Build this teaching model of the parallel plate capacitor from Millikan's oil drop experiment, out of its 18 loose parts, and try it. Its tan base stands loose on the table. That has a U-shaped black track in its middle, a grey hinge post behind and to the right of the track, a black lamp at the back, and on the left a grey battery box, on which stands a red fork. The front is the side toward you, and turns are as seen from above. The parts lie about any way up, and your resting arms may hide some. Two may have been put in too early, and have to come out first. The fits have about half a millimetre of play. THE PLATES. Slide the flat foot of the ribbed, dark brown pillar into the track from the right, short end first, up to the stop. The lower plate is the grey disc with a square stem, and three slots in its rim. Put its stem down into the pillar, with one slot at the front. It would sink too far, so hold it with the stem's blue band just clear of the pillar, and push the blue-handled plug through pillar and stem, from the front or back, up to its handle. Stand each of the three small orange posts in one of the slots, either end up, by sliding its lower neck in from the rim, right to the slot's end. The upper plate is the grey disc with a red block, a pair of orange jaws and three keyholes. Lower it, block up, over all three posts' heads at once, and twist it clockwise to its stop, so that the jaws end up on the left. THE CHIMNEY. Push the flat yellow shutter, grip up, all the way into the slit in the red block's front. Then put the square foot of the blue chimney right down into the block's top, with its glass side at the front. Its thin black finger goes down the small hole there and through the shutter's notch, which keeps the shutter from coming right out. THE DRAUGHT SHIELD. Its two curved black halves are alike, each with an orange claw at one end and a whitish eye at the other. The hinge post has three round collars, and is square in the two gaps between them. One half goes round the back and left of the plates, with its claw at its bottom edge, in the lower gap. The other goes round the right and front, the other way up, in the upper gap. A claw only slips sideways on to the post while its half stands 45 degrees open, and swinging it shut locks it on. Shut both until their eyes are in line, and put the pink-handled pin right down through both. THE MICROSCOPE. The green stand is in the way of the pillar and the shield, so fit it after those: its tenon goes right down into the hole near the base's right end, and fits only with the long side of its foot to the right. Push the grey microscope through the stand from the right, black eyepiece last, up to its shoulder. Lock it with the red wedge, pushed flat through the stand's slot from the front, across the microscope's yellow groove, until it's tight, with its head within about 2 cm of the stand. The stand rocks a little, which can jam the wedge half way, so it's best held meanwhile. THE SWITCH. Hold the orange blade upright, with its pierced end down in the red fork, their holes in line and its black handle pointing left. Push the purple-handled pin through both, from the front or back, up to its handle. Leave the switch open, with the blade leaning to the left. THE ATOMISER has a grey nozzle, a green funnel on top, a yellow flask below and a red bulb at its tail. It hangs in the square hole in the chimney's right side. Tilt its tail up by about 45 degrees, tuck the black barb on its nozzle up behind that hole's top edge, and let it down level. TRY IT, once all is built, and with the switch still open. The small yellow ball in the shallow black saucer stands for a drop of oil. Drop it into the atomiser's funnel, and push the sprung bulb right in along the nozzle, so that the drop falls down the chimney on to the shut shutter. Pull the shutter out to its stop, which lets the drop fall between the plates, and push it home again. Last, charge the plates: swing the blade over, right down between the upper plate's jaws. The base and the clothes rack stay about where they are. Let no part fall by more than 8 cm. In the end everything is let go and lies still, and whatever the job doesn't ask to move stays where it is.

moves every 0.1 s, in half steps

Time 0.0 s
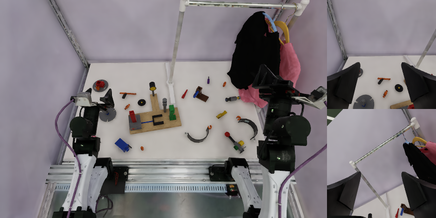C559 R581605347524461589581558503088 L427654367506472596600495492088

R482520502494492492500 L507510498492506506500
R463540504488484484500 L513520495483514509500
R445562507481476477500 L521530492475520515500
R434572504479470470500 L526528489474526520500
R445556498485476472500 L528510487481524518500
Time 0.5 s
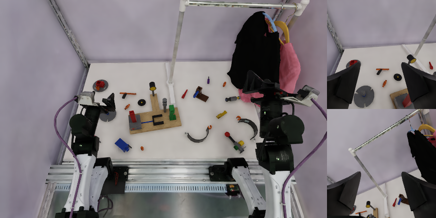C559 R575613349514467593584554506088 L429661367513484598599497487088

R445558498485476470500 L532508486481528518500
R441560500483474468500 L533516487477528519500
R449552497486476471500 L528512490481526518500
R448556498485476470500 L528516490478526518500
R446560497485476470500 L528520487477528519500
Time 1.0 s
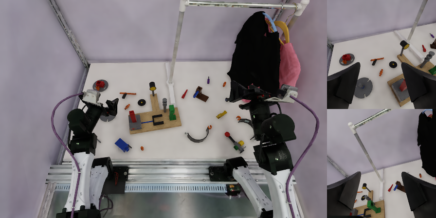C559 R564625351494479598590542514088 L434667365529502596596503471088

R449552497487476472500 L525512488481524518500
R446558497486476471500 L528512487480526519500
R452560499486478471500 L529518486477528519500
R455552499489480474500 L528512487481526518500
R452560502485478472500 L529516486480528519500
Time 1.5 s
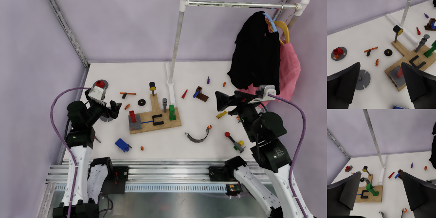C559 R554637351475492597592530526088 L437672364540521589591506458088

R451566506483478471500 L532520483478530518500
R456558506486480474500 L529512483482528516500
R448564506483476471500 L530514485481528518500
R445566504483472471500 L530518482478530518500
R448552501488474475500 L529510483484528515500
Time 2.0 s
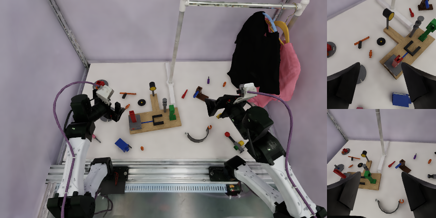C559 R545649352464508593592520534088 L441679362549539578583506445088

R443560500486472474500 L528512485481528515500
R441562500485470472500 L529518483479530516500
R448552498488472478500 L529508483484528515500
R446558499485472475500 L528508485484528515500
R445562498485470475500 L525510482482526514500
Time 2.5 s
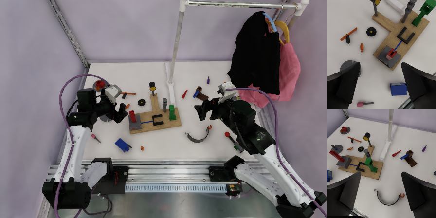C559 R537660354455524586589512544088 L445684360554554564575503434088

R447548495489472479500 L522506485486524512500
R445554495488470478500 L519504488488520510500
R443554497486468477500 L515502489491518510500
R450546495489470479500 L512496492493514507500
R445548495488470478500 L507490495497510506500
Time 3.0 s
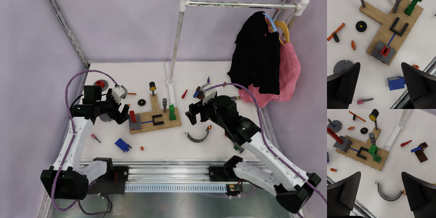C559 R527675354448545572582505557088 L448689358558564550566499425088

R443542494489468479500 L503486497502506504500
R446526494492470485500 L503482500506506503500
R450514498495472487500 L503480503506504503500
R455502499498476493500 L503480503507504501500
R456496498500476494500 L503482503
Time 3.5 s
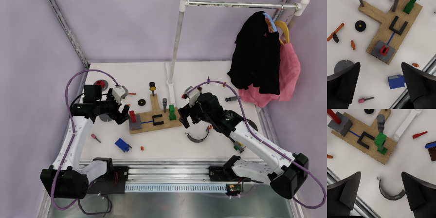C559 R519688354446560559575501567088 L448688358558565550565500424088

R462496497501478496500 L501490501
R466490499503482497500 L501494499
R472486498503484500500 L501496499
R472480498503484500500 L501496499
R473480500503486500500
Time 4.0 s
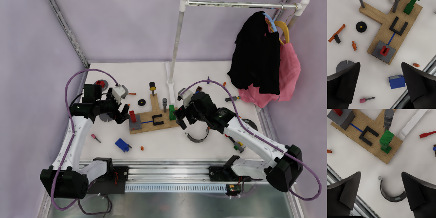C559 R516692354446566553570500571088 L448687358558565550565501424088

R473480500503486500500
R472484498501486501500
R476482497503486503500
R479478497504488504500
R481472497506490505500
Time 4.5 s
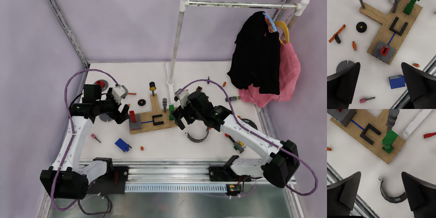C559 R514694354446568549568500573088 L448687358558564550565502424088

R483470498507490507500
R484470499507492507500
R484470499506492505500
R486472501506494505500
R490478499504496504500
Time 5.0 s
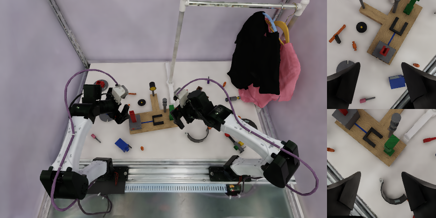C559 R512691354444566549566500575088 L448687358558564550565502424088

R496492499
hold
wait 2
R503512508502490507500
R505524518503480511500
R506542529506468517500
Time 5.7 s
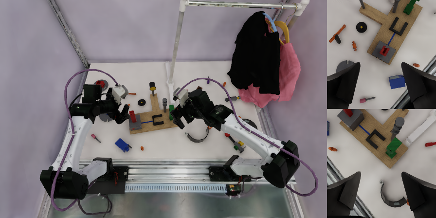C559 R512692355439564546561501579088 L448687358558564550565502424088

R506556538508460521500
R496558537511452524500
R487558535513444528500
R486558533514442529500
R486554530514440532500
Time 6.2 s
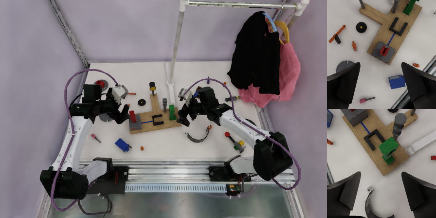C559 R514703363422555531541506591088 L448687358558564550565502424088

R488552527514440532500
R491550524514440532500
R494550519514442532460
R494538519515446530460
R492516517515456528464
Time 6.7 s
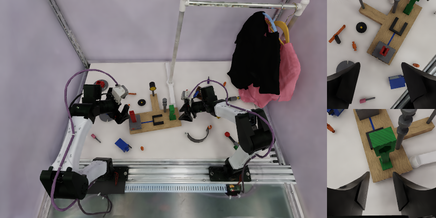C559 R513716369410542507511507599048 L448687358558564550565502424088

R493508513514462526490
R499510504508466524494
R503518497501470520500
R508522494496476516500
R509516487493482513500
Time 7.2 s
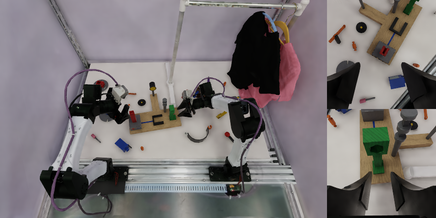C559 R512718373406533494493499600041 L448687358558564550565502424088

R508514486492484512500
R508514488492484512500
R508518491489484512500
R511516488488488510500
R512512481486492509500
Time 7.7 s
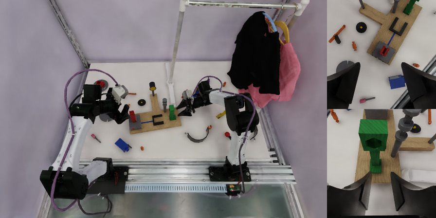C559 R512721374406530486484496599041 L448687358558564550565502424088

R512504478488496508500
R509498481488498508500
R508498486486500506500
R508498488486502506500
R507500490487502505500
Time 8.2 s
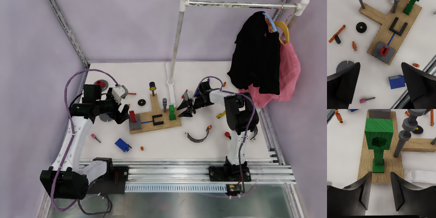C559 R513720373405528484483496598041 L448687358558564550565502424088

R505502491489502503500
R502504491490500502500
R501506493494500500500
R501504496
hold
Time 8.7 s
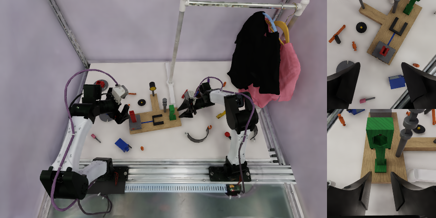C559 R513721372405526483483500599041 L448687358558564550565502424088

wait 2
R481506494
R467510489500500497500
R463510487
R456500495
R459494503508500500500
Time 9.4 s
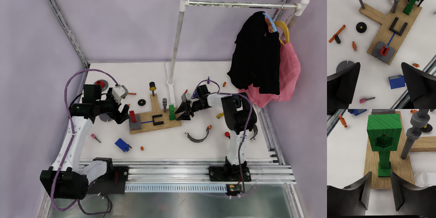C559 R510723369405525482483505598041 L448687358558564550565502424088

R465494506510502498500
R472492507510502498500
R475492507511502497500
R475494507511502497500
R475496504510504495500
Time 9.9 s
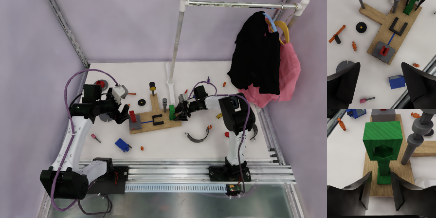C559 R505724369405523481482505598041 L448687358558564550565502424088

R473498505510504495500
R475496507511504494500
R481494509511504494500
R486494509511504494500
R491494510511504494500
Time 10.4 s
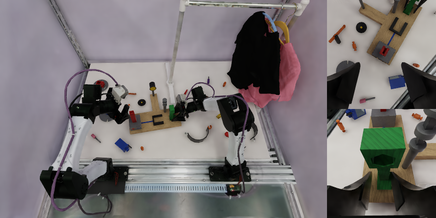C559 R503725369405524481482505598041 L448687358558564550565502424088

R492494509510504495500
R493494507510502495500
R492494506510502495500
R496494504508502497500
R497496503506502500500
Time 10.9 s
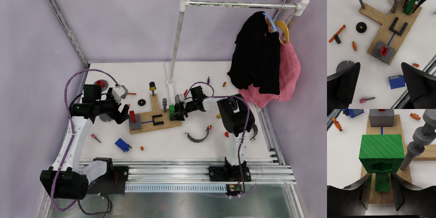C559 R502724369405527484483501599041 L448687358558564550565502424088

hold
hold
hold
hold
R500502500499500499460
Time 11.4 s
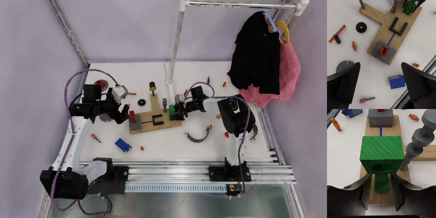C559 R501724370405527484484500599041 L448687358558564550565502424088

R501502499499500499460
R501502499499500499472
R501502499497498500484
R501502499497498500483
R501502499497498500483
hold
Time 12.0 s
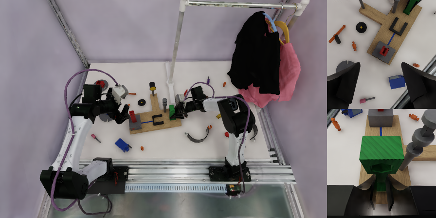C559 R501724370405527484484500599018 L448687358558564550565502424088

hold
hold
hold
hold
hold
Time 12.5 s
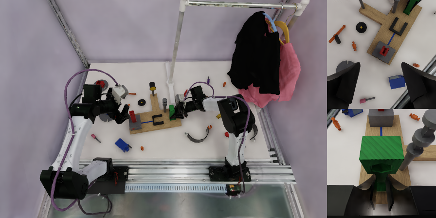C559 R501724370405527484483500599018 L448687358558564550565502424088

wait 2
R499496499500500500490
R499490499
R499484499503500500490
R500480500506500500490
R503474503
R506470505506502503490
R500500500500500500490
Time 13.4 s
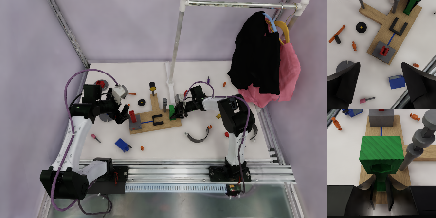C559 R501724370405527483483500599018 L448687358558564550565502424088

R500500500
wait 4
R500496500503500500490
R499492499504502501490
R499488499508502500490
R498486496510502498490
R504482498509502502490
R507480501507504507490
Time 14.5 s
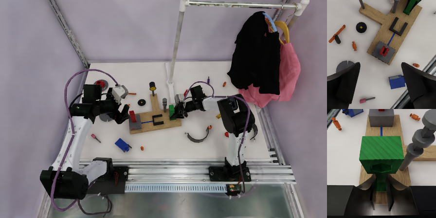C559 R501724370405527483483500599018 L448687358558564550565502424088

R509476502505504507490
R507472501500502508490
R503470500497502503490
R499466499496500502490
R499464499499500499490
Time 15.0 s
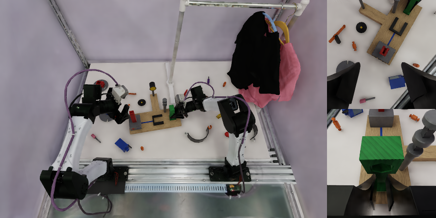C559 R501723370405527484483501599018 L448687358558564550565502424088

R497460500501500496490
R498460496507500498490
R500460494511500500490
R503462500513502504490
R506468503509504505490
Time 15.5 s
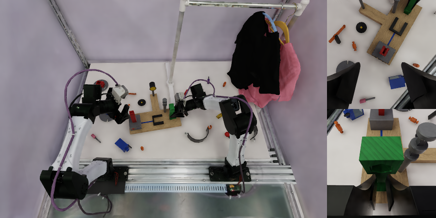C559 R501720370405528483483500599018 L448687358558564550565502424088

R504478501504502504490
R500484497
R500482500
R500482500
R500482500
R500482500
R500482500
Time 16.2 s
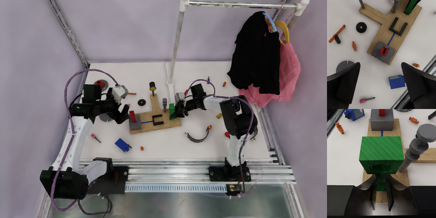C559 R502719369405527483483501599018 L448687358558564550565502424088

R499484501
R499488504
R499494504
hold
hold
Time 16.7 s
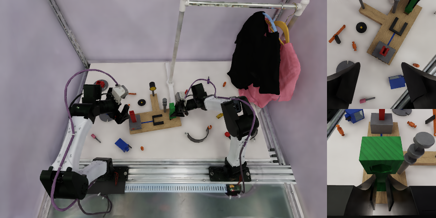C559 R501717369405526484483498599018 L448687358558564550565502424088

hold
R500496492500502489490 L470500500
R499488483500504476490 L439500501
R499488483500504476490 L443500500
R498488479504506463490 L443498497
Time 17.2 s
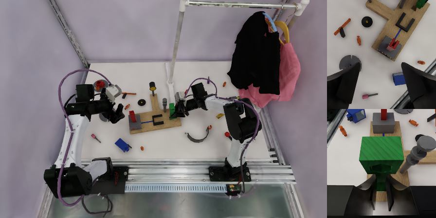C559 R502715367406531485484500599018 L440688359556565552568501426088

R498492476505506453490 L456490492500508500500
R499502472506508443490 L467484491501508499500
R501506469506508437490 L478486491
R507518469507510433490 L500488489501508499500
R513526468506510432490 L507488490501508499500
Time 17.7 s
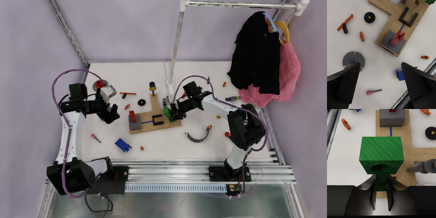C559 R499713360418555486485502599018 L435688359557565551566501425088

R517530467505512429490 L504486493
R520528469507514430490 L504486493
R520524472507514430490 L503488494
R522520474508514432490 L503494497
R523518475508514432490
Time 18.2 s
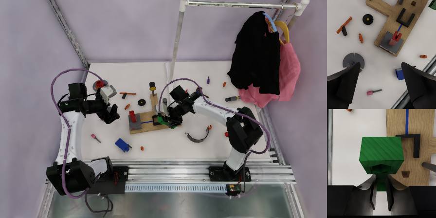C559 R499716352438578489487504599018 L436687358558564550564501423088

R524524473510514430490
R529532472507516428490
R531538469507516425490
R533536470507516425490
R534532472508514426490
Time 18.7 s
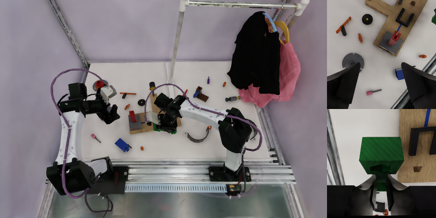C559 R498719344469595494492504600018 L436687358559564549564501423088

R536530473510512427490
R537530472511512426490
R538538470511512426490
R538542470512510424490
R539546476513508433490
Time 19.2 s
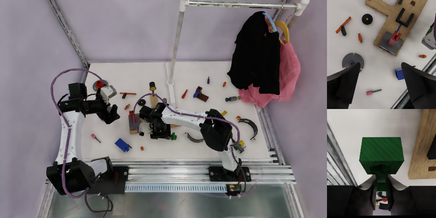C559 R498726336502600496497504600018 L436687358559564549564501423088

R539542484512506440490
R538532491512504451490
R533516503511502464490
R527512506512500473490
R524512509510498477490
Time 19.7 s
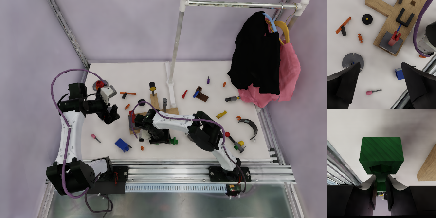C559 R500731333517598497502503600018 L436687358559564549564501423088

R522518509509496478490
R520522508509496478490
R520526508508496480490
R520528508509494481490
R520524508509494481490
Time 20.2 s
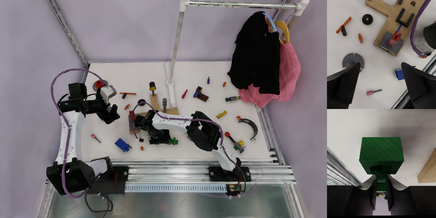C559 R500733334518598497503503600018 L436687358559564549564501423088

R521522506508494480490
R521518506508494480490
R521516506508494480490
R521514506508494480490
R521512506509494481490
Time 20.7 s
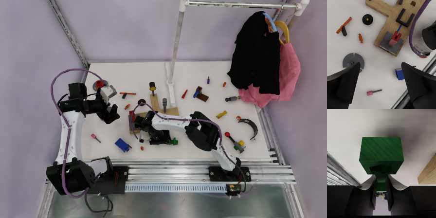C559 R500735334520598498502502600018 L436687358559564550564501423088

R521510506508494483490
R519502506507496487490
R514494505502498491490
R510494504
R507496501
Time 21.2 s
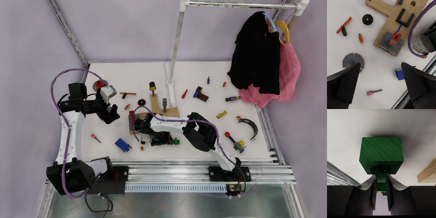C559 R503736334527596501500499600018 L436687358559564550564501423088

hold
R497498503
R496498502
R494498500
R494498500
R494500500
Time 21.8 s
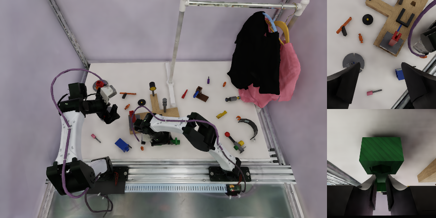C559 R503736334527596501500499600018 L436687358559564550564501423088

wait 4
R500504500
R499506501
R500508503
R500512503
R500514503501500499490
R500516503
R500514503
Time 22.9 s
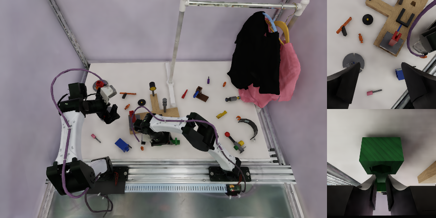C559 R503737334528596501500500600018 L436687358559564550564501423088

R497510503
R497508503
R497506503
R499506501
R500506500
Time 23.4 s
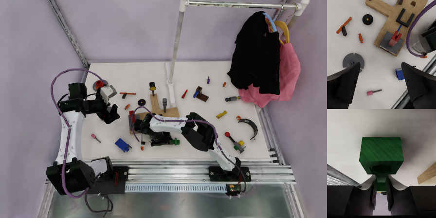C559 R503737334528596501500499600018 L436687358559564550564501423088

R500506500
R500504500
R500504500
R501504501
R501504501
R500500500
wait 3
R500500500500500500514
R500500500500500500514
R500500500500500500513
R503498500
R504496498
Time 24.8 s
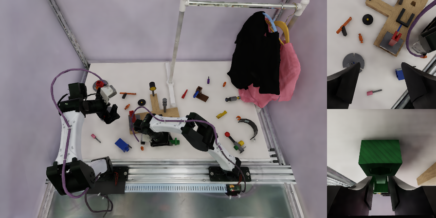C559 R502738335527596501500499600030 L436687358559564550564501423088

R504496498
R504496498
R497476497
R491454495
R487438496
R484430496
R494448495
R502466491
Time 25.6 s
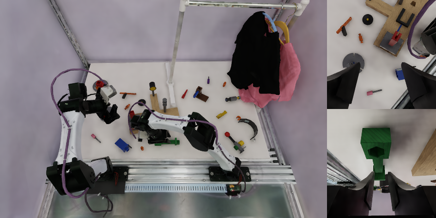C559 R500730336526597502500498600030 L436687358559564550564501423088

R505482488
R502486491
R498488493
R495488493
R495490493
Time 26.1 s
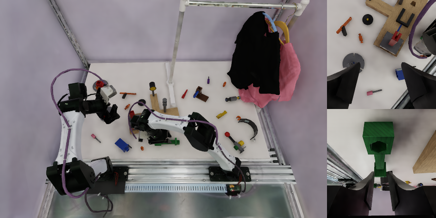C559 R500728335528596501500499600030 L436687358559564550564501423088

R497494494
R500498497
hold
hold
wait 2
R508490518506512505500
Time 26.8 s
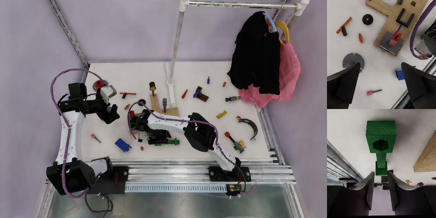C559 R500728334528596501500499600030 L436687358559564550564501423088

R518480533512522508500
R528468550519534512500
R534456564526544516500
R537446572533548520500
R534442572538548521500
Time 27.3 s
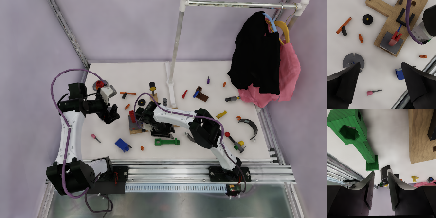C559 R505724342524597504521491597030 L436687358559564550564501423088

R534446569538548521500
R534452569536548520500
R537456572536550520500
R537458575538550518500
R537458575539550520500
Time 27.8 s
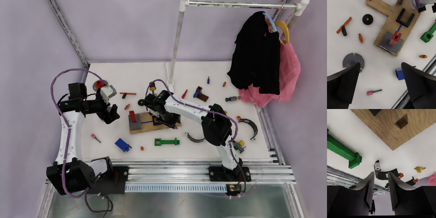C559 R511717353519597514549479585030 L436687358558564550564501423088

R536458573539550520500
R536460573539550520500
R536462576540550518500
R536466576542550519500
R537468578542550519500
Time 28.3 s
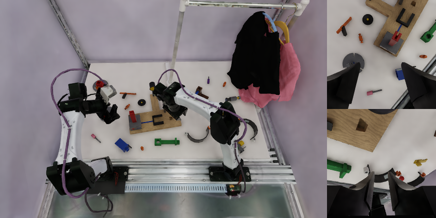C559 R517713363517596523570471565030 L436687358558564550564501423088

R539470576542550519500
R537470580543552521500
R537474580545552519500
R537476580545552519500
R537478580545552519500
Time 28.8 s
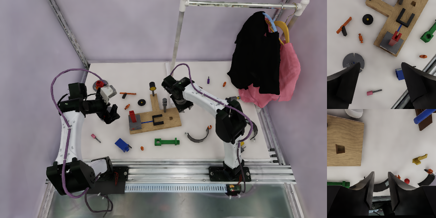C559 R524711375519592535589469534030 L436687358558564550564501423088

R538478583545552519500
R539478585545552519520
R539478585546554518520
R540482583546554518515
R542486582546554518500
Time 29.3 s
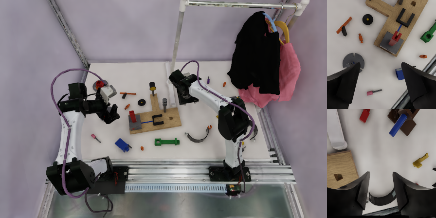C559 R531711387523587544596474501050 L436687358558564550564501423088

R542492582546554518500
R545494584546554518500
R543496586546554515500
R542500582543550515500
R534504566536542511500
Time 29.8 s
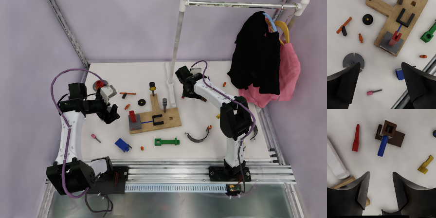C559 R537711398529580552594486470050 L436687358558564550564501423088

R531508558531536507500
R529508551527532506500
R529508548526530505500
R530506544524526503500
R529502540521522501500
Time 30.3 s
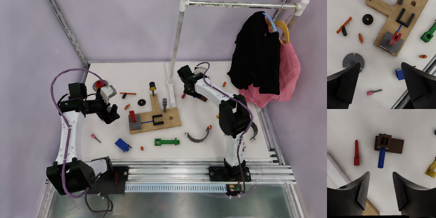C559 R539713403533577554589492456050 L436687358558564550564501423088

R526500537520520502500
R524502536518520501500
R526502537520522502500
R526500537518520501500
R523494534518516501500
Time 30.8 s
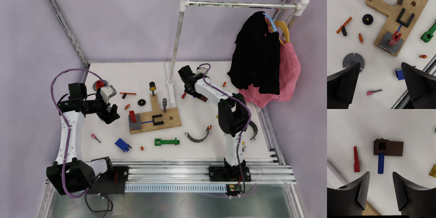C559 R541716405537576554585496448050 L436687358558564550564501423088

R518488530517512499500
R517486529517508499500
R514486526515508498500
R514486526515508498500
R515488522514506497500
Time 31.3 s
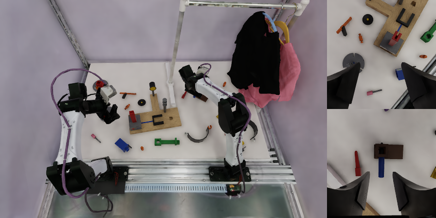C559 R543715407538573556584498445050 L436687358558564550564501423088

R511492515510504498500
R506496508506502500500
hold
R501504493
R501502493
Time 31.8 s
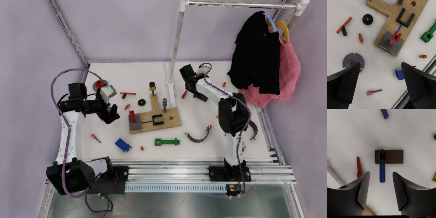C559 R544714410540571558583500444050 L436687358558564550564501423088

R500500494
R498496496
R497496497
R497496497
R499496499
R499496499
R499496499
R500496497
R499496499
R499496499
R499496499
R499496499
R499496499
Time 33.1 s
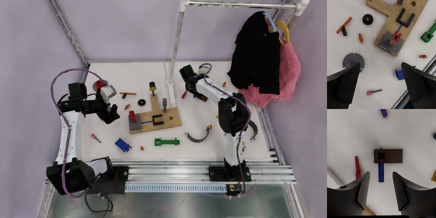C559 R544715409540571558583499444050 L436687358558564550564501423088

R497496500
R497494500
R497496500
R497496500
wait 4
R506512511
R514524521
R518534530
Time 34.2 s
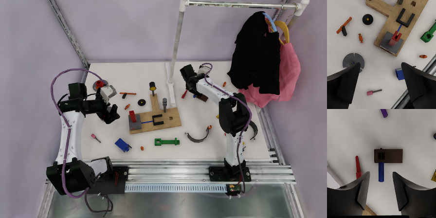C559 R544714410539572558583500444050 L436687358558564550564501423088

R523542537500500497500
R517544529
R511552526
R507554525
R508552527
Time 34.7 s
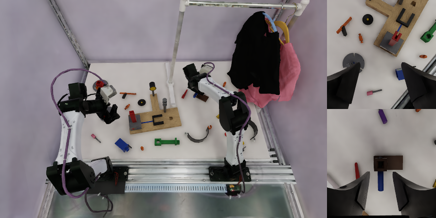C559 R547716413539571558583501444050 L436687358558564550564501423088

R509548522
R509546522
R508544521
R507546522
R509550522
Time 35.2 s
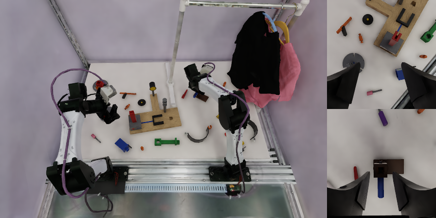C559 R549719415539571559583501444050 L436687358558564550564501423088

R508546521
R506540517
R503536514
R502532513
R500532511
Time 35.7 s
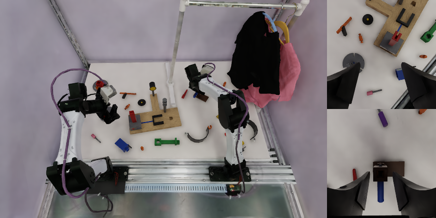C559 R549721417539571558583501444050 L436687358558564550564501423088

R500532511
R502530510
R502518507
R500502506
R499492504
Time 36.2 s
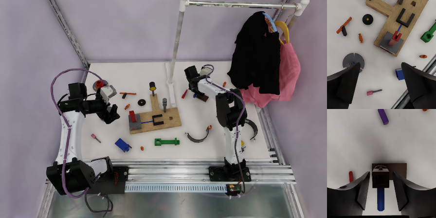C559 R550725417540572557583498444050 L436687358558564550564501423088

R497492503
R499494501
R500494500
R500494500
R500494500
R500494500
R500494500
R500494500
R500494500
R500496500
R500496500
R499496499
R499496499
R500496500
R500496500
R500496500
R499496499500500500460
R499496499500500500460
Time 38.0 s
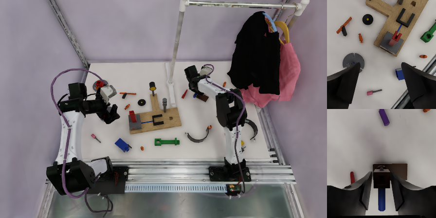C559 R550725418540571558583499444040 L436687358558564550564501423088

R500498497500500500461
R500498497500500500474
R500498497500500500473
R500498497500500500473
R500472497
R500444497
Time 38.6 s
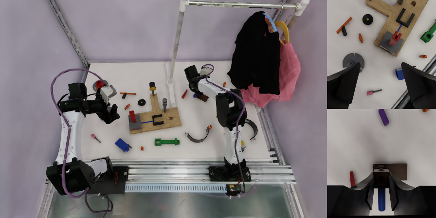C559 R550725417540572557583498444028 L436687358558564550564501423088

R501428499
R499418501
R500442497
R504474493
R504498490
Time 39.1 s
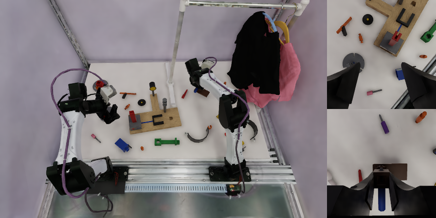C559 R549713419539570559583501444028 L436687358558564550564501423088

R502508491
R501506496
R501504499
hold
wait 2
R486502474500492500490
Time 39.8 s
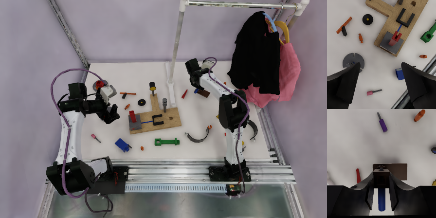C559 R550713418540571558583499444028 L436687358558564550564501423088

R472502447500484500490
R472502445500484500490
R459494438503478500490
R451490441506474503490
R452502428504472501490
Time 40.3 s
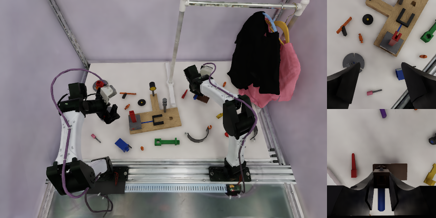C559 R546713405535572560588497452028 L436687358558564550564501423088

R447502424503470503490
R442500427506468503490
R440500432506468503490
R436504433504468501490
R431506436501466501490
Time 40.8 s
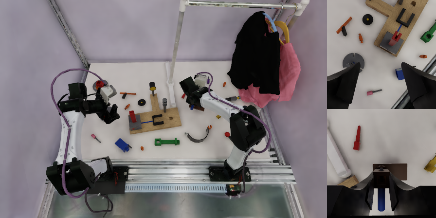C559 R536712390523572566595499469028 L436687358558564550564501423088

R428508439501466501490
R421510444501466501490
R417510448501464501490
R415508454501466501490
R411508461500464500490
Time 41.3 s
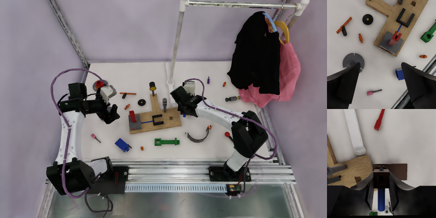C559 R522712379508572569599499490028 L436687358558564550564501423088

R409508468500466500490
R411508475500466500490
R429506489501476501490
R433508499501478501490
R439512501501480501490
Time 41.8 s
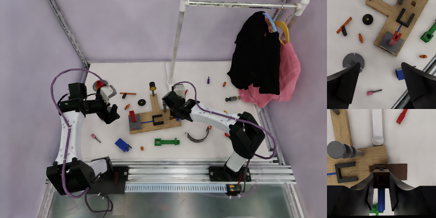C559 R511711374497572569600499505028 L436687358558564550564501423088

R439514501501480501490
R441514500501482501490
R448512501501484501490
R456516503501488501490
R465520506501492501490
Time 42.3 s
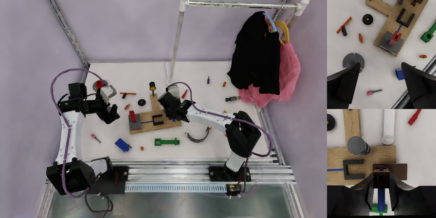C559 R504712373492572569599499513028 L436687358558564550564501423088

R468526506501494501490
R468528506501494501490
R468530506501494501490
R472526504501494501490
R475524504
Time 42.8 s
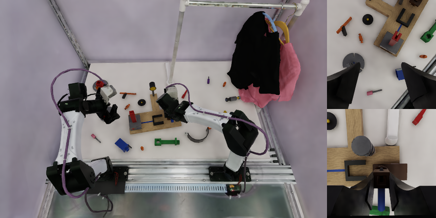C559 R502714373491572569599499514028 L436687358558564550564501423088

R479520502
R482520502
R483520501
R483522501
R486520501
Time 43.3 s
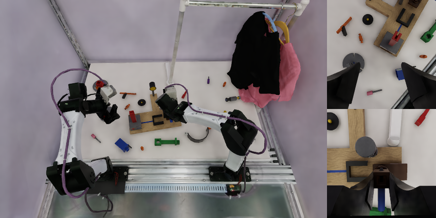C559 R501715374490572569599500515028 L436687358558564550564501423088

R492514500
R497506500
hold
hold
R504502498
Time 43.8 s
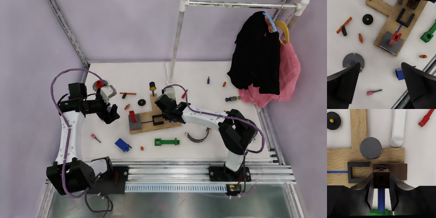C559 R499716374489572569599500516028 L436687358558564550564501423088

R504504498
R504504498
R504504498
R504502498
R504502498
R503502497
R503502497
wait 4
R501506499
R499512499
R499512499
R496514499
R492518500
R490516502
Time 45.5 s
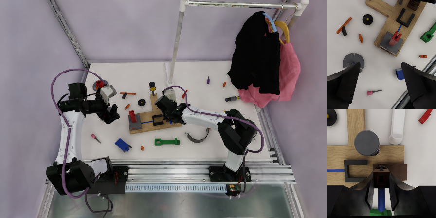C559 R500719373490573568599498516028 L436687358558564550564501423088

R486512503
R482504505
R482500505503500506490
R483498506503500506490
R486498506503500506490
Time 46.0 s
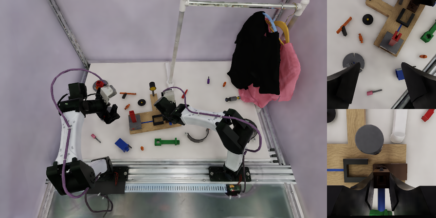C559 R499720373490573567598498517028 L436687358558564550564501423088

R488496508503502506490
R488496508503502506490
R486498506503502506490
R489498506
R490496505
R493496505
R497496503
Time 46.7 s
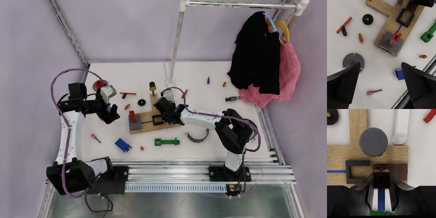C559 R498720373489572568599499517028 L436687358558564550564501423088

R497496503
R499496501
R499496501
R499496501
R499496501
R499496501
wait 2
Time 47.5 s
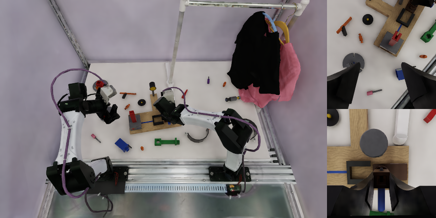C559 R498720373489572568599500516028 L436687358558564550564501423088

hold
R497498500
R494498500
R490500499
R489500498
R489500498
R489500498
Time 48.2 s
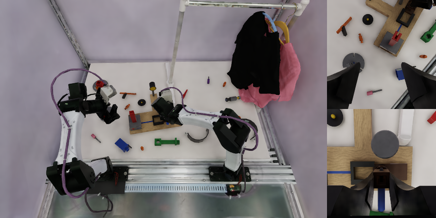C559 R495720373488572569599500517028 L436687358558564550564501423088

R491498498
R494498497
hold
hold
hold
R503498500500500500514
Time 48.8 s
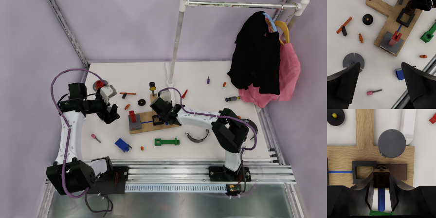C559 R494720373489572568599500517028 L436687358558564550564501423088

R503498500500500500513
R503498500500500500513
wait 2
R504502498
R504500498
R508482480
R511462461
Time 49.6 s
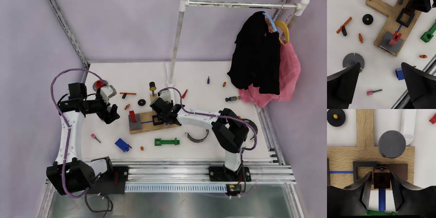C559 R494720372488572568599500517040 L436687358558564550564501423088

R523446445497496503500
R537432439496494510500
R557440447488490522500
R569464449480482528500
R566488458473476532500
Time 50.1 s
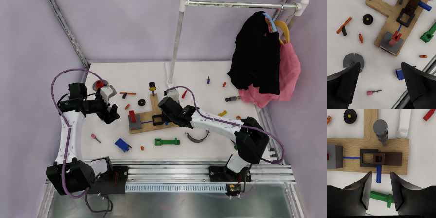C559 R500706364477571567597513521040 L436687358558564550564501423088

R559500468472470537500
R533510476473464541500
R515516481475460545500
R497528492477458546500
R486538501479456549500
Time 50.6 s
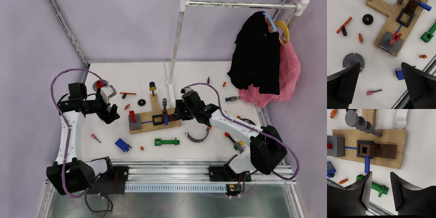C559 R511707363457573554590535524040 L436687358558564550564501423088

R472550513481454550460
R461562521482454552460
R464552513488462540473
R464542510492466536500
R465524509499468534500
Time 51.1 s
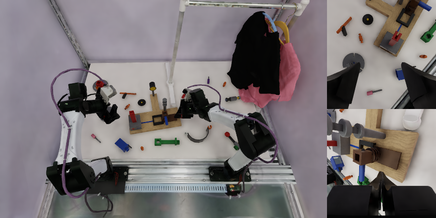C559 R508719369433565536574560530000 L436687358558564550564501423088

R468524514497472533500
R478528515497476527500
R481514509500480524500
R479502508504480522500
R481496509504482520500
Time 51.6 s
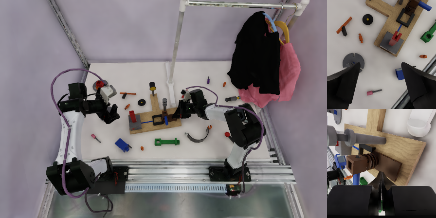C559 R505725371424559528565568532000 L436687358558564550564501423088

R485500511502484518500
R488502510501486517500
R489502509501486517500
R489502509501486517500
R489498506501488514500
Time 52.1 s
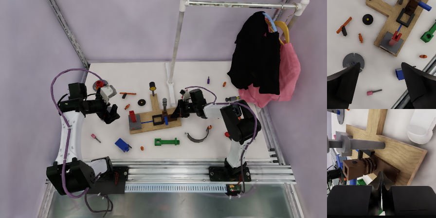C559 R503727373421556526561572533000 L436687358558564550564501423088

R492494503502490513500
R494490500502490510500
R496492499502490510500
R497494497500492508500
R498496496500492508500
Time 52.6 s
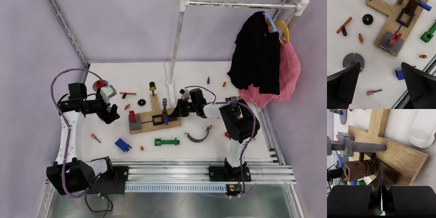C559 R503727374419553525559573535000 L436687358558564550564501423088

R498496496499492507500
R498496496500494506500
R498498496
hold
hold
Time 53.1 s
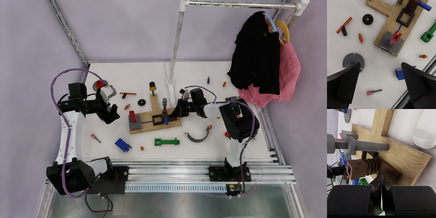C559 R502726373417550522555575536000 L436687358558564550564501423088

hold
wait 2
R496502499
R490502496
R484502496
R484502496
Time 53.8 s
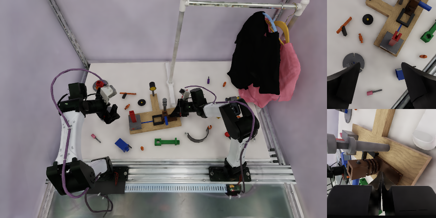C559 R502726374416550522555575537000 L436687358558564550564501423088

R480504495
R476504494
R477504495
R477502498
R477502501
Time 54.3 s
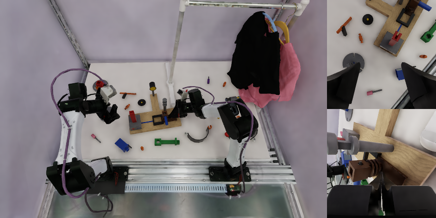C559 R500727372416550521554575538000 L436687358558564550564501423088

R477502501
R475500501
R473500500
R475498501
R475498501
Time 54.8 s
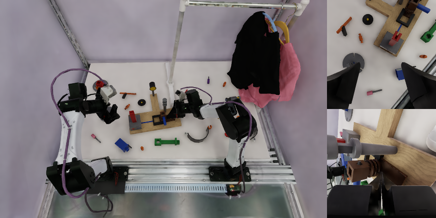C559 R497727372416550521554575538000 L436687358558564550564501423088

R473498503
R473498503
R472496501
R472496501
R475496501
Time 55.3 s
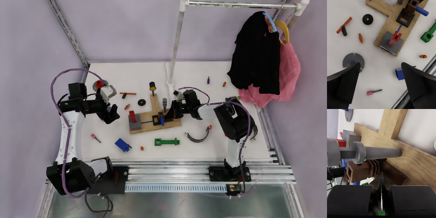C559 R494727371416551521555575538000 L436687358558564550564501423088

R473496503
R472496501
R473496503
R472496501
R472496501
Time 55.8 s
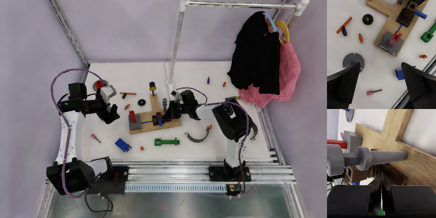C559 R491727371416551521555575538000 L436687358558564550564501423088

R475496501
R479496502
R483496504
R486496503
R487496505
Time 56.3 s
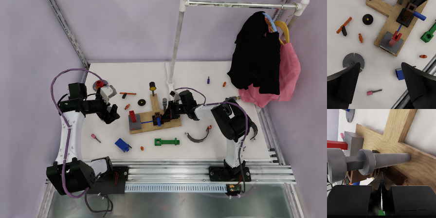C559 R489727371417551521555575537000 L436687358558564550564501423088

R489496503
R489496503
R490496502
R493494502
R494494500
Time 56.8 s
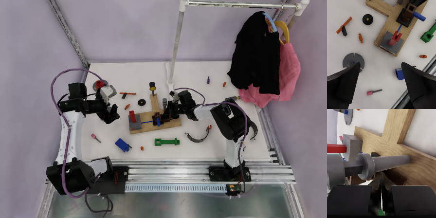C559 R489728371418552523557574535000 L436687358558564550564501423088

R496492499
R496492499
R496492499
R496492499
R496494499
R496494499
R496494499
R496494499
R496494499
R496494499
R496494499
R497494500
R500500500500500500500
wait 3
R523494499 L486514509493492505500
R545488501 L472530518485486511500
R555464496 L457552532477478517500
R565438489 L447564541471474522500
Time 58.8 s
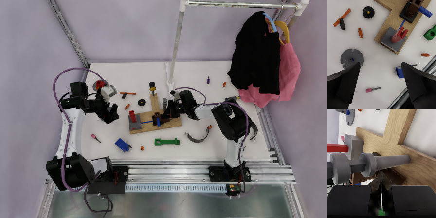C559 R490724372417550523555575537000 L433692360554570546568497426088

R559428486 L438564547471470525500
R552442482494502492500 L434560551474470528500
R543488483487504488500 L448534542485476522500
R540520486484506485500 L447534543487476523500
R541536488484506485500 L445538545483474525500
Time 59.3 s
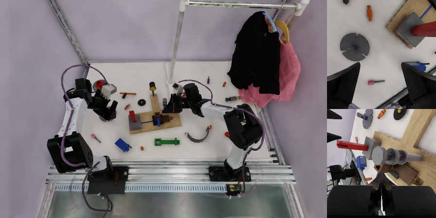C559 R491710371414545524551576541000 L425703365540583539577493436088

R541538491485506484500 L454528542488478522500
R539534493487506485500 L451538542485476522460
R538532494488506486500 L452536537485478522460
R534528496491506489500 L458528537487480520470
R525522496493506490500 L458528537488480519486
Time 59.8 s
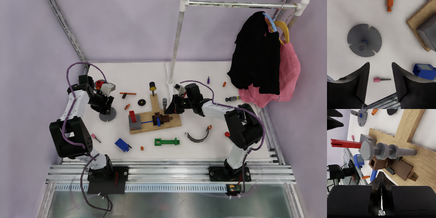C559 R494712371416549523554575537000 L417711371526591532585495447048

R515518492495504493500 L463524531489482517488
R511516491497502494500 L467518527491484516492
R508514494 L470514527492486514500
R504510498 L475510521495488512500
R500504503 L480506519496490510500
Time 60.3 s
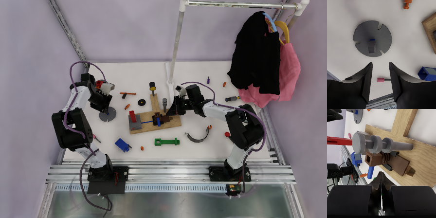C559 R497714370418552522557575535000 L412717374517595526589496454037

R499500504 L481504518498490511500
L481506518496490510500
L479508516496490510500
L481508518496492510500
L485502513498494509500
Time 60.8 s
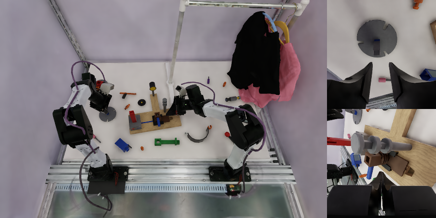C559 R497714370418552523557574535000 L410719376513596523591498458037

L488498513500494506500
L491494510502496504500
L493494510502496504500
L496494510
L496494510
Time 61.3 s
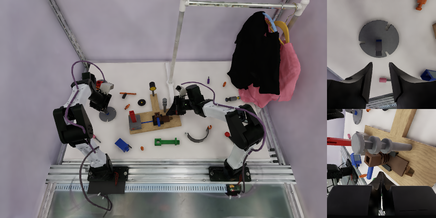C559 R497714370418552523557574535000 L409719377512597523591499459037

L495496506
L496498504
hold
hold
hold
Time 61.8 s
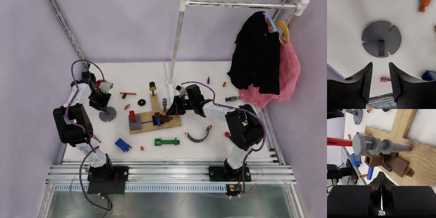C559 R497714370418552523557574536000 L408719377510597524592500460037

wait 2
L507518504
L512534508501504499500
L512548511
L513558507
L511548500
L510544498
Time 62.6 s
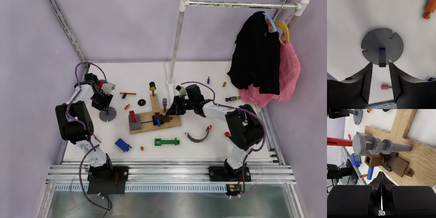C559 R497714370418552523557574536000 L409724380510596525591501459037

L511538500
L511540497
L511536494
L510534493
L510532493
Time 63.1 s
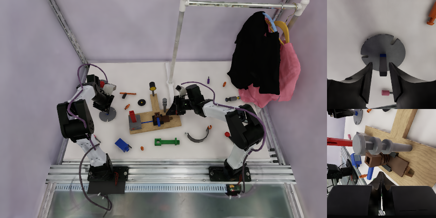C559 R497714370418552523557574536000 L409728382510596526591502459037

L511534491
L511536491
L509534490
L508526488
L508520486
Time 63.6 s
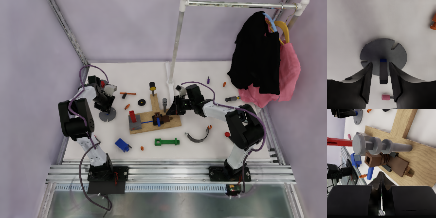C559 R497714370418552523557574536000 L410731383510596526591502459037

L508518486
L509516484
L509518484
L509514484
L505508491
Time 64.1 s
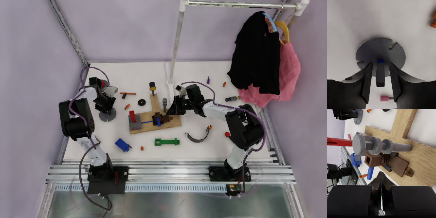C559 R497714370418552523557574536000 L410733381510596524591501459037

hold
hold
hold
hold
L500498500500500500464
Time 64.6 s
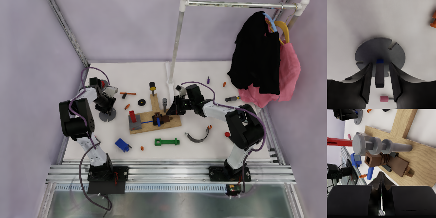C559 R497714370418552523557574536000 L411733381510596524591501459031

L500498500499500499464
L500498500500500500476
L501498499499500499487
L501498499499500499487
L501498499499500499487
L501472499
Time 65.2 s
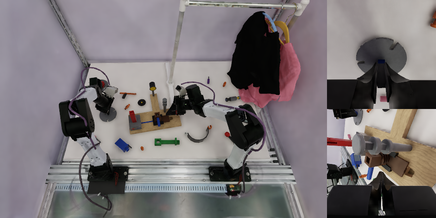C559 R497714370418552523557574536000 L410733381510596524591501459014

L501446499
L500428500
L500414506
L500428506506500500490
L500444503507500501490
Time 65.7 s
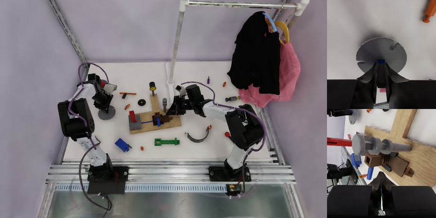C559 R497714370418552523557574536000 L411727380511597521591498459014

L501458501507500501490
L500464506507500501490
L499464510510500501490
L500464511510500501490
L499466513510500501490
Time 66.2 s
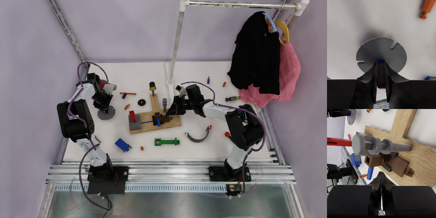C559 R497714370418552523557574536000 L411724380511597521591499459014

L499474513510500501490
L499488507
hold
L501508499
L501508499
L501508499
L501508499
L501508499
L500508500
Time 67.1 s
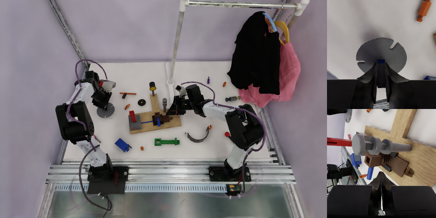C559 R497714370418552523557574536000 L411721381511596525591501459014

L501508499
L500508497
L501508496
L501506496
L500504497
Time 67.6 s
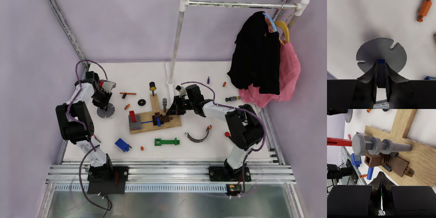C559 R497714370418552523557574536000 L411722381511596525591501459014

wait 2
R527504497489504498500 L513476498503502503490
R551506495479506497500 L525448496507504507490
R556508495476506497500 L527442495507504507490
R569506493473508497500 L528418493513504509490
R570502486470506497500 L524404492515502511490
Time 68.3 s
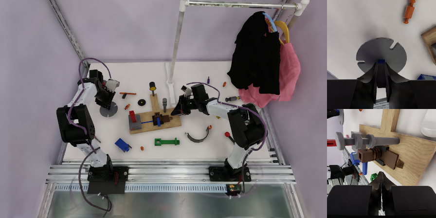C559 R505716371419556521559577523000 L417716380511596527589502455014

R577500481469506496500 L525394493516502515490
R559496483477502498500 L517410496513502512490
R557494479477502498500 L518410498516502515490
R557492474476500500500 L520412494516500515490
R570492474472502498500 L528404490518502516490
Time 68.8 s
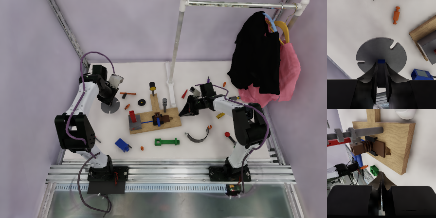C559 R516717370421560516561579506000 L423704379508594534587510452014

R559492481477502498500 L522414496518502513490
R556494475474502498500 L528418496523502516490
R552498469470502500500 L534426493525502520490
R559498468465504500500 L546426491528504523490
R568500470459508500500 L562428492532506524490
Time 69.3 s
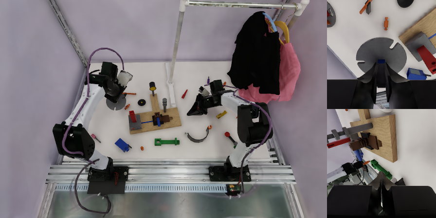C559 R527716370423562512562578491000 L435693377505590544581522446014

R568500467456508500500 L559434495535504524490
R556498462458504502500 L547444499535500524490
R552492461456506503500 L548452504538500524490
R548488460455506505500 L550458505541500524490
R541486461458506505500 L543460509539498522490
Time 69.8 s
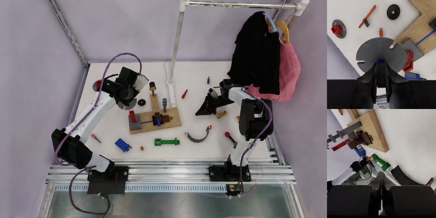C559 R538715370423564505560574470000 L451687374501582557571540442014

R537484463456508506500 L549456512543500521490
R534480463454510506500 L550450513546498521490
R527480465456510506500 L543452515543498518490
R523476469455512508500 L551450512546500518490
R519472471452512508500 L553448513548498519490
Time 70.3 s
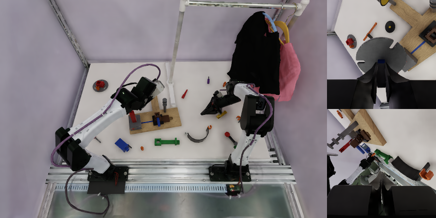C559 R545713369423564498556567452000 L465683372500571571561557444014

R514472472455512508500 L546454515543496518490
R510470474452514508500 L556454513545498519490
R506466473448516509500 L559458516543498521490
R503466476451516509500 L552460518542498519490
R499464480448518509520 L560456514543500521490
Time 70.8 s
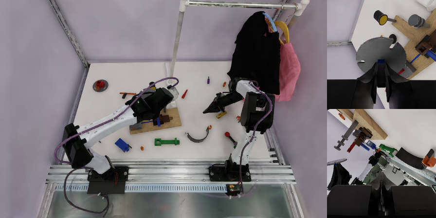C559 R547710369421561492551557436001 L479680370500557583551571451014

R495460482447520511520 L563450514548502522490
R492462485449518511518 L554450515545500522490
R487458485448520512500 L564452513545502522490
R482456487445520512500 L564454513548500522490
R481458488449518511500 L556456513545498519490
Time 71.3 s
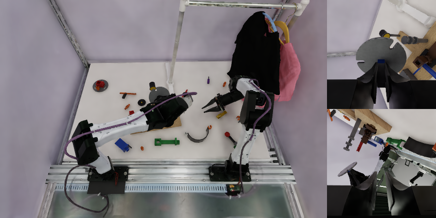C559 R546706370418557488542544421020 L493677370504540592538584462014

R477456492447520511500 L564466507545500519490
R473454494445520512500 L565476506546500521490
R474458493447520511500 L555480505542500519490
R470456494448518512500 L554502503539500517490
R466456496448518512500 L548514504536498514490
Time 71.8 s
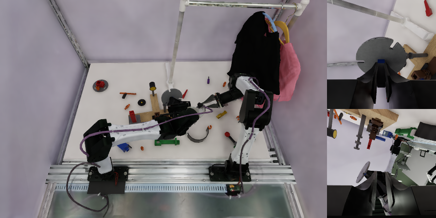C559 R543701372415551487532529410020 L507680369510523597524594476014

R466456499448518512500 L548524504537496513490
R465456500448518512500 L547534502534496510490
R469460499451516512500 L538530500531496507490
R472464498455514510500 L526518502527494500490
R474468495459512509500 L516504501524494498490
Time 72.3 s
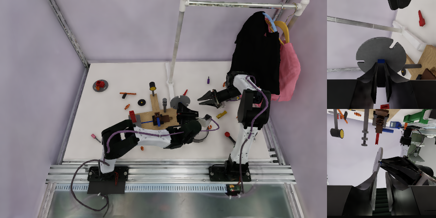C559 R539696375412545486523514404020 L517692369514510599514598488014

R479472494464510507500 L509498502520492496490
R483474492466508507500 L503500500515492498490
R484476491469508507500 L501502499513492498490
R485478489472506507500 L499504499511492500490
R485482489472506507500 L499508499510492501490
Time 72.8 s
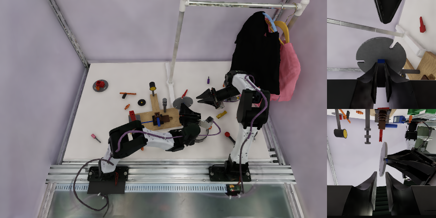C559 R537694376411543486518506402020 L520693369515503599515599495014

R485482489475504507500 L499510499509492502490
R485482489475504507500 L497512500507492501490
R487482488476504505500 L497510500507492501490
R490484488476504505500 L494504500506492500490
R491486486479502505500 L492500500506492500490
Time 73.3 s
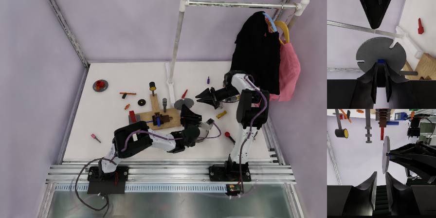C559 R536693377410541486516503401020 L522696369516501599514599497014

R491486486482502505500 L492496500503492500490
R492486485482502505500 L490496499503492500490
R492488485482502505500 L490498499503492500490
R492488485483500504500 L490498499503492500490
R494492486487500502500 L492500500503492500490
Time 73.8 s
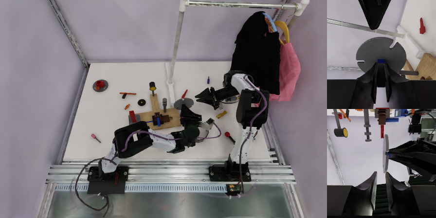C559 R535692377409539485515499401020 L521695369515500599514599498014

R497496489490500502500 L494502500501494501490
R500498494
R501500496
R501502499 L501494501
R501504499 L504494501
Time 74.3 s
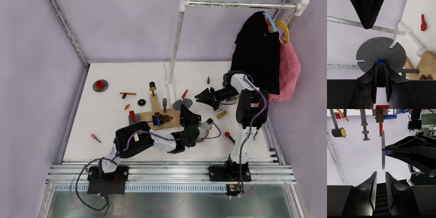C559 R535691375409538484515495401020 L520696369512499599513599499014

L504496501
L504496501
L504496501
L504496501
L504496501
L503496500
hold
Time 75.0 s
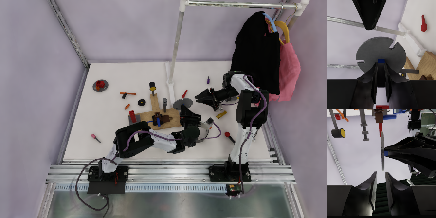C559 R535691375409538483515494401020 L520696369512499599514599499014

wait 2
R487506493504500498500
R475512488507500498500
R475510488507500498500
R469500493508500500500
R470492500510502501500
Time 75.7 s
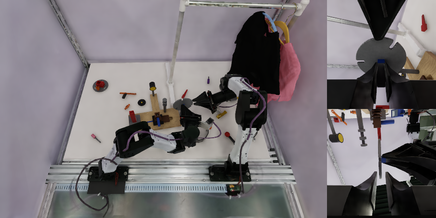C559 R532695373409539483516494401020 L520696369512499599514599499014

R472494501507502501500
R476492502
R479490505
R480490504
R479492499
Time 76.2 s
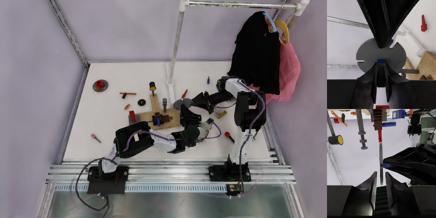C559 R528697373410539483516494401020 L520696369512499599514599499014

R477490498
R479488499
R485486502506502503500
R490484502
R493484502
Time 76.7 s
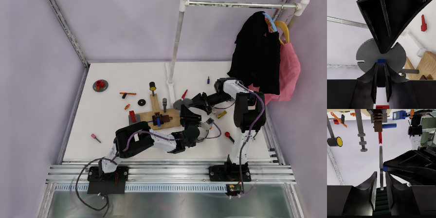C559 R526698372410539484515494401020 L520696369512499599513599499014

R494482500
R494482500
R494482500
R494484500
R496490499
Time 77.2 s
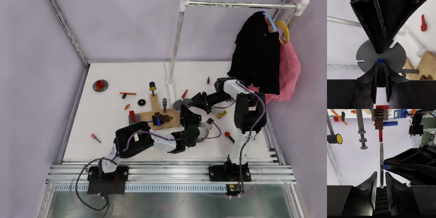C559 R525696373409539485515497401020 L520696369512499599513599499014

R497496500
hold
hold
hold
R500502500500500500480
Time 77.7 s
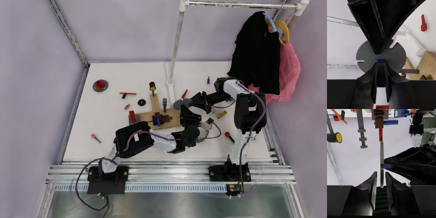C559 R525696373409539485515497401020 L520696369512499599513599499014

R500502500500500500480
R500502500499500499488
R501502501500500500495
R501502501500500500495
R501502501500500500495
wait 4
L500500500500500500516
L500500500500500500516
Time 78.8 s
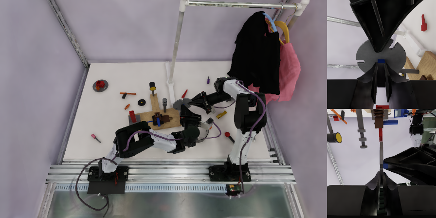C559 R525696372409539485515497401006 L520696369512499599513599499021

L500500500500500500516
hold
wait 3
L496500483
L494500471
L494500459
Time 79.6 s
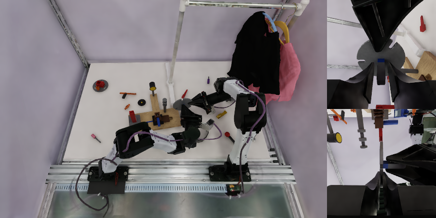C559 R525696372409539485515497401006 L522695367513499599513599499029

L488500459
L482504467
L476506476
L478508480500494500500
L479508478
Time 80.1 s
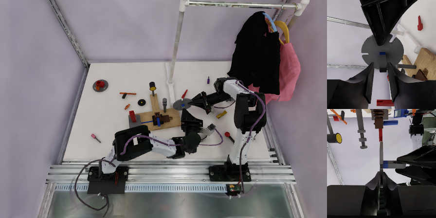C559 R525696373409538485515497401006 L522695361514499599513599499029

L481506477
L481506477
L481504482
L483504489
L483506495
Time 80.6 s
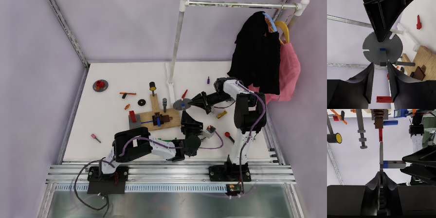C559 R525696373409538485515497401006 L521695358514499599514599499029

L481506497
L483506498
L483508498
L486506498
L491504498
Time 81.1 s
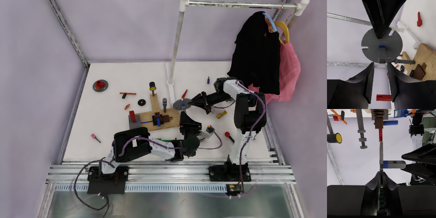C559 R525696373409538485515497401006 L520696358513499599513599500029

L496500499
hold
hold
hold
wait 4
R497498492511498502495 L481516485494500489500
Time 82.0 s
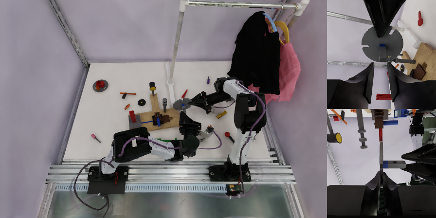C559 R525696373409538485515497401006 L519695357512499599514599500029

R494498483523498505495 L461528472489498479500
R492498473539496508495 L442542460483498465500
R487494464550496511495 L436548455481494456500
R489484474547496511495 L453540471484494464500
R482480478553496513495 L461548478483490463500
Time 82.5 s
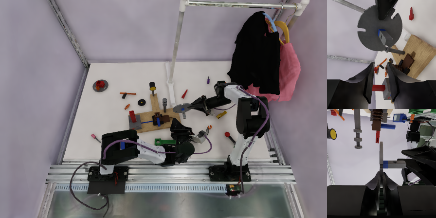C559 R525698368409539489516510402006 L511699350513504599532594492029

R482482481556494516495 L465558484481488464500
R478488474559494519495 L461564483480486460500
R475484474562494519495 L458564481478484456500
R471478481566494520495 L455560481480480454500
R468476487569494520495 L454558482481478453500
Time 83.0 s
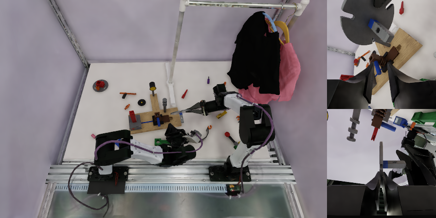C559 R521698363406535497518540410006 L505709347509514599559579483029

R464474494569494520495 L453552484484476453500
R463476496569494520495 L454542482487476450500
R459474500569494520495 L454530482489474449500
R458472505570496521495 L457524482491474448500
R452468511572496522495 L453518484492472449500
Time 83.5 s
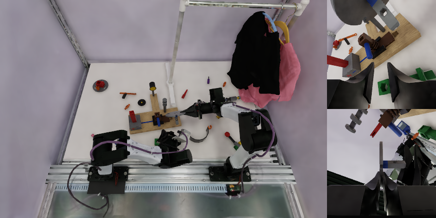C559 R515698361404527503516567428006 L498717343502522598581557486029

R450466513573496521495 L453514484494470448500
R446468521574498519495 L451506485495470449500
R444476525573500518495 L453502486498470449500
R442486531569504517495 L454498493499468450500
R441486532569506517495 L458492502501468452500
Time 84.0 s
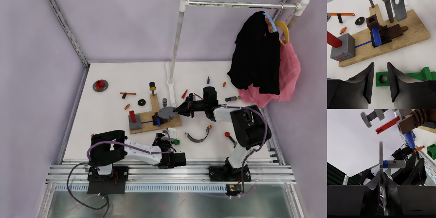C559 R504696363401516504512589456006 L490719341493525596596527500029

R438480535570506518495 L477486514504468455500
R439472539570508521495 L491482524505470459500
R454464539562508519495 L498482526504476471500
R459462539559510519495 L498488526503482481500
R465462533555510517495 L497496521502486491500
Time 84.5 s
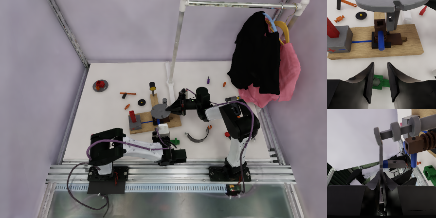C559 R496697366401509504508597476006 L490716343487526596599502513030

R464466530550510516495 L498498520503488494500
R473472524542510514495 L499498516501490499500
R481478521536510511495 L496502513500492506500
R488482519530510511495 L495504509500496511500
R489488517527510509495 L492506509499496513500
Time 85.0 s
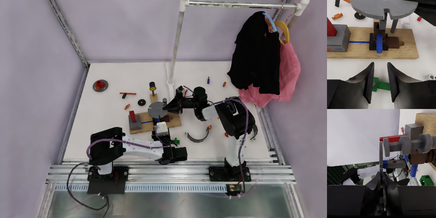C559 R492698368400505504504599489006 L491714345486526595598493517030

R489492517524510509495 L490508507499496516500
R488492516524510509495 L490508507499496516500
R489488515526510510495 L490508507499498513500
R489482515524510509495 L490504505499498510500
R491480513522510509495 L494500503
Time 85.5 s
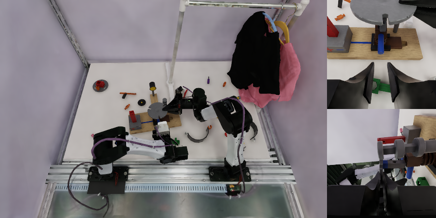C559 R492699368400504504504600492006 L490716346483526595598498519030

R492480514520510508495
R492480514520510508495
R492480514519510506495
R493480513517510508495
R495482509514506508495
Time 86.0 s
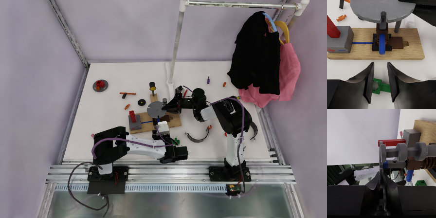C559 R491699369400503507502600496006 L490716346482526595598499519030

R497484506512504505495
R500490503507502504495
R500492500
R501496499
hold
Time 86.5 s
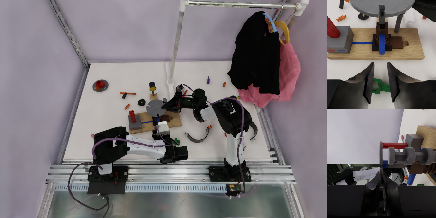C559 R491697370400500509500600501006 L490716346482526595598500519030

hold
hold
hold
L499502516499500499500
L499504531496500499500
L497504533
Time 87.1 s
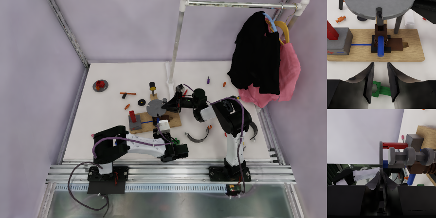C559 R491697370400500509500600501006 L491716347482526595598501519030

L491506530
L497504521496504496500
L497504519497504494500
L498502514497504494500
L499502513498504493500
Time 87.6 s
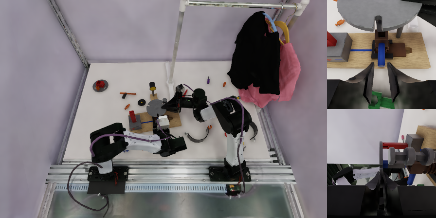C559 R491697370400500509500600501006 L489718354480526594598503520030

L499502510497504492500
L496502513497502492500
L496500516497502492500
L498500511498502493500
L497500503498504493500
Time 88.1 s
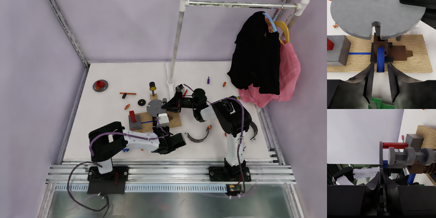C559 R491697370400500509500600501006 L489719357480527594598503520030

L499498499498504493500
L498498496497504492500
L498496496497502492500
L497496494497502492500
L496496496498500493500
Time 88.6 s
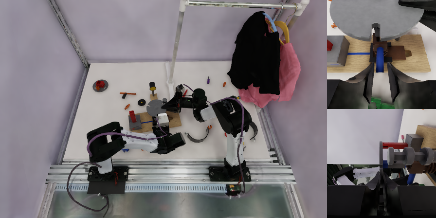C559 R491697370400500509500600500006 L489718357482528594598502518030

L497500497
hold
L500504500
hold
hold
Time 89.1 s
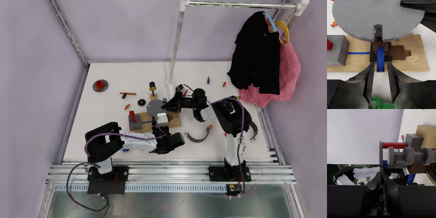C559 R491697370400500509500600500006 L489718356483528594598500518030

hold
hold
hold
hold
hold
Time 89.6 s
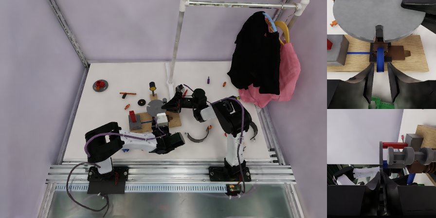C559 R491697370400500509500600500006 L489718356483528594598499518030

hold
hold
L497502500500500503471
L499502501500500503471
L500502500500500503481
L500502500500500503488
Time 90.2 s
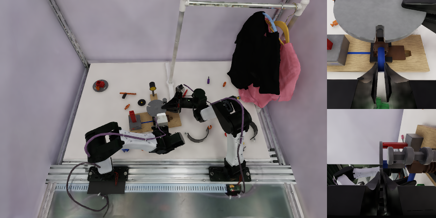C559 R491697370400500509500600500006 L489718356482528594598500518014

L500502500500500503488
L500502500500500503488
hold
hold
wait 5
L503500494
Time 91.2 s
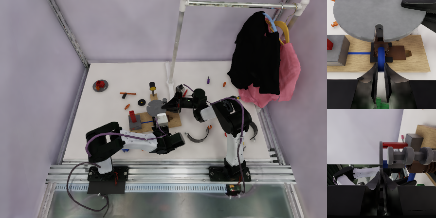C559 R491697370400500509500600500006 L489718356482528594598501519014

L504500487499502499490
L505498483
L504498484
L503500481501502499490
L506500479
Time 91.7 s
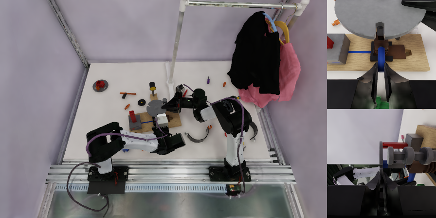C559 R491697370400500509500600500006 L489718355482528594598500519014

L506500479
L508500477
L506498476500500497490
L506498479
L508498477
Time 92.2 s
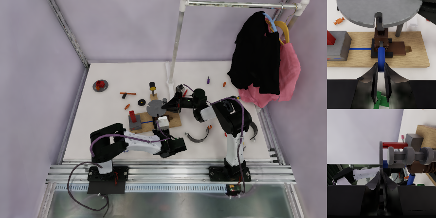C559 R491697370400500509500600500006 L489718353481527595598502519014

L506498476497498494490
L508498477497498494490
L506498476497500494490
L505498474495502493490
L505498477495504493490
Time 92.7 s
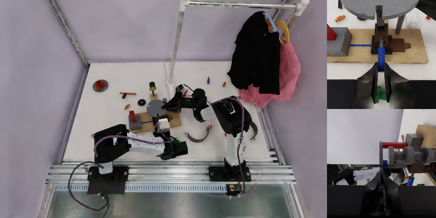C559 R491697370400500509500600500006 L490718350480527594598502520014

L506498476497504494490
L506496476498504496490
L506496476500504494490
L508494483500502494490
L509494490501500493490
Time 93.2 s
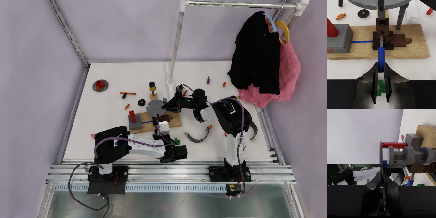C559 R491697370400500509500600500006 L489719347481528594598503518014

L508492497501498493490
L508492497500498492490
L508490497500498492490
L508490497501500490490
L510490498501500490490
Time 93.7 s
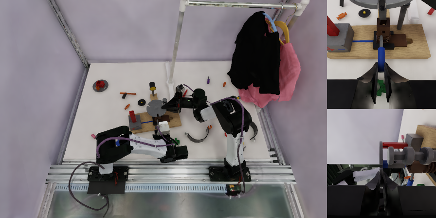C559 R491697370400500509500600500006 L489719347480528594598504520014

L510492498500500492490
L510492498501500493490
L510492498501500493490
L507492498501500493490
L504494498
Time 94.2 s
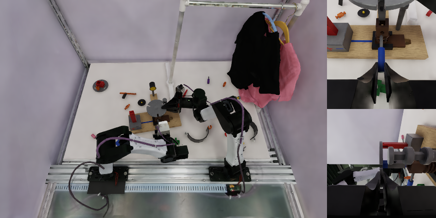C559 R491697370400500509500600500006 L490719347480528594598501520014

L503496497
L503496497
L501496499
L501496499
L500496500
L500496500
L500496500
L500496500
L500496500
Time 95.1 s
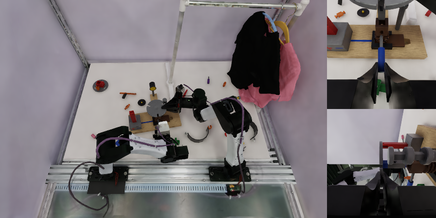C559 R491697370400500509500600500006 L490718346481528594598500520014

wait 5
R501504501499500499495
R504510504497502497495
R506512503
R504512501
R501510501
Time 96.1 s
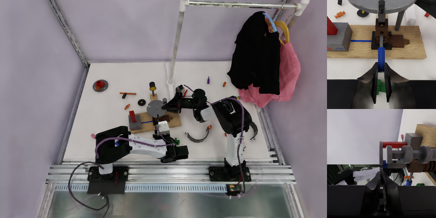C559 R491698370400501509501600500006 L490718346481528594598499520014

R503508503
R502508504
R501506501
R500506503
R502506504
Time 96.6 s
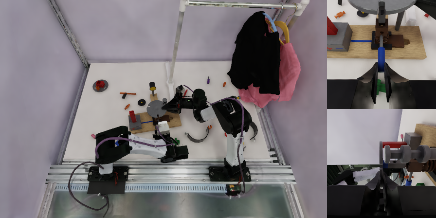C559 R491698370400501509501600499006 L490718346481528594598499520014

R503504503
R501504501
hold
hold
hold
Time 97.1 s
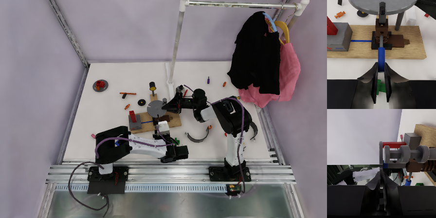C559 R491698370400501509501600499006 L490718346481528594598499520014

R499504499
R496506496501498501495
R496506496
R495506493
R494508495
R494510495
R496510499
R499510501
R499512501
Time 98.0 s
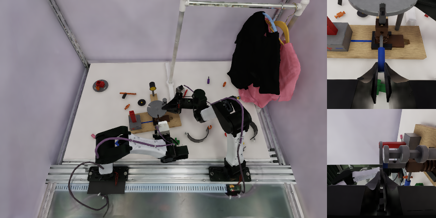C559 R491699370400501509501600499006 L490718346481528594598499520014

R500510500
R499508499
R498508496
R497510494
R495510493
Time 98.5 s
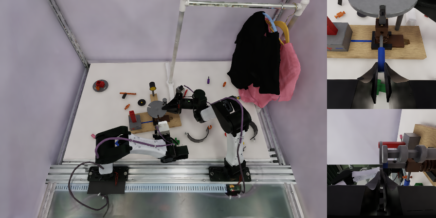C559 R491699370400501509501600500006 L490718346481528594598499520014

R496512496
R496512499
R497518500
R497522500
R497526500
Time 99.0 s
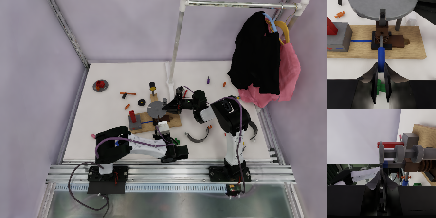C559 R491701370400501509501600500006 L490718346481528594598499520014

R497528500
R497520500
R499512499
R499504499
R499504499
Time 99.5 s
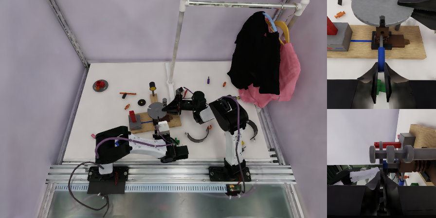C559 R491703370400501509501600499006 L490718346481528594598499520014

R499504499
R499504499
R499504499
R499504499
hold
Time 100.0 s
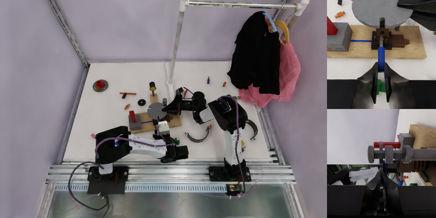C559 R491704370400501509501600500006 L490718346481528594598499520014

hold
hold
hold
R499498499497500500514
R499498499497500500506
hold
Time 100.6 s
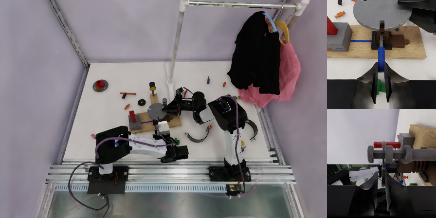C559 R491704370400501509501600500014 L490718346481528594598499520014

hold
hold
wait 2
R500504500
R500510500
R500510500
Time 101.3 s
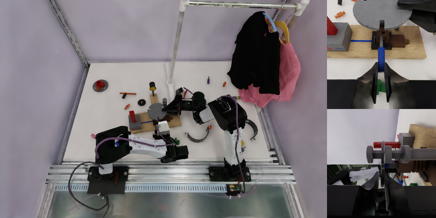C559 R491704370400501509501600499012 L490718346481528594598499520014

R501516501
R501522501
R501520501
R500522500
R500522500
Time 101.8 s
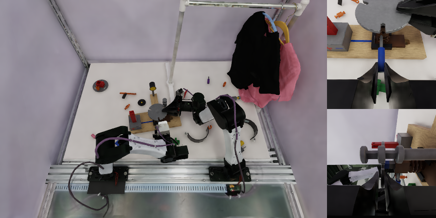C559 R491706370400501509500600499012 L490718346481528594598499520013

R500518500
R500516500
R500510500
R500506500
R500506500
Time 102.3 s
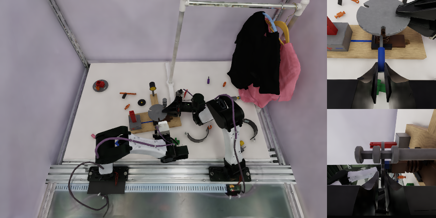C559 R491708370400501509500600499012 L490718346481528594598499520013

R500506500
R500506500
R501504501
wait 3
R500504500
R500506500
R500506500
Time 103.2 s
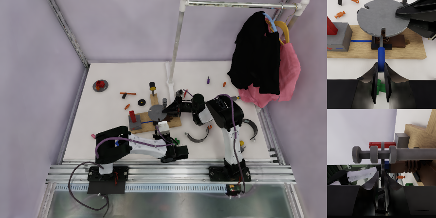C559 R491709370400501509501600498012 L490718346481528594598499520013

R499504499
hold
hold
hold
L503500506
L503498511499502501490
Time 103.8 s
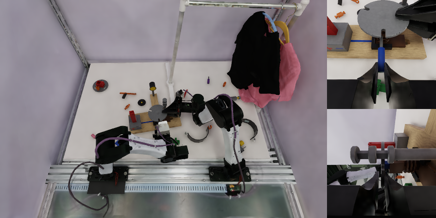C559 R491709370400501509501600499012 L490718346481528594598500520013

L505498510
L505498510
L500498506
L497498506
L496498504
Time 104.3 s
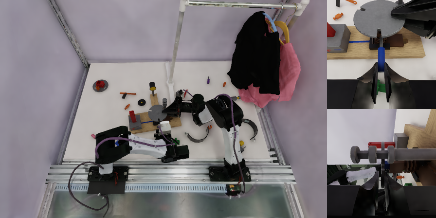C559 R491709370400501509501600499012 L492718346483528594598502517013

L496498504
L496498504
L496500504
hold
hold
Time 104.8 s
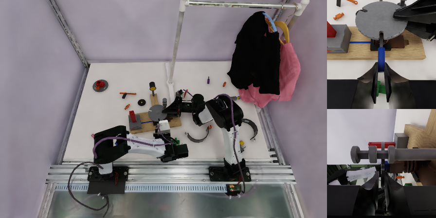C559 R491709370400501509501600499012 L491718347482528594598501518013

hold
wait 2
L500500503
L499500504
L499500507499498499490
L498500509
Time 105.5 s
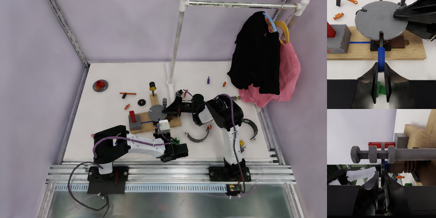C559 R491709370400501509501600499012 L491718348482529594598501518013

L499498513
L501498514
L499498516
L498500520
L498500517
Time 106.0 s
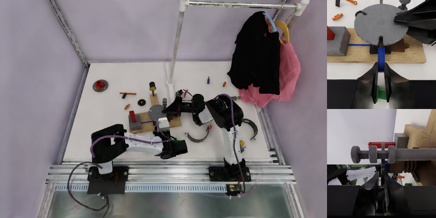C559 R491709370400501509501600499012 L490718350482529594598499519013

L498500517
L498502517
L498502514
L498502517
L498502517
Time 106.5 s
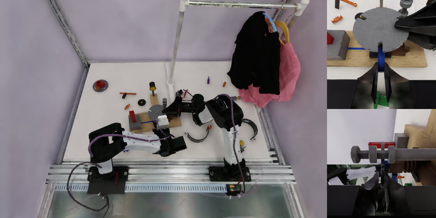C559 R491709370400501509501600499012 L490718353482529594598500519013

L498502517
L498502517
L498502517
L498502517
L498502517
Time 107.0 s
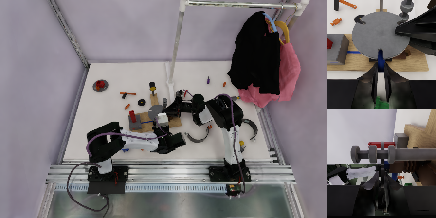C559 R491709370400501509501600499012 L489718356482529594598500519013

L498502517
L499502516
L499502516
L500500500500500500490
L500500500500500500490
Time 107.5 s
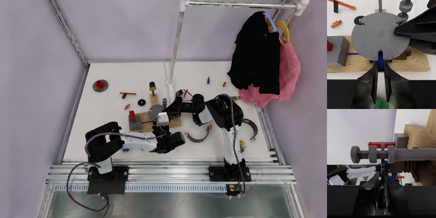C559 R491709370400501509501600499012 L489718357483529594598503517013

hold
hold
R501500501500500497506 L501500499
R501500501500500497506 L503500497
R525500499500500497505 L503500497501500499514
R551500495 L501500499501500499514
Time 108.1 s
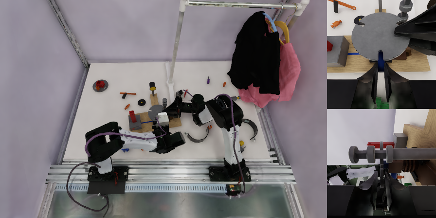C559 R492710370400502509502600498017 L489718357483529594598503517019

R579494494501504499500 L506492470500500500513
R595482495504508501500 L512484443
R597464494509516502500 L492478438500504500500
R592452495511520502500 L476470446501506499500
R579446494511522502500 L448478465501504501500
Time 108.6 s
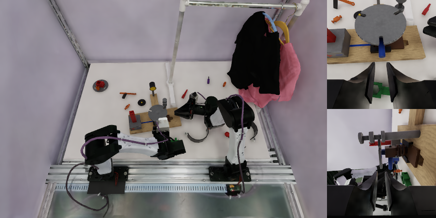C559 R508710370402504520502600493017 L490716348486531594599503513026

R571444497514522502500 L426476486500504500500
R566452499511524502500 L421478498500510500500
R567460501508524500500 L415484506499512501500
R552468502507520501500 L441486511499512501500
R543472504506518500500 L452486513497516500500
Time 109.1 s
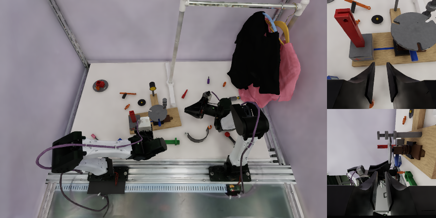C559 R522701370406501535501600498017 L470711347489532594599501511026

R536480503503516500500 L452490513494520503500
R537482501500516500500 L435492514493522505500
R531484504501514499500 L457488512497520503500
R521488506500510500500 L462488514496524504500
R509496505500506500500 L458496516495528509500
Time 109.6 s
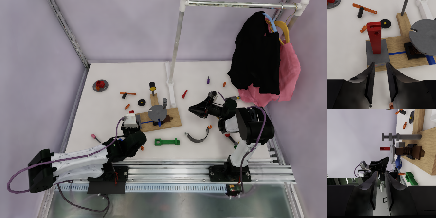C559 R527699370409501541500600499017 L457709350496533594600500504026

R504500504 L440500518492528509500
R504500504 L458494513495528506500
R504500504 L468494517495536506500
R504500504 L468510520489542512500
R504498504 L452520526486544512500
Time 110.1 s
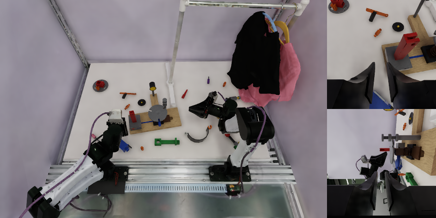C559 R527699370409501542501600499017 L439706354499534594600500501026

R504498501 L474512520489542509500
L498518528490556507500
L510522539489564506500
L494524557490564502500
L502508551497554500500
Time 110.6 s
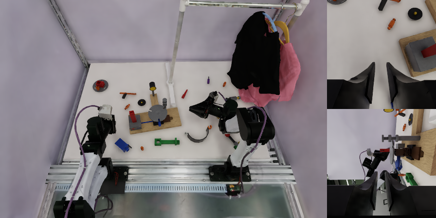C559 R528699370409501542501600499017 L427714358507547588599503491026

L528492567510560498511
L539472588521562498511
L526472611524558498509
L515476596521544501500
L525480591523540502500
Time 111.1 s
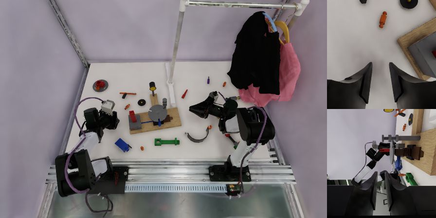C559 R528699370409501542501600499017 L427725367531556577593497465037

L532472586527536500500
L531476591524534500500
L532488581518532498500
L531484567518528498500
L529480560518526498500
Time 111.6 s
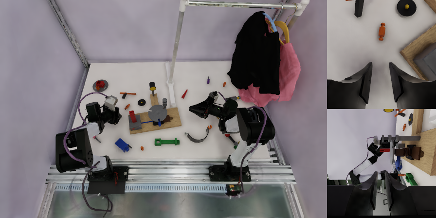C559 R528699370409501542501600499017 L429728376540555574589498454037

L526480554517522499500
L528480550515520498500
L526484546514518497500
L526484543514518497500
L524486541511518497500
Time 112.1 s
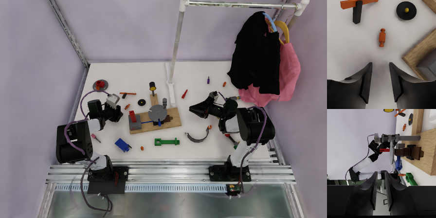C559 R528699370409501542501600499017 L430729380543555572586499450037

L526484543511518497500
L524482539513516495500
L523482532513514495500
L521482525513514495500
L521480525511512497500
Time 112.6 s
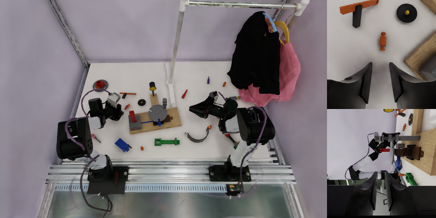C559 R528699370409501542501600499017 L431730382544554571585499448037

L521482525511512497500
L519482523511512497500
L516482521511510497500
L511486515508508497500
L506490508504504498500
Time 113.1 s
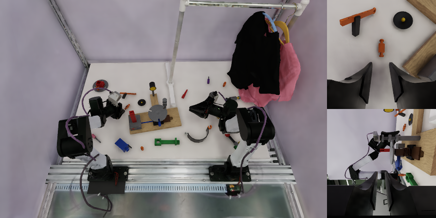C559 R528699370409501542501600499017 L433728385548551572583500444037

L504496504
hold
L500504497
L497504497
L497504497
L497504497
L497504497
L497504497
L497504497
L497504497
L497504497
L497504497
L499504499
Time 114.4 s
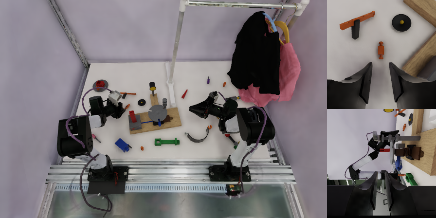C559 R528699370409501542501600499017 L434727385550550571582500443037

hold
hold
hold
L505510513
L511516521501500499500
L511514524
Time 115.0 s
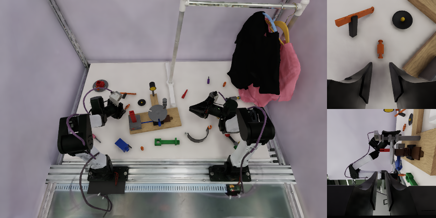C559 R528699370409501542501600499017 L434730385550552570582498443037

L515504530506502500500
L514492535510500501500
L514488538511500500500
L511492529508498500500
L510494525507498498500
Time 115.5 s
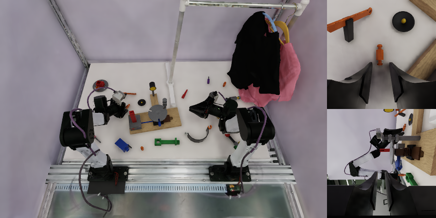C559 R528699370409501542501600499017 L436733388550552569581499442038

L510492528507498498500
L511492529507498498500
L511494529507498498500
L511492524507498498500
L508490518507498498500
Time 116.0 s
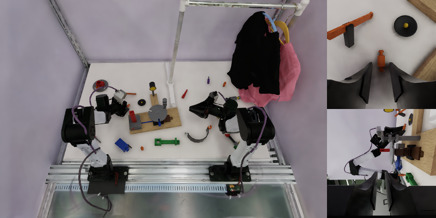C559 R528699370409501542501600499017 L438734391550551570581500441038

L505490513
L505490510
L505490510
L505490510
L503492508
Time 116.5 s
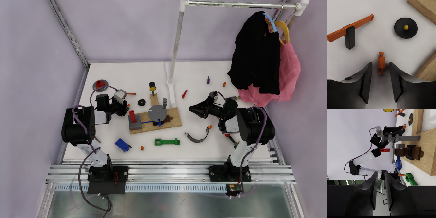C559 R528699370409501542501600499017 L438733392550551570581500442038

L502494507
L500496503
hold
hold
hold
hold
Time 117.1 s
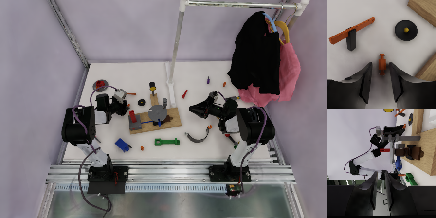C559 R528699370409501542501600499017 L438733393550549571582501442038

L500500500500500500463
L500500500500500500463
L500500500500500500475
L500500500500500500488
L500500500500500500488
L500500500500500500488
L500474500
L501448499
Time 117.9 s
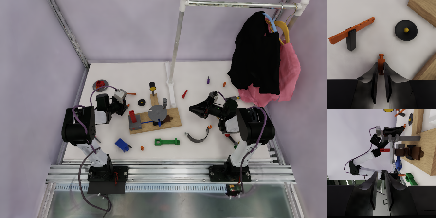C559 R528699370409501542501600499017 L438732393550550571582500442014

L500430497
L500416497
L500440494
L501476490493500499490
L501502484490500499490
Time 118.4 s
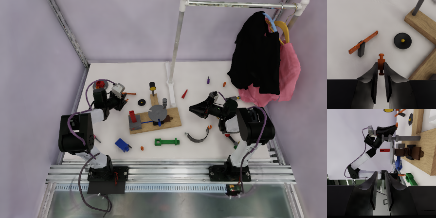C559 R528699370409501542501600499017 L438721394550547573582502442014

L502506486490500499490
L500500492
L500498494
L500494497
L500492500
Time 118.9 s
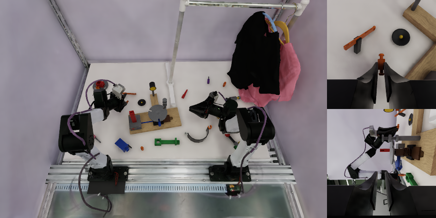C559 R528699370409501542501600499017 L438723392550550570582500442014

L500490500
L499490501
L500492503
L500496503
hold
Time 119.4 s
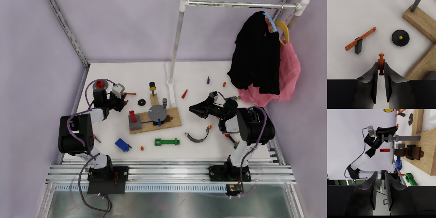C559 R528699370409501542501600499017 L438721393550550571582500442014

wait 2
L507494495502508510490
L514488491501514520490
L522480485501524531490
L525476482500530541490
L523480475498534547490
L520490469495534550490
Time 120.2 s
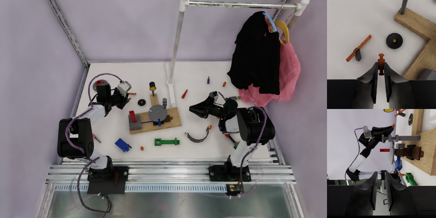C559 R528699370409501542501600499017 L444714392551556565571515432014

L517500464491534551490
L514502461490534553490
L513502463491534554490
L513498463491536554490
L511498461494536554490
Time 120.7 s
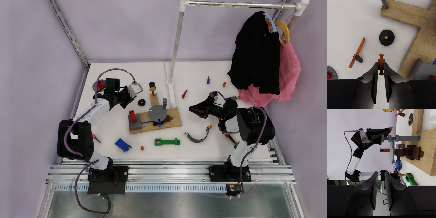C559 R528699370409501542501600499017 L449711389547569555552529420014

L510498463494536554490
L508500464494536554490
L508500464492534556490
L506502467492534556490
L506508467490534556490
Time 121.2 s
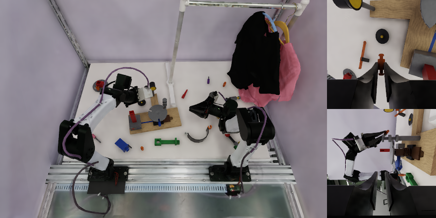C559 R528699370409501542501600499017 L455705384536581547521542412014

L503516467488534557490
L503522467487534559490
L503524467487534559490
L503522467487536559490
L503520470490536558490
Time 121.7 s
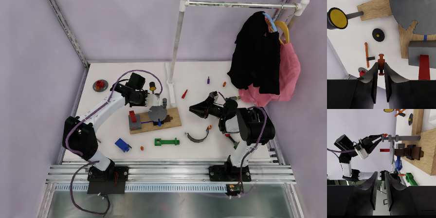C559 R528699370409501542501600499017 L461703380521589540491543410014

L502520472490536558490
L502522472488534560490
L500520473490534561490
L500520476490534561490
L499520475490534561490
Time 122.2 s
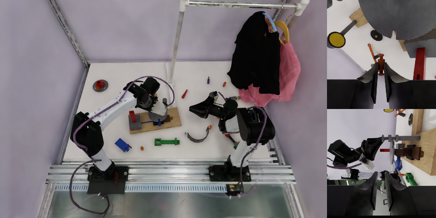C559 R528699370409501542501600499017 L466702377504593537462536415014

L498518476491534563490
L498518476491536563490
L498518476491536563490
L496516478493536564490
L496516480493534561490
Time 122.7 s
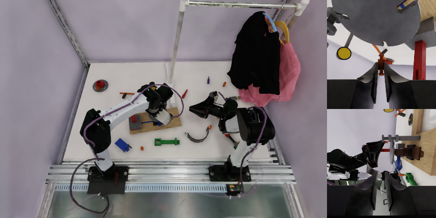C559 R528699370409501542501600499017 L471702373487592538437522425014

L492516482493532558490
L487514488492524550490
L481518491493516540490
L481520494494512533490
L484526494494510530490
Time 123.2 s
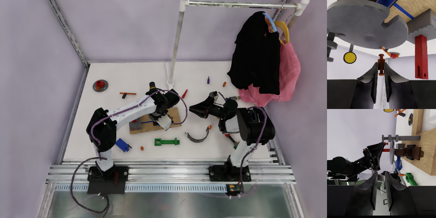C559 R528699370409501542501600499017 L473702372478589540427512433014

L487532493494510527490
L486534492493508526490
L483530492493506526490
L480528492492506523490
L479526494492506523490
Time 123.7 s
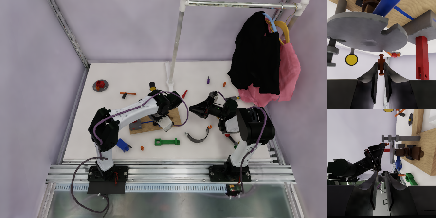C559 R528699370409501542501600499017 L474704372476588541426510434014

L479524494494504521490
L477524492494504521490
L477524492494504521490
L480524492492504520490
L483518492494504516490
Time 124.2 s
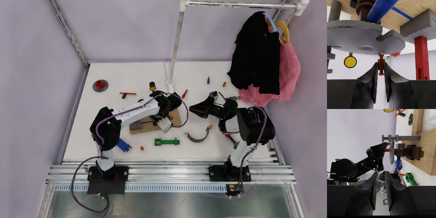C559 R528699370409501542501600499017 L473706372471587540424505435014

L487510493493502510490
L491502495
L497498497
hold
hold
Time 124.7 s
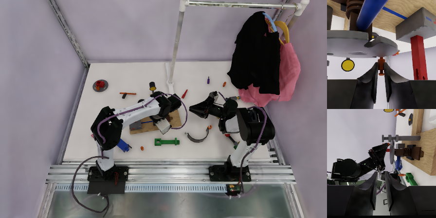C559 R528699370409501542501600499017 L472707371468587538424500436014

hold
hold
L503498503
L503498503
L503498503
L503498503
L503498503
L504498501
L504498501
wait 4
L503502497
L504504496498502496490
L504504496
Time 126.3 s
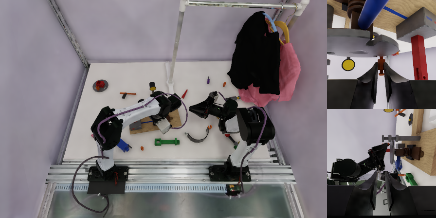C559 R528699370409501542501600499017 L472706371469587538424501436014

L504504496
L503502497
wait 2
L504500498
L506500497
L507500495
L510502495
L510502495
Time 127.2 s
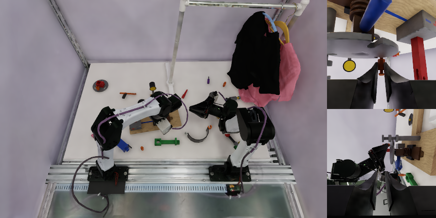C559 R528699370409501542501600499017 L473707370470588538423501436014

L510504495
L508502497
L511502497
L511502497
L514502497
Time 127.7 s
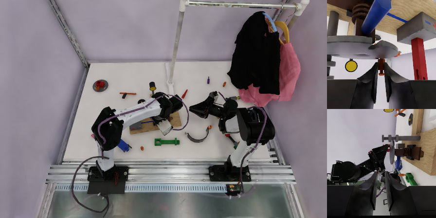C559 R528699370409501542501600499017 L474707370470588538422501437014

L518500498
L520500496
L520500494
L518500492
L513500495
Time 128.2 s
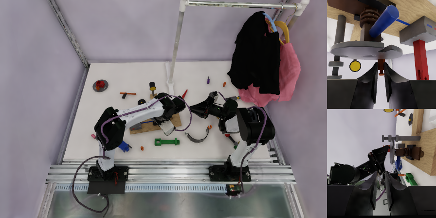C559 R528699370409501542501600499017 L477707369471588538422502438014

L507500495
hold
hold
hold
R480514501504496490500 L501500499501496501515
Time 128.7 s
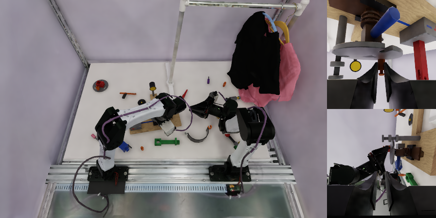C559 R528699370409501542501600499017 L478707369471588538422502437014

R462526500509490481500 L501500499500496500515
R439542501513486471500 L509478490500498500513
R424554503515482463500 L516454479
R420566505517482458500 L508440464
R422574508516484453500 L496440451
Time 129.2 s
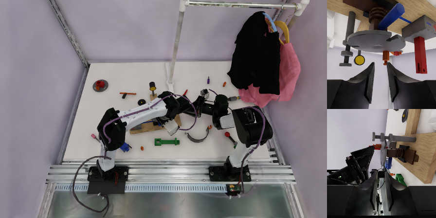C559 R518703370407510535514599509017 L482702367473588540423505437028

R429574506515486454500 L459464438497498506500
R436576504514488456500 L435474432
R450572501508490461500 L428476437
R449578502507490460490 L428480442
R448580501507488460490 L444486454
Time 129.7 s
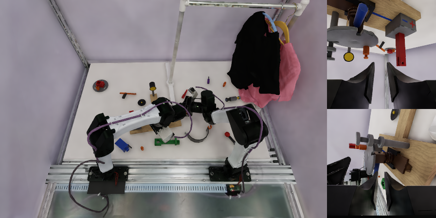C559 R504712372409529529536590524010 L474698355470587539423502437028

R453570501506490464493 L455496464
R459566498504490469494 L469498477
R467558497503492473495 L478498488
R472554498503492476500 L483498492
R471546496502492477500 L483498492
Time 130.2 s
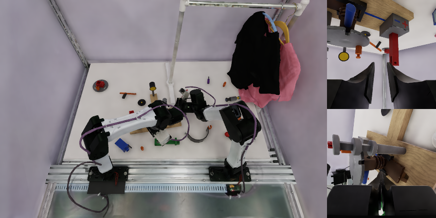C559 R497720372412541526548582532000 L471698353470587539423502436028

R477540495501494482500 L483498492
R480536495499494483500 L484498494
R483536495499496486500 L487496493
R481536494499494486500 L493496496
R479534494499494486500 L496498499
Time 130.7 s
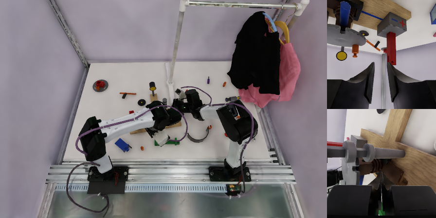C559 R494723372415547525553577536000 L469697352471587539423502436028

R480530495498494487500
R486524495498496490500
R491522492495496493500
R494522492495498493500
R494520492496498496500
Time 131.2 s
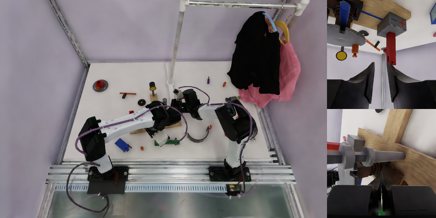C559 R493724372416549525555575537000 L469697352471587539423502436028

R494518492496498496500
R494516492
R494510495
R496502499
hold
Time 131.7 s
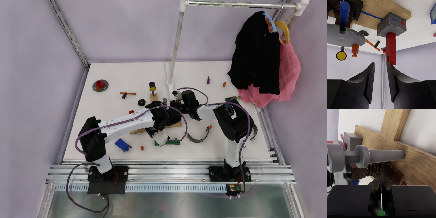C559 R492727371417551523556575536000 L469697352471587539423502436028

hold
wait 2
R496500499
R489500498
R489500498
R486500498
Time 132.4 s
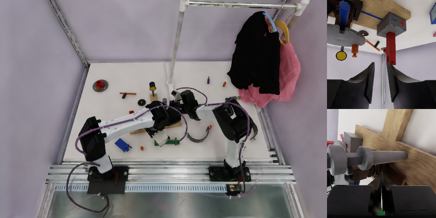C559 R491727371417551523556574537000 L469697352470587539423502436028

R484500499
R487498502
R483498501
R482494499
R482494499
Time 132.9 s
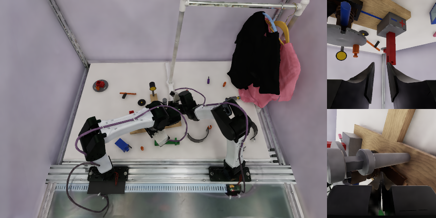C559 R489728370418553523557573537000 L469697352470587539423502436028

R486492501
R490492502
R490492502
R490492502
R490492502
R490492502
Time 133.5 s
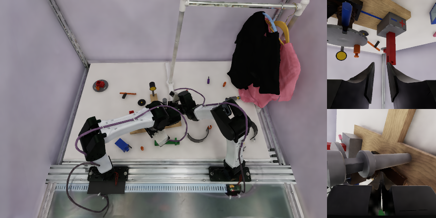C559 R489728371418553523558574536000 L469697352470587539423502436028

R500500500500500500500
hold
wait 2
R521496501 L498518479494506497500
R543492501500500500500 L497534456490512496500
R562482497 L497550435487516491500
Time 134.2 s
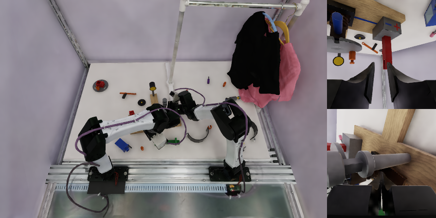C559 R490728371418553523558574535000 L467702348467588536422496438028

R579474491 L505546426486518482500
R581470482 L513534436489516476500
R588468478 L514534440490516475500
R594476475499494499500 L517538440489514476500
R605484471497494497500 L516544436488516478500
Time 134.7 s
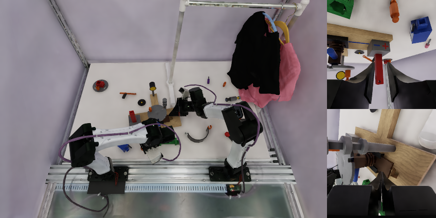C559 R503722373419552527558573535000 L465710335475592531415495447028

R611486471494494497500 L517540437488514478510
R609484467494492497500 L516538441488512478510
R606484464494490497500 L516536444488510478508
R599486460493490499500 L518530454489508479500
R586486460494488500500 L518522462491506481500
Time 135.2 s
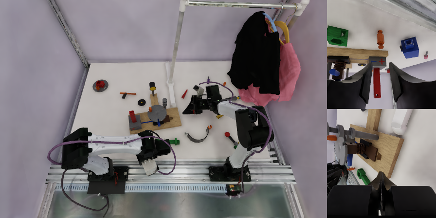C559 R522719374420554528560572534000 L464718325482595526410495456037

R571484462494488503500 L520514472495502482500
R555480466497488503500 L519510477496502483500
R543476471499490504500 L518506481495500485500
R534474474500492506500 L515502487497500486500
R529474475500492506500 L515498492498498487500
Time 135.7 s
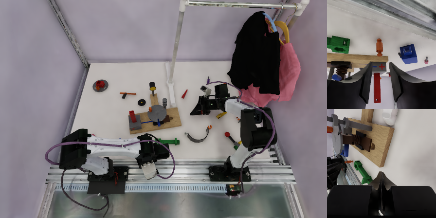C559 R531718372420555525560572534000 L465721322485596524409496458037

R527476476499494507500 L514498494498498487500
R525476479500494506500 L514496494500498489500
R525476479499496507500 L513496495500498489500
R523476481500496506500 L511496497498498490500
R522476482499496507500 L508498497498500493500
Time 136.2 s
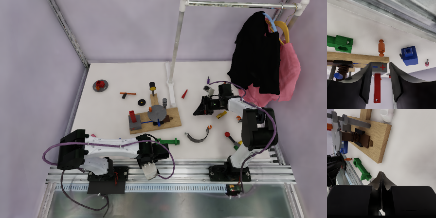C559 R534717372420555524560572534000 L466720321488596524409500458037

R516476482502496507500 L504500498
R511478483500496508500
R506480481500496508500
R503480481499496507500
R503480481499496507500
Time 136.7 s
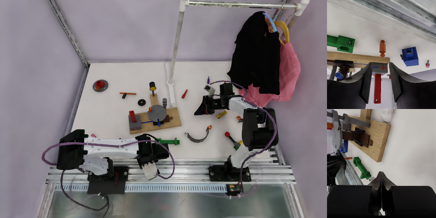C559 R536717371420555523560572535000 L466720321490597524409501458037

R505480483499498507500
R505482486500498506500
R504488490
R500496492
R498504493
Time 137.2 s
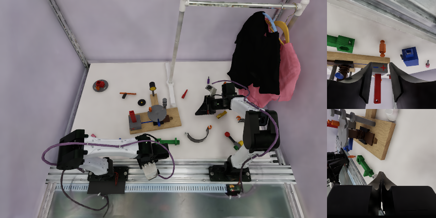C559 R536714370418553523557573536000 L466720321490597524409501458037

R498506496
R500506497
R500506497
R499506499
R499506499
R500506497
R500506497
R501506499
R500504500
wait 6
L494508503500508500500
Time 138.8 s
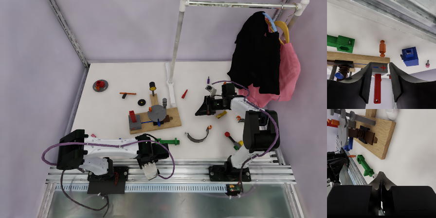C559 R536714369418553523557574536000 L466720321490597524409501458037

L492514506497518500500
L490522507497526497500
L498524509497530494500
L506528511497524494500
L512530514500518494500
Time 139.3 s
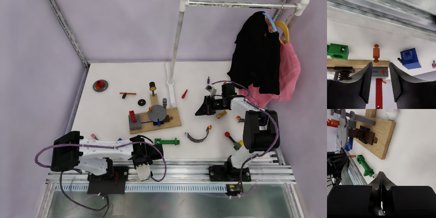C559 R536714369418553523557574536000 L462725322491597523405499469037

L518530513500510494500
L516522512500506494500
L515520511
L512520508
L509524508
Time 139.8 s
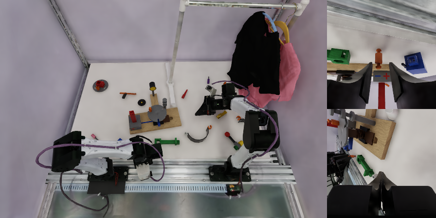C559 R536714369418553523557574536000 L463728323494597523404501472037

L506524508
L507524510
L507518507
L509512505
L509508505
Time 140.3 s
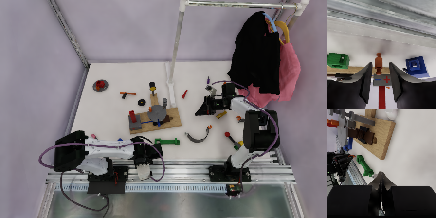C559 R536714369418553523557574536000 L463731324494597523404501473037

L507506504
L504506504
L504506504
L503506503
L503504503
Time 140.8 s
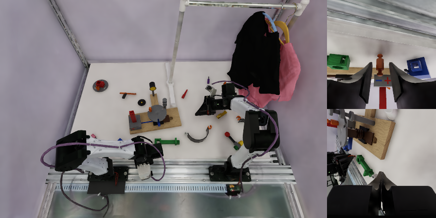C559 R537714369418553523558574536000 L464732324494597523404501473037

hold
hold
hold
hold
L499500499501500501463
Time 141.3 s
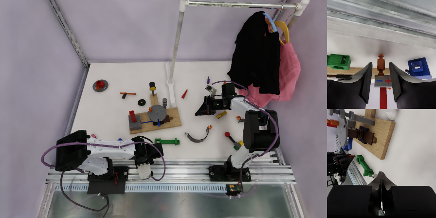C559 R537714369418553523558574536000 L464732324495597523404501473032

L499500499501500501463
L499500499501500501475
L499500499500500500487
L499500499500500500487
L500500500500500500487
L499472499
L499446499
L500428500
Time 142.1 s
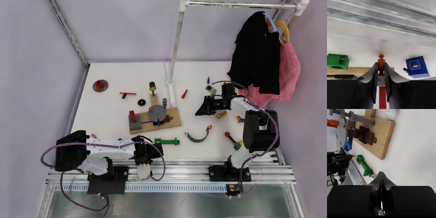C559 R537714369418553523558574536000 L463730324493597523404499473014

L507416501
L504436501
L496460499
L493478499
L500482500
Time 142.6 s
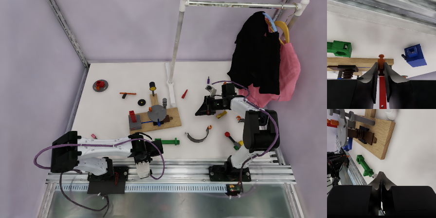C559 R537714369418553523558574536000 L463723324493597523404499473014

L504482501
L507482501
L509482502
L509486502
L504492501
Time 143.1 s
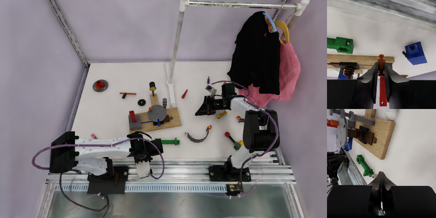C559 R537714369418553523558574536000 L464721324495597523404501473014

hold
hold
hold
hold
R514488499 L521484516
R531476499 L540466531500498500490
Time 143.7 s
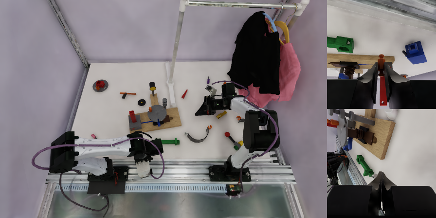C559 R537714369418553523558574535000 L465719325495597523404502473014

R534472499 L547462535
R540462501 L550464540500498503490
R537458496 L541470541499500507490
R536454490502494504500 L546464545498500509490
R528460490500494506500 L537472537499500507490
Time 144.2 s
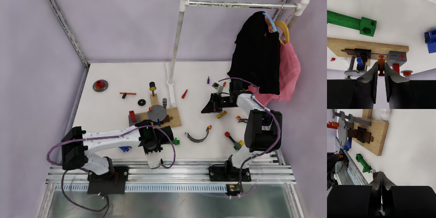C559 R545710371420555525560572534000 L477709333498597524405505470014

R519464488500492506500 L536474538498500509490
R514468485499492507500 L536474538498500509490
R515468487499494507500 L545466549498500509490
R512470490500494508500 L534478540498500509490
R505474491502496507500 L533480541498500509490
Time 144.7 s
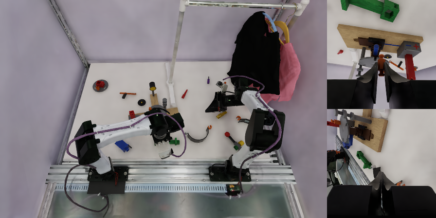C559 R549707370421556524561572533000 L486702341498597525406506468014

R497478492503494508500 L534482542496500510490
R494480495503496508500 L545474555498498509490
R494480495503496508500 L536484544498498509490
R494480495503496508500 L532490545498498509490
R496482496502496507500 L529494551496498510490
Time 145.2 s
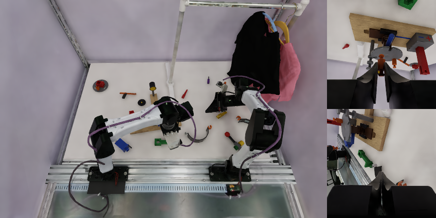C559 R549706369419554522559573534000 L495695350497597525406505466014

R497484500503498506500 L541488565498498509490
R499488501 L531498555498498509490
L518518557496496510490
L507536561495496512490
L510542575496494510490
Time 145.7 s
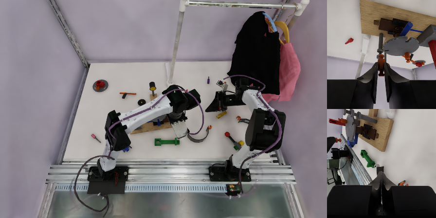C559 R549704369418552522557574535000 L502694361495597525408505462014

L507540561498496509490
L496546545499496507490
L489546530499498507490
L486548530
L484552532
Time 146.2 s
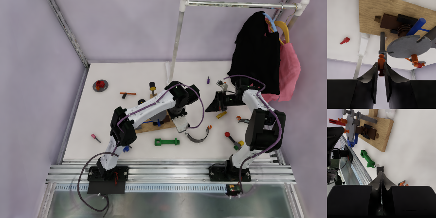C559 R549704369418552522557574535000 L501700368491597523409502458014

L489546530
L491536527
L492528523503502500490
L488528522
L485524522
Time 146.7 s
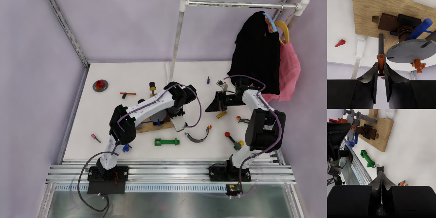C559 R549704369418552522557574535000 L499705372490597522409501458014

L487518523
L487514520
L491508516
L493504510
L496500507
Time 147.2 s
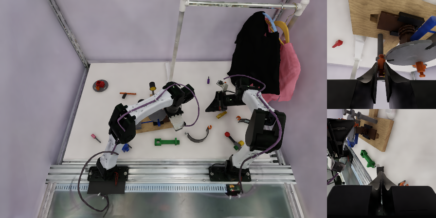C559 R549704369418552523557574536000 L497707374490597522409501457014

L496500504
L495500506
L495500506
L496496504
L497494506
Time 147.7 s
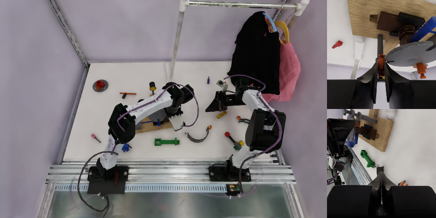C559 R549704369418552523557574536000 L497708374490597523409501458014

L499494504
L499496501
hold
hold
hold
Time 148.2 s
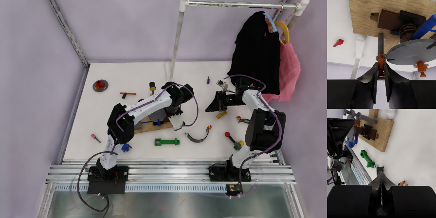C559 R549704369418552523557574536000 L497707374491597524409502458014

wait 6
L499502501
L494500503499498501490
L493500505
L492500506499496499490
L495500506
L497500506
hold
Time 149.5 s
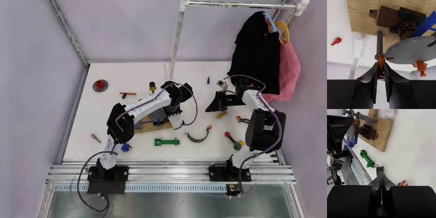C559 R549704369418552523557574536000 L496707375491597524410502457014

hold
L496500499
L494500497
L493502496
L491502495
L491500495
L491500495
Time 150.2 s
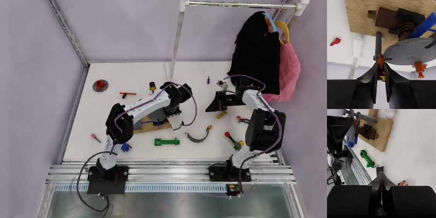C559 R549704369418552523557574536000 L495707375491597524410502457014

L491500495
L491500492
L491500489
L488500486
L489500485
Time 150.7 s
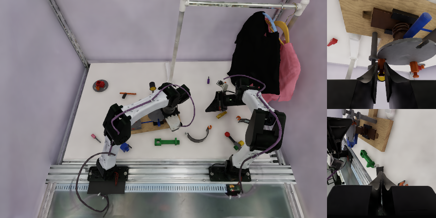C559 R549704369418552523557574536000 L493707373490597523410501457014

L489500485
L491500486
L491500486
L495500487
L497500489
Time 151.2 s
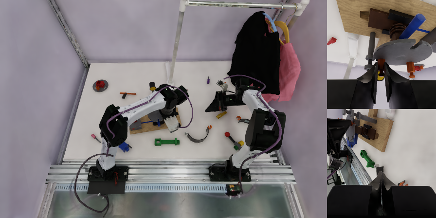C559 R549704369418552523557574536000 L491707372492597525410504457014

L497500489
L497502489
L497502489
L497502489
L495502490
L495500490
L494502492
L493502493
L493502493
L494502495
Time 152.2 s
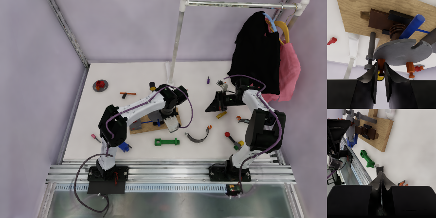C559 R549704369418552523557574536000 L491707372493597525410504457014

L494502495
L493502496
L493502496
L493502496
L494502495
L494502495
L494502495
L500500500500500500490
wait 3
R506504503502490491500 L503500503
R510510507505482483500 L503500506
R520514513506470473500 L503500506500500500514
R526516519510462466500 L503500506500500500514
R530518514510456463500 L508472497500500500513
R529520504510452460500 L520444496
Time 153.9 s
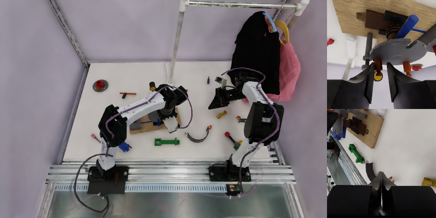C559 R554706374424563515562562548000 L490706371491597523410502456028

R526522502508450459500 L513430495498492490500
R527522503507450457500 L503432494492482485500
R530522506507450457500 L494458500485472478500
R533522509507450457500 L495476506480464471500
R533522511507450457500 L492490514479460467500
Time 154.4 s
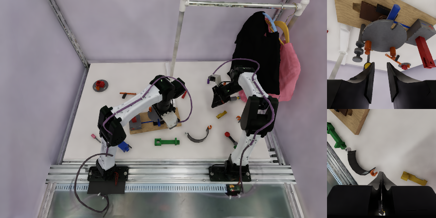C559 R559709378439579503559544568000 L485695367491599513417500444028

R533522514507450457500 L495496517479458464500
R535520518504450457500 L504498517480458463500
R536520523505450456500 L508498518481458458500
R537518528505450456500 L509494519483458457500
R537518528505450456500 L509494522483458457500
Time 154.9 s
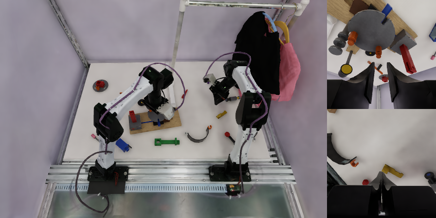C559 R564712384460591495548526584000 L476695366502600496437498422028

R535516532505450456500 L509488522485458457500
R535518535505450456500 L509484522485460457500
R537518539505450456500 L508482521485460457500
R539516544504450455500 L506478520485460457500
R539514549504452455500 L504476517485458457500
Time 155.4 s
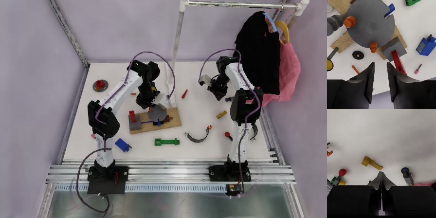C559 R570716392483598494529510595000 L471695367519597485461494408028

R538514554504452455500 L499474513484458458500
R538514556504450455537 L499476510481460458500
R536512558504450455537 L496480507480460460500
R537510564505450453531 L494486503477460460500
R535510568505450453500 L493486502476460461500
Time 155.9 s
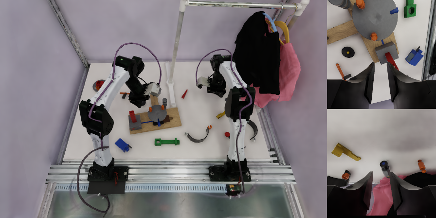C559 R577719403507600498506501600037 L465693368539590482487486402028

R534510575508450453500 L492482503477460460500
R535510583509450451500 L492480506480460460500
R533508588511450453500 L492480503479460461500
R531504594512450451500 L493478505479460461500
R530502595512452454500 L495476509480458460500
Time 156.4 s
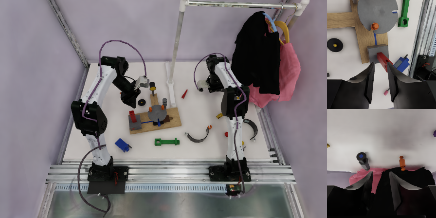C559 R583722415528596507480498598037 L459691368557580482511470405028

R527500595512452454500 L492476509480458460500
R523498584511458458500 L491476510480458460500
R523496573510464463500 L489474515483458460500
R515494552507476471500 L489476515483458460500
R508500532503484479500 L488476516484458461500
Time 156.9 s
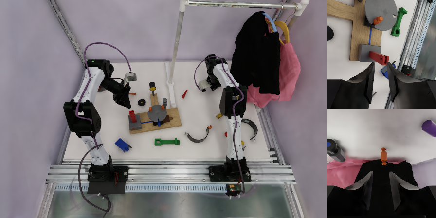C559 R587722427540589521461496592037 L452690367572568487531451418028

R506506517498490485500 L487474518484458461500
R503508508497494486500 L485472522487458461500
R503510506495494487500 L484474523488456462500
R503508506497496489500 L483474525488456462500
R500506506497496492500 L481474529490456464500
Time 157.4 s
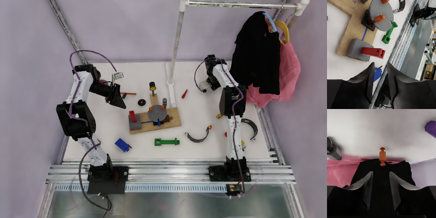C559 R588723428544587521459499591037 L447688365583555497543432440028

R496500504500498494500 L477474536494456465500
R495492506 L476478538496454466500
R494488503 L473480541497454468500
R497490503 L471480544501454469500
R500496500 L469480548506458473500
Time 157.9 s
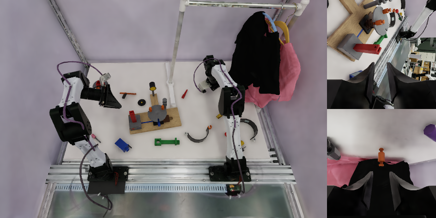C559 R588723429546586521458500591037 L441685365589544513546417468028

R501496499 L477484546510466477500
R501496499 L479484546515472481500
R501496499 L481486545516476482500
L478486542518476484500
L478488542518478486500
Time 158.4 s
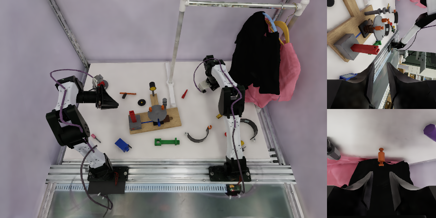C559 R588723429546586521458500591037 L438684366589539523543411483028

L476488541518478486500
L476486541519480488500
L480488539522484491500
L486488539525490493500
L490490537528494496500
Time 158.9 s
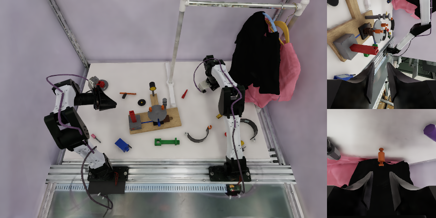C559 R588723429546586521458500591037 L436684367588536531540409494028

L492490536530496497500
L493490534530498497500
L491490533530498497500
L491492530528498499500
L491494527524500500500
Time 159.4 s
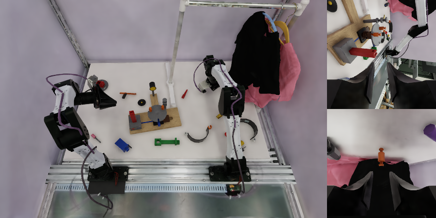C559 R588723429546586521458500591037 L436682369588532534538408490028

L492498520520500502500
L494502516514500502500
L495504512510500504500
L496504507507500504500
L499504501
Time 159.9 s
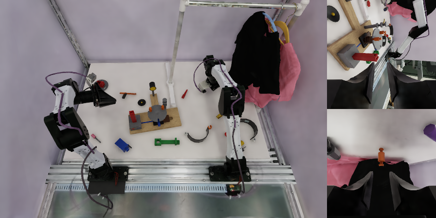C559 R588723429546586521458500591037 L435682371588530537538409483028

hold
L500502497
L501502496
L501502496
L501502496
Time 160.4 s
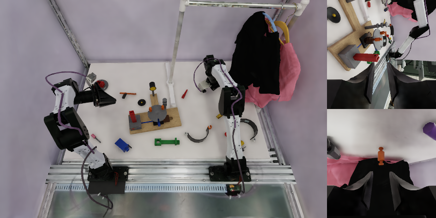C559 R588723429545586522458499591037 L435682371588530537538409482028

L501502496
hold
hold
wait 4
R500504500506508505500
R500504500512516514500
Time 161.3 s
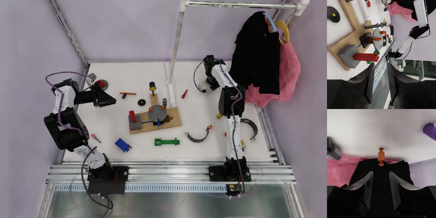C559 R587723429545587521459499591037 L435682371588530537538409482028

R500504500519526520500
R499498504528532526500
R502494507534538528500
R506494508538540530500
R506494511540542531500
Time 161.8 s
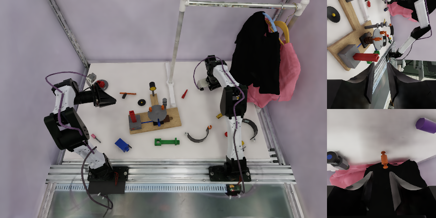C559 R587724426538590524477484596037 L435682371588530537538409482028

R505496515540542531500
R504496520541544532500
R502496521541544532500
R502498518540544534500
R502494518541542532500
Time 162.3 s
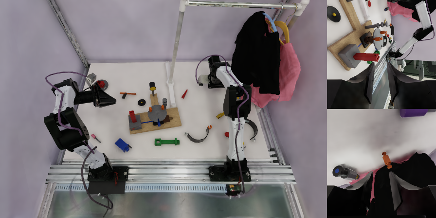C559 R587725426530590531505466594037 L435683371588530537539410482028

R502492521541542532500
R501492523544542532500
R501490525544544532500
R501492525544544532500
R504488528545544533500
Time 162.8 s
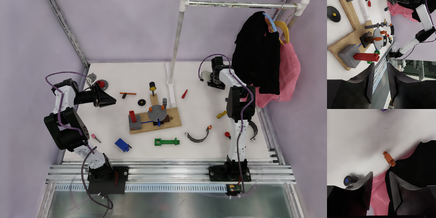C559 R587725424526588539531454583037 L435683371588530537539410482028

R504488528545542533500
R504488528545542533500
R503486532545542533500
R501484534545542533500
R501484531545542533500
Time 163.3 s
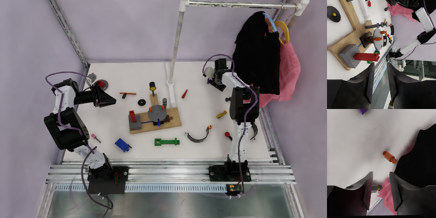C559 R587726424522584550560448561037 L435683371588530537539410482028

R503484530545544533500
R504482531547544532500
R504480534548544533500
R506480532547544532500
R508480532547544532500
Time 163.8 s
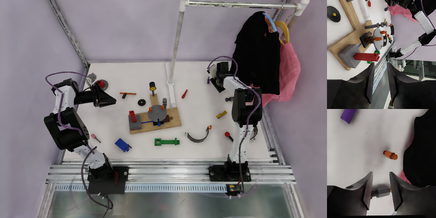C559 R587727423522578558580451535037 L435683371588530537539410482028

R509476535548544531500
R508476532549544532500
R510476534548544531500
R511474532549546529500
R516472533549548529500
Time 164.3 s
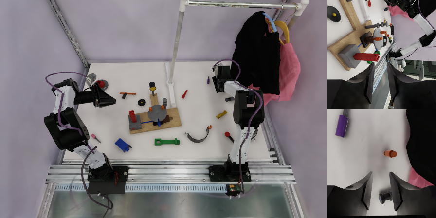C559 R586728423524571566593463506037 L435683371588530537539410482028

R515472530549548529500
R513470531549548529500
R514468532549548529500
R515468530551548528500
R514468529549546526500
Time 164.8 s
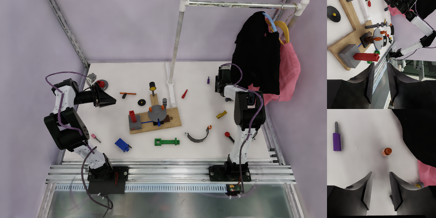C559 R587728423530564571595480477037 L435683371588530537539410482028

R513468528546544526500
R513466528542538522500
R513466528540534518500
R511468526532526510500
R510470525526518505500
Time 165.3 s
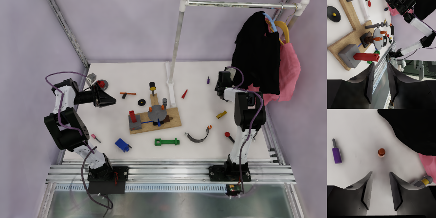C559 R588728424537558573590495458037 L435683371588530537539410482028

R510472525520512502500
R508474524517508499500
R507476522515506498500
R507476522515506498500
R505478521514504497500
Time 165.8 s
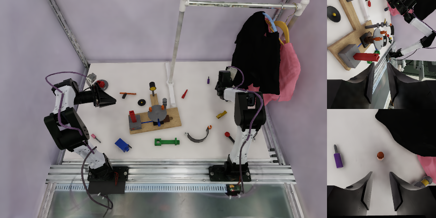C559 R589726425539555574589498454037 L435683371588530537539410482028

R504482517510502498500
R500490511507500498500
R499496507
R499500504
R499504501
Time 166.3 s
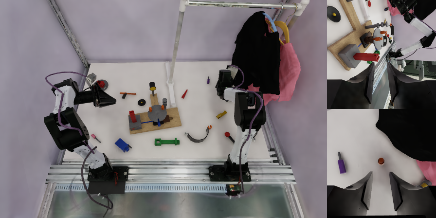C559 R590724427540551576588500453037 L435683371588530537539410482028

R499506499
R499506499
R499506499
R499506499
R499506499
R499506499
R499506499
R499506499
R499506499
R499506499
R499506499
R499506499
R499506499
R496506496501502499500
R494508492504502498500
R494506492504502498500
R500508492504504498500
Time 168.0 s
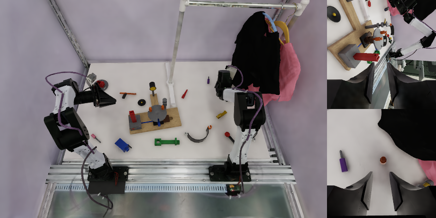C559 R588724427540551577589499455037 L435683371588530537539410482028

R505504491504504498500
R508502494504506498500
R508502494504506498500
R508502494504506498500
R507502493
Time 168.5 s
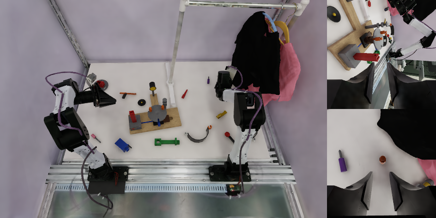C559 R588725426541550577589499454037 L435683371588530537539410482028

R504500496
R503496500
R500492503
R499494501
R499496501
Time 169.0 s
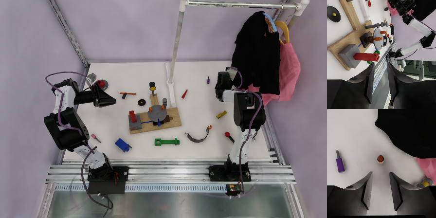C559 R589725426542549577588499452037 L435683371588530537539410482028

hold
R499496501
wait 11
R508504512499504501500
R514510523499508501500
R517512526499508501500
R521526527496508502500
R525544515492506500500
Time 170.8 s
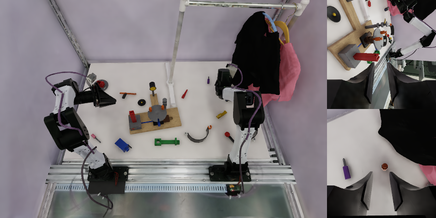C559 R589722431542547578587502451037 L435683371588530537539410482028

R523548513490506499500
R524540509493506499500
R526534510493504499500
R526530510496504499500
R528530514496504499500
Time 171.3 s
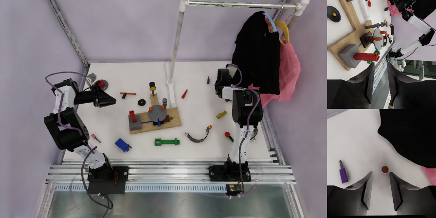C559 R590725433543548577587501450037 L435683371588530537539410482028

R528534514494504500500
R523530513496502499500
R520526508
R516526504
R514524502
R514524502
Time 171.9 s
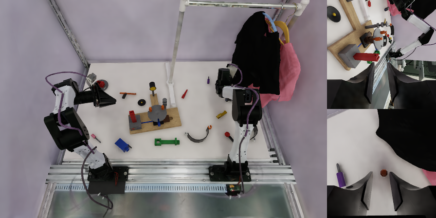C559 R592727434544548576586501450037 L435683371588530537539410482028

R514524502
R513522504
R507512504
R502498507
R497490506
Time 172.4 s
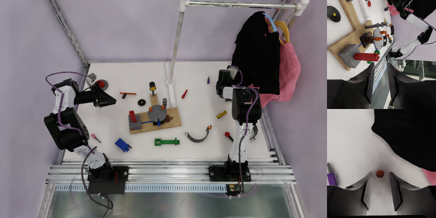C559 R594731434544550575586500449037 L435683371588530537539410482028

R497490506
R499494501
hold
hold
hold
hold
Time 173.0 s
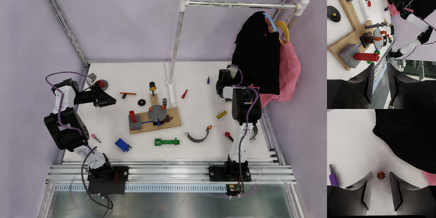C559 R594730434544549575586500449037 L435683371588530537539410482028

R499498499500500500463
R499498499500500500463
R499498499499500501475
R499498499499500501487
R499498499500500500487
R499498499500500500487
R499472499
R500446497
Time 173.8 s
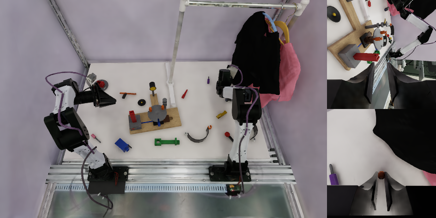C559 R594730434544550575586500450014 L435683371588530537539410482028

R500428497
R500412497
R500426500
R500454497
R498484493
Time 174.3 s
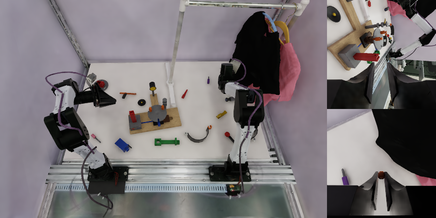C559 R593719435544548576586501450014 L435683371588530537539410482028

R500498492
R500496492
R500494494
R500492497
R500490497
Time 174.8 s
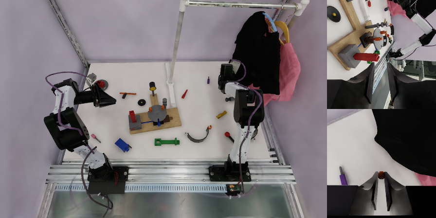C559 R593720434544550575586500450014 L435683371588530537539410482028

R500488500
R500488500
R500494500
hold
hold
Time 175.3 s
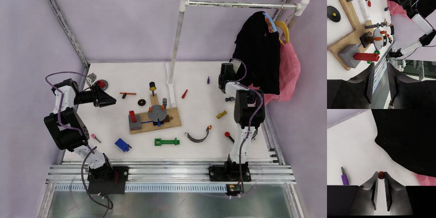C559 R593718434544549575586500450014 L435683371588530537539410482028

hold
R500504500
hold
R500504500
hold
R500504500
hold
hold
R501504501
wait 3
R479496481499498499490
R459490459499494499490
R456488454499494499490
R442474444500490500490
R441462446506490500490
R440468432503490500490
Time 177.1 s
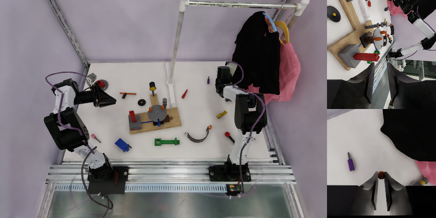C559 R586716427540550577589499454014 L435683371588530537539410482028

R437472426503490500490
R435472429503490500490
R438476429501492501490
R439478428501492501490
R442484425500492500490
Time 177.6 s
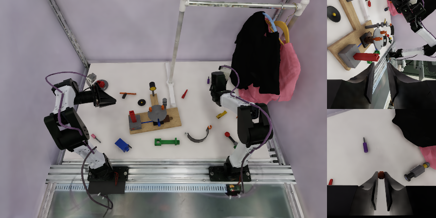C559 R572709413531548582593501464014 L435683371588530537539410482028

R443490420496492499490
R441494419493492499490
R443496418493494499490
R444500416491494498490
R447504416491494498490
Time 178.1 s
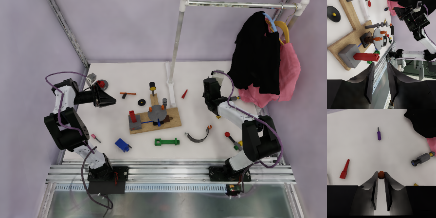C559 R558703401523546585596502473014 L435683371588530537539410482028

R448506417490494496490
R450508416490494496490
R470514438491498495490
R472514436491498495490
R472514436490498493490
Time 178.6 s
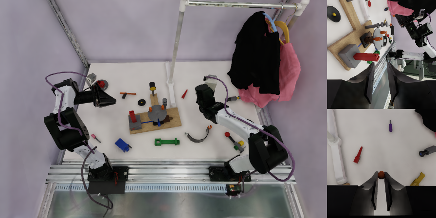C559 R547699390517546587598503480014 L435683371588530537539410482028

R459512424490494493490
R468512438491494495490
R471514440491496495490
R472518439491498492490
R459516430491494492490
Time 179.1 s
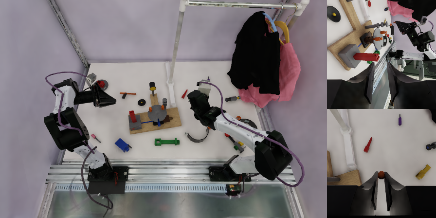C559 R538697381511547588599503486014 L435683371588530537539410482028

R466514442493494493490
R472508447495496493490
R470504450495496493490
R454502441495492493490
R436498436495486493490
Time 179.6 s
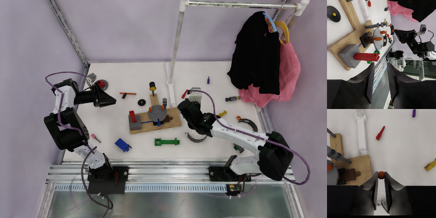C559 R525698369500549587600501499014 L435683371588530537539410482028

R437492442498488496490
R438494449500488494490
R434504453500486492490
R432512456498484490490
R428516461498482490490
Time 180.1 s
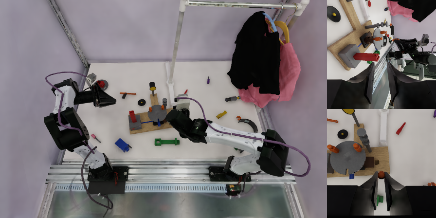C559 R509696358487548587599502514014 L435683371588530537539410482028

R454512474498488490490
R448514482500486492490
R439516487501480493490
R423520483501474493490
R434516486501476493490
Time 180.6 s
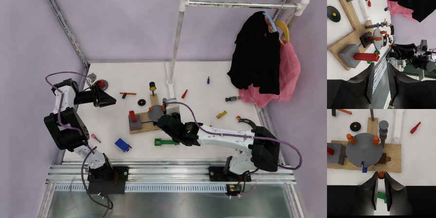C559 R499698354479549584597499525014 L435683371588530537539410482028

R436512490501476496490
R442510495501478499490
R439512496501478499490
R443514494500478497490
R452512494500480497490
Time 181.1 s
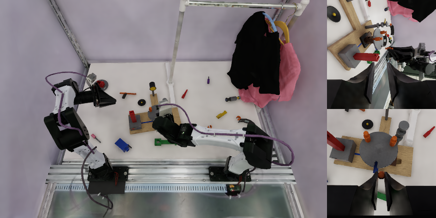C559 R490700354471549582594499534014 L435683371588530537539410482028

R462512497500484497490
R470514500501488499490
R473520503500490497490
R478524504501492496490
R480528504500492494490
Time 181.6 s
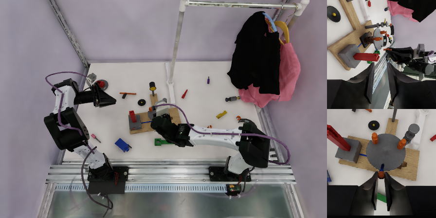C559 R487701354466548581592499539014 L435683371588530537539410482028

R486526503500494494490
R490524502500496494490
R494520500500496494490
R494520500500496494490
R497522500498496493490
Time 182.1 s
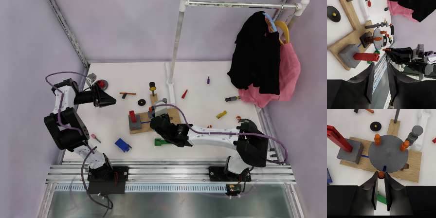C559 R485702354465547581592500540014 L435683371588530537539410482028

R499522499498496493490
R500522497498498493490
R501516499
R501510499
R503506500
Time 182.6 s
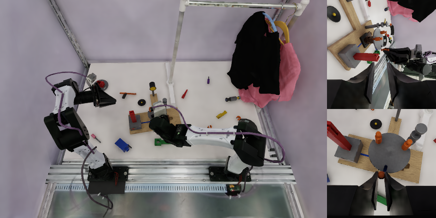C559 R485704354465549580591498541014 L435683371588530537539410482028

R503504500
R503504500
hold
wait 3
R503500503497500503490
R506500505496498507490
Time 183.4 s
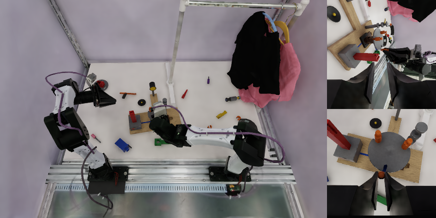C559 R485705354465549580591497541014 L435683371588530537539410482028

R506500505496498507490
R503494506496500507490
R500484506499500507490
R497478503500500508490
R499478504502502507490
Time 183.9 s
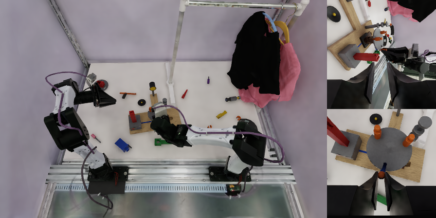C559 R486707354464551578591498542014 L435683371588530537539410482028

R499478504502502507490
R499478504502502507490
R499480504502502507490
R499482504500502506490
R497488503
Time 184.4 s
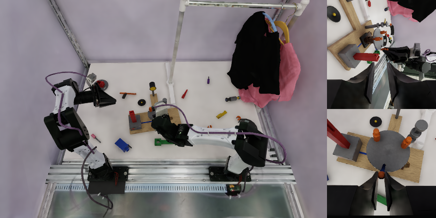C559 R486705355464550579591500542014 L435683371588530537539410482028

R496494502
R496496499
R496496499
R496498499
hold
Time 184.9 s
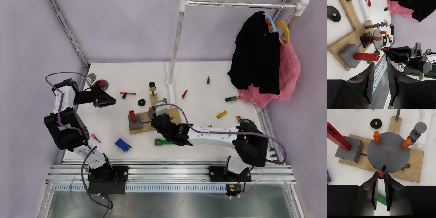C559 R485704355463549579591501541014 L435683371588530537539410482028

hold
R501506499
R503506497
R501506499
R501506499
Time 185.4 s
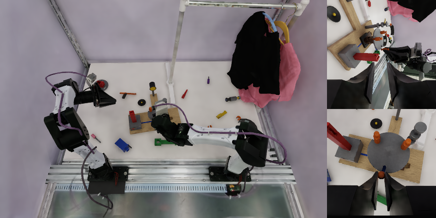C559 R485704355464550579591501541014 L435683371588530537539410482028

R501504499
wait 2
R501504501
R501506501
R501506501
R501504501
R503506503
R503504503
R503504503
R503504503
R503504503
R503504503
R501504501
R503504500
R501504499
R501504499
R501504499
hold
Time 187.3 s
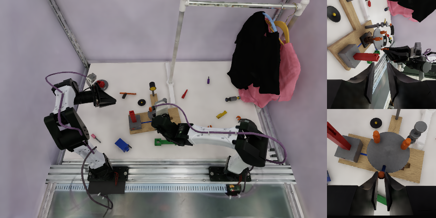C559 R486705355464550579591501541014 L435683371588530537539410482028

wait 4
R500500503
R500500506
R499500507
R499502510
R498502511
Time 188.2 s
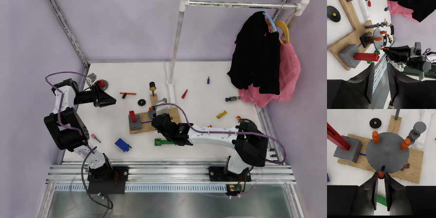C559 R486705356464550579591501541014 L435683371588530537539410482028

R496504513
R496502513
R493498513
R492496514
R492496517
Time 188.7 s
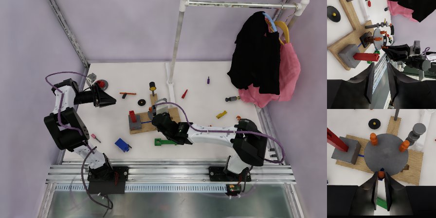C559 R486706357464550579591501541014 L435683371588530537539410482028

R491496522
R491494524
R493496526
R493496526
R494496519
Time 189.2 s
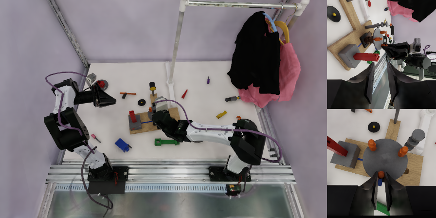C559 R485705361463549579591502541014 L435683371588530537539410482028

R493496513
R500500500500500500490
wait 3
R499500499 L483514522503498511500
R497500497 L466528542507496522500
L466528542507496522500
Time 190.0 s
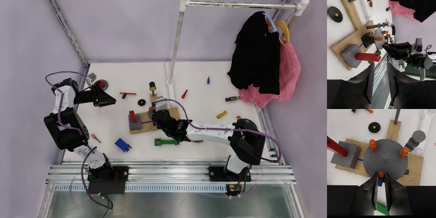C559 R485705361463550579591501542014 L434683372587533537542411482028

R497498497500500500514 L453538557510494531500
R499498499500500500514 L445546566511492535500
R499500499500500500513 L439548572512492538500
R506488481 L435552579513492542500
R513478465 L434554583515492543500
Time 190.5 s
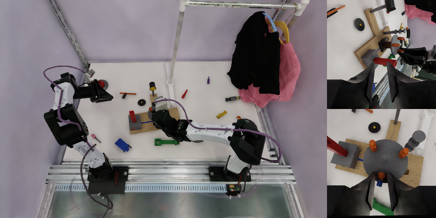C559 R485705360463550579591501542027 L427690382579545542557420479028

R519474458 L438552579515492543500
R529466453497500506500 L436552582516490545500
R538464459496500510500 L433552585516490545500
R541470464495502512500 L434548583517490543500
R541478476491498519500 L432548589519490544500
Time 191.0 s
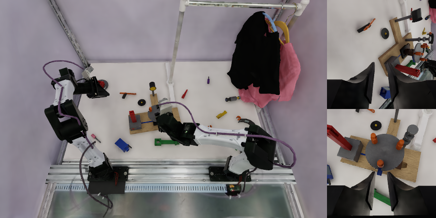C559 R489700354460548578590505543027 L417699393566558549573436477028

R539486487488494527500 L432550589518490546500
R536494493486490530500 L434544589519492544500
R531486501485490537500 L435544592519492547506
R520476499486486544500 L432544592519492547506
R513474495488484543500 L434540589520492546505
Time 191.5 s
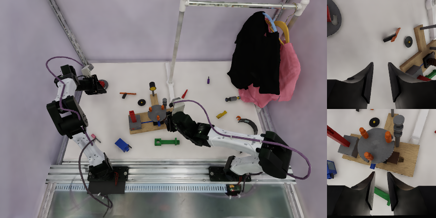C559 R499701354452548573588521543027 L408708404550567555586454478033

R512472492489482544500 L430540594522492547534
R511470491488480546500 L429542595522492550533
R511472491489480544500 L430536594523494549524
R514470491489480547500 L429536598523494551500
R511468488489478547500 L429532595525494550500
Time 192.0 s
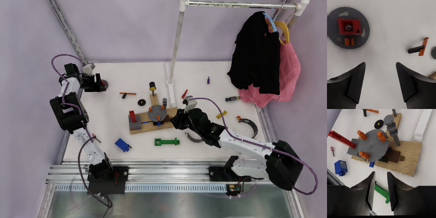C559 R505700355441542569580540544027 L400716414535572560594472480066

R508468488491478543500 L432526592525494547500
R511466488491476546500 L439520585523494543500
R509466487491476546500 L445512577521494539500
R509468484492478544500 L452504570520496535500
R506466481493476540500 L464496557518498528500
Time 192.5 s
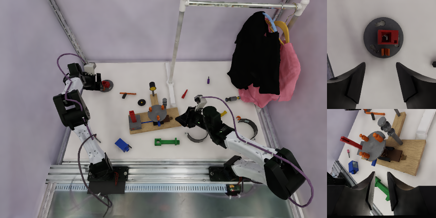C559 R512700356429533562566562543027 L392723423519573565598491482066

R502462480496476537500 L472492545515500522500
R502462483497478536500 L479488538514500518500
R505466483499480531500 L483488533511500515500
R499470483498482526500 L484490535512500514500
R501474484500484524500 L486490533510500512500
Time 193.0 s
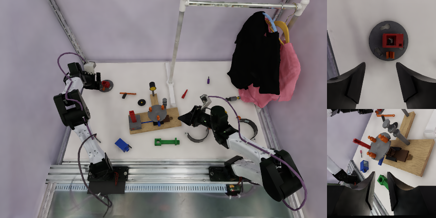C559 R514697356421523557553573544027 L390722426516572567598496482066

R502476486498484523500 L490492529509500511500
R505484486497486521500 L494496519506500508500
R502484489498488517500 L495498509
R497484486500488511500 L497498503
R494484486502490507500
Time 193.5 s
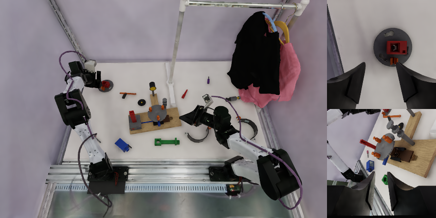C559 R515695355418517554545578544027 L389722429512570570598501481066

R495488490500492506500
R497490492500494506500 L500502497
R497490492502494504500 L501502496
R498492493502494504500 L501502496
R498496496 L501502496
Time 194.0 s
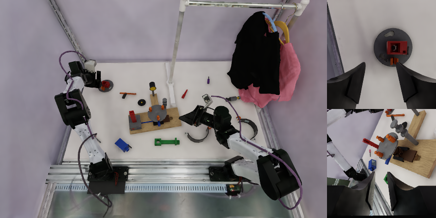C559 R515694355416515552542578546027 L389722429512570570598501481066

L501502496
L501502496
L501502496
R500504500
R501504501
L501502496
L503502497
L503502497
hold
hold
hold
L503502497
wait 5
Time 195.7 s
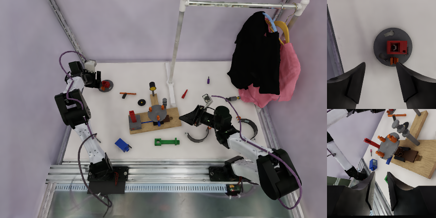C559 R515694354415514551541579546027 L389722429512571570598501481066

hold
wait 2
L523498499
L544496500501500499500
L554498503
L555484517508500500500
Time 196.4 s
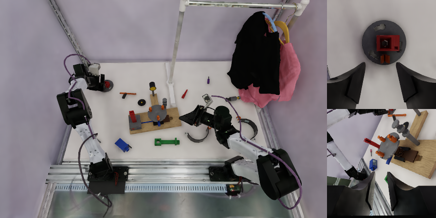C559 R515694354415514551541579546027 L395728426516574565598497479066

L531472534513496504500
L509472543516494506500
L495478544516492506500
L492486547513494507500
L492492547512494505500
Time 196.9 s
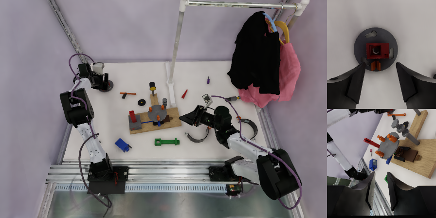C559 R515694354415515551541579546027 L399727428516572567598497479066

L493496543509494505500
L496500540509494505500
L495502538507496504500
L495500541509496505500
L493500543509496505500
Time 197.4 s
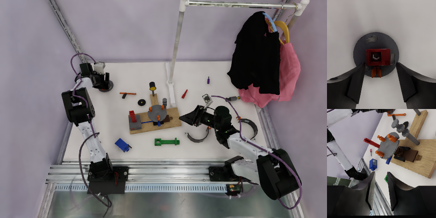C559 R515694354415515551541579546027 L400730432516572567598497480066

L495498538509496505500
L494494536509496505500
L494490533509496505500
L493488531509496505500
L491486530509496505500
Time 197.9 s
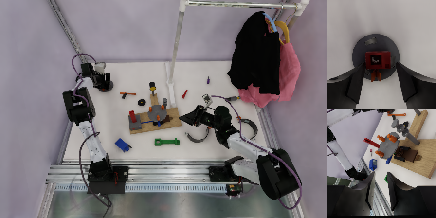C559 R515694354415515551541579546027 L400731433516572567598497479066

L491488530509496505500
L493490529509496505500
L494492524507496504500
L496494516506496503500
L498496509
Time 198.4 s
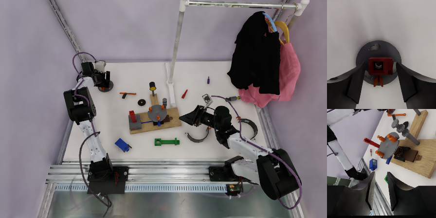C559 R515694354415515551541579546027 L399730436514570570598500481066

L497496503
hold
hold
hold
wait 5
L500500497497502500460
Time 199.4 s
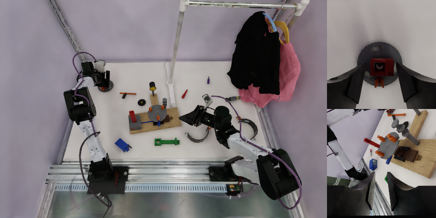C559 R515694354415515551541579546027 L399730437513569571598500482061

L500502497497502500460
L500500497497502500460
L500500497497500500460
L500500497499500499460
L500500497499500499460
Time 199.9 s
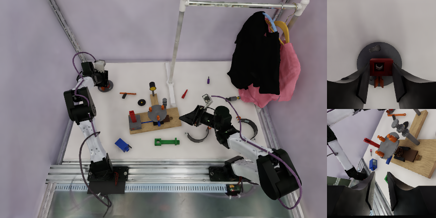C559 R515694354415515551541579546027 L399730437513570571598500482044

L500474497
L500448497
L501432499
L499418501
L500428503
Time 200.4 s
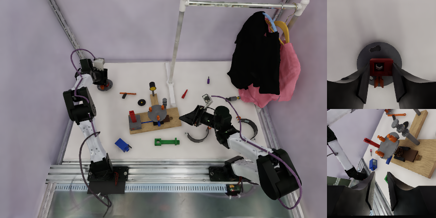C559 R515694354415515551541579546027 L399726436514572568598499482044

L499442501507502501490
L500450503509502502490
L499452504509500502490
L500448508511500502490
L498446511513500504490
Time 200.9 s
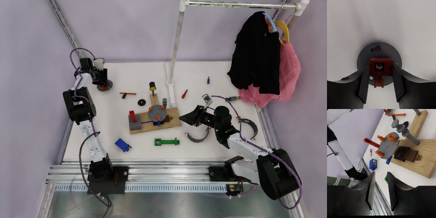C559 R515694354415515551541579546027 L399725435514574566598497482044

L498448511513500504490
L498452511513500504490
L498466509509500502490
L499486507
L499504507
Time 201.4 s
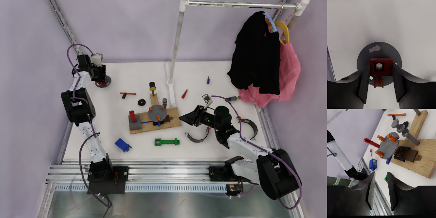C559 R515694354415515551541579546027 L399717436513570570598500482044

L500514503
L500516500
L500516500
L500514500
L500516500
L501516499
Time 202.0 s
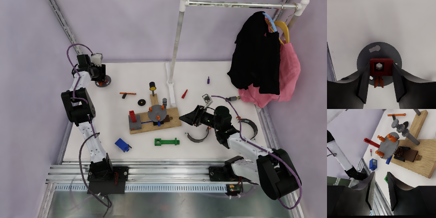C559 R515694354415515551541579546027 L399717436513569571598500482044

L501516499
L501516499
L501516499
L501516499
L501514499
L500512497
L501508499
hold
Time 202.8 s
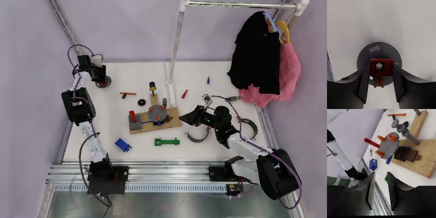C559 R515694354415515551541579546027 L399718436513570570598500482044

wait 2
R502500504492498503500 L522488482500506500490
R503502508482496508500 L545476466500512500490
R503502508479496508500 L551472460500514500490
R499498507475492512500 L564446451503518500490
R496486504477488517500 L565416453510520501490
R495482509472486518500 L570406445513520501490
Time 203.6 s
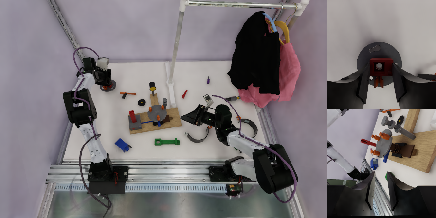C559 R517698356416519550540585535027 L407720430517573566597499476044

R493476507482488516500 L556420454510518501490
R492468506484486518500 L559432451507518498490
R492468506482486519500 L562440451504520498490
R495470512478486521500 L569448433501520499490
R495472509482488516500 L560452441501518499490
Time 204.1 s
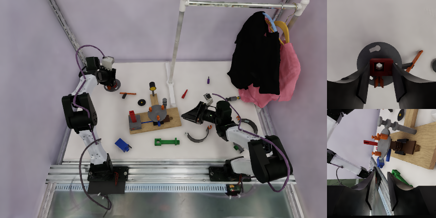C559 R518699359413521544531593518027 L419710422524571566594500466044

R493472505484486518500 L564446439501520499490
R493470505484486518500 L563444441503520497490
R495474509481486518500 L569450431500520497490
R495474509486488515500 L558460437499518499490
R495472506489488515500 L562458435500518497490
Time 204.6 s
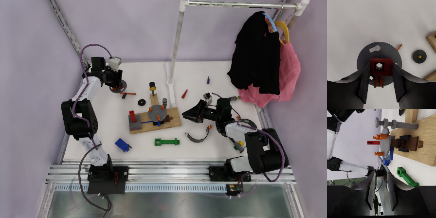C559 R518699360410520539524597506027 L430703415530570565590501457044

R494472503491488513500 L564458434500518497490
R495474506491490513500 L570462423499520499490
R496476504493490510500 L558464434499518499490
R493476502499492507500 L558464437499518499490
R493476502503492506500 L557468432499518499490
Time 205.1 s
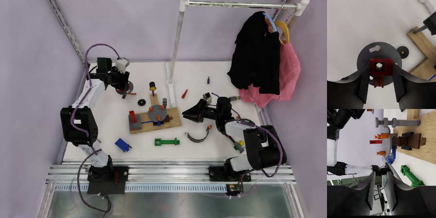C559 R519699361409519537520598500027 L442698407536569562586502448044

R493476502504492504500 L566472422496520499490
R493476502504492504500 L555476431496516499490
R494480500504494504500 L555472434499516499490
R497490497 L554474433499516499490
R498500496 L563478422496518499490
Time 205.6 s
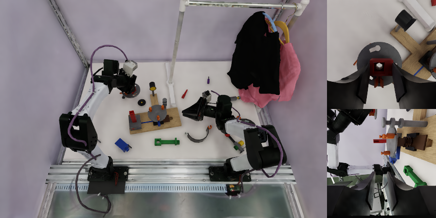C559 R518695361408516535518598502027 L454694398543569558579502439044

L551482433496514499490
L550480434496512499490
L545484433494512500490
L556484424494512500490
L545486433494510500490
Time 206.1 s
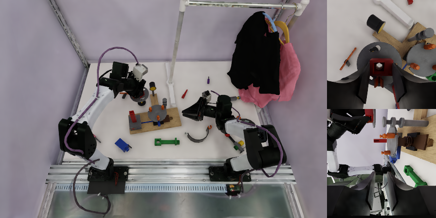C559 R518695361407516534518598503027 L466690388550569552571502429044

L545486433494510500490
L543486436494508500490
L552488428494510500490
L541490437494508500490
L543488436496508499490
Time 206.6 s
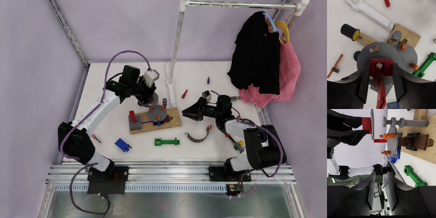C559 R518695361407516534518598503027 L479687378556569546562502422044

L536490440494506500490
L538492440496508502490
L530492446496506502490
L522498455497504500490
L511502464497500500490
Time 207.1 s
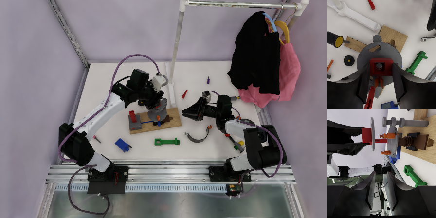C559 R518695361407516534518598503027 L487687371558570541556502417044

L511506467497500500490
L507506471
L501508482
L493510490
L491510495
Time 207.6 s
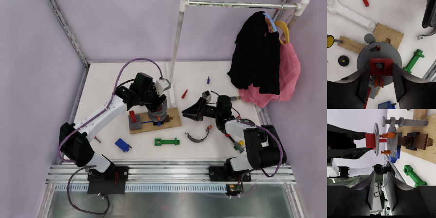C559 R518695361407516534518598502027 L489691367558572538555500416044

L493510493
L494506495504496496490
L496504496504496496490
L496498496504496496490
L496490496504496496490
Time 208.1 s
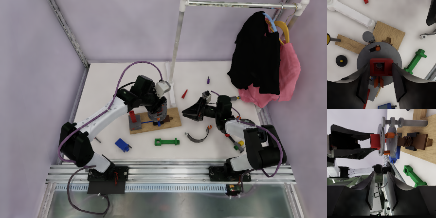C559 R518695361408516534518598502027 L489694367558572539555501417044

L496488496504496496490
L494490495
L494490495
L493490493
L494490495
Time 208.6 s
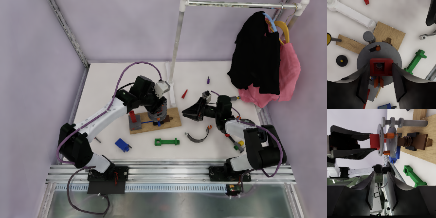C559 R518695361408516535518598502027 L489693367558571540556501417044

L497492497
hold
hold
L499506499
L500504500
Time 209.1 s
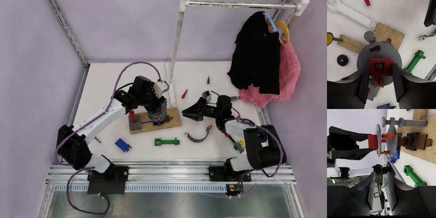C559 R518695361408516535518598502027 L489692367559570541557501418044

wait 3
L501504499
L501508496499502499490
L500508497
L500508497
hold
hold
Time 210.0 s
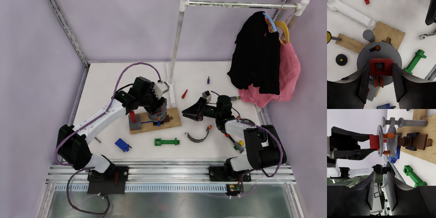C559 R518695361408516535518598502027 L489694367558570541557501418044

hold
L501502499
L501504499
L500506500
L500506500
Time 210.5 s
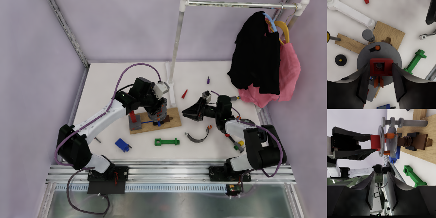C559 R518695361408516535518598502027 L489694366559570540556500417044

L500508500
L501512499
L501514499
L503514500
L501506501
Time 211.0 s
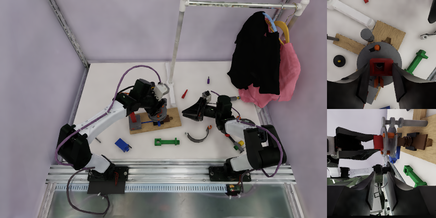C559 R518695361408516535518598502027 L489697366559570540556500417044

L501506499
L500500500500500500490
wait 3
L497500500500510500490
L496502499499518499490
L497502497499530499490
L496502496499536501490
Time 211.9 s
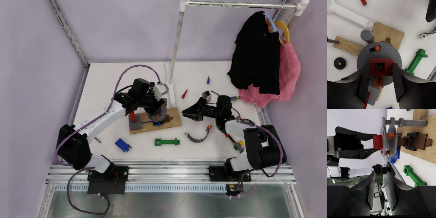C559 R518695361408516535518598502027 L488696367563568537551500414044

L498504493499542501490
L503502494500544503490
L503502494500542503490
L504502493499540504490
L503502494497538503490
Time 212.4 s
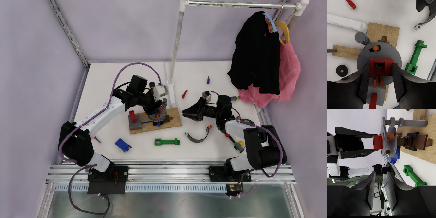C559 R518695361408516535518598502027 L488697366569569524533500406044

L503502494499536501490
L500502494499534501490
L500502494499530501490
L501502496499530501490
L501502496499528501490
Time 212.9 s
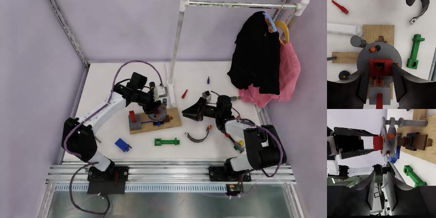C559 R518695361408516535518598502027 L488697365571569514520500402044

L500502494499526501490
L498502496499526501490
L498502496499520501490
L500500497497516500490
L499502499497510500490
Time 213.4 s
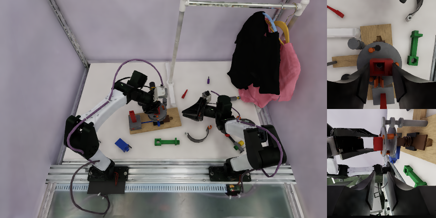C559 R518695361408516535518598502027 L488697365572569508510501400044

L500502500497510500490
L500500500500500500490
hold
hold
hold
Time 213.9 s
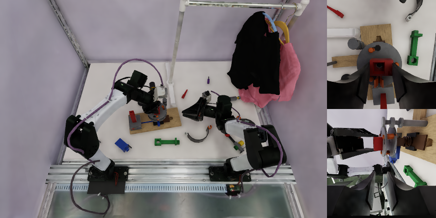C559 R518695361408516535518598502027 L488697365572569507510501400044

R527506497500504489500 L500500500500500500514
R553514492502510477500 L500500500500500500513
R579520485503516467500 L487488499500500500513
R591518481507516460500 L474478495
R577524478503512462500 L470472494
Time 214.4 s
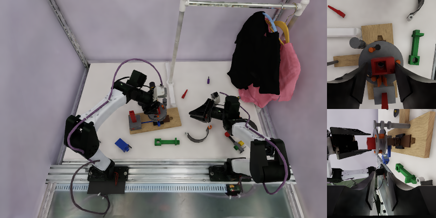C559 R529697360414527543530595501027 L486696366572569508510501401056

R578532480500510459500 L463460490
R580532478498510458500 L463446485
R576526480500510462500 L464446483
R578522477502510459500 L472438483
R581522474504510457500 L484432482
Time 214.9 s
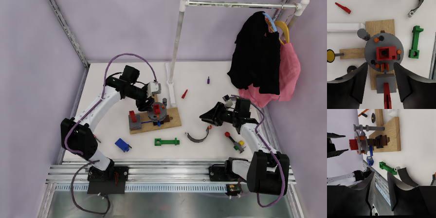C559 R542702358424543549547588496027 L481690367572569510511503401056

R575518477503508462500 L492438479
R581516477504510460500 L493446478494504500500
R582516475504508457500 L492460476490502502500
R575512477504508460500 L493470478487502502500
R581510477504508457500 L495482482490502502500
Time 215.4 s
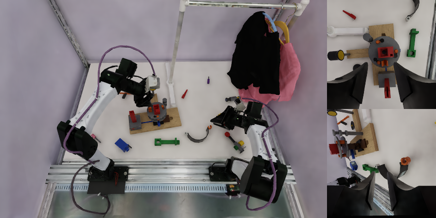C559 R558707354442559557566574490027 L480678366572568511510506401056

R582512475504508457500 L496496483489502500500
R577510478503508462500 L495510485487500502500
R581510477502508459500 L497508486487500502500
R585508478504508457500 L497508489490500502500
R580504481504508460500 L497508489490500502500
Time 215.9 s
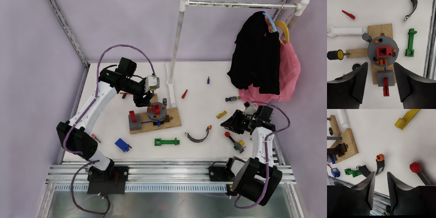C559 R571711351459568561578561484027 L480678366572568510510505401056

R586504481504508457500 L498508490490500502500
R586506481502508456500 L498504493493500502500
R579504482502508459500 L500502497
R586506481502508459500
R587508479502510456500 L501496501
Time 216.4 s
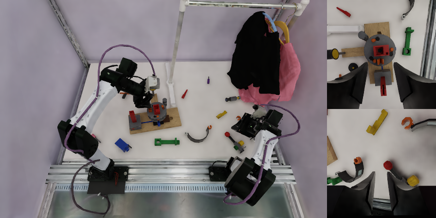C559 R588714348482574564588541477027 L480679364571570507510501400056

R583510481501508460500 L501496501
R586514481502510459500
R588514481502510456500
R583514484502510459500
R579508488502508459500
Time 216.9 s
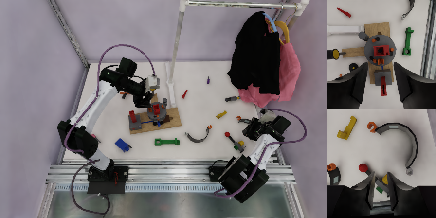C559 R602717344504576565592523468027 L480679364571570507510501400056

R572504493503506464500
R568504491503506467500
R559502492503504470500
R548500495502502474500
R539498495501502479500
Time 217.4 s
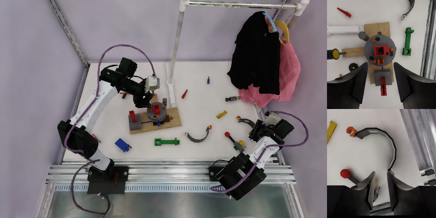C559 R611719342517574565593511464027 L480679364571570507510501400056

R535496497502502480500
R534500496502502483500
R531502496501502484500
R531498496501502484500
R528498499501502484500
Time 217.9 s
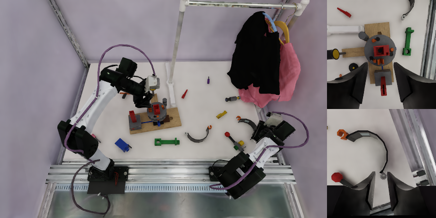C559 R615719341524572565593504462027 L480679364571570507510501400056

R521498498500500489500
R515498498500500492500
R513498498500500492500
R511496500501500493500
R510498498500500494500
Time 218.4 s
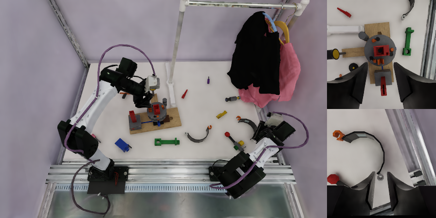C559 R617720341526571565592501462027 L480679364571570507510501400056

R508496500
R506496500
R503498500
hold
hold
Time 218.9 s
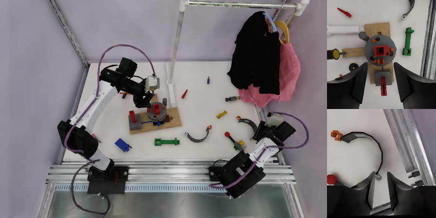C559 R618720341527571565593500462027 L480679364572569508510501400056

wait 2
R506512514
R510522525
R508524527
R505526527
R504520525
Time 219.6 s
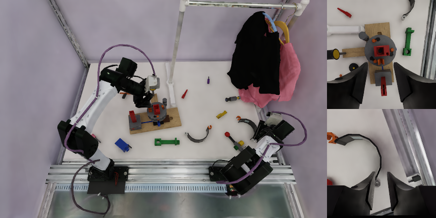C559 R620723344527572564593499463027 L480679364572569508510501400056

R507518528
R501516523
R501514520
R499512518
R499516518
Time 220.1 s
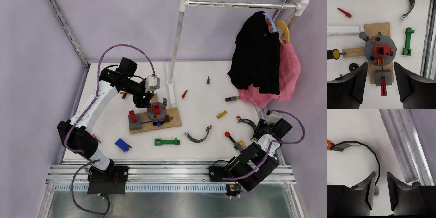C559 R622726347528571565593498462027 L480679364572569508510501400056

R497518519
R495518517
R495512514
R493508510
R492506506
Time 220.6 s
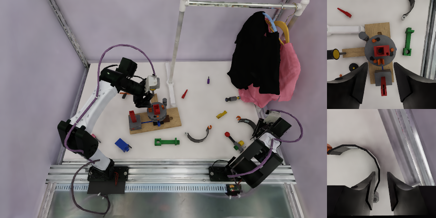C559 R623727349528571565593498462027 L480679364572569508510501400056

R490506505
R489506503
R489506503
R490506502
R493504502
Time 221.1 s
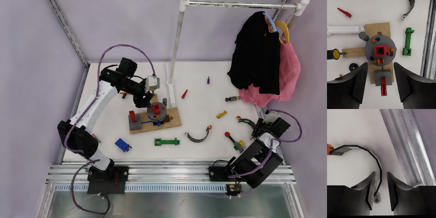C559 R622728349528571565592499462027 L480679364572569508510501400056

R497502500
hold
hold
hold
R500500500500502500473
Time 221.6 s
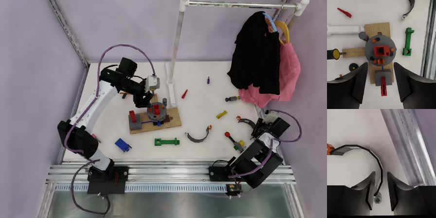C559 R621728349527571565592500462022 L480679364572569508510501400056

R500500500500502500473
R500500500500500500483
hold
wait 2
R500474500
R499448499
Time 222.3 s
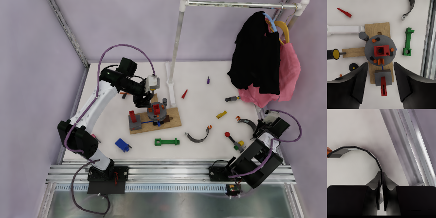C559 R621728349528571565592500461004 L480679364572569508510501400056

R499430499
R503414503
R503434503
R499462499
R496484496
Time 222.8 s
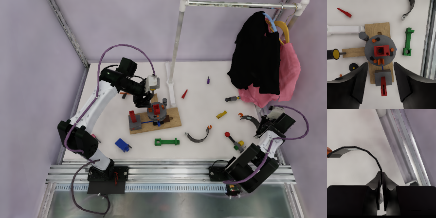C559 R621719349528571565592499461004 L480679364572569508510501400056

R497486497
R501482501
R503480503
R504478504
R506480505
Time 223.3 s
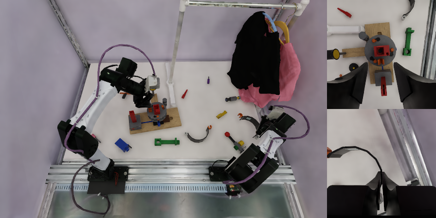C559 R621718349527572564592500461004 L480679364572569508510501400056

R503488503
hold
hold
hold
hold
R479490497507500510497 L510490504490498493500
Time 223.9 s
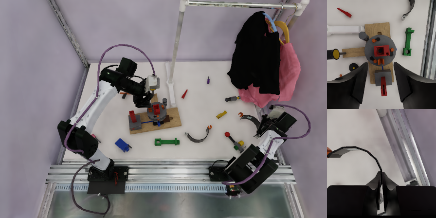C559 R621717349527571565592500461004 L480678364572569508510501400056

R459478492512502519497 L523482508480496487500
R436464487518504533497 L539470511467492480500
R420460484522506544497 L549474509454492477500
R433474487514504540497 L535488500457494482500
R426474489516504545497 L537486496452492481500
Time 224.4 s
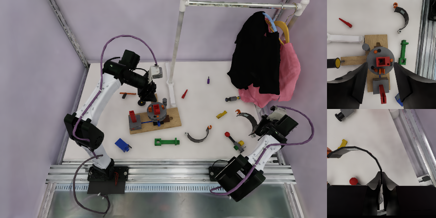C559 R613710348520567572591514462004 L486673368578563504513490401056

R420472489518504549497 L538480491450492478500
R433478490513504542497 L532480494457494482500
R426468492517504543497 L538480497454494479500
R419466494518504549497 L542480495448494480500
R433474493515504543497 L537482496457496482500
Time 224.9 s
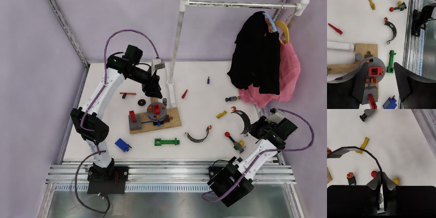C559 R601704346508562578586536463004 L493668369584554496515470406056

R428468496516504545497 L540478498454496479500
R421466498518502549497 L542476495451494479500
R432472500515502543497 L538478497458496481500
R425468502516502547497 L543474504457496479494
R418466504516502550497 L547470508457494476494
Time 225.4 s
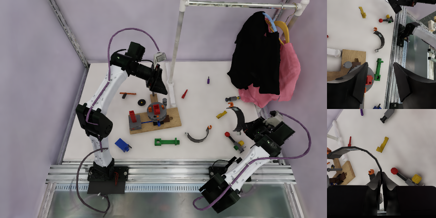C559 R589695345499551586576556468004 L499663371590543490516446417053

R429476503512500546497 L541474508464496477495
R425474505513500550497 L546472509461496478469
R424478506512502555497 L551474509457498476470
R435486506511502548497 L543486507461498480478
R433478511513502548497 L546490509458498481500
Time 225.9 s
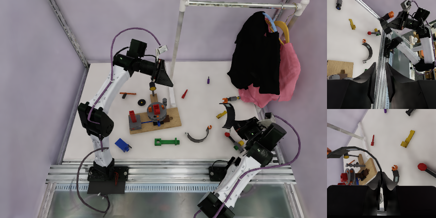C559 R575688345487539591563574477004 L506655373595529488512430429021

R440470521515506552497 L544490511458498481500
R453476522512508543497 L539484508467498483500
R454468526513512545497 L534480504474500484500
R463462534513520548497 L530478503478500485500
R476472535512520541497 L523484499482502487500
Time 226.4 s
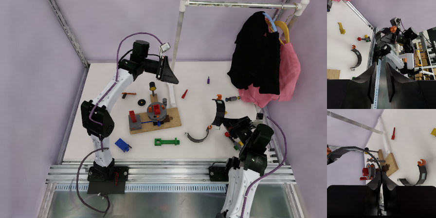C559 R560682346473527592544589487004 L512653375598518487508418444021

R471464541515522543497 L515492498488502492500
R478456550516530547497 L508496494494502495500
R485460549517530540497 L505496494
R478452550520528543497 L504502493
R489444563522536547497 L504504490
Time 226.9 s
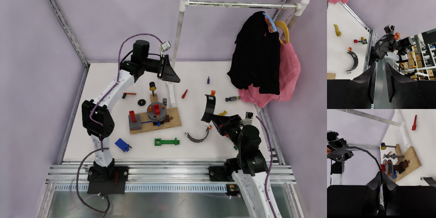C559 R549676349467515593525597493004 L513652376598515487506416447021

R493452558519534542497 L502504491
R476452559519528544497 L501502493
R476444562522532547497 L498496496
R484446556523530543497 L497496497
R473444554525526547497 L497496497
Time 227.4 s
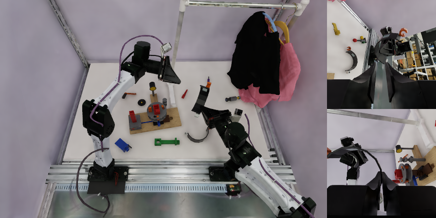C559 R538672355469505595508600497004 L514653375598514486505415447021

R478436550528526550497 L499496499
R481436545526524548497 L499496499
R475442536525518544497
R489444530523518543497
R492446523523516540497
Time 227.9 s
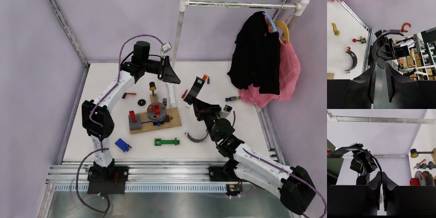C559 R529667364477492597490599506004 L513652375598514486505415447021

R495448517520514537497
R500452511518512533497
R502456510515510528497
R503458508514510526497
R502460507512508525497
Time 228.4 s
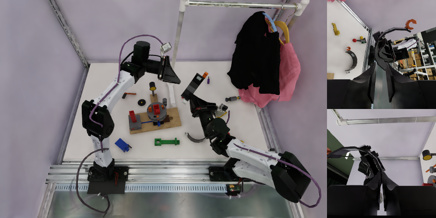C559 R526664367482484597480597513004 L513652375598514486505415447021

R499462507511508524497
R498464509509506522497
R499468507509506519497
R504474504508506518497
R507480501506506514497
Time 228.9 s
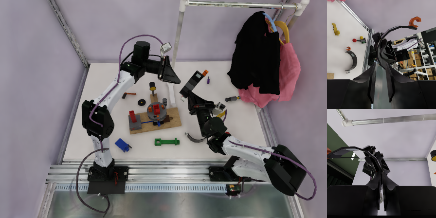C559 R525661368484479596474595516004 L513652375598514486505415447021

R508482500505506513497
R508484500503506511497
R507488501502504510497
R507490501500504508497
R504494501500502506497
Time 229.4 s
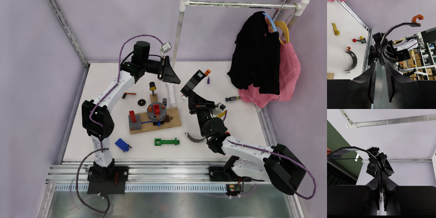C559 R525659368486477596471594518004 L513652375598514486505415447021

hold
hold
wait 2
L517502496499502501500
L531502493
L534502493
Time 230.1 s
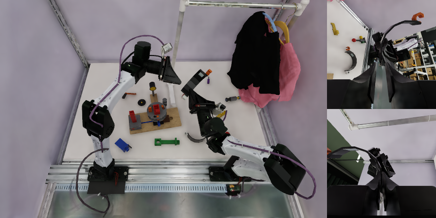C559 R526658368487477596469593518004 L515652373598514484504415447021

L539502495
L538502505
L536504511
L529504516
L529508519
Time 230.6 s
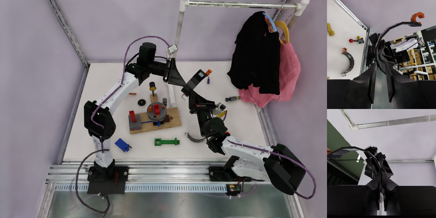C559 R526658368487477596469593518004 L519652371597515483503416446021

L529510519
L533512517
L536512514
L536512514
R497504500 L529510516
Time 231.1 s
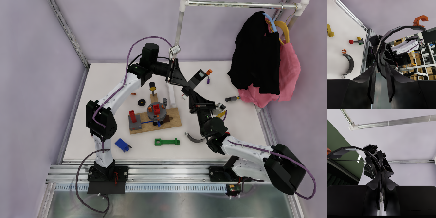C559 R526658368488477596469593519004 L522652371597515484504415447021

L522508517
L516508518
L516506518
L515506516
L515506516
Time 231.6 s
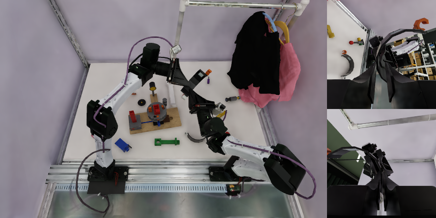C559 R526658368487477596469593518004 L523652371598515484504416447021

L513508515
L509508511
L503506506
hold
hold
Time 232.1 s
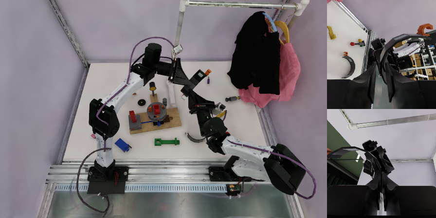C559 R525659368487477596470594518004 L525654373598515485505415447021

hold
hold
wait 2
L499498499501500499480
L499498499501500499480
L499498499501500499488
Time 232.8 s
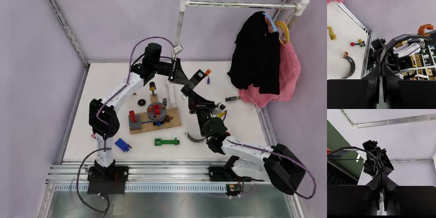C559 R525658368487477596470594518004 L525654373598515485505415447004

hold
hold
hold
hold
hold
hold
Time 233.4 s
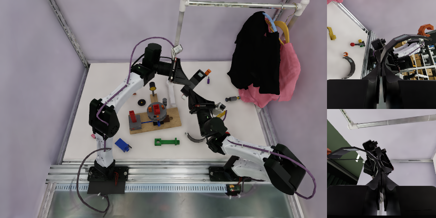C559 R525658368487477596470594518004 L525654373598514485504415447004

hold
hold
hold
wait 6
R500500500501500501516
R501500499501500501516
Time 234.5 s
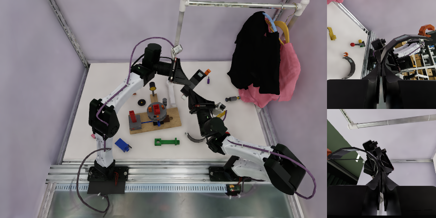C559 R525658368487477596470594518011 L525654373598514485504415447004

R500500500501500501515
hold
R500504500
R500506500
R500506500
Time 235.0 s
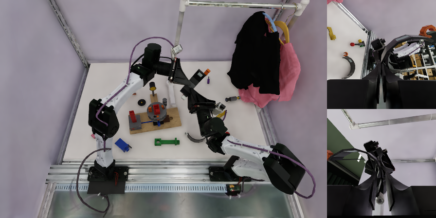C559 R526658368487476596469593519019 L525653373598514485504415447004

R502510483
R504514469
R507514460
R511504464
R513500471500506500500
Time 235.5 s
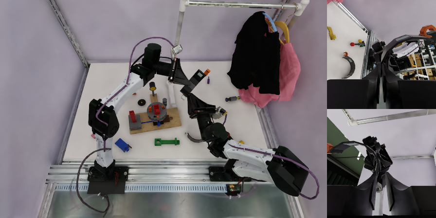C559 R525660363484476596468593518020 L525653373598514485504415447004

R512504478500508497500
R510504480498508496500
R513506482498508496500
R513504482498508496500
R512508484498506496500
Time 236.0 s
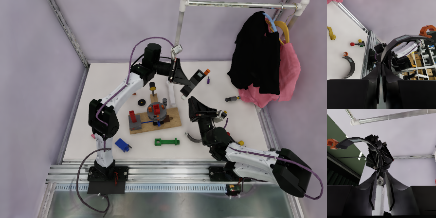C559 R526660359485476596467593518020 L525653373598514485504415447004

R508508488498506496500
R508508494497506494500
R506506497498506496500
R507504498498506496500
R503506500500504494500
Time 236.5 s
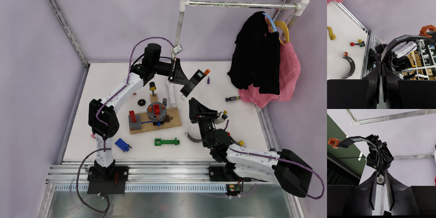C559 R527661358486476596467593518020 L525653373598514485504415447004

R503506500500504494500
R503504500500504494500
hold
hold
hold
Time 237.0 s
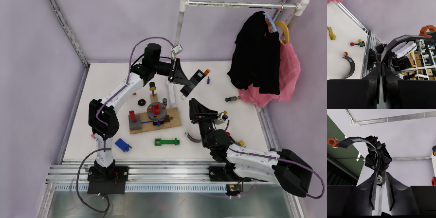C559 R527661358487477596470594519020 L525653373598514485504415447004

hold
hold
hold
L482506514506492508497
L464510527513484515497
L442520539521476525497
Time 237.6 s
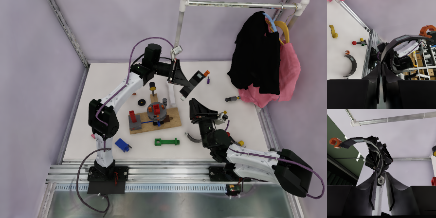C559 R527661358488477596470594519020 L524655373598517485507416446004

L424522550530470530497
L412530552531468537497
L409536546531472540497
L429528533527480533497
L430538528524484536497
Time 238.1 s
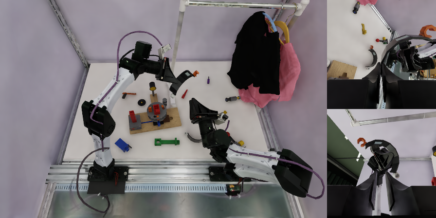C559 R527661358488477596470594519020 L511661382593536505531429437004

L429546530523486537497
L432540530520488535497
L426546533520492537497
L425552534519494539497
L431558534517496537497
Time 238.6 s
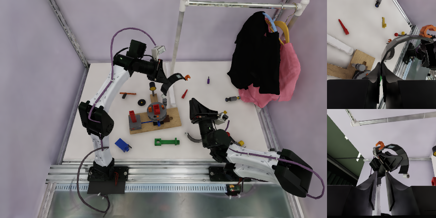C559 R527661358488477596470594519020 L500667386584552516547445431004

L431578537512498541497
L431594540509500543497
L432596541506500544497
L430600541505502545497
L428596540505506545497
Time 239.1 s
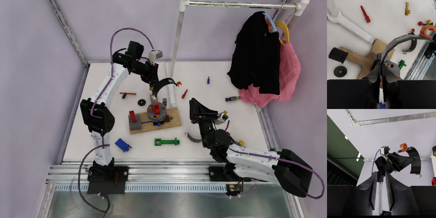C559 R527661358488477596470594519020 L489680392571568520557462427004

L431590540505506542497
L429594536503510544497
L429594533500512544497
L432590530499512543497
L437582524497512538497
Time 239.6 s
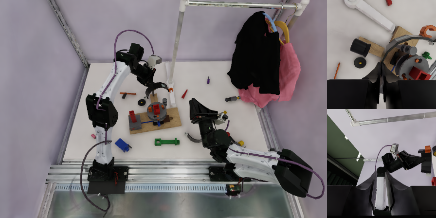C559 R527661358488477596470594519020 L479693399556581519558478422004

L444574517496510534497
L451560512496510529497
L457550512495508526497
L466540507494504519497
L473538500495502514497
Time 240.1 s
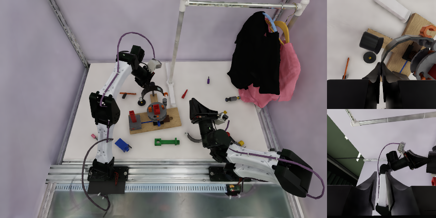C559 R527661358488477596470594519020 L473700401546587517556486419004

L481538494493500510497
L485540489492500509497
L488538486493500507497
L491530489497500506497
L492526488499500507497
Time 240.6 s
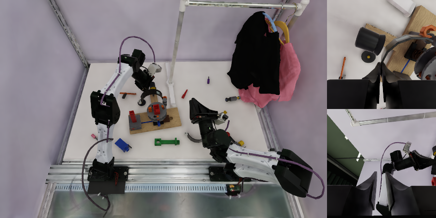C559 R527661358488477596470594519020 L472706399544589513556484419004

L493508493
L493494499
L494486500
L494486497
L494488495
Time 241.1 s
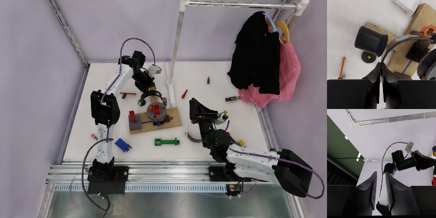C559 R527661358488477596470594519020 L472708399542590513557485419004

L494490495
L494492495
L497496494
L498502496
L500506497
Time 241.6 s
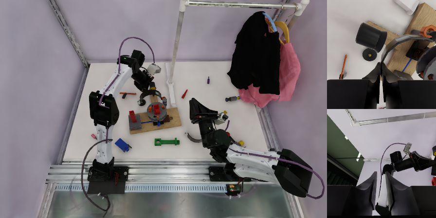C559 R527661358488477596470594519020 L471706399542590515557487419004

L500506497
L501506499
L501506499
L501504499
L501504499
L501504499
L501504499
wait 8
L500504497
L501504493
L503504494
L503496500
L503488506
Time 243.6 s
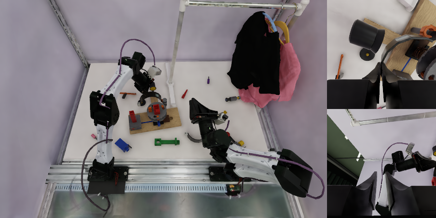C559 R527661358488476596470594519020 L471708397541591512557485419004

L503488506
L503488506
L503488506
L502488504
L502488504
L500488503
L501490501
L501490501
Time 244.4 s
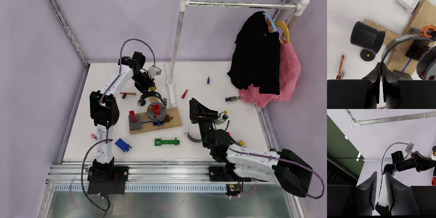C559 R527661358488477596470594519020 L471708397541590513557486419004

L500490503
L500494500
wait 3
L501500499
L501500496
L501500493
L501500490
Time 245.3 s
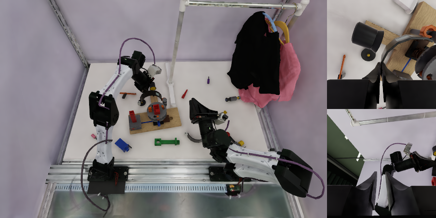C559 R527661358488477596470594519020 L471706398542590515557487419004

L500506489
L500514489
L500520492
L500522492
L500516492500498503497
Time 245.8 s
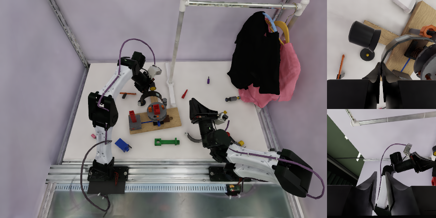C559 R527661358488477596470594519020 L471706397542590515556487418004

L500510492506498503497
L500502492509498502497
L500498494510498504497
L500500497509498502497
L500500497509498502497
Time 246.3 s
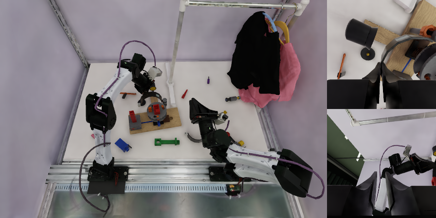C559 R527661358488477596470594519020 L471706395540589519556492418004

L501500496509498502497
L501500496509498502497
L501500496510498501497
L501500496508498500497
L501498496508498500497
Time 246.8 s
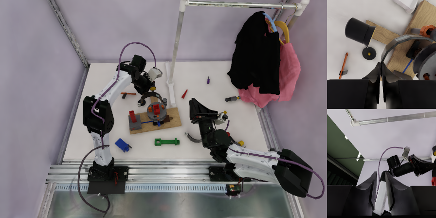C559 R527661358488477596470594519020 L472705394539588526557499418004

L501498496507498501497
L501498496507498501497
L503496494509498502497
L503498494506498500497
L501500496
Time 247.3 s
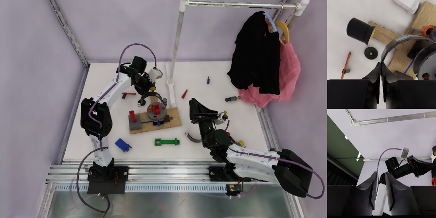C559 R527661358488477596470594519020 L472704394537587531557505418004

L501504496
L503504497
L503504497
L501504496
L503504497
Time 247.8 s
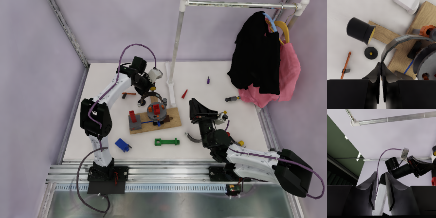C559 R527661358488477596470594519020 L472704394537587531557505418004

L503504497
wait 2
L499502501
L497502503
L499502501
L501500499500504500497
L504500496500502500497
L504500493500500500497
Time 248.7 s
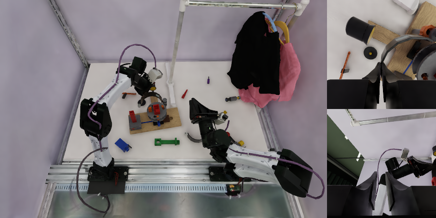C559 R527661358488476596470594519020 L472704393538587531558504418004

L504502493
L504502493499500499497
L501502499
L497502500
hold
L496500499500504500497
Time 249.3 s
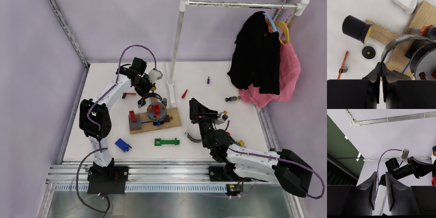C559 R527661358488476596470594519020 L472704392538587531558503418004

L499500499
L501500496503502500497
L504500493
L504498493501500501497
L504498496
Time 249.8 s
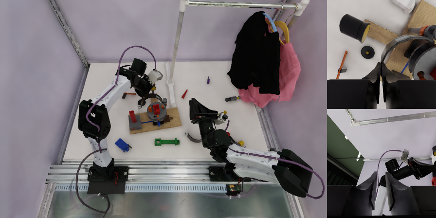C559 R527661358488476596470594519020 L472704391539587531557504418004

L504500496499498501497
L500500497
L496500499497500500497
hold
L497500497499502501497
L500500494
L503500494501502501497
L503500494
L503500494
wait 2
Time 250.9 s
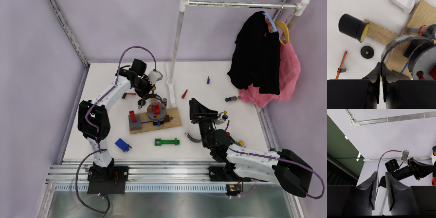C559 R527661358488476596470594519020 L472704391539587531557504418004

hold
hold
hold
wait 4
L500502492497494500497
L497502486497488500497
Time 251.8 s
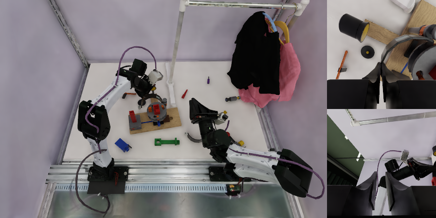C559 R527661358488476596470594519020 L472704390538587532558505419004

L495502482497480497497
L495502482497482497497
L495502482496480499497
L496502480496480499497
L495502479496476499497
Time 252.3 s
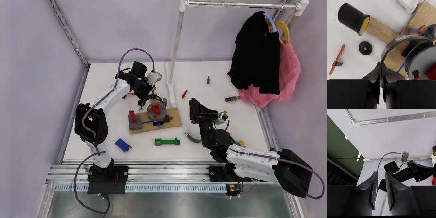C559 R527661358488476596470594519020 L471704388534587536566505425004

L495502479496478499497
L495502479496476499497
L495502479496474499497
L496502478497472497497
L496502483497478497497
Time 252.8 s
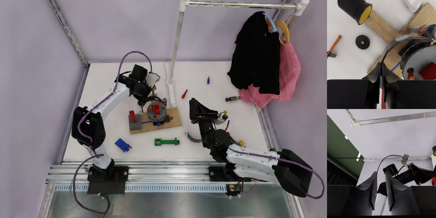C559 R527661358488476596470594519020 L471704385530587540575505434004

L498502485497478497497
L499500483497478500497
L499500480497476500497
L498500482499476499497
L499502480499476499497
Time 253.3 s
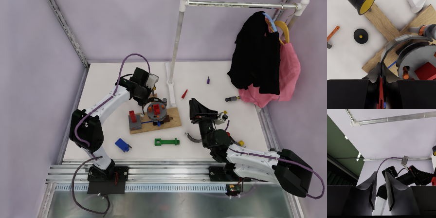C559 R527661358488476596470594519020 L471704381524587544584504446004

L501502482499476499497
L501500482499476499497
L499500483499478499497
L501502482497476497497
L501500482499476499497
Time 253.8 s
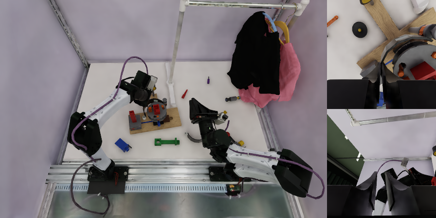C559 R527661358488476596470594519020 L471704378518587546590504457004

L501500484499480499497
L501500490499486499497
L500500494499490499497
L500500497499494499497
hold
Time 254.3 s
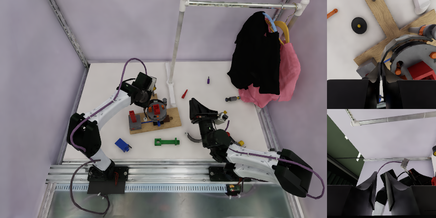C559 R527661358488476596470594519020 L471704376516587547593503463004

hold
hold
L497500503
L495500506
L495500506500498500514
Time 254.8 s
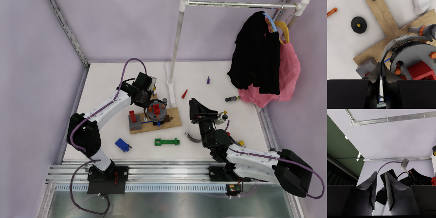C559 R527661358488476596470594519020 L471705376516587547593503464004

L495500506500498500514
L495500506500498500512
L492502506
L490504507
L490504507
L490504507
L490482493
L489460479499500504500
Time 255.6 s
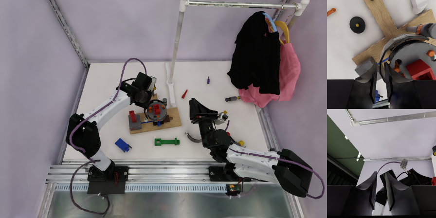C559 R527661358488476596470594519020 L472704375517587546593502463017

L486444471
L485428470
L486442479
L489464485
L494486492
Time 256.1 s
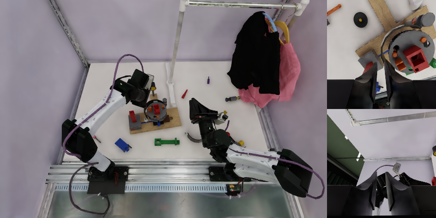C559 R527661358487476596470594519020 L469695371517587546593501463017

L496496496
L497494500
L500494503
L500492503
L502494504
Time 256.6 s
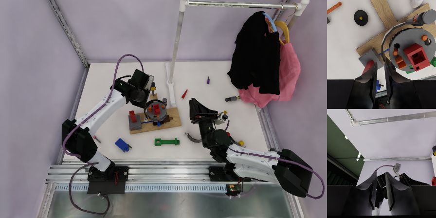C559 R527661358487476596470594519020 L469695371516587546593502463017

L500496503
hold
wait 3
L475506518496498499500
L450512533491498498500
L456512530491498498500
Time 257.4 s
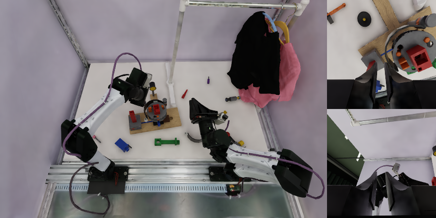C559 R527661358487476596470594519020 L466694373515587547594502467017

L445522536486500498500
L449530535480506498500
L446532538479508497500
L462542533469504496484
L487552518460502493484
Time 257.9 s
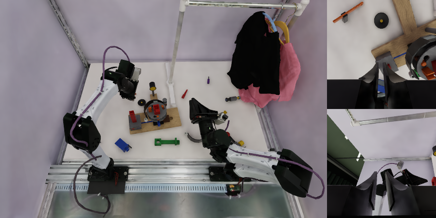C559 R527661358487476596470594519020 L454697383513591540596499472005

L529548494461504492490
L547544475466506490500
L549532461473504491500
L551520462478502491500
L544518473483500492500
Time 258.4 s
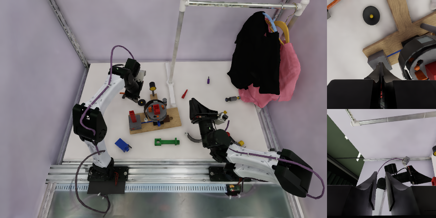C559 R527661358487476596470594519020 L461701381515595527595493471000

L534520477484498494500
L529522480484498496500
L525520482486498495500
L526518483486500495500
L525520482487500496500
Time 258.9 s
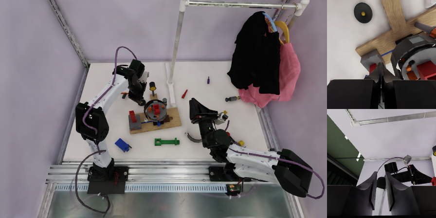C559 R527661358487476596470594519020 L465702379516596524596491473000

L523518483487500496500
L519518485487500496500
L512516487490500496500
L509516490490500496500
L507516490490502496500
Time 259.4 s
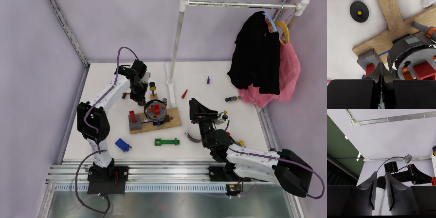C559 R527661358487476596470594519020 L467703378516596523596490474000

L507516490490502496500
L507516490491502498500
L505514491491502498500
L502510491493502499500
L501506493
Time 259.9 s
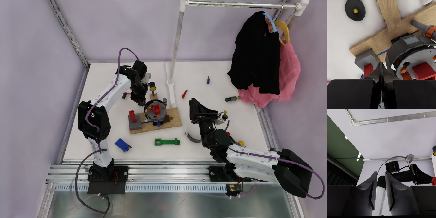C559 R527661358487476596470594519020 L468704377518597519596488473000

L498504496
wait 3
L504500498
L508500494
L512500492
L512500492
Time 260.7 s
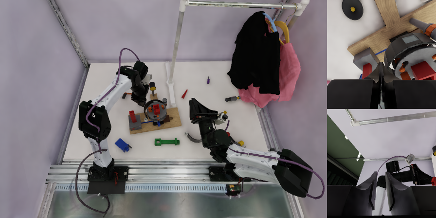C559 R527661358487476596470594519020 L469704377518597518595487473000

L511500488
L508500486
L508500483
L505500483
L503498481
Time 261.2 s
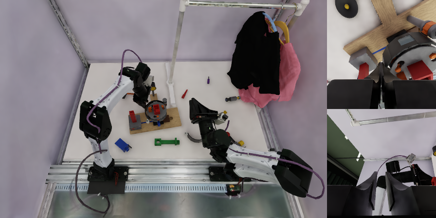C559 R527661358487476596470594519020 L471705375518597516595487472000

L502494480
L503492479506496500500
L503488481508496500500
L502482491510496498500
L500480500510496498500
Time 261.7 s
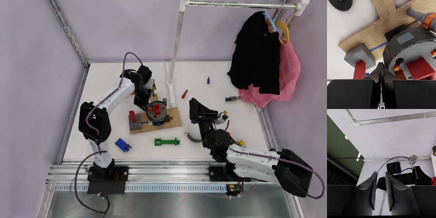C559 R527661358487476596470594519020 L472706371517597514595487473000

L500484503510496498500
L499484504510498498500
L499484504510498498500
L500486503508498500500
L500490503506498500500
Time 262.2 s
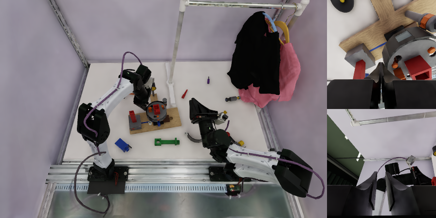C559 R527661358487476596470594519020 L472704371518597517595487473000

hold
hold
L499504499
L499504499
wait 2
R503512497490498493500 L483492501
R508524494481496488500 L467480500
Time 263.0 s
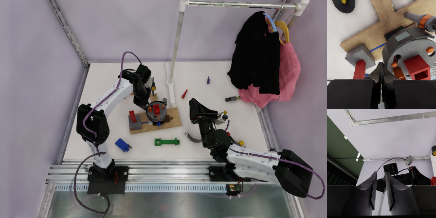C559 R528662357487478597471594518020 L472704371518597518596487474000

R514540491469494480500 L460456493500492500500
R514554491461492472500 L458432483500484500500
R507578493453490462500 L458414475501470499500
R503598494449488455500 L461404472503456497500
R505606494446490453500 L458416466501446499500
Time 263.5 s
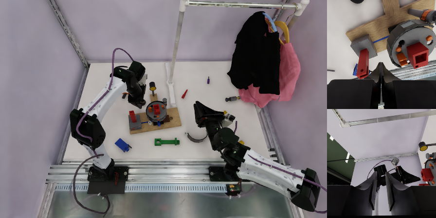C559 R531664354481495598479598500020 L466694368516596521598487486000

R508612494444490451500 L455432464497440500500
R514604488444490454500 L455454464496438502500
R519596485447490457500 L453468465497436500500
R522592482449490458500 L455484467499438501500
R522590479449490461500 L453500465497438500500
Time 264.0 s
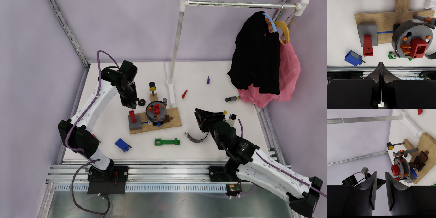C559 R533677352477528593503596472020 L460687363509596526597486519000

R522588479449490461500 L459510471496448502500
R523586478449490461500 L465514479496454502500
R523582478449490461500 L476510491497468503500
R524578476452490461500 L483506498497480503500
R524576473453488460500 L486502503499488501500
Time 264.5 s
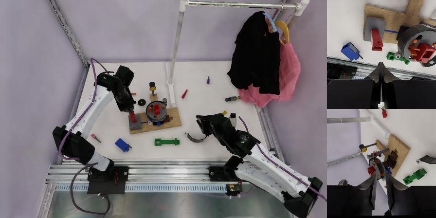C559 R536690349481558579523581446020 L457688359504596526591486538000

R527574473454488461500 L487502502499492501500
R530570473454488461500 L487502502499494501500
R530568473454488461500 L489502500
R530564473454486461500 L490500502
R530564473456486462500 L493500499
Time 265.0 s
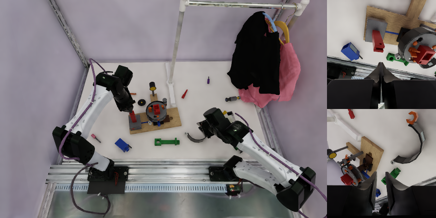C559 R539702346491581558541556428020 L455688360503596526590486541000

R533562473456486462507 L496500499
R534562472456486462507
R534556472457486464505
R534548474460488466500
R532538477469490472500
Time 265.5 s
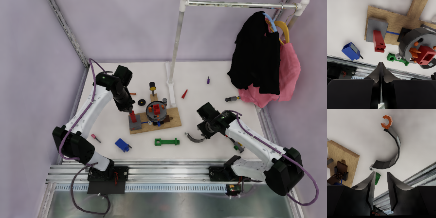C559 R543713342505594535554527420026 L455688359503597526590487541000

R530532479472490474500
R528526482476492478500
R526524483478494480500
R525522485479494481500
R523516486485494484500
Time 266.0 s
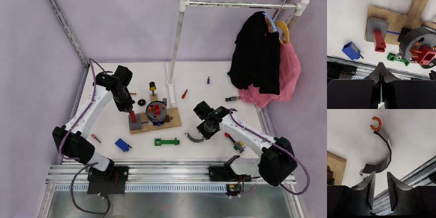C559 R544718340513596524559512420026 L455688359502597525590487541000

R523514486485496484500
R525514488484496482500
R525516488484496482500
R524512489487496485500
R524506489490498488500
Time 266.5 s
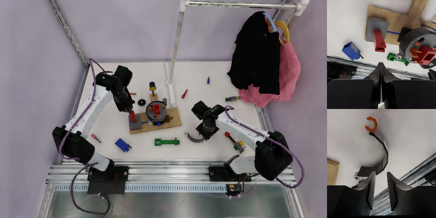C559 R545721339517597518560505420026 L455688359502597525590487541000

R522502491493498490500
R521502492494498489500
R521502492494498489500
R519502491495498490500
R518502495495498490500
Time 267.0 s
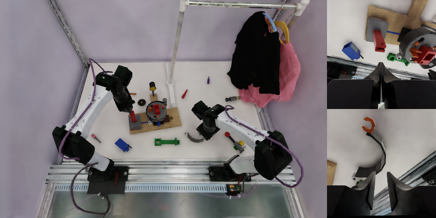C559 R546721338518597516561502421026 L455688359502597525590487541000

R515500498498500493500
R511500500
R507500501
R503498503
hold
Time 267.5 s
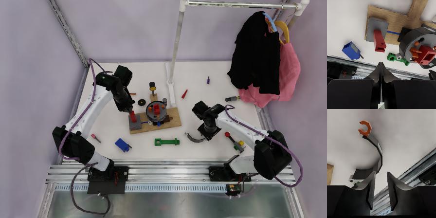C559 R548721338521597515561499421026 L455688359502597525590487541000

hold
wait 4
R501516501
R504530504500498500500
R506532503
R510542501
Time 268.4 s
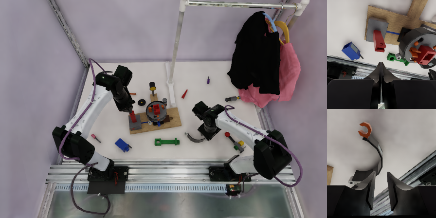C559 R548722338521596516561499421026 L455688359503597526590487541000

R510542501
R510542504
R509536502
R506532503
R507532501
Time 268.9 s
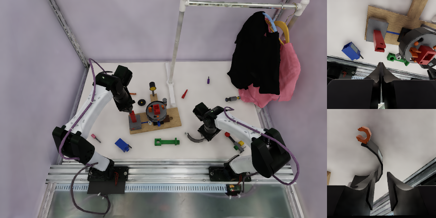C559 R549726339521596516562499421026 L455688359503597526590487541000

R508534500
R510536498
R508532500
R507524498
R506520497
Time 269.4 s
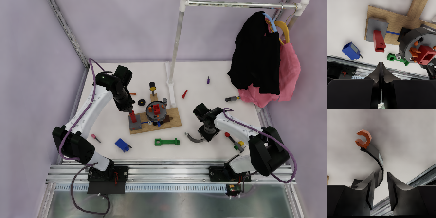C559 R550729340521596516562500421026 L455688359503597526590487541000

R505516494
R507516493
R507516493
R507514493
R503510497
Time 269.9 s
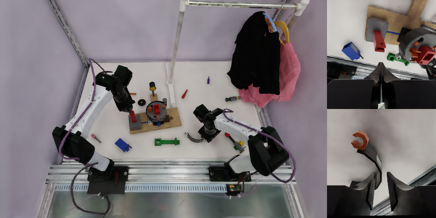C559 R550731339521596515562499421026 L455688359503597526590487541000

R500504500
hold
hold
hold
hold
R501500499500500500474
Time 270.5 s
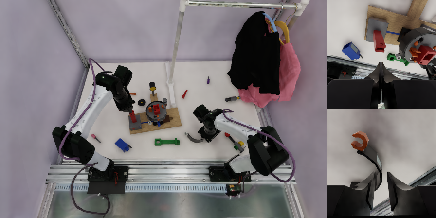C559 R550731339521596515562499421022 L455688359503597526590487541000

R501500499500500500474
R501500499500500500483
hold
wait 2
R501474499
R501446499
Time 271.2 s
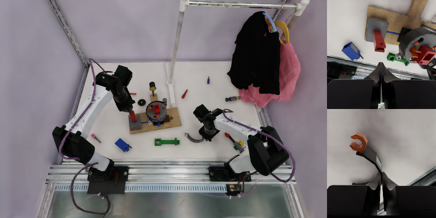C559 R550731340521596515562499421004 L455688359502597526590487541000

R500428500
R496414504
R497436503
R501462496
R503480494
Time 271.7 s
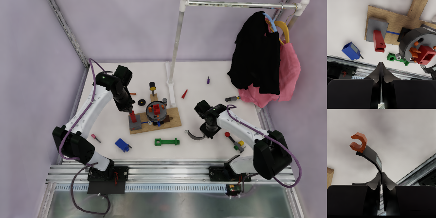C559 R550722340521596516562499421004 L455688359502597526590487541000

R500482497
R497482503
R496482504
R495484506
R495488506
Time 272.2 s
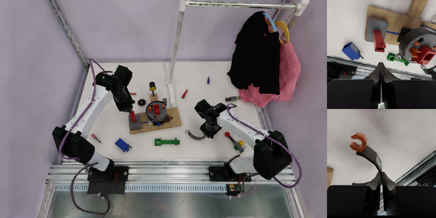C559 R551721339522596515562498421004 L455688359502597526590487541000

R497492503
hold
hold
hold
hold
R488496510500488503497
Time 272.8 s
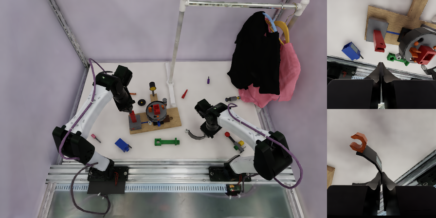C559 R550720340521596516562499422004 L455688359502597526590487541000

R480492519500476503497
R467486533502462504497
R459488541502452504497
R455492543500446506497
R451492547502442507497
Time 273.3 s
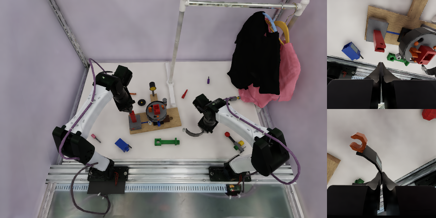C559 R547716345517596521577500436004 L455688359502597526590487541000

R450490549503442508497
R447488552503440508497
R447488552505440510497
R444488552505438510497
R444490549505438510497
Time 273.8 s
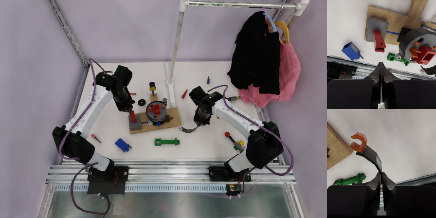C559 R540713353507596526592503461004 L455688359502597526590487541000

R444488552505438510497
R443490553503438511497
R443488553503438511497
R443488553503438511497
R444488552506438511497
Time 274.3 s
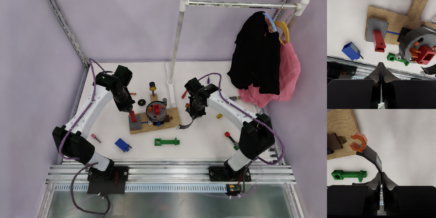C559 R532709362495596527600506498004 L455688359502597526590487541000

R446488550506438511497
R446490550505438513497
R444488552505438513497
R448490548503442511497
R460496531500454508497
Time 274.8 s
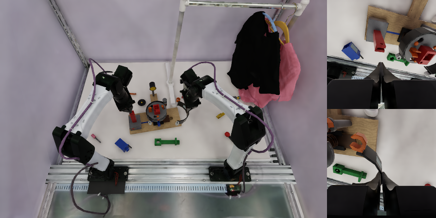C559 R524705371482595527595509531004 L455688359502597526590487541000

R464500521499458507497
R467504516496464507497
R467504516498468509497
R468512511498476509497
R470518503496482507497
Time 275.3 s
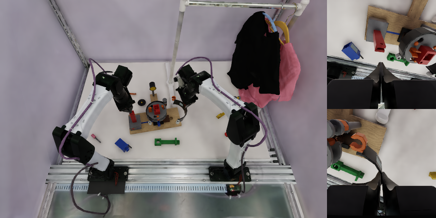C559 R520704374477594523588510546004 L455688359502597526590487541000

R469520501496488507497
R466522501496490507497
R463522502498492509497
R462518503499492510497
R463514502499492510497
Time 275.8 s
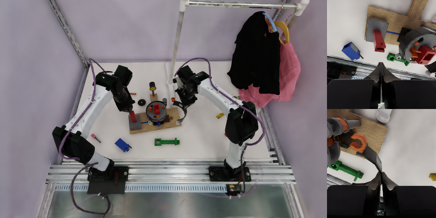C559 R520706374477595522587510548004 L455688359502597526590487541000

R465514503499492510497
R468514503500492508497
R469512504500494508497
R469512504502494510497
R472510504500494508497
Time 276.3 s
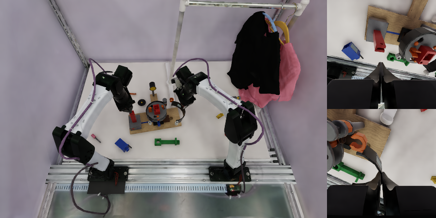C559 R517707374475594522586511549004 L455688359502597526590487541000

R482508502499496507497
R492508500
R499504499
hold
R506502497
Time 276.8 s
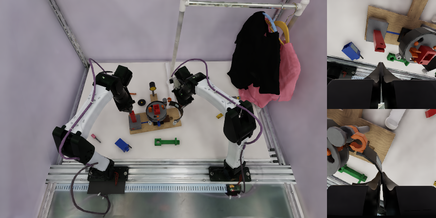C559 R515708375472594521585514551004 L455688359502597526590487541000

R506502497
R506502497
R506502497
R506502497
R504502498
R504500498
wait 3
R500500497
R497500497
R496500496
R494500497
R491502498
R490504496
R489506498
R490508499
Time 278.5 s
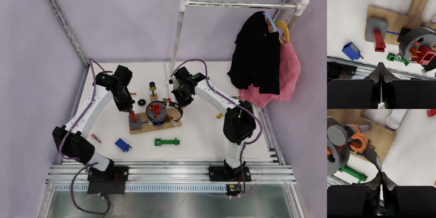C559 R514708374472594520585514552004 L455688359502597526590487541000

R492508500
R493510502500504497497
R492508500501504493497
R492504500502504489497
R493500502504504487497
R493496502502504486497
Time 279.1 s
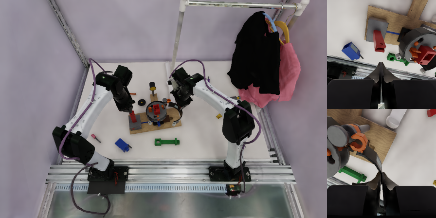C559 R514709374475595521585510552004 L455688359502597526590487541000

R493494502502504486497
R492494500502504486497
R491492498502504486497
R491492498501504487497
R491492498501504487497
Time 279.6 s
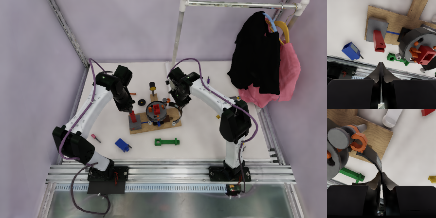C559 R514707374483596523585503552004 L455688359502597526590487541000

R489492498501504487497
R489492498502504489497
R489490498502504489497
R489494498501504493497
R489494498
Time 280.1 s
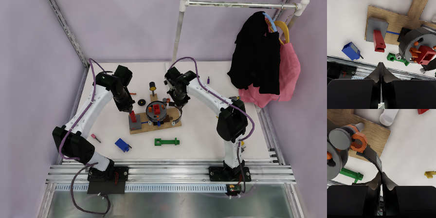C559 R514706374489597524586497551004 L455688359502597526590487541000

R489496498
R489496498
R489496498
R489498498
R490498499
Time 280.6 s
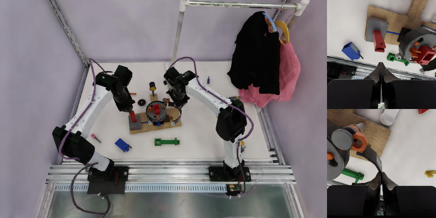C559 R513706374490597523586496551004 L455688359502597526590487541000

R494498500
R500498503
hold
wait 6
R499498501
R496498502
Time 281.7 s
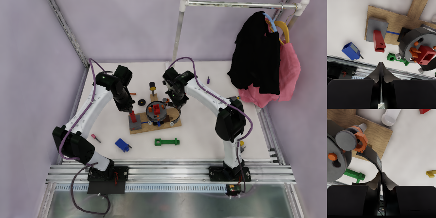C559 R512706374491597523586496550004 L455688359502597526590487541000

R496498502
R496498502501500499497
R496498499
R494498497501498499497
R494500497501496501497
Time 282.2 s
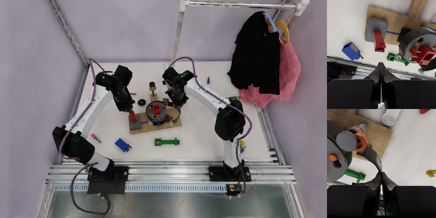C559 R512706374491597523586496550004 L455688359502597526590487541000

R496500499
R494500500500498503497
R492500500500500503497
R489500500
R487500502
R487498499501500501497
R489498500501500499497
R491498498
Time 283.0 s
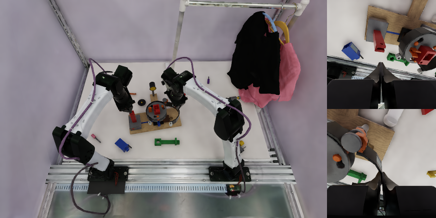C559 R511706373491597523586496550004 L455688359502597526590487541000

R491498498501498499497
R497500497
R499500499500498503497
R497500500
R494500500499500504497
R492500500500502503497
R489500500
R492500500501502501497
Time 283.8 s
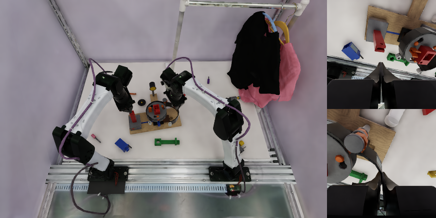C559 R510706373491597523586496550004 L455688359502597526590487541000

R492498500501500499497
R496498502
R497498503501500501497
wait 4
R497500497500506500497
R493500493500512500497
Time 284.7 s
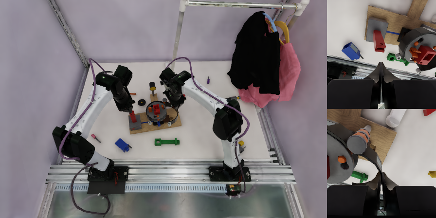C559 R509706373491597523586496550004 L455688359502597526590487541000

R488500489500520500497
R488500489500518500497
R487500488500522500497
R487500485500526500497
R487500485500526500497
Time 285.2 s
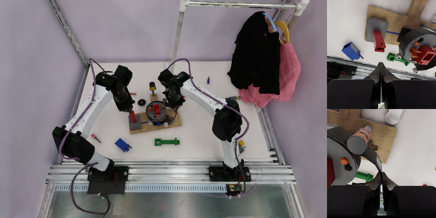C559 R508706371494597524592496539004 L455688359502597526590487541000

R485498484500530500497
R485500484499534501497
R488498486499528501497
R485500486499530501497
R485498486499532499497
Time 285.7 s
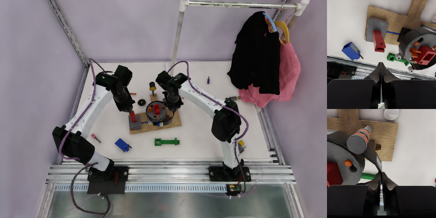C559 R506706369497597525597497522004 L455688359502597526590487541000

R487498488499530499497
R487498488499530499497
R484500488500532500497
R485500489500530497497
R485500489500530497497
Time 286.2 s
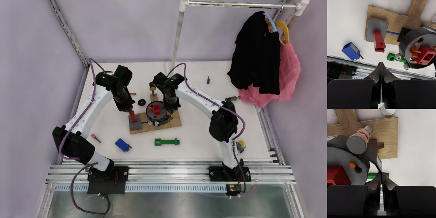C559 R503706368502597525600497505004 L455688359502597526590487541000

R487500491500528497497
R490500493501520499497
R494500495500514497497
R497500497500506497497
hold
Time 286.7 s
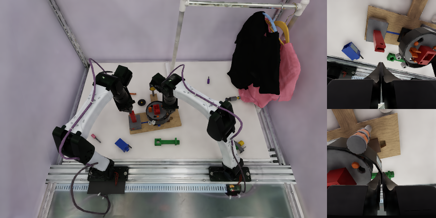C559 R502706367504597524600497495004 L455688359502597526590487541000

hold
hold
R501500499500500497514
R501500499501500499514
R501500499501500499512
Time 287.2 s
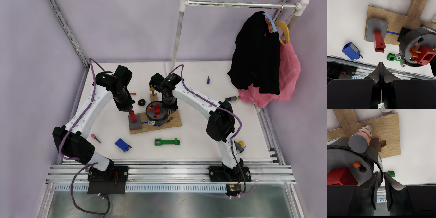C559 R501706367504597524600497495016 L455688359502597526590487541000

R504502498
R507502501
R507502501
R507502501
R505478494
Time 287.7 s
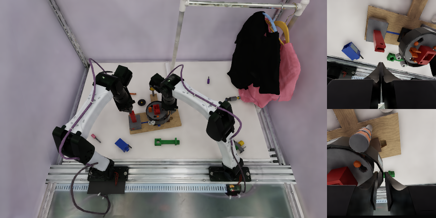C559 R501706367505597525600497495016 L455688359502597526590487541000

R505454486
R505436480
R503428479
R508456477
R510482480493500493500
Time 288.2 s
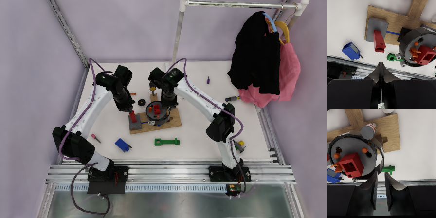C559 R500694365502596528600500494016 L455688359502597526590487541000

R512506484491500492500
R508510488493500493500
R503506494
R501504496
R500504497
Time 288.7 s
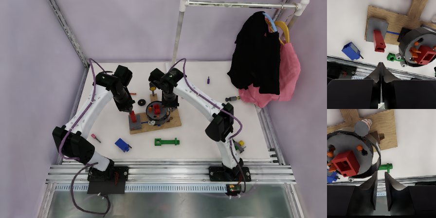C559 R502695364505597525600496494016 L455688359502597526590487541000

hold
hold
hold
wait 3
R498486487499490504500 L472502498
R496472478498480509500 L442502498
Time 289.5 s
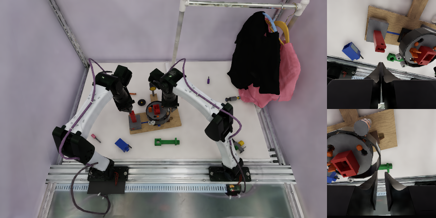C559 R502695364506597525600496494016 L455688360502597526590487541000

R496488463496466516500 L425502499
R494502451494456521500 L423500492
R495516449497454524484 L457496488501510501500
R483516465501458528484 L482494487503512500500
R475518480504464528490 L499498486500512500500
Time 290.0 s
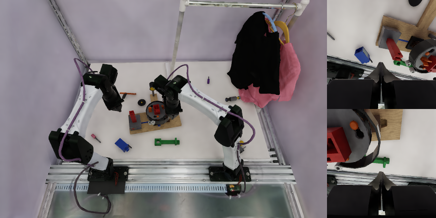C559 R504699355498598518599500511000 L442689361500597526588488545000

R474514490505472524500 L502500486500510500500
R477512495505478521500 L504500487501508499500
R480504498505482518500 L504498487501506499500
R484502496505484515500 L502498489
R487502496506486514500 L503496494
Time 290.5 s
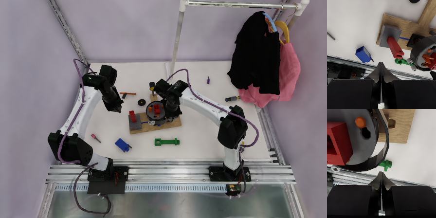C559 R502705354490598517598506521000 L442688360501597526590488542000

R490504493505488513500
R490504493505488513500
R488496495505490513500
R490492496505490513500
R491486498505492513500
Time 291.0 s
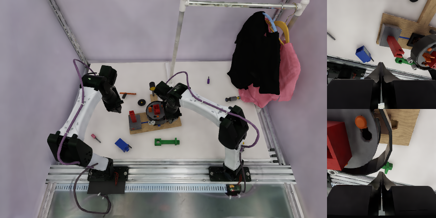C559 R501708354488598517597507523000 L442688359502597526590487541000

R493486496503492511500
R496486496503492511500
R496486496505492510500
R497486497503494508500
R497488500503496506500
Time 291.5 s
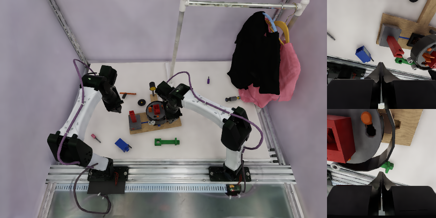C559 R501706353484597519596511526000 L442688359502596526590487541000

R496498502
R500504500
R501506501
R503506500
R503504500
R503504500
R503504500
R503504500
R503504500
R503504500
R501504499
R501504499
R501504499
R503504500
R503504500
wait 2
R494502503
R490502507
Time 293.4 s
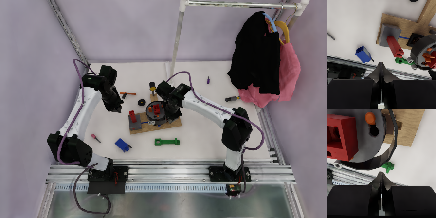C559 R500706353483597519596512527000 L442688359502596526590487541000

R485502511
R486496512
R479486511
R476482508
R473482505
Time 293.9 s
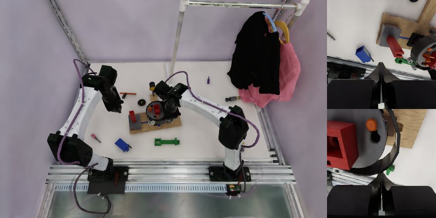C559 R499707354484597517596511527000 L442688360502597526590487541000

R476486502
R473488500
R472486501
R469486501
R473486503
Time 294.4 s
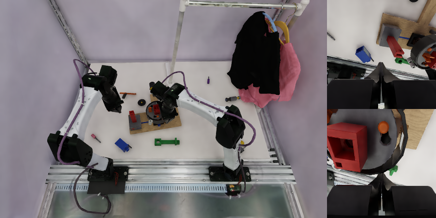C559 R496707353484597517595511528000 L442688360502597526590487541000

R480486504
R486486503
R487486505
R487486505
R487486505
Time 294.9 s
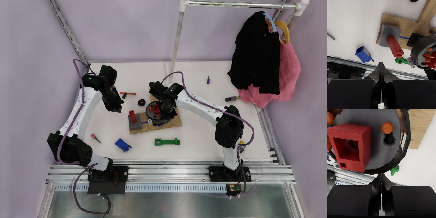C559 R495707353484597517596511527000 L442688360502597526590487541000

R490488505
R494494503
hold
hold
hold
R509490490
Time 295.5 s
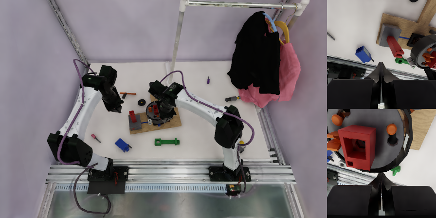C559 R494706354483597518596512527000 L442688360502597526590487541000

R516478477
R520470478
R523462481
R521472489
R515484495
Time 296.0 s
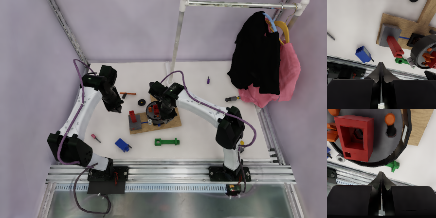C559 R495704352484597517596511527000 L442688360502597526590487541000

R510494501
R510500504
R509506505
R507510507
R505506507503500506500
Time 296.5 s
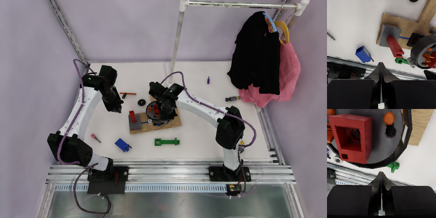C559 R495705351485597517596510527000 L442688360502597526590487541000

R505502507503500506500
R506498505503500506500
R506496505503500506500
R507496504
R507492504
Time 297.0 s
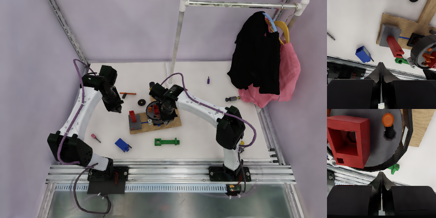C559 R496707352485597517596510527000 L442688360502597526590487541000

R504486504503500506500
R500488503
R499494499
R498504496
R500506497
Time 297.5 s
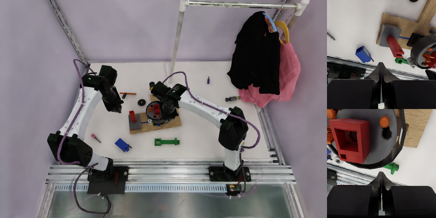C559 R496705353482596519596513526000 L442688360502597526590487541000

R500506497
R500504497
R500504497
R500504497
R500504497
R500504497
R499504499
R499504499
R499504499
R501504499
hold
hold
R500504500
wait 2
R496502504
R495502509
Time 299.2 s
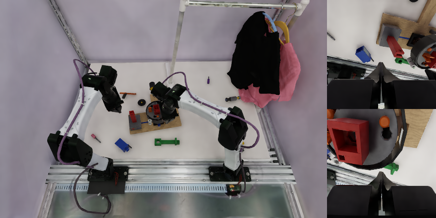C559 R496706353483597519596512527000 L442688360502597526590487541000

R493500510
R486492509
R481484509
R482482508
R486484506
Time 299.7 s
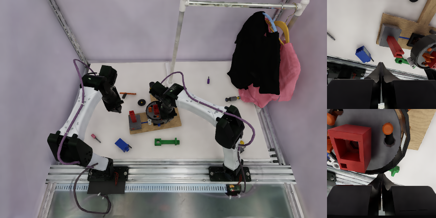C559 R495707354484597518596511527000 L442688360502597526590487541000

R493488505
R493486505
R493486505
R492486503
R493488505
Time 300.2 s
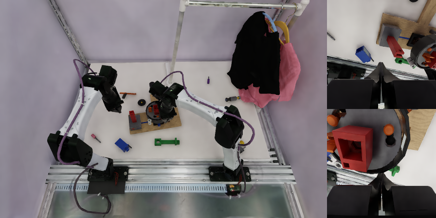C559 R494706354483597518596512527000 L442688360502597526590487541000

R496494502
hold
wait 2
R508490486 L476518494496494496500
R514480472 L453534486493490493500
R516480474 L456534486493490493500
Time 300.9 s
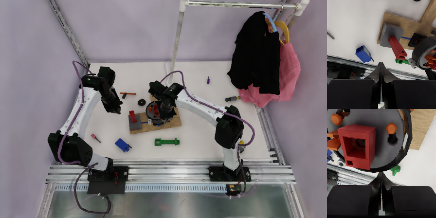C559 R494705353483597518596512527000 L439692359502597522588487545000

R526468478499508501500 L444536484494490492500
R536458484500514503500 L444530484498492490500
R545452487500520500500 L437536480498492487500
R553456489500528500500 L428542478497490489500
R561462496500536500500 L431542480497492489500
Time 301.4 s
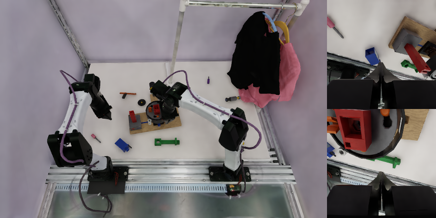C559 R497700350483597518597513521000 L426700355506599516582486556000

R565468503503540500500 L436542482497494489500
R571472503501544499500 L433542482497492489500
R571476503503544497500 L431548480495492487500
R567478501503544497500 L435552479494492486500
R569480501501544496500 L434556477491494486529
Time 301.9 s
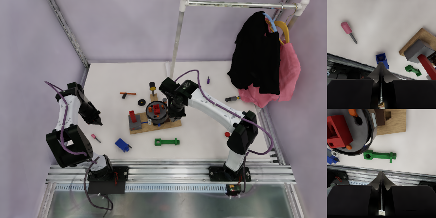C559 R505695350487597521599514499000 L412709352511599513574484565002

R571480503501546496500 L435556479492494485529
R571482503501544496500 L435554479492494485526
R569482501501544496500 L441550478494494486511
R564484499501538496500 L451542479494496489509
R557488498501534496500 L461534483495498490507
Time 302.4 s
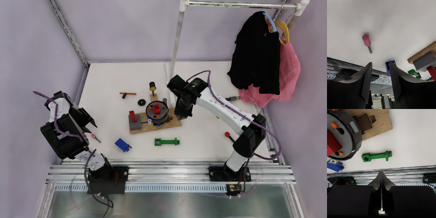C559 R513692351492597523596514477000 L399718349516598508567483572038

R552492499501530496500 L471528484495498490500
R547494499501524496500 L477522487497498492500
R541494500503520494500 L481516488498498493500
R538496500503518494500 L484510491500500494500
R537496498503516494500 L486510492500500494500
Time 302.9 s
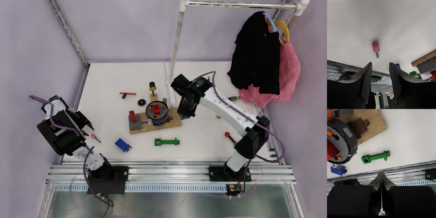C559 R516690351494597524593514467000 L395722347519598506565483574038

R538496500501516496500 L486510492498498493500
R540496498501516496500 L484508494498498493500
R540496498503516494500 L484506494500498494500
R535498497503512494500 L489500498
R531498499503510494500 L490496502
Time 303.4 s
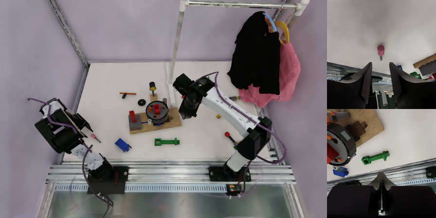C559 R518690351496597524591514462000 L393725346521598505563483576038

R528500499503508494500 L494494503
R528500499503506494500 L496494502
R527500500503506494500 L496492502
R527500500503506494500 L496492502
R524500500503506497500 L497494500
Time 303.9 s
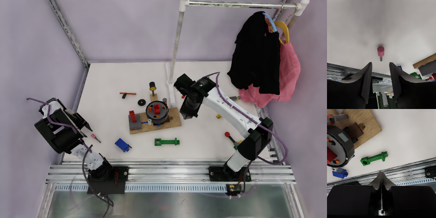C559 R520690351497597524591513460000 L392725347520598506563482575038

R516500501 L500496497
R507500498 L504498496
L504498496
L504498496
hold
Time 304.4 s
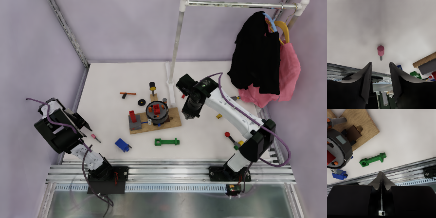C559 R522689351498597525590512458000 L392724346522597506564481575038

hold
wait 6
L503514503492500503500
L507526507483498506500
L509538505479498508500
L507540507481498509500
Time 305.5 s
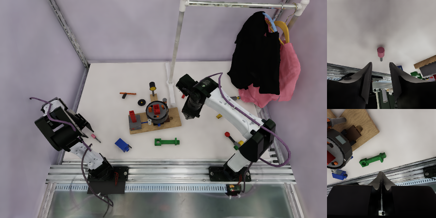C559 R522689351499597525590512458000 L393727346522597500564486576038

L500536506485496511500
L496526504491496510500
L496526502492496509500
L500526500496496507500
L503528500496498507500
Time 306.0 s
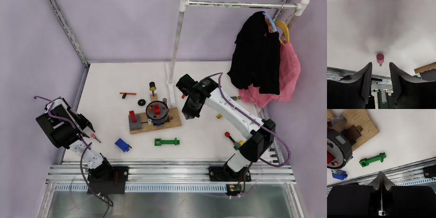C559 R522689351499597525590512458000 L393731348520598497563489577038

L506532497496498504500
L510532493494498503500
L510528493494498503500
L508522491494498503500
L507516493494498503500
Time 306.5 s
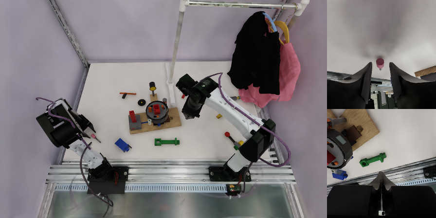C559 R522689351498597525590512458000 L393733348519598498563489577038

L507516493494498503500
L508514491493498502500
L508514491493500502500
L508512491493500502500
L505510494
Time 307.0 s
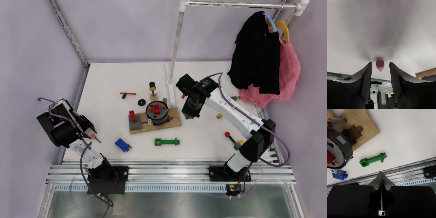C559 R522689351498597525590512458000 L394734347519598496563491577038

L500504497
hold
hold
hold
hold
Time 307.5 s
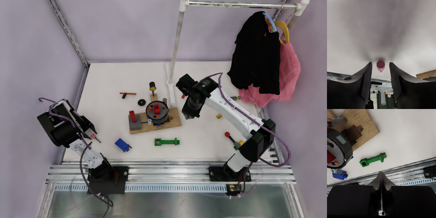C559 R522689351498597525590513458000 L394735347518598495563493577038

L499500501500500500462
L499500501500500500462
L499498501500500500475
L499498501501500499486
L499498501501500499486
L499498501503500500486
L500472500
L500446500
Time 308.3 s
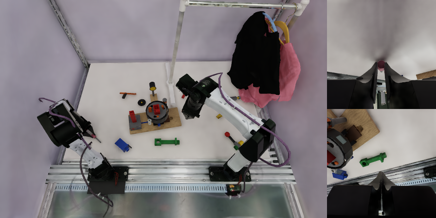C559 R522689351498597525590513458000 L394735347518598494563493577015

L500428500
L499416501
L500430500
L504450496
L504468493
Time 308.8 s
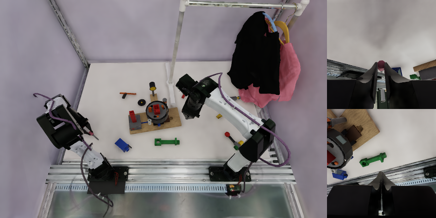C559 R522689351498597525590512458000 L394727347518598494563493577015

L504476496
L501478499
L499480501
L497484503
L497492503
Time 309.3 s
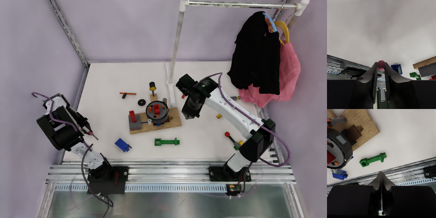C559 R522689351498597525590512458000 L394724347518598495563493577015

hold
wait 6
L521488503510506504490
L541472505519510509490
L570452507532516516490
L588438510540520518490
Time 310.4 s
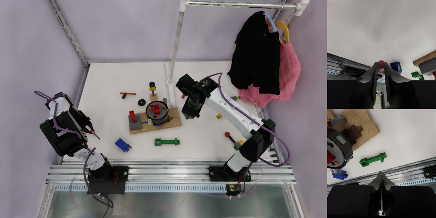C559 R522689351498597525590512458000 L400718347512599503569490572015

L594438513546520518490
L593442514545518516490
L590452515543518515490
L590454517543516515490
L586456519545514516490
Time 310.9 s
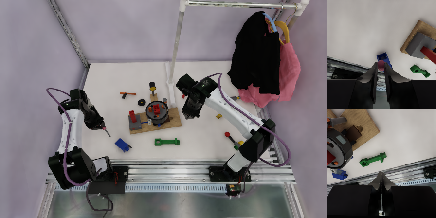C559 R522689351498597525590512458000 L420705347504595531583479552015

L582456521545512519490
L576458524545510519490
L571462527545506519490
L545476528533498514490
L542476531535496516490
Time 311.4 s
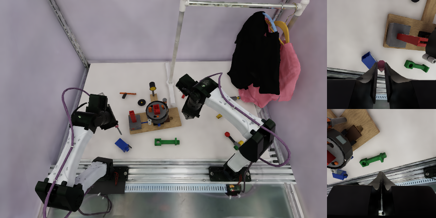C559 R522689351498597525590512458000 L437696347503585553592477532015

L547472535539498517490
L538476532536498514490
L548470533542500514490
L548466536544496514490
L541474535537496513490
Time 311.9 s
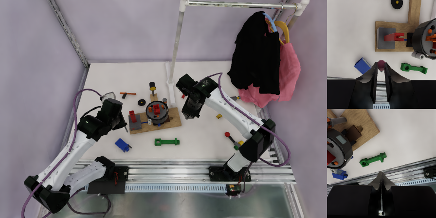C559 R522689351498597525590512458000 L448691347503574567597481517015

L552470535543498512490
L553468540546496512490
L545474536542496511490
L557472536544500511490
L557470539549498512490
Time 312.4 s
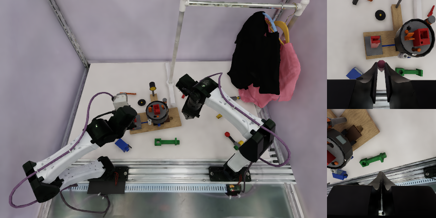C559 R522689351498597525590512458000 L457687348504561579599485506015

L547476535540496510490
L558470531543500509490
L551468533543500509490
L548472531542500511490
L549476523539502511490
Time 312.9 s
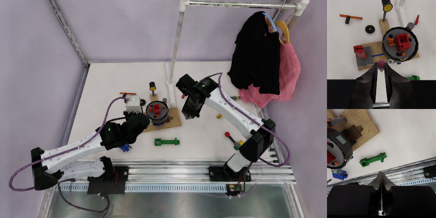C559 R522689351498597525590512458000 L470684350508544590600492495015

L541474524536500508490
L536476523531500507490
L531480520527498506490
L519486518523496505490
L515496514519494503490
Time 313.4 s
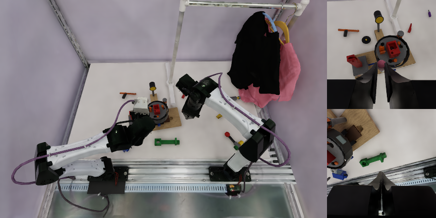C559 R522689351498597525590512458000 L476681352510532594599497490015

L509506511514494502490
L509514511513494501490
L507518510511496502490
L507520510510496501490
L506512508510496501490
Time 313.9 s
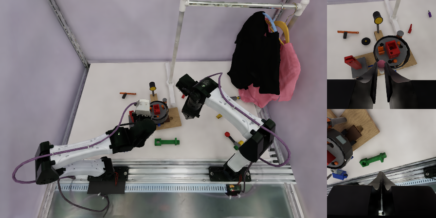C559 R522689351498597525590512458000 L477683352510530595599499489015

L506506508510494498490
L505502507508494500490
L502502507507494498490
L502504507506494500490
L500504506506494500490
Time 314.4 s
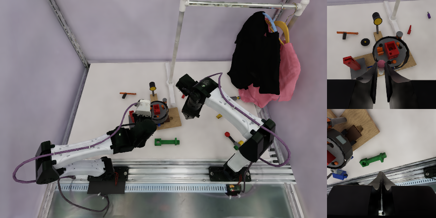C559 R522689351498597525590512458000 L477684353510528595599499489015

L500504506506494500490
L499502504506496500490
hold
L501496501
L501496501
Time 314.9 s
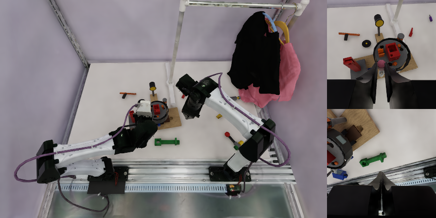C559 R522689351498597525590512458000 L477684354508525596600499492015

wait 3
L497506500496500502490
L496510502
L496510502
L499510499
L499510499
L499510499
L499510499
L499510499
L499510499
L500510500
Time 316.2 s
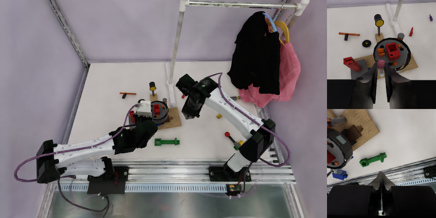C559 R522689351498597525590512458000 L477684353508526596600500492015

L500508500
L500506500
hold
hold
hold
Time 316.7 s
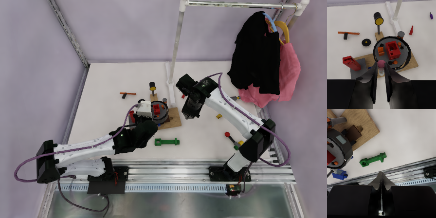C559 R522689351498597525590512458000 L477685353508527596600500491015

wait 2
L500502500
L501504499
L503504497
L501502499
L499500501
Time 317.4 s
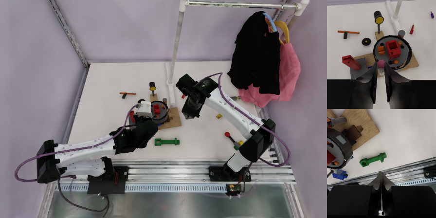C559 R522689351498597525590512458000 L477686353508527596600500492015

hold
L499500501
L501500499
L503500497
L503500497
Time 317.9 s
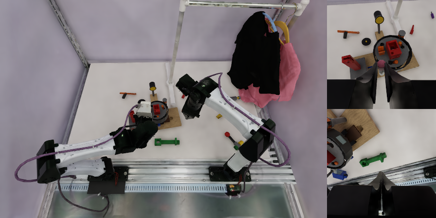C559 R522689351498597525590512458000 L477687353508527596600500492015

L503502497
L501502499
L500502500
hold
hold
hold
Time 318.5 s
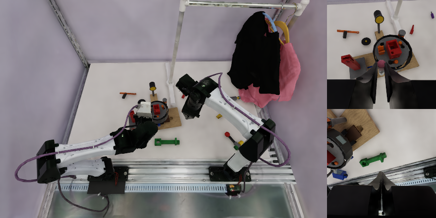C559 R522689351498597525590512458000 L477687353508527596600499492015

hold
L500504500
L500510500
L500516500500500500490
L500512500
L500512500
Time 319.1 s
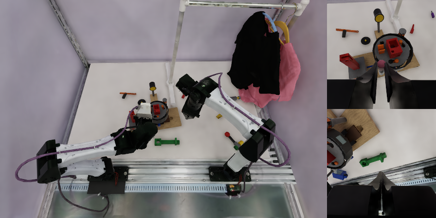C559 R522689351498597525590512458000 L477689353508527596600499492015

L501514501
L500518503497500500490
L501520501
L503520500
L504520498499500501490
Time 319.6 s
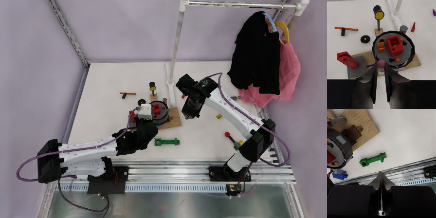C559 R522689351498597525590512458000 L477692354508528596600499492015

L503522497
L503520497501500501490
L503520497
L501520499
L499518499503500500490
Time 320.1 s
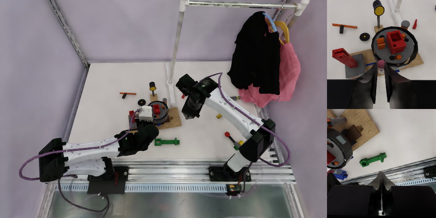C559 R522689351498597525590512458000 L477697354508528596600499492015

L499516499
L497510500
L500500500
L500500500500500500490
L500498497
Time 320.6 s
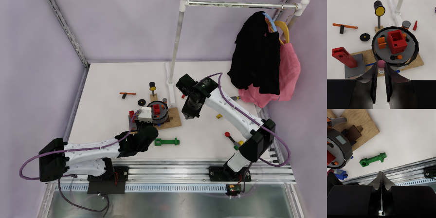C559 R522689351498597525590512458000 L477697354507526596600499493015

hold
R481490480497488497500 L500496497
R463482458495476493500 L499492499
R463482458495478493500 L499492499
R457474447495472493500 L500492497500500500514
R462472444494470492500 L500494497499500501514
R461470442493470490500 L500494497499500501513
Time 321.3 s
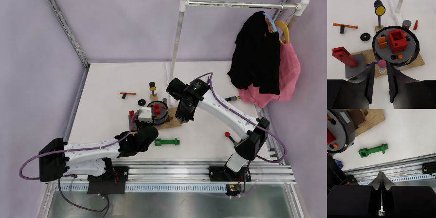C559 R515687344497597523595510470000 L477697354507526596600499493027

R461480442491460489500 L499484472
R468492446489456485500 L501474446
R478504456488452484500 L490460425500502494500
R477510460488448484500 L474446419502500489500
R489508471490460488500 L462454449502494491500
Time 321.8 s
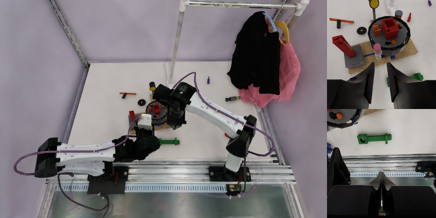C559 R505687335499598518600502497000 L478695342514529595599498487028

R492506476491462492500 L444456457500492492500
R495504479493464493500 L435456459497494492500
R491504481493462493500 L426446448495498487500
R489504482493468493500 L442452460498498487500
R488508484491464492500 L431454469494500486500
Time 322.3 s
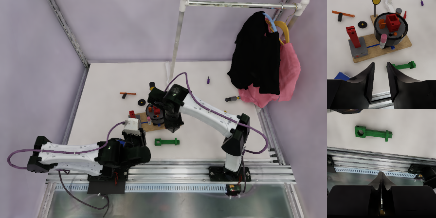C559 R504689333500599514599498513000 L471688333519533593598489484028

R489512482491460492500 L422460472491502486500
R491508483493462493500 L431460475491504486500
R488514481491456492500 L437462491486510477500
R485516481490452491500 L444478514479512475500
R482520481488446489500 L453492533476520473500
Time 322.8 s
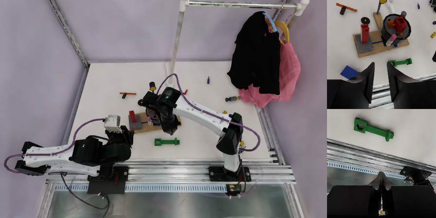C559 R501693331503599510593493536000 L456683331524538589595470488028

R482522478487442488500 L472496539476532470500
R483522477487442488500 L505496539479550473500
R485520478487440488500 L538496538482570472500
R485520478487440488500 L546492542481580461500
R485520478487440488500 L533488552482578451500
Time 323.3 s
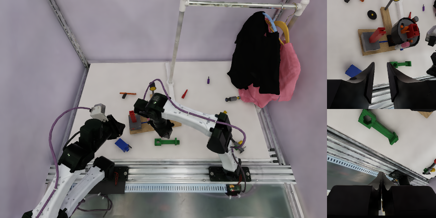C559 R497700329508599505576490564000 L447685339528550582590456495028

R486520477487440488514 L522486561482576443500
R488520478487440488509 L517478564484576434500
R488522481487440488528 L514468570489572430500
R491524483485440486518 L513454574496568428500
R494526489485444486526 L523448581507562436500
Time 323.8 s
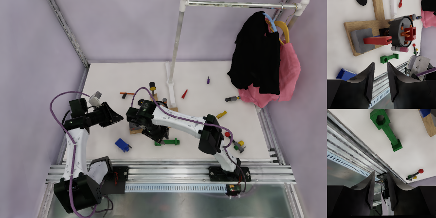C559 R494706326514599503551490585029 L443692353561555558569428497028

R497526492487446488513 L537454578515554448500
R501518493488456489509 L538454562521542462500
R506522503490458491500 L536464571519532471500
R510530509491460492500 L536478576516524477500
R514540518490460491500 L539486585515520478500
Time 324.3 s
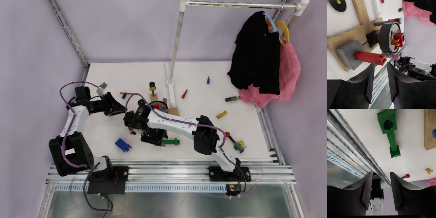C559 R494711326519598501528493596040 L447694366579543543552415488028

R512536514491470492500 L531482567513514482500
R514540521493472493500 L528480567513512482500
R517542526494474495500 L527474563512512484500
R521544530494474492500 L527476565512512484500
R518538533496476496500 L526480557509512484500
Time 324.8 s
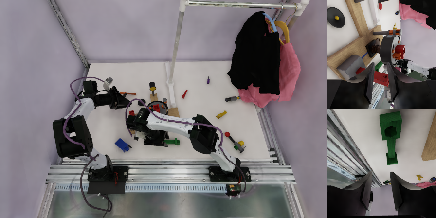C559 R497719329523597500513497599040 L451697377583539540547412488028

R513528531497480497500 L523478543509510487500
R512526525498482496500 L520474537511510488500
R512520522498484496500 L520472532511510488500
R512518519498486496500 L520472529511510488500
R516520518498488493500 L518474525508510488500
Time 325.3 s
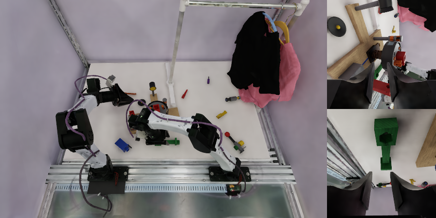C559 R498723332523597501505498600040 L453699383584537539544411488028

R515518516498490493500 L518474525509512490500
R515518516498490493500 L518474525509512490500
R515518516498492493500 L518474522509512490500
R515514514498494493500 L516474512509510490500
R513510509500496494500 L514472508509510490500
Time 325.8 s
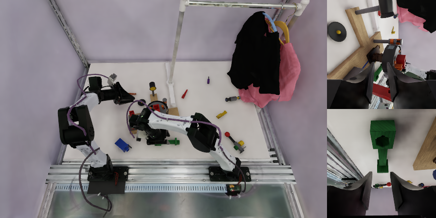C559 R498725334523597501501498600040 L454700386585536538543410488028

R513506507498496496500 L513470507511508491500
R512504505498496496500 L513470504511510491500
R512502505498496496500 L513472504510510493500
R510500504 L513472501508510491500
R510500504 L511476502507508493500
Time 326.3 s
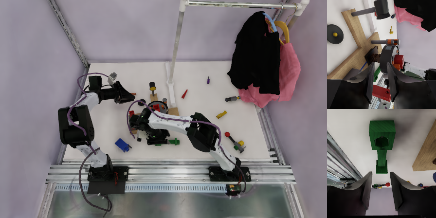C559 R499726334524597501500499600040 L454698386586534538541410486028

R509500502 L507482501505506494500
R507500501 L503492500
R506500500
R504500498
hold
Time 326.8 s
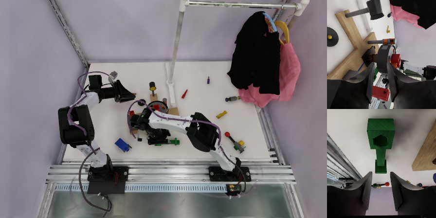C559 R500726335525597501499499600040 L455696386588530536538409483028

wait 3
R507516498
R510530498500502497500
R508532500
R499532504
R493532507503500506500
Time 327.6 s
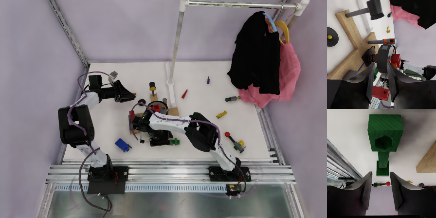C559 R503729334529596500499501600040 L455696386588530536538409483028

R495534506503500506500
R492528506503500506500
R490524507502500507500
R489524509502500507500
R492526506503500506500
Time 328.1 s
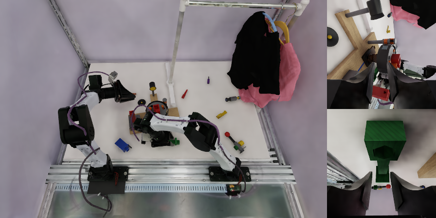C559 R504733334528596500499500600040 L455696386588530536538409483028

R493528505
R492526503
R490520505
R487514505
R487510505
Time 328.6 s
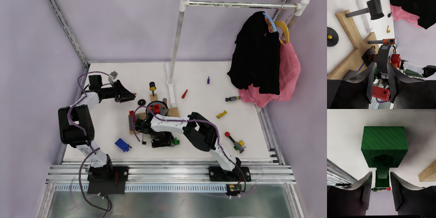C559 R504735334528596500500500600040 L455696386588530536538409483028

R490510505
R490510505
R492508503
R494506500
hold
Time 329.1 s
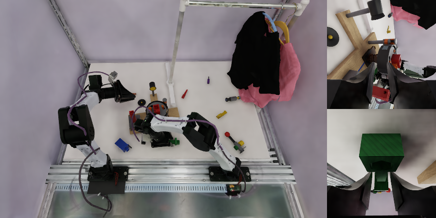C559 R503737334526596501500499600040 L455696386588530536538409483028

hold
hold
hold
R501498499499500499460
R501498499499500499460
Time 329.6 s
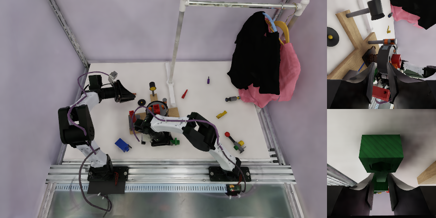C559 R503737334526597501500499600023 L455696386588530536538409483028

R501498499499500499473
R500498500500500500483
R501498499500500500483
R500498500500500500483
R501472499
R501446499
R501428499
R497414500
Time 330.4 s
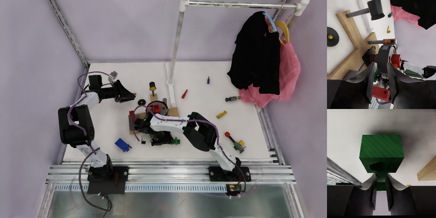C559 R503734334528596500500500600018 L455696386588530536538409483028

R497428500
R501442499
R501456499
R497460500502500507490
R496462502503500508490
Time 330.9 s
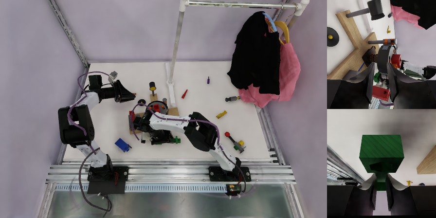C559 R504730334530595499500501600018 L455696386588530536538409483028

R493462502503500508490
R492466503503500508490
R493476502502500507490
R497492500
R501504499
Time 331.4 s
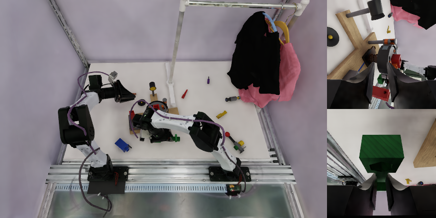C559 R503725334526597501499499600018 L455696386588530536538409483028

R503508500
R501508499
R503508500
R503508500
R501508501
R501508501
R501508501
R501508501
R501506499
R501506499
R501506499
R501506499
R501506499
R501506499
R501506499
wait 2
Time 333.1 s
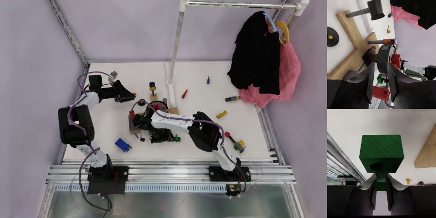C559 R503725334527596501499499600018 L455696386588530536538409483028

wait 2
R504498504499498513490
R513494507498498526490
R525488512498496541490
R516464521501496558490
R504454528503494571490
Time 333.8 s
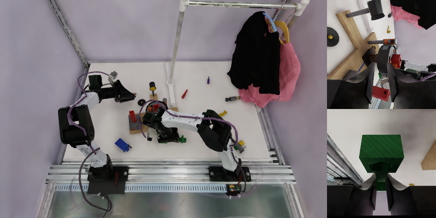C559 R512727335516599497500503600018 L455696386588530536538409483028

R493458529503492573490
R490470529500488571490
R487474532500488571490
R482472535500486571490
R478466539502486572490
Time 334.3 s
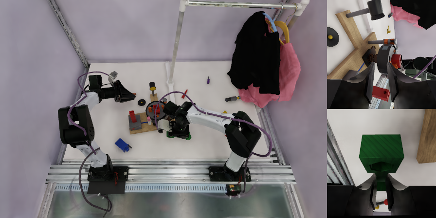C559 R518724339483598494499506600018 L455696386588530536538409483028

R471462541503484573490
R469462542503484573490
R464460545505484575490
R461456548505482575490
R456452554506482576490
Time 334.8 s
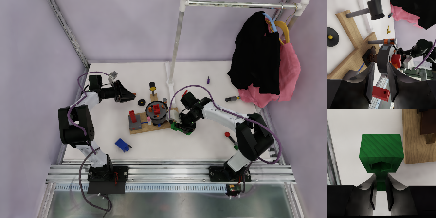C559 R519723347451587492497508600018 L455696386588530536538409483028

R454450556506482576490
R450450557506482576490
R449456559505482575490
R447458560503482573490
R445452566506482576490
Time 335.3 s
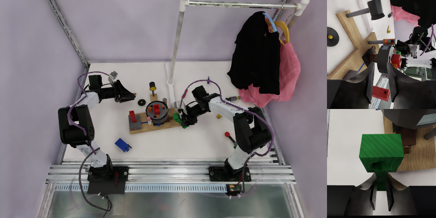C559 R516721357425565488492509599018 L455696386588530536538409483028

R444440573508484578490
R442432577512486576490
R447430563515486563490
R437434554521484560490
R428436546525482556490
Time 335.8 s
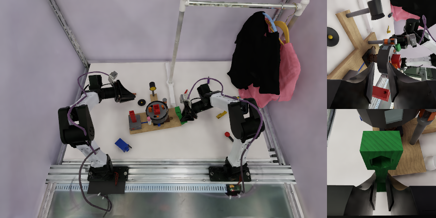C559 R515722364412546486493516598018 L455696386588530536538409483028

R424438547528482555490
R427444541529482548490
R433448531529484540490
R439452522527484533490
R443460515525484529490
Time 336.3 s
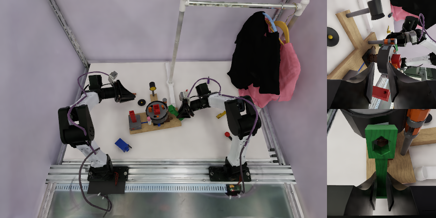C559 R510721369408536488491511599018 L455696386588530536538409483028

R445468507520484526490
R446472502520484526490
R448472501521484525490
R450472501522484523490
R450472501522482520490
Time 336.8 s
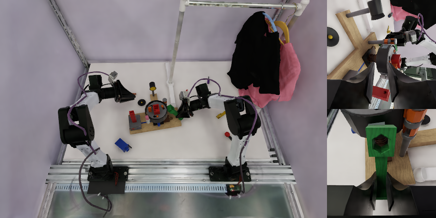C559 R509722370407534488492512599018 L455696386588530536538409483028

R450470501522482520490
R450472501522482520490
R450470501522482520490
R450472501523482519490
R450472501523482519490
R465476503518486516490
R478482504513490512490
R490488505509494508490
R502494504504498504490
R513488504503498503490
R523482505500500500490
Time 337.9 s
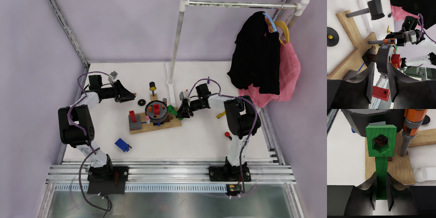C559 R510722369407534488492512599018 L455696386588530536538409483028

R529468504
R530450511
R528436514506498505490
R525428512506498505490
R514438505507496507490
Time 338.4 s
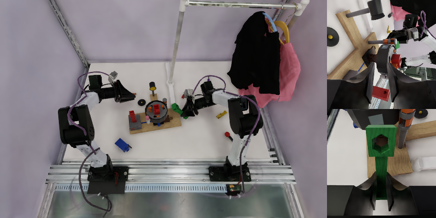C559 R516719371407536489494515599018 L455696386588530536538409483028

R504446501507496507490
R496454502509496508490
R493454505510496509490
R492454509510498509490
R492454509512498511490
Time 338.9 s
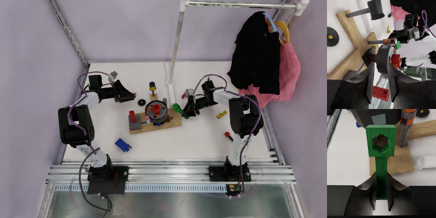C559 R517718370408537487493515599018 L455696386588530536538409483028

R491456510510498509490
R493464507509498508490
R494478503503498508490
R497494497
R498502496
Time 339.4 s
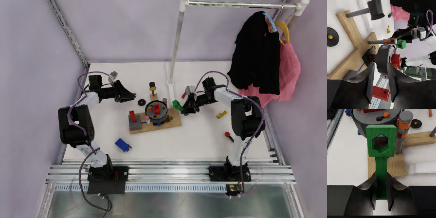C559 R516712371406533488491510599018 L455696386588530536538409483028

R500504497
R501506499
R501508499
R501508499
R501508499
R501508499
R501508499
R501508499
R501508499
R501508499
R501508499
R501508499
R501506499
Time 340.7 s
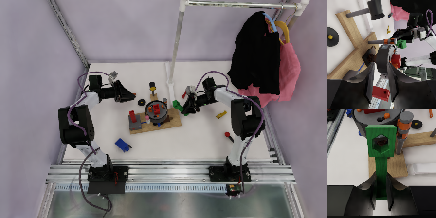C559 R516712371406533488491511599018 L455696386588530536538409483028

R501506499
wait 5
R518508489502502486490
R536514481503502473490
R558522469507502457490
R573520464510502447490
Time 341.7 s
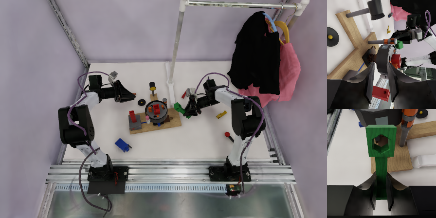C559 R521716369410541488493514599018 L455696386588530536538409483028

R583518460514502440490
R590518458516502436490
R592524456516500433490
R593528458514500431490
R596528461514500431490
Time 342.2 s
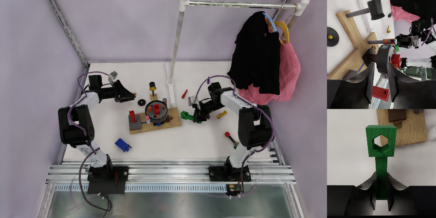C559 R534720360428568492497509600018 L455696386588530536538409483028

R599528460514502431490
R599526460514502431490
R599524463514502431490
R595522468513502433490
R585518472513502439490
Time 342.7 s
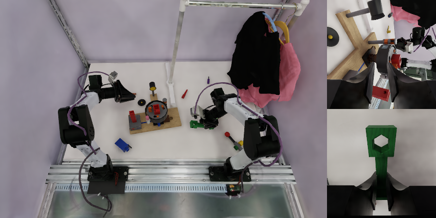C559 R548725353452588496500505600018 L455696386588530536538409483028

R566512482509502451490
R551516489510502463490
R538518500507502471490
R530524500509502476490
R520512508511502483490
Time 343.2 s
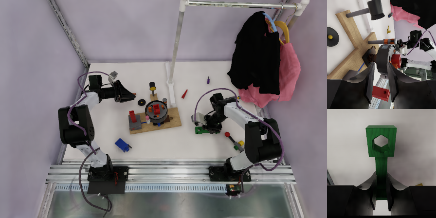C559 R557731348470595495500506600018 L455696386588530536538409483028

R515512514511502485490
R511508518511502488490
R508512518511502491490
R508516515508502491490
R508518512508502491490
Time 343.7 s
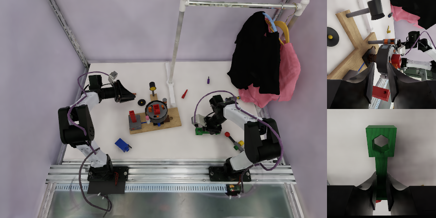C559 R557733348471596496500504600018 L455696386588530536538409483028

R506518514507502490490
R506512514508502491490
R506506514507502490490
R506500514508502491490
R508498512507502490490
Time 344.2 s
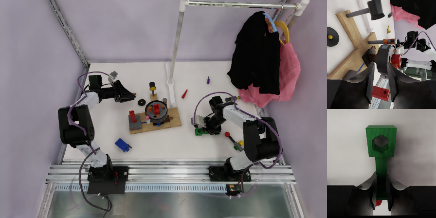C559 R557735348471596497500503600018 L455696386588530536538409483028

R506498511505502491490
R506498511505502491490
R505498510505502491490
R505498510505502494490
R505498507
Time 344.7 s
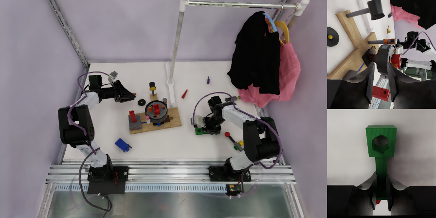C559 R558735349475597499500501600018 L455696386588530536538409483028

R503498506
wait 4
R499500499
R497504500
R497506500
R499510499
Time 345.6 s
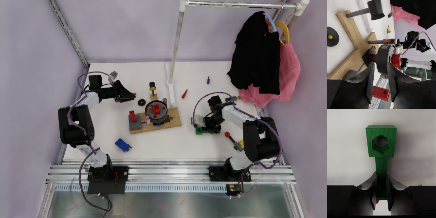C559 R558736350476597500501500600018 L455696386588530536538409483028

R498512496
R498514496
R498512496
R498510496
R500508494
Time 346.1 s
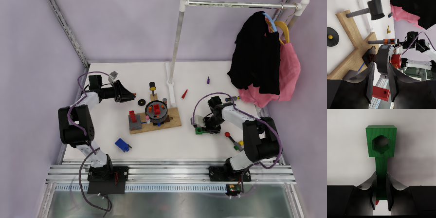C559 R558736350475597501501499600018 L455696386588530536538409483028

R500508494
R498508493
R498508493
R498508493
R500500500500500500490
hold
R500498500
R500496500
R500494500
R500492500
R500490500
R500488500
R500488500
R500488503500500500521
R500488503501500501521
R500488503501500501520
R500488503
R497490503
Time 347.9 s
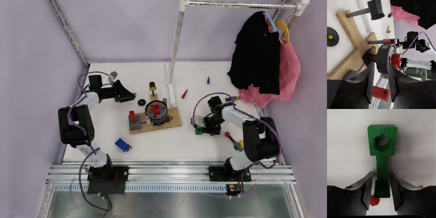C559 R558736350476597501501500600038 L455696386588530536538409483028

R497490506
R496490507
R497490506504500490500
R499490501502500480500
R500490500500500465500
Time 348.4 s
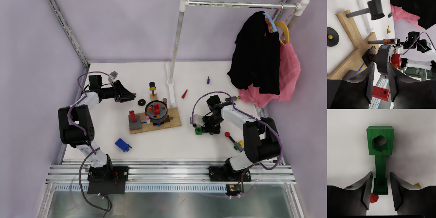C559 R558734351477597502500498600038 L455696386588530536538409483028

R506492497498502455500
R511494497498506446500
R519500491496508442500
R524502489496510442500
R525498490498510443500
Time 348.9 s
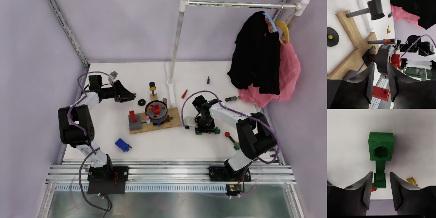C559 R555732351504600502497498600038 L455696386588530536538409483028

R527498492498508449500
R527498495500508456500
R525500493500506467500
R524500495500506476500
R520502496499504483500
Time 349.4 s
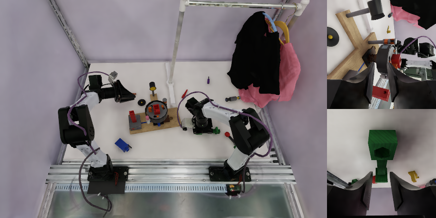C559 R556731350520598501499499600038 L455696386588530536538409483028

R515504498499502486500
R513506498498500487500
R513506498498500487500
R510506498498500490500
R506502500500500494500
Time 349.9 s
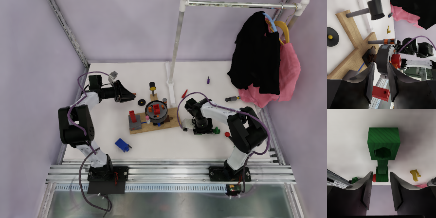C559 R558731350525597500500499600038 L455696386588530536538409483028

hold
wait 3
R504508501
R507516501
R509522502
R509524502
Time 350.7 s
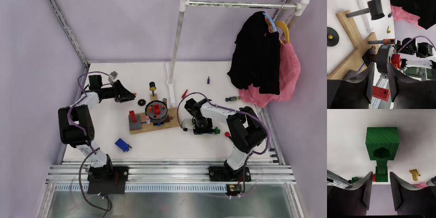C559 R558732350526597501500499600038 L455696386588530536538409483028

R510526501
R514528499
R515530498499500499500
R517530499
R514526499
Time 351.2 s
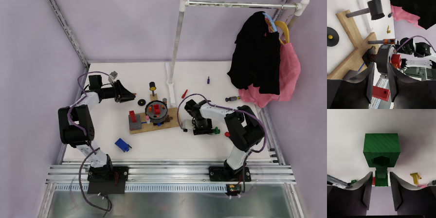C559 R559735350526596501501499600038 L455696386588530536538409483028

R513520501
R511514500
R511512500
R513512498
R513512498
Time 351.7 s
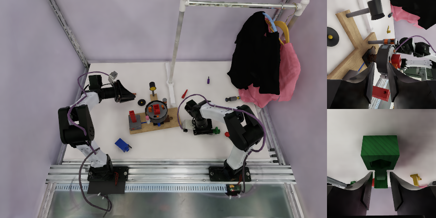C559 R559735351526597501501499600038 L455696386588530536538409483028

R511512497
R506508500
hold
hold
hold
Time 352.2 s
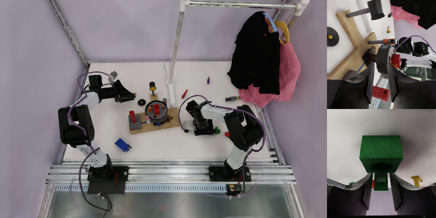C559 R560737350526597501500499600038 L455696386588530536538409483028

hold
hold
R500500497497502500462
R500498497500502500462
R500498497500500500474
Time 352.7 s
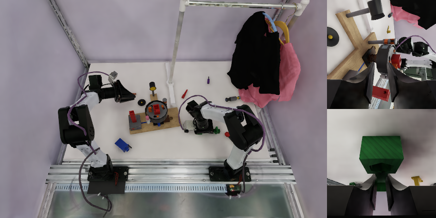C559 R560737350526597501500499600018 L455696386588530536538409483028

R500498497500500500483
R500498497500500500483
R500498497500500500483
R500472497
R500446497
R500426497
R496414504
R495432506
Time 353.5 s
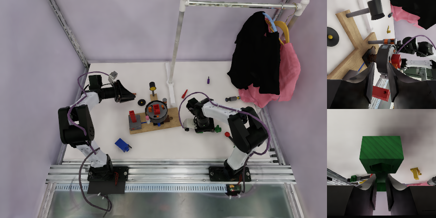C559 R560730350526596501500499600018 L455696386588530536538409483028

R500456500
R501476496
R500482500
R496482504
R495482506
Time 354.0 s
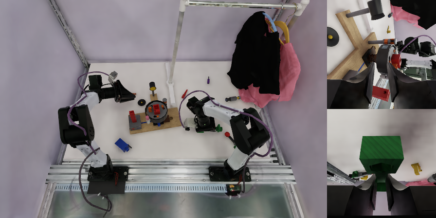C559 R561727349527596499500501600018 L455696386588530536538409483028

R496484507
R496486507
R497492503
hold
hold
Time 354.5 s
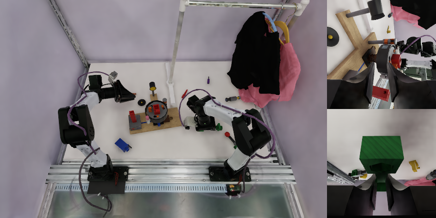C559 R560725350526596501500499600018 L455696386588530536538409483028

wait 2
R488498508499500513490
R475494512497498524490
R458488522496496540490
R447486525497494551490
R439484525495490558490
R434486524494488563490
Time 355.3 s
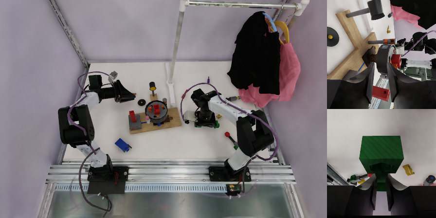C559 R556722354506600499501501600018 L455696386588530536538409483028

R429486527496486564490
R425486529496486567490
R421484530497486568490
R419482532499486569490
R416480532499486569490
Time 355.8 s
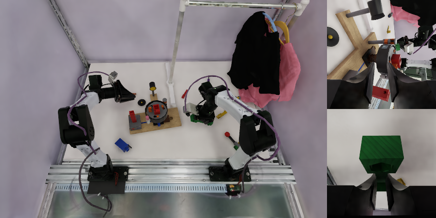C559 R547719358473596495498504600018 L455696386588530536538409483028

R415482533499486569490
R415484533497486571490
R417484535497486571490
R417482535497486571490
R415478536499486572490
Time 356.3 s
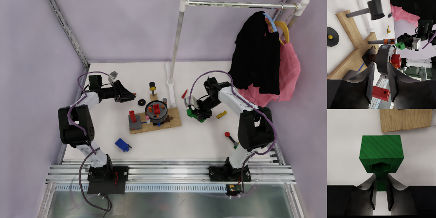C559 R537716362444582491493506600018 L455696386588530536538409483028

R415474536500488574490
R417472535499488575490
R418470536500490576490
R420466537500490576490
R421464536502490575490
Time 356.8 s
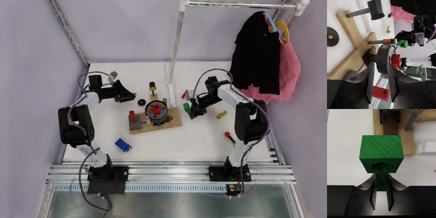C559 R528714367422561487489506599018 L455696386588530536538409483028

R424462536502490575490
R422466529503490568490
R422470523503492562490
R416482512505494548490
R414492499502494537490
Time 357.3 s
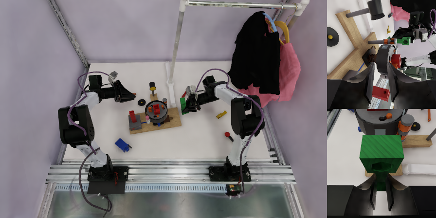C559 R516712372408536486486501599018 L455696386588530536538409483028

R429502489498494526490
R437498491499494521490
R446494497501496520490
R449498491499496518490
R456496486499494516490
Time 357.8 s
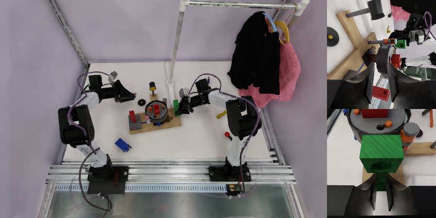C559 R508715372406532486486502599018 L455696386588530536538409483028

R463498487501494514490
R473500491501494514490
R477508490502494513490
R478514485500494511490
R477518484499494510490
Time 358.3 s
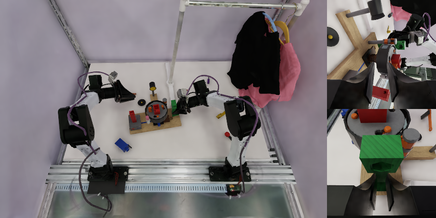C559 R505715372405530487486500599018 L455696386588530536538409483028

R475520483498494509490
R478518485498494509490
R484516485498494509490
R488518486496494507490
R491518486496494507490
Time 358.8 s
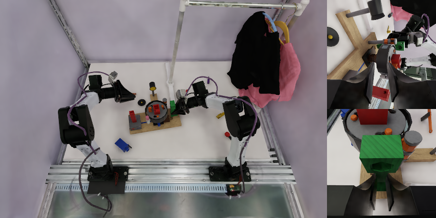C559 R503716372405529487486499599018 L455696386588530536538409483028

R489516485496492507490
R489516485496494507490
R491512483497494506490
R492502485497494506490
R493492493500494506490
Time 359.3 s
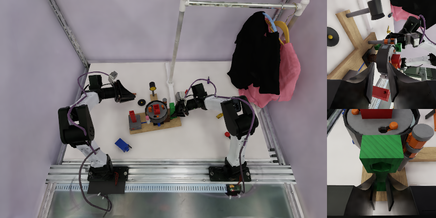C559 R502719370405528485485501599018 L455696386588530536538409483028

R496490499502496504490
R499494501
R499496504
R499496504
R500496506
R500496506
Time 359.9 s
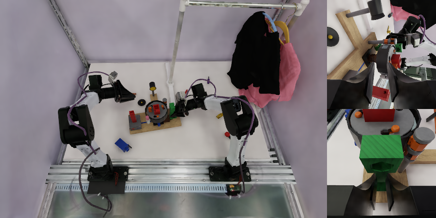C559 R502718370405526484483501599018 L455696386588530536538409483028

R499496504
hold
hold
hold
hold
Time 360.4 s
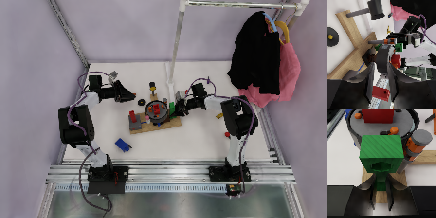C559 R502718370405526484483500599018 L455696386588530536538409483028

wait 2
R500506500
R500510500
R500510500
R500510500
R500508500
R500508500
R500508500
R500508500
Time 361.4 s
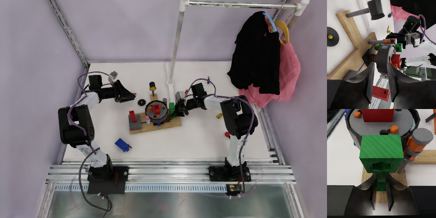C559 R502718370405526484483500599018 L455696386588530536538409483028

R500506500
R500506497
R501506496
R501506496
R503506497
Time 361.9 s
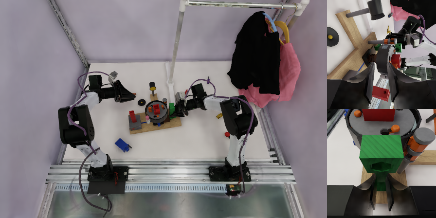C559 R501719370405526484483499599018 L455696386588530536538409483028

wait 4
R501504501497500497490
R503506500
R503506500
R500504500
R499500499
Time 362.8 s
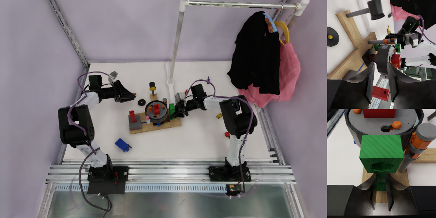C559 R502720369405526483483501599018 L455696386588530536538409483028

R500502503
R502502507
R503502506
R505502507
R506502505
R507502504
R506502500
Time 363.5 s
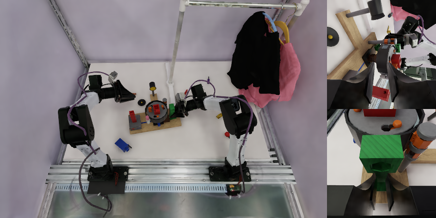C559 R502720369405526483483500598018 L455696386588530536538409483028

R501502496
R500502494
R500502497
R501502499
R501502501
R503502503
R506502503
R506504503
R507504501
R506504500
R506504500
R506504500
R506504500
R504502498
R504502498
hold
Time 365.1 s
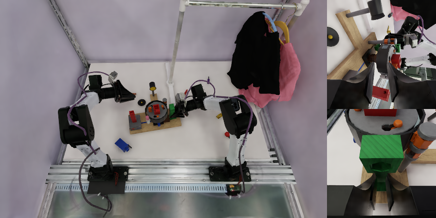C559 R502720369405526483482499598018 L455696386588530536538409483028

hold
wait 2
R500504500
R499506499
R499510501496502499490
R500512503494502497490
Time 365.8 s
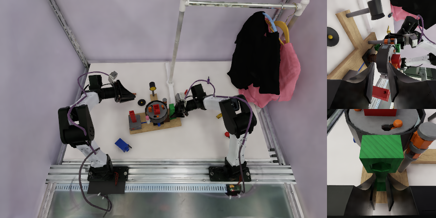C559 R502720369405526483482499598018 L455696386588530536538409483028

R501516501493502502490
R501516501494502503490
R503512500499502504490
R503510497503502506490
R501510496506502503490
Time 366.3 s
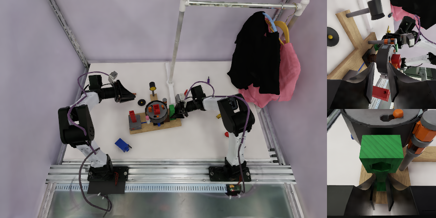C559 R502723370405525483482500598018 L455696386588530536538409483028

R500510494506500500490
R498508496501500496490
R498508496498502496490
R499506499
R500506500499502499490
R500506500
R500506500
R501506499
R501506499
R501506499
R501506499
R501506499
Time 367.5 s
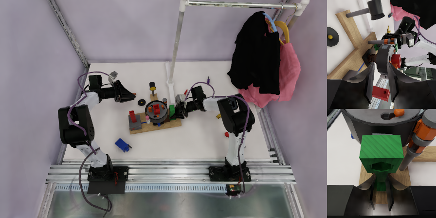C559 R502724370405525483482500598018 L455696386588530536538409483028

R501506499
R501506499
R501506499
R501506499
R499502499 L521482489500504508500
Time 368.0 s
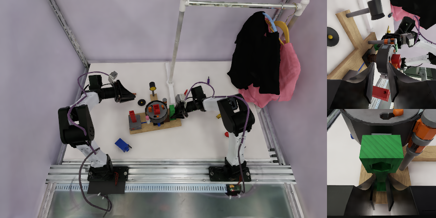C559 R502724370405525483483501598018 L455696386588530536538409483028

R497500497 L542464478499510516500
R496500496 L544460478501510517500
R497500497501500499514 L550440475505514521500
R497500497501500499513 L548436471507514525500
R499500499501500499512 L554434468504514528500
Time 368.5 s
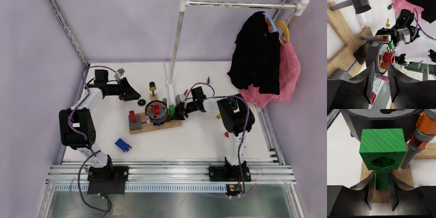C559 R502725369405526484484503599029 L465689382588539528544412481028

R516484506 L561434461503516530500
R535472516506498503500 L560438455501516531500
R546468518506498503500 L549446461501512528500
R568466524508498497500 L541454464500510527500
R578464525511496491500 L533460467500508524500
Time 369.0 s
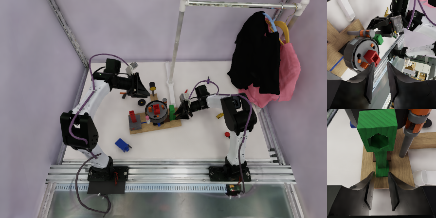C559 R509725371406529485486506599030 L476679376585549519553419475028

R557466517512494492500 L519470477501506520500
R564478516513492480500 L508484486501502514500
R570490513513492468500 L498498493500500511500
R559490516513492471500 L494504497502500507500
R569488525514494467500 L497500500503500506500
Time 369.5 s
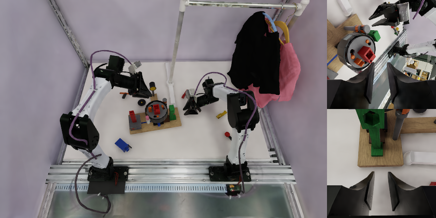C559 R522723376411544486485502599030 L479676373582555516557422476028

R576490524514494461500 L497498503504500504500
R560490523511494467500 L497498503504500504500
R569488528514494464500 L499496504506500503500
R576490529514494458500 L500494503
R563490526513496465500 L501496501
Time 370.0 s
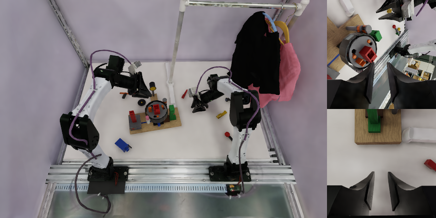C559 R534723380424564487484502599030 L479676373581557516559423475028

R572490531513496463500 L501496501
R579490532512496460500 L501494501
R566486531513494465500 L501494501
R574486535514496461500 L501494501
R581488533514494458500
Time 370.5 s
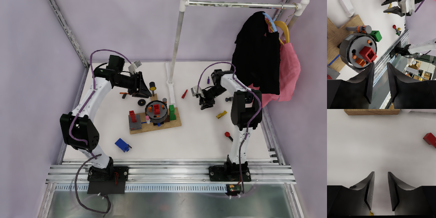C559 R547724385441580489484501599030 L479676374581557517559423474028

R566488528511494467500
R575488534513496463500
R584488536512496457500
R568486532511494464500
R577484538514494461500
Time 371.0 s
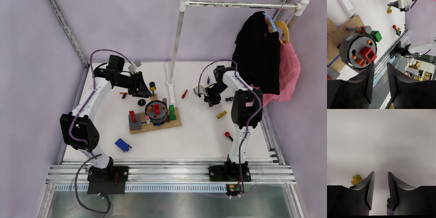C559 R559725389461592493484501599030 L479676374581557517559423474028

R584486536512494457500
R571484532511496464500
R579484538512496460515
R587482539512494457515
R572480537513494463511
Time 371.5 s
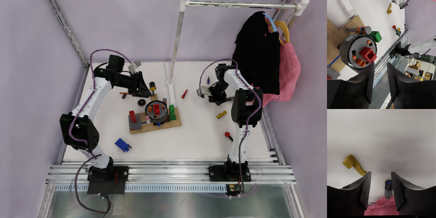C559 R572726394484599496484502599044 L479676374581556517559424474028

R580480540512494460506
R581480542514494458505
R573480542515494463500
R570478542516494465500
R563476544516494468500
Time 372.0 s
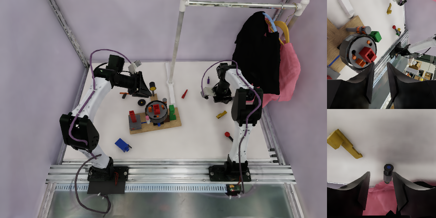C559 R584726397505600498483503599049 L479675374581556517559424474028

R556478543516494471500
R551480542513494474500
R543478539513494480500
R537476537513494482500
R533476535512494484500
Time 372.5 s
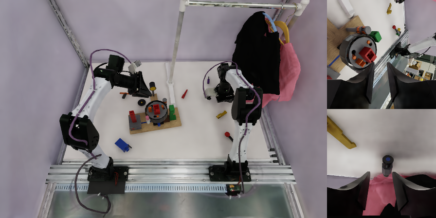C559 R590726399517599500483503599049 L479675374581556517559424474028

R530474536514494485500
R528476534511494485500
R530476536512494487500
R525478531511494488500
R520478529511494491500
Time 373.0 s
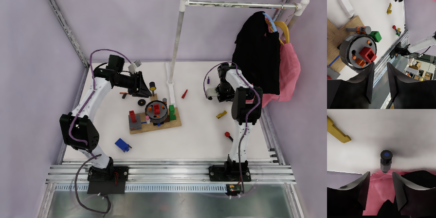C559 R594726401523597502483503598049 L479675374581556517559424473028

R515476528511496494500
R512478525510496495500
R511478524510496495500
R511478524508496497500
R508480521508496497500
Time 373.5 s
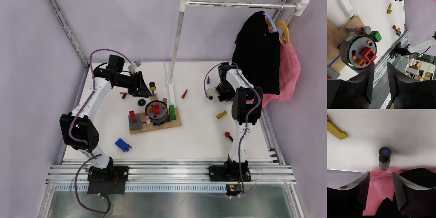C559 R595725402525597503482501598049 L479675374581556517559424473028

R506484517507496498500
R502494507
hold
hold
hold
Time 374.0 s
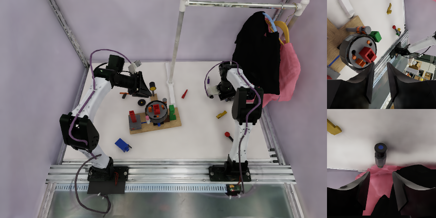C559 R596724404525597506480499598049 L479675374581556517559424473028

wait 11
R500496500
R500494500
R500496500
R507510501
R514526502501504499500
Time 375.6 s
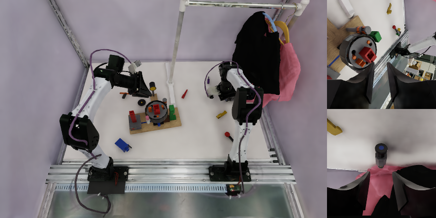C559 R596724403525597506480499598049 L479675374581556517559424473028

R519540503
R520546505
R519538506
R516542506
R513544507
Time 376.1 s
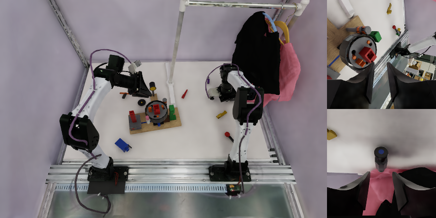C559 R597728404525596508482497598049 L479675374581556517559424473028

R513548504
R513546501
R513548501494500500500
R511550500493500499500
R513556498492498500500
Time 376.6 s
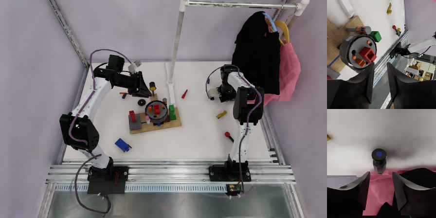C559 R598730405525596510483495598049 L479675374581556517559424473028

R511558497492498500500
R511554497492498500500
R508546497492498500500
R506540500492498500500
R504538498492498500500
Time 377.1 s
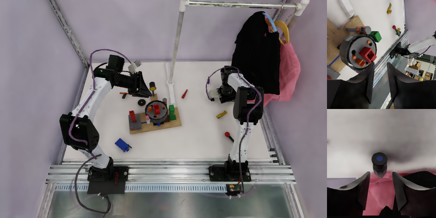C559 R599732405526596510483495598049 L479675374581556517559424473028

R506538497492498500500
R506536497492498500500
R504532496492500500500
R503520497
R501504501
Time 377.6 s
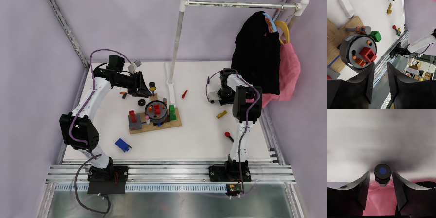C559 R600738404526597505482499598049 L479675374581556517559424473028

R500494503
R499494504
R499494504503500500460
R499494504503500500460
R499496504503500500462
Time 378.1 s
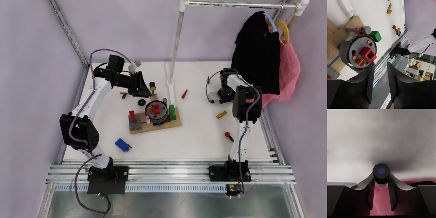C559 R600737404526597505482499598027 L479675374581556517559424473028

R499496504501500501474
R500496503500500500474
R497496503500500500474
R499472501
R499448499
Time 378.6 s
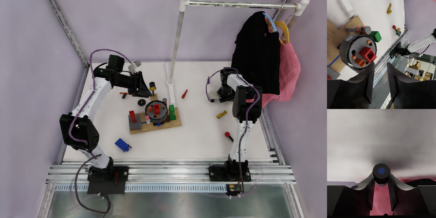C559 R600736405526596507482498598027 L479675374581556517559424473028

R498432496
R498426490
R498444485
R498456482
R498464485
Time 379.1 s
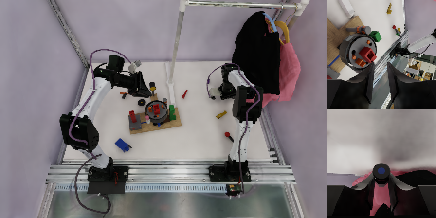C559 R600730406526597505482499598027 L479675374581556517559424473028

R498466490
R498466496
R498466496
R499468499506500500490
R500476500
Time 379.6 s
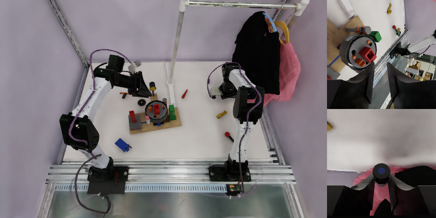C559 R600727405526596505482499598027 L479675374581556517559424473028

R500490500
R499506499
R499510499
R500510500
R500510500
R500510500
R500510500
R500510500
R500510500
R500508500
R500508500
R500508500
R500508500
R500508500
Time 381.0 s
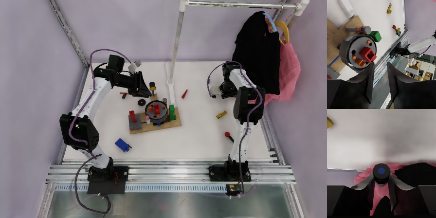C559 R600725405526596506482498598027 L479675374581556517559424473028

R500506500
hold
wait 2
R490498493499510507490
R480494490496520516490
R467490486495532526490
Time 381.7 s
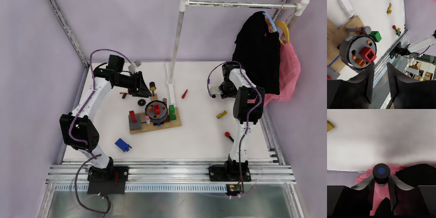C559 R599725405524597505486498599027 L479675374581556517559424473028

R458486481494540533490
R453488471492544536490
R450490462489548539490
R450490460486550542490
R450488460486552542490
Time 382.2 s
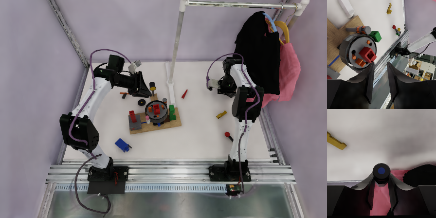C559 R592723403505600501510499600027 L479675374581556517559424473028

R450486460485552543490
R449486461485552543490
R445486463485552543490
R443486464486552544490
R442484466486552544490
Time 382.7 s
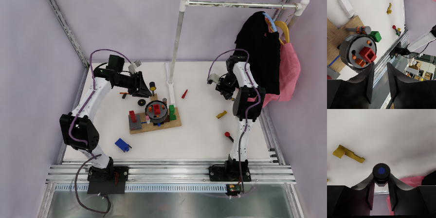C559 R584721399484599497536509593027 L479675374581556517559424473028

R442480469489552544490
R442476469489552544490
R441472467489550544490
R439462474493550546490
R440450483499552545490
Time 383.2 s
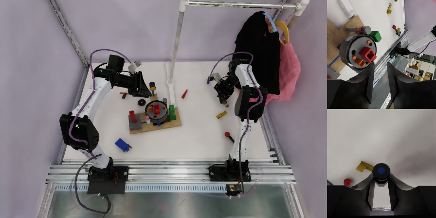C559 R576723394462593495557528577027 L479675374581556517559424473028

R440446488502552545490
R440446491503552544490
R440448494503552544490
R439450496502552545490
R440450497503552547490
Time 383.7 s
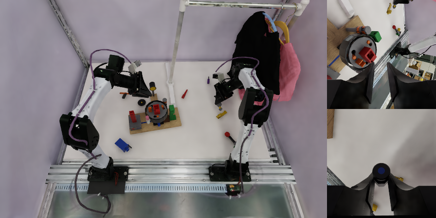C559 R569719390447585504570542558027 L479675374581556517559424473028

R442448501505552545490
R443448502506550546490
R444444505506550546490
R442444507508550548490
R442444507506548546490
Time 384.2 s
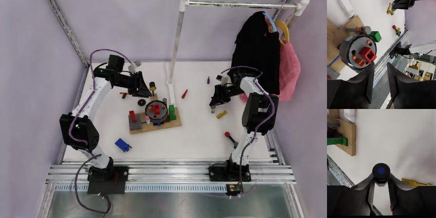C559 R560717385433572520574560531027 L479675374581556517559424473028

R444444508508548548490
R445440512509548546490
R445440512509548546490
R445438512509546546490
R447436514512546546490
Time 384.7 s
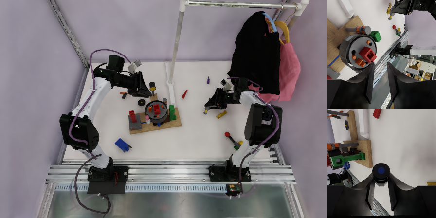C559 R553714383430560540567574505027 L479675374581556517559424473028

R444438514512544546490
R444436511512542546490
R447434514513544545490
R451434515512546543490
R455434513512548541490
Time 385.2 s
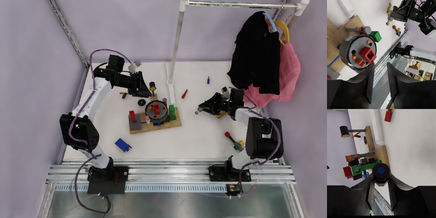C559 R544712380432547557547587485027 L479675374581556517559424473028

R458432516512550541490
R462432514514552540490
R464434516513552542490
R467434513513554542490
R465436514513552539490
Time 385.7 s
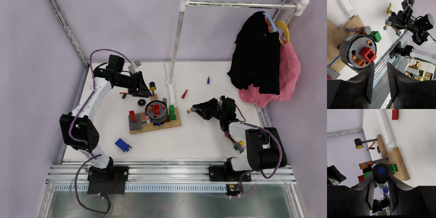C559 R535710377442538572525592471027 L479675374581556517559424473028

R467438513514550538490
R468446514515540530490
R475456515517532523490
R481462515518524519490
R489468515516518515490
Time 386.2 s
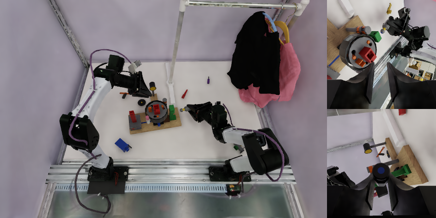C559 R528708377451533581510594468027 L479675374581556517559424474028

R491474510515514511490
R490474507516510509490
R486472506516506509490
R483478504514504508490
R485478502513504507490
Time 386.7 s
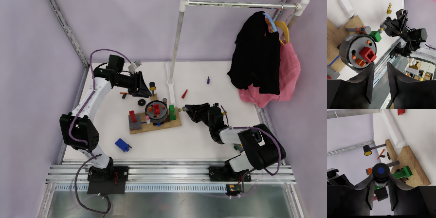C559 R525710377453532582508594468027 L479675374581556517559424474028

R483476501514504508490
R487472502514504508490
R494472503514504508490
R499470504513504507490
R500470503513504507490
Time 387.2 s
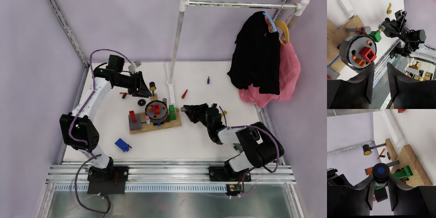C559 R524710377454531583508595469027 L479675374581556517559424474028

R499472501513502507490
R499472501513502507490
R499472501513502507490
R497476503512502505490
R497480503507500504490
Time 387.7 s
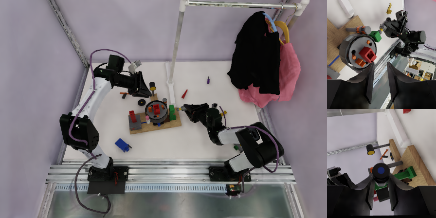C559 R524708377454526585505596473027 L479675374581556517559424474028

R499488501
R500496500
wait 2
R496502502501504499490
R492504500501508499490
R486504501501508499490
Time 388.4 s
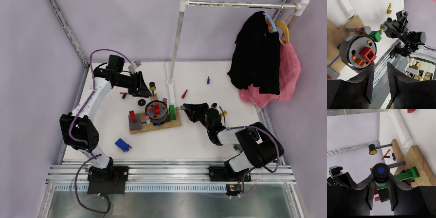C559 R522706377455524586505597475027 L479675374581556517559424474028

R486508501499508499490
R496510504499508499490
R500512506497506497490
R502510507
R500508506
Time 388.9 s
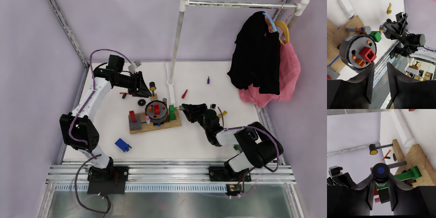C559 R521706377457524587504597475027 L479675374581556517559424474028

R499508504
R499510504
R499508504
R497506503
hold
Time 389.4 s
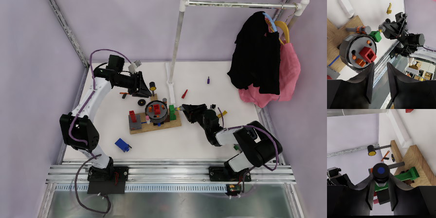C559 R521708377458525587505597474027 L479675374581556517559424474028

R497498503
hold
hold
hold
hold
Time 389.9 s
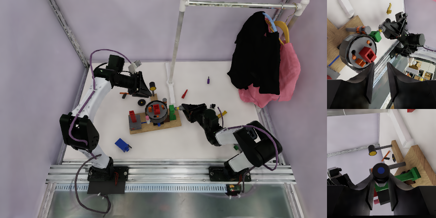C559 R521707378458525587505597475027 L479675374581556517559424474028

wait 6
R500498500
R499496499501500501490
R497498500
R496496499
R494496497
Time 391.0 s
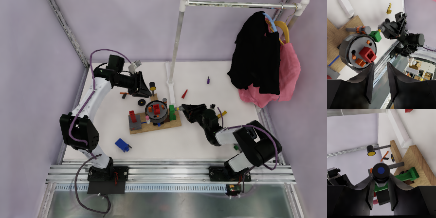C559 R521708378458526587505596474027 L479675374581556517559424474028

R494492497
R494492497
R496490499
R496490499
R496490499
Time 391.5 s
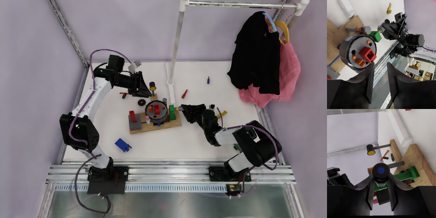C559 R520708377457526587505596474027 L479675374581556517559424474028

R494492500
R494492500
R496494499
R496494499
R496494499
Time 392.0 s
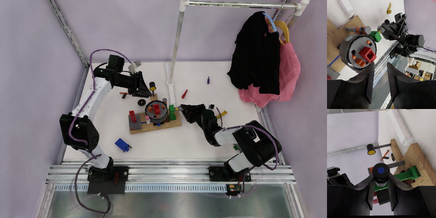C559 R520708377457526587505596474027 L479675374581556517559424474028

R496494499
R496494499
R494494500
R494494500
R494494500
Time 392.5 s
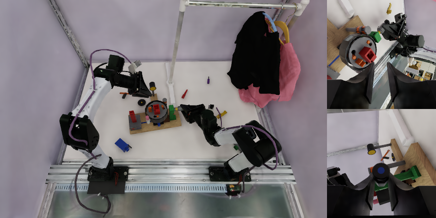C559 R519708377458526587505596474027 L479675374581556517559424474028

R497496500
R499496499
R499496499
R499496499
R499496499
R499496499
R500496500
hold
R500496500
R500496500
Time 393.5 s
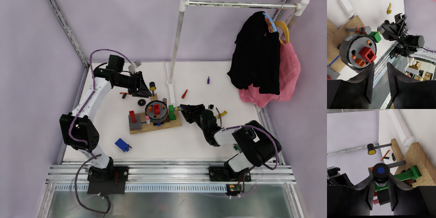C559 R519707377458525587505597474027 L479675374581556517559424474028

hold
hold
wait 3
R494502497
R489504498499502499490
R484502496498502496490
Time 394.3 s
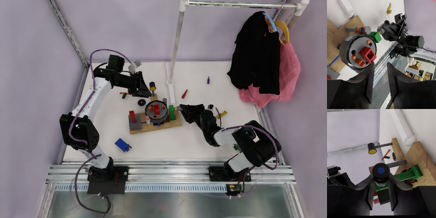C559 R518707377457525587505597475027 L479675374581556517559424474028

R483502498500504494490
R483502501498502493490
R483502504498498496490
R483504504
R482506502499496501490
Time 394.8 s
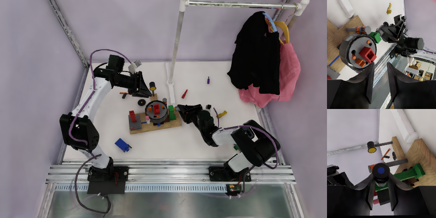C559 R515707376458525587506597475027 L479675374581556517559424474028

R479506499497498503490
R479504497497502506490
R484504496497504500490
R493502499497506497490
R499502504
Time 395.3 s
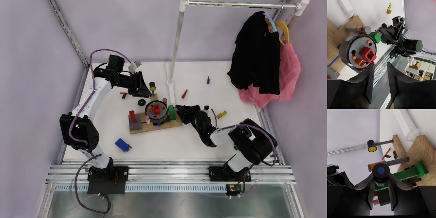C559 R513707376458524588504597475027 L479675374581556517559424474028

R499502504498500496490
R499504501
R499502501
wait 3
R500504503
hold
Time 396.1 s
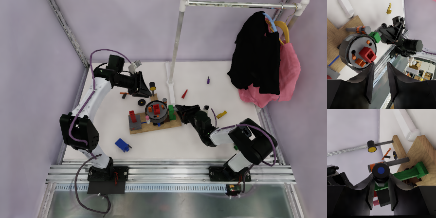C559 R513707376459525588504597475027 L479675374581556517559424474028

hold
R500500500500500500490
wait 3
R499498499500498494490
R496498496498498490490
R496496496500498489490
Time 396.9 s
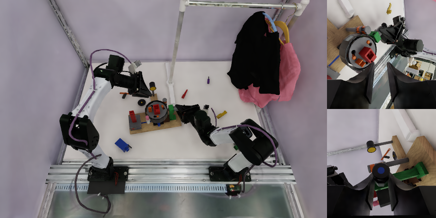C559 R513707376459526587507596474027 L479675374581556517559424474028

R496496496500498489490
R497498497501496493490
R497498500501494496490
R497500500501494501490
R496500499500494506490
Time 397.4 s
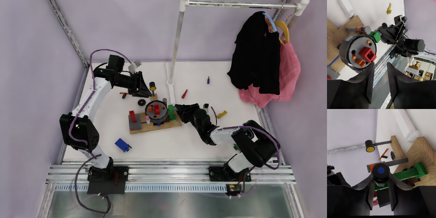C559 R512707376459528587510596474027 L479675374581556517559424474028

R493502496499496507490
R490502493500498508490
R493502493500500506490
R494500495500502503490
R496500496
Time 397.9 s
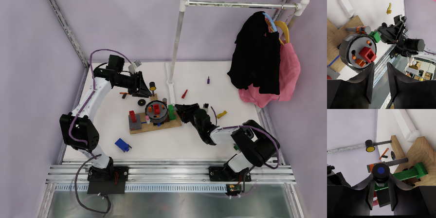C559 R512707377459528587510596474027 L479675374581556517559424474028

R497500497
R496500496
R496500496
R496500496
R496500496
R496500496
R496500496
R496500496
R497500497
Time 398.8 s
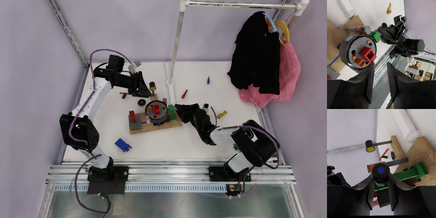C559 R512707377459528587510596474027 L479675374581556517559424474028

R500500497 L496504478500490497500
R503500497 L494508456498480493500
R503500497501498501514 L490510431500466489500
R504502498501498501513 L490494428508456486500
R504500498501500501513 L494482462514462488500
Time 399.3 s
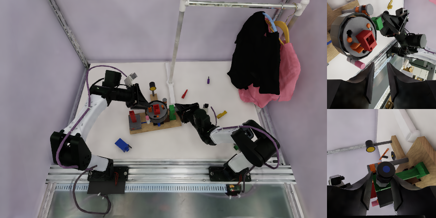C559 R512706377459527587509596474038 L477680359581554524558420485028

R514494472 L496484472512458487500
R526490448 L495494476509454487500
R528492449 L494510480504460490500
R543480453497502497500 L490500469505456488500
R557476465494506495500 L489488474509452487500
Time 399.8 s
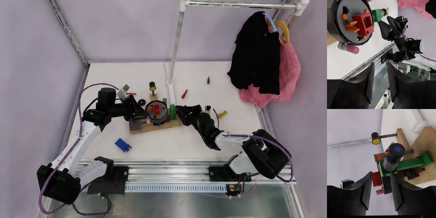C559 R513699369455522587507597479039 L476680348578547541554416494028

R557492471490506491500 L491500481505458488500
R563492479487506485500 L489500479502458489500
R565506492481504477500 L487496491502458489500
R569498496478504474500 L486506482501456490500
R549488496485500478500 L485506489500462492500
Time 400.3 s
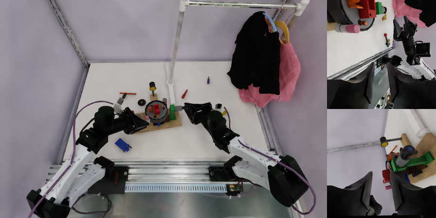C559 R524687367459523589508597478039 L476681337574541554548412501028

R545480492486498479500 L483500492501460493500
R546490491482496475500 L480506492498458493500
R558480493482496475500 L478520485494454495500
R548478492486496479500 L478518491496460496500
R543478488485494481500 L473512508496458496500
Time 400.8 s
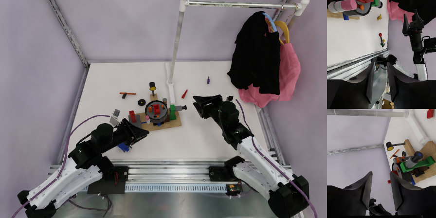C559 R532676368462527588514596477039 L476680327571535561541409505028

R543484485482494478500 L472514518496458499500
R553470489482494478500 L474518514496460499500
R546476491486496482500 L479510511499468499500
R544480500483494471500 L477506522500470500500
R544492508474492460500 L477504534501472501500
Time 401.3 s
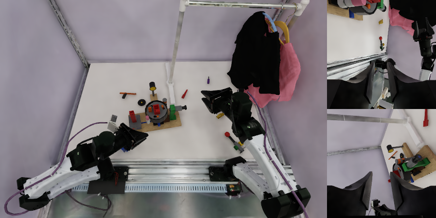C559 R540664368464533587523594473039 L475682325565537567539409512028

R539498511477494463500 L480502531503476503500
R535514524477494457500 L485500525503482503500
R522550523470492453500 L488500522503484503500
R521554533468494446500 L491500519503488503500
R522548544474496443500 L493500513501492501500
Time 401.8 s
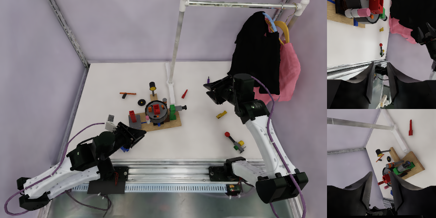C559 R544663375471551581544582464039 L473682328559536572538409515028

R525554544475498439500 L499502507
R526558543473500437500
R530556544475502436500
R533552544475502436500
R536554544474502433500
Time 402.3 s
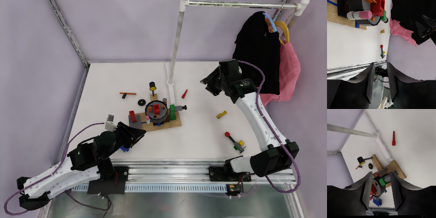C559 R543668385485566574566562458039 L473683329557537573539409515028

R537554542474502433500
R529568543475502436500
R520582540475502439500
R520576529478504447500
R511580524481504456500
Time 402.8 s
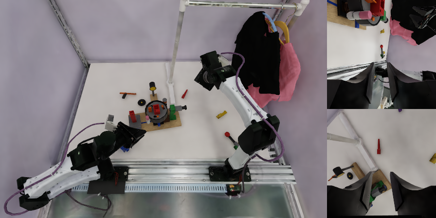C559 R542680396507576565583531454039 L473683329557537573539409515028

R506576520486506462500
R500578524490506466500
R502562521492504473500
R497564524496506478500
R493564526499506480500
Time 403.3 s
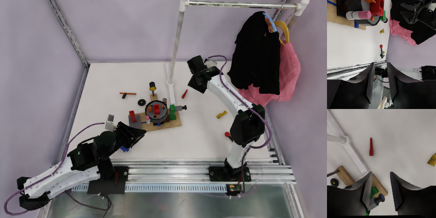C559 R538693399517578560587517454039 L473682329558536573539409515028

R481574529499506480500
R488570522496506483500
R488578522495508485500
R491574522498508485500
R484580526499510483500
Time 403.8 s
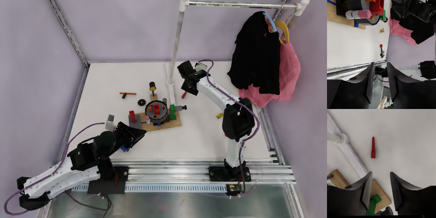C559 R532703402521578559589511455039 L473682329558537573538409515028

R488568519499508486500
R488566522499508486500
R492554523502508489500
R495548526502510489500
R495550520501510487500
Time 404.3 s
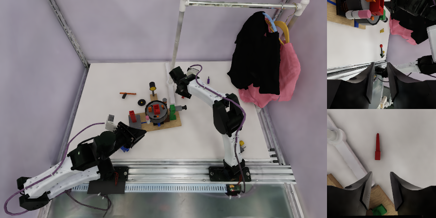C559 R525717405524578558589505455039 L473682329558537573538409515028

R499542516500508489500
R505532513501508490500
R509526511501508490500
R512522511502508489500
R512524511501508490500
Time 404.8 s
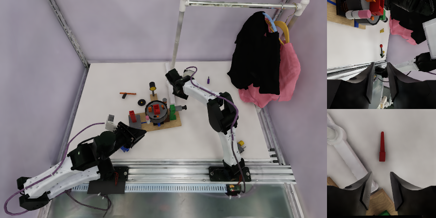C559 R522722407526578557589504455039 L473682329558537573538409515028

R512526508501508490500
R512526508501508490500
R514524508501508490500
R516518506501508490500
R517514505501508490500
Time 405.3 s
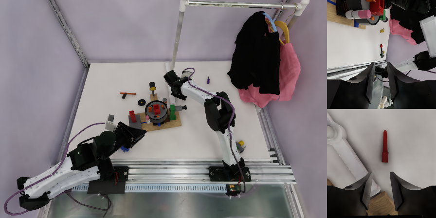C559 R520725408526578557589503455039 L473682329558537573538409515028

R520510505501508490500
R521508503500508492500
R523510502500508492500
R523512499498508490500
R523512499498506490500
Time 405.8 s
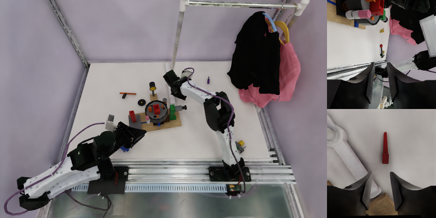C559 R521725409528577558589502454039 L473682329558537573538409515028

R518510498498504493500
R515504495497504494500
R511500497
R507502495
hold
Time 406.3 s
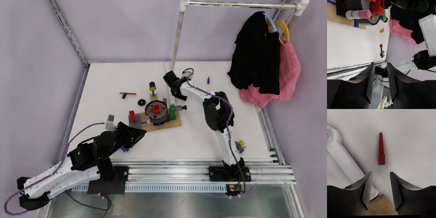C559 R522726408532576557588499452039 L473682329558537573538409515028

hold
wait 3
R506512511504502501500
R514522518504504501500
R515526522506504500500
R519532523506504500500
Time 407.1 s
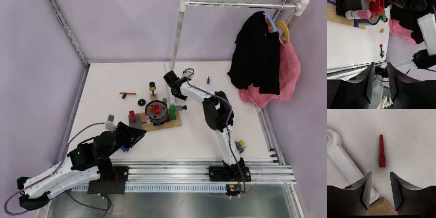C559 R523727410532576557587500451039 L473682329558536573538409515028

R519534520
R516530518
R513526512
R513524512
R513524509
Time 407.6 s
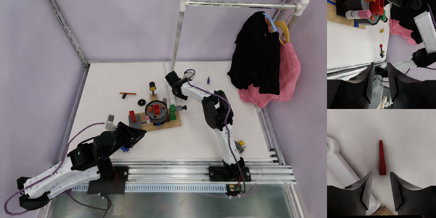C559 R524730413532575558586502449039 L473682329558536573538409515028

R515526511
R515528511
R513524507
R510520504
R507514501
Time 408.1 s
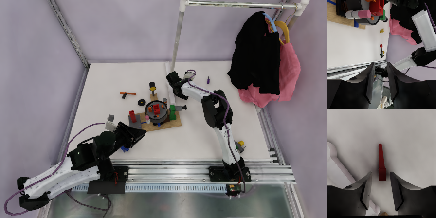C559 R526732414533575558586502449039 L473682329558536573538409515028

R506512500
R507514498
R507514498
R507512498
R506508500
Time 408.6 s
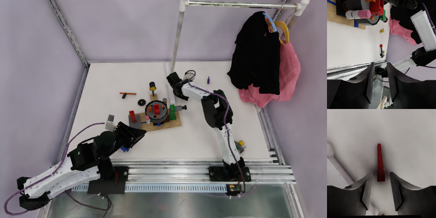C559 R526734414533574558587500450039 L473682329558536573538409515028

hold
hold
hold
hold
hold
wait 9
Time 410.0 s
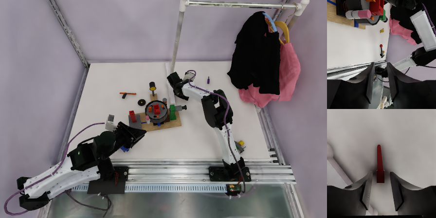C559 R527734414533574558587500450039 L473682329558536573538409515028

R499500499499500501461
R499500499499500501461
R500500497500502500474
R500500497500502500486
R500500497499500499486
R500500497500500500486
R500472497
R500446497
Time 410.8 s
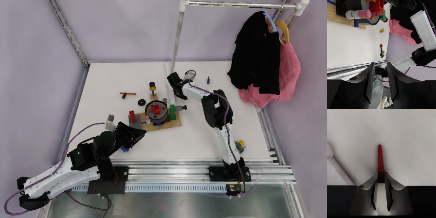C559 R527734414533575558587500450015 L473682329558536573538409515028

R500428497
R499412499
R495418506506500503490
R496430507507500504490
R495440509509500505490
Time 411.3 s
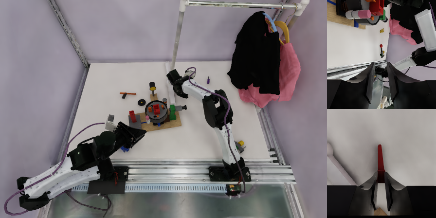C559 R528730413535576554587495451015 L473682329558536573538409515028

R493444510509500505490
R492442512510500507490
R489442515512500508490
R491448513513502507490
R493460510509502505490
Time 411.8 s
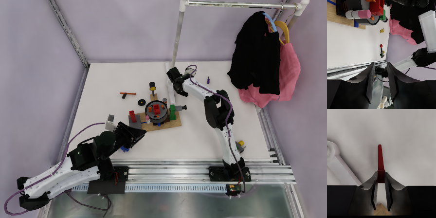C559 R527725413534576556587498451015 L473682329558536573538409515028

R497480506506502503490
hold
R503512497
R504512496
R504512496
R504512496
R504512496
R506512497
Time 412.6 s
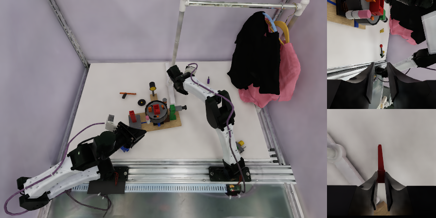C559 R526722414533575558587501450015 L473682329558536573538409515028

R504510498
R503506500
R501504501
R501504501
R500504503
R500502503
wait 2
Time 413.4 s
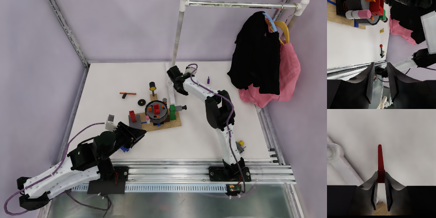C559 R527722414533575557586500450015 L473682329558536573538409515028

hold
R492476479500492500490
R485450457500486500490
R483416427501480499490
R475374409504474501490
R470354394506468503490
R475360388504468501490
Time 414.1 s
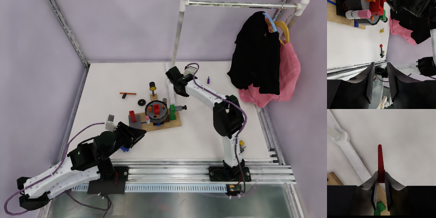C559 R524710404528573562590502457015 L473682329558536573538409515028

R482388375498466496490
R484412369494464495490
R485442372491464492490
R486458382491466492490
R488468392493468493490
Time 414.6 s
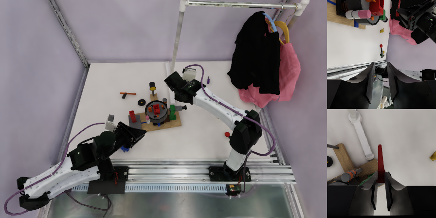C559 R519690381515571569597503476015 L473682329558536573538409515028

R494484421493476493490
R492496420494476495490
R489504417494474495490
R486510400494470495490
R485500424497476497490
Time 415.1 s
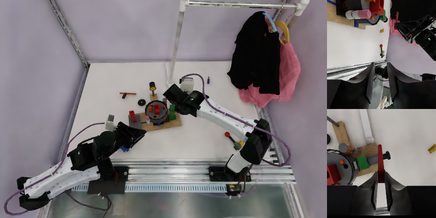C559 R517690366507572569599500490015 L473682329558536573538409515028

R486504427499478499490
R488518427499478499490
R486532414498474496490
R478534415500474500490
R474526433504478504490
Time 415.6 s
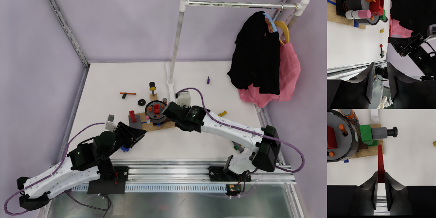C559 R514695350498573569600497506015 L473682329558536573538409515028

R478522458505486507490
R478520488503492506490
R475516510503496506490
R474514520503498506490
R479518516
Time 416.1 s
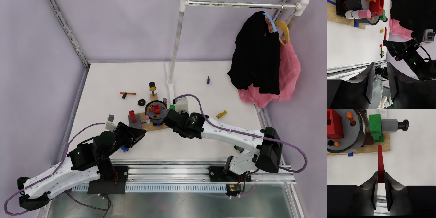C559 R511698347493571570599500510015 L473682329558536573538409515028

R484522515
R488520516
R489518517
R491518519
R489518517
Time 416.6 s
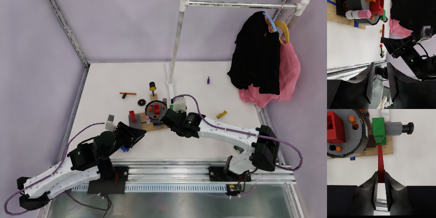C559 R509700350493571570600501510015 L473682329558536573538409515028

R491518516
R492516512
R493512507
R494510503
R496510502
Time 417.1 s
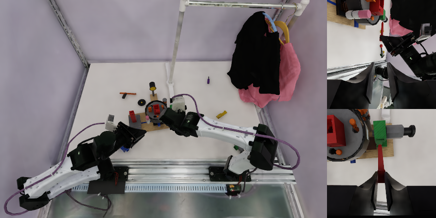C559 R508701352493570571600500510015 L473682329558536573538409515028

R496510502497496497490
R496510502497496497490
R497510500
R497506500
R499504499
R500504497
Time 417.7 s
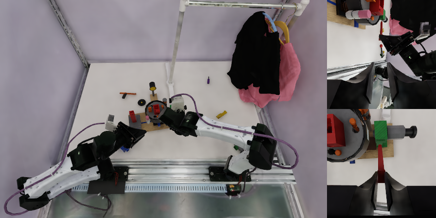C559 R508702352493571570599499511015 L473682329558536573538409515028

R500504497
hold
hold
hold
hold
R503498503503500506490
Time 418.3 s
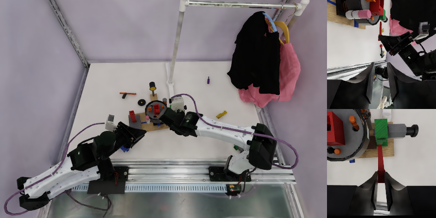C559 R508703352492571570599499512015 L473682329558536573538409515028

R507498507508500512490
R506496511508500512490
R501484517509500514490
R491474516509498514490
R491478510507498510490
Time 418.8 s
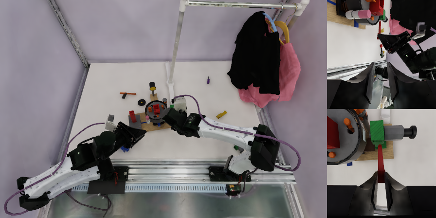C559 R509705353491570571599502511015 L473682329558536573538409515028

R494482503505498507490
R496482502503498506490
R496482502503500506490
R497482500
R499484501
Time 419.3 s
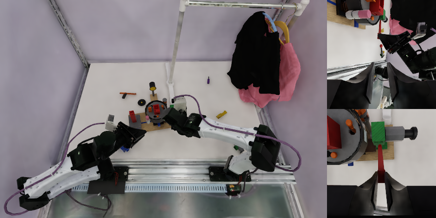C559 R509704354489569572599503512015 L473682329558536573538409515028

R499486501
R499492501
R499496501
hold
hold
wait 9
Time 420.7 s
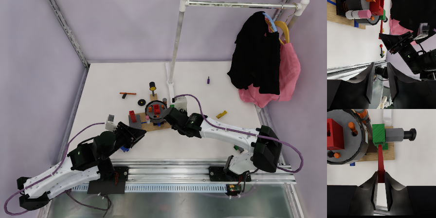C559 R509703354488568572599505512015 L473682329558536573538409515028

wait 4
R500504503
R502504504
R502504504
R500504506
R499504504
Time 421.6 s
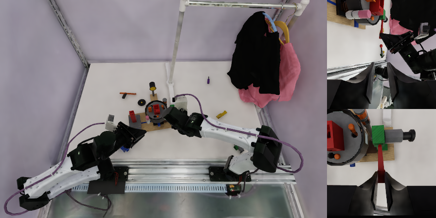C559 R509702354488568572599505511015 L473682329558536573538409515028

R497504506
R496502504
R497502506
R497502506
R497502506
R497502506
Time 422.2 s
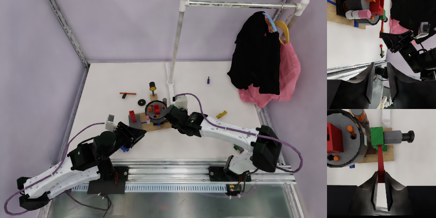C559 R509702355489568572599505510015 L473682329558536573538409515028

R495504506
R495504506
R495502506
R494502503
R494502503
R496502502
R496502502
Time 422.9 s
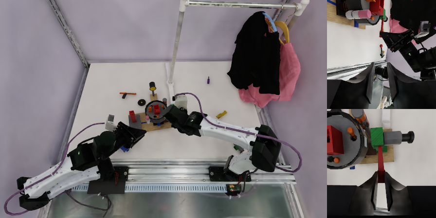C559 R509702356489568573599505510015 L473682329558536573538409515028

R496502502
R496502502
R497502500
hold
hold
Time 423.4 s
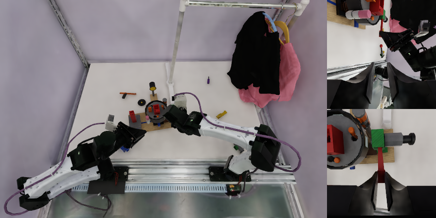C559 R508703356488568572599505512015 L473682329558536573538409515028

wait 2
R499500504501500499490
R496500510
R493500513503502497490
R494498519
R495498520500502497490
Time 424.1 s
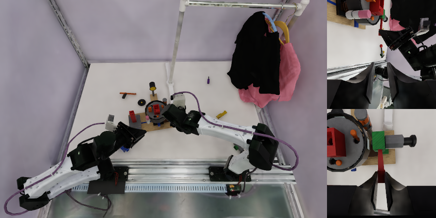C559 R507703357489568572599504512015 L473682329558536573538409515028

R499498518
R499498518
R499498516500498497490
R499498516
R499500521501498499490
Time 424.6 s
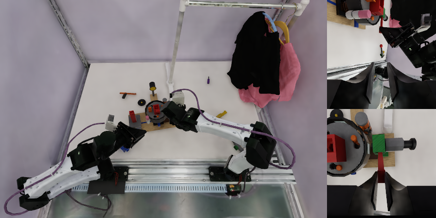C559 R507702360489569572599503513015 L473682329558536573538409515028

R500500524
R498500526504500501490
R497500527506502503490
R496502531506504503490
R494502533507506504490
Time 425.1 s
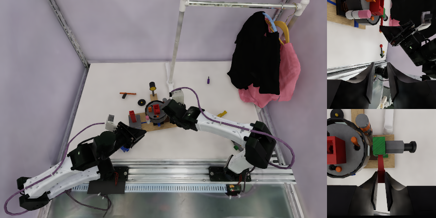C559 R507702361488570571599502515015 L473682329558536573538409515028

R500500500500500500490
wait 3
R497498506499504499490
R493496507494508497490
R493494510494510497490
R495494512493510499490
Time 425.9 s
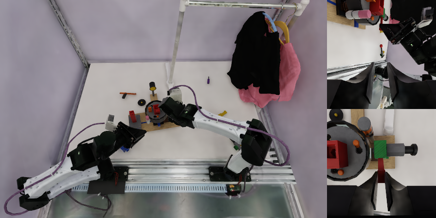C559 R505702362490571569599500514015 L473682329558536573538409515028

R502494510494508500490
R502494513496504502490
R503496514497500503490
R502496515502498504490
R502498518506498503490
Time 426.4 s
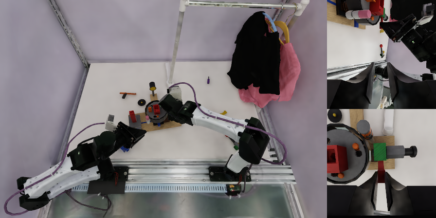C559 R505702364491573567599500514015 L473682329558536573538409515028

R498500520507502504490
R494500521509504505490
R494500527509508505490
R500500500500500500490
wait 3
R497500500503504503490
R496500502507510504490
R497498506503510503490
R499496510500510503490
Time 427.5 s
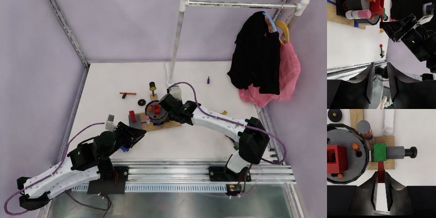C559 R505702364490573567599499515015 L473682329558536573538409515028

R501496514500506503490
R501496514500502503490
R499498516506500505490
R498500514509498505490
R495500517512502505490
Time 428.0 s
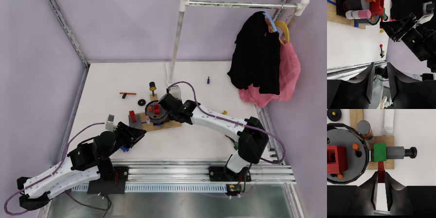C559 R505702364490574567599499515015 L473682329558536573538409515028

R494502519513506507490
R495500517509510505490
R497500519506514503490
R496498516503510503490
R499496513499506501490
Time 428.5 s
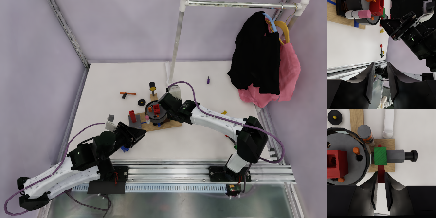C559 R505702366491573568599499514015 L473682329558536573538409515028

R498496511502504504490
R498498511504504504490
R498498511504504504490
R498498511504504504490
R498498511504504504490
R499498510504504504490
R499498510504504504490
R499498510504504504490
R499498510504504504490
R498498509504504504490
R500500506504504504490 L477494517504500501500
R500500503504504504490 L453490533507500501500
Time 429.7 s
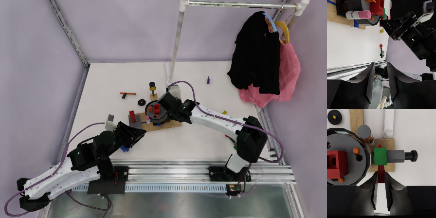C559 R505702366491573568599499514015 L471682331556536574537409516028

R500500503504504504514 L431486545510502504500
R500500503504504504514 L435486535513514507500
R500500503503504503513 L462490512512530508500
R509490473 L478484504513542509500
R517480445494498492500 L480480506514546508500
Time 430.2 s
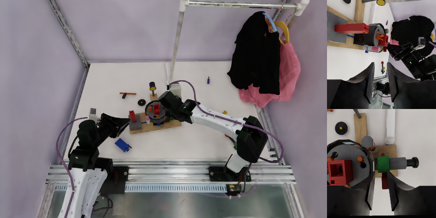C559 R503700369489569572599504511028 L453682344545535582537409519028

R520480443493498490500 L493476502514542505500
R534460436494502489500 L493468502519536503500
R546442439495508490500 L501462499523536505500
R572438454498522487500 L501460499521528503500
R589436474501532487500 L500466500519520503500
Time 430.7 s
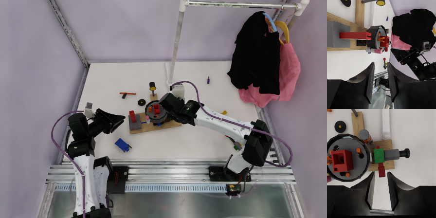C559 R506695364492569572600504507028 L448682346552535578539409515028

R586454481501530487500 L512472492516520504500
R597486486501534484500 L514472491516516504500
R606508491501538484500 L512472492513514504500
R593512490498532485500 L510474495513510504500
R600528489499534483500 L508478497511508502500
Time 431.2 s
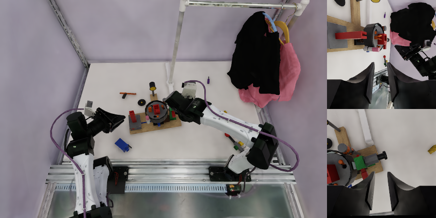C559 R520690366510565576599503484028 L449679346556532577541409507028

R599536490499536483500 L504488498506506500500
R590536485499530483500 L503496500
R593534490501534484500
R593530493504536487500
R583526492502532489500
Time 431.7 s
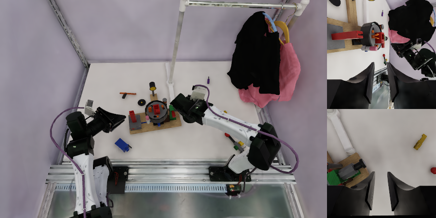C559 R532697367527563573594500466028 L449678345558530576541409504028

R589528495504536487500 L497502503
R588528496505536488500
R579526494504532487500
R585532494502534486500
R583534495504534487500
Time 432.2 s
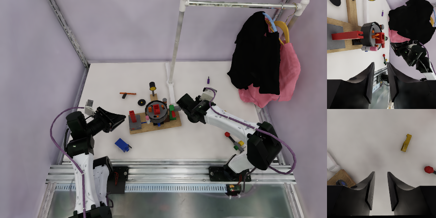C559 R546703370545558568583502444028 L449678345558530576541409504028

R578534492499530486500
R580548492498532485500
R576554494498532485500
R575560493498530485500
R567564489497526486500
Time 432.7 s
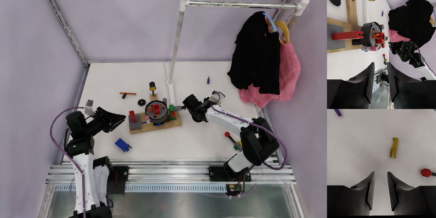C559 R559712372560554559569503428028 L449678345558530576541409504028

R553558489498520487500
R543550488497516489500
R538544488495512487500
R532534486494510489500
R529528483492508488500
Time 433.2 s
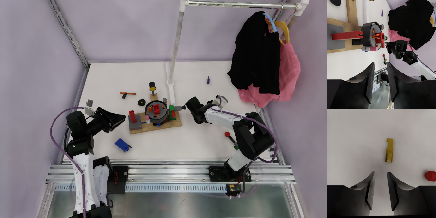C559 R565720373565552555562505422028 L449678345558530576541409504028

R528526482491506486500
R526524480491506486500
R527524479488506486500
R526522478488504486500
R527522476488504486500
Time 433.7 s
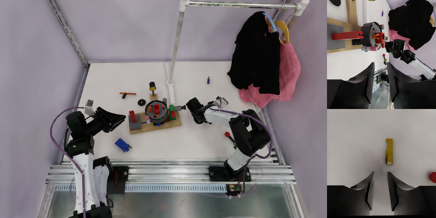C559 R566724374567551553558507419028 L449678345558530576541409504028

R526520475487504485500
R523514475485502486500
R520510475485500486500
R519504474487500488500
R517504472485500486500
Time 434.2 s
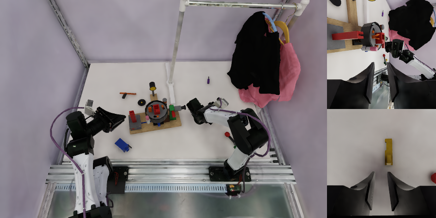C559 R567726375568551553557508418028 L449678345558530576541409504028

R519504471485500486500
R517504472485500486500
R515506475485498489500
R512504478487498491500
R508504483490498493500
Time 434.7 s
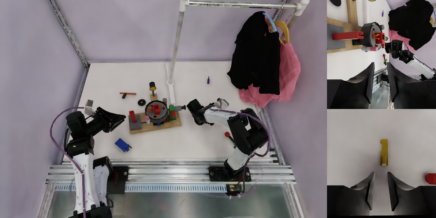C559 R569726373570550551557503418028 L449678345558530576541409505028

R504502490493498496500
R501500496
hold
hold
hold
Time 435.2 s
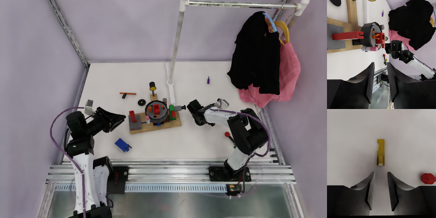C559 R570726371571550549557500418028 L449678345558530576541409505028

hold
hold
hold
hold
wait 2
R509508511
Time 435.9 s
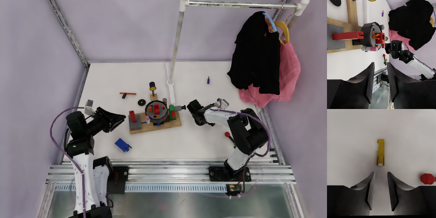C559 R570726371571550549558499418028 L449678346558530576541409505028

R518516516501502501500
R518516516
R519518520
R516518521
R515520519
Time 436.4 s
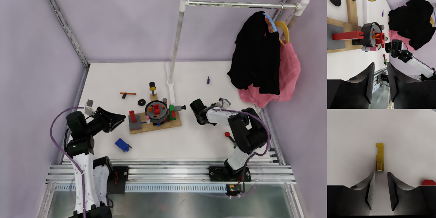C559 R574728373572549549557498418028 L449678346558530576541409505028

R509518517
R506516517
R505516518
R509518517
R509520517
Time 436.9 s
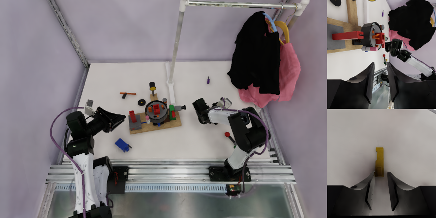C559 R576729375573548549557498418028 L449678346558530576541409505028

R503518514
R499514510
R495512509
R495512506500500506500
R495512506500500506500
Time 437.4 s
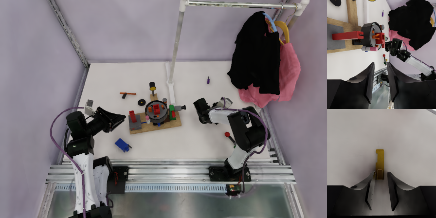C559 R577730376573548549557498418028 L449678346558530576541409505028

R495512506500500506500
R495510506500500506500
R496506504
R497502503
hold
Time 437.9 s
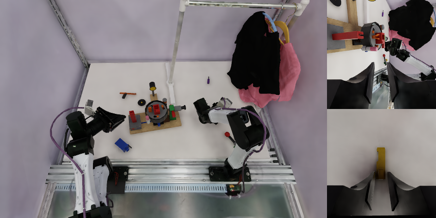C559 R577732376572550549557498418028 L449678346558530576541409505028

hold
hold
R501498501501500501472
R501498501500500500472
R501498501500500500482
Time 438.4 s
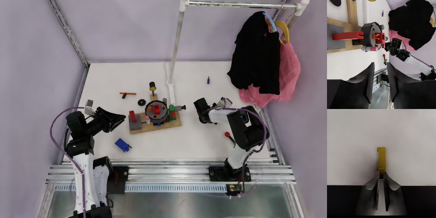C559 R577732376571550549557499418009 L449678346558530576541409505028

R500498500500500500492
R500498500500500500492
R500498500500500500492
R500472500
R500446500
R500428500
R497414503
R500434500
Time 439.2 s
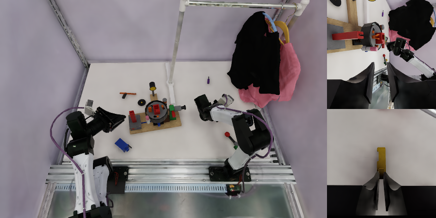C559 R576725377571550549557500418010 L449678346558530576541409505028

R503462494
R504484493
R503488494
R500488500
R500486503
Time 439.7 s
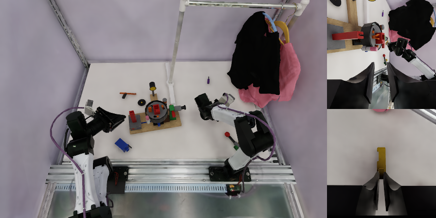C559 R577722376571551548557498418010 L449678346558530576541409505028

R500486503
R499486504
R500490503
R500494503
hold
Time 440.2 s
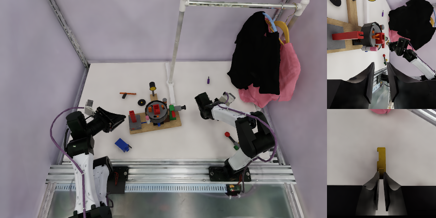C559 R577720376571550549557499418010 L449678346558530576541409505028

hold
hold
R477488487500494500491
R452476475500488500491
R446472473500486500492
R435466467503484500491
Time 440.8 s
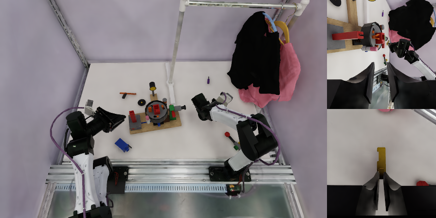C559 R571717374568551553562500421010 L449678346558530576541409505028

R437466462501486499491
R433466452498484496491
R429460451498482496491
R433458449500482494491
R437458447500484494491
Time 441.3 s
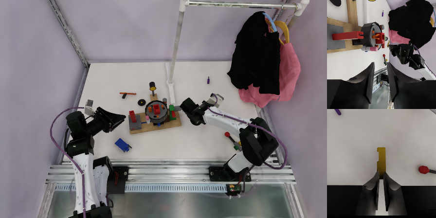C559 R557711369560552561571502429010 L449678346558530576541409505028

R440458447501484493491
R440458447501484493491
R441460449500482492491
R443462450500482489491
R441466452500480489491
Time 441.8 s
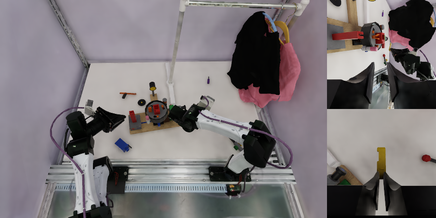C559 R540701359548553570581505441010 L449678346558530576541409505028

R440470453498480487491
R437472453499478486491
R436472455499476486491
R436474455499474486491
R434476456501472487491
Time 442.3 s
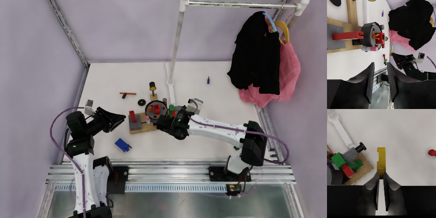C559 R525693351536553577589505455010 L449678346558530576541409505028

R433476458501468487492
R433480460502468486491
R430482463502462486491
R425486464502458483491
R442492474502464483491
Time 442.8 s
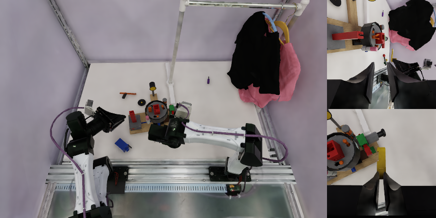C559 R511688343520553583597504474010 L449678346558530576541409505028

R434496477504460487491
R428502480504456490491
R423506478505448491491
R424508476505444494491
R433514484504450496491
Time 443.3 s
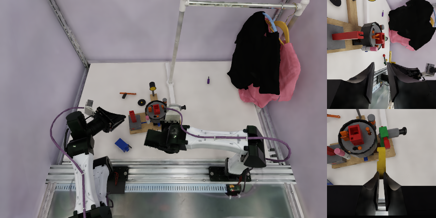C559 R501687340500551586600500499010 L449678346558530576541409505028

R436516493503456497491
R441522505501468499491
R450530513500478497491
R460530517500486497491
R470530515500490497491
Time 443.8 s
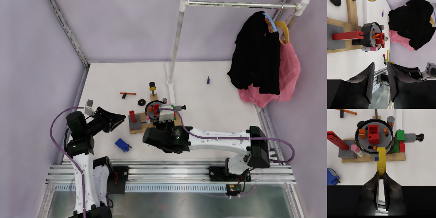C559 R493687341487550586599502514010 L449678346558530576541409505028

R474536514500492494491
R476542511498494493491
R478542512497494494491
R481544512497496494491
R481540512498496496491
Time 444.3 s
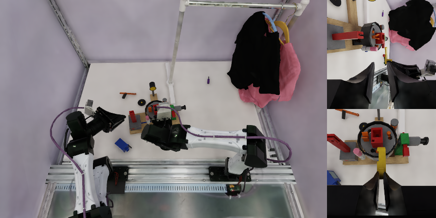C559 R491689344486550586599502515010 L449678346558530576541409505028

R482540511498496496491
R485538505497496494491
R487536502497496494491
R490534499497496494491
R490532499497496494491
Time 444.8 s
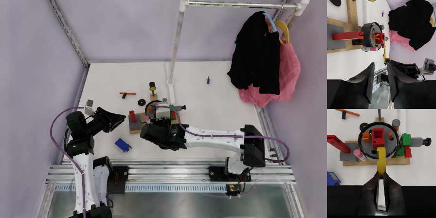C559 R490690345486550586599502515010 L449678346558530576541409505028

R490532499498496496491
R490532499498496496491
R493530499498496496491
R496518499
R496506499
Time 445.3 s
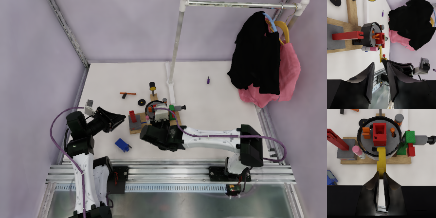C559 R489694345486551585599499517010 L449678346558530576541409505028

hold
hold
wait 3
R500504500503500497491
R497510503
R497510503506500497491
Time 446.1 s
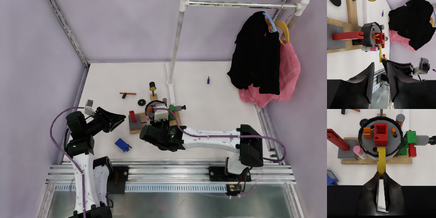C559 R488695345485551585598500517010 L449678346558530576541409505028

R496508507
R496504513
R496500513
R498498511
R502498510
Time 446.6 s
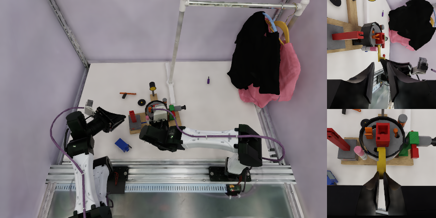C559 R487696346484550585598499519010 L449678346558530576541409505028

R503498508
R505500507
R505500507
R503500506
R503498506
R503498506
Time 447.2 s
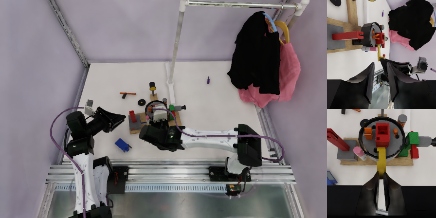C559 R487696346485550585598499518010 L449678346558530576541409505028

R503496503
R503496503
hold
hold
hold
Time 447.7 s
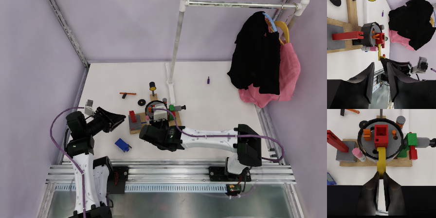C559 R488696347486549586598498517010 L449678346558530576541409505028

hold
R499500501
R497500503
R497500503
R497502503
R497502503
R496500504
R496500504
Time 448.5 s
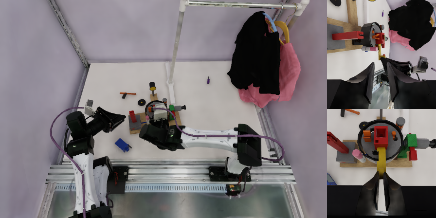C559 R488696348486549586599498517010 L449678346558530576541409505028

R497500503
R497500503
R497498503
R496500504
R496500504
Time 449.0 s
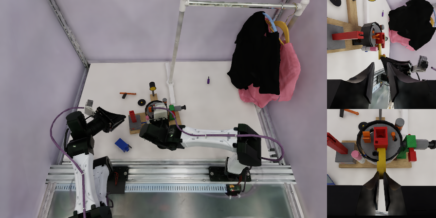C559 R488696348486548586599498517010 L449678346558530576541409505028

R494500503
R494500503
R493500502
R493500502
R493500502
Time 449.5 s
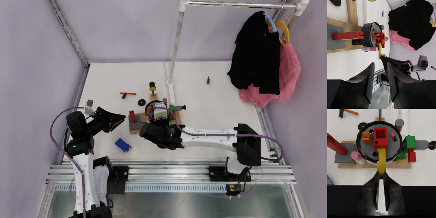C559 R488696349487548586599498517010 L449678346558530576541409505028

R494500500
R493500499
R494500497
R494498497
R494498497
R496498499
R496498499
R497498497
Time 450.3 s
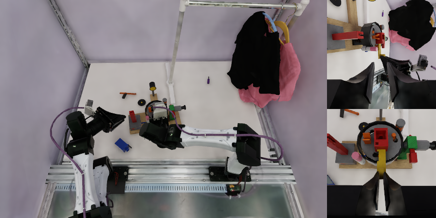C559 R488696349486549586599498517010 L449678346558530576541409505028

hold
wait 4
R500500506
R500500511
R499500513
R498498517
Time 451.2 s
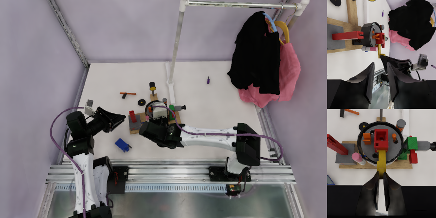C559 R487696350486549586598498517010 L449678346558530576541409505028

R498500520
R497500519
R497498521
R495500520
R495500520
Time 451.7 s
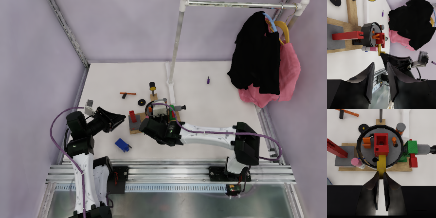C559 R487696352486550586598498517009 L449678346558530576541409505028

R495500520
R495500520
R497500519
R495500520
R495498520
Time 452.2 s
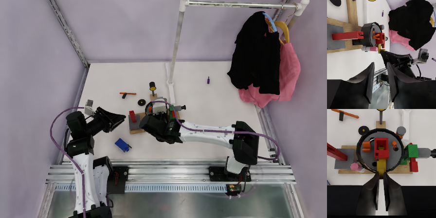C559 R487696355486550586598498517010 L449678346558530576541409505028

R495500520
R496500516
R498500511
R500500508
R499500507
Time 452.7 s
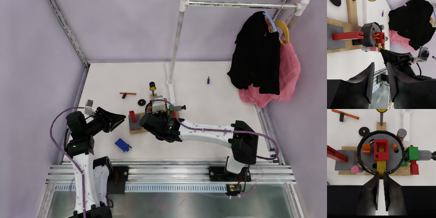C559 R486696356485550585598498518010 L449678346558530576541409505028

R500500508
R499500507
R500500506
R500500500500500500491
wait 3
R499498501500502500492
R499498501499506499491
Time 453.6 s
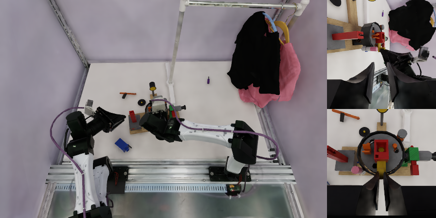C559 R486695356485550585598498518010 L449678346558530576541409505028

R499496504496506499491
R499496504496506499492
R503496503496502502491
R503498503
R503498503500498506491
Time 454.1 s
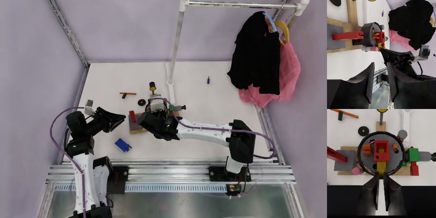C559 R485695357487551585598496518010 L449678346558530576541409505028

R503498500503498506492
R500500500500500500491
hold
R501498499
hold
R499500499500506500491
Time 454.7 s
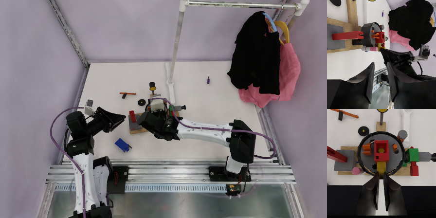C559 R485695357487551585598495518010 L449678346558530576541409505028

R499500499500510500491
R497500500500516500491
R496500499500520503491
R496502499503522503491
R500500500500500500491
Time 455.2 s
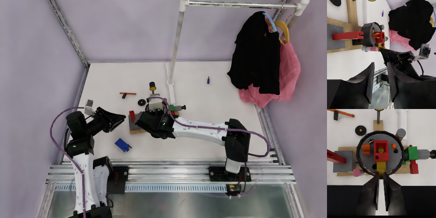C559 R485695357493553584599494512010 L449678346558530576541409505028

R500500500500500500491
R501500499
hold
hold
R504500498 L496512496490498505500
R507500495 L491524492478498509500
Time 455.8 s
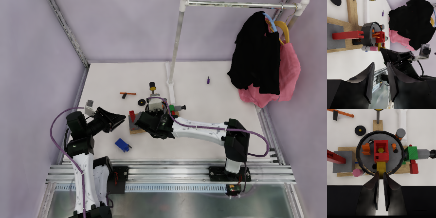C559 R485695357493553584599493512010 L449679345558532575541409507028

R507500495500498500514 L487540488465498514500
R507500495500498500513 L484550485458498519500
R510488474499498501512 L482560481453498522500
R516476447 L482566475451498523500
R522468428497496506500 L482564475450500525500
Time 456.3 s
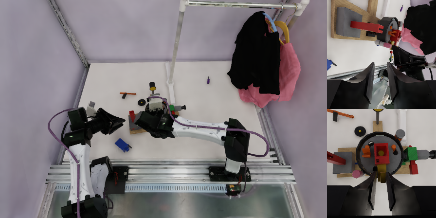C559 R485695356493553584599494512021 L447687344553555565547418531028

R531458419498496511500 L479564475450500525500
R543454436500494527500 L478562474449500526500
R556466459500492535500 L476560473450498525500
R558480475498490544500 L476558470452500526500
R540480483498486552500 L476558470452498526500
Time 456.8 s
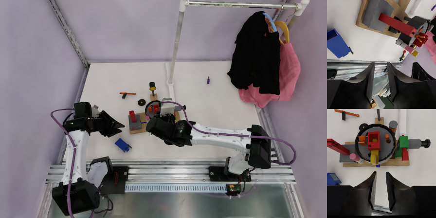C559 R494689348481552584598510516021 L444698341545578544555438556028

R526478486498484555500 L475556471450500525500
R521478484498480555500 L475554471450500525500
R516478482498476555500 L473552473450498525522
R516478482500476557500 L475550471450498525522
R516478479500474557500 L475550471450496525529
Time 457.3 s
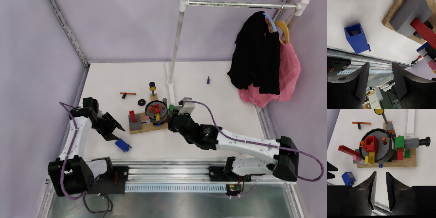C559 R502687348461543582589540521021 L440709338534592516562465570051

R515478478500474557500 L475548471449494523514
R502480477499478543500 L480532474461496519509
R499480477500478541500 L482528475465496517500
R498484476499478540500 L483522477470496515500
R505494477499480537500 L485522478470498515500
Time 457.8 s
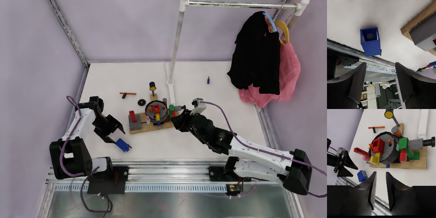C559 R506684348446531578575560528021 L438717336526597497562486577063

R509490478499482537500 L488518478472498513500
R500484476497480536500 L489512479476498511500
R500488476497480533500 L491506481479498511500
R499490477497482530500 L492504482481498509500
R499492475497482530500 L494500483483500506500
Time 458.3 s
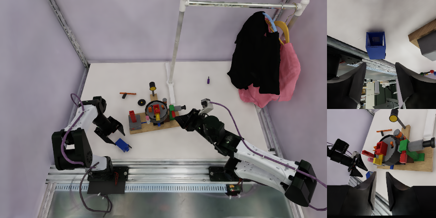C559 R510682348439522576563571531021 L437720335522597488562496578063

R499494475497482530500 L495498482487500505500
R498496476497484524500 L495496482489500503500
R493494478498486517500 L496494483490500505500
R488496478498486511500 L496494483490500505500
R489498479498488509500 L496494483490500505500
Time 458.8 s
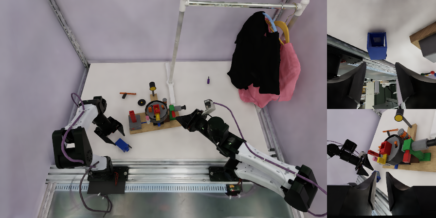C559 R511681347435516574556576532021 L436720335521597486562498578063

R492502482499490507500 L498496485492500503500
R492502482499492507500 L498496487493500502500
R494504486499494504500 L500498492
R494502489499496504500
R495500493
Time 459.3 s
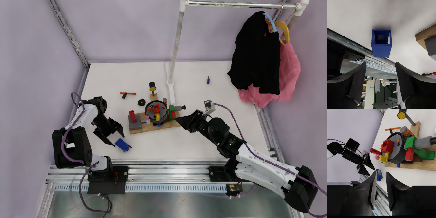C559 R511682346432515572553578533021 L436719333520596482562502578063

R497502494
R498502496
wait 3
L503518500
L506536497503500500500
L508548494
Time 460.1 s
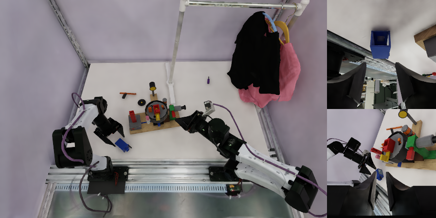C559 R510682345432514572552579534021 L436721333520597483562501578063

L511558488
L507544493
L507540498
L507536498
L507538493
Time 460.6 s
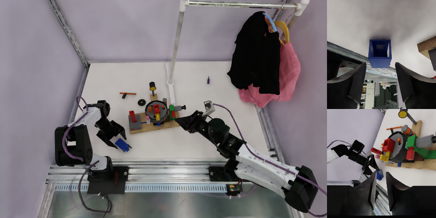C559 R510682345432514572552579534021 L437727332519597483562501578063

L507532490
L505530491
L505528491
L504530490
L505532488
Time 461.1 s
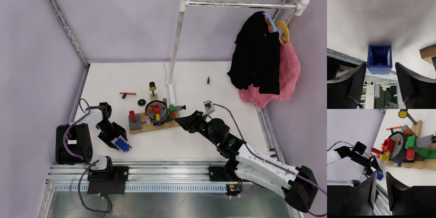C559 R510682345432514572552579534021 L438731332519597483562501578063

L504528490
L504522490
L502516491
L502512491
L502512489
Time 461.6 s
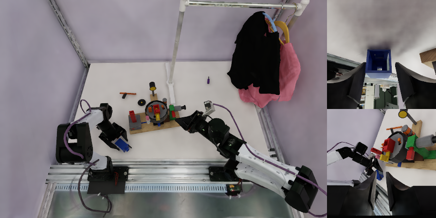C559 R510682345432514572552579534021 L438733332519597484562501578063

L504512487
L502510489
L503504494
hold
hold
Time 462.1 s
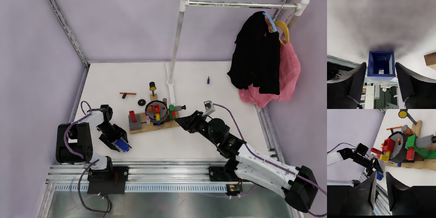C559 R510682345432514572552579534021 L438734331519597483562502578063

hold
hold
L501500499499500499460
L501498499500500497460
L501498499501500499460
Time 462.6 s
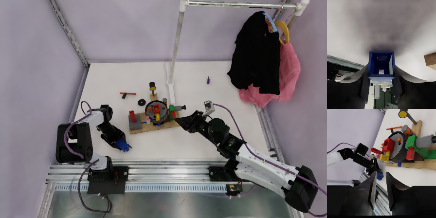C559 R510682345432514572552579534021 L438734331519597483562502578040

L501500499500500500462
L500498500500500500462
L500498500500500500462
L500472500
L500446500
L500428500
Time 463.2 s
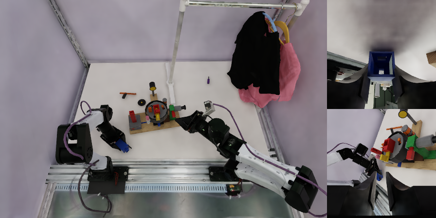C559 R510682345432514572552579534021 L438733330519596482562503578040

L500418506
L500438503
L501460496
L500478494
L500482500
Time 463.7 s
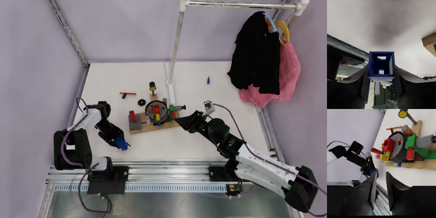C559 R510682345432514572552579534021 L438725330519597482562502578040

L500484506
L500484508
L500486508
L500490508
L500494503
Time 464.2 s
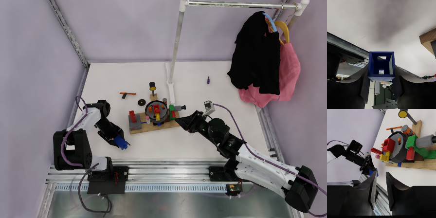C559 R510682345432514572552579534021 L438723331519597483562502578040

hold
hold
hold
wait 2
L509486508510510498490
L516472515518518495490
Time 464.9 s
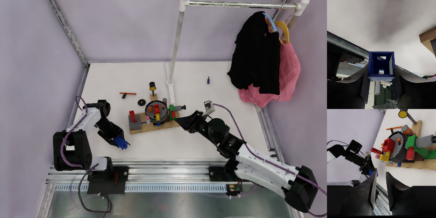C559 R510682345432514572552579534021 L439722331519597484563501578040

L527452524529528492490
L532442527536534490490
L535438527538538488490
L536440525538542488490
L535442527538542488490
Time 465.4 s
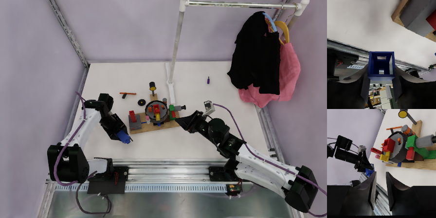C559 R510682345432514572552579534021 L446710336523597502576481562040

L535442530538542488490
L534442531541542488490
L535442532542544490490
L537444537545544490490
L539444541546544488490
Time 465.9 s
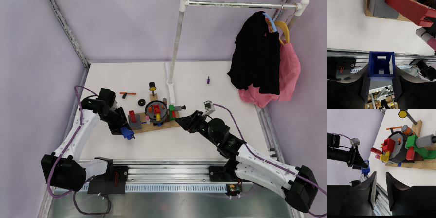C559 R510682345432514572552579533021 L452699338531594516586465537040

L539444546549544488490
L540444551552544488490
L543444553553546486490
L546442556555546488490
L546442559556546486490
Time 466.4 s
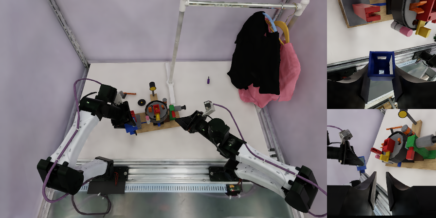C559 R510682345432514572552579533021 L457692342541587527589455511040

L546442559557546485490
L546444559559546483490
L548442560560546485490
L551440560563546485490
L552438561564546483490
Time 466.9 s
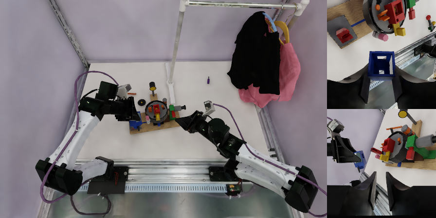C559 R510682345432514572552579533021 L465684347555576535583450476040

L551440560564546483490
L551440560564546483490
L552442559564548483490
L554444560564548483490
L555446559564548483490
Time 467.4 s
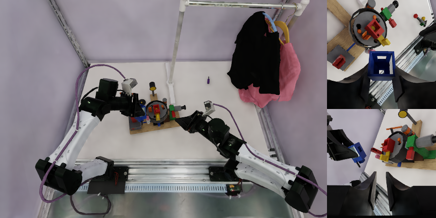C559 R510682345432514572552579533021 L470679351568563538572453448040

L556450560564548483490
L555452559564548483490
L553454557564548483490
L553456554564548483490
L553458554566548482490
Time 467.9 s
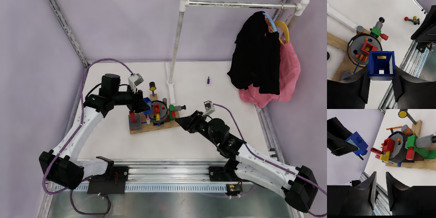C559 R510682345432514572552579533021 L478674358582547533551466421040

L553458552566546482490
L552458550566548482490
L549466545562544483490
L546474542559542483490
L537488537552532485490
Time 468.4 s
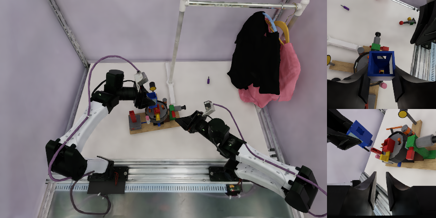C559 R510682345432514572552579533021 L485672363591534522529484406040

L528500529542524487490
L519512523534518490490
L514518518525512493490
L512522516520510494490
L509522517518508495490
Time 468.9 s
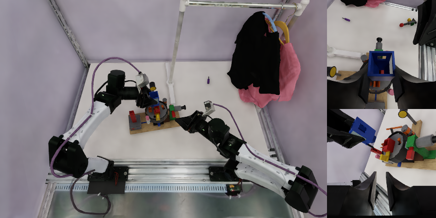C559 R510682345432514572552579533021 L487673365594528519522493403040

L509524514515506495490
L506526514514506497490
L506528514514504497490
L506526514513504498490
L506522514513504498490
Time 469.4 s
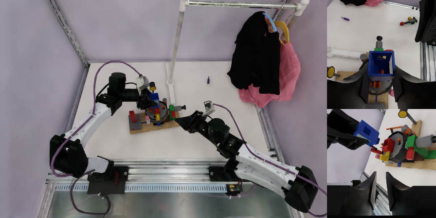C559 R510682345432514572552579533021 L487677365594528519521494402040

L506514514513504498490
L506512514514504497490
L506512514511504497490
L506512514511504497490
L505512513511504497490
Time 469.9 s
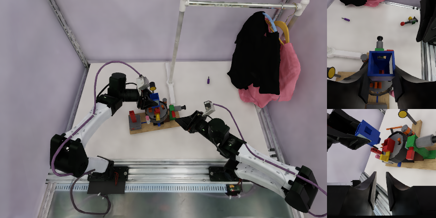C559 R510682345432514572552579533021 L487678365594527519521495402040

L505510510510504498490
L503502508510502498490
L502492507508502497490
L502492504507502498490
hold
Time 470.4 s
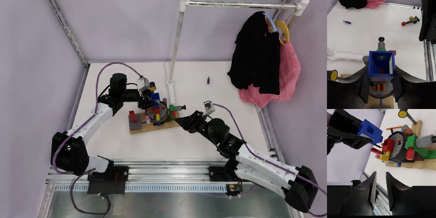C559 R510682345432514572552579533021 L488678366595525518519499402040

hold
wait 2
L499506501
L499508501497498500490
L500512500
L500514500499496499490
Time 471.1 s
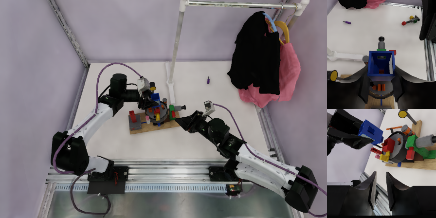C559 R510682345432514572552579533021 L488679366595525518518500402040

L500510500
L500504503
L500496503
L500494503
L499496501
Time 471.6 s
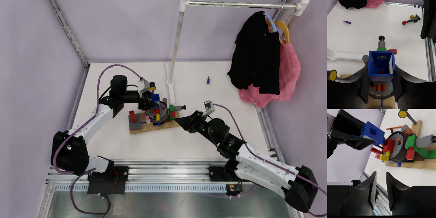C559 R510682345432514572552579533021 L488681366595525518518500402040

hold
hold
hold
hold
hold
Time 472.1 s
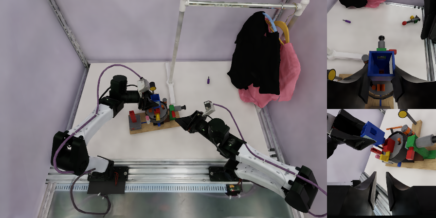C559 R510682345432515572552579533021 L488681366595525519520498402040

hold
L500496500
L500496500
L500496500
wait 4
L500500500503502500490
L497502500
L499504499503504500490
L499504499
L499506499
L497506500
L497506500
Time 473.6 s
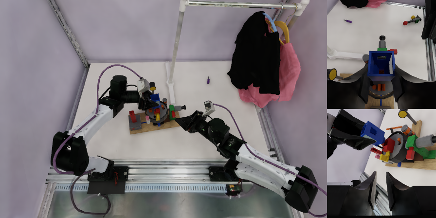C559 R510682345432515572552579533021 L488681367595525520520499402040

L499506499
L503508497
L504510496
L504510496
L503508497
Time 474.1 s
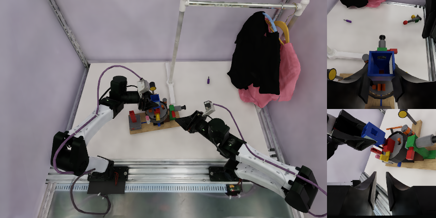C559 R510682345432515572552579533021 L488682367595525519520500402040

L499506499
L497506500
L497508500
L501508499
L501506499
L501506499
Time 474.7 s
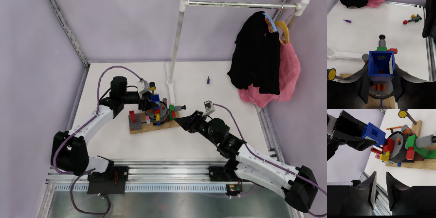C559 R510682345432515572552579533021 L488682366595525519520500402040

L500506500
L501506499
L501506499
L500506500
L500506500
L499506501
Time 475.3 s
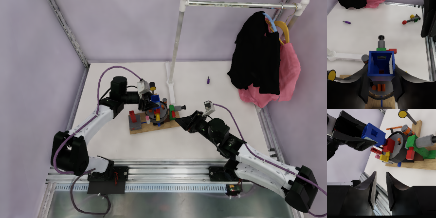C559 R510682345432515572552579533021 L488682366595524518518501402040

L500506503
L499504501
hold
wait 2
L500504500
L501508499500496500490
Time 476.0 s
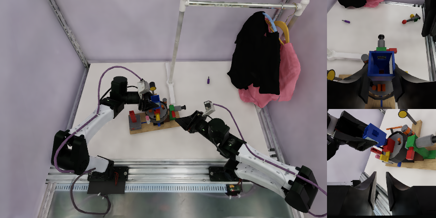C559 R510682345432515572552579533021 L488683366595524517518500402040

L500512500
L497512503499496499490
L500508503499496501490
L503512503
L504514501499498504490
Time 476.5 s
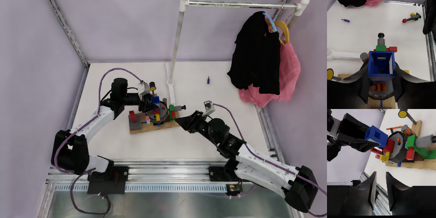C559 R510682345432515572552579533021 L488685366595524518518500402040

L503518500500498503490
L500520503
L496522504503496500490
L499516504500496500490
L499510504
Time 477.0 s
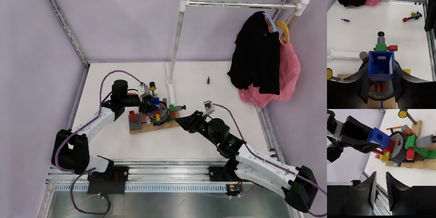C559 R510682345432515572552579533021 L488687366596523518518502402040

L500508503
L501508501
L501508501
L501508501
L501508501
L501508501496496502490
L501508501
L500508503496496502490
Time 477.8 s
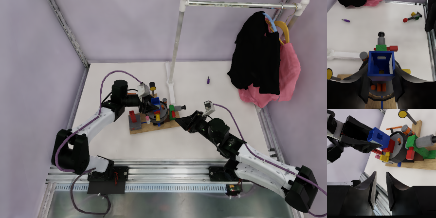C559 R510682345432515572552579533021 L488687366596523518518502402040

L499508504
L497508503
L499508501
L499508501
L500508500
L500506500
L500506500
L500506500
L500506500
L500500500500500500490
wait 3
L499500501499504501490
L499500504497508503490
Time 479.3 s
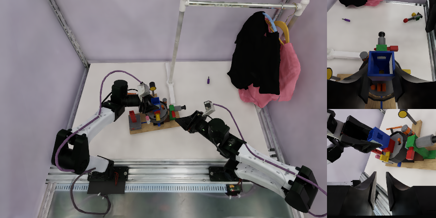C559 R510682345432515572552579533021 L488687366596523518519501402040

L500500503497514503490
L500500500496518504490
L498500496499520504490
L497502494500520503490
L497502494501516501490
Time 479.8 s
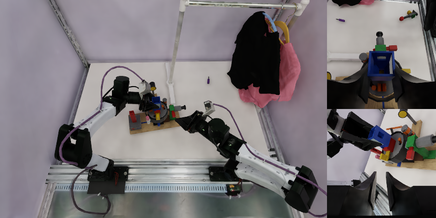C559 R510682345432515572552579533021 L488687367596525510511499401040

L498500493501512501490
L500500500500500500490
L500500500500500500490
hold
hold
R521512498495494487500 L501496499
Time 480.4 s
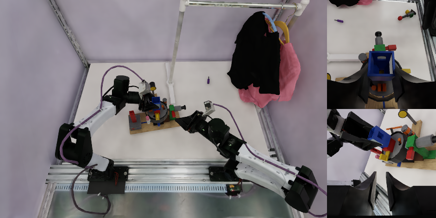C559 R510682345432515571552579534021 L488687367596525509509499400040

R542524493491490478500 L504494496
R566536490486484465500 L504494496500502500514
R576538483483480460500 L503494497500500500514
R553534475484476467500 L503494497500500500514
R551544465480472463500 L481484491
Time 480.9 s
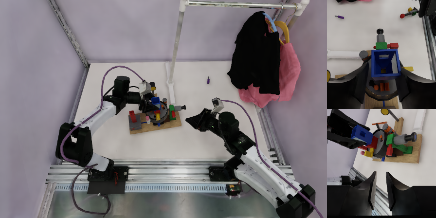C559 R523687347434530569564571530021 L488689368595528511512498401052

R555552461479468461500 L463470487504504496500
R548538465482472467500 L461468486505506494500
R557540468480474465500 L450454481508506491500
R556546462479470464500 L447446475510506493500
R548536465482472470500 L452448475510506493500
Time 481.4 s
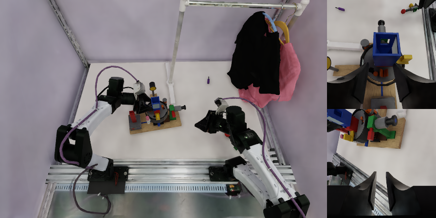C559 R533693344436549559574561530021 L481690367595530513515494401053

R558538469480474468500 L456432462511498488500
R559540462479470467500 L463414452515492484500
R550530467482474472500 L470414453516492482500
R558532469482474470500 L468414452515486481500
R561534463480472468500 L468422457513484482500
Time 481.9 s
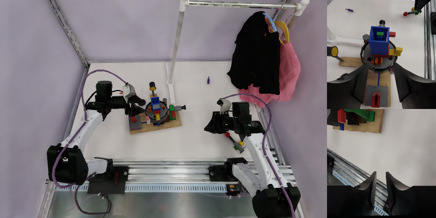C559 R547702342444570545583547530021 L471684361593527524525497403053

R551526468483474474500 L473438464508486486500
R560526471482476472500 L476436470509486487500
R565530467480474468500 L481440477511488488500
R558524472483480471500 L484454479507490490500
R568530473483480468500 L489460485508496491500
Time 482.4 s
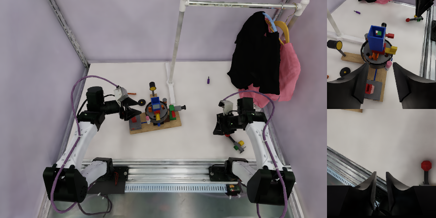C559 R557708340452582532586536535021 L467679357592523533535496406053

R574532470481480464500 L497464492510500493500
R566524476483484468500 L500470494508502494500
R571528476480482465540 L500470494510502495500
R578530474479480464540 L500468494510502495500
R568524476482484470535 L501470496510504495500
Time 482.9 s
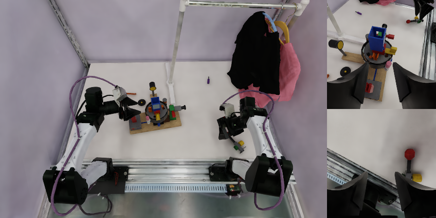C559 R571715337468593520588521543061 L466677356591521535537496407053

R575526474480484465520 L503472494510504495500
R574524476480484465517 L504480496506504497500
R567522474480486468509 L503486497504504498500
R564524475479488470500 L503490497
R558520478483488474500 L501492499
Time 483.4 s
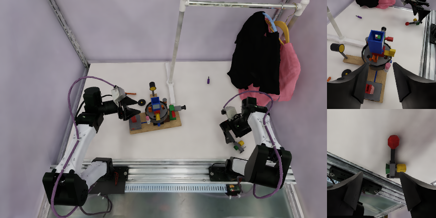C559 R582720335485598510587508549079 L466675355592519534535498406053

R553520478483490477500 L501494501
R546520480484492479500 L499496501
R534518477484494485500 L499500501
R527518476484494488500
R524516476485496489500
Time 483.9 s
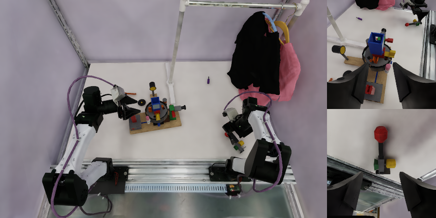C559 R589722335495600506585501553079 L467674356592518534535499406053

R522516476487498491500 L500506500
R522516476487498491500 L500504500
R520516475486498492500 L499504501
R516514477487498493500
R510510477487500496500
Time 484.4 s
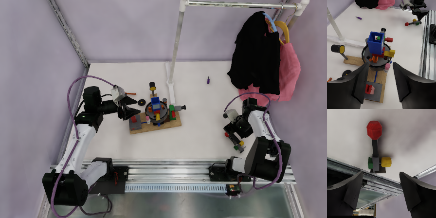C559 R593724334501600504583498556079 L466674355592518534535499406053

R505508477490502499500
R502506477489502500500
R502506477489502500500
R500506476490502502500
R499506477490502502500
R498504482493502502500
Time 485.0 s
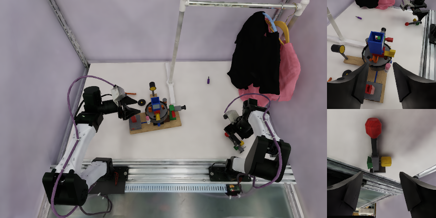C559 R593725333501600502583498556079 L466674355592519534535499406053

R497500489
R497500492
R498500493
R498500496
hold
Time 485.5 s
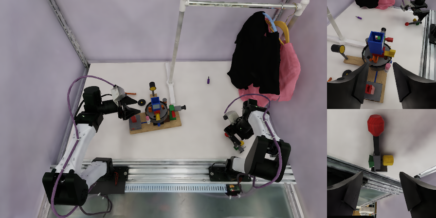C559 R593725332501600500583499556079 L466674356592519534535499406053

hold
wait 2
R501518499
R503532497500502497500
R504534498
R507532510506502497500
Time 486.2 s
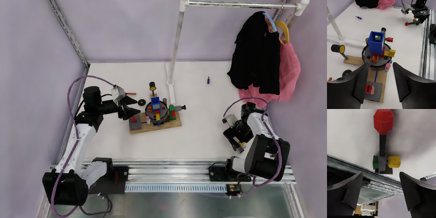C559 R592728328500600495583503555079 L466674356592519534535499406053

R509526519508502497500
R508526521508502497500
R506518520508502497500
R506516520508502497500
R506516520508502497500
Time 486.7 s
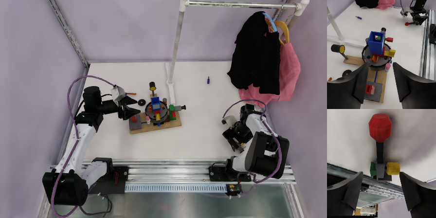C559 R593733329501600496584501555079 L466674356592519534535499406053

R506518517507500498500
R505520515507500498500
R505516515507500498500
R506510517508500497500
R506504517507500498500
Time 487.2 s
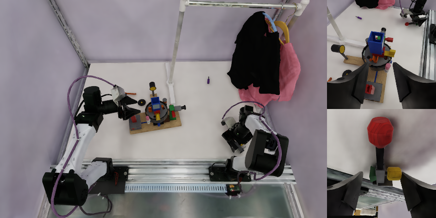C559 R593736329501600496584501555079 L466674356592519534535499406053

R506502517507500498500
R505500515507500498500
R503500514506500497500
R505500513
R502500510
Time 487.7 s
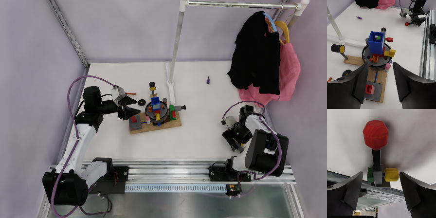C559 R594736330501600499584500555079 L466674356592519534535499406053

R500500506
hold
hold
hold
hold
R500498500500500500460
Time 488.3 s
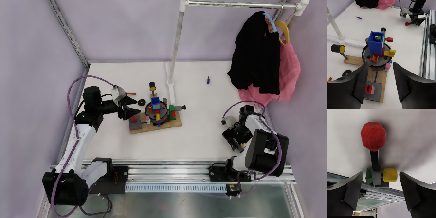C559 R594736331502600499584499555079 L466674356592519534535499406053

R500498500500500500460
R500498500500500500460
R500498500500500500460
R500498500501500501460
R499498501501500501460
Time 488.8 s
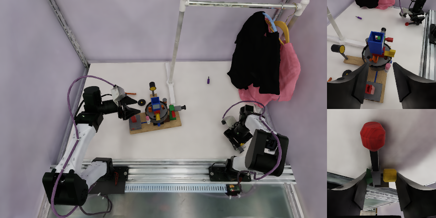C559 R594736331502600499584499555056 L466674356592519534535499406053

R499472501
R499446501
R501428501
R501420501
R498446493
R495470485493500502490
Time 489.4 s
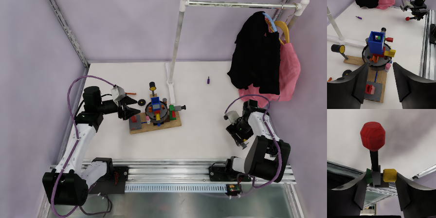C559 R595726333503600502584496555056 L466674356592519534535499406053

R495486485493500502490
R497490489
R500490494
R500490497
R500492500
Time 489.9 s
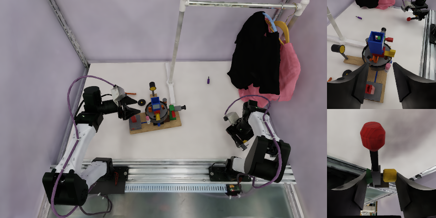C559 R594726331502600499584499555056 L466674356592519534535499406053

R500492503
R500496503
hold
hold
hold
R482486511509506508490
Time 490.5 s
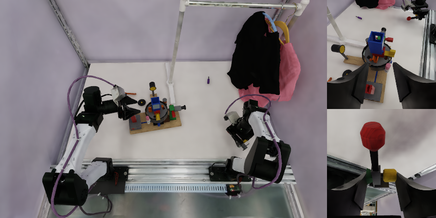C559 R594725331502600500584498555056 L466674356592519534535499406053

R464474519516512515490
R440456529527518524490
R421448536533522533490
R407446537533524538490
R403448538533528544490
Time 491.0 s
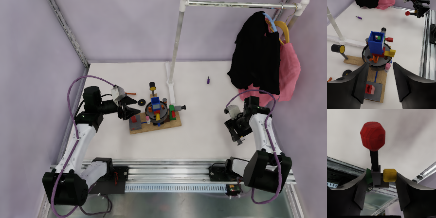C559 R585716336493598517589498545056 L466674356592519534535499406053

R400448538532528545490
R403446541533530547490
R401444545534528545490
R403442552537528545490
R405440559540528545490
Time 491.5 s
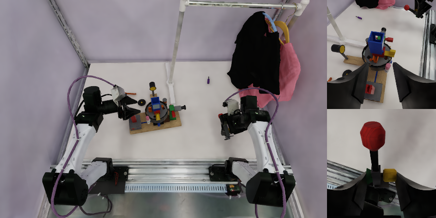C559 R572707340480591535594509532056 L466674356592519534535499406053

R406438563542530546490
R408438565542530546490
R408440565542530546490
R409446563540530548490
R415450563540532545490
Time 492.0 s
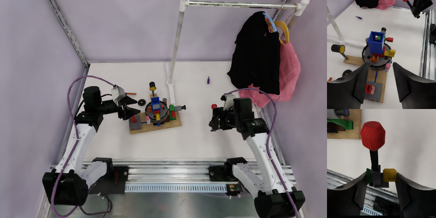C559 R554696347467573560594526521056 L466674356592519534535499406053

R419448567541536544490
R422442573543538542490
R425440575544540543490
R427436577546542545490
R430434577547542546490
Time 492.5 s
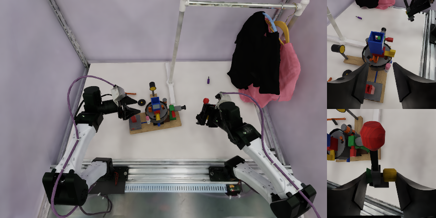C559 R539690353464554576590540514056 L466674356592519534535499406053

R430428577549544547490
R432426576549544547490
R431426575549544547490
R434430569547544549490
R436426566549544550490
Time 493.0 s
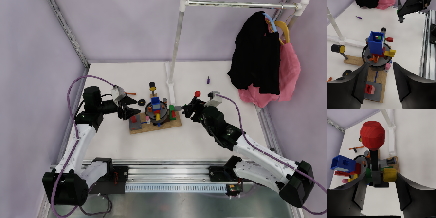C559 R525683362470532590584553509056 L466674356592519534535499406053

R443430559547540549490
R450428552546538548490
R454446542539530541490
R457464532530524536490
R474470520522516529490
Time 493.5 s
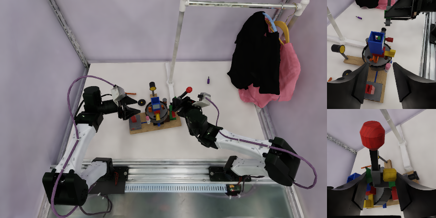C559 R513679370482511598577563507056 L466674356592519534535499406053

R477478514517512523490
R478482509515508519490
R473492508511506515490
R476494505508504512490
R479488505509504514490
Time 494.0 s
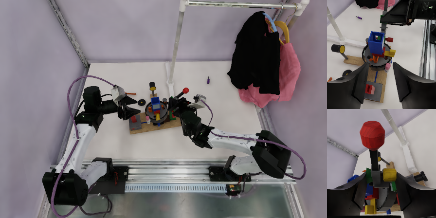C559 R509682372486507599575566506056 L466674356592519534535499406053

R479480505509502514490
R476482505509502514490
R476484505509502514490
R478484504509502514490
R478484504509500514490
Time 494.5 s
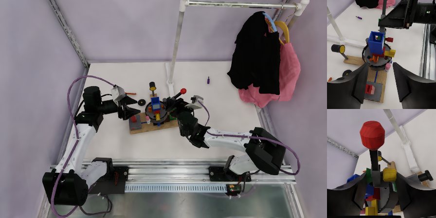C559 R506683372486506599575566506056 L466674356592519534535499406053

R483480504508500512490
R487476502508500512490
R490474502508502512490
R490476502508500512490
R492478500508500512490
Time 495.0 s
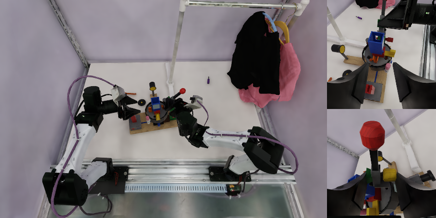C559 R505683373486505599574567507056 L466674356592519534535499406053

R492480500506500511490
R492482500507500510490
R494486500505500507490
R496490502503500506490
R500494500
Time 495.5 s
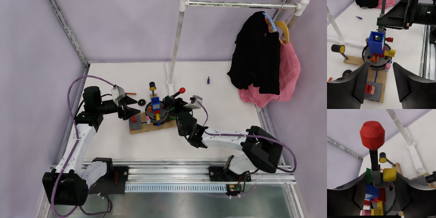C559 R504681373486502599571570508056 L466674356592519534535499406053

hold
hold
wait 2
R496502502501498499490
R492504503503494497490
R486504503503494497490
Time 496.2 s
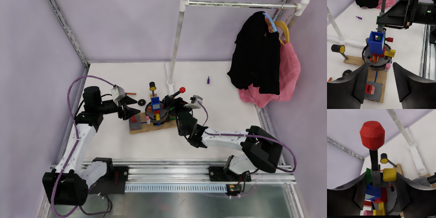C559 R503680373486501599570571509056 L466674356592519534535499406053

R483506501501492496490
R482506499503494494490
R480502498501494496490
R480500498501494496490
R486500498501494496490
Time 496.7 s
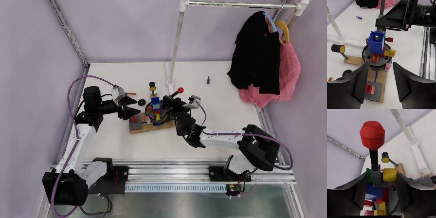C559 R501681373485501599570571510056 L466674356592519534535499406053

R493500499501496496490
R493504499500496494490
R493504499500496494490
R493504499500496494490
R494504497500496494490
R496504499500496494490
R496504499
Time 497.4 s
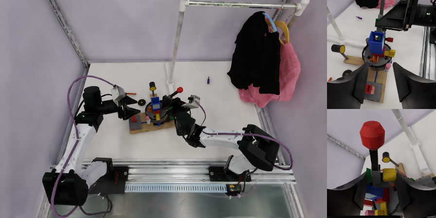C559 R501680373484500599570570511056 L466674356592519534535499406053

R497504500
hold
hold
hold
hold
R500502500
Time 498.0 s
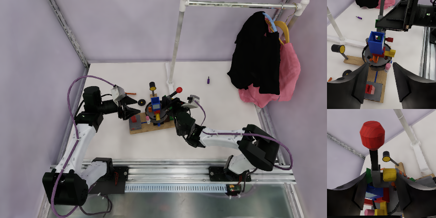C559 R500681373483501599571570512056 L466674356592519534535499406053

R500504500
hold
hold
hold
hold
hold
R501498499
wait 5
R499498499
R494498497
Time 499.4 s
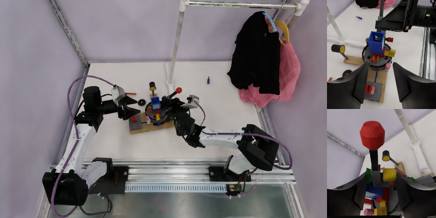C559 R500681373483501598571569512056 L466674356592519534535499406053

R491498498
R490498499
R490500502
R490502502
R493502502
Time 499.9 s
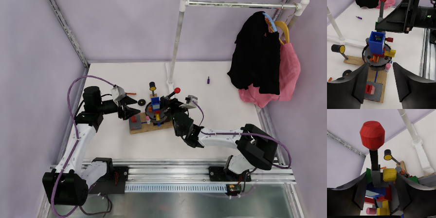C559 R498681372482501598571569513056 L466674356592519534535499406053

R496502502
hold
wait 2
R500502503500502508490
R501504501499502516490
R501502501498502526490
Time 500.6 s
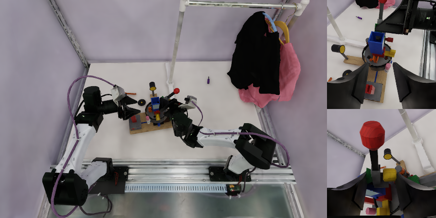C559 R497682372482501598570570512056 L466674356592519534535499406053

R504500501497502533490
R506504500497502536490
R506510500497502536490
R507516498496502534490
R507516498494500536490
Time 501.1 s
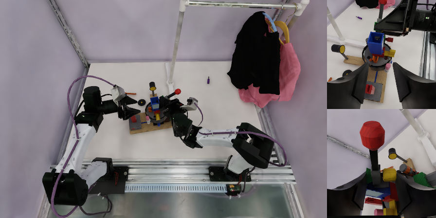C559 R497681372483500599559580510056 L466674356592519534535499406053

R507514498494500536490
R507516498494500536490
R506516500494500536490
R508516500494500536490
R508518500494498536490
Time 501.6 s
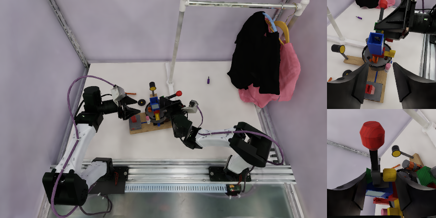C559 R496683372483500599542591507056 L466674356592519534535499406053

R508518500494498536490
R508518500494498536490
R508518500494500536490
R508520500494498536490
R508520500494498536490
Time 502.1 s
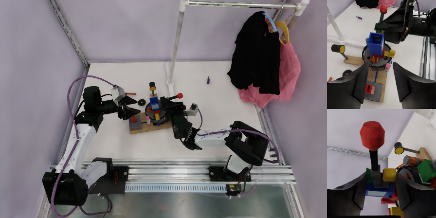C559 R496684372483500599524597504056 L466674356592519534535499406053

R507520498496498534490
R506520497494498533490
R506522497496498531490
R507524498494498530490
R508520497495498523490
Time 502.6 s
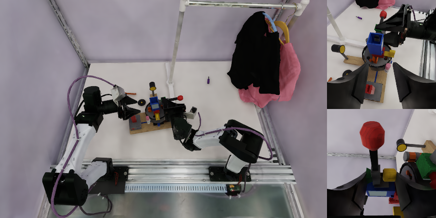C559 R496686372484499599506600502056 L466674356592519534535499406053

R508518497496498513490
R508516497497498506490
R506514497
R506514497
R506512497
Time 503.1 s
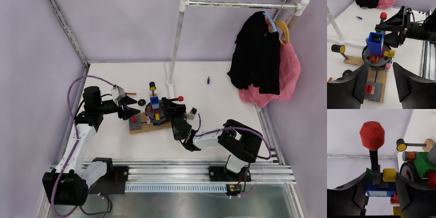C559 R496687372484499599502600502056 L466674356592519534535499406053

R506512497
R504510498
R501508499
hold
hold
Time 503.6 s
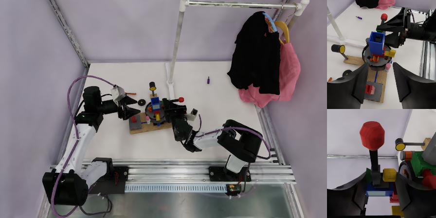C559 R497688372483499599501600501056 L466674356592519534535499406053

hold
R497502500499498499514 L489512512491494495500
R500502500499498499511 L478524524481486491500
R502504472499498499510 L465540541472478486500
R508504447 L460556547461474480500
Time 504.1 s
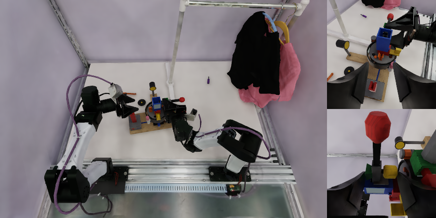C559 R496689370481500598502600501067 L463677360590518540542492410053

R531494434498504493500 L457560550457472479500
R548478430498506485500 L455554551457472476500
R577466457497510473500 L460546547461474478500
R596460485497514465500 L464544543464474480500
R592476500495516458500 L472538534470478483500
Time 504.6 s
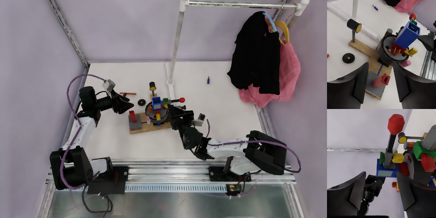C559 R504680359478499598505600502066 L454686370584519551554465424053

R594498507492514447500 L470540535470478483500
R594514510489512438500 L466542537470476483500
R582520508489510441500 L469542534471478484500
R584518509489506441500 L466544537468476484500
R583520513487504437500 L465546538467474483500
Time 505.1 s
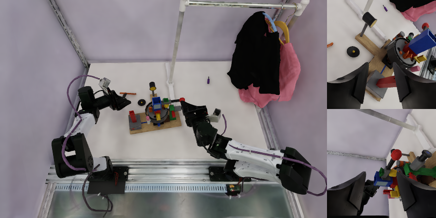C559 R521677361485506599528596498066 L448692377578521558560448439053

R569518514489504444500 L470538532472478486500
R569508520491502445500 L465538538470476486500
R568504524491500445500 L462534544471474484500
R555500523494500454500 L468526538477478487500
R561500531495502455500 L464526545477476487500
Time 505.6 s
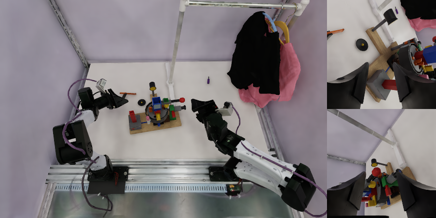C559 R535681366492516598553584491066 L442702383572528564561432460053

R554504536497498453500 L462520547477474487500
R548500536497498459500 L467514545480478490500
R552504547498500458500 L464518545478476488485
R542506552500496459500 L464522545478476488485
R541506556501496460500 L465522544478478488489
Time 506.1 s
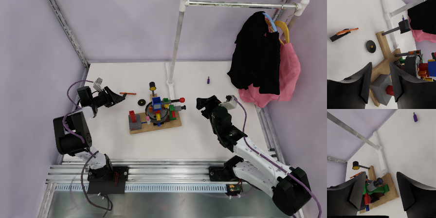C559 R545688373496525597572568485066 L437707391566533568560423479038

R542502566505498462500 L462526544475476488500
R536498571508498464500 L464522543475476488500
R533492576513498465500 L464524543475476488500
R524476563517498475500 L473518529480482490500
R523472567519498477470 L474522528480482490500
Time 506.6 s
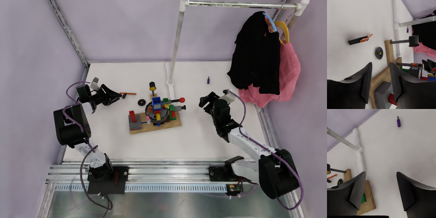C559 R552700383501533594584550482063 L431712398559538571557418497038

R522470574520498475470 L474522525478482488500
R529484587517502472478 L470524532475480488500
R524480571517502478500 L476520527480484490500
R521478571519502479500 L480518519481486491500
R522474580522502479500 L484514515486488492500
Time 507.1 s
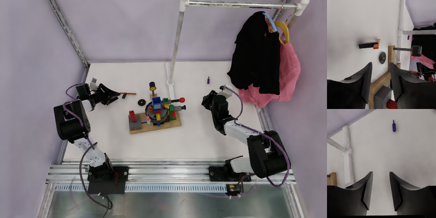C559 R555707392503534594591539483037 L427715402555542572552415510038

R527484592520502475500 L484514518486488492500
R523480575519504479500 L485512516488490495500
R523480575519504479500 L491508510490492496500
R522478580520504478500 L493502505494496497500
R527488595520504475500 L494500503
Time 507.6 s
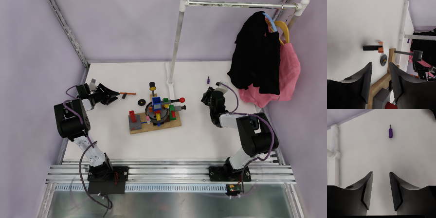C559 R558715403507534594595527483037 L425717404553545572549415517038

R525486577516504479500 L496498504
R526488575516504479500 L497498503
R525484580517504478500
R527494595517504475500
R526492575515506481500
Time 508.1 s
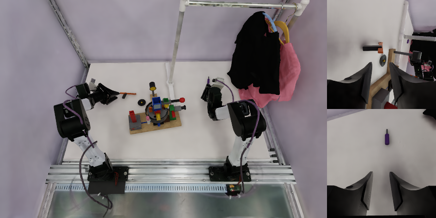C559 R561724415510534594597516484037 L425717405553545572549414518038

R526492570515506481500
R524482566516506482500
R523482573516506482500
R524488566513506482500
R523482551514506485500
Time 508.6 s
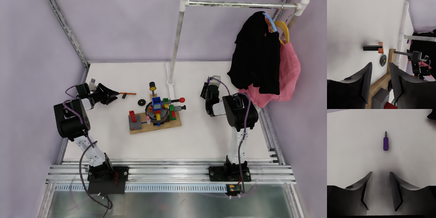C559 R562730423512533594599507485037 L425717405553545572549414518038

R522478547515506487500
R520474543515506489500
R520472543515506489500
R520470540514508491500
R521470539514508491500
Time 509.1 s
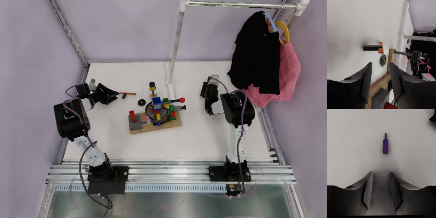C559 R563733427512532594599503486037 L425717405553545572549414518038

R520472537512508492500
R521472536512508492500
R521472530512508492500
R521470525511508494500
R519470520511508494500
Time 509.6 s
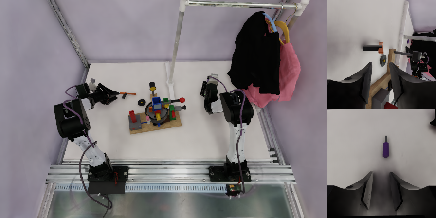C559 R563733429512531594599501486037 L425717405553545572549414518038

R519470520511508497500
R519470520511508497500
R519470520511508497500
R516472518511508497500
R512476514508508497500
R507486507504506498500
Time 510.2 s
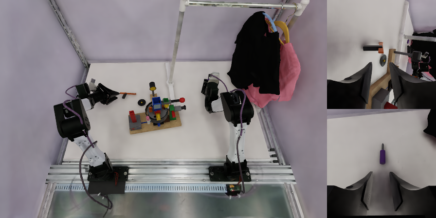C559 R566730432516526595599500484037 L425717405553545572549414518038

R503496503
hold
R497504497
R496504499
R496504499
R496504499
R496504499
R496504499
R499504499
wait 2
R497502497
R497502497
R499504499
hold
L512508511
L521514519499498501500
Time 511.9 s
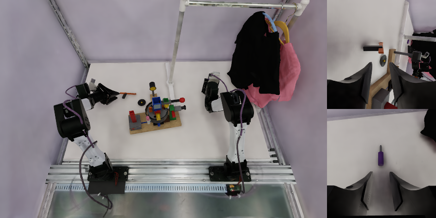C559 R566729432518526595598500482037 L425717405553545572548414518038

L524514522
L524512524
L524506524
L520506526
L518504519
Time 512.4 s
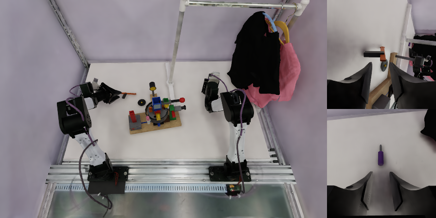C559 R566729432518526595598500482037 L427720409551546572549415520038

L518504516
L518504516
L518504519
L521506519
L518504513
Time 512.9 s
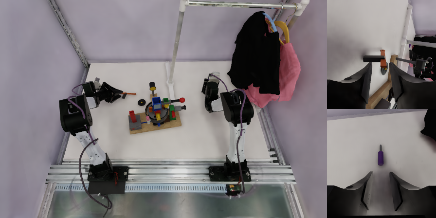C559 R566729432518526595598500482037 L429722411551547572549415520038

L516500509
L510496507
L509496505
L510496504
L510496504
L510498504
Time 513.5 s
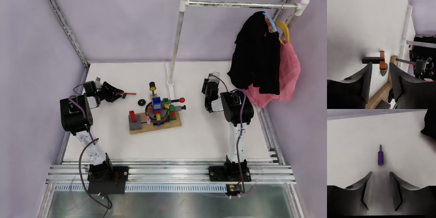C559 R566729432518526595598500482037 L430722412551546572549415520038

L507498501
hold
hold
hold
hold
L500500500500500500462
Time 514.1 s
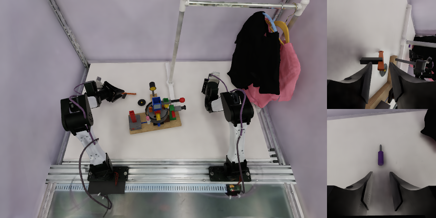C559 R566729432518526595598500482037 L430722412552546572549415519032

L500500500500500500462
L500500500500500500475
L499500499500500500490
L499500499500500500490
L500500500500500500490
L500474500
L499448499
L500430497
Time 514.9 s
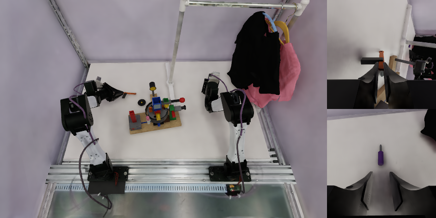C559 R566729432518526595598500482037 L430721412552547572549415520012

L500416497
L501426496
L501446496
L502472491
L502484489
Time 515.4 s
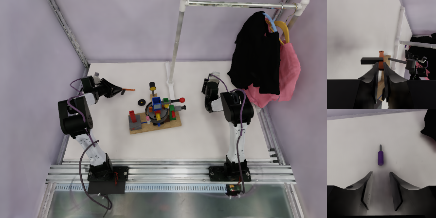C559 R566729432518526595598500482037 L430713413551546572549415519012

L502482491
L501480493
L503480494
L500480497
L500486500
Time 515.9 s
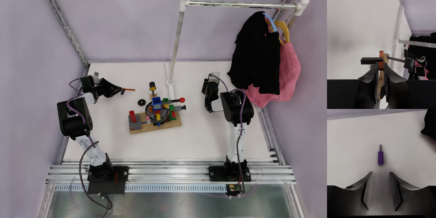C559 R566729432518526595598500482037 L430711412552546572549415519012

hold
hold
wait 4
R502504515500498500500
R503508527
R503506532 L500504500
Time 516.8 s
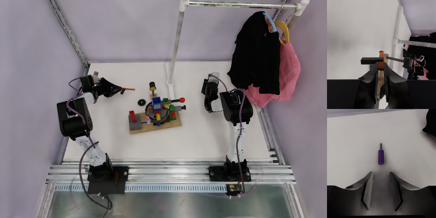C559 R566732433517527595598499482037 L430710412551546572549415519012

R504498537 L500504500
R509490535 L500504500
R509488535 L500504500
R507492528 L500504500
R507494525 L500504500
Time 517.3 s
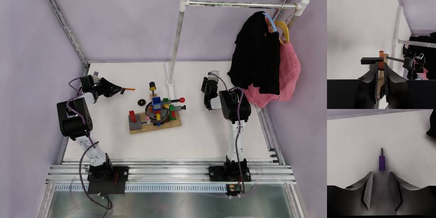C559 R567733437517527595598500482037 L430710412551546572549415519012

R505494524 L500504500
R507492528 L500504500
R508492527 L500504500
R508492521
R508492515 L500504500
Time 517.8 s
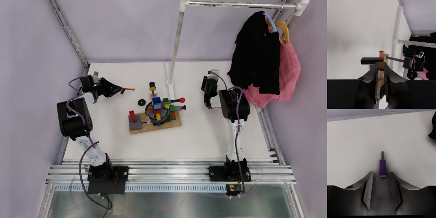C559 R567733440517526595598500482037 L430710412551546572549415519012

R506492511
R506492511
R505492510
R505492510
R503494506
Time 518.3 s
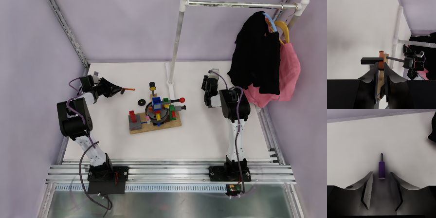C559 R568733441517526595598501482037 L430710412551546572549415519012

R500496503
hold
hold
hold
R500500500501498499464
R500500500501498499463
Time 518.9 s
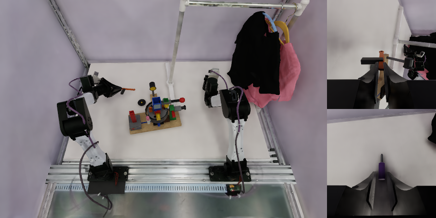C559 R568732441516526595599500483019 L430710412551546572549415519012

R500500500500498500476
R500498500501500501488
R500500500501500501488
R500498500501500501488
R500472500
R500446500
R499428499
R500410497
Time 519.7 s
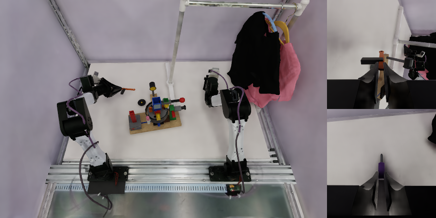C559 R568731441516528595599499484013 L430710412551546572549415519012

R500414500
R500428503507500501490
R500450503
R500464503
R501464501
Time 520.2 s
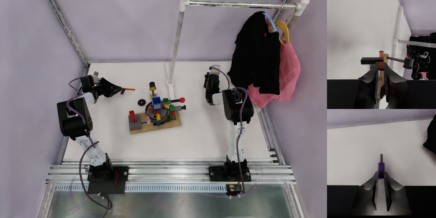C559 R567726441516528595599499484013 L430710412551546572549415519012

R500462503
R502460504
R500462506506502500490
R500474506
R500490503
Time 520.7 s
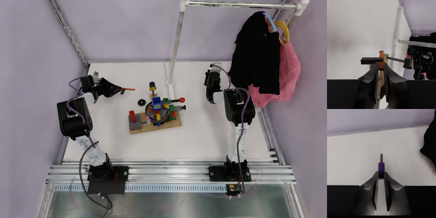C559 R567720442515525596599500484013 L430710412551546572549415519012

R500508497
R501512496
R500510497
R500510497
R500510497
R500508497
R500508497
R500508497
R500508497
R500508497
R501508499
R501508499
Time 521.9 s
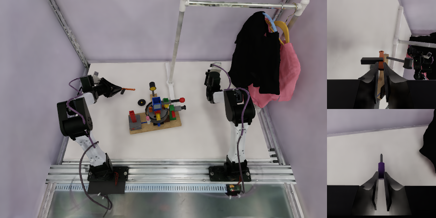C559 R568720442516525595599500483013 L430710412551546572549415519012

R501508499
R500508497
R500508497
R483486474499498501490 L509480481496502510490
R467466453499496504490 L517462467495504520490
R456444435499496507490 L522448455493504526490
R444410437506494508490 L523428454497506530490
R442396442509496511490 L518424454500504530490
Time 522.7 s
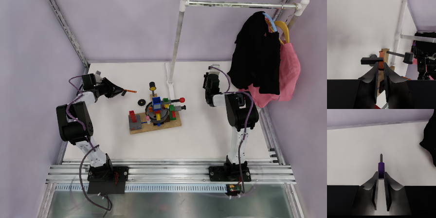C559 R562715433514528595599499486013 L434706407549553569556420521012

R461426456506498511490 L507446469500502524490
R468448452500500511490 L507456466497502524490
R468460446496500510490 L507456463495502526490
R460458434495500509490 L511446458496504529490
R462454449498498509490 L509444467500504524490
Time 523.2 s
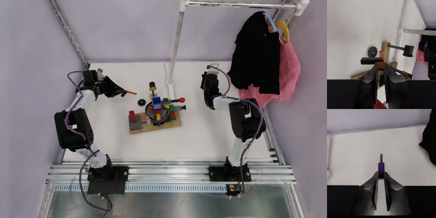C559 R556704424511527596599502488013 L437700401544561566566428523012

R462446449500498511490 L507440466500504524490
R468452446499500510490 L507446460498502526490
R463456434496500510490 L511448453496502529490
R465464446498500509490 L508452461497502524490
R465458446496500510490 L507446460498502526490
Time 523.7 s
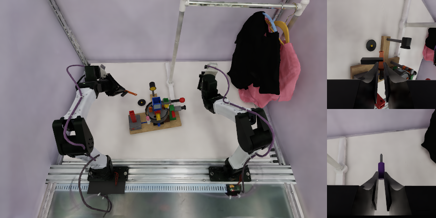C559 R549694415508525596599506490013 L441692396538567564574437523012

R469464442495500509490 L502448459497502527490
R463462431493500510490 L508448450496502529490
R468466443495500509490 L504452457498502523490
R469464445496500510490 L504450455498502526490
R471470443493502507490 L502450453497502527490
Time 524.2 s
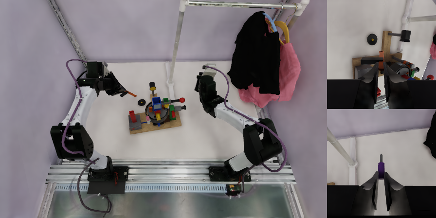C559 R542686406506526596599509492013 L444687391531573561581446523012

R463462434493500507490 L506446449494504530490
R468462446496500507490 L504452455497504524490
R469454448499500510490 L498454452498502526490
R471450449498502511490 L498456446496500529490
R459442441499502513490 L503450443496502531490
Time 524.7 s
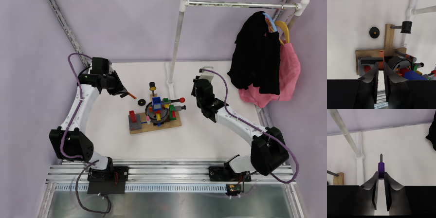C559 R536681395503529596599510494013 L448680385524578557588457522012

R465444452500500511490 L501452455498502526490
R467442450502502513490 L496454451497500527490
R471448449498504511490 L492458447496498529490
R462446438498502511490 L497452441494500533490
R468452449499502510490 L496462451495500526490
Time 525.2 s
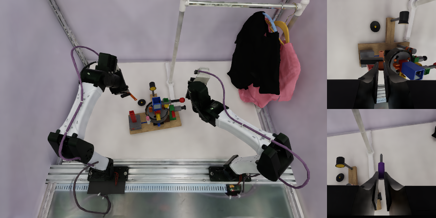C559 R526672385498529596599514498013 L452672378516581556593469518012

R472452447500502511490 L491466448493498526490
R474456446498504511490 L489472447490496529490
R460450437498504511490 L493464442489496533490
R467456448498502511490 L495474455491496527490
R471458449499504513490 L488484454488494527490
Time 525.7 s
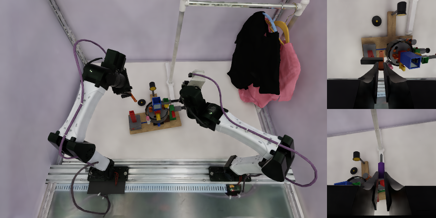C559 R518665376494528596598518501013 L456665372509583555597479515012

R475468447498506511490 L484488453489492530490
R462464435498504511490 L489478449489494533490
R467466448499502510490 L490480458491494527490
R467474453498504509490 L480500465492492523490
R464490453496506507490 L470520470492490520490
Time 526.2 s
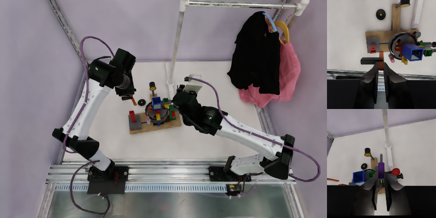C559 R511659366490528596597525503013 L459663366501586552599491514012

R449492443496504507490 L475528474494492519490
R457494452496502507490 L475524477495494517490
R461498456498504509490 L478518483500494511490
R461504459498506509490 L477516487503494508490
R445506450498502511490 L478522488505494507490
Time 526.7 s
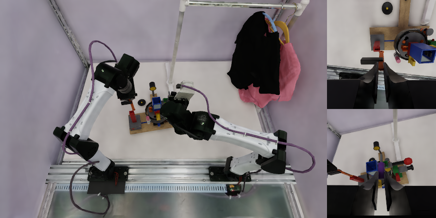C559 R501658357487529595596529504013 L458669364495588547599498516012

R454506458498502509490 L481512494506494505490
R457516464499502510490 L484500496509494505490
R456522468499504510490 L484490499510494504490
R442528460499502513490 L483488495509496505490
R451524468499502510490 L480490492506496505490
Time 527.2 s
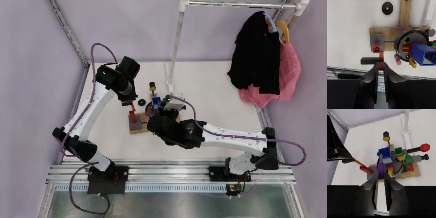C559 R490662348482529594594533508013 L458672364494588547599498516012

R449530475500502511490 L481490491506496505490
R452530481502502515490 L483492492504496504490
R440540477502502518490 L487496493
R450540478503500514490 L493500496
R451554482500500511490 L497504497
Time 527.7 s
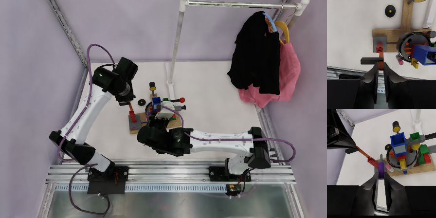C559 R479670342477529593592538511013 L455670364492586550598499518012

R453558486502500513490 L500504500
R443564485502500515490 L501504499
R453554486500500511490 L501504499
R451558485500500511490 L501504499
R453556489501500514490 L501504499
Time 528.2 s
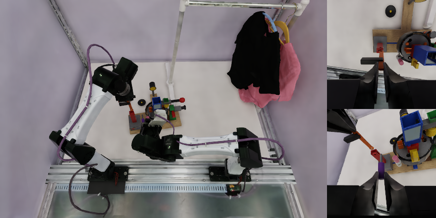C559 R471680340473528592589543513013 L455670364492586550598499518012

R447568487501498517490 L501504499
R446578494501498514490
R448570501500500511490
R458546505500500511490
R465528514500500511490
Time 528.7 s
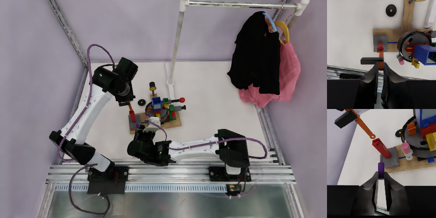C559 R463693339471526592587548514013 L455670363491586550598499518012

R474518522500500508490
R477518525
R484522523
R487522523
R487516520
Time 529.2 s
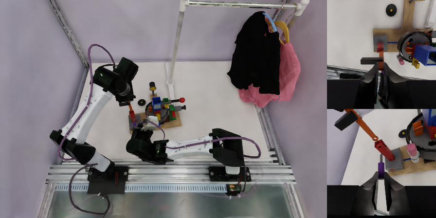C559 R460694342470524592585551514013 L455671363491587549598500518012

R485514519
R485514522
R484514521
R482510519
R484504515
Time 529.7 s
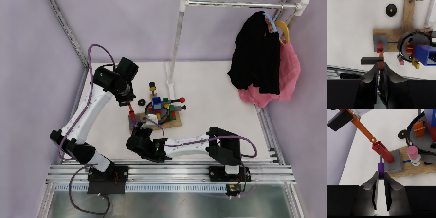C559 R459697345471525592586549514013 L455671363491587549598500518012

R485500511
R486496506
R487496505
R487496505
R487496505
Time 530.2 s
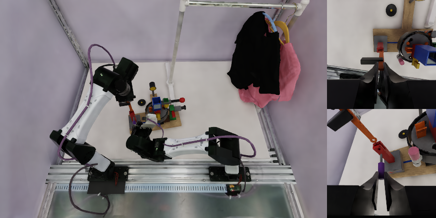C559 R458697346470525592586550514013 L455671363491587549598500518012

R490498505
R494502503
R499504501
hold
hold
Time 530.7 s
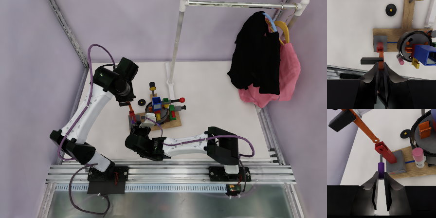C559 R457697346470525592585550514013 L455671363491587549598499518012

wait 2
L500502500
L500506500
L500508500
L500512500499502501490
L500512500
L500508503
L500506503
L500506503
L500506503
L500506503
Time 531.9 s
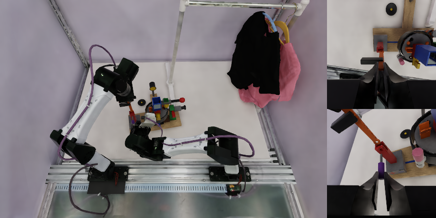C559 R457697346470526592585550514013 L455672363491587548598500518012

L500506503
hold
hold
hold
hold
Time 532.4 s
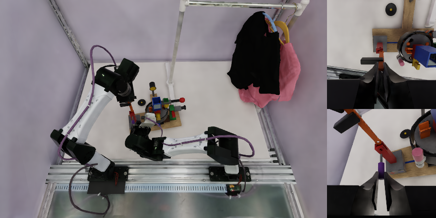C559 R457697346470526592585550514013 L456672364491587549598500518012

L497498497
L497498497
hold
hold
hold
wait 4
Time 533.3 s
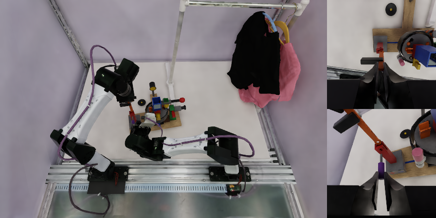C559 R457697346470526592585550514013 L455672364491587549599500517012

hold
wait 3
L497504500
L494508500500498500490
L494514500
L499514501
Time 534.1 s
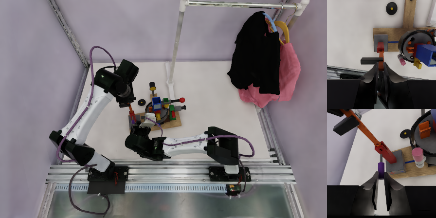C559 R457697346470526592585550514013 L455673363492587549599500517012

L500516506
L500522506
L500500500500500500490
hold
hold
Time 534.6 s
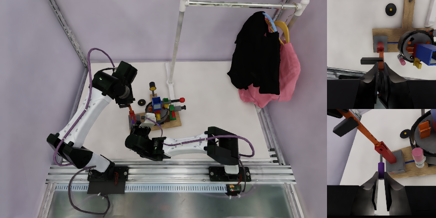C559 R457697346470526592585550514013 L455673362493586551599498517012

hold
L502500504
L503500508494498503490
L505502510
L503502511
L499504507
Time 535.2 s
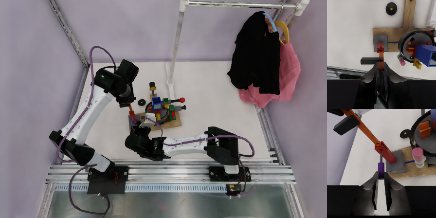C559 R457697346470526592585550514013 L455673363492587549599500517012

L499502507
L499502507
L499504507
L499504507
L498504509
L500506508
L503508506
L504506501
L504504498
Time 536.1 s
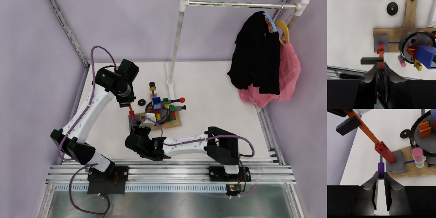C559 R457697346470526592585550514013 L455674364491587548598501518012

L504502498
L503502500
L503502500
L503502500
L503502500
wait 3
L500496500
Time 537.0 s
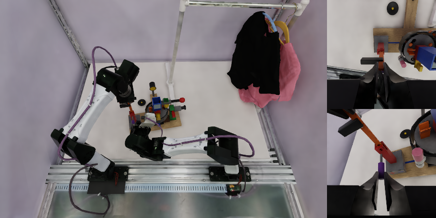C559 R457697346470526592585550514013 L455675364491588547598501518012

L500496500
L500496500
L500496500
hold
hold
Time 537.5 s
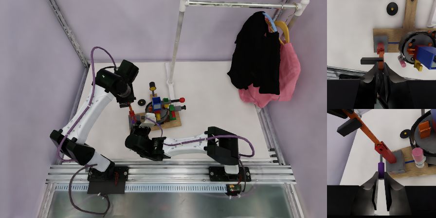C559 R457697346470526592585550514013 L455674364491587548598500518012

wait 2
R499500504 L501504501
R500500508501502501490 L501506501
R498500511 L500510500
R496500516504504501490 L500510500
R498500514 L500510500
R496502513 L500510500501502499490
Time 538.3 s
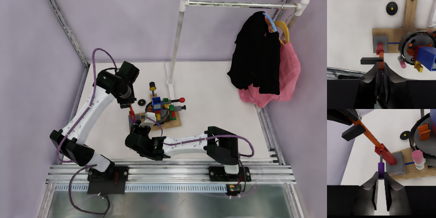C559 R457696347470525592585550514013 L455676364491587548598500518012

R498506509 L499508499
R496506507 L497504500
R497508506
R497508506
R497508506
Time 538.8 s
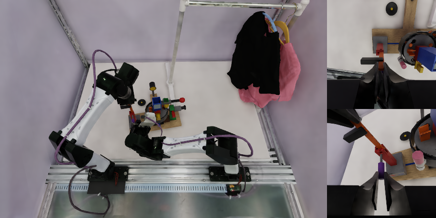C559 R457697348471524593585550514013 L455677364492587549598499518012

R499504504
hold
hold
hold
hold
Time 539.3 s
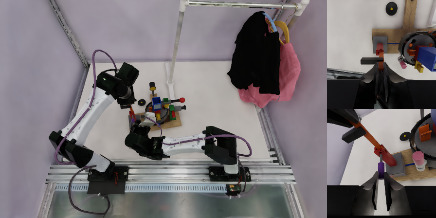C559 R457697348471524593586550514013 L455677364492587549598499518012

hold
L499502499
R497500500 L496502499499498501490
R497500503 L494502500
R497500506 L494500500
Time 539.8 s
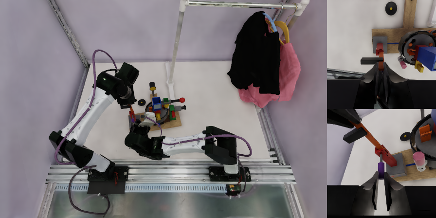C559 R457696348471523593585550514013 L455677364492587549599499517012

R499502507 L494500500
R499504507 L494500500
R496504507 L494500500
R496504507 L494500500
R496504510 L496500499
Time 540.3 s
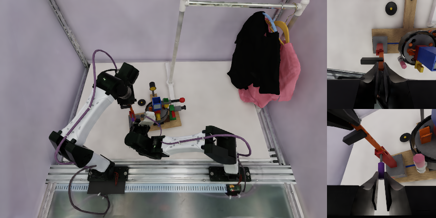C559 R457696349472523593586550514013 L455677364492587549599499517012

R496504513 L496500499
R495502517 L496500499
R495502520
R497500521
R497500521
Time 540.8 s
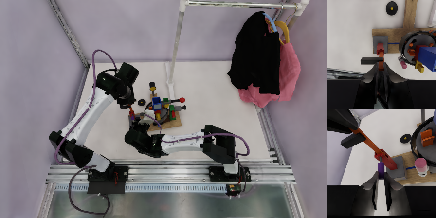C559 R456697352472524593586550514013 L455677364492587549599499517012

R495500520
R497500521
R497500521
R497500519
R496500516
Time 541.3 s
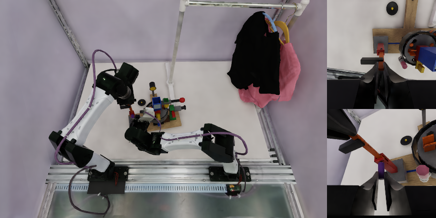C559 R456697355472524593586550514013 L455677364492587549598500517012

R498500511
R499500507
R497500506
R499500507
R497500506
R499500504
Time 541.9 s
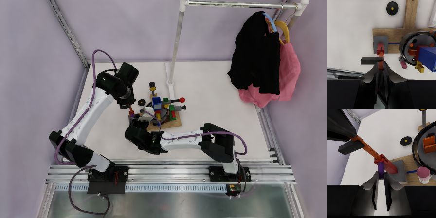C559 R456697355472524593586549514013 L455677364491587549598500518012

R499500504
R499500504
R499500504
R500500500
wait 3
L494500497502500491490
R501500499 L489500498504500484490
L483502495506500476490
L480502492507502469490
L480504492510504468490
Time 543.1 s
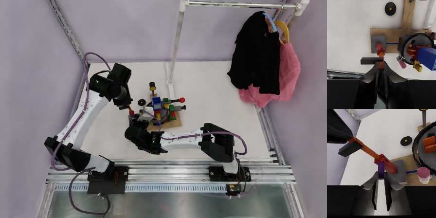C559 R455697355471524593586549514013 L452677363499587550597489521012

L481504494509508470490
L488504495508508477490
L490504496506508479490
L488504495508508480490
L488504495508508480490
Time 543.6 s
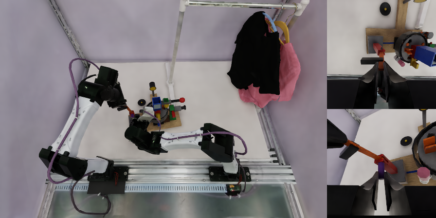C559 R455697355471524593586549514013 L449678363512585552594474521012

L488504495509508478490
L490504496508508480490
L493504496508508486490
L498502496507508490490
L500502497507508495490
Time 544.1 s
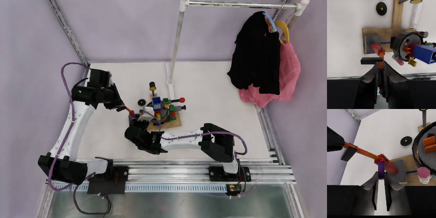C559 R455697355471524593586549514013 L447678362519582553592465520012

L501500499506506497490
L501500499506506497490
L501500499506506497490
L501500499506506497490
L503500500504506498490
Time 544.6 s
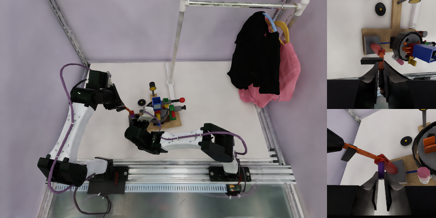C559 R455697355471524593586549514013 L447678362521581555592464518012

hold
hold
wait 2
R503500497 L503500500
R503500494 L506502500
R503500494501500499514 L506500500500500500514
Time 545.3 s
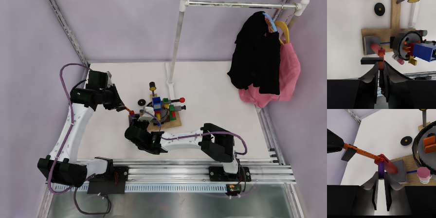C559 R455697355471524593586550514013 L447678362522581555592464516012

R503500494501500499514 L506500500500500500514
R503500494501500499513 L506500500499500499513
R502502491 L506500500
R501506484500498494500 L506500500
R501506484500496494500 L506500500
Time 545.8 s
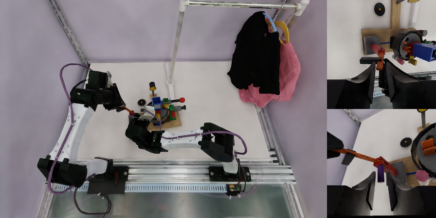C559 R456697356472523593585551513026 L447678362522581555592464516024

R501502487 L506500500
R505502462 L495480485
R509498435 L486458471
R529484421503494494500 L486430471496492499500
R551468424507492493500 L489404476496488499500
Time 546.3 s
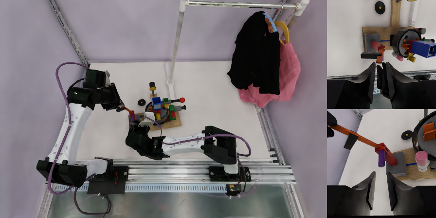C559 R457698346467524591586549518026 L446672360522580555592464517024

R552466458507496493500 L494424483494490497500
R562452483511494491500 L499456499483484498500
R565448497515490487500 L502486510473478500500
R578452498516484479500 L505480524472470498500
R555452499514484485500 L505482521479474499500
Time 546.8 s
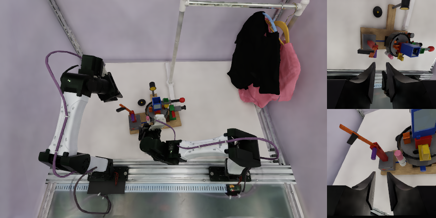C559 R470690341462522590586543526026 L447661364518583553589464527024

R551448506516476485500 L507504522477470498500
R554456512519470479500 L507526525473464497500
R551476512517472475500 L505530527474466498500
R547468516522468476500 L509544541474462498500
R542466517523462478500 L510554545474460498500
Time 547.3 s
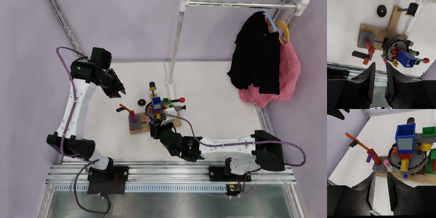C559 R481682343451518585585533542026 L449666370511590543583468546024

R533484514519468477500 L509542538482466499500
R533482517522464476500 L510548545480462498500
R530480514523460475500 L512552549480460498500
R525496512520464475500 L510540542486466498500
R532492516522462474500 L512550549483464498500
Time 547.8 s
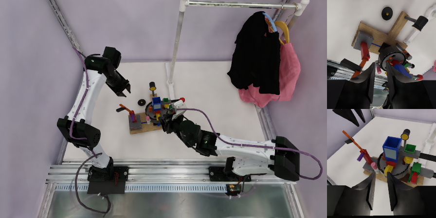C559 R491677347440514579580519557026 L451677378505595531572475565024

R527492512523458472500 L514552553482460499500
R523504508519462471500 L512540546486466498500
R530502511520462469500 L512552549482464499500
R529504507521456468500 L509556546479460499500
R523508505517460472500 L507542542482464499500
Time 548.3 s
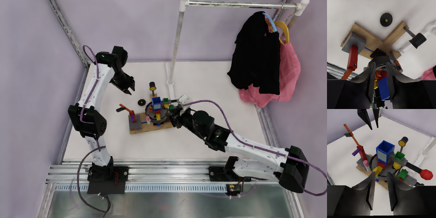C559 R500674352429515569570503572026 L454686388502597523557480579024

R529506507517462472500 L507556539479464499500
R523506499517458472500 L506566532476464500500
R523506502517458472500 L506566529477464501500
R529498507517460475500 L506576529479468499500
R524488503519458477500 L505582524479470499500
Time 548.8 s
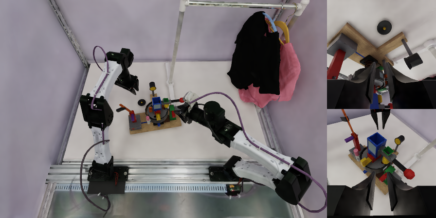C559 R507676355422520559558489581026 L456698395500599513544489589024

R523478502520456478500 L505586524482472499500
R511472500519464485500 L506564517487478499500
R514472499519462485516 L505572515487480499500
R517480502519460482516 L505582513486482498500
R524480509519460482512 L505590513484482499500
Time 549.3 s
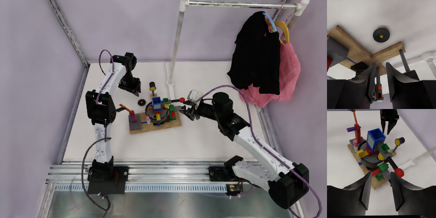C559 R513674356415524547542477588041 L458709400499600508534493594024

R533482520520456478500 L503596511483482498500
R535490516522450474500 L502592510483482498500
R535500524524444471500 L500562503487486499500
R531510526524440471500 L499538499490488499500
R517526523520444475500 L494522492492492500500
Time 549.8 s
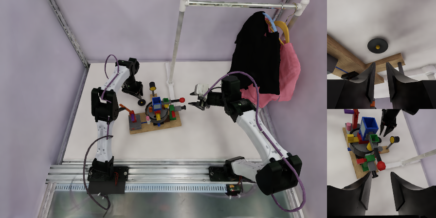C559 R523673366411534531516459590041 L459722404500600504528497596024

R504532517515450481500 L494516489492492500500
R495532509512458487500 L491516486489494500500
R493520507510466493500 L492516485489494500500
R495508509508474497500 L492514485489496500500
R496504510506480500500 L492514488492496500500
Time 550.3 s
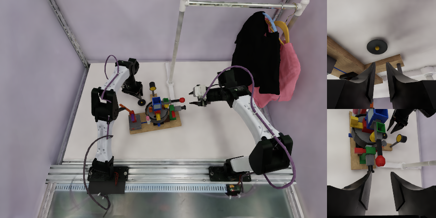C559 R524679369411543517494453588041 L459723404500600502526497597024

R496502510504482501500 L495510487493498502500
R495502512503484503500 L498504490
R496504513503486503500 L500500494
R496504513500486503500
R496500510500486503500
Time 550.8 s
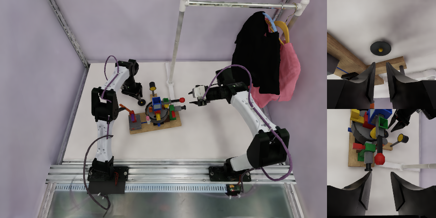C559 R524682372412545513487450586041 L458724402500600500525500597024

R496494507499490504500
R496492502497492506500
R494492497496494507500
R496490499495494509500
R496490499495494509500
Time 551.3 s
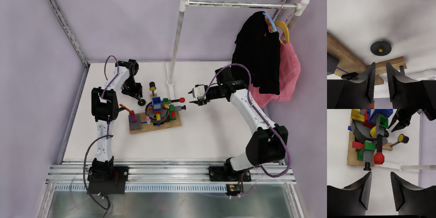C559 R524682372412546511485449585041 L458724402500600499525501597024

R496492499496496507500
R496496499497496506500
R496498496
hold
hold
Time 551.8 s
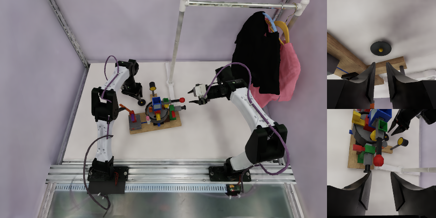C559 R523681372410543509485450585041 L458724402500600499525501597024

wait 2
L501512501
L503524500
L503532500
L501530499
L500524503
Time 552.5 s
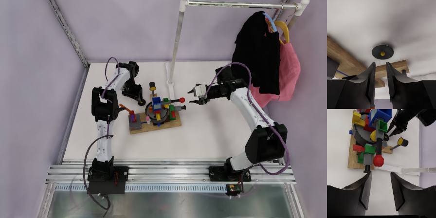C559 R523681372410543509485450585041 L458727401500600498525502597024

L502522504
L500524503
L501524501
L501524501
L501520501
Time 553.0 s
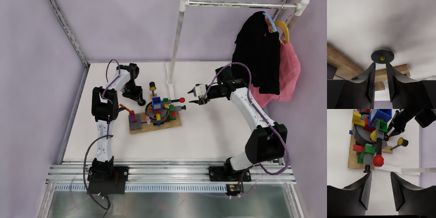C559 R523681372410543509485450585041 L458730401500600499525501597024

L503514503
L503510503
L501508501
L501508501
L501508499
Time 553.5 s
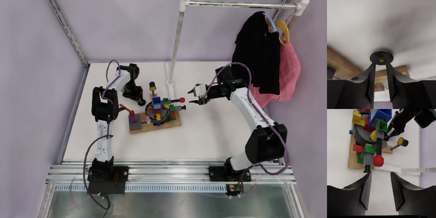C559 R523681372410543509485450585041 L458731402500600499525501597024

L501508499
L501506499
hold
hold
hold
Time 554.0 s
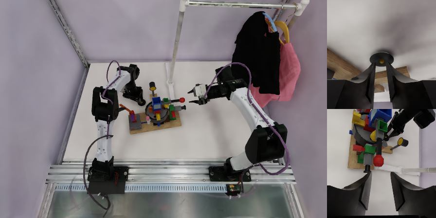C559 R523681372410543509485450585041 L458732402500600499525501597024

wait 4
L496504502
L494508503
L494512503
L494512503500502500500
L494512503
L494510503
L496508502
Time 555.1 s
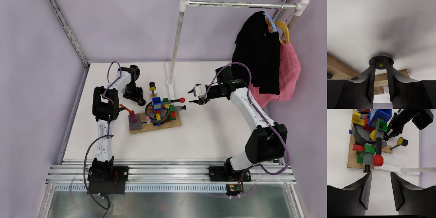C559 R523681372410543509485450585041 L458734402500600499525501597024

L494504500
L494502500
L494502500
L494502500
L494502500
L500500500
L500500500500500500500
L500498500
L497496500
L499494499
L499492499
L499490499
L499488499
L499486499
L499484499
L500482500
L500482500
L500478500
L499476499
L499478499500500500476
L499478499500500500476
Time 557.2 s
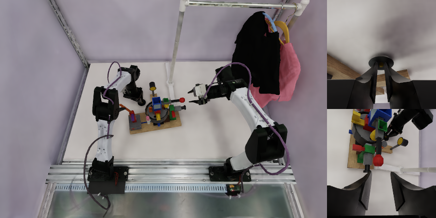C559 R523681372410543509485450585041 L458734402500600499525501597016

L499478499500500500485
L499478501503500500493
L500478503503500500493
L500478503503500500493
L500458506
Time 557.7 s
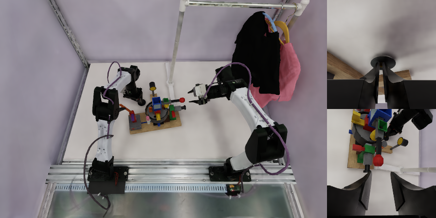C559 R523681372410543509485450585041 L458734401499600498525503597009

L502440507504502498493
L503432508
L500434503
L500452497
L500468494
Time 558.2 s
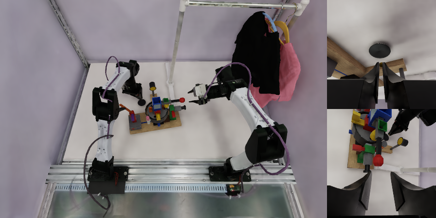C559 R523681372410543509485450585041 L458726403499600499525501597009

L500482494
L500486497
L500486500
L501486501
L500486503
L500486503
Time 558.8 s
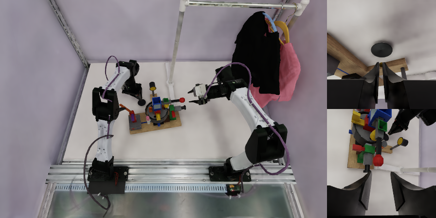C559 R523681372410543509485450585041 L458725402499600498525502597009

L500488503
L500490503
L501496501
hold
hold
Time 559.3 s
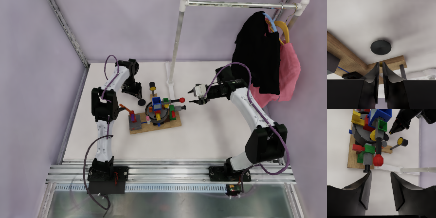C559 R523681372410543509485450585041 L458723402499600500526500597009

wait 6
L504488498502512504493
L508472497505524510493
L511454497508538515493
L510442495509546522493
L511440488508554527493
L508442483508556529493
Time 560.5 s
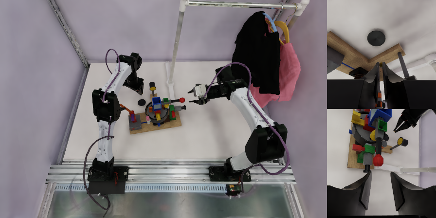C559 R523681372410543509485450585041 L461713404495600508542495590009

L503450479507554531493
L499452480508554532493
L502446483513554531493
L505436488518554530493
L509428490522552529493
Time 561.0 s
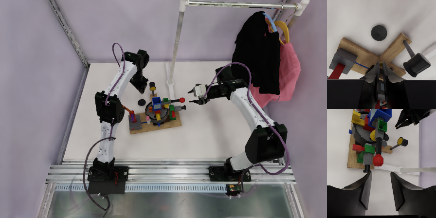C559 R523681372410543509485450585041 L464704399484597518571499570009

L512420492525552526493
L515416492529552524493
L517418494531552523493
L522420491533552520493
L528428490533552520493
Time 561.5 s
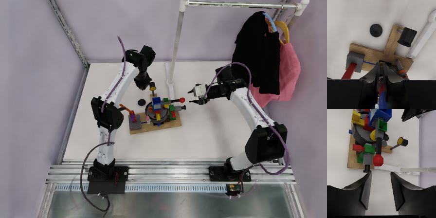C559 R523681372410543509485450585041 L468690395483592535588498547009

L535436489533550517493
L543436491535550516493
L552438485536550514493
L560436479537550513493
L565442473536546508493
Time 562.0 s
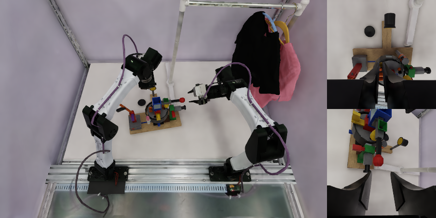C559 R523681372410543509485450585041 L477677386494583555599499513009

L569446469533544506493
L560458479529534504493
L563474476524532503493
L567486472523530502493
L568494467518528501493
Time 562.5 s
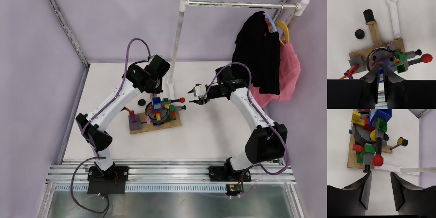C559 R523681372410543509485450585041 L488671376507576564599500489009

L556492478517520499493
L549492488515516498493
L539500493515512498493
L538508491513510498493
L539508490513510498493
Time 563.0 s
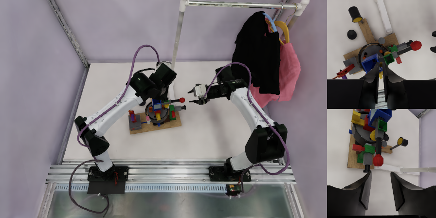C559 R523681372410543509485450585041 L495672370515575565597501477009

L533506500511506497493
L523510510511502497493
L515514514511500497493
L513516515511498497493
L513514515511498497493
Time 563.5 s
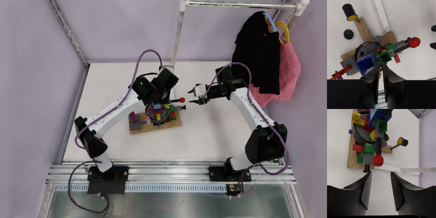C559 R523681372410543509485450585041 L496675368516574565597501475009

L516510515510500495493
L516504515510500495493
L515500514510500495493
L515496514510500495493
L513498512508500497493
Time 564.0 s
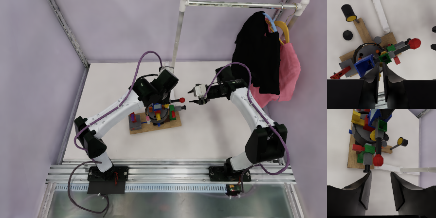C559 R523681372410543509485450585041 L497676369517573566597500475009

L512498511508500497493
L512500511508500497493
L510498509507500498493
L509496508507498498493
L506494505
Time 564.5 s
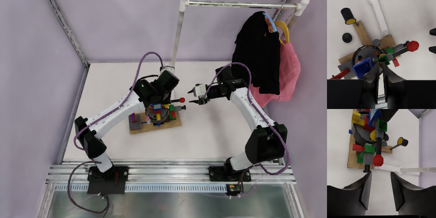C559 R523681372410543509485450585041 L498676370517572568597500475009

L503498503
hold
hold
L499504499
L499504499
L500504497
L500504497
L499504499
L499504499
L499504499
L500504497
L500504497
L499504499
L499504499
L499504499
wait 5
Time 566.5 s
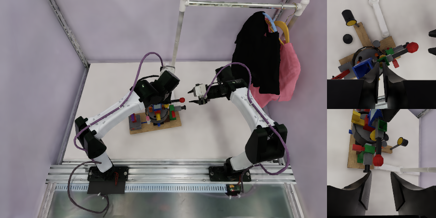C559 R523681372410543509485450585041 L498676370517570569597501476009

L506504500
L508508500
L510514501
L510518501500502497493
L510514504
L512506505
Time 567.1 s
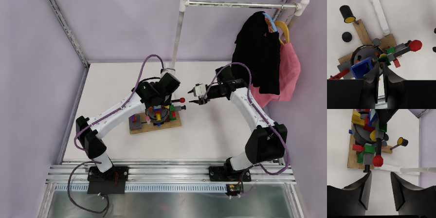C559 R523681372410543509485450585041 L498679369516572568597502476009

L512492505503502494493
L510494504
L510494504
L510492504
L510494504
L509494502
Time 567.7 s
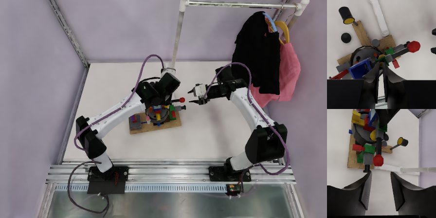C559 R523681372410543509485450585041 L499679370517571568597500475009

L507496501
L504496501
hold
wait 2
L500498500501500501514
L500498500501500501508
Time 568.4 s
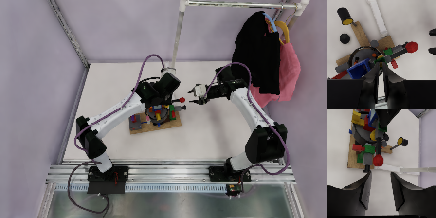C559 R523681372410543509485450585041 L499679370518571568597499475014

L500498500501500501507
hold
hold
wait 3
L497498503
L497480503
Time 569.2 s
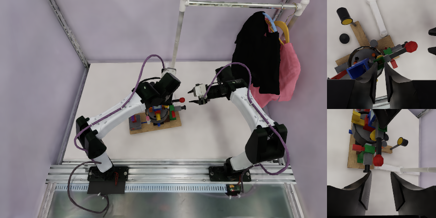C559 R523681372410543509485450585041 L500678370518571568597499475016

L496460502
L481454488
L465468476
L462498473495498509500
L455498467493498507500
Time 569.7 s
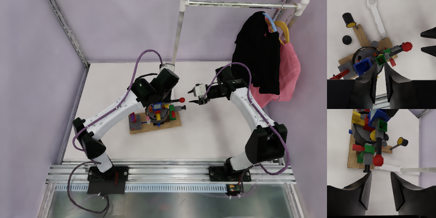C559 R523681372410543509485450585041 L498671369520569570597498475016

L453496465496498504500
L452500464495500506500
L455506467495500506500
L463508472495500506500
L468514476495498506500
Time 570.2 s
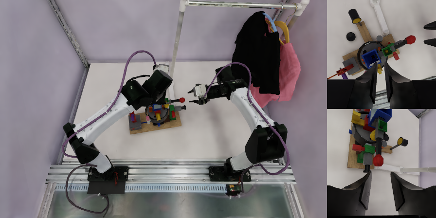C559 R523681372410543509485450585041 L493667365520568570597497475016

L469514477495498506500
L469514477495500506500
L469512477495500506500
L472510480495500506500
L479512484495500506500
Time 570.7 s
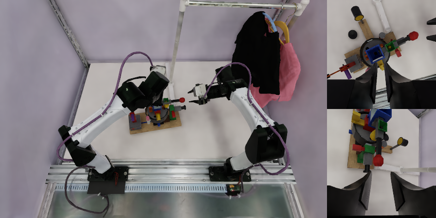C559 R523681372410543509485450585041 L490667362520568570597497475016

L482516487495498506500
L485518489495498506500
L485518489495500506500
L485518489495500506500
L487514491496500504500
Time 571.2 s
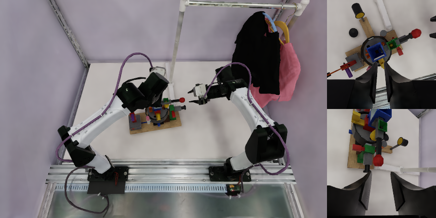C559 R523681372410543509485450585041 L489668361519570569597499475016

L491508495
L496502496
hold
hold
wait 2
R487512499500500503500
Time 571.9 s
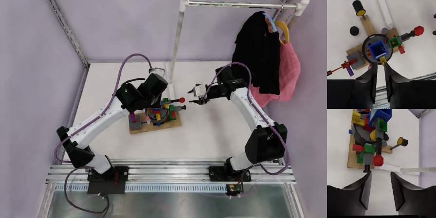C559 R523681372410543509485450585041 L488669361518570569597499475016

R474522498500500506500
R473524497497500506500
R469524496497500506500
R469514499500502506500
R469516499
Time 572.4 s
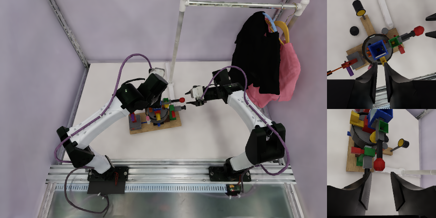C559 R520684372409540509486450585041 L488669361518570569597499475016

R474516498
R477510501
R480512504500502503500
R480514501
R479518499
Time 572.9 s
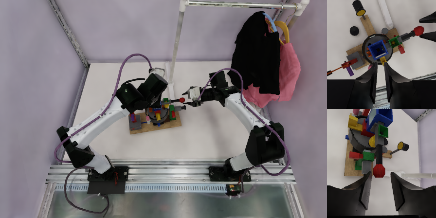C559 R516685373408538510488449585041 L488669361518570569597499475016

R480516498
R484516499497502497479
R490516499497502497479
R494516500497502497484
R496516499497502497495
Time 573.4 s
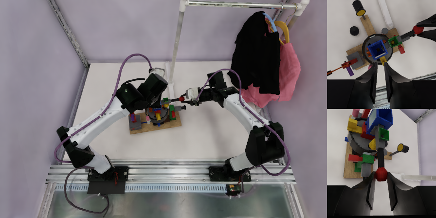C559 R515685372408538510488448585025 L488669361518570569597499475016

R496516499497502497495
R496516499497502497495
R496516499497502497505
R499514499
R500514500
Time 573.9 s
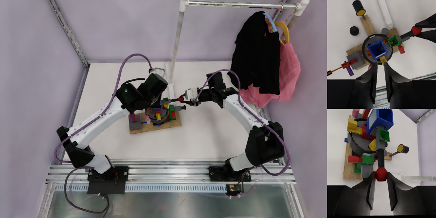C559 R514686372408538510488448585025 L488669361518570569597499475016

R503512500
R503510500
R503510500
R503510500
R503508500
R503508500
R501508499
R501508499
R501506499
R501506499
R501506499
R501506499
R501506499
R501506499
R501506499
R501506499
R501504499
R501504499
R494504497
R490502496
R487502496
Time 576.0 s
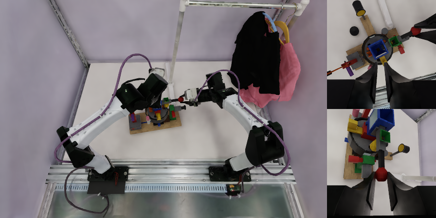C559 R513686372408538510487449585025 L488669361518570569597499475016

R484502496
R483502495
R484500496
R481500497
R481500497
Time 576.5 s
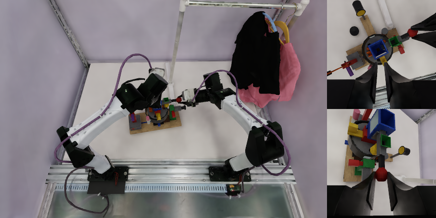C559 R511686372408539509487448585025 L488669361518570569597499475016

R484500496
R483500498
R483500498
R483500498
R481500497
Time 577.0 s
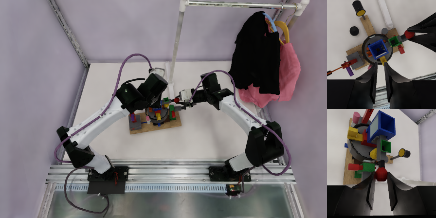C559 R508686371408539509487449585025 L488669361518570569597499475016

R481500497
R483500498
R481500497
R480500498
R483500498
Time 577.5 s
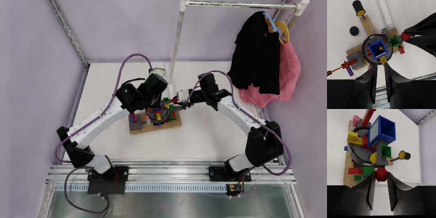C559 R505686370409539509487449585025 L488669361518570569597499475016

R480500498
R480500498
R480500498
R481500497
R486500495
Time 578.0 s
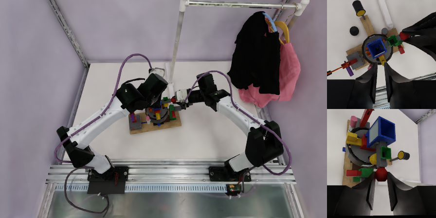C559 R504686371409540511488448585025 L488669361518570569597499475016

R486500495
R487502493
R487502493
R487500493
R487502493
R487500493
R495500493
R504498493
R517500494
R527500495
R537502496496496502500
R544502497
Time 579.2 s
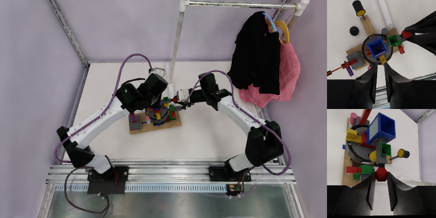C559 R507686372409540511488448585025 L488669361518570569597499475016

R544500497
R544500497
R531498493497498503517
R519498491496498502517
R507494490497496503514
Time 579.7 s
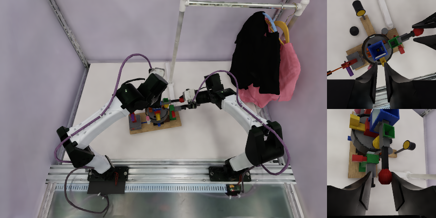C559 R514690371410543509487454588041 L488669361518570569597499475016

R500474500507496507500
R497464506513496509500
R496460507515496511500
R496460507515496511500
R514452505513496509500
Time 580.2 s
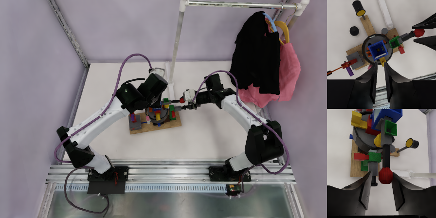C559 R514691371410543509488455589041 L488669361518570569597499475016

R530446500513496509500
R527448497512496508500
R528450490507494507500
R522458485504492504500
R525462485502494504500
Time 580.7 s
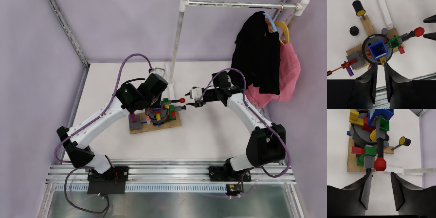C559 R521686372410541512489451586041 L488669361518570569597499475016

R523466486502494504500
R512472484502494504500
R508472486502494504500
R507472487502494504500
R509468490502494504500
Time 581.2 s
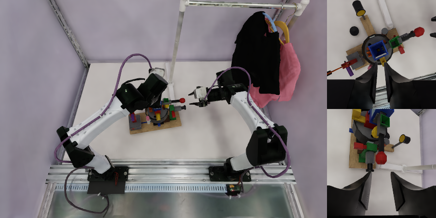C559 R525684371410542511488451586041 L488669361518570569597499475016

R511468491503496506500
R511470488500496506500
R505478488499496504500
R500478489500496506500
R495478490500496506500
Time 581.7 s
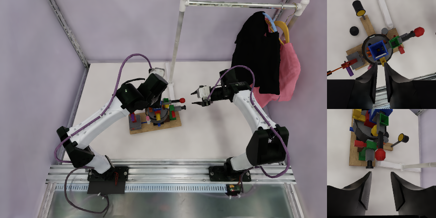C559 R527682371410541511488450586041 L488669361518570569597499475016

R494480492500496506500
R494480492500496506500
R495480493500496506500
R494480495500496506500
R497486497
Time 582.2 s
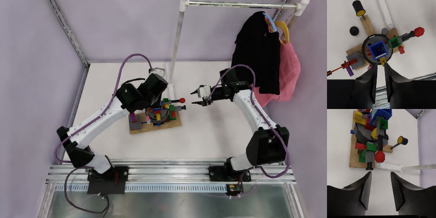C559 R527680370409540510488450586041 L488669361518570569597499475016

R499492499
R501500499
hold
hold
hold
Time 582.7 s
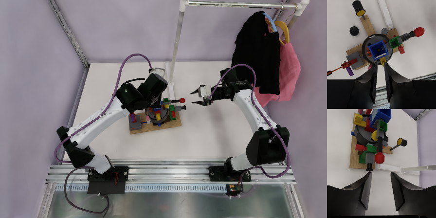C559 R527680370408539509488450586041 L488669361518570569597499475016

hold
L501502493496490502500
L502504486493482502500
L503514476489470503500
L500524473487460505500
L492546471486454506511
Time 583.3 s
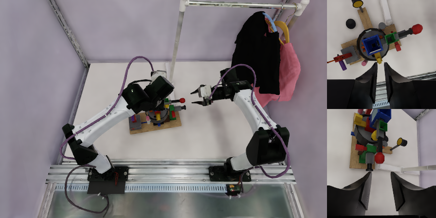C559 R527680370408539509488450586041 L491671357514573566598497482016

L486560471486450509511
L481548480490460507508
L480550487493464510500
L478550488496470510500
L478554491495474512500
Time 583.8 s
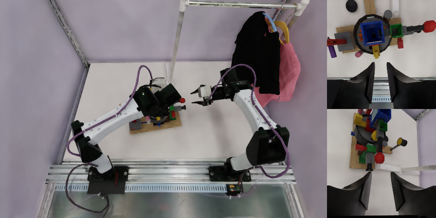C559 R527680370408539509488450586041 L492680353501579562600496504027

L481552491495478512500
L483540495498482511500
L483534495498486511500
L484528496500488511500
L483528498499488513500
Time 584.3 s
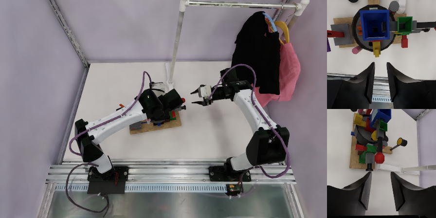C559 R527680370408539509488450586041 L492685351496581559599496512027

L483530498499490513500
L483530498499490513500
L483528498501492514500
L486520501502492513500
L486514503503494511500
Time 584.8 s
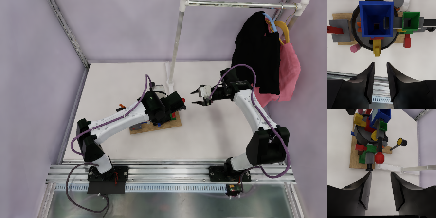C559 R527680370408539509488450586041 L492688350494582558599497515027

L483512504502496513500
L482510505502496513500
L482508505503496511500
L482508505503496511500
L483508504503498511500
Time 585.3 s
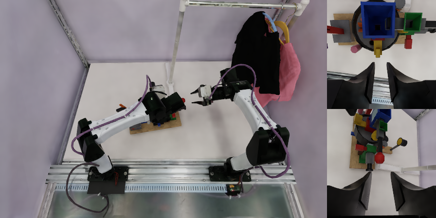C559 R527680370408539509488450586041 L491689351492581558599498516027

L487506502502498510500
L490504499499500507500
L494502497
hold
hold
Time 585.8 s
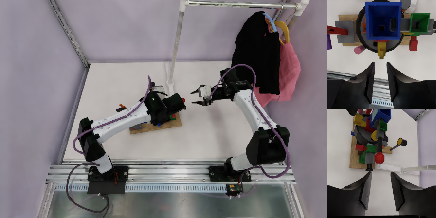C559 R527680370408539509488450586041 L490690351488580558599502517027

hold
hold
L503496500
L503496500
hold
L503496500
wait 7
L500508508
L498516514
L497522519
L496526516
L494528516
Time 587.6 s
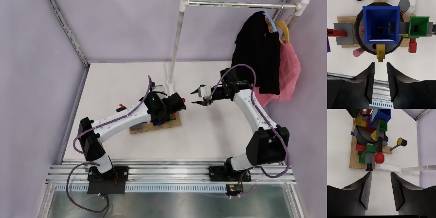C559 R527680370408539509488450586041 L490691352489580559599502516027

L495526514
L495528514
L495528514
L495530514
L496524510
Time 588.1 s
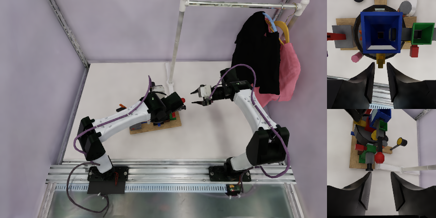C559 R527680370408539509488450586041 L489694355489580559599502516027

L496520507
L497516503
L497516503
L496516502
L496516502
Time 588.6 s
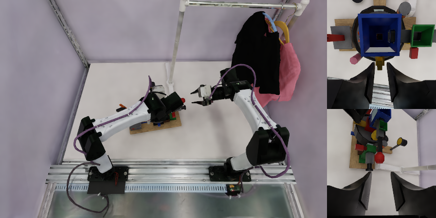C559 R527680370408539509488450586041 L490695355489580559599501516027

L496514502
L496508502
hold
hold
hold
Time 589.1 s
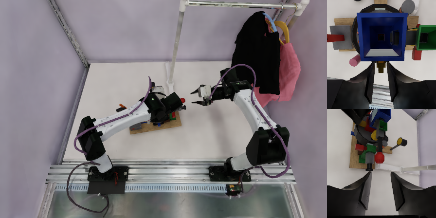C559 R527680370408539509488450586041 L489697355489581558599502516027

hold
hold
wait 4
L500498500503500500474
L500498500501500499474
L500496500501500499483
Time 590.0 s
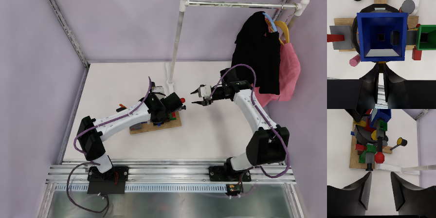C559 R527680370408539509488450586041 L489697355489581558599502516009

L500496500501500499492
L500496500501500499492
L500496500501500499492
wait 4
L504498496
L504498490
L505498488
L504498484
L505500483
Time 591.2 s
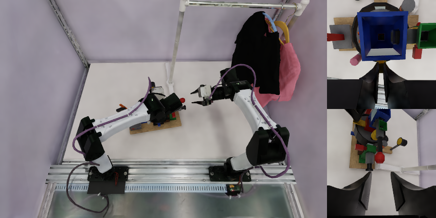C559 R527680370408539509488450586041 L489697354490581558599502515009

L503500479
L502500477500496500492
L503500476
L502500477
L501500482
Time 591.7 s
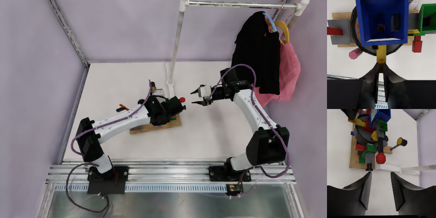C559 R527680370408539509488450586041 L490697351490581558599501515010

L500500489
L498500493
L497500494
L497500494
L497500494
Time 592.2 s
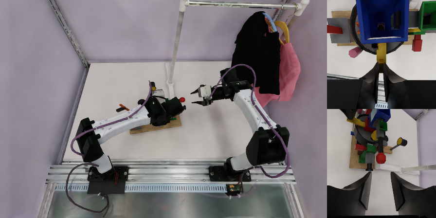C559 R527680370408539509488450586041 L490697350490581558599501516010

L498500496
hold
hold
hold
hold
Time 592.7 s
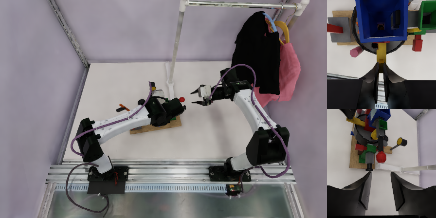C559 R527680370408539509488450586041 L490697350489581558598500518010

hold
hold
hold
hold
hold
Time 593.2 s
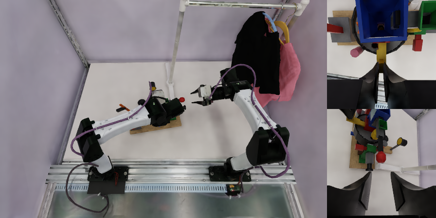C559 R527680370408539509488450586041 L490697350489581558598501517010

hold
hold
hold
hold
hold
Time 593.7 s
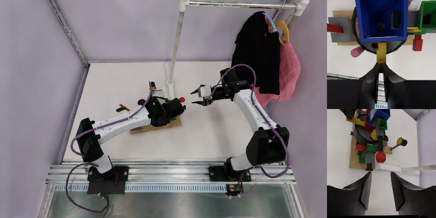C559 R527680370408539509488450586041 L490697350489581558598501517010

hold
hold
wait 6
L499500507497500500492
L498500511
L499500513
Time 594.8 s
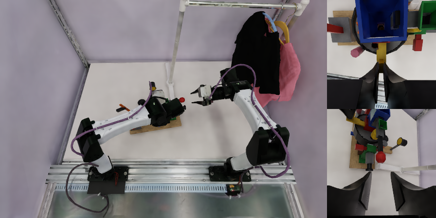C559 R527680370408539509488450586042 L490697350489581558599501517010

L498500517
L499500518
L498500523
L497500527497500497492
L497498530
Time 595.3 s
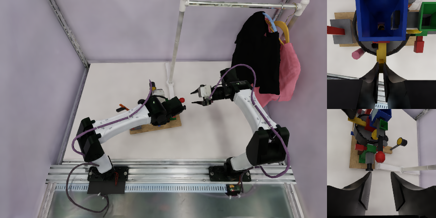C559 R527680370408539509488450586042 L489697351488581557599503516010

L499498531
L501498531498500496492
L501500534
L500500535
L500500538
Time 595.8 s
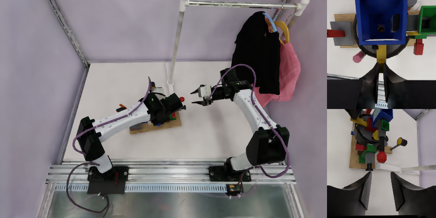C559 R527680370408539509488450586042 L489696353489582556599503515010

L501500534
L501500531
L503500527
L501500525
L502500524
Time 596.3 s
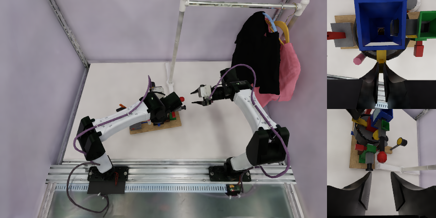C559 R527680370408539509488450586042 L488696354489583555599503515010

L503500527
L504500522
L504500517
L505498507
L504498504
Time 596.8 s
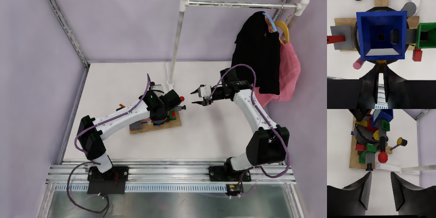C559 R527680370408539509488450586042 L488696356489582556599502516010

L504500504
L504500504
L504500504
L503500503
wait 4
L503498500
L504498496500502500492
L504498496500502500515
L504498496500502500515
L504498496500502500514
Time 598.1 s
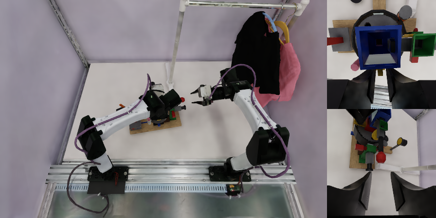C559 R527680370408539509488450586042 L489696358491581558599500516023

L498502490
L495504487494502503500
L494504486494502503500
L492504488494500503500
L495482473494500503500
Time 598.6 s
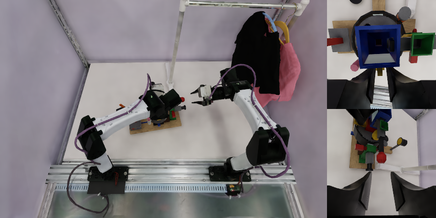C559 R527680370408539509488450586042 L490696358491581558599500516024

L497458459
L473442456496510502500
L444438457496516502500
L409452466494522503500
L394454471496528502500
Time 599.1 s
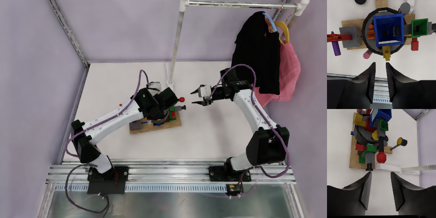C559 R527680370408539509488450586042 L486687353494581558600501510024

L390468475494534503500
L424486479493530502500
L436492482493534502500
L440494486493538502500
L427492485492542500500
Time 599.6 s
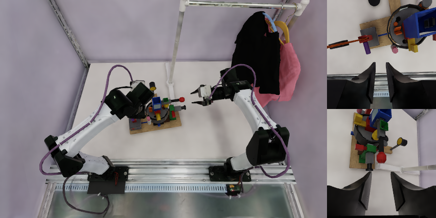C559 R527680370408539509488450586042 L465680350500582557600504494024

L447488487496534496500
L450486487497540494500
L450490487496546496500
L444496487494548497500
L436490490496552499500
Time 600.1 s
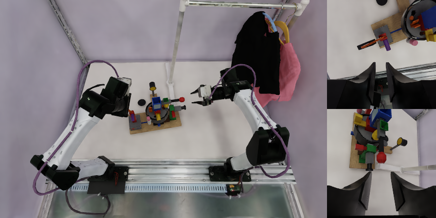C559 R527680370408539509488450586042 L450675350509583556598504478024

L437488486496562499500
L457496485494556497500
L463494487496562496500
L471486490498568493500
L474486495501574490500
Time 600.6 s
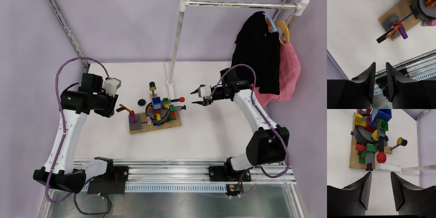C559 R527680370408539509488450586042 L435674349519585548589505456024

L478492504500576492500
L499504504498580490500
L512508508500580489500
L523512510501578487509
L530512511502574486509
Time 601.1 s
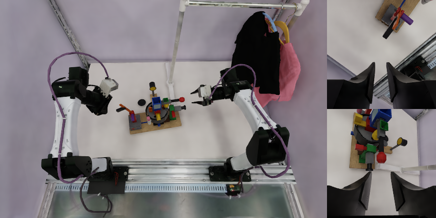C559 R527680370408539509488450586042 L429675352533588535569503428026

L543516515502572486509
L547518516502568486500
L544512511502552486500
L544510508504544484500
L544506505504536484500
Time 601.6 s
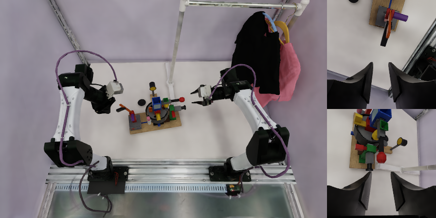C559 R527680370408539509488450586042 L431680356543588520540502408034

L544506505504534484500
L544506505501530484500
L540502504501522484500
L538500503501520484500
L538500500499520483500
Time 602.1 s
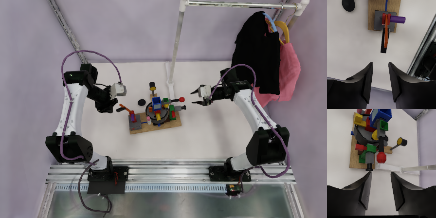C559 R527680370408539509488450586042 L433683358545588514527502404034

L540502501498520485500
L538502500498518485500
L534498496498512485500
L529494494498508485500
L528492493498504485500
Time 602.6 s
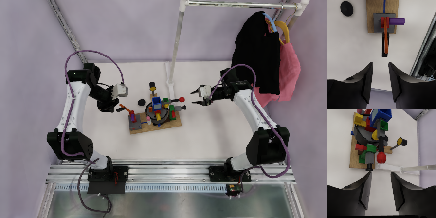C559 R527680370408539509488450586042 L435684359546588511520502402034

L527492492498504485500
L527494492496504483500
L524494492498504485500
L520496494498502487500
L514498497498500493500
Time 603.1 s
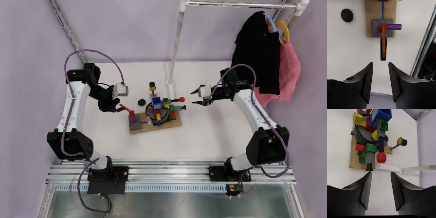C559 R527680370408539509488450586042 L437683358551586510518501402034

L508500497
L503500497
hold
hold
hold
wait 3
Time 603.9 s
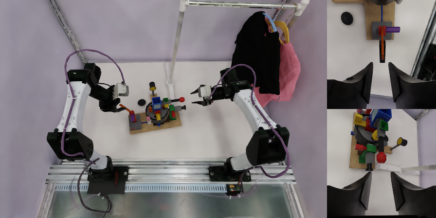C559 R527680370408539509488450586042 L438683358552585510518501402034

hold
hold
hold
hold
L503510500500500500494
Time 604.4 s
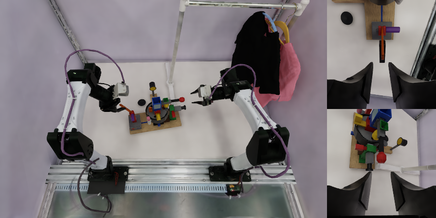C559 R527680370408539509488450586042 L439683358552585510518500402034

L506518500500500500494
L508524500499500501495
L509516502
L510510507507500501494
L509508508507500501494
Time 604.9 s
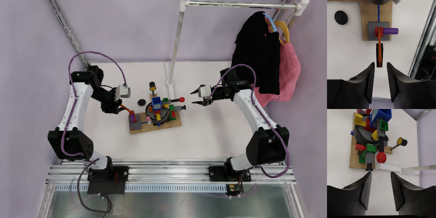C559 R527680370408539509488450586042 L440687357552585507519496402026

L509512508507500501495
L510512509507500501500
L507510510507500501500
L506504508509500502500
L503498508509502502500
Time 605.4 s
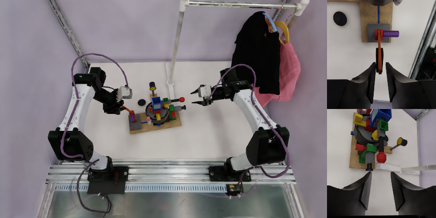C559 R527680370408539509488450586042 L441689357552585507519496402023

L502496507509502502500
L499498507506502503500
L497498506506502503500
L499498504506502503500
L499498504
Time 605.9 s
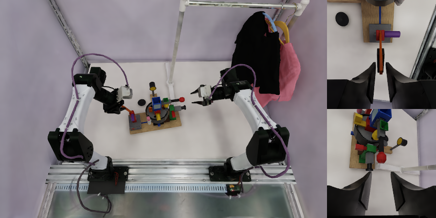C559 R527680370408539509488450586042 L441688358552585509519499402023

hold
hold
hold
hold
hold
L500502500499500499486
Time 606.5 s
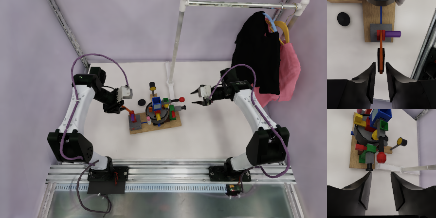C559 R527680370408539509488450586042 L441688358551585510519500402021

L500502500499500499486
L500502500499500499490
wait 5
L518486501500500494500
L534472504501500487500
L551462506502500483500
L568452511503500476500
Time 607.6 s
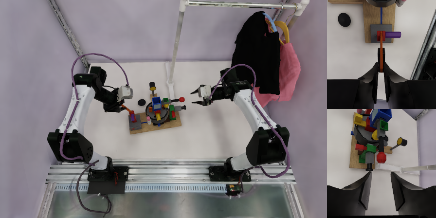C559 R527680370408539509488450586042 L442687358552585510519500402012

L586452513504500471500
L594456516503500467500
L601466517503500464500
L606474518503500462500
L586480516501500466500
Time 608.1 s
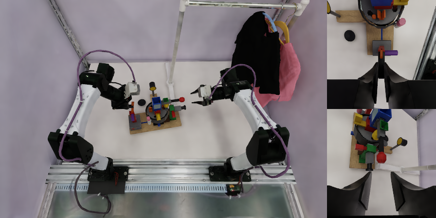C559 R527680370408539509488450586042 L454683360559580512518502402012

L574490514500500467500
L564496513499498472500
L564500510500500473500
L553498508502500480500
L543500507502498483500
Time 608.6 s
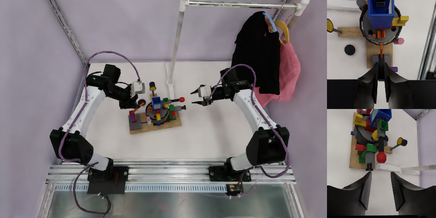C559 R527680370408539509488450586042 L463685362568573512517500402012

L533498506501498484500
L531498504502498486500
L529498504502498486500
L530500503501498487500
L527498503502498489500
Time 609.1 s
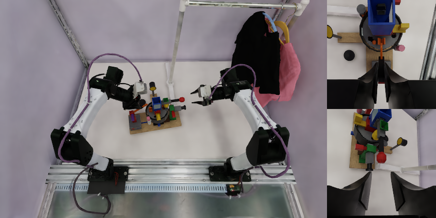C559 R527680370408539509488450586042 L466687363571569513518499402012

L523496502501498490500
L517492502502498491500
L513488501501498493500
L511486500501498493500
L511486500501498493500
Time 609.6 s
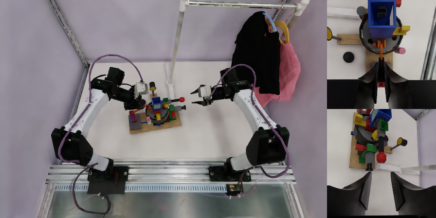C559 R527680370408539509488450586042 L468688363572568513518499402012

L511486500501498493500
L510488498503500494500
L510488498503500494500
L510488498
L510488498
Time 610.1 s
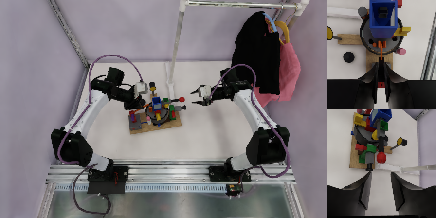C559 R527680370408539509488450586042 L468688363572568514520499402012

L508488497
L508488497
L507490498
L508496500501502501500
L508502500500502506500
L508508500498500511500
L509512502498498514500
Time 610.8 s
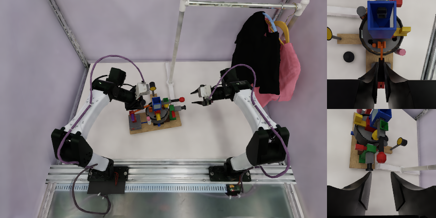C559 R527680370408539509488450586042 L469689363570570514519500402012

L507514504495498517500
L507516504494498519500
L509518505491498519500
L509522505490498520500
L509524505490498520500
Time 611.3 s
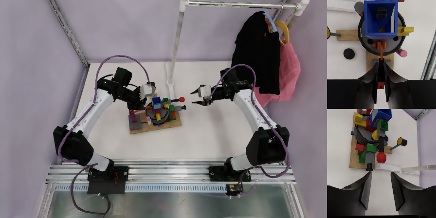C559 R527680370408539509488450586042 L470690363562577515520502402012

L509526505490498520500
L509528505491498522500
L509528505490498523500
L507530504490498523500
L506530505490498523500
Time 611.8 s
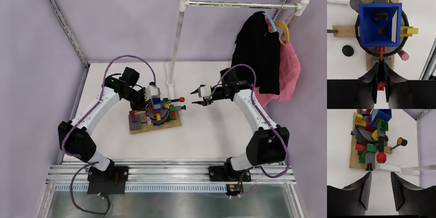C559 R527680370408539509488450586042 L471693363554583514520503402012

L504532504490498523500
L503532506490498523500
L502528504489498517500
L500524503491498513500
L499518504492498509500
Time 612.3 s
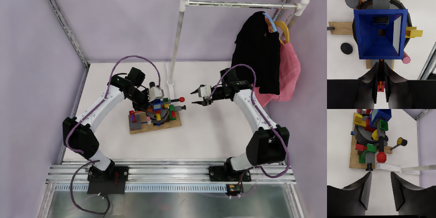C559 R527680370408539509488450586042 L472695363546588512520503402012

L499518504493498507500
L499518504492498506500
L499516504492500506500
L499516501492500506500
L499512501496500504500
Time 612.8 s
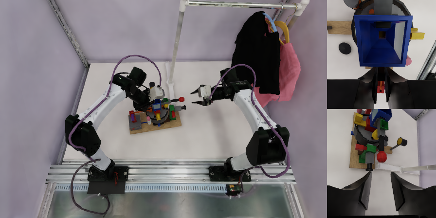C559 R527680370408539509488450586042 L472696364544589510521501402012

L497508500
L497508500
L497508500
L497508500
L497508500
L497508500
L497508500
L497508500
L497508500
L497508500
L497508500
L497508500
L493510502
L492512503
L490516502
L490518502
L490518502
L490518502
L490518502
L490518502
L490518502
L490518502
L490518502
L490518502
L490500499499500501515
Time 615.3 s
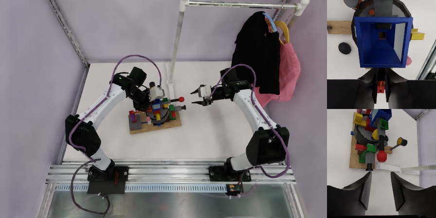C559 R527680370408539509488450586042 L472696364544589510521500402013

L491482498500500500515
L479466497501500499513
L463452499504498498500
L448452501507498490500
L439458498508498486500
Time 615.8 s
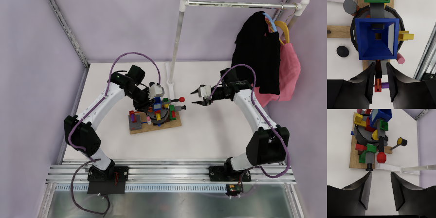C559 R527680370408539509488450586042 L473692363551586507521496402026

L439462498511500485500
L446472491511502485500
L456484486509504487500
L456494489508504488500
L459492495509504490500
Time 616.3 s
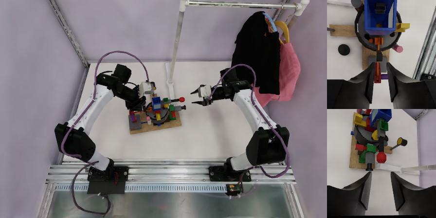C559 R527680370408539509488450586042 L467688361562578509522494403026

L462490500514504488500
L462488500514504488500
L465490500514502491500
L470492503514502497500
L477496501513502501500
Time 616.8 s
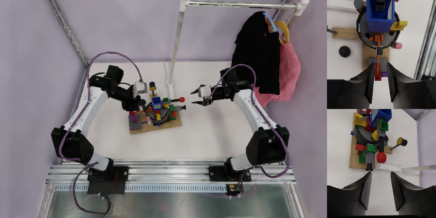C559 R527680370408539509488450586042 L465686361569572510521494402026

L477498501512502505500
L476500502510500507500
L473500503510500507500
L476500502507500507500
L480502504506498505500
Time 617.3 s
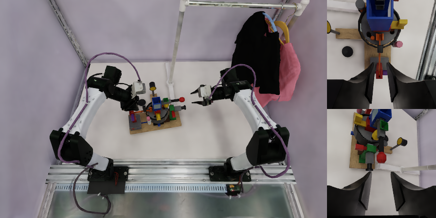C559 R527680370408539509488450586042 L464686361569571512519498402026

L487506502502498507500
L490508499500498506500
L493506499
L496504499
hold
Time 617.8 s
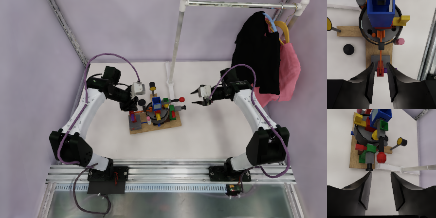C559 R527680370408539509488450586042 L462686361567573513520500402026

hold
hold
hold
hold
hold
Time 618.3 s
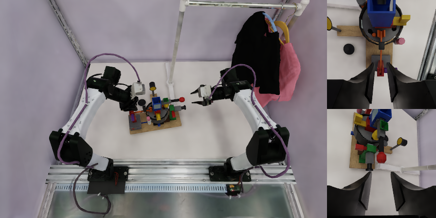C559 R527680370408539509488450586042 L462687362567573514520500402026

hold
hold
hold
hold
hold
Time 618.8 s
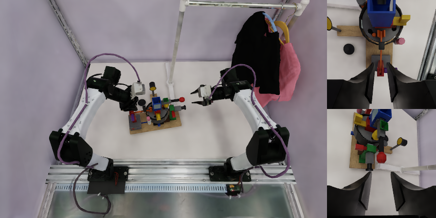C559 R527680370408539509488450586042 L462687362567573514520500402026

hold
hold
hold
hold
hold
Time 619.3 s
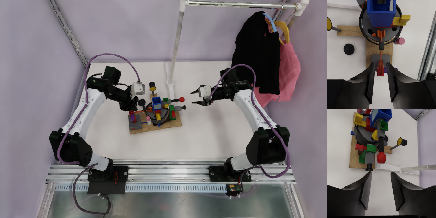C559 R527680370408539509488450586042 L462687362567573514520500402026

done
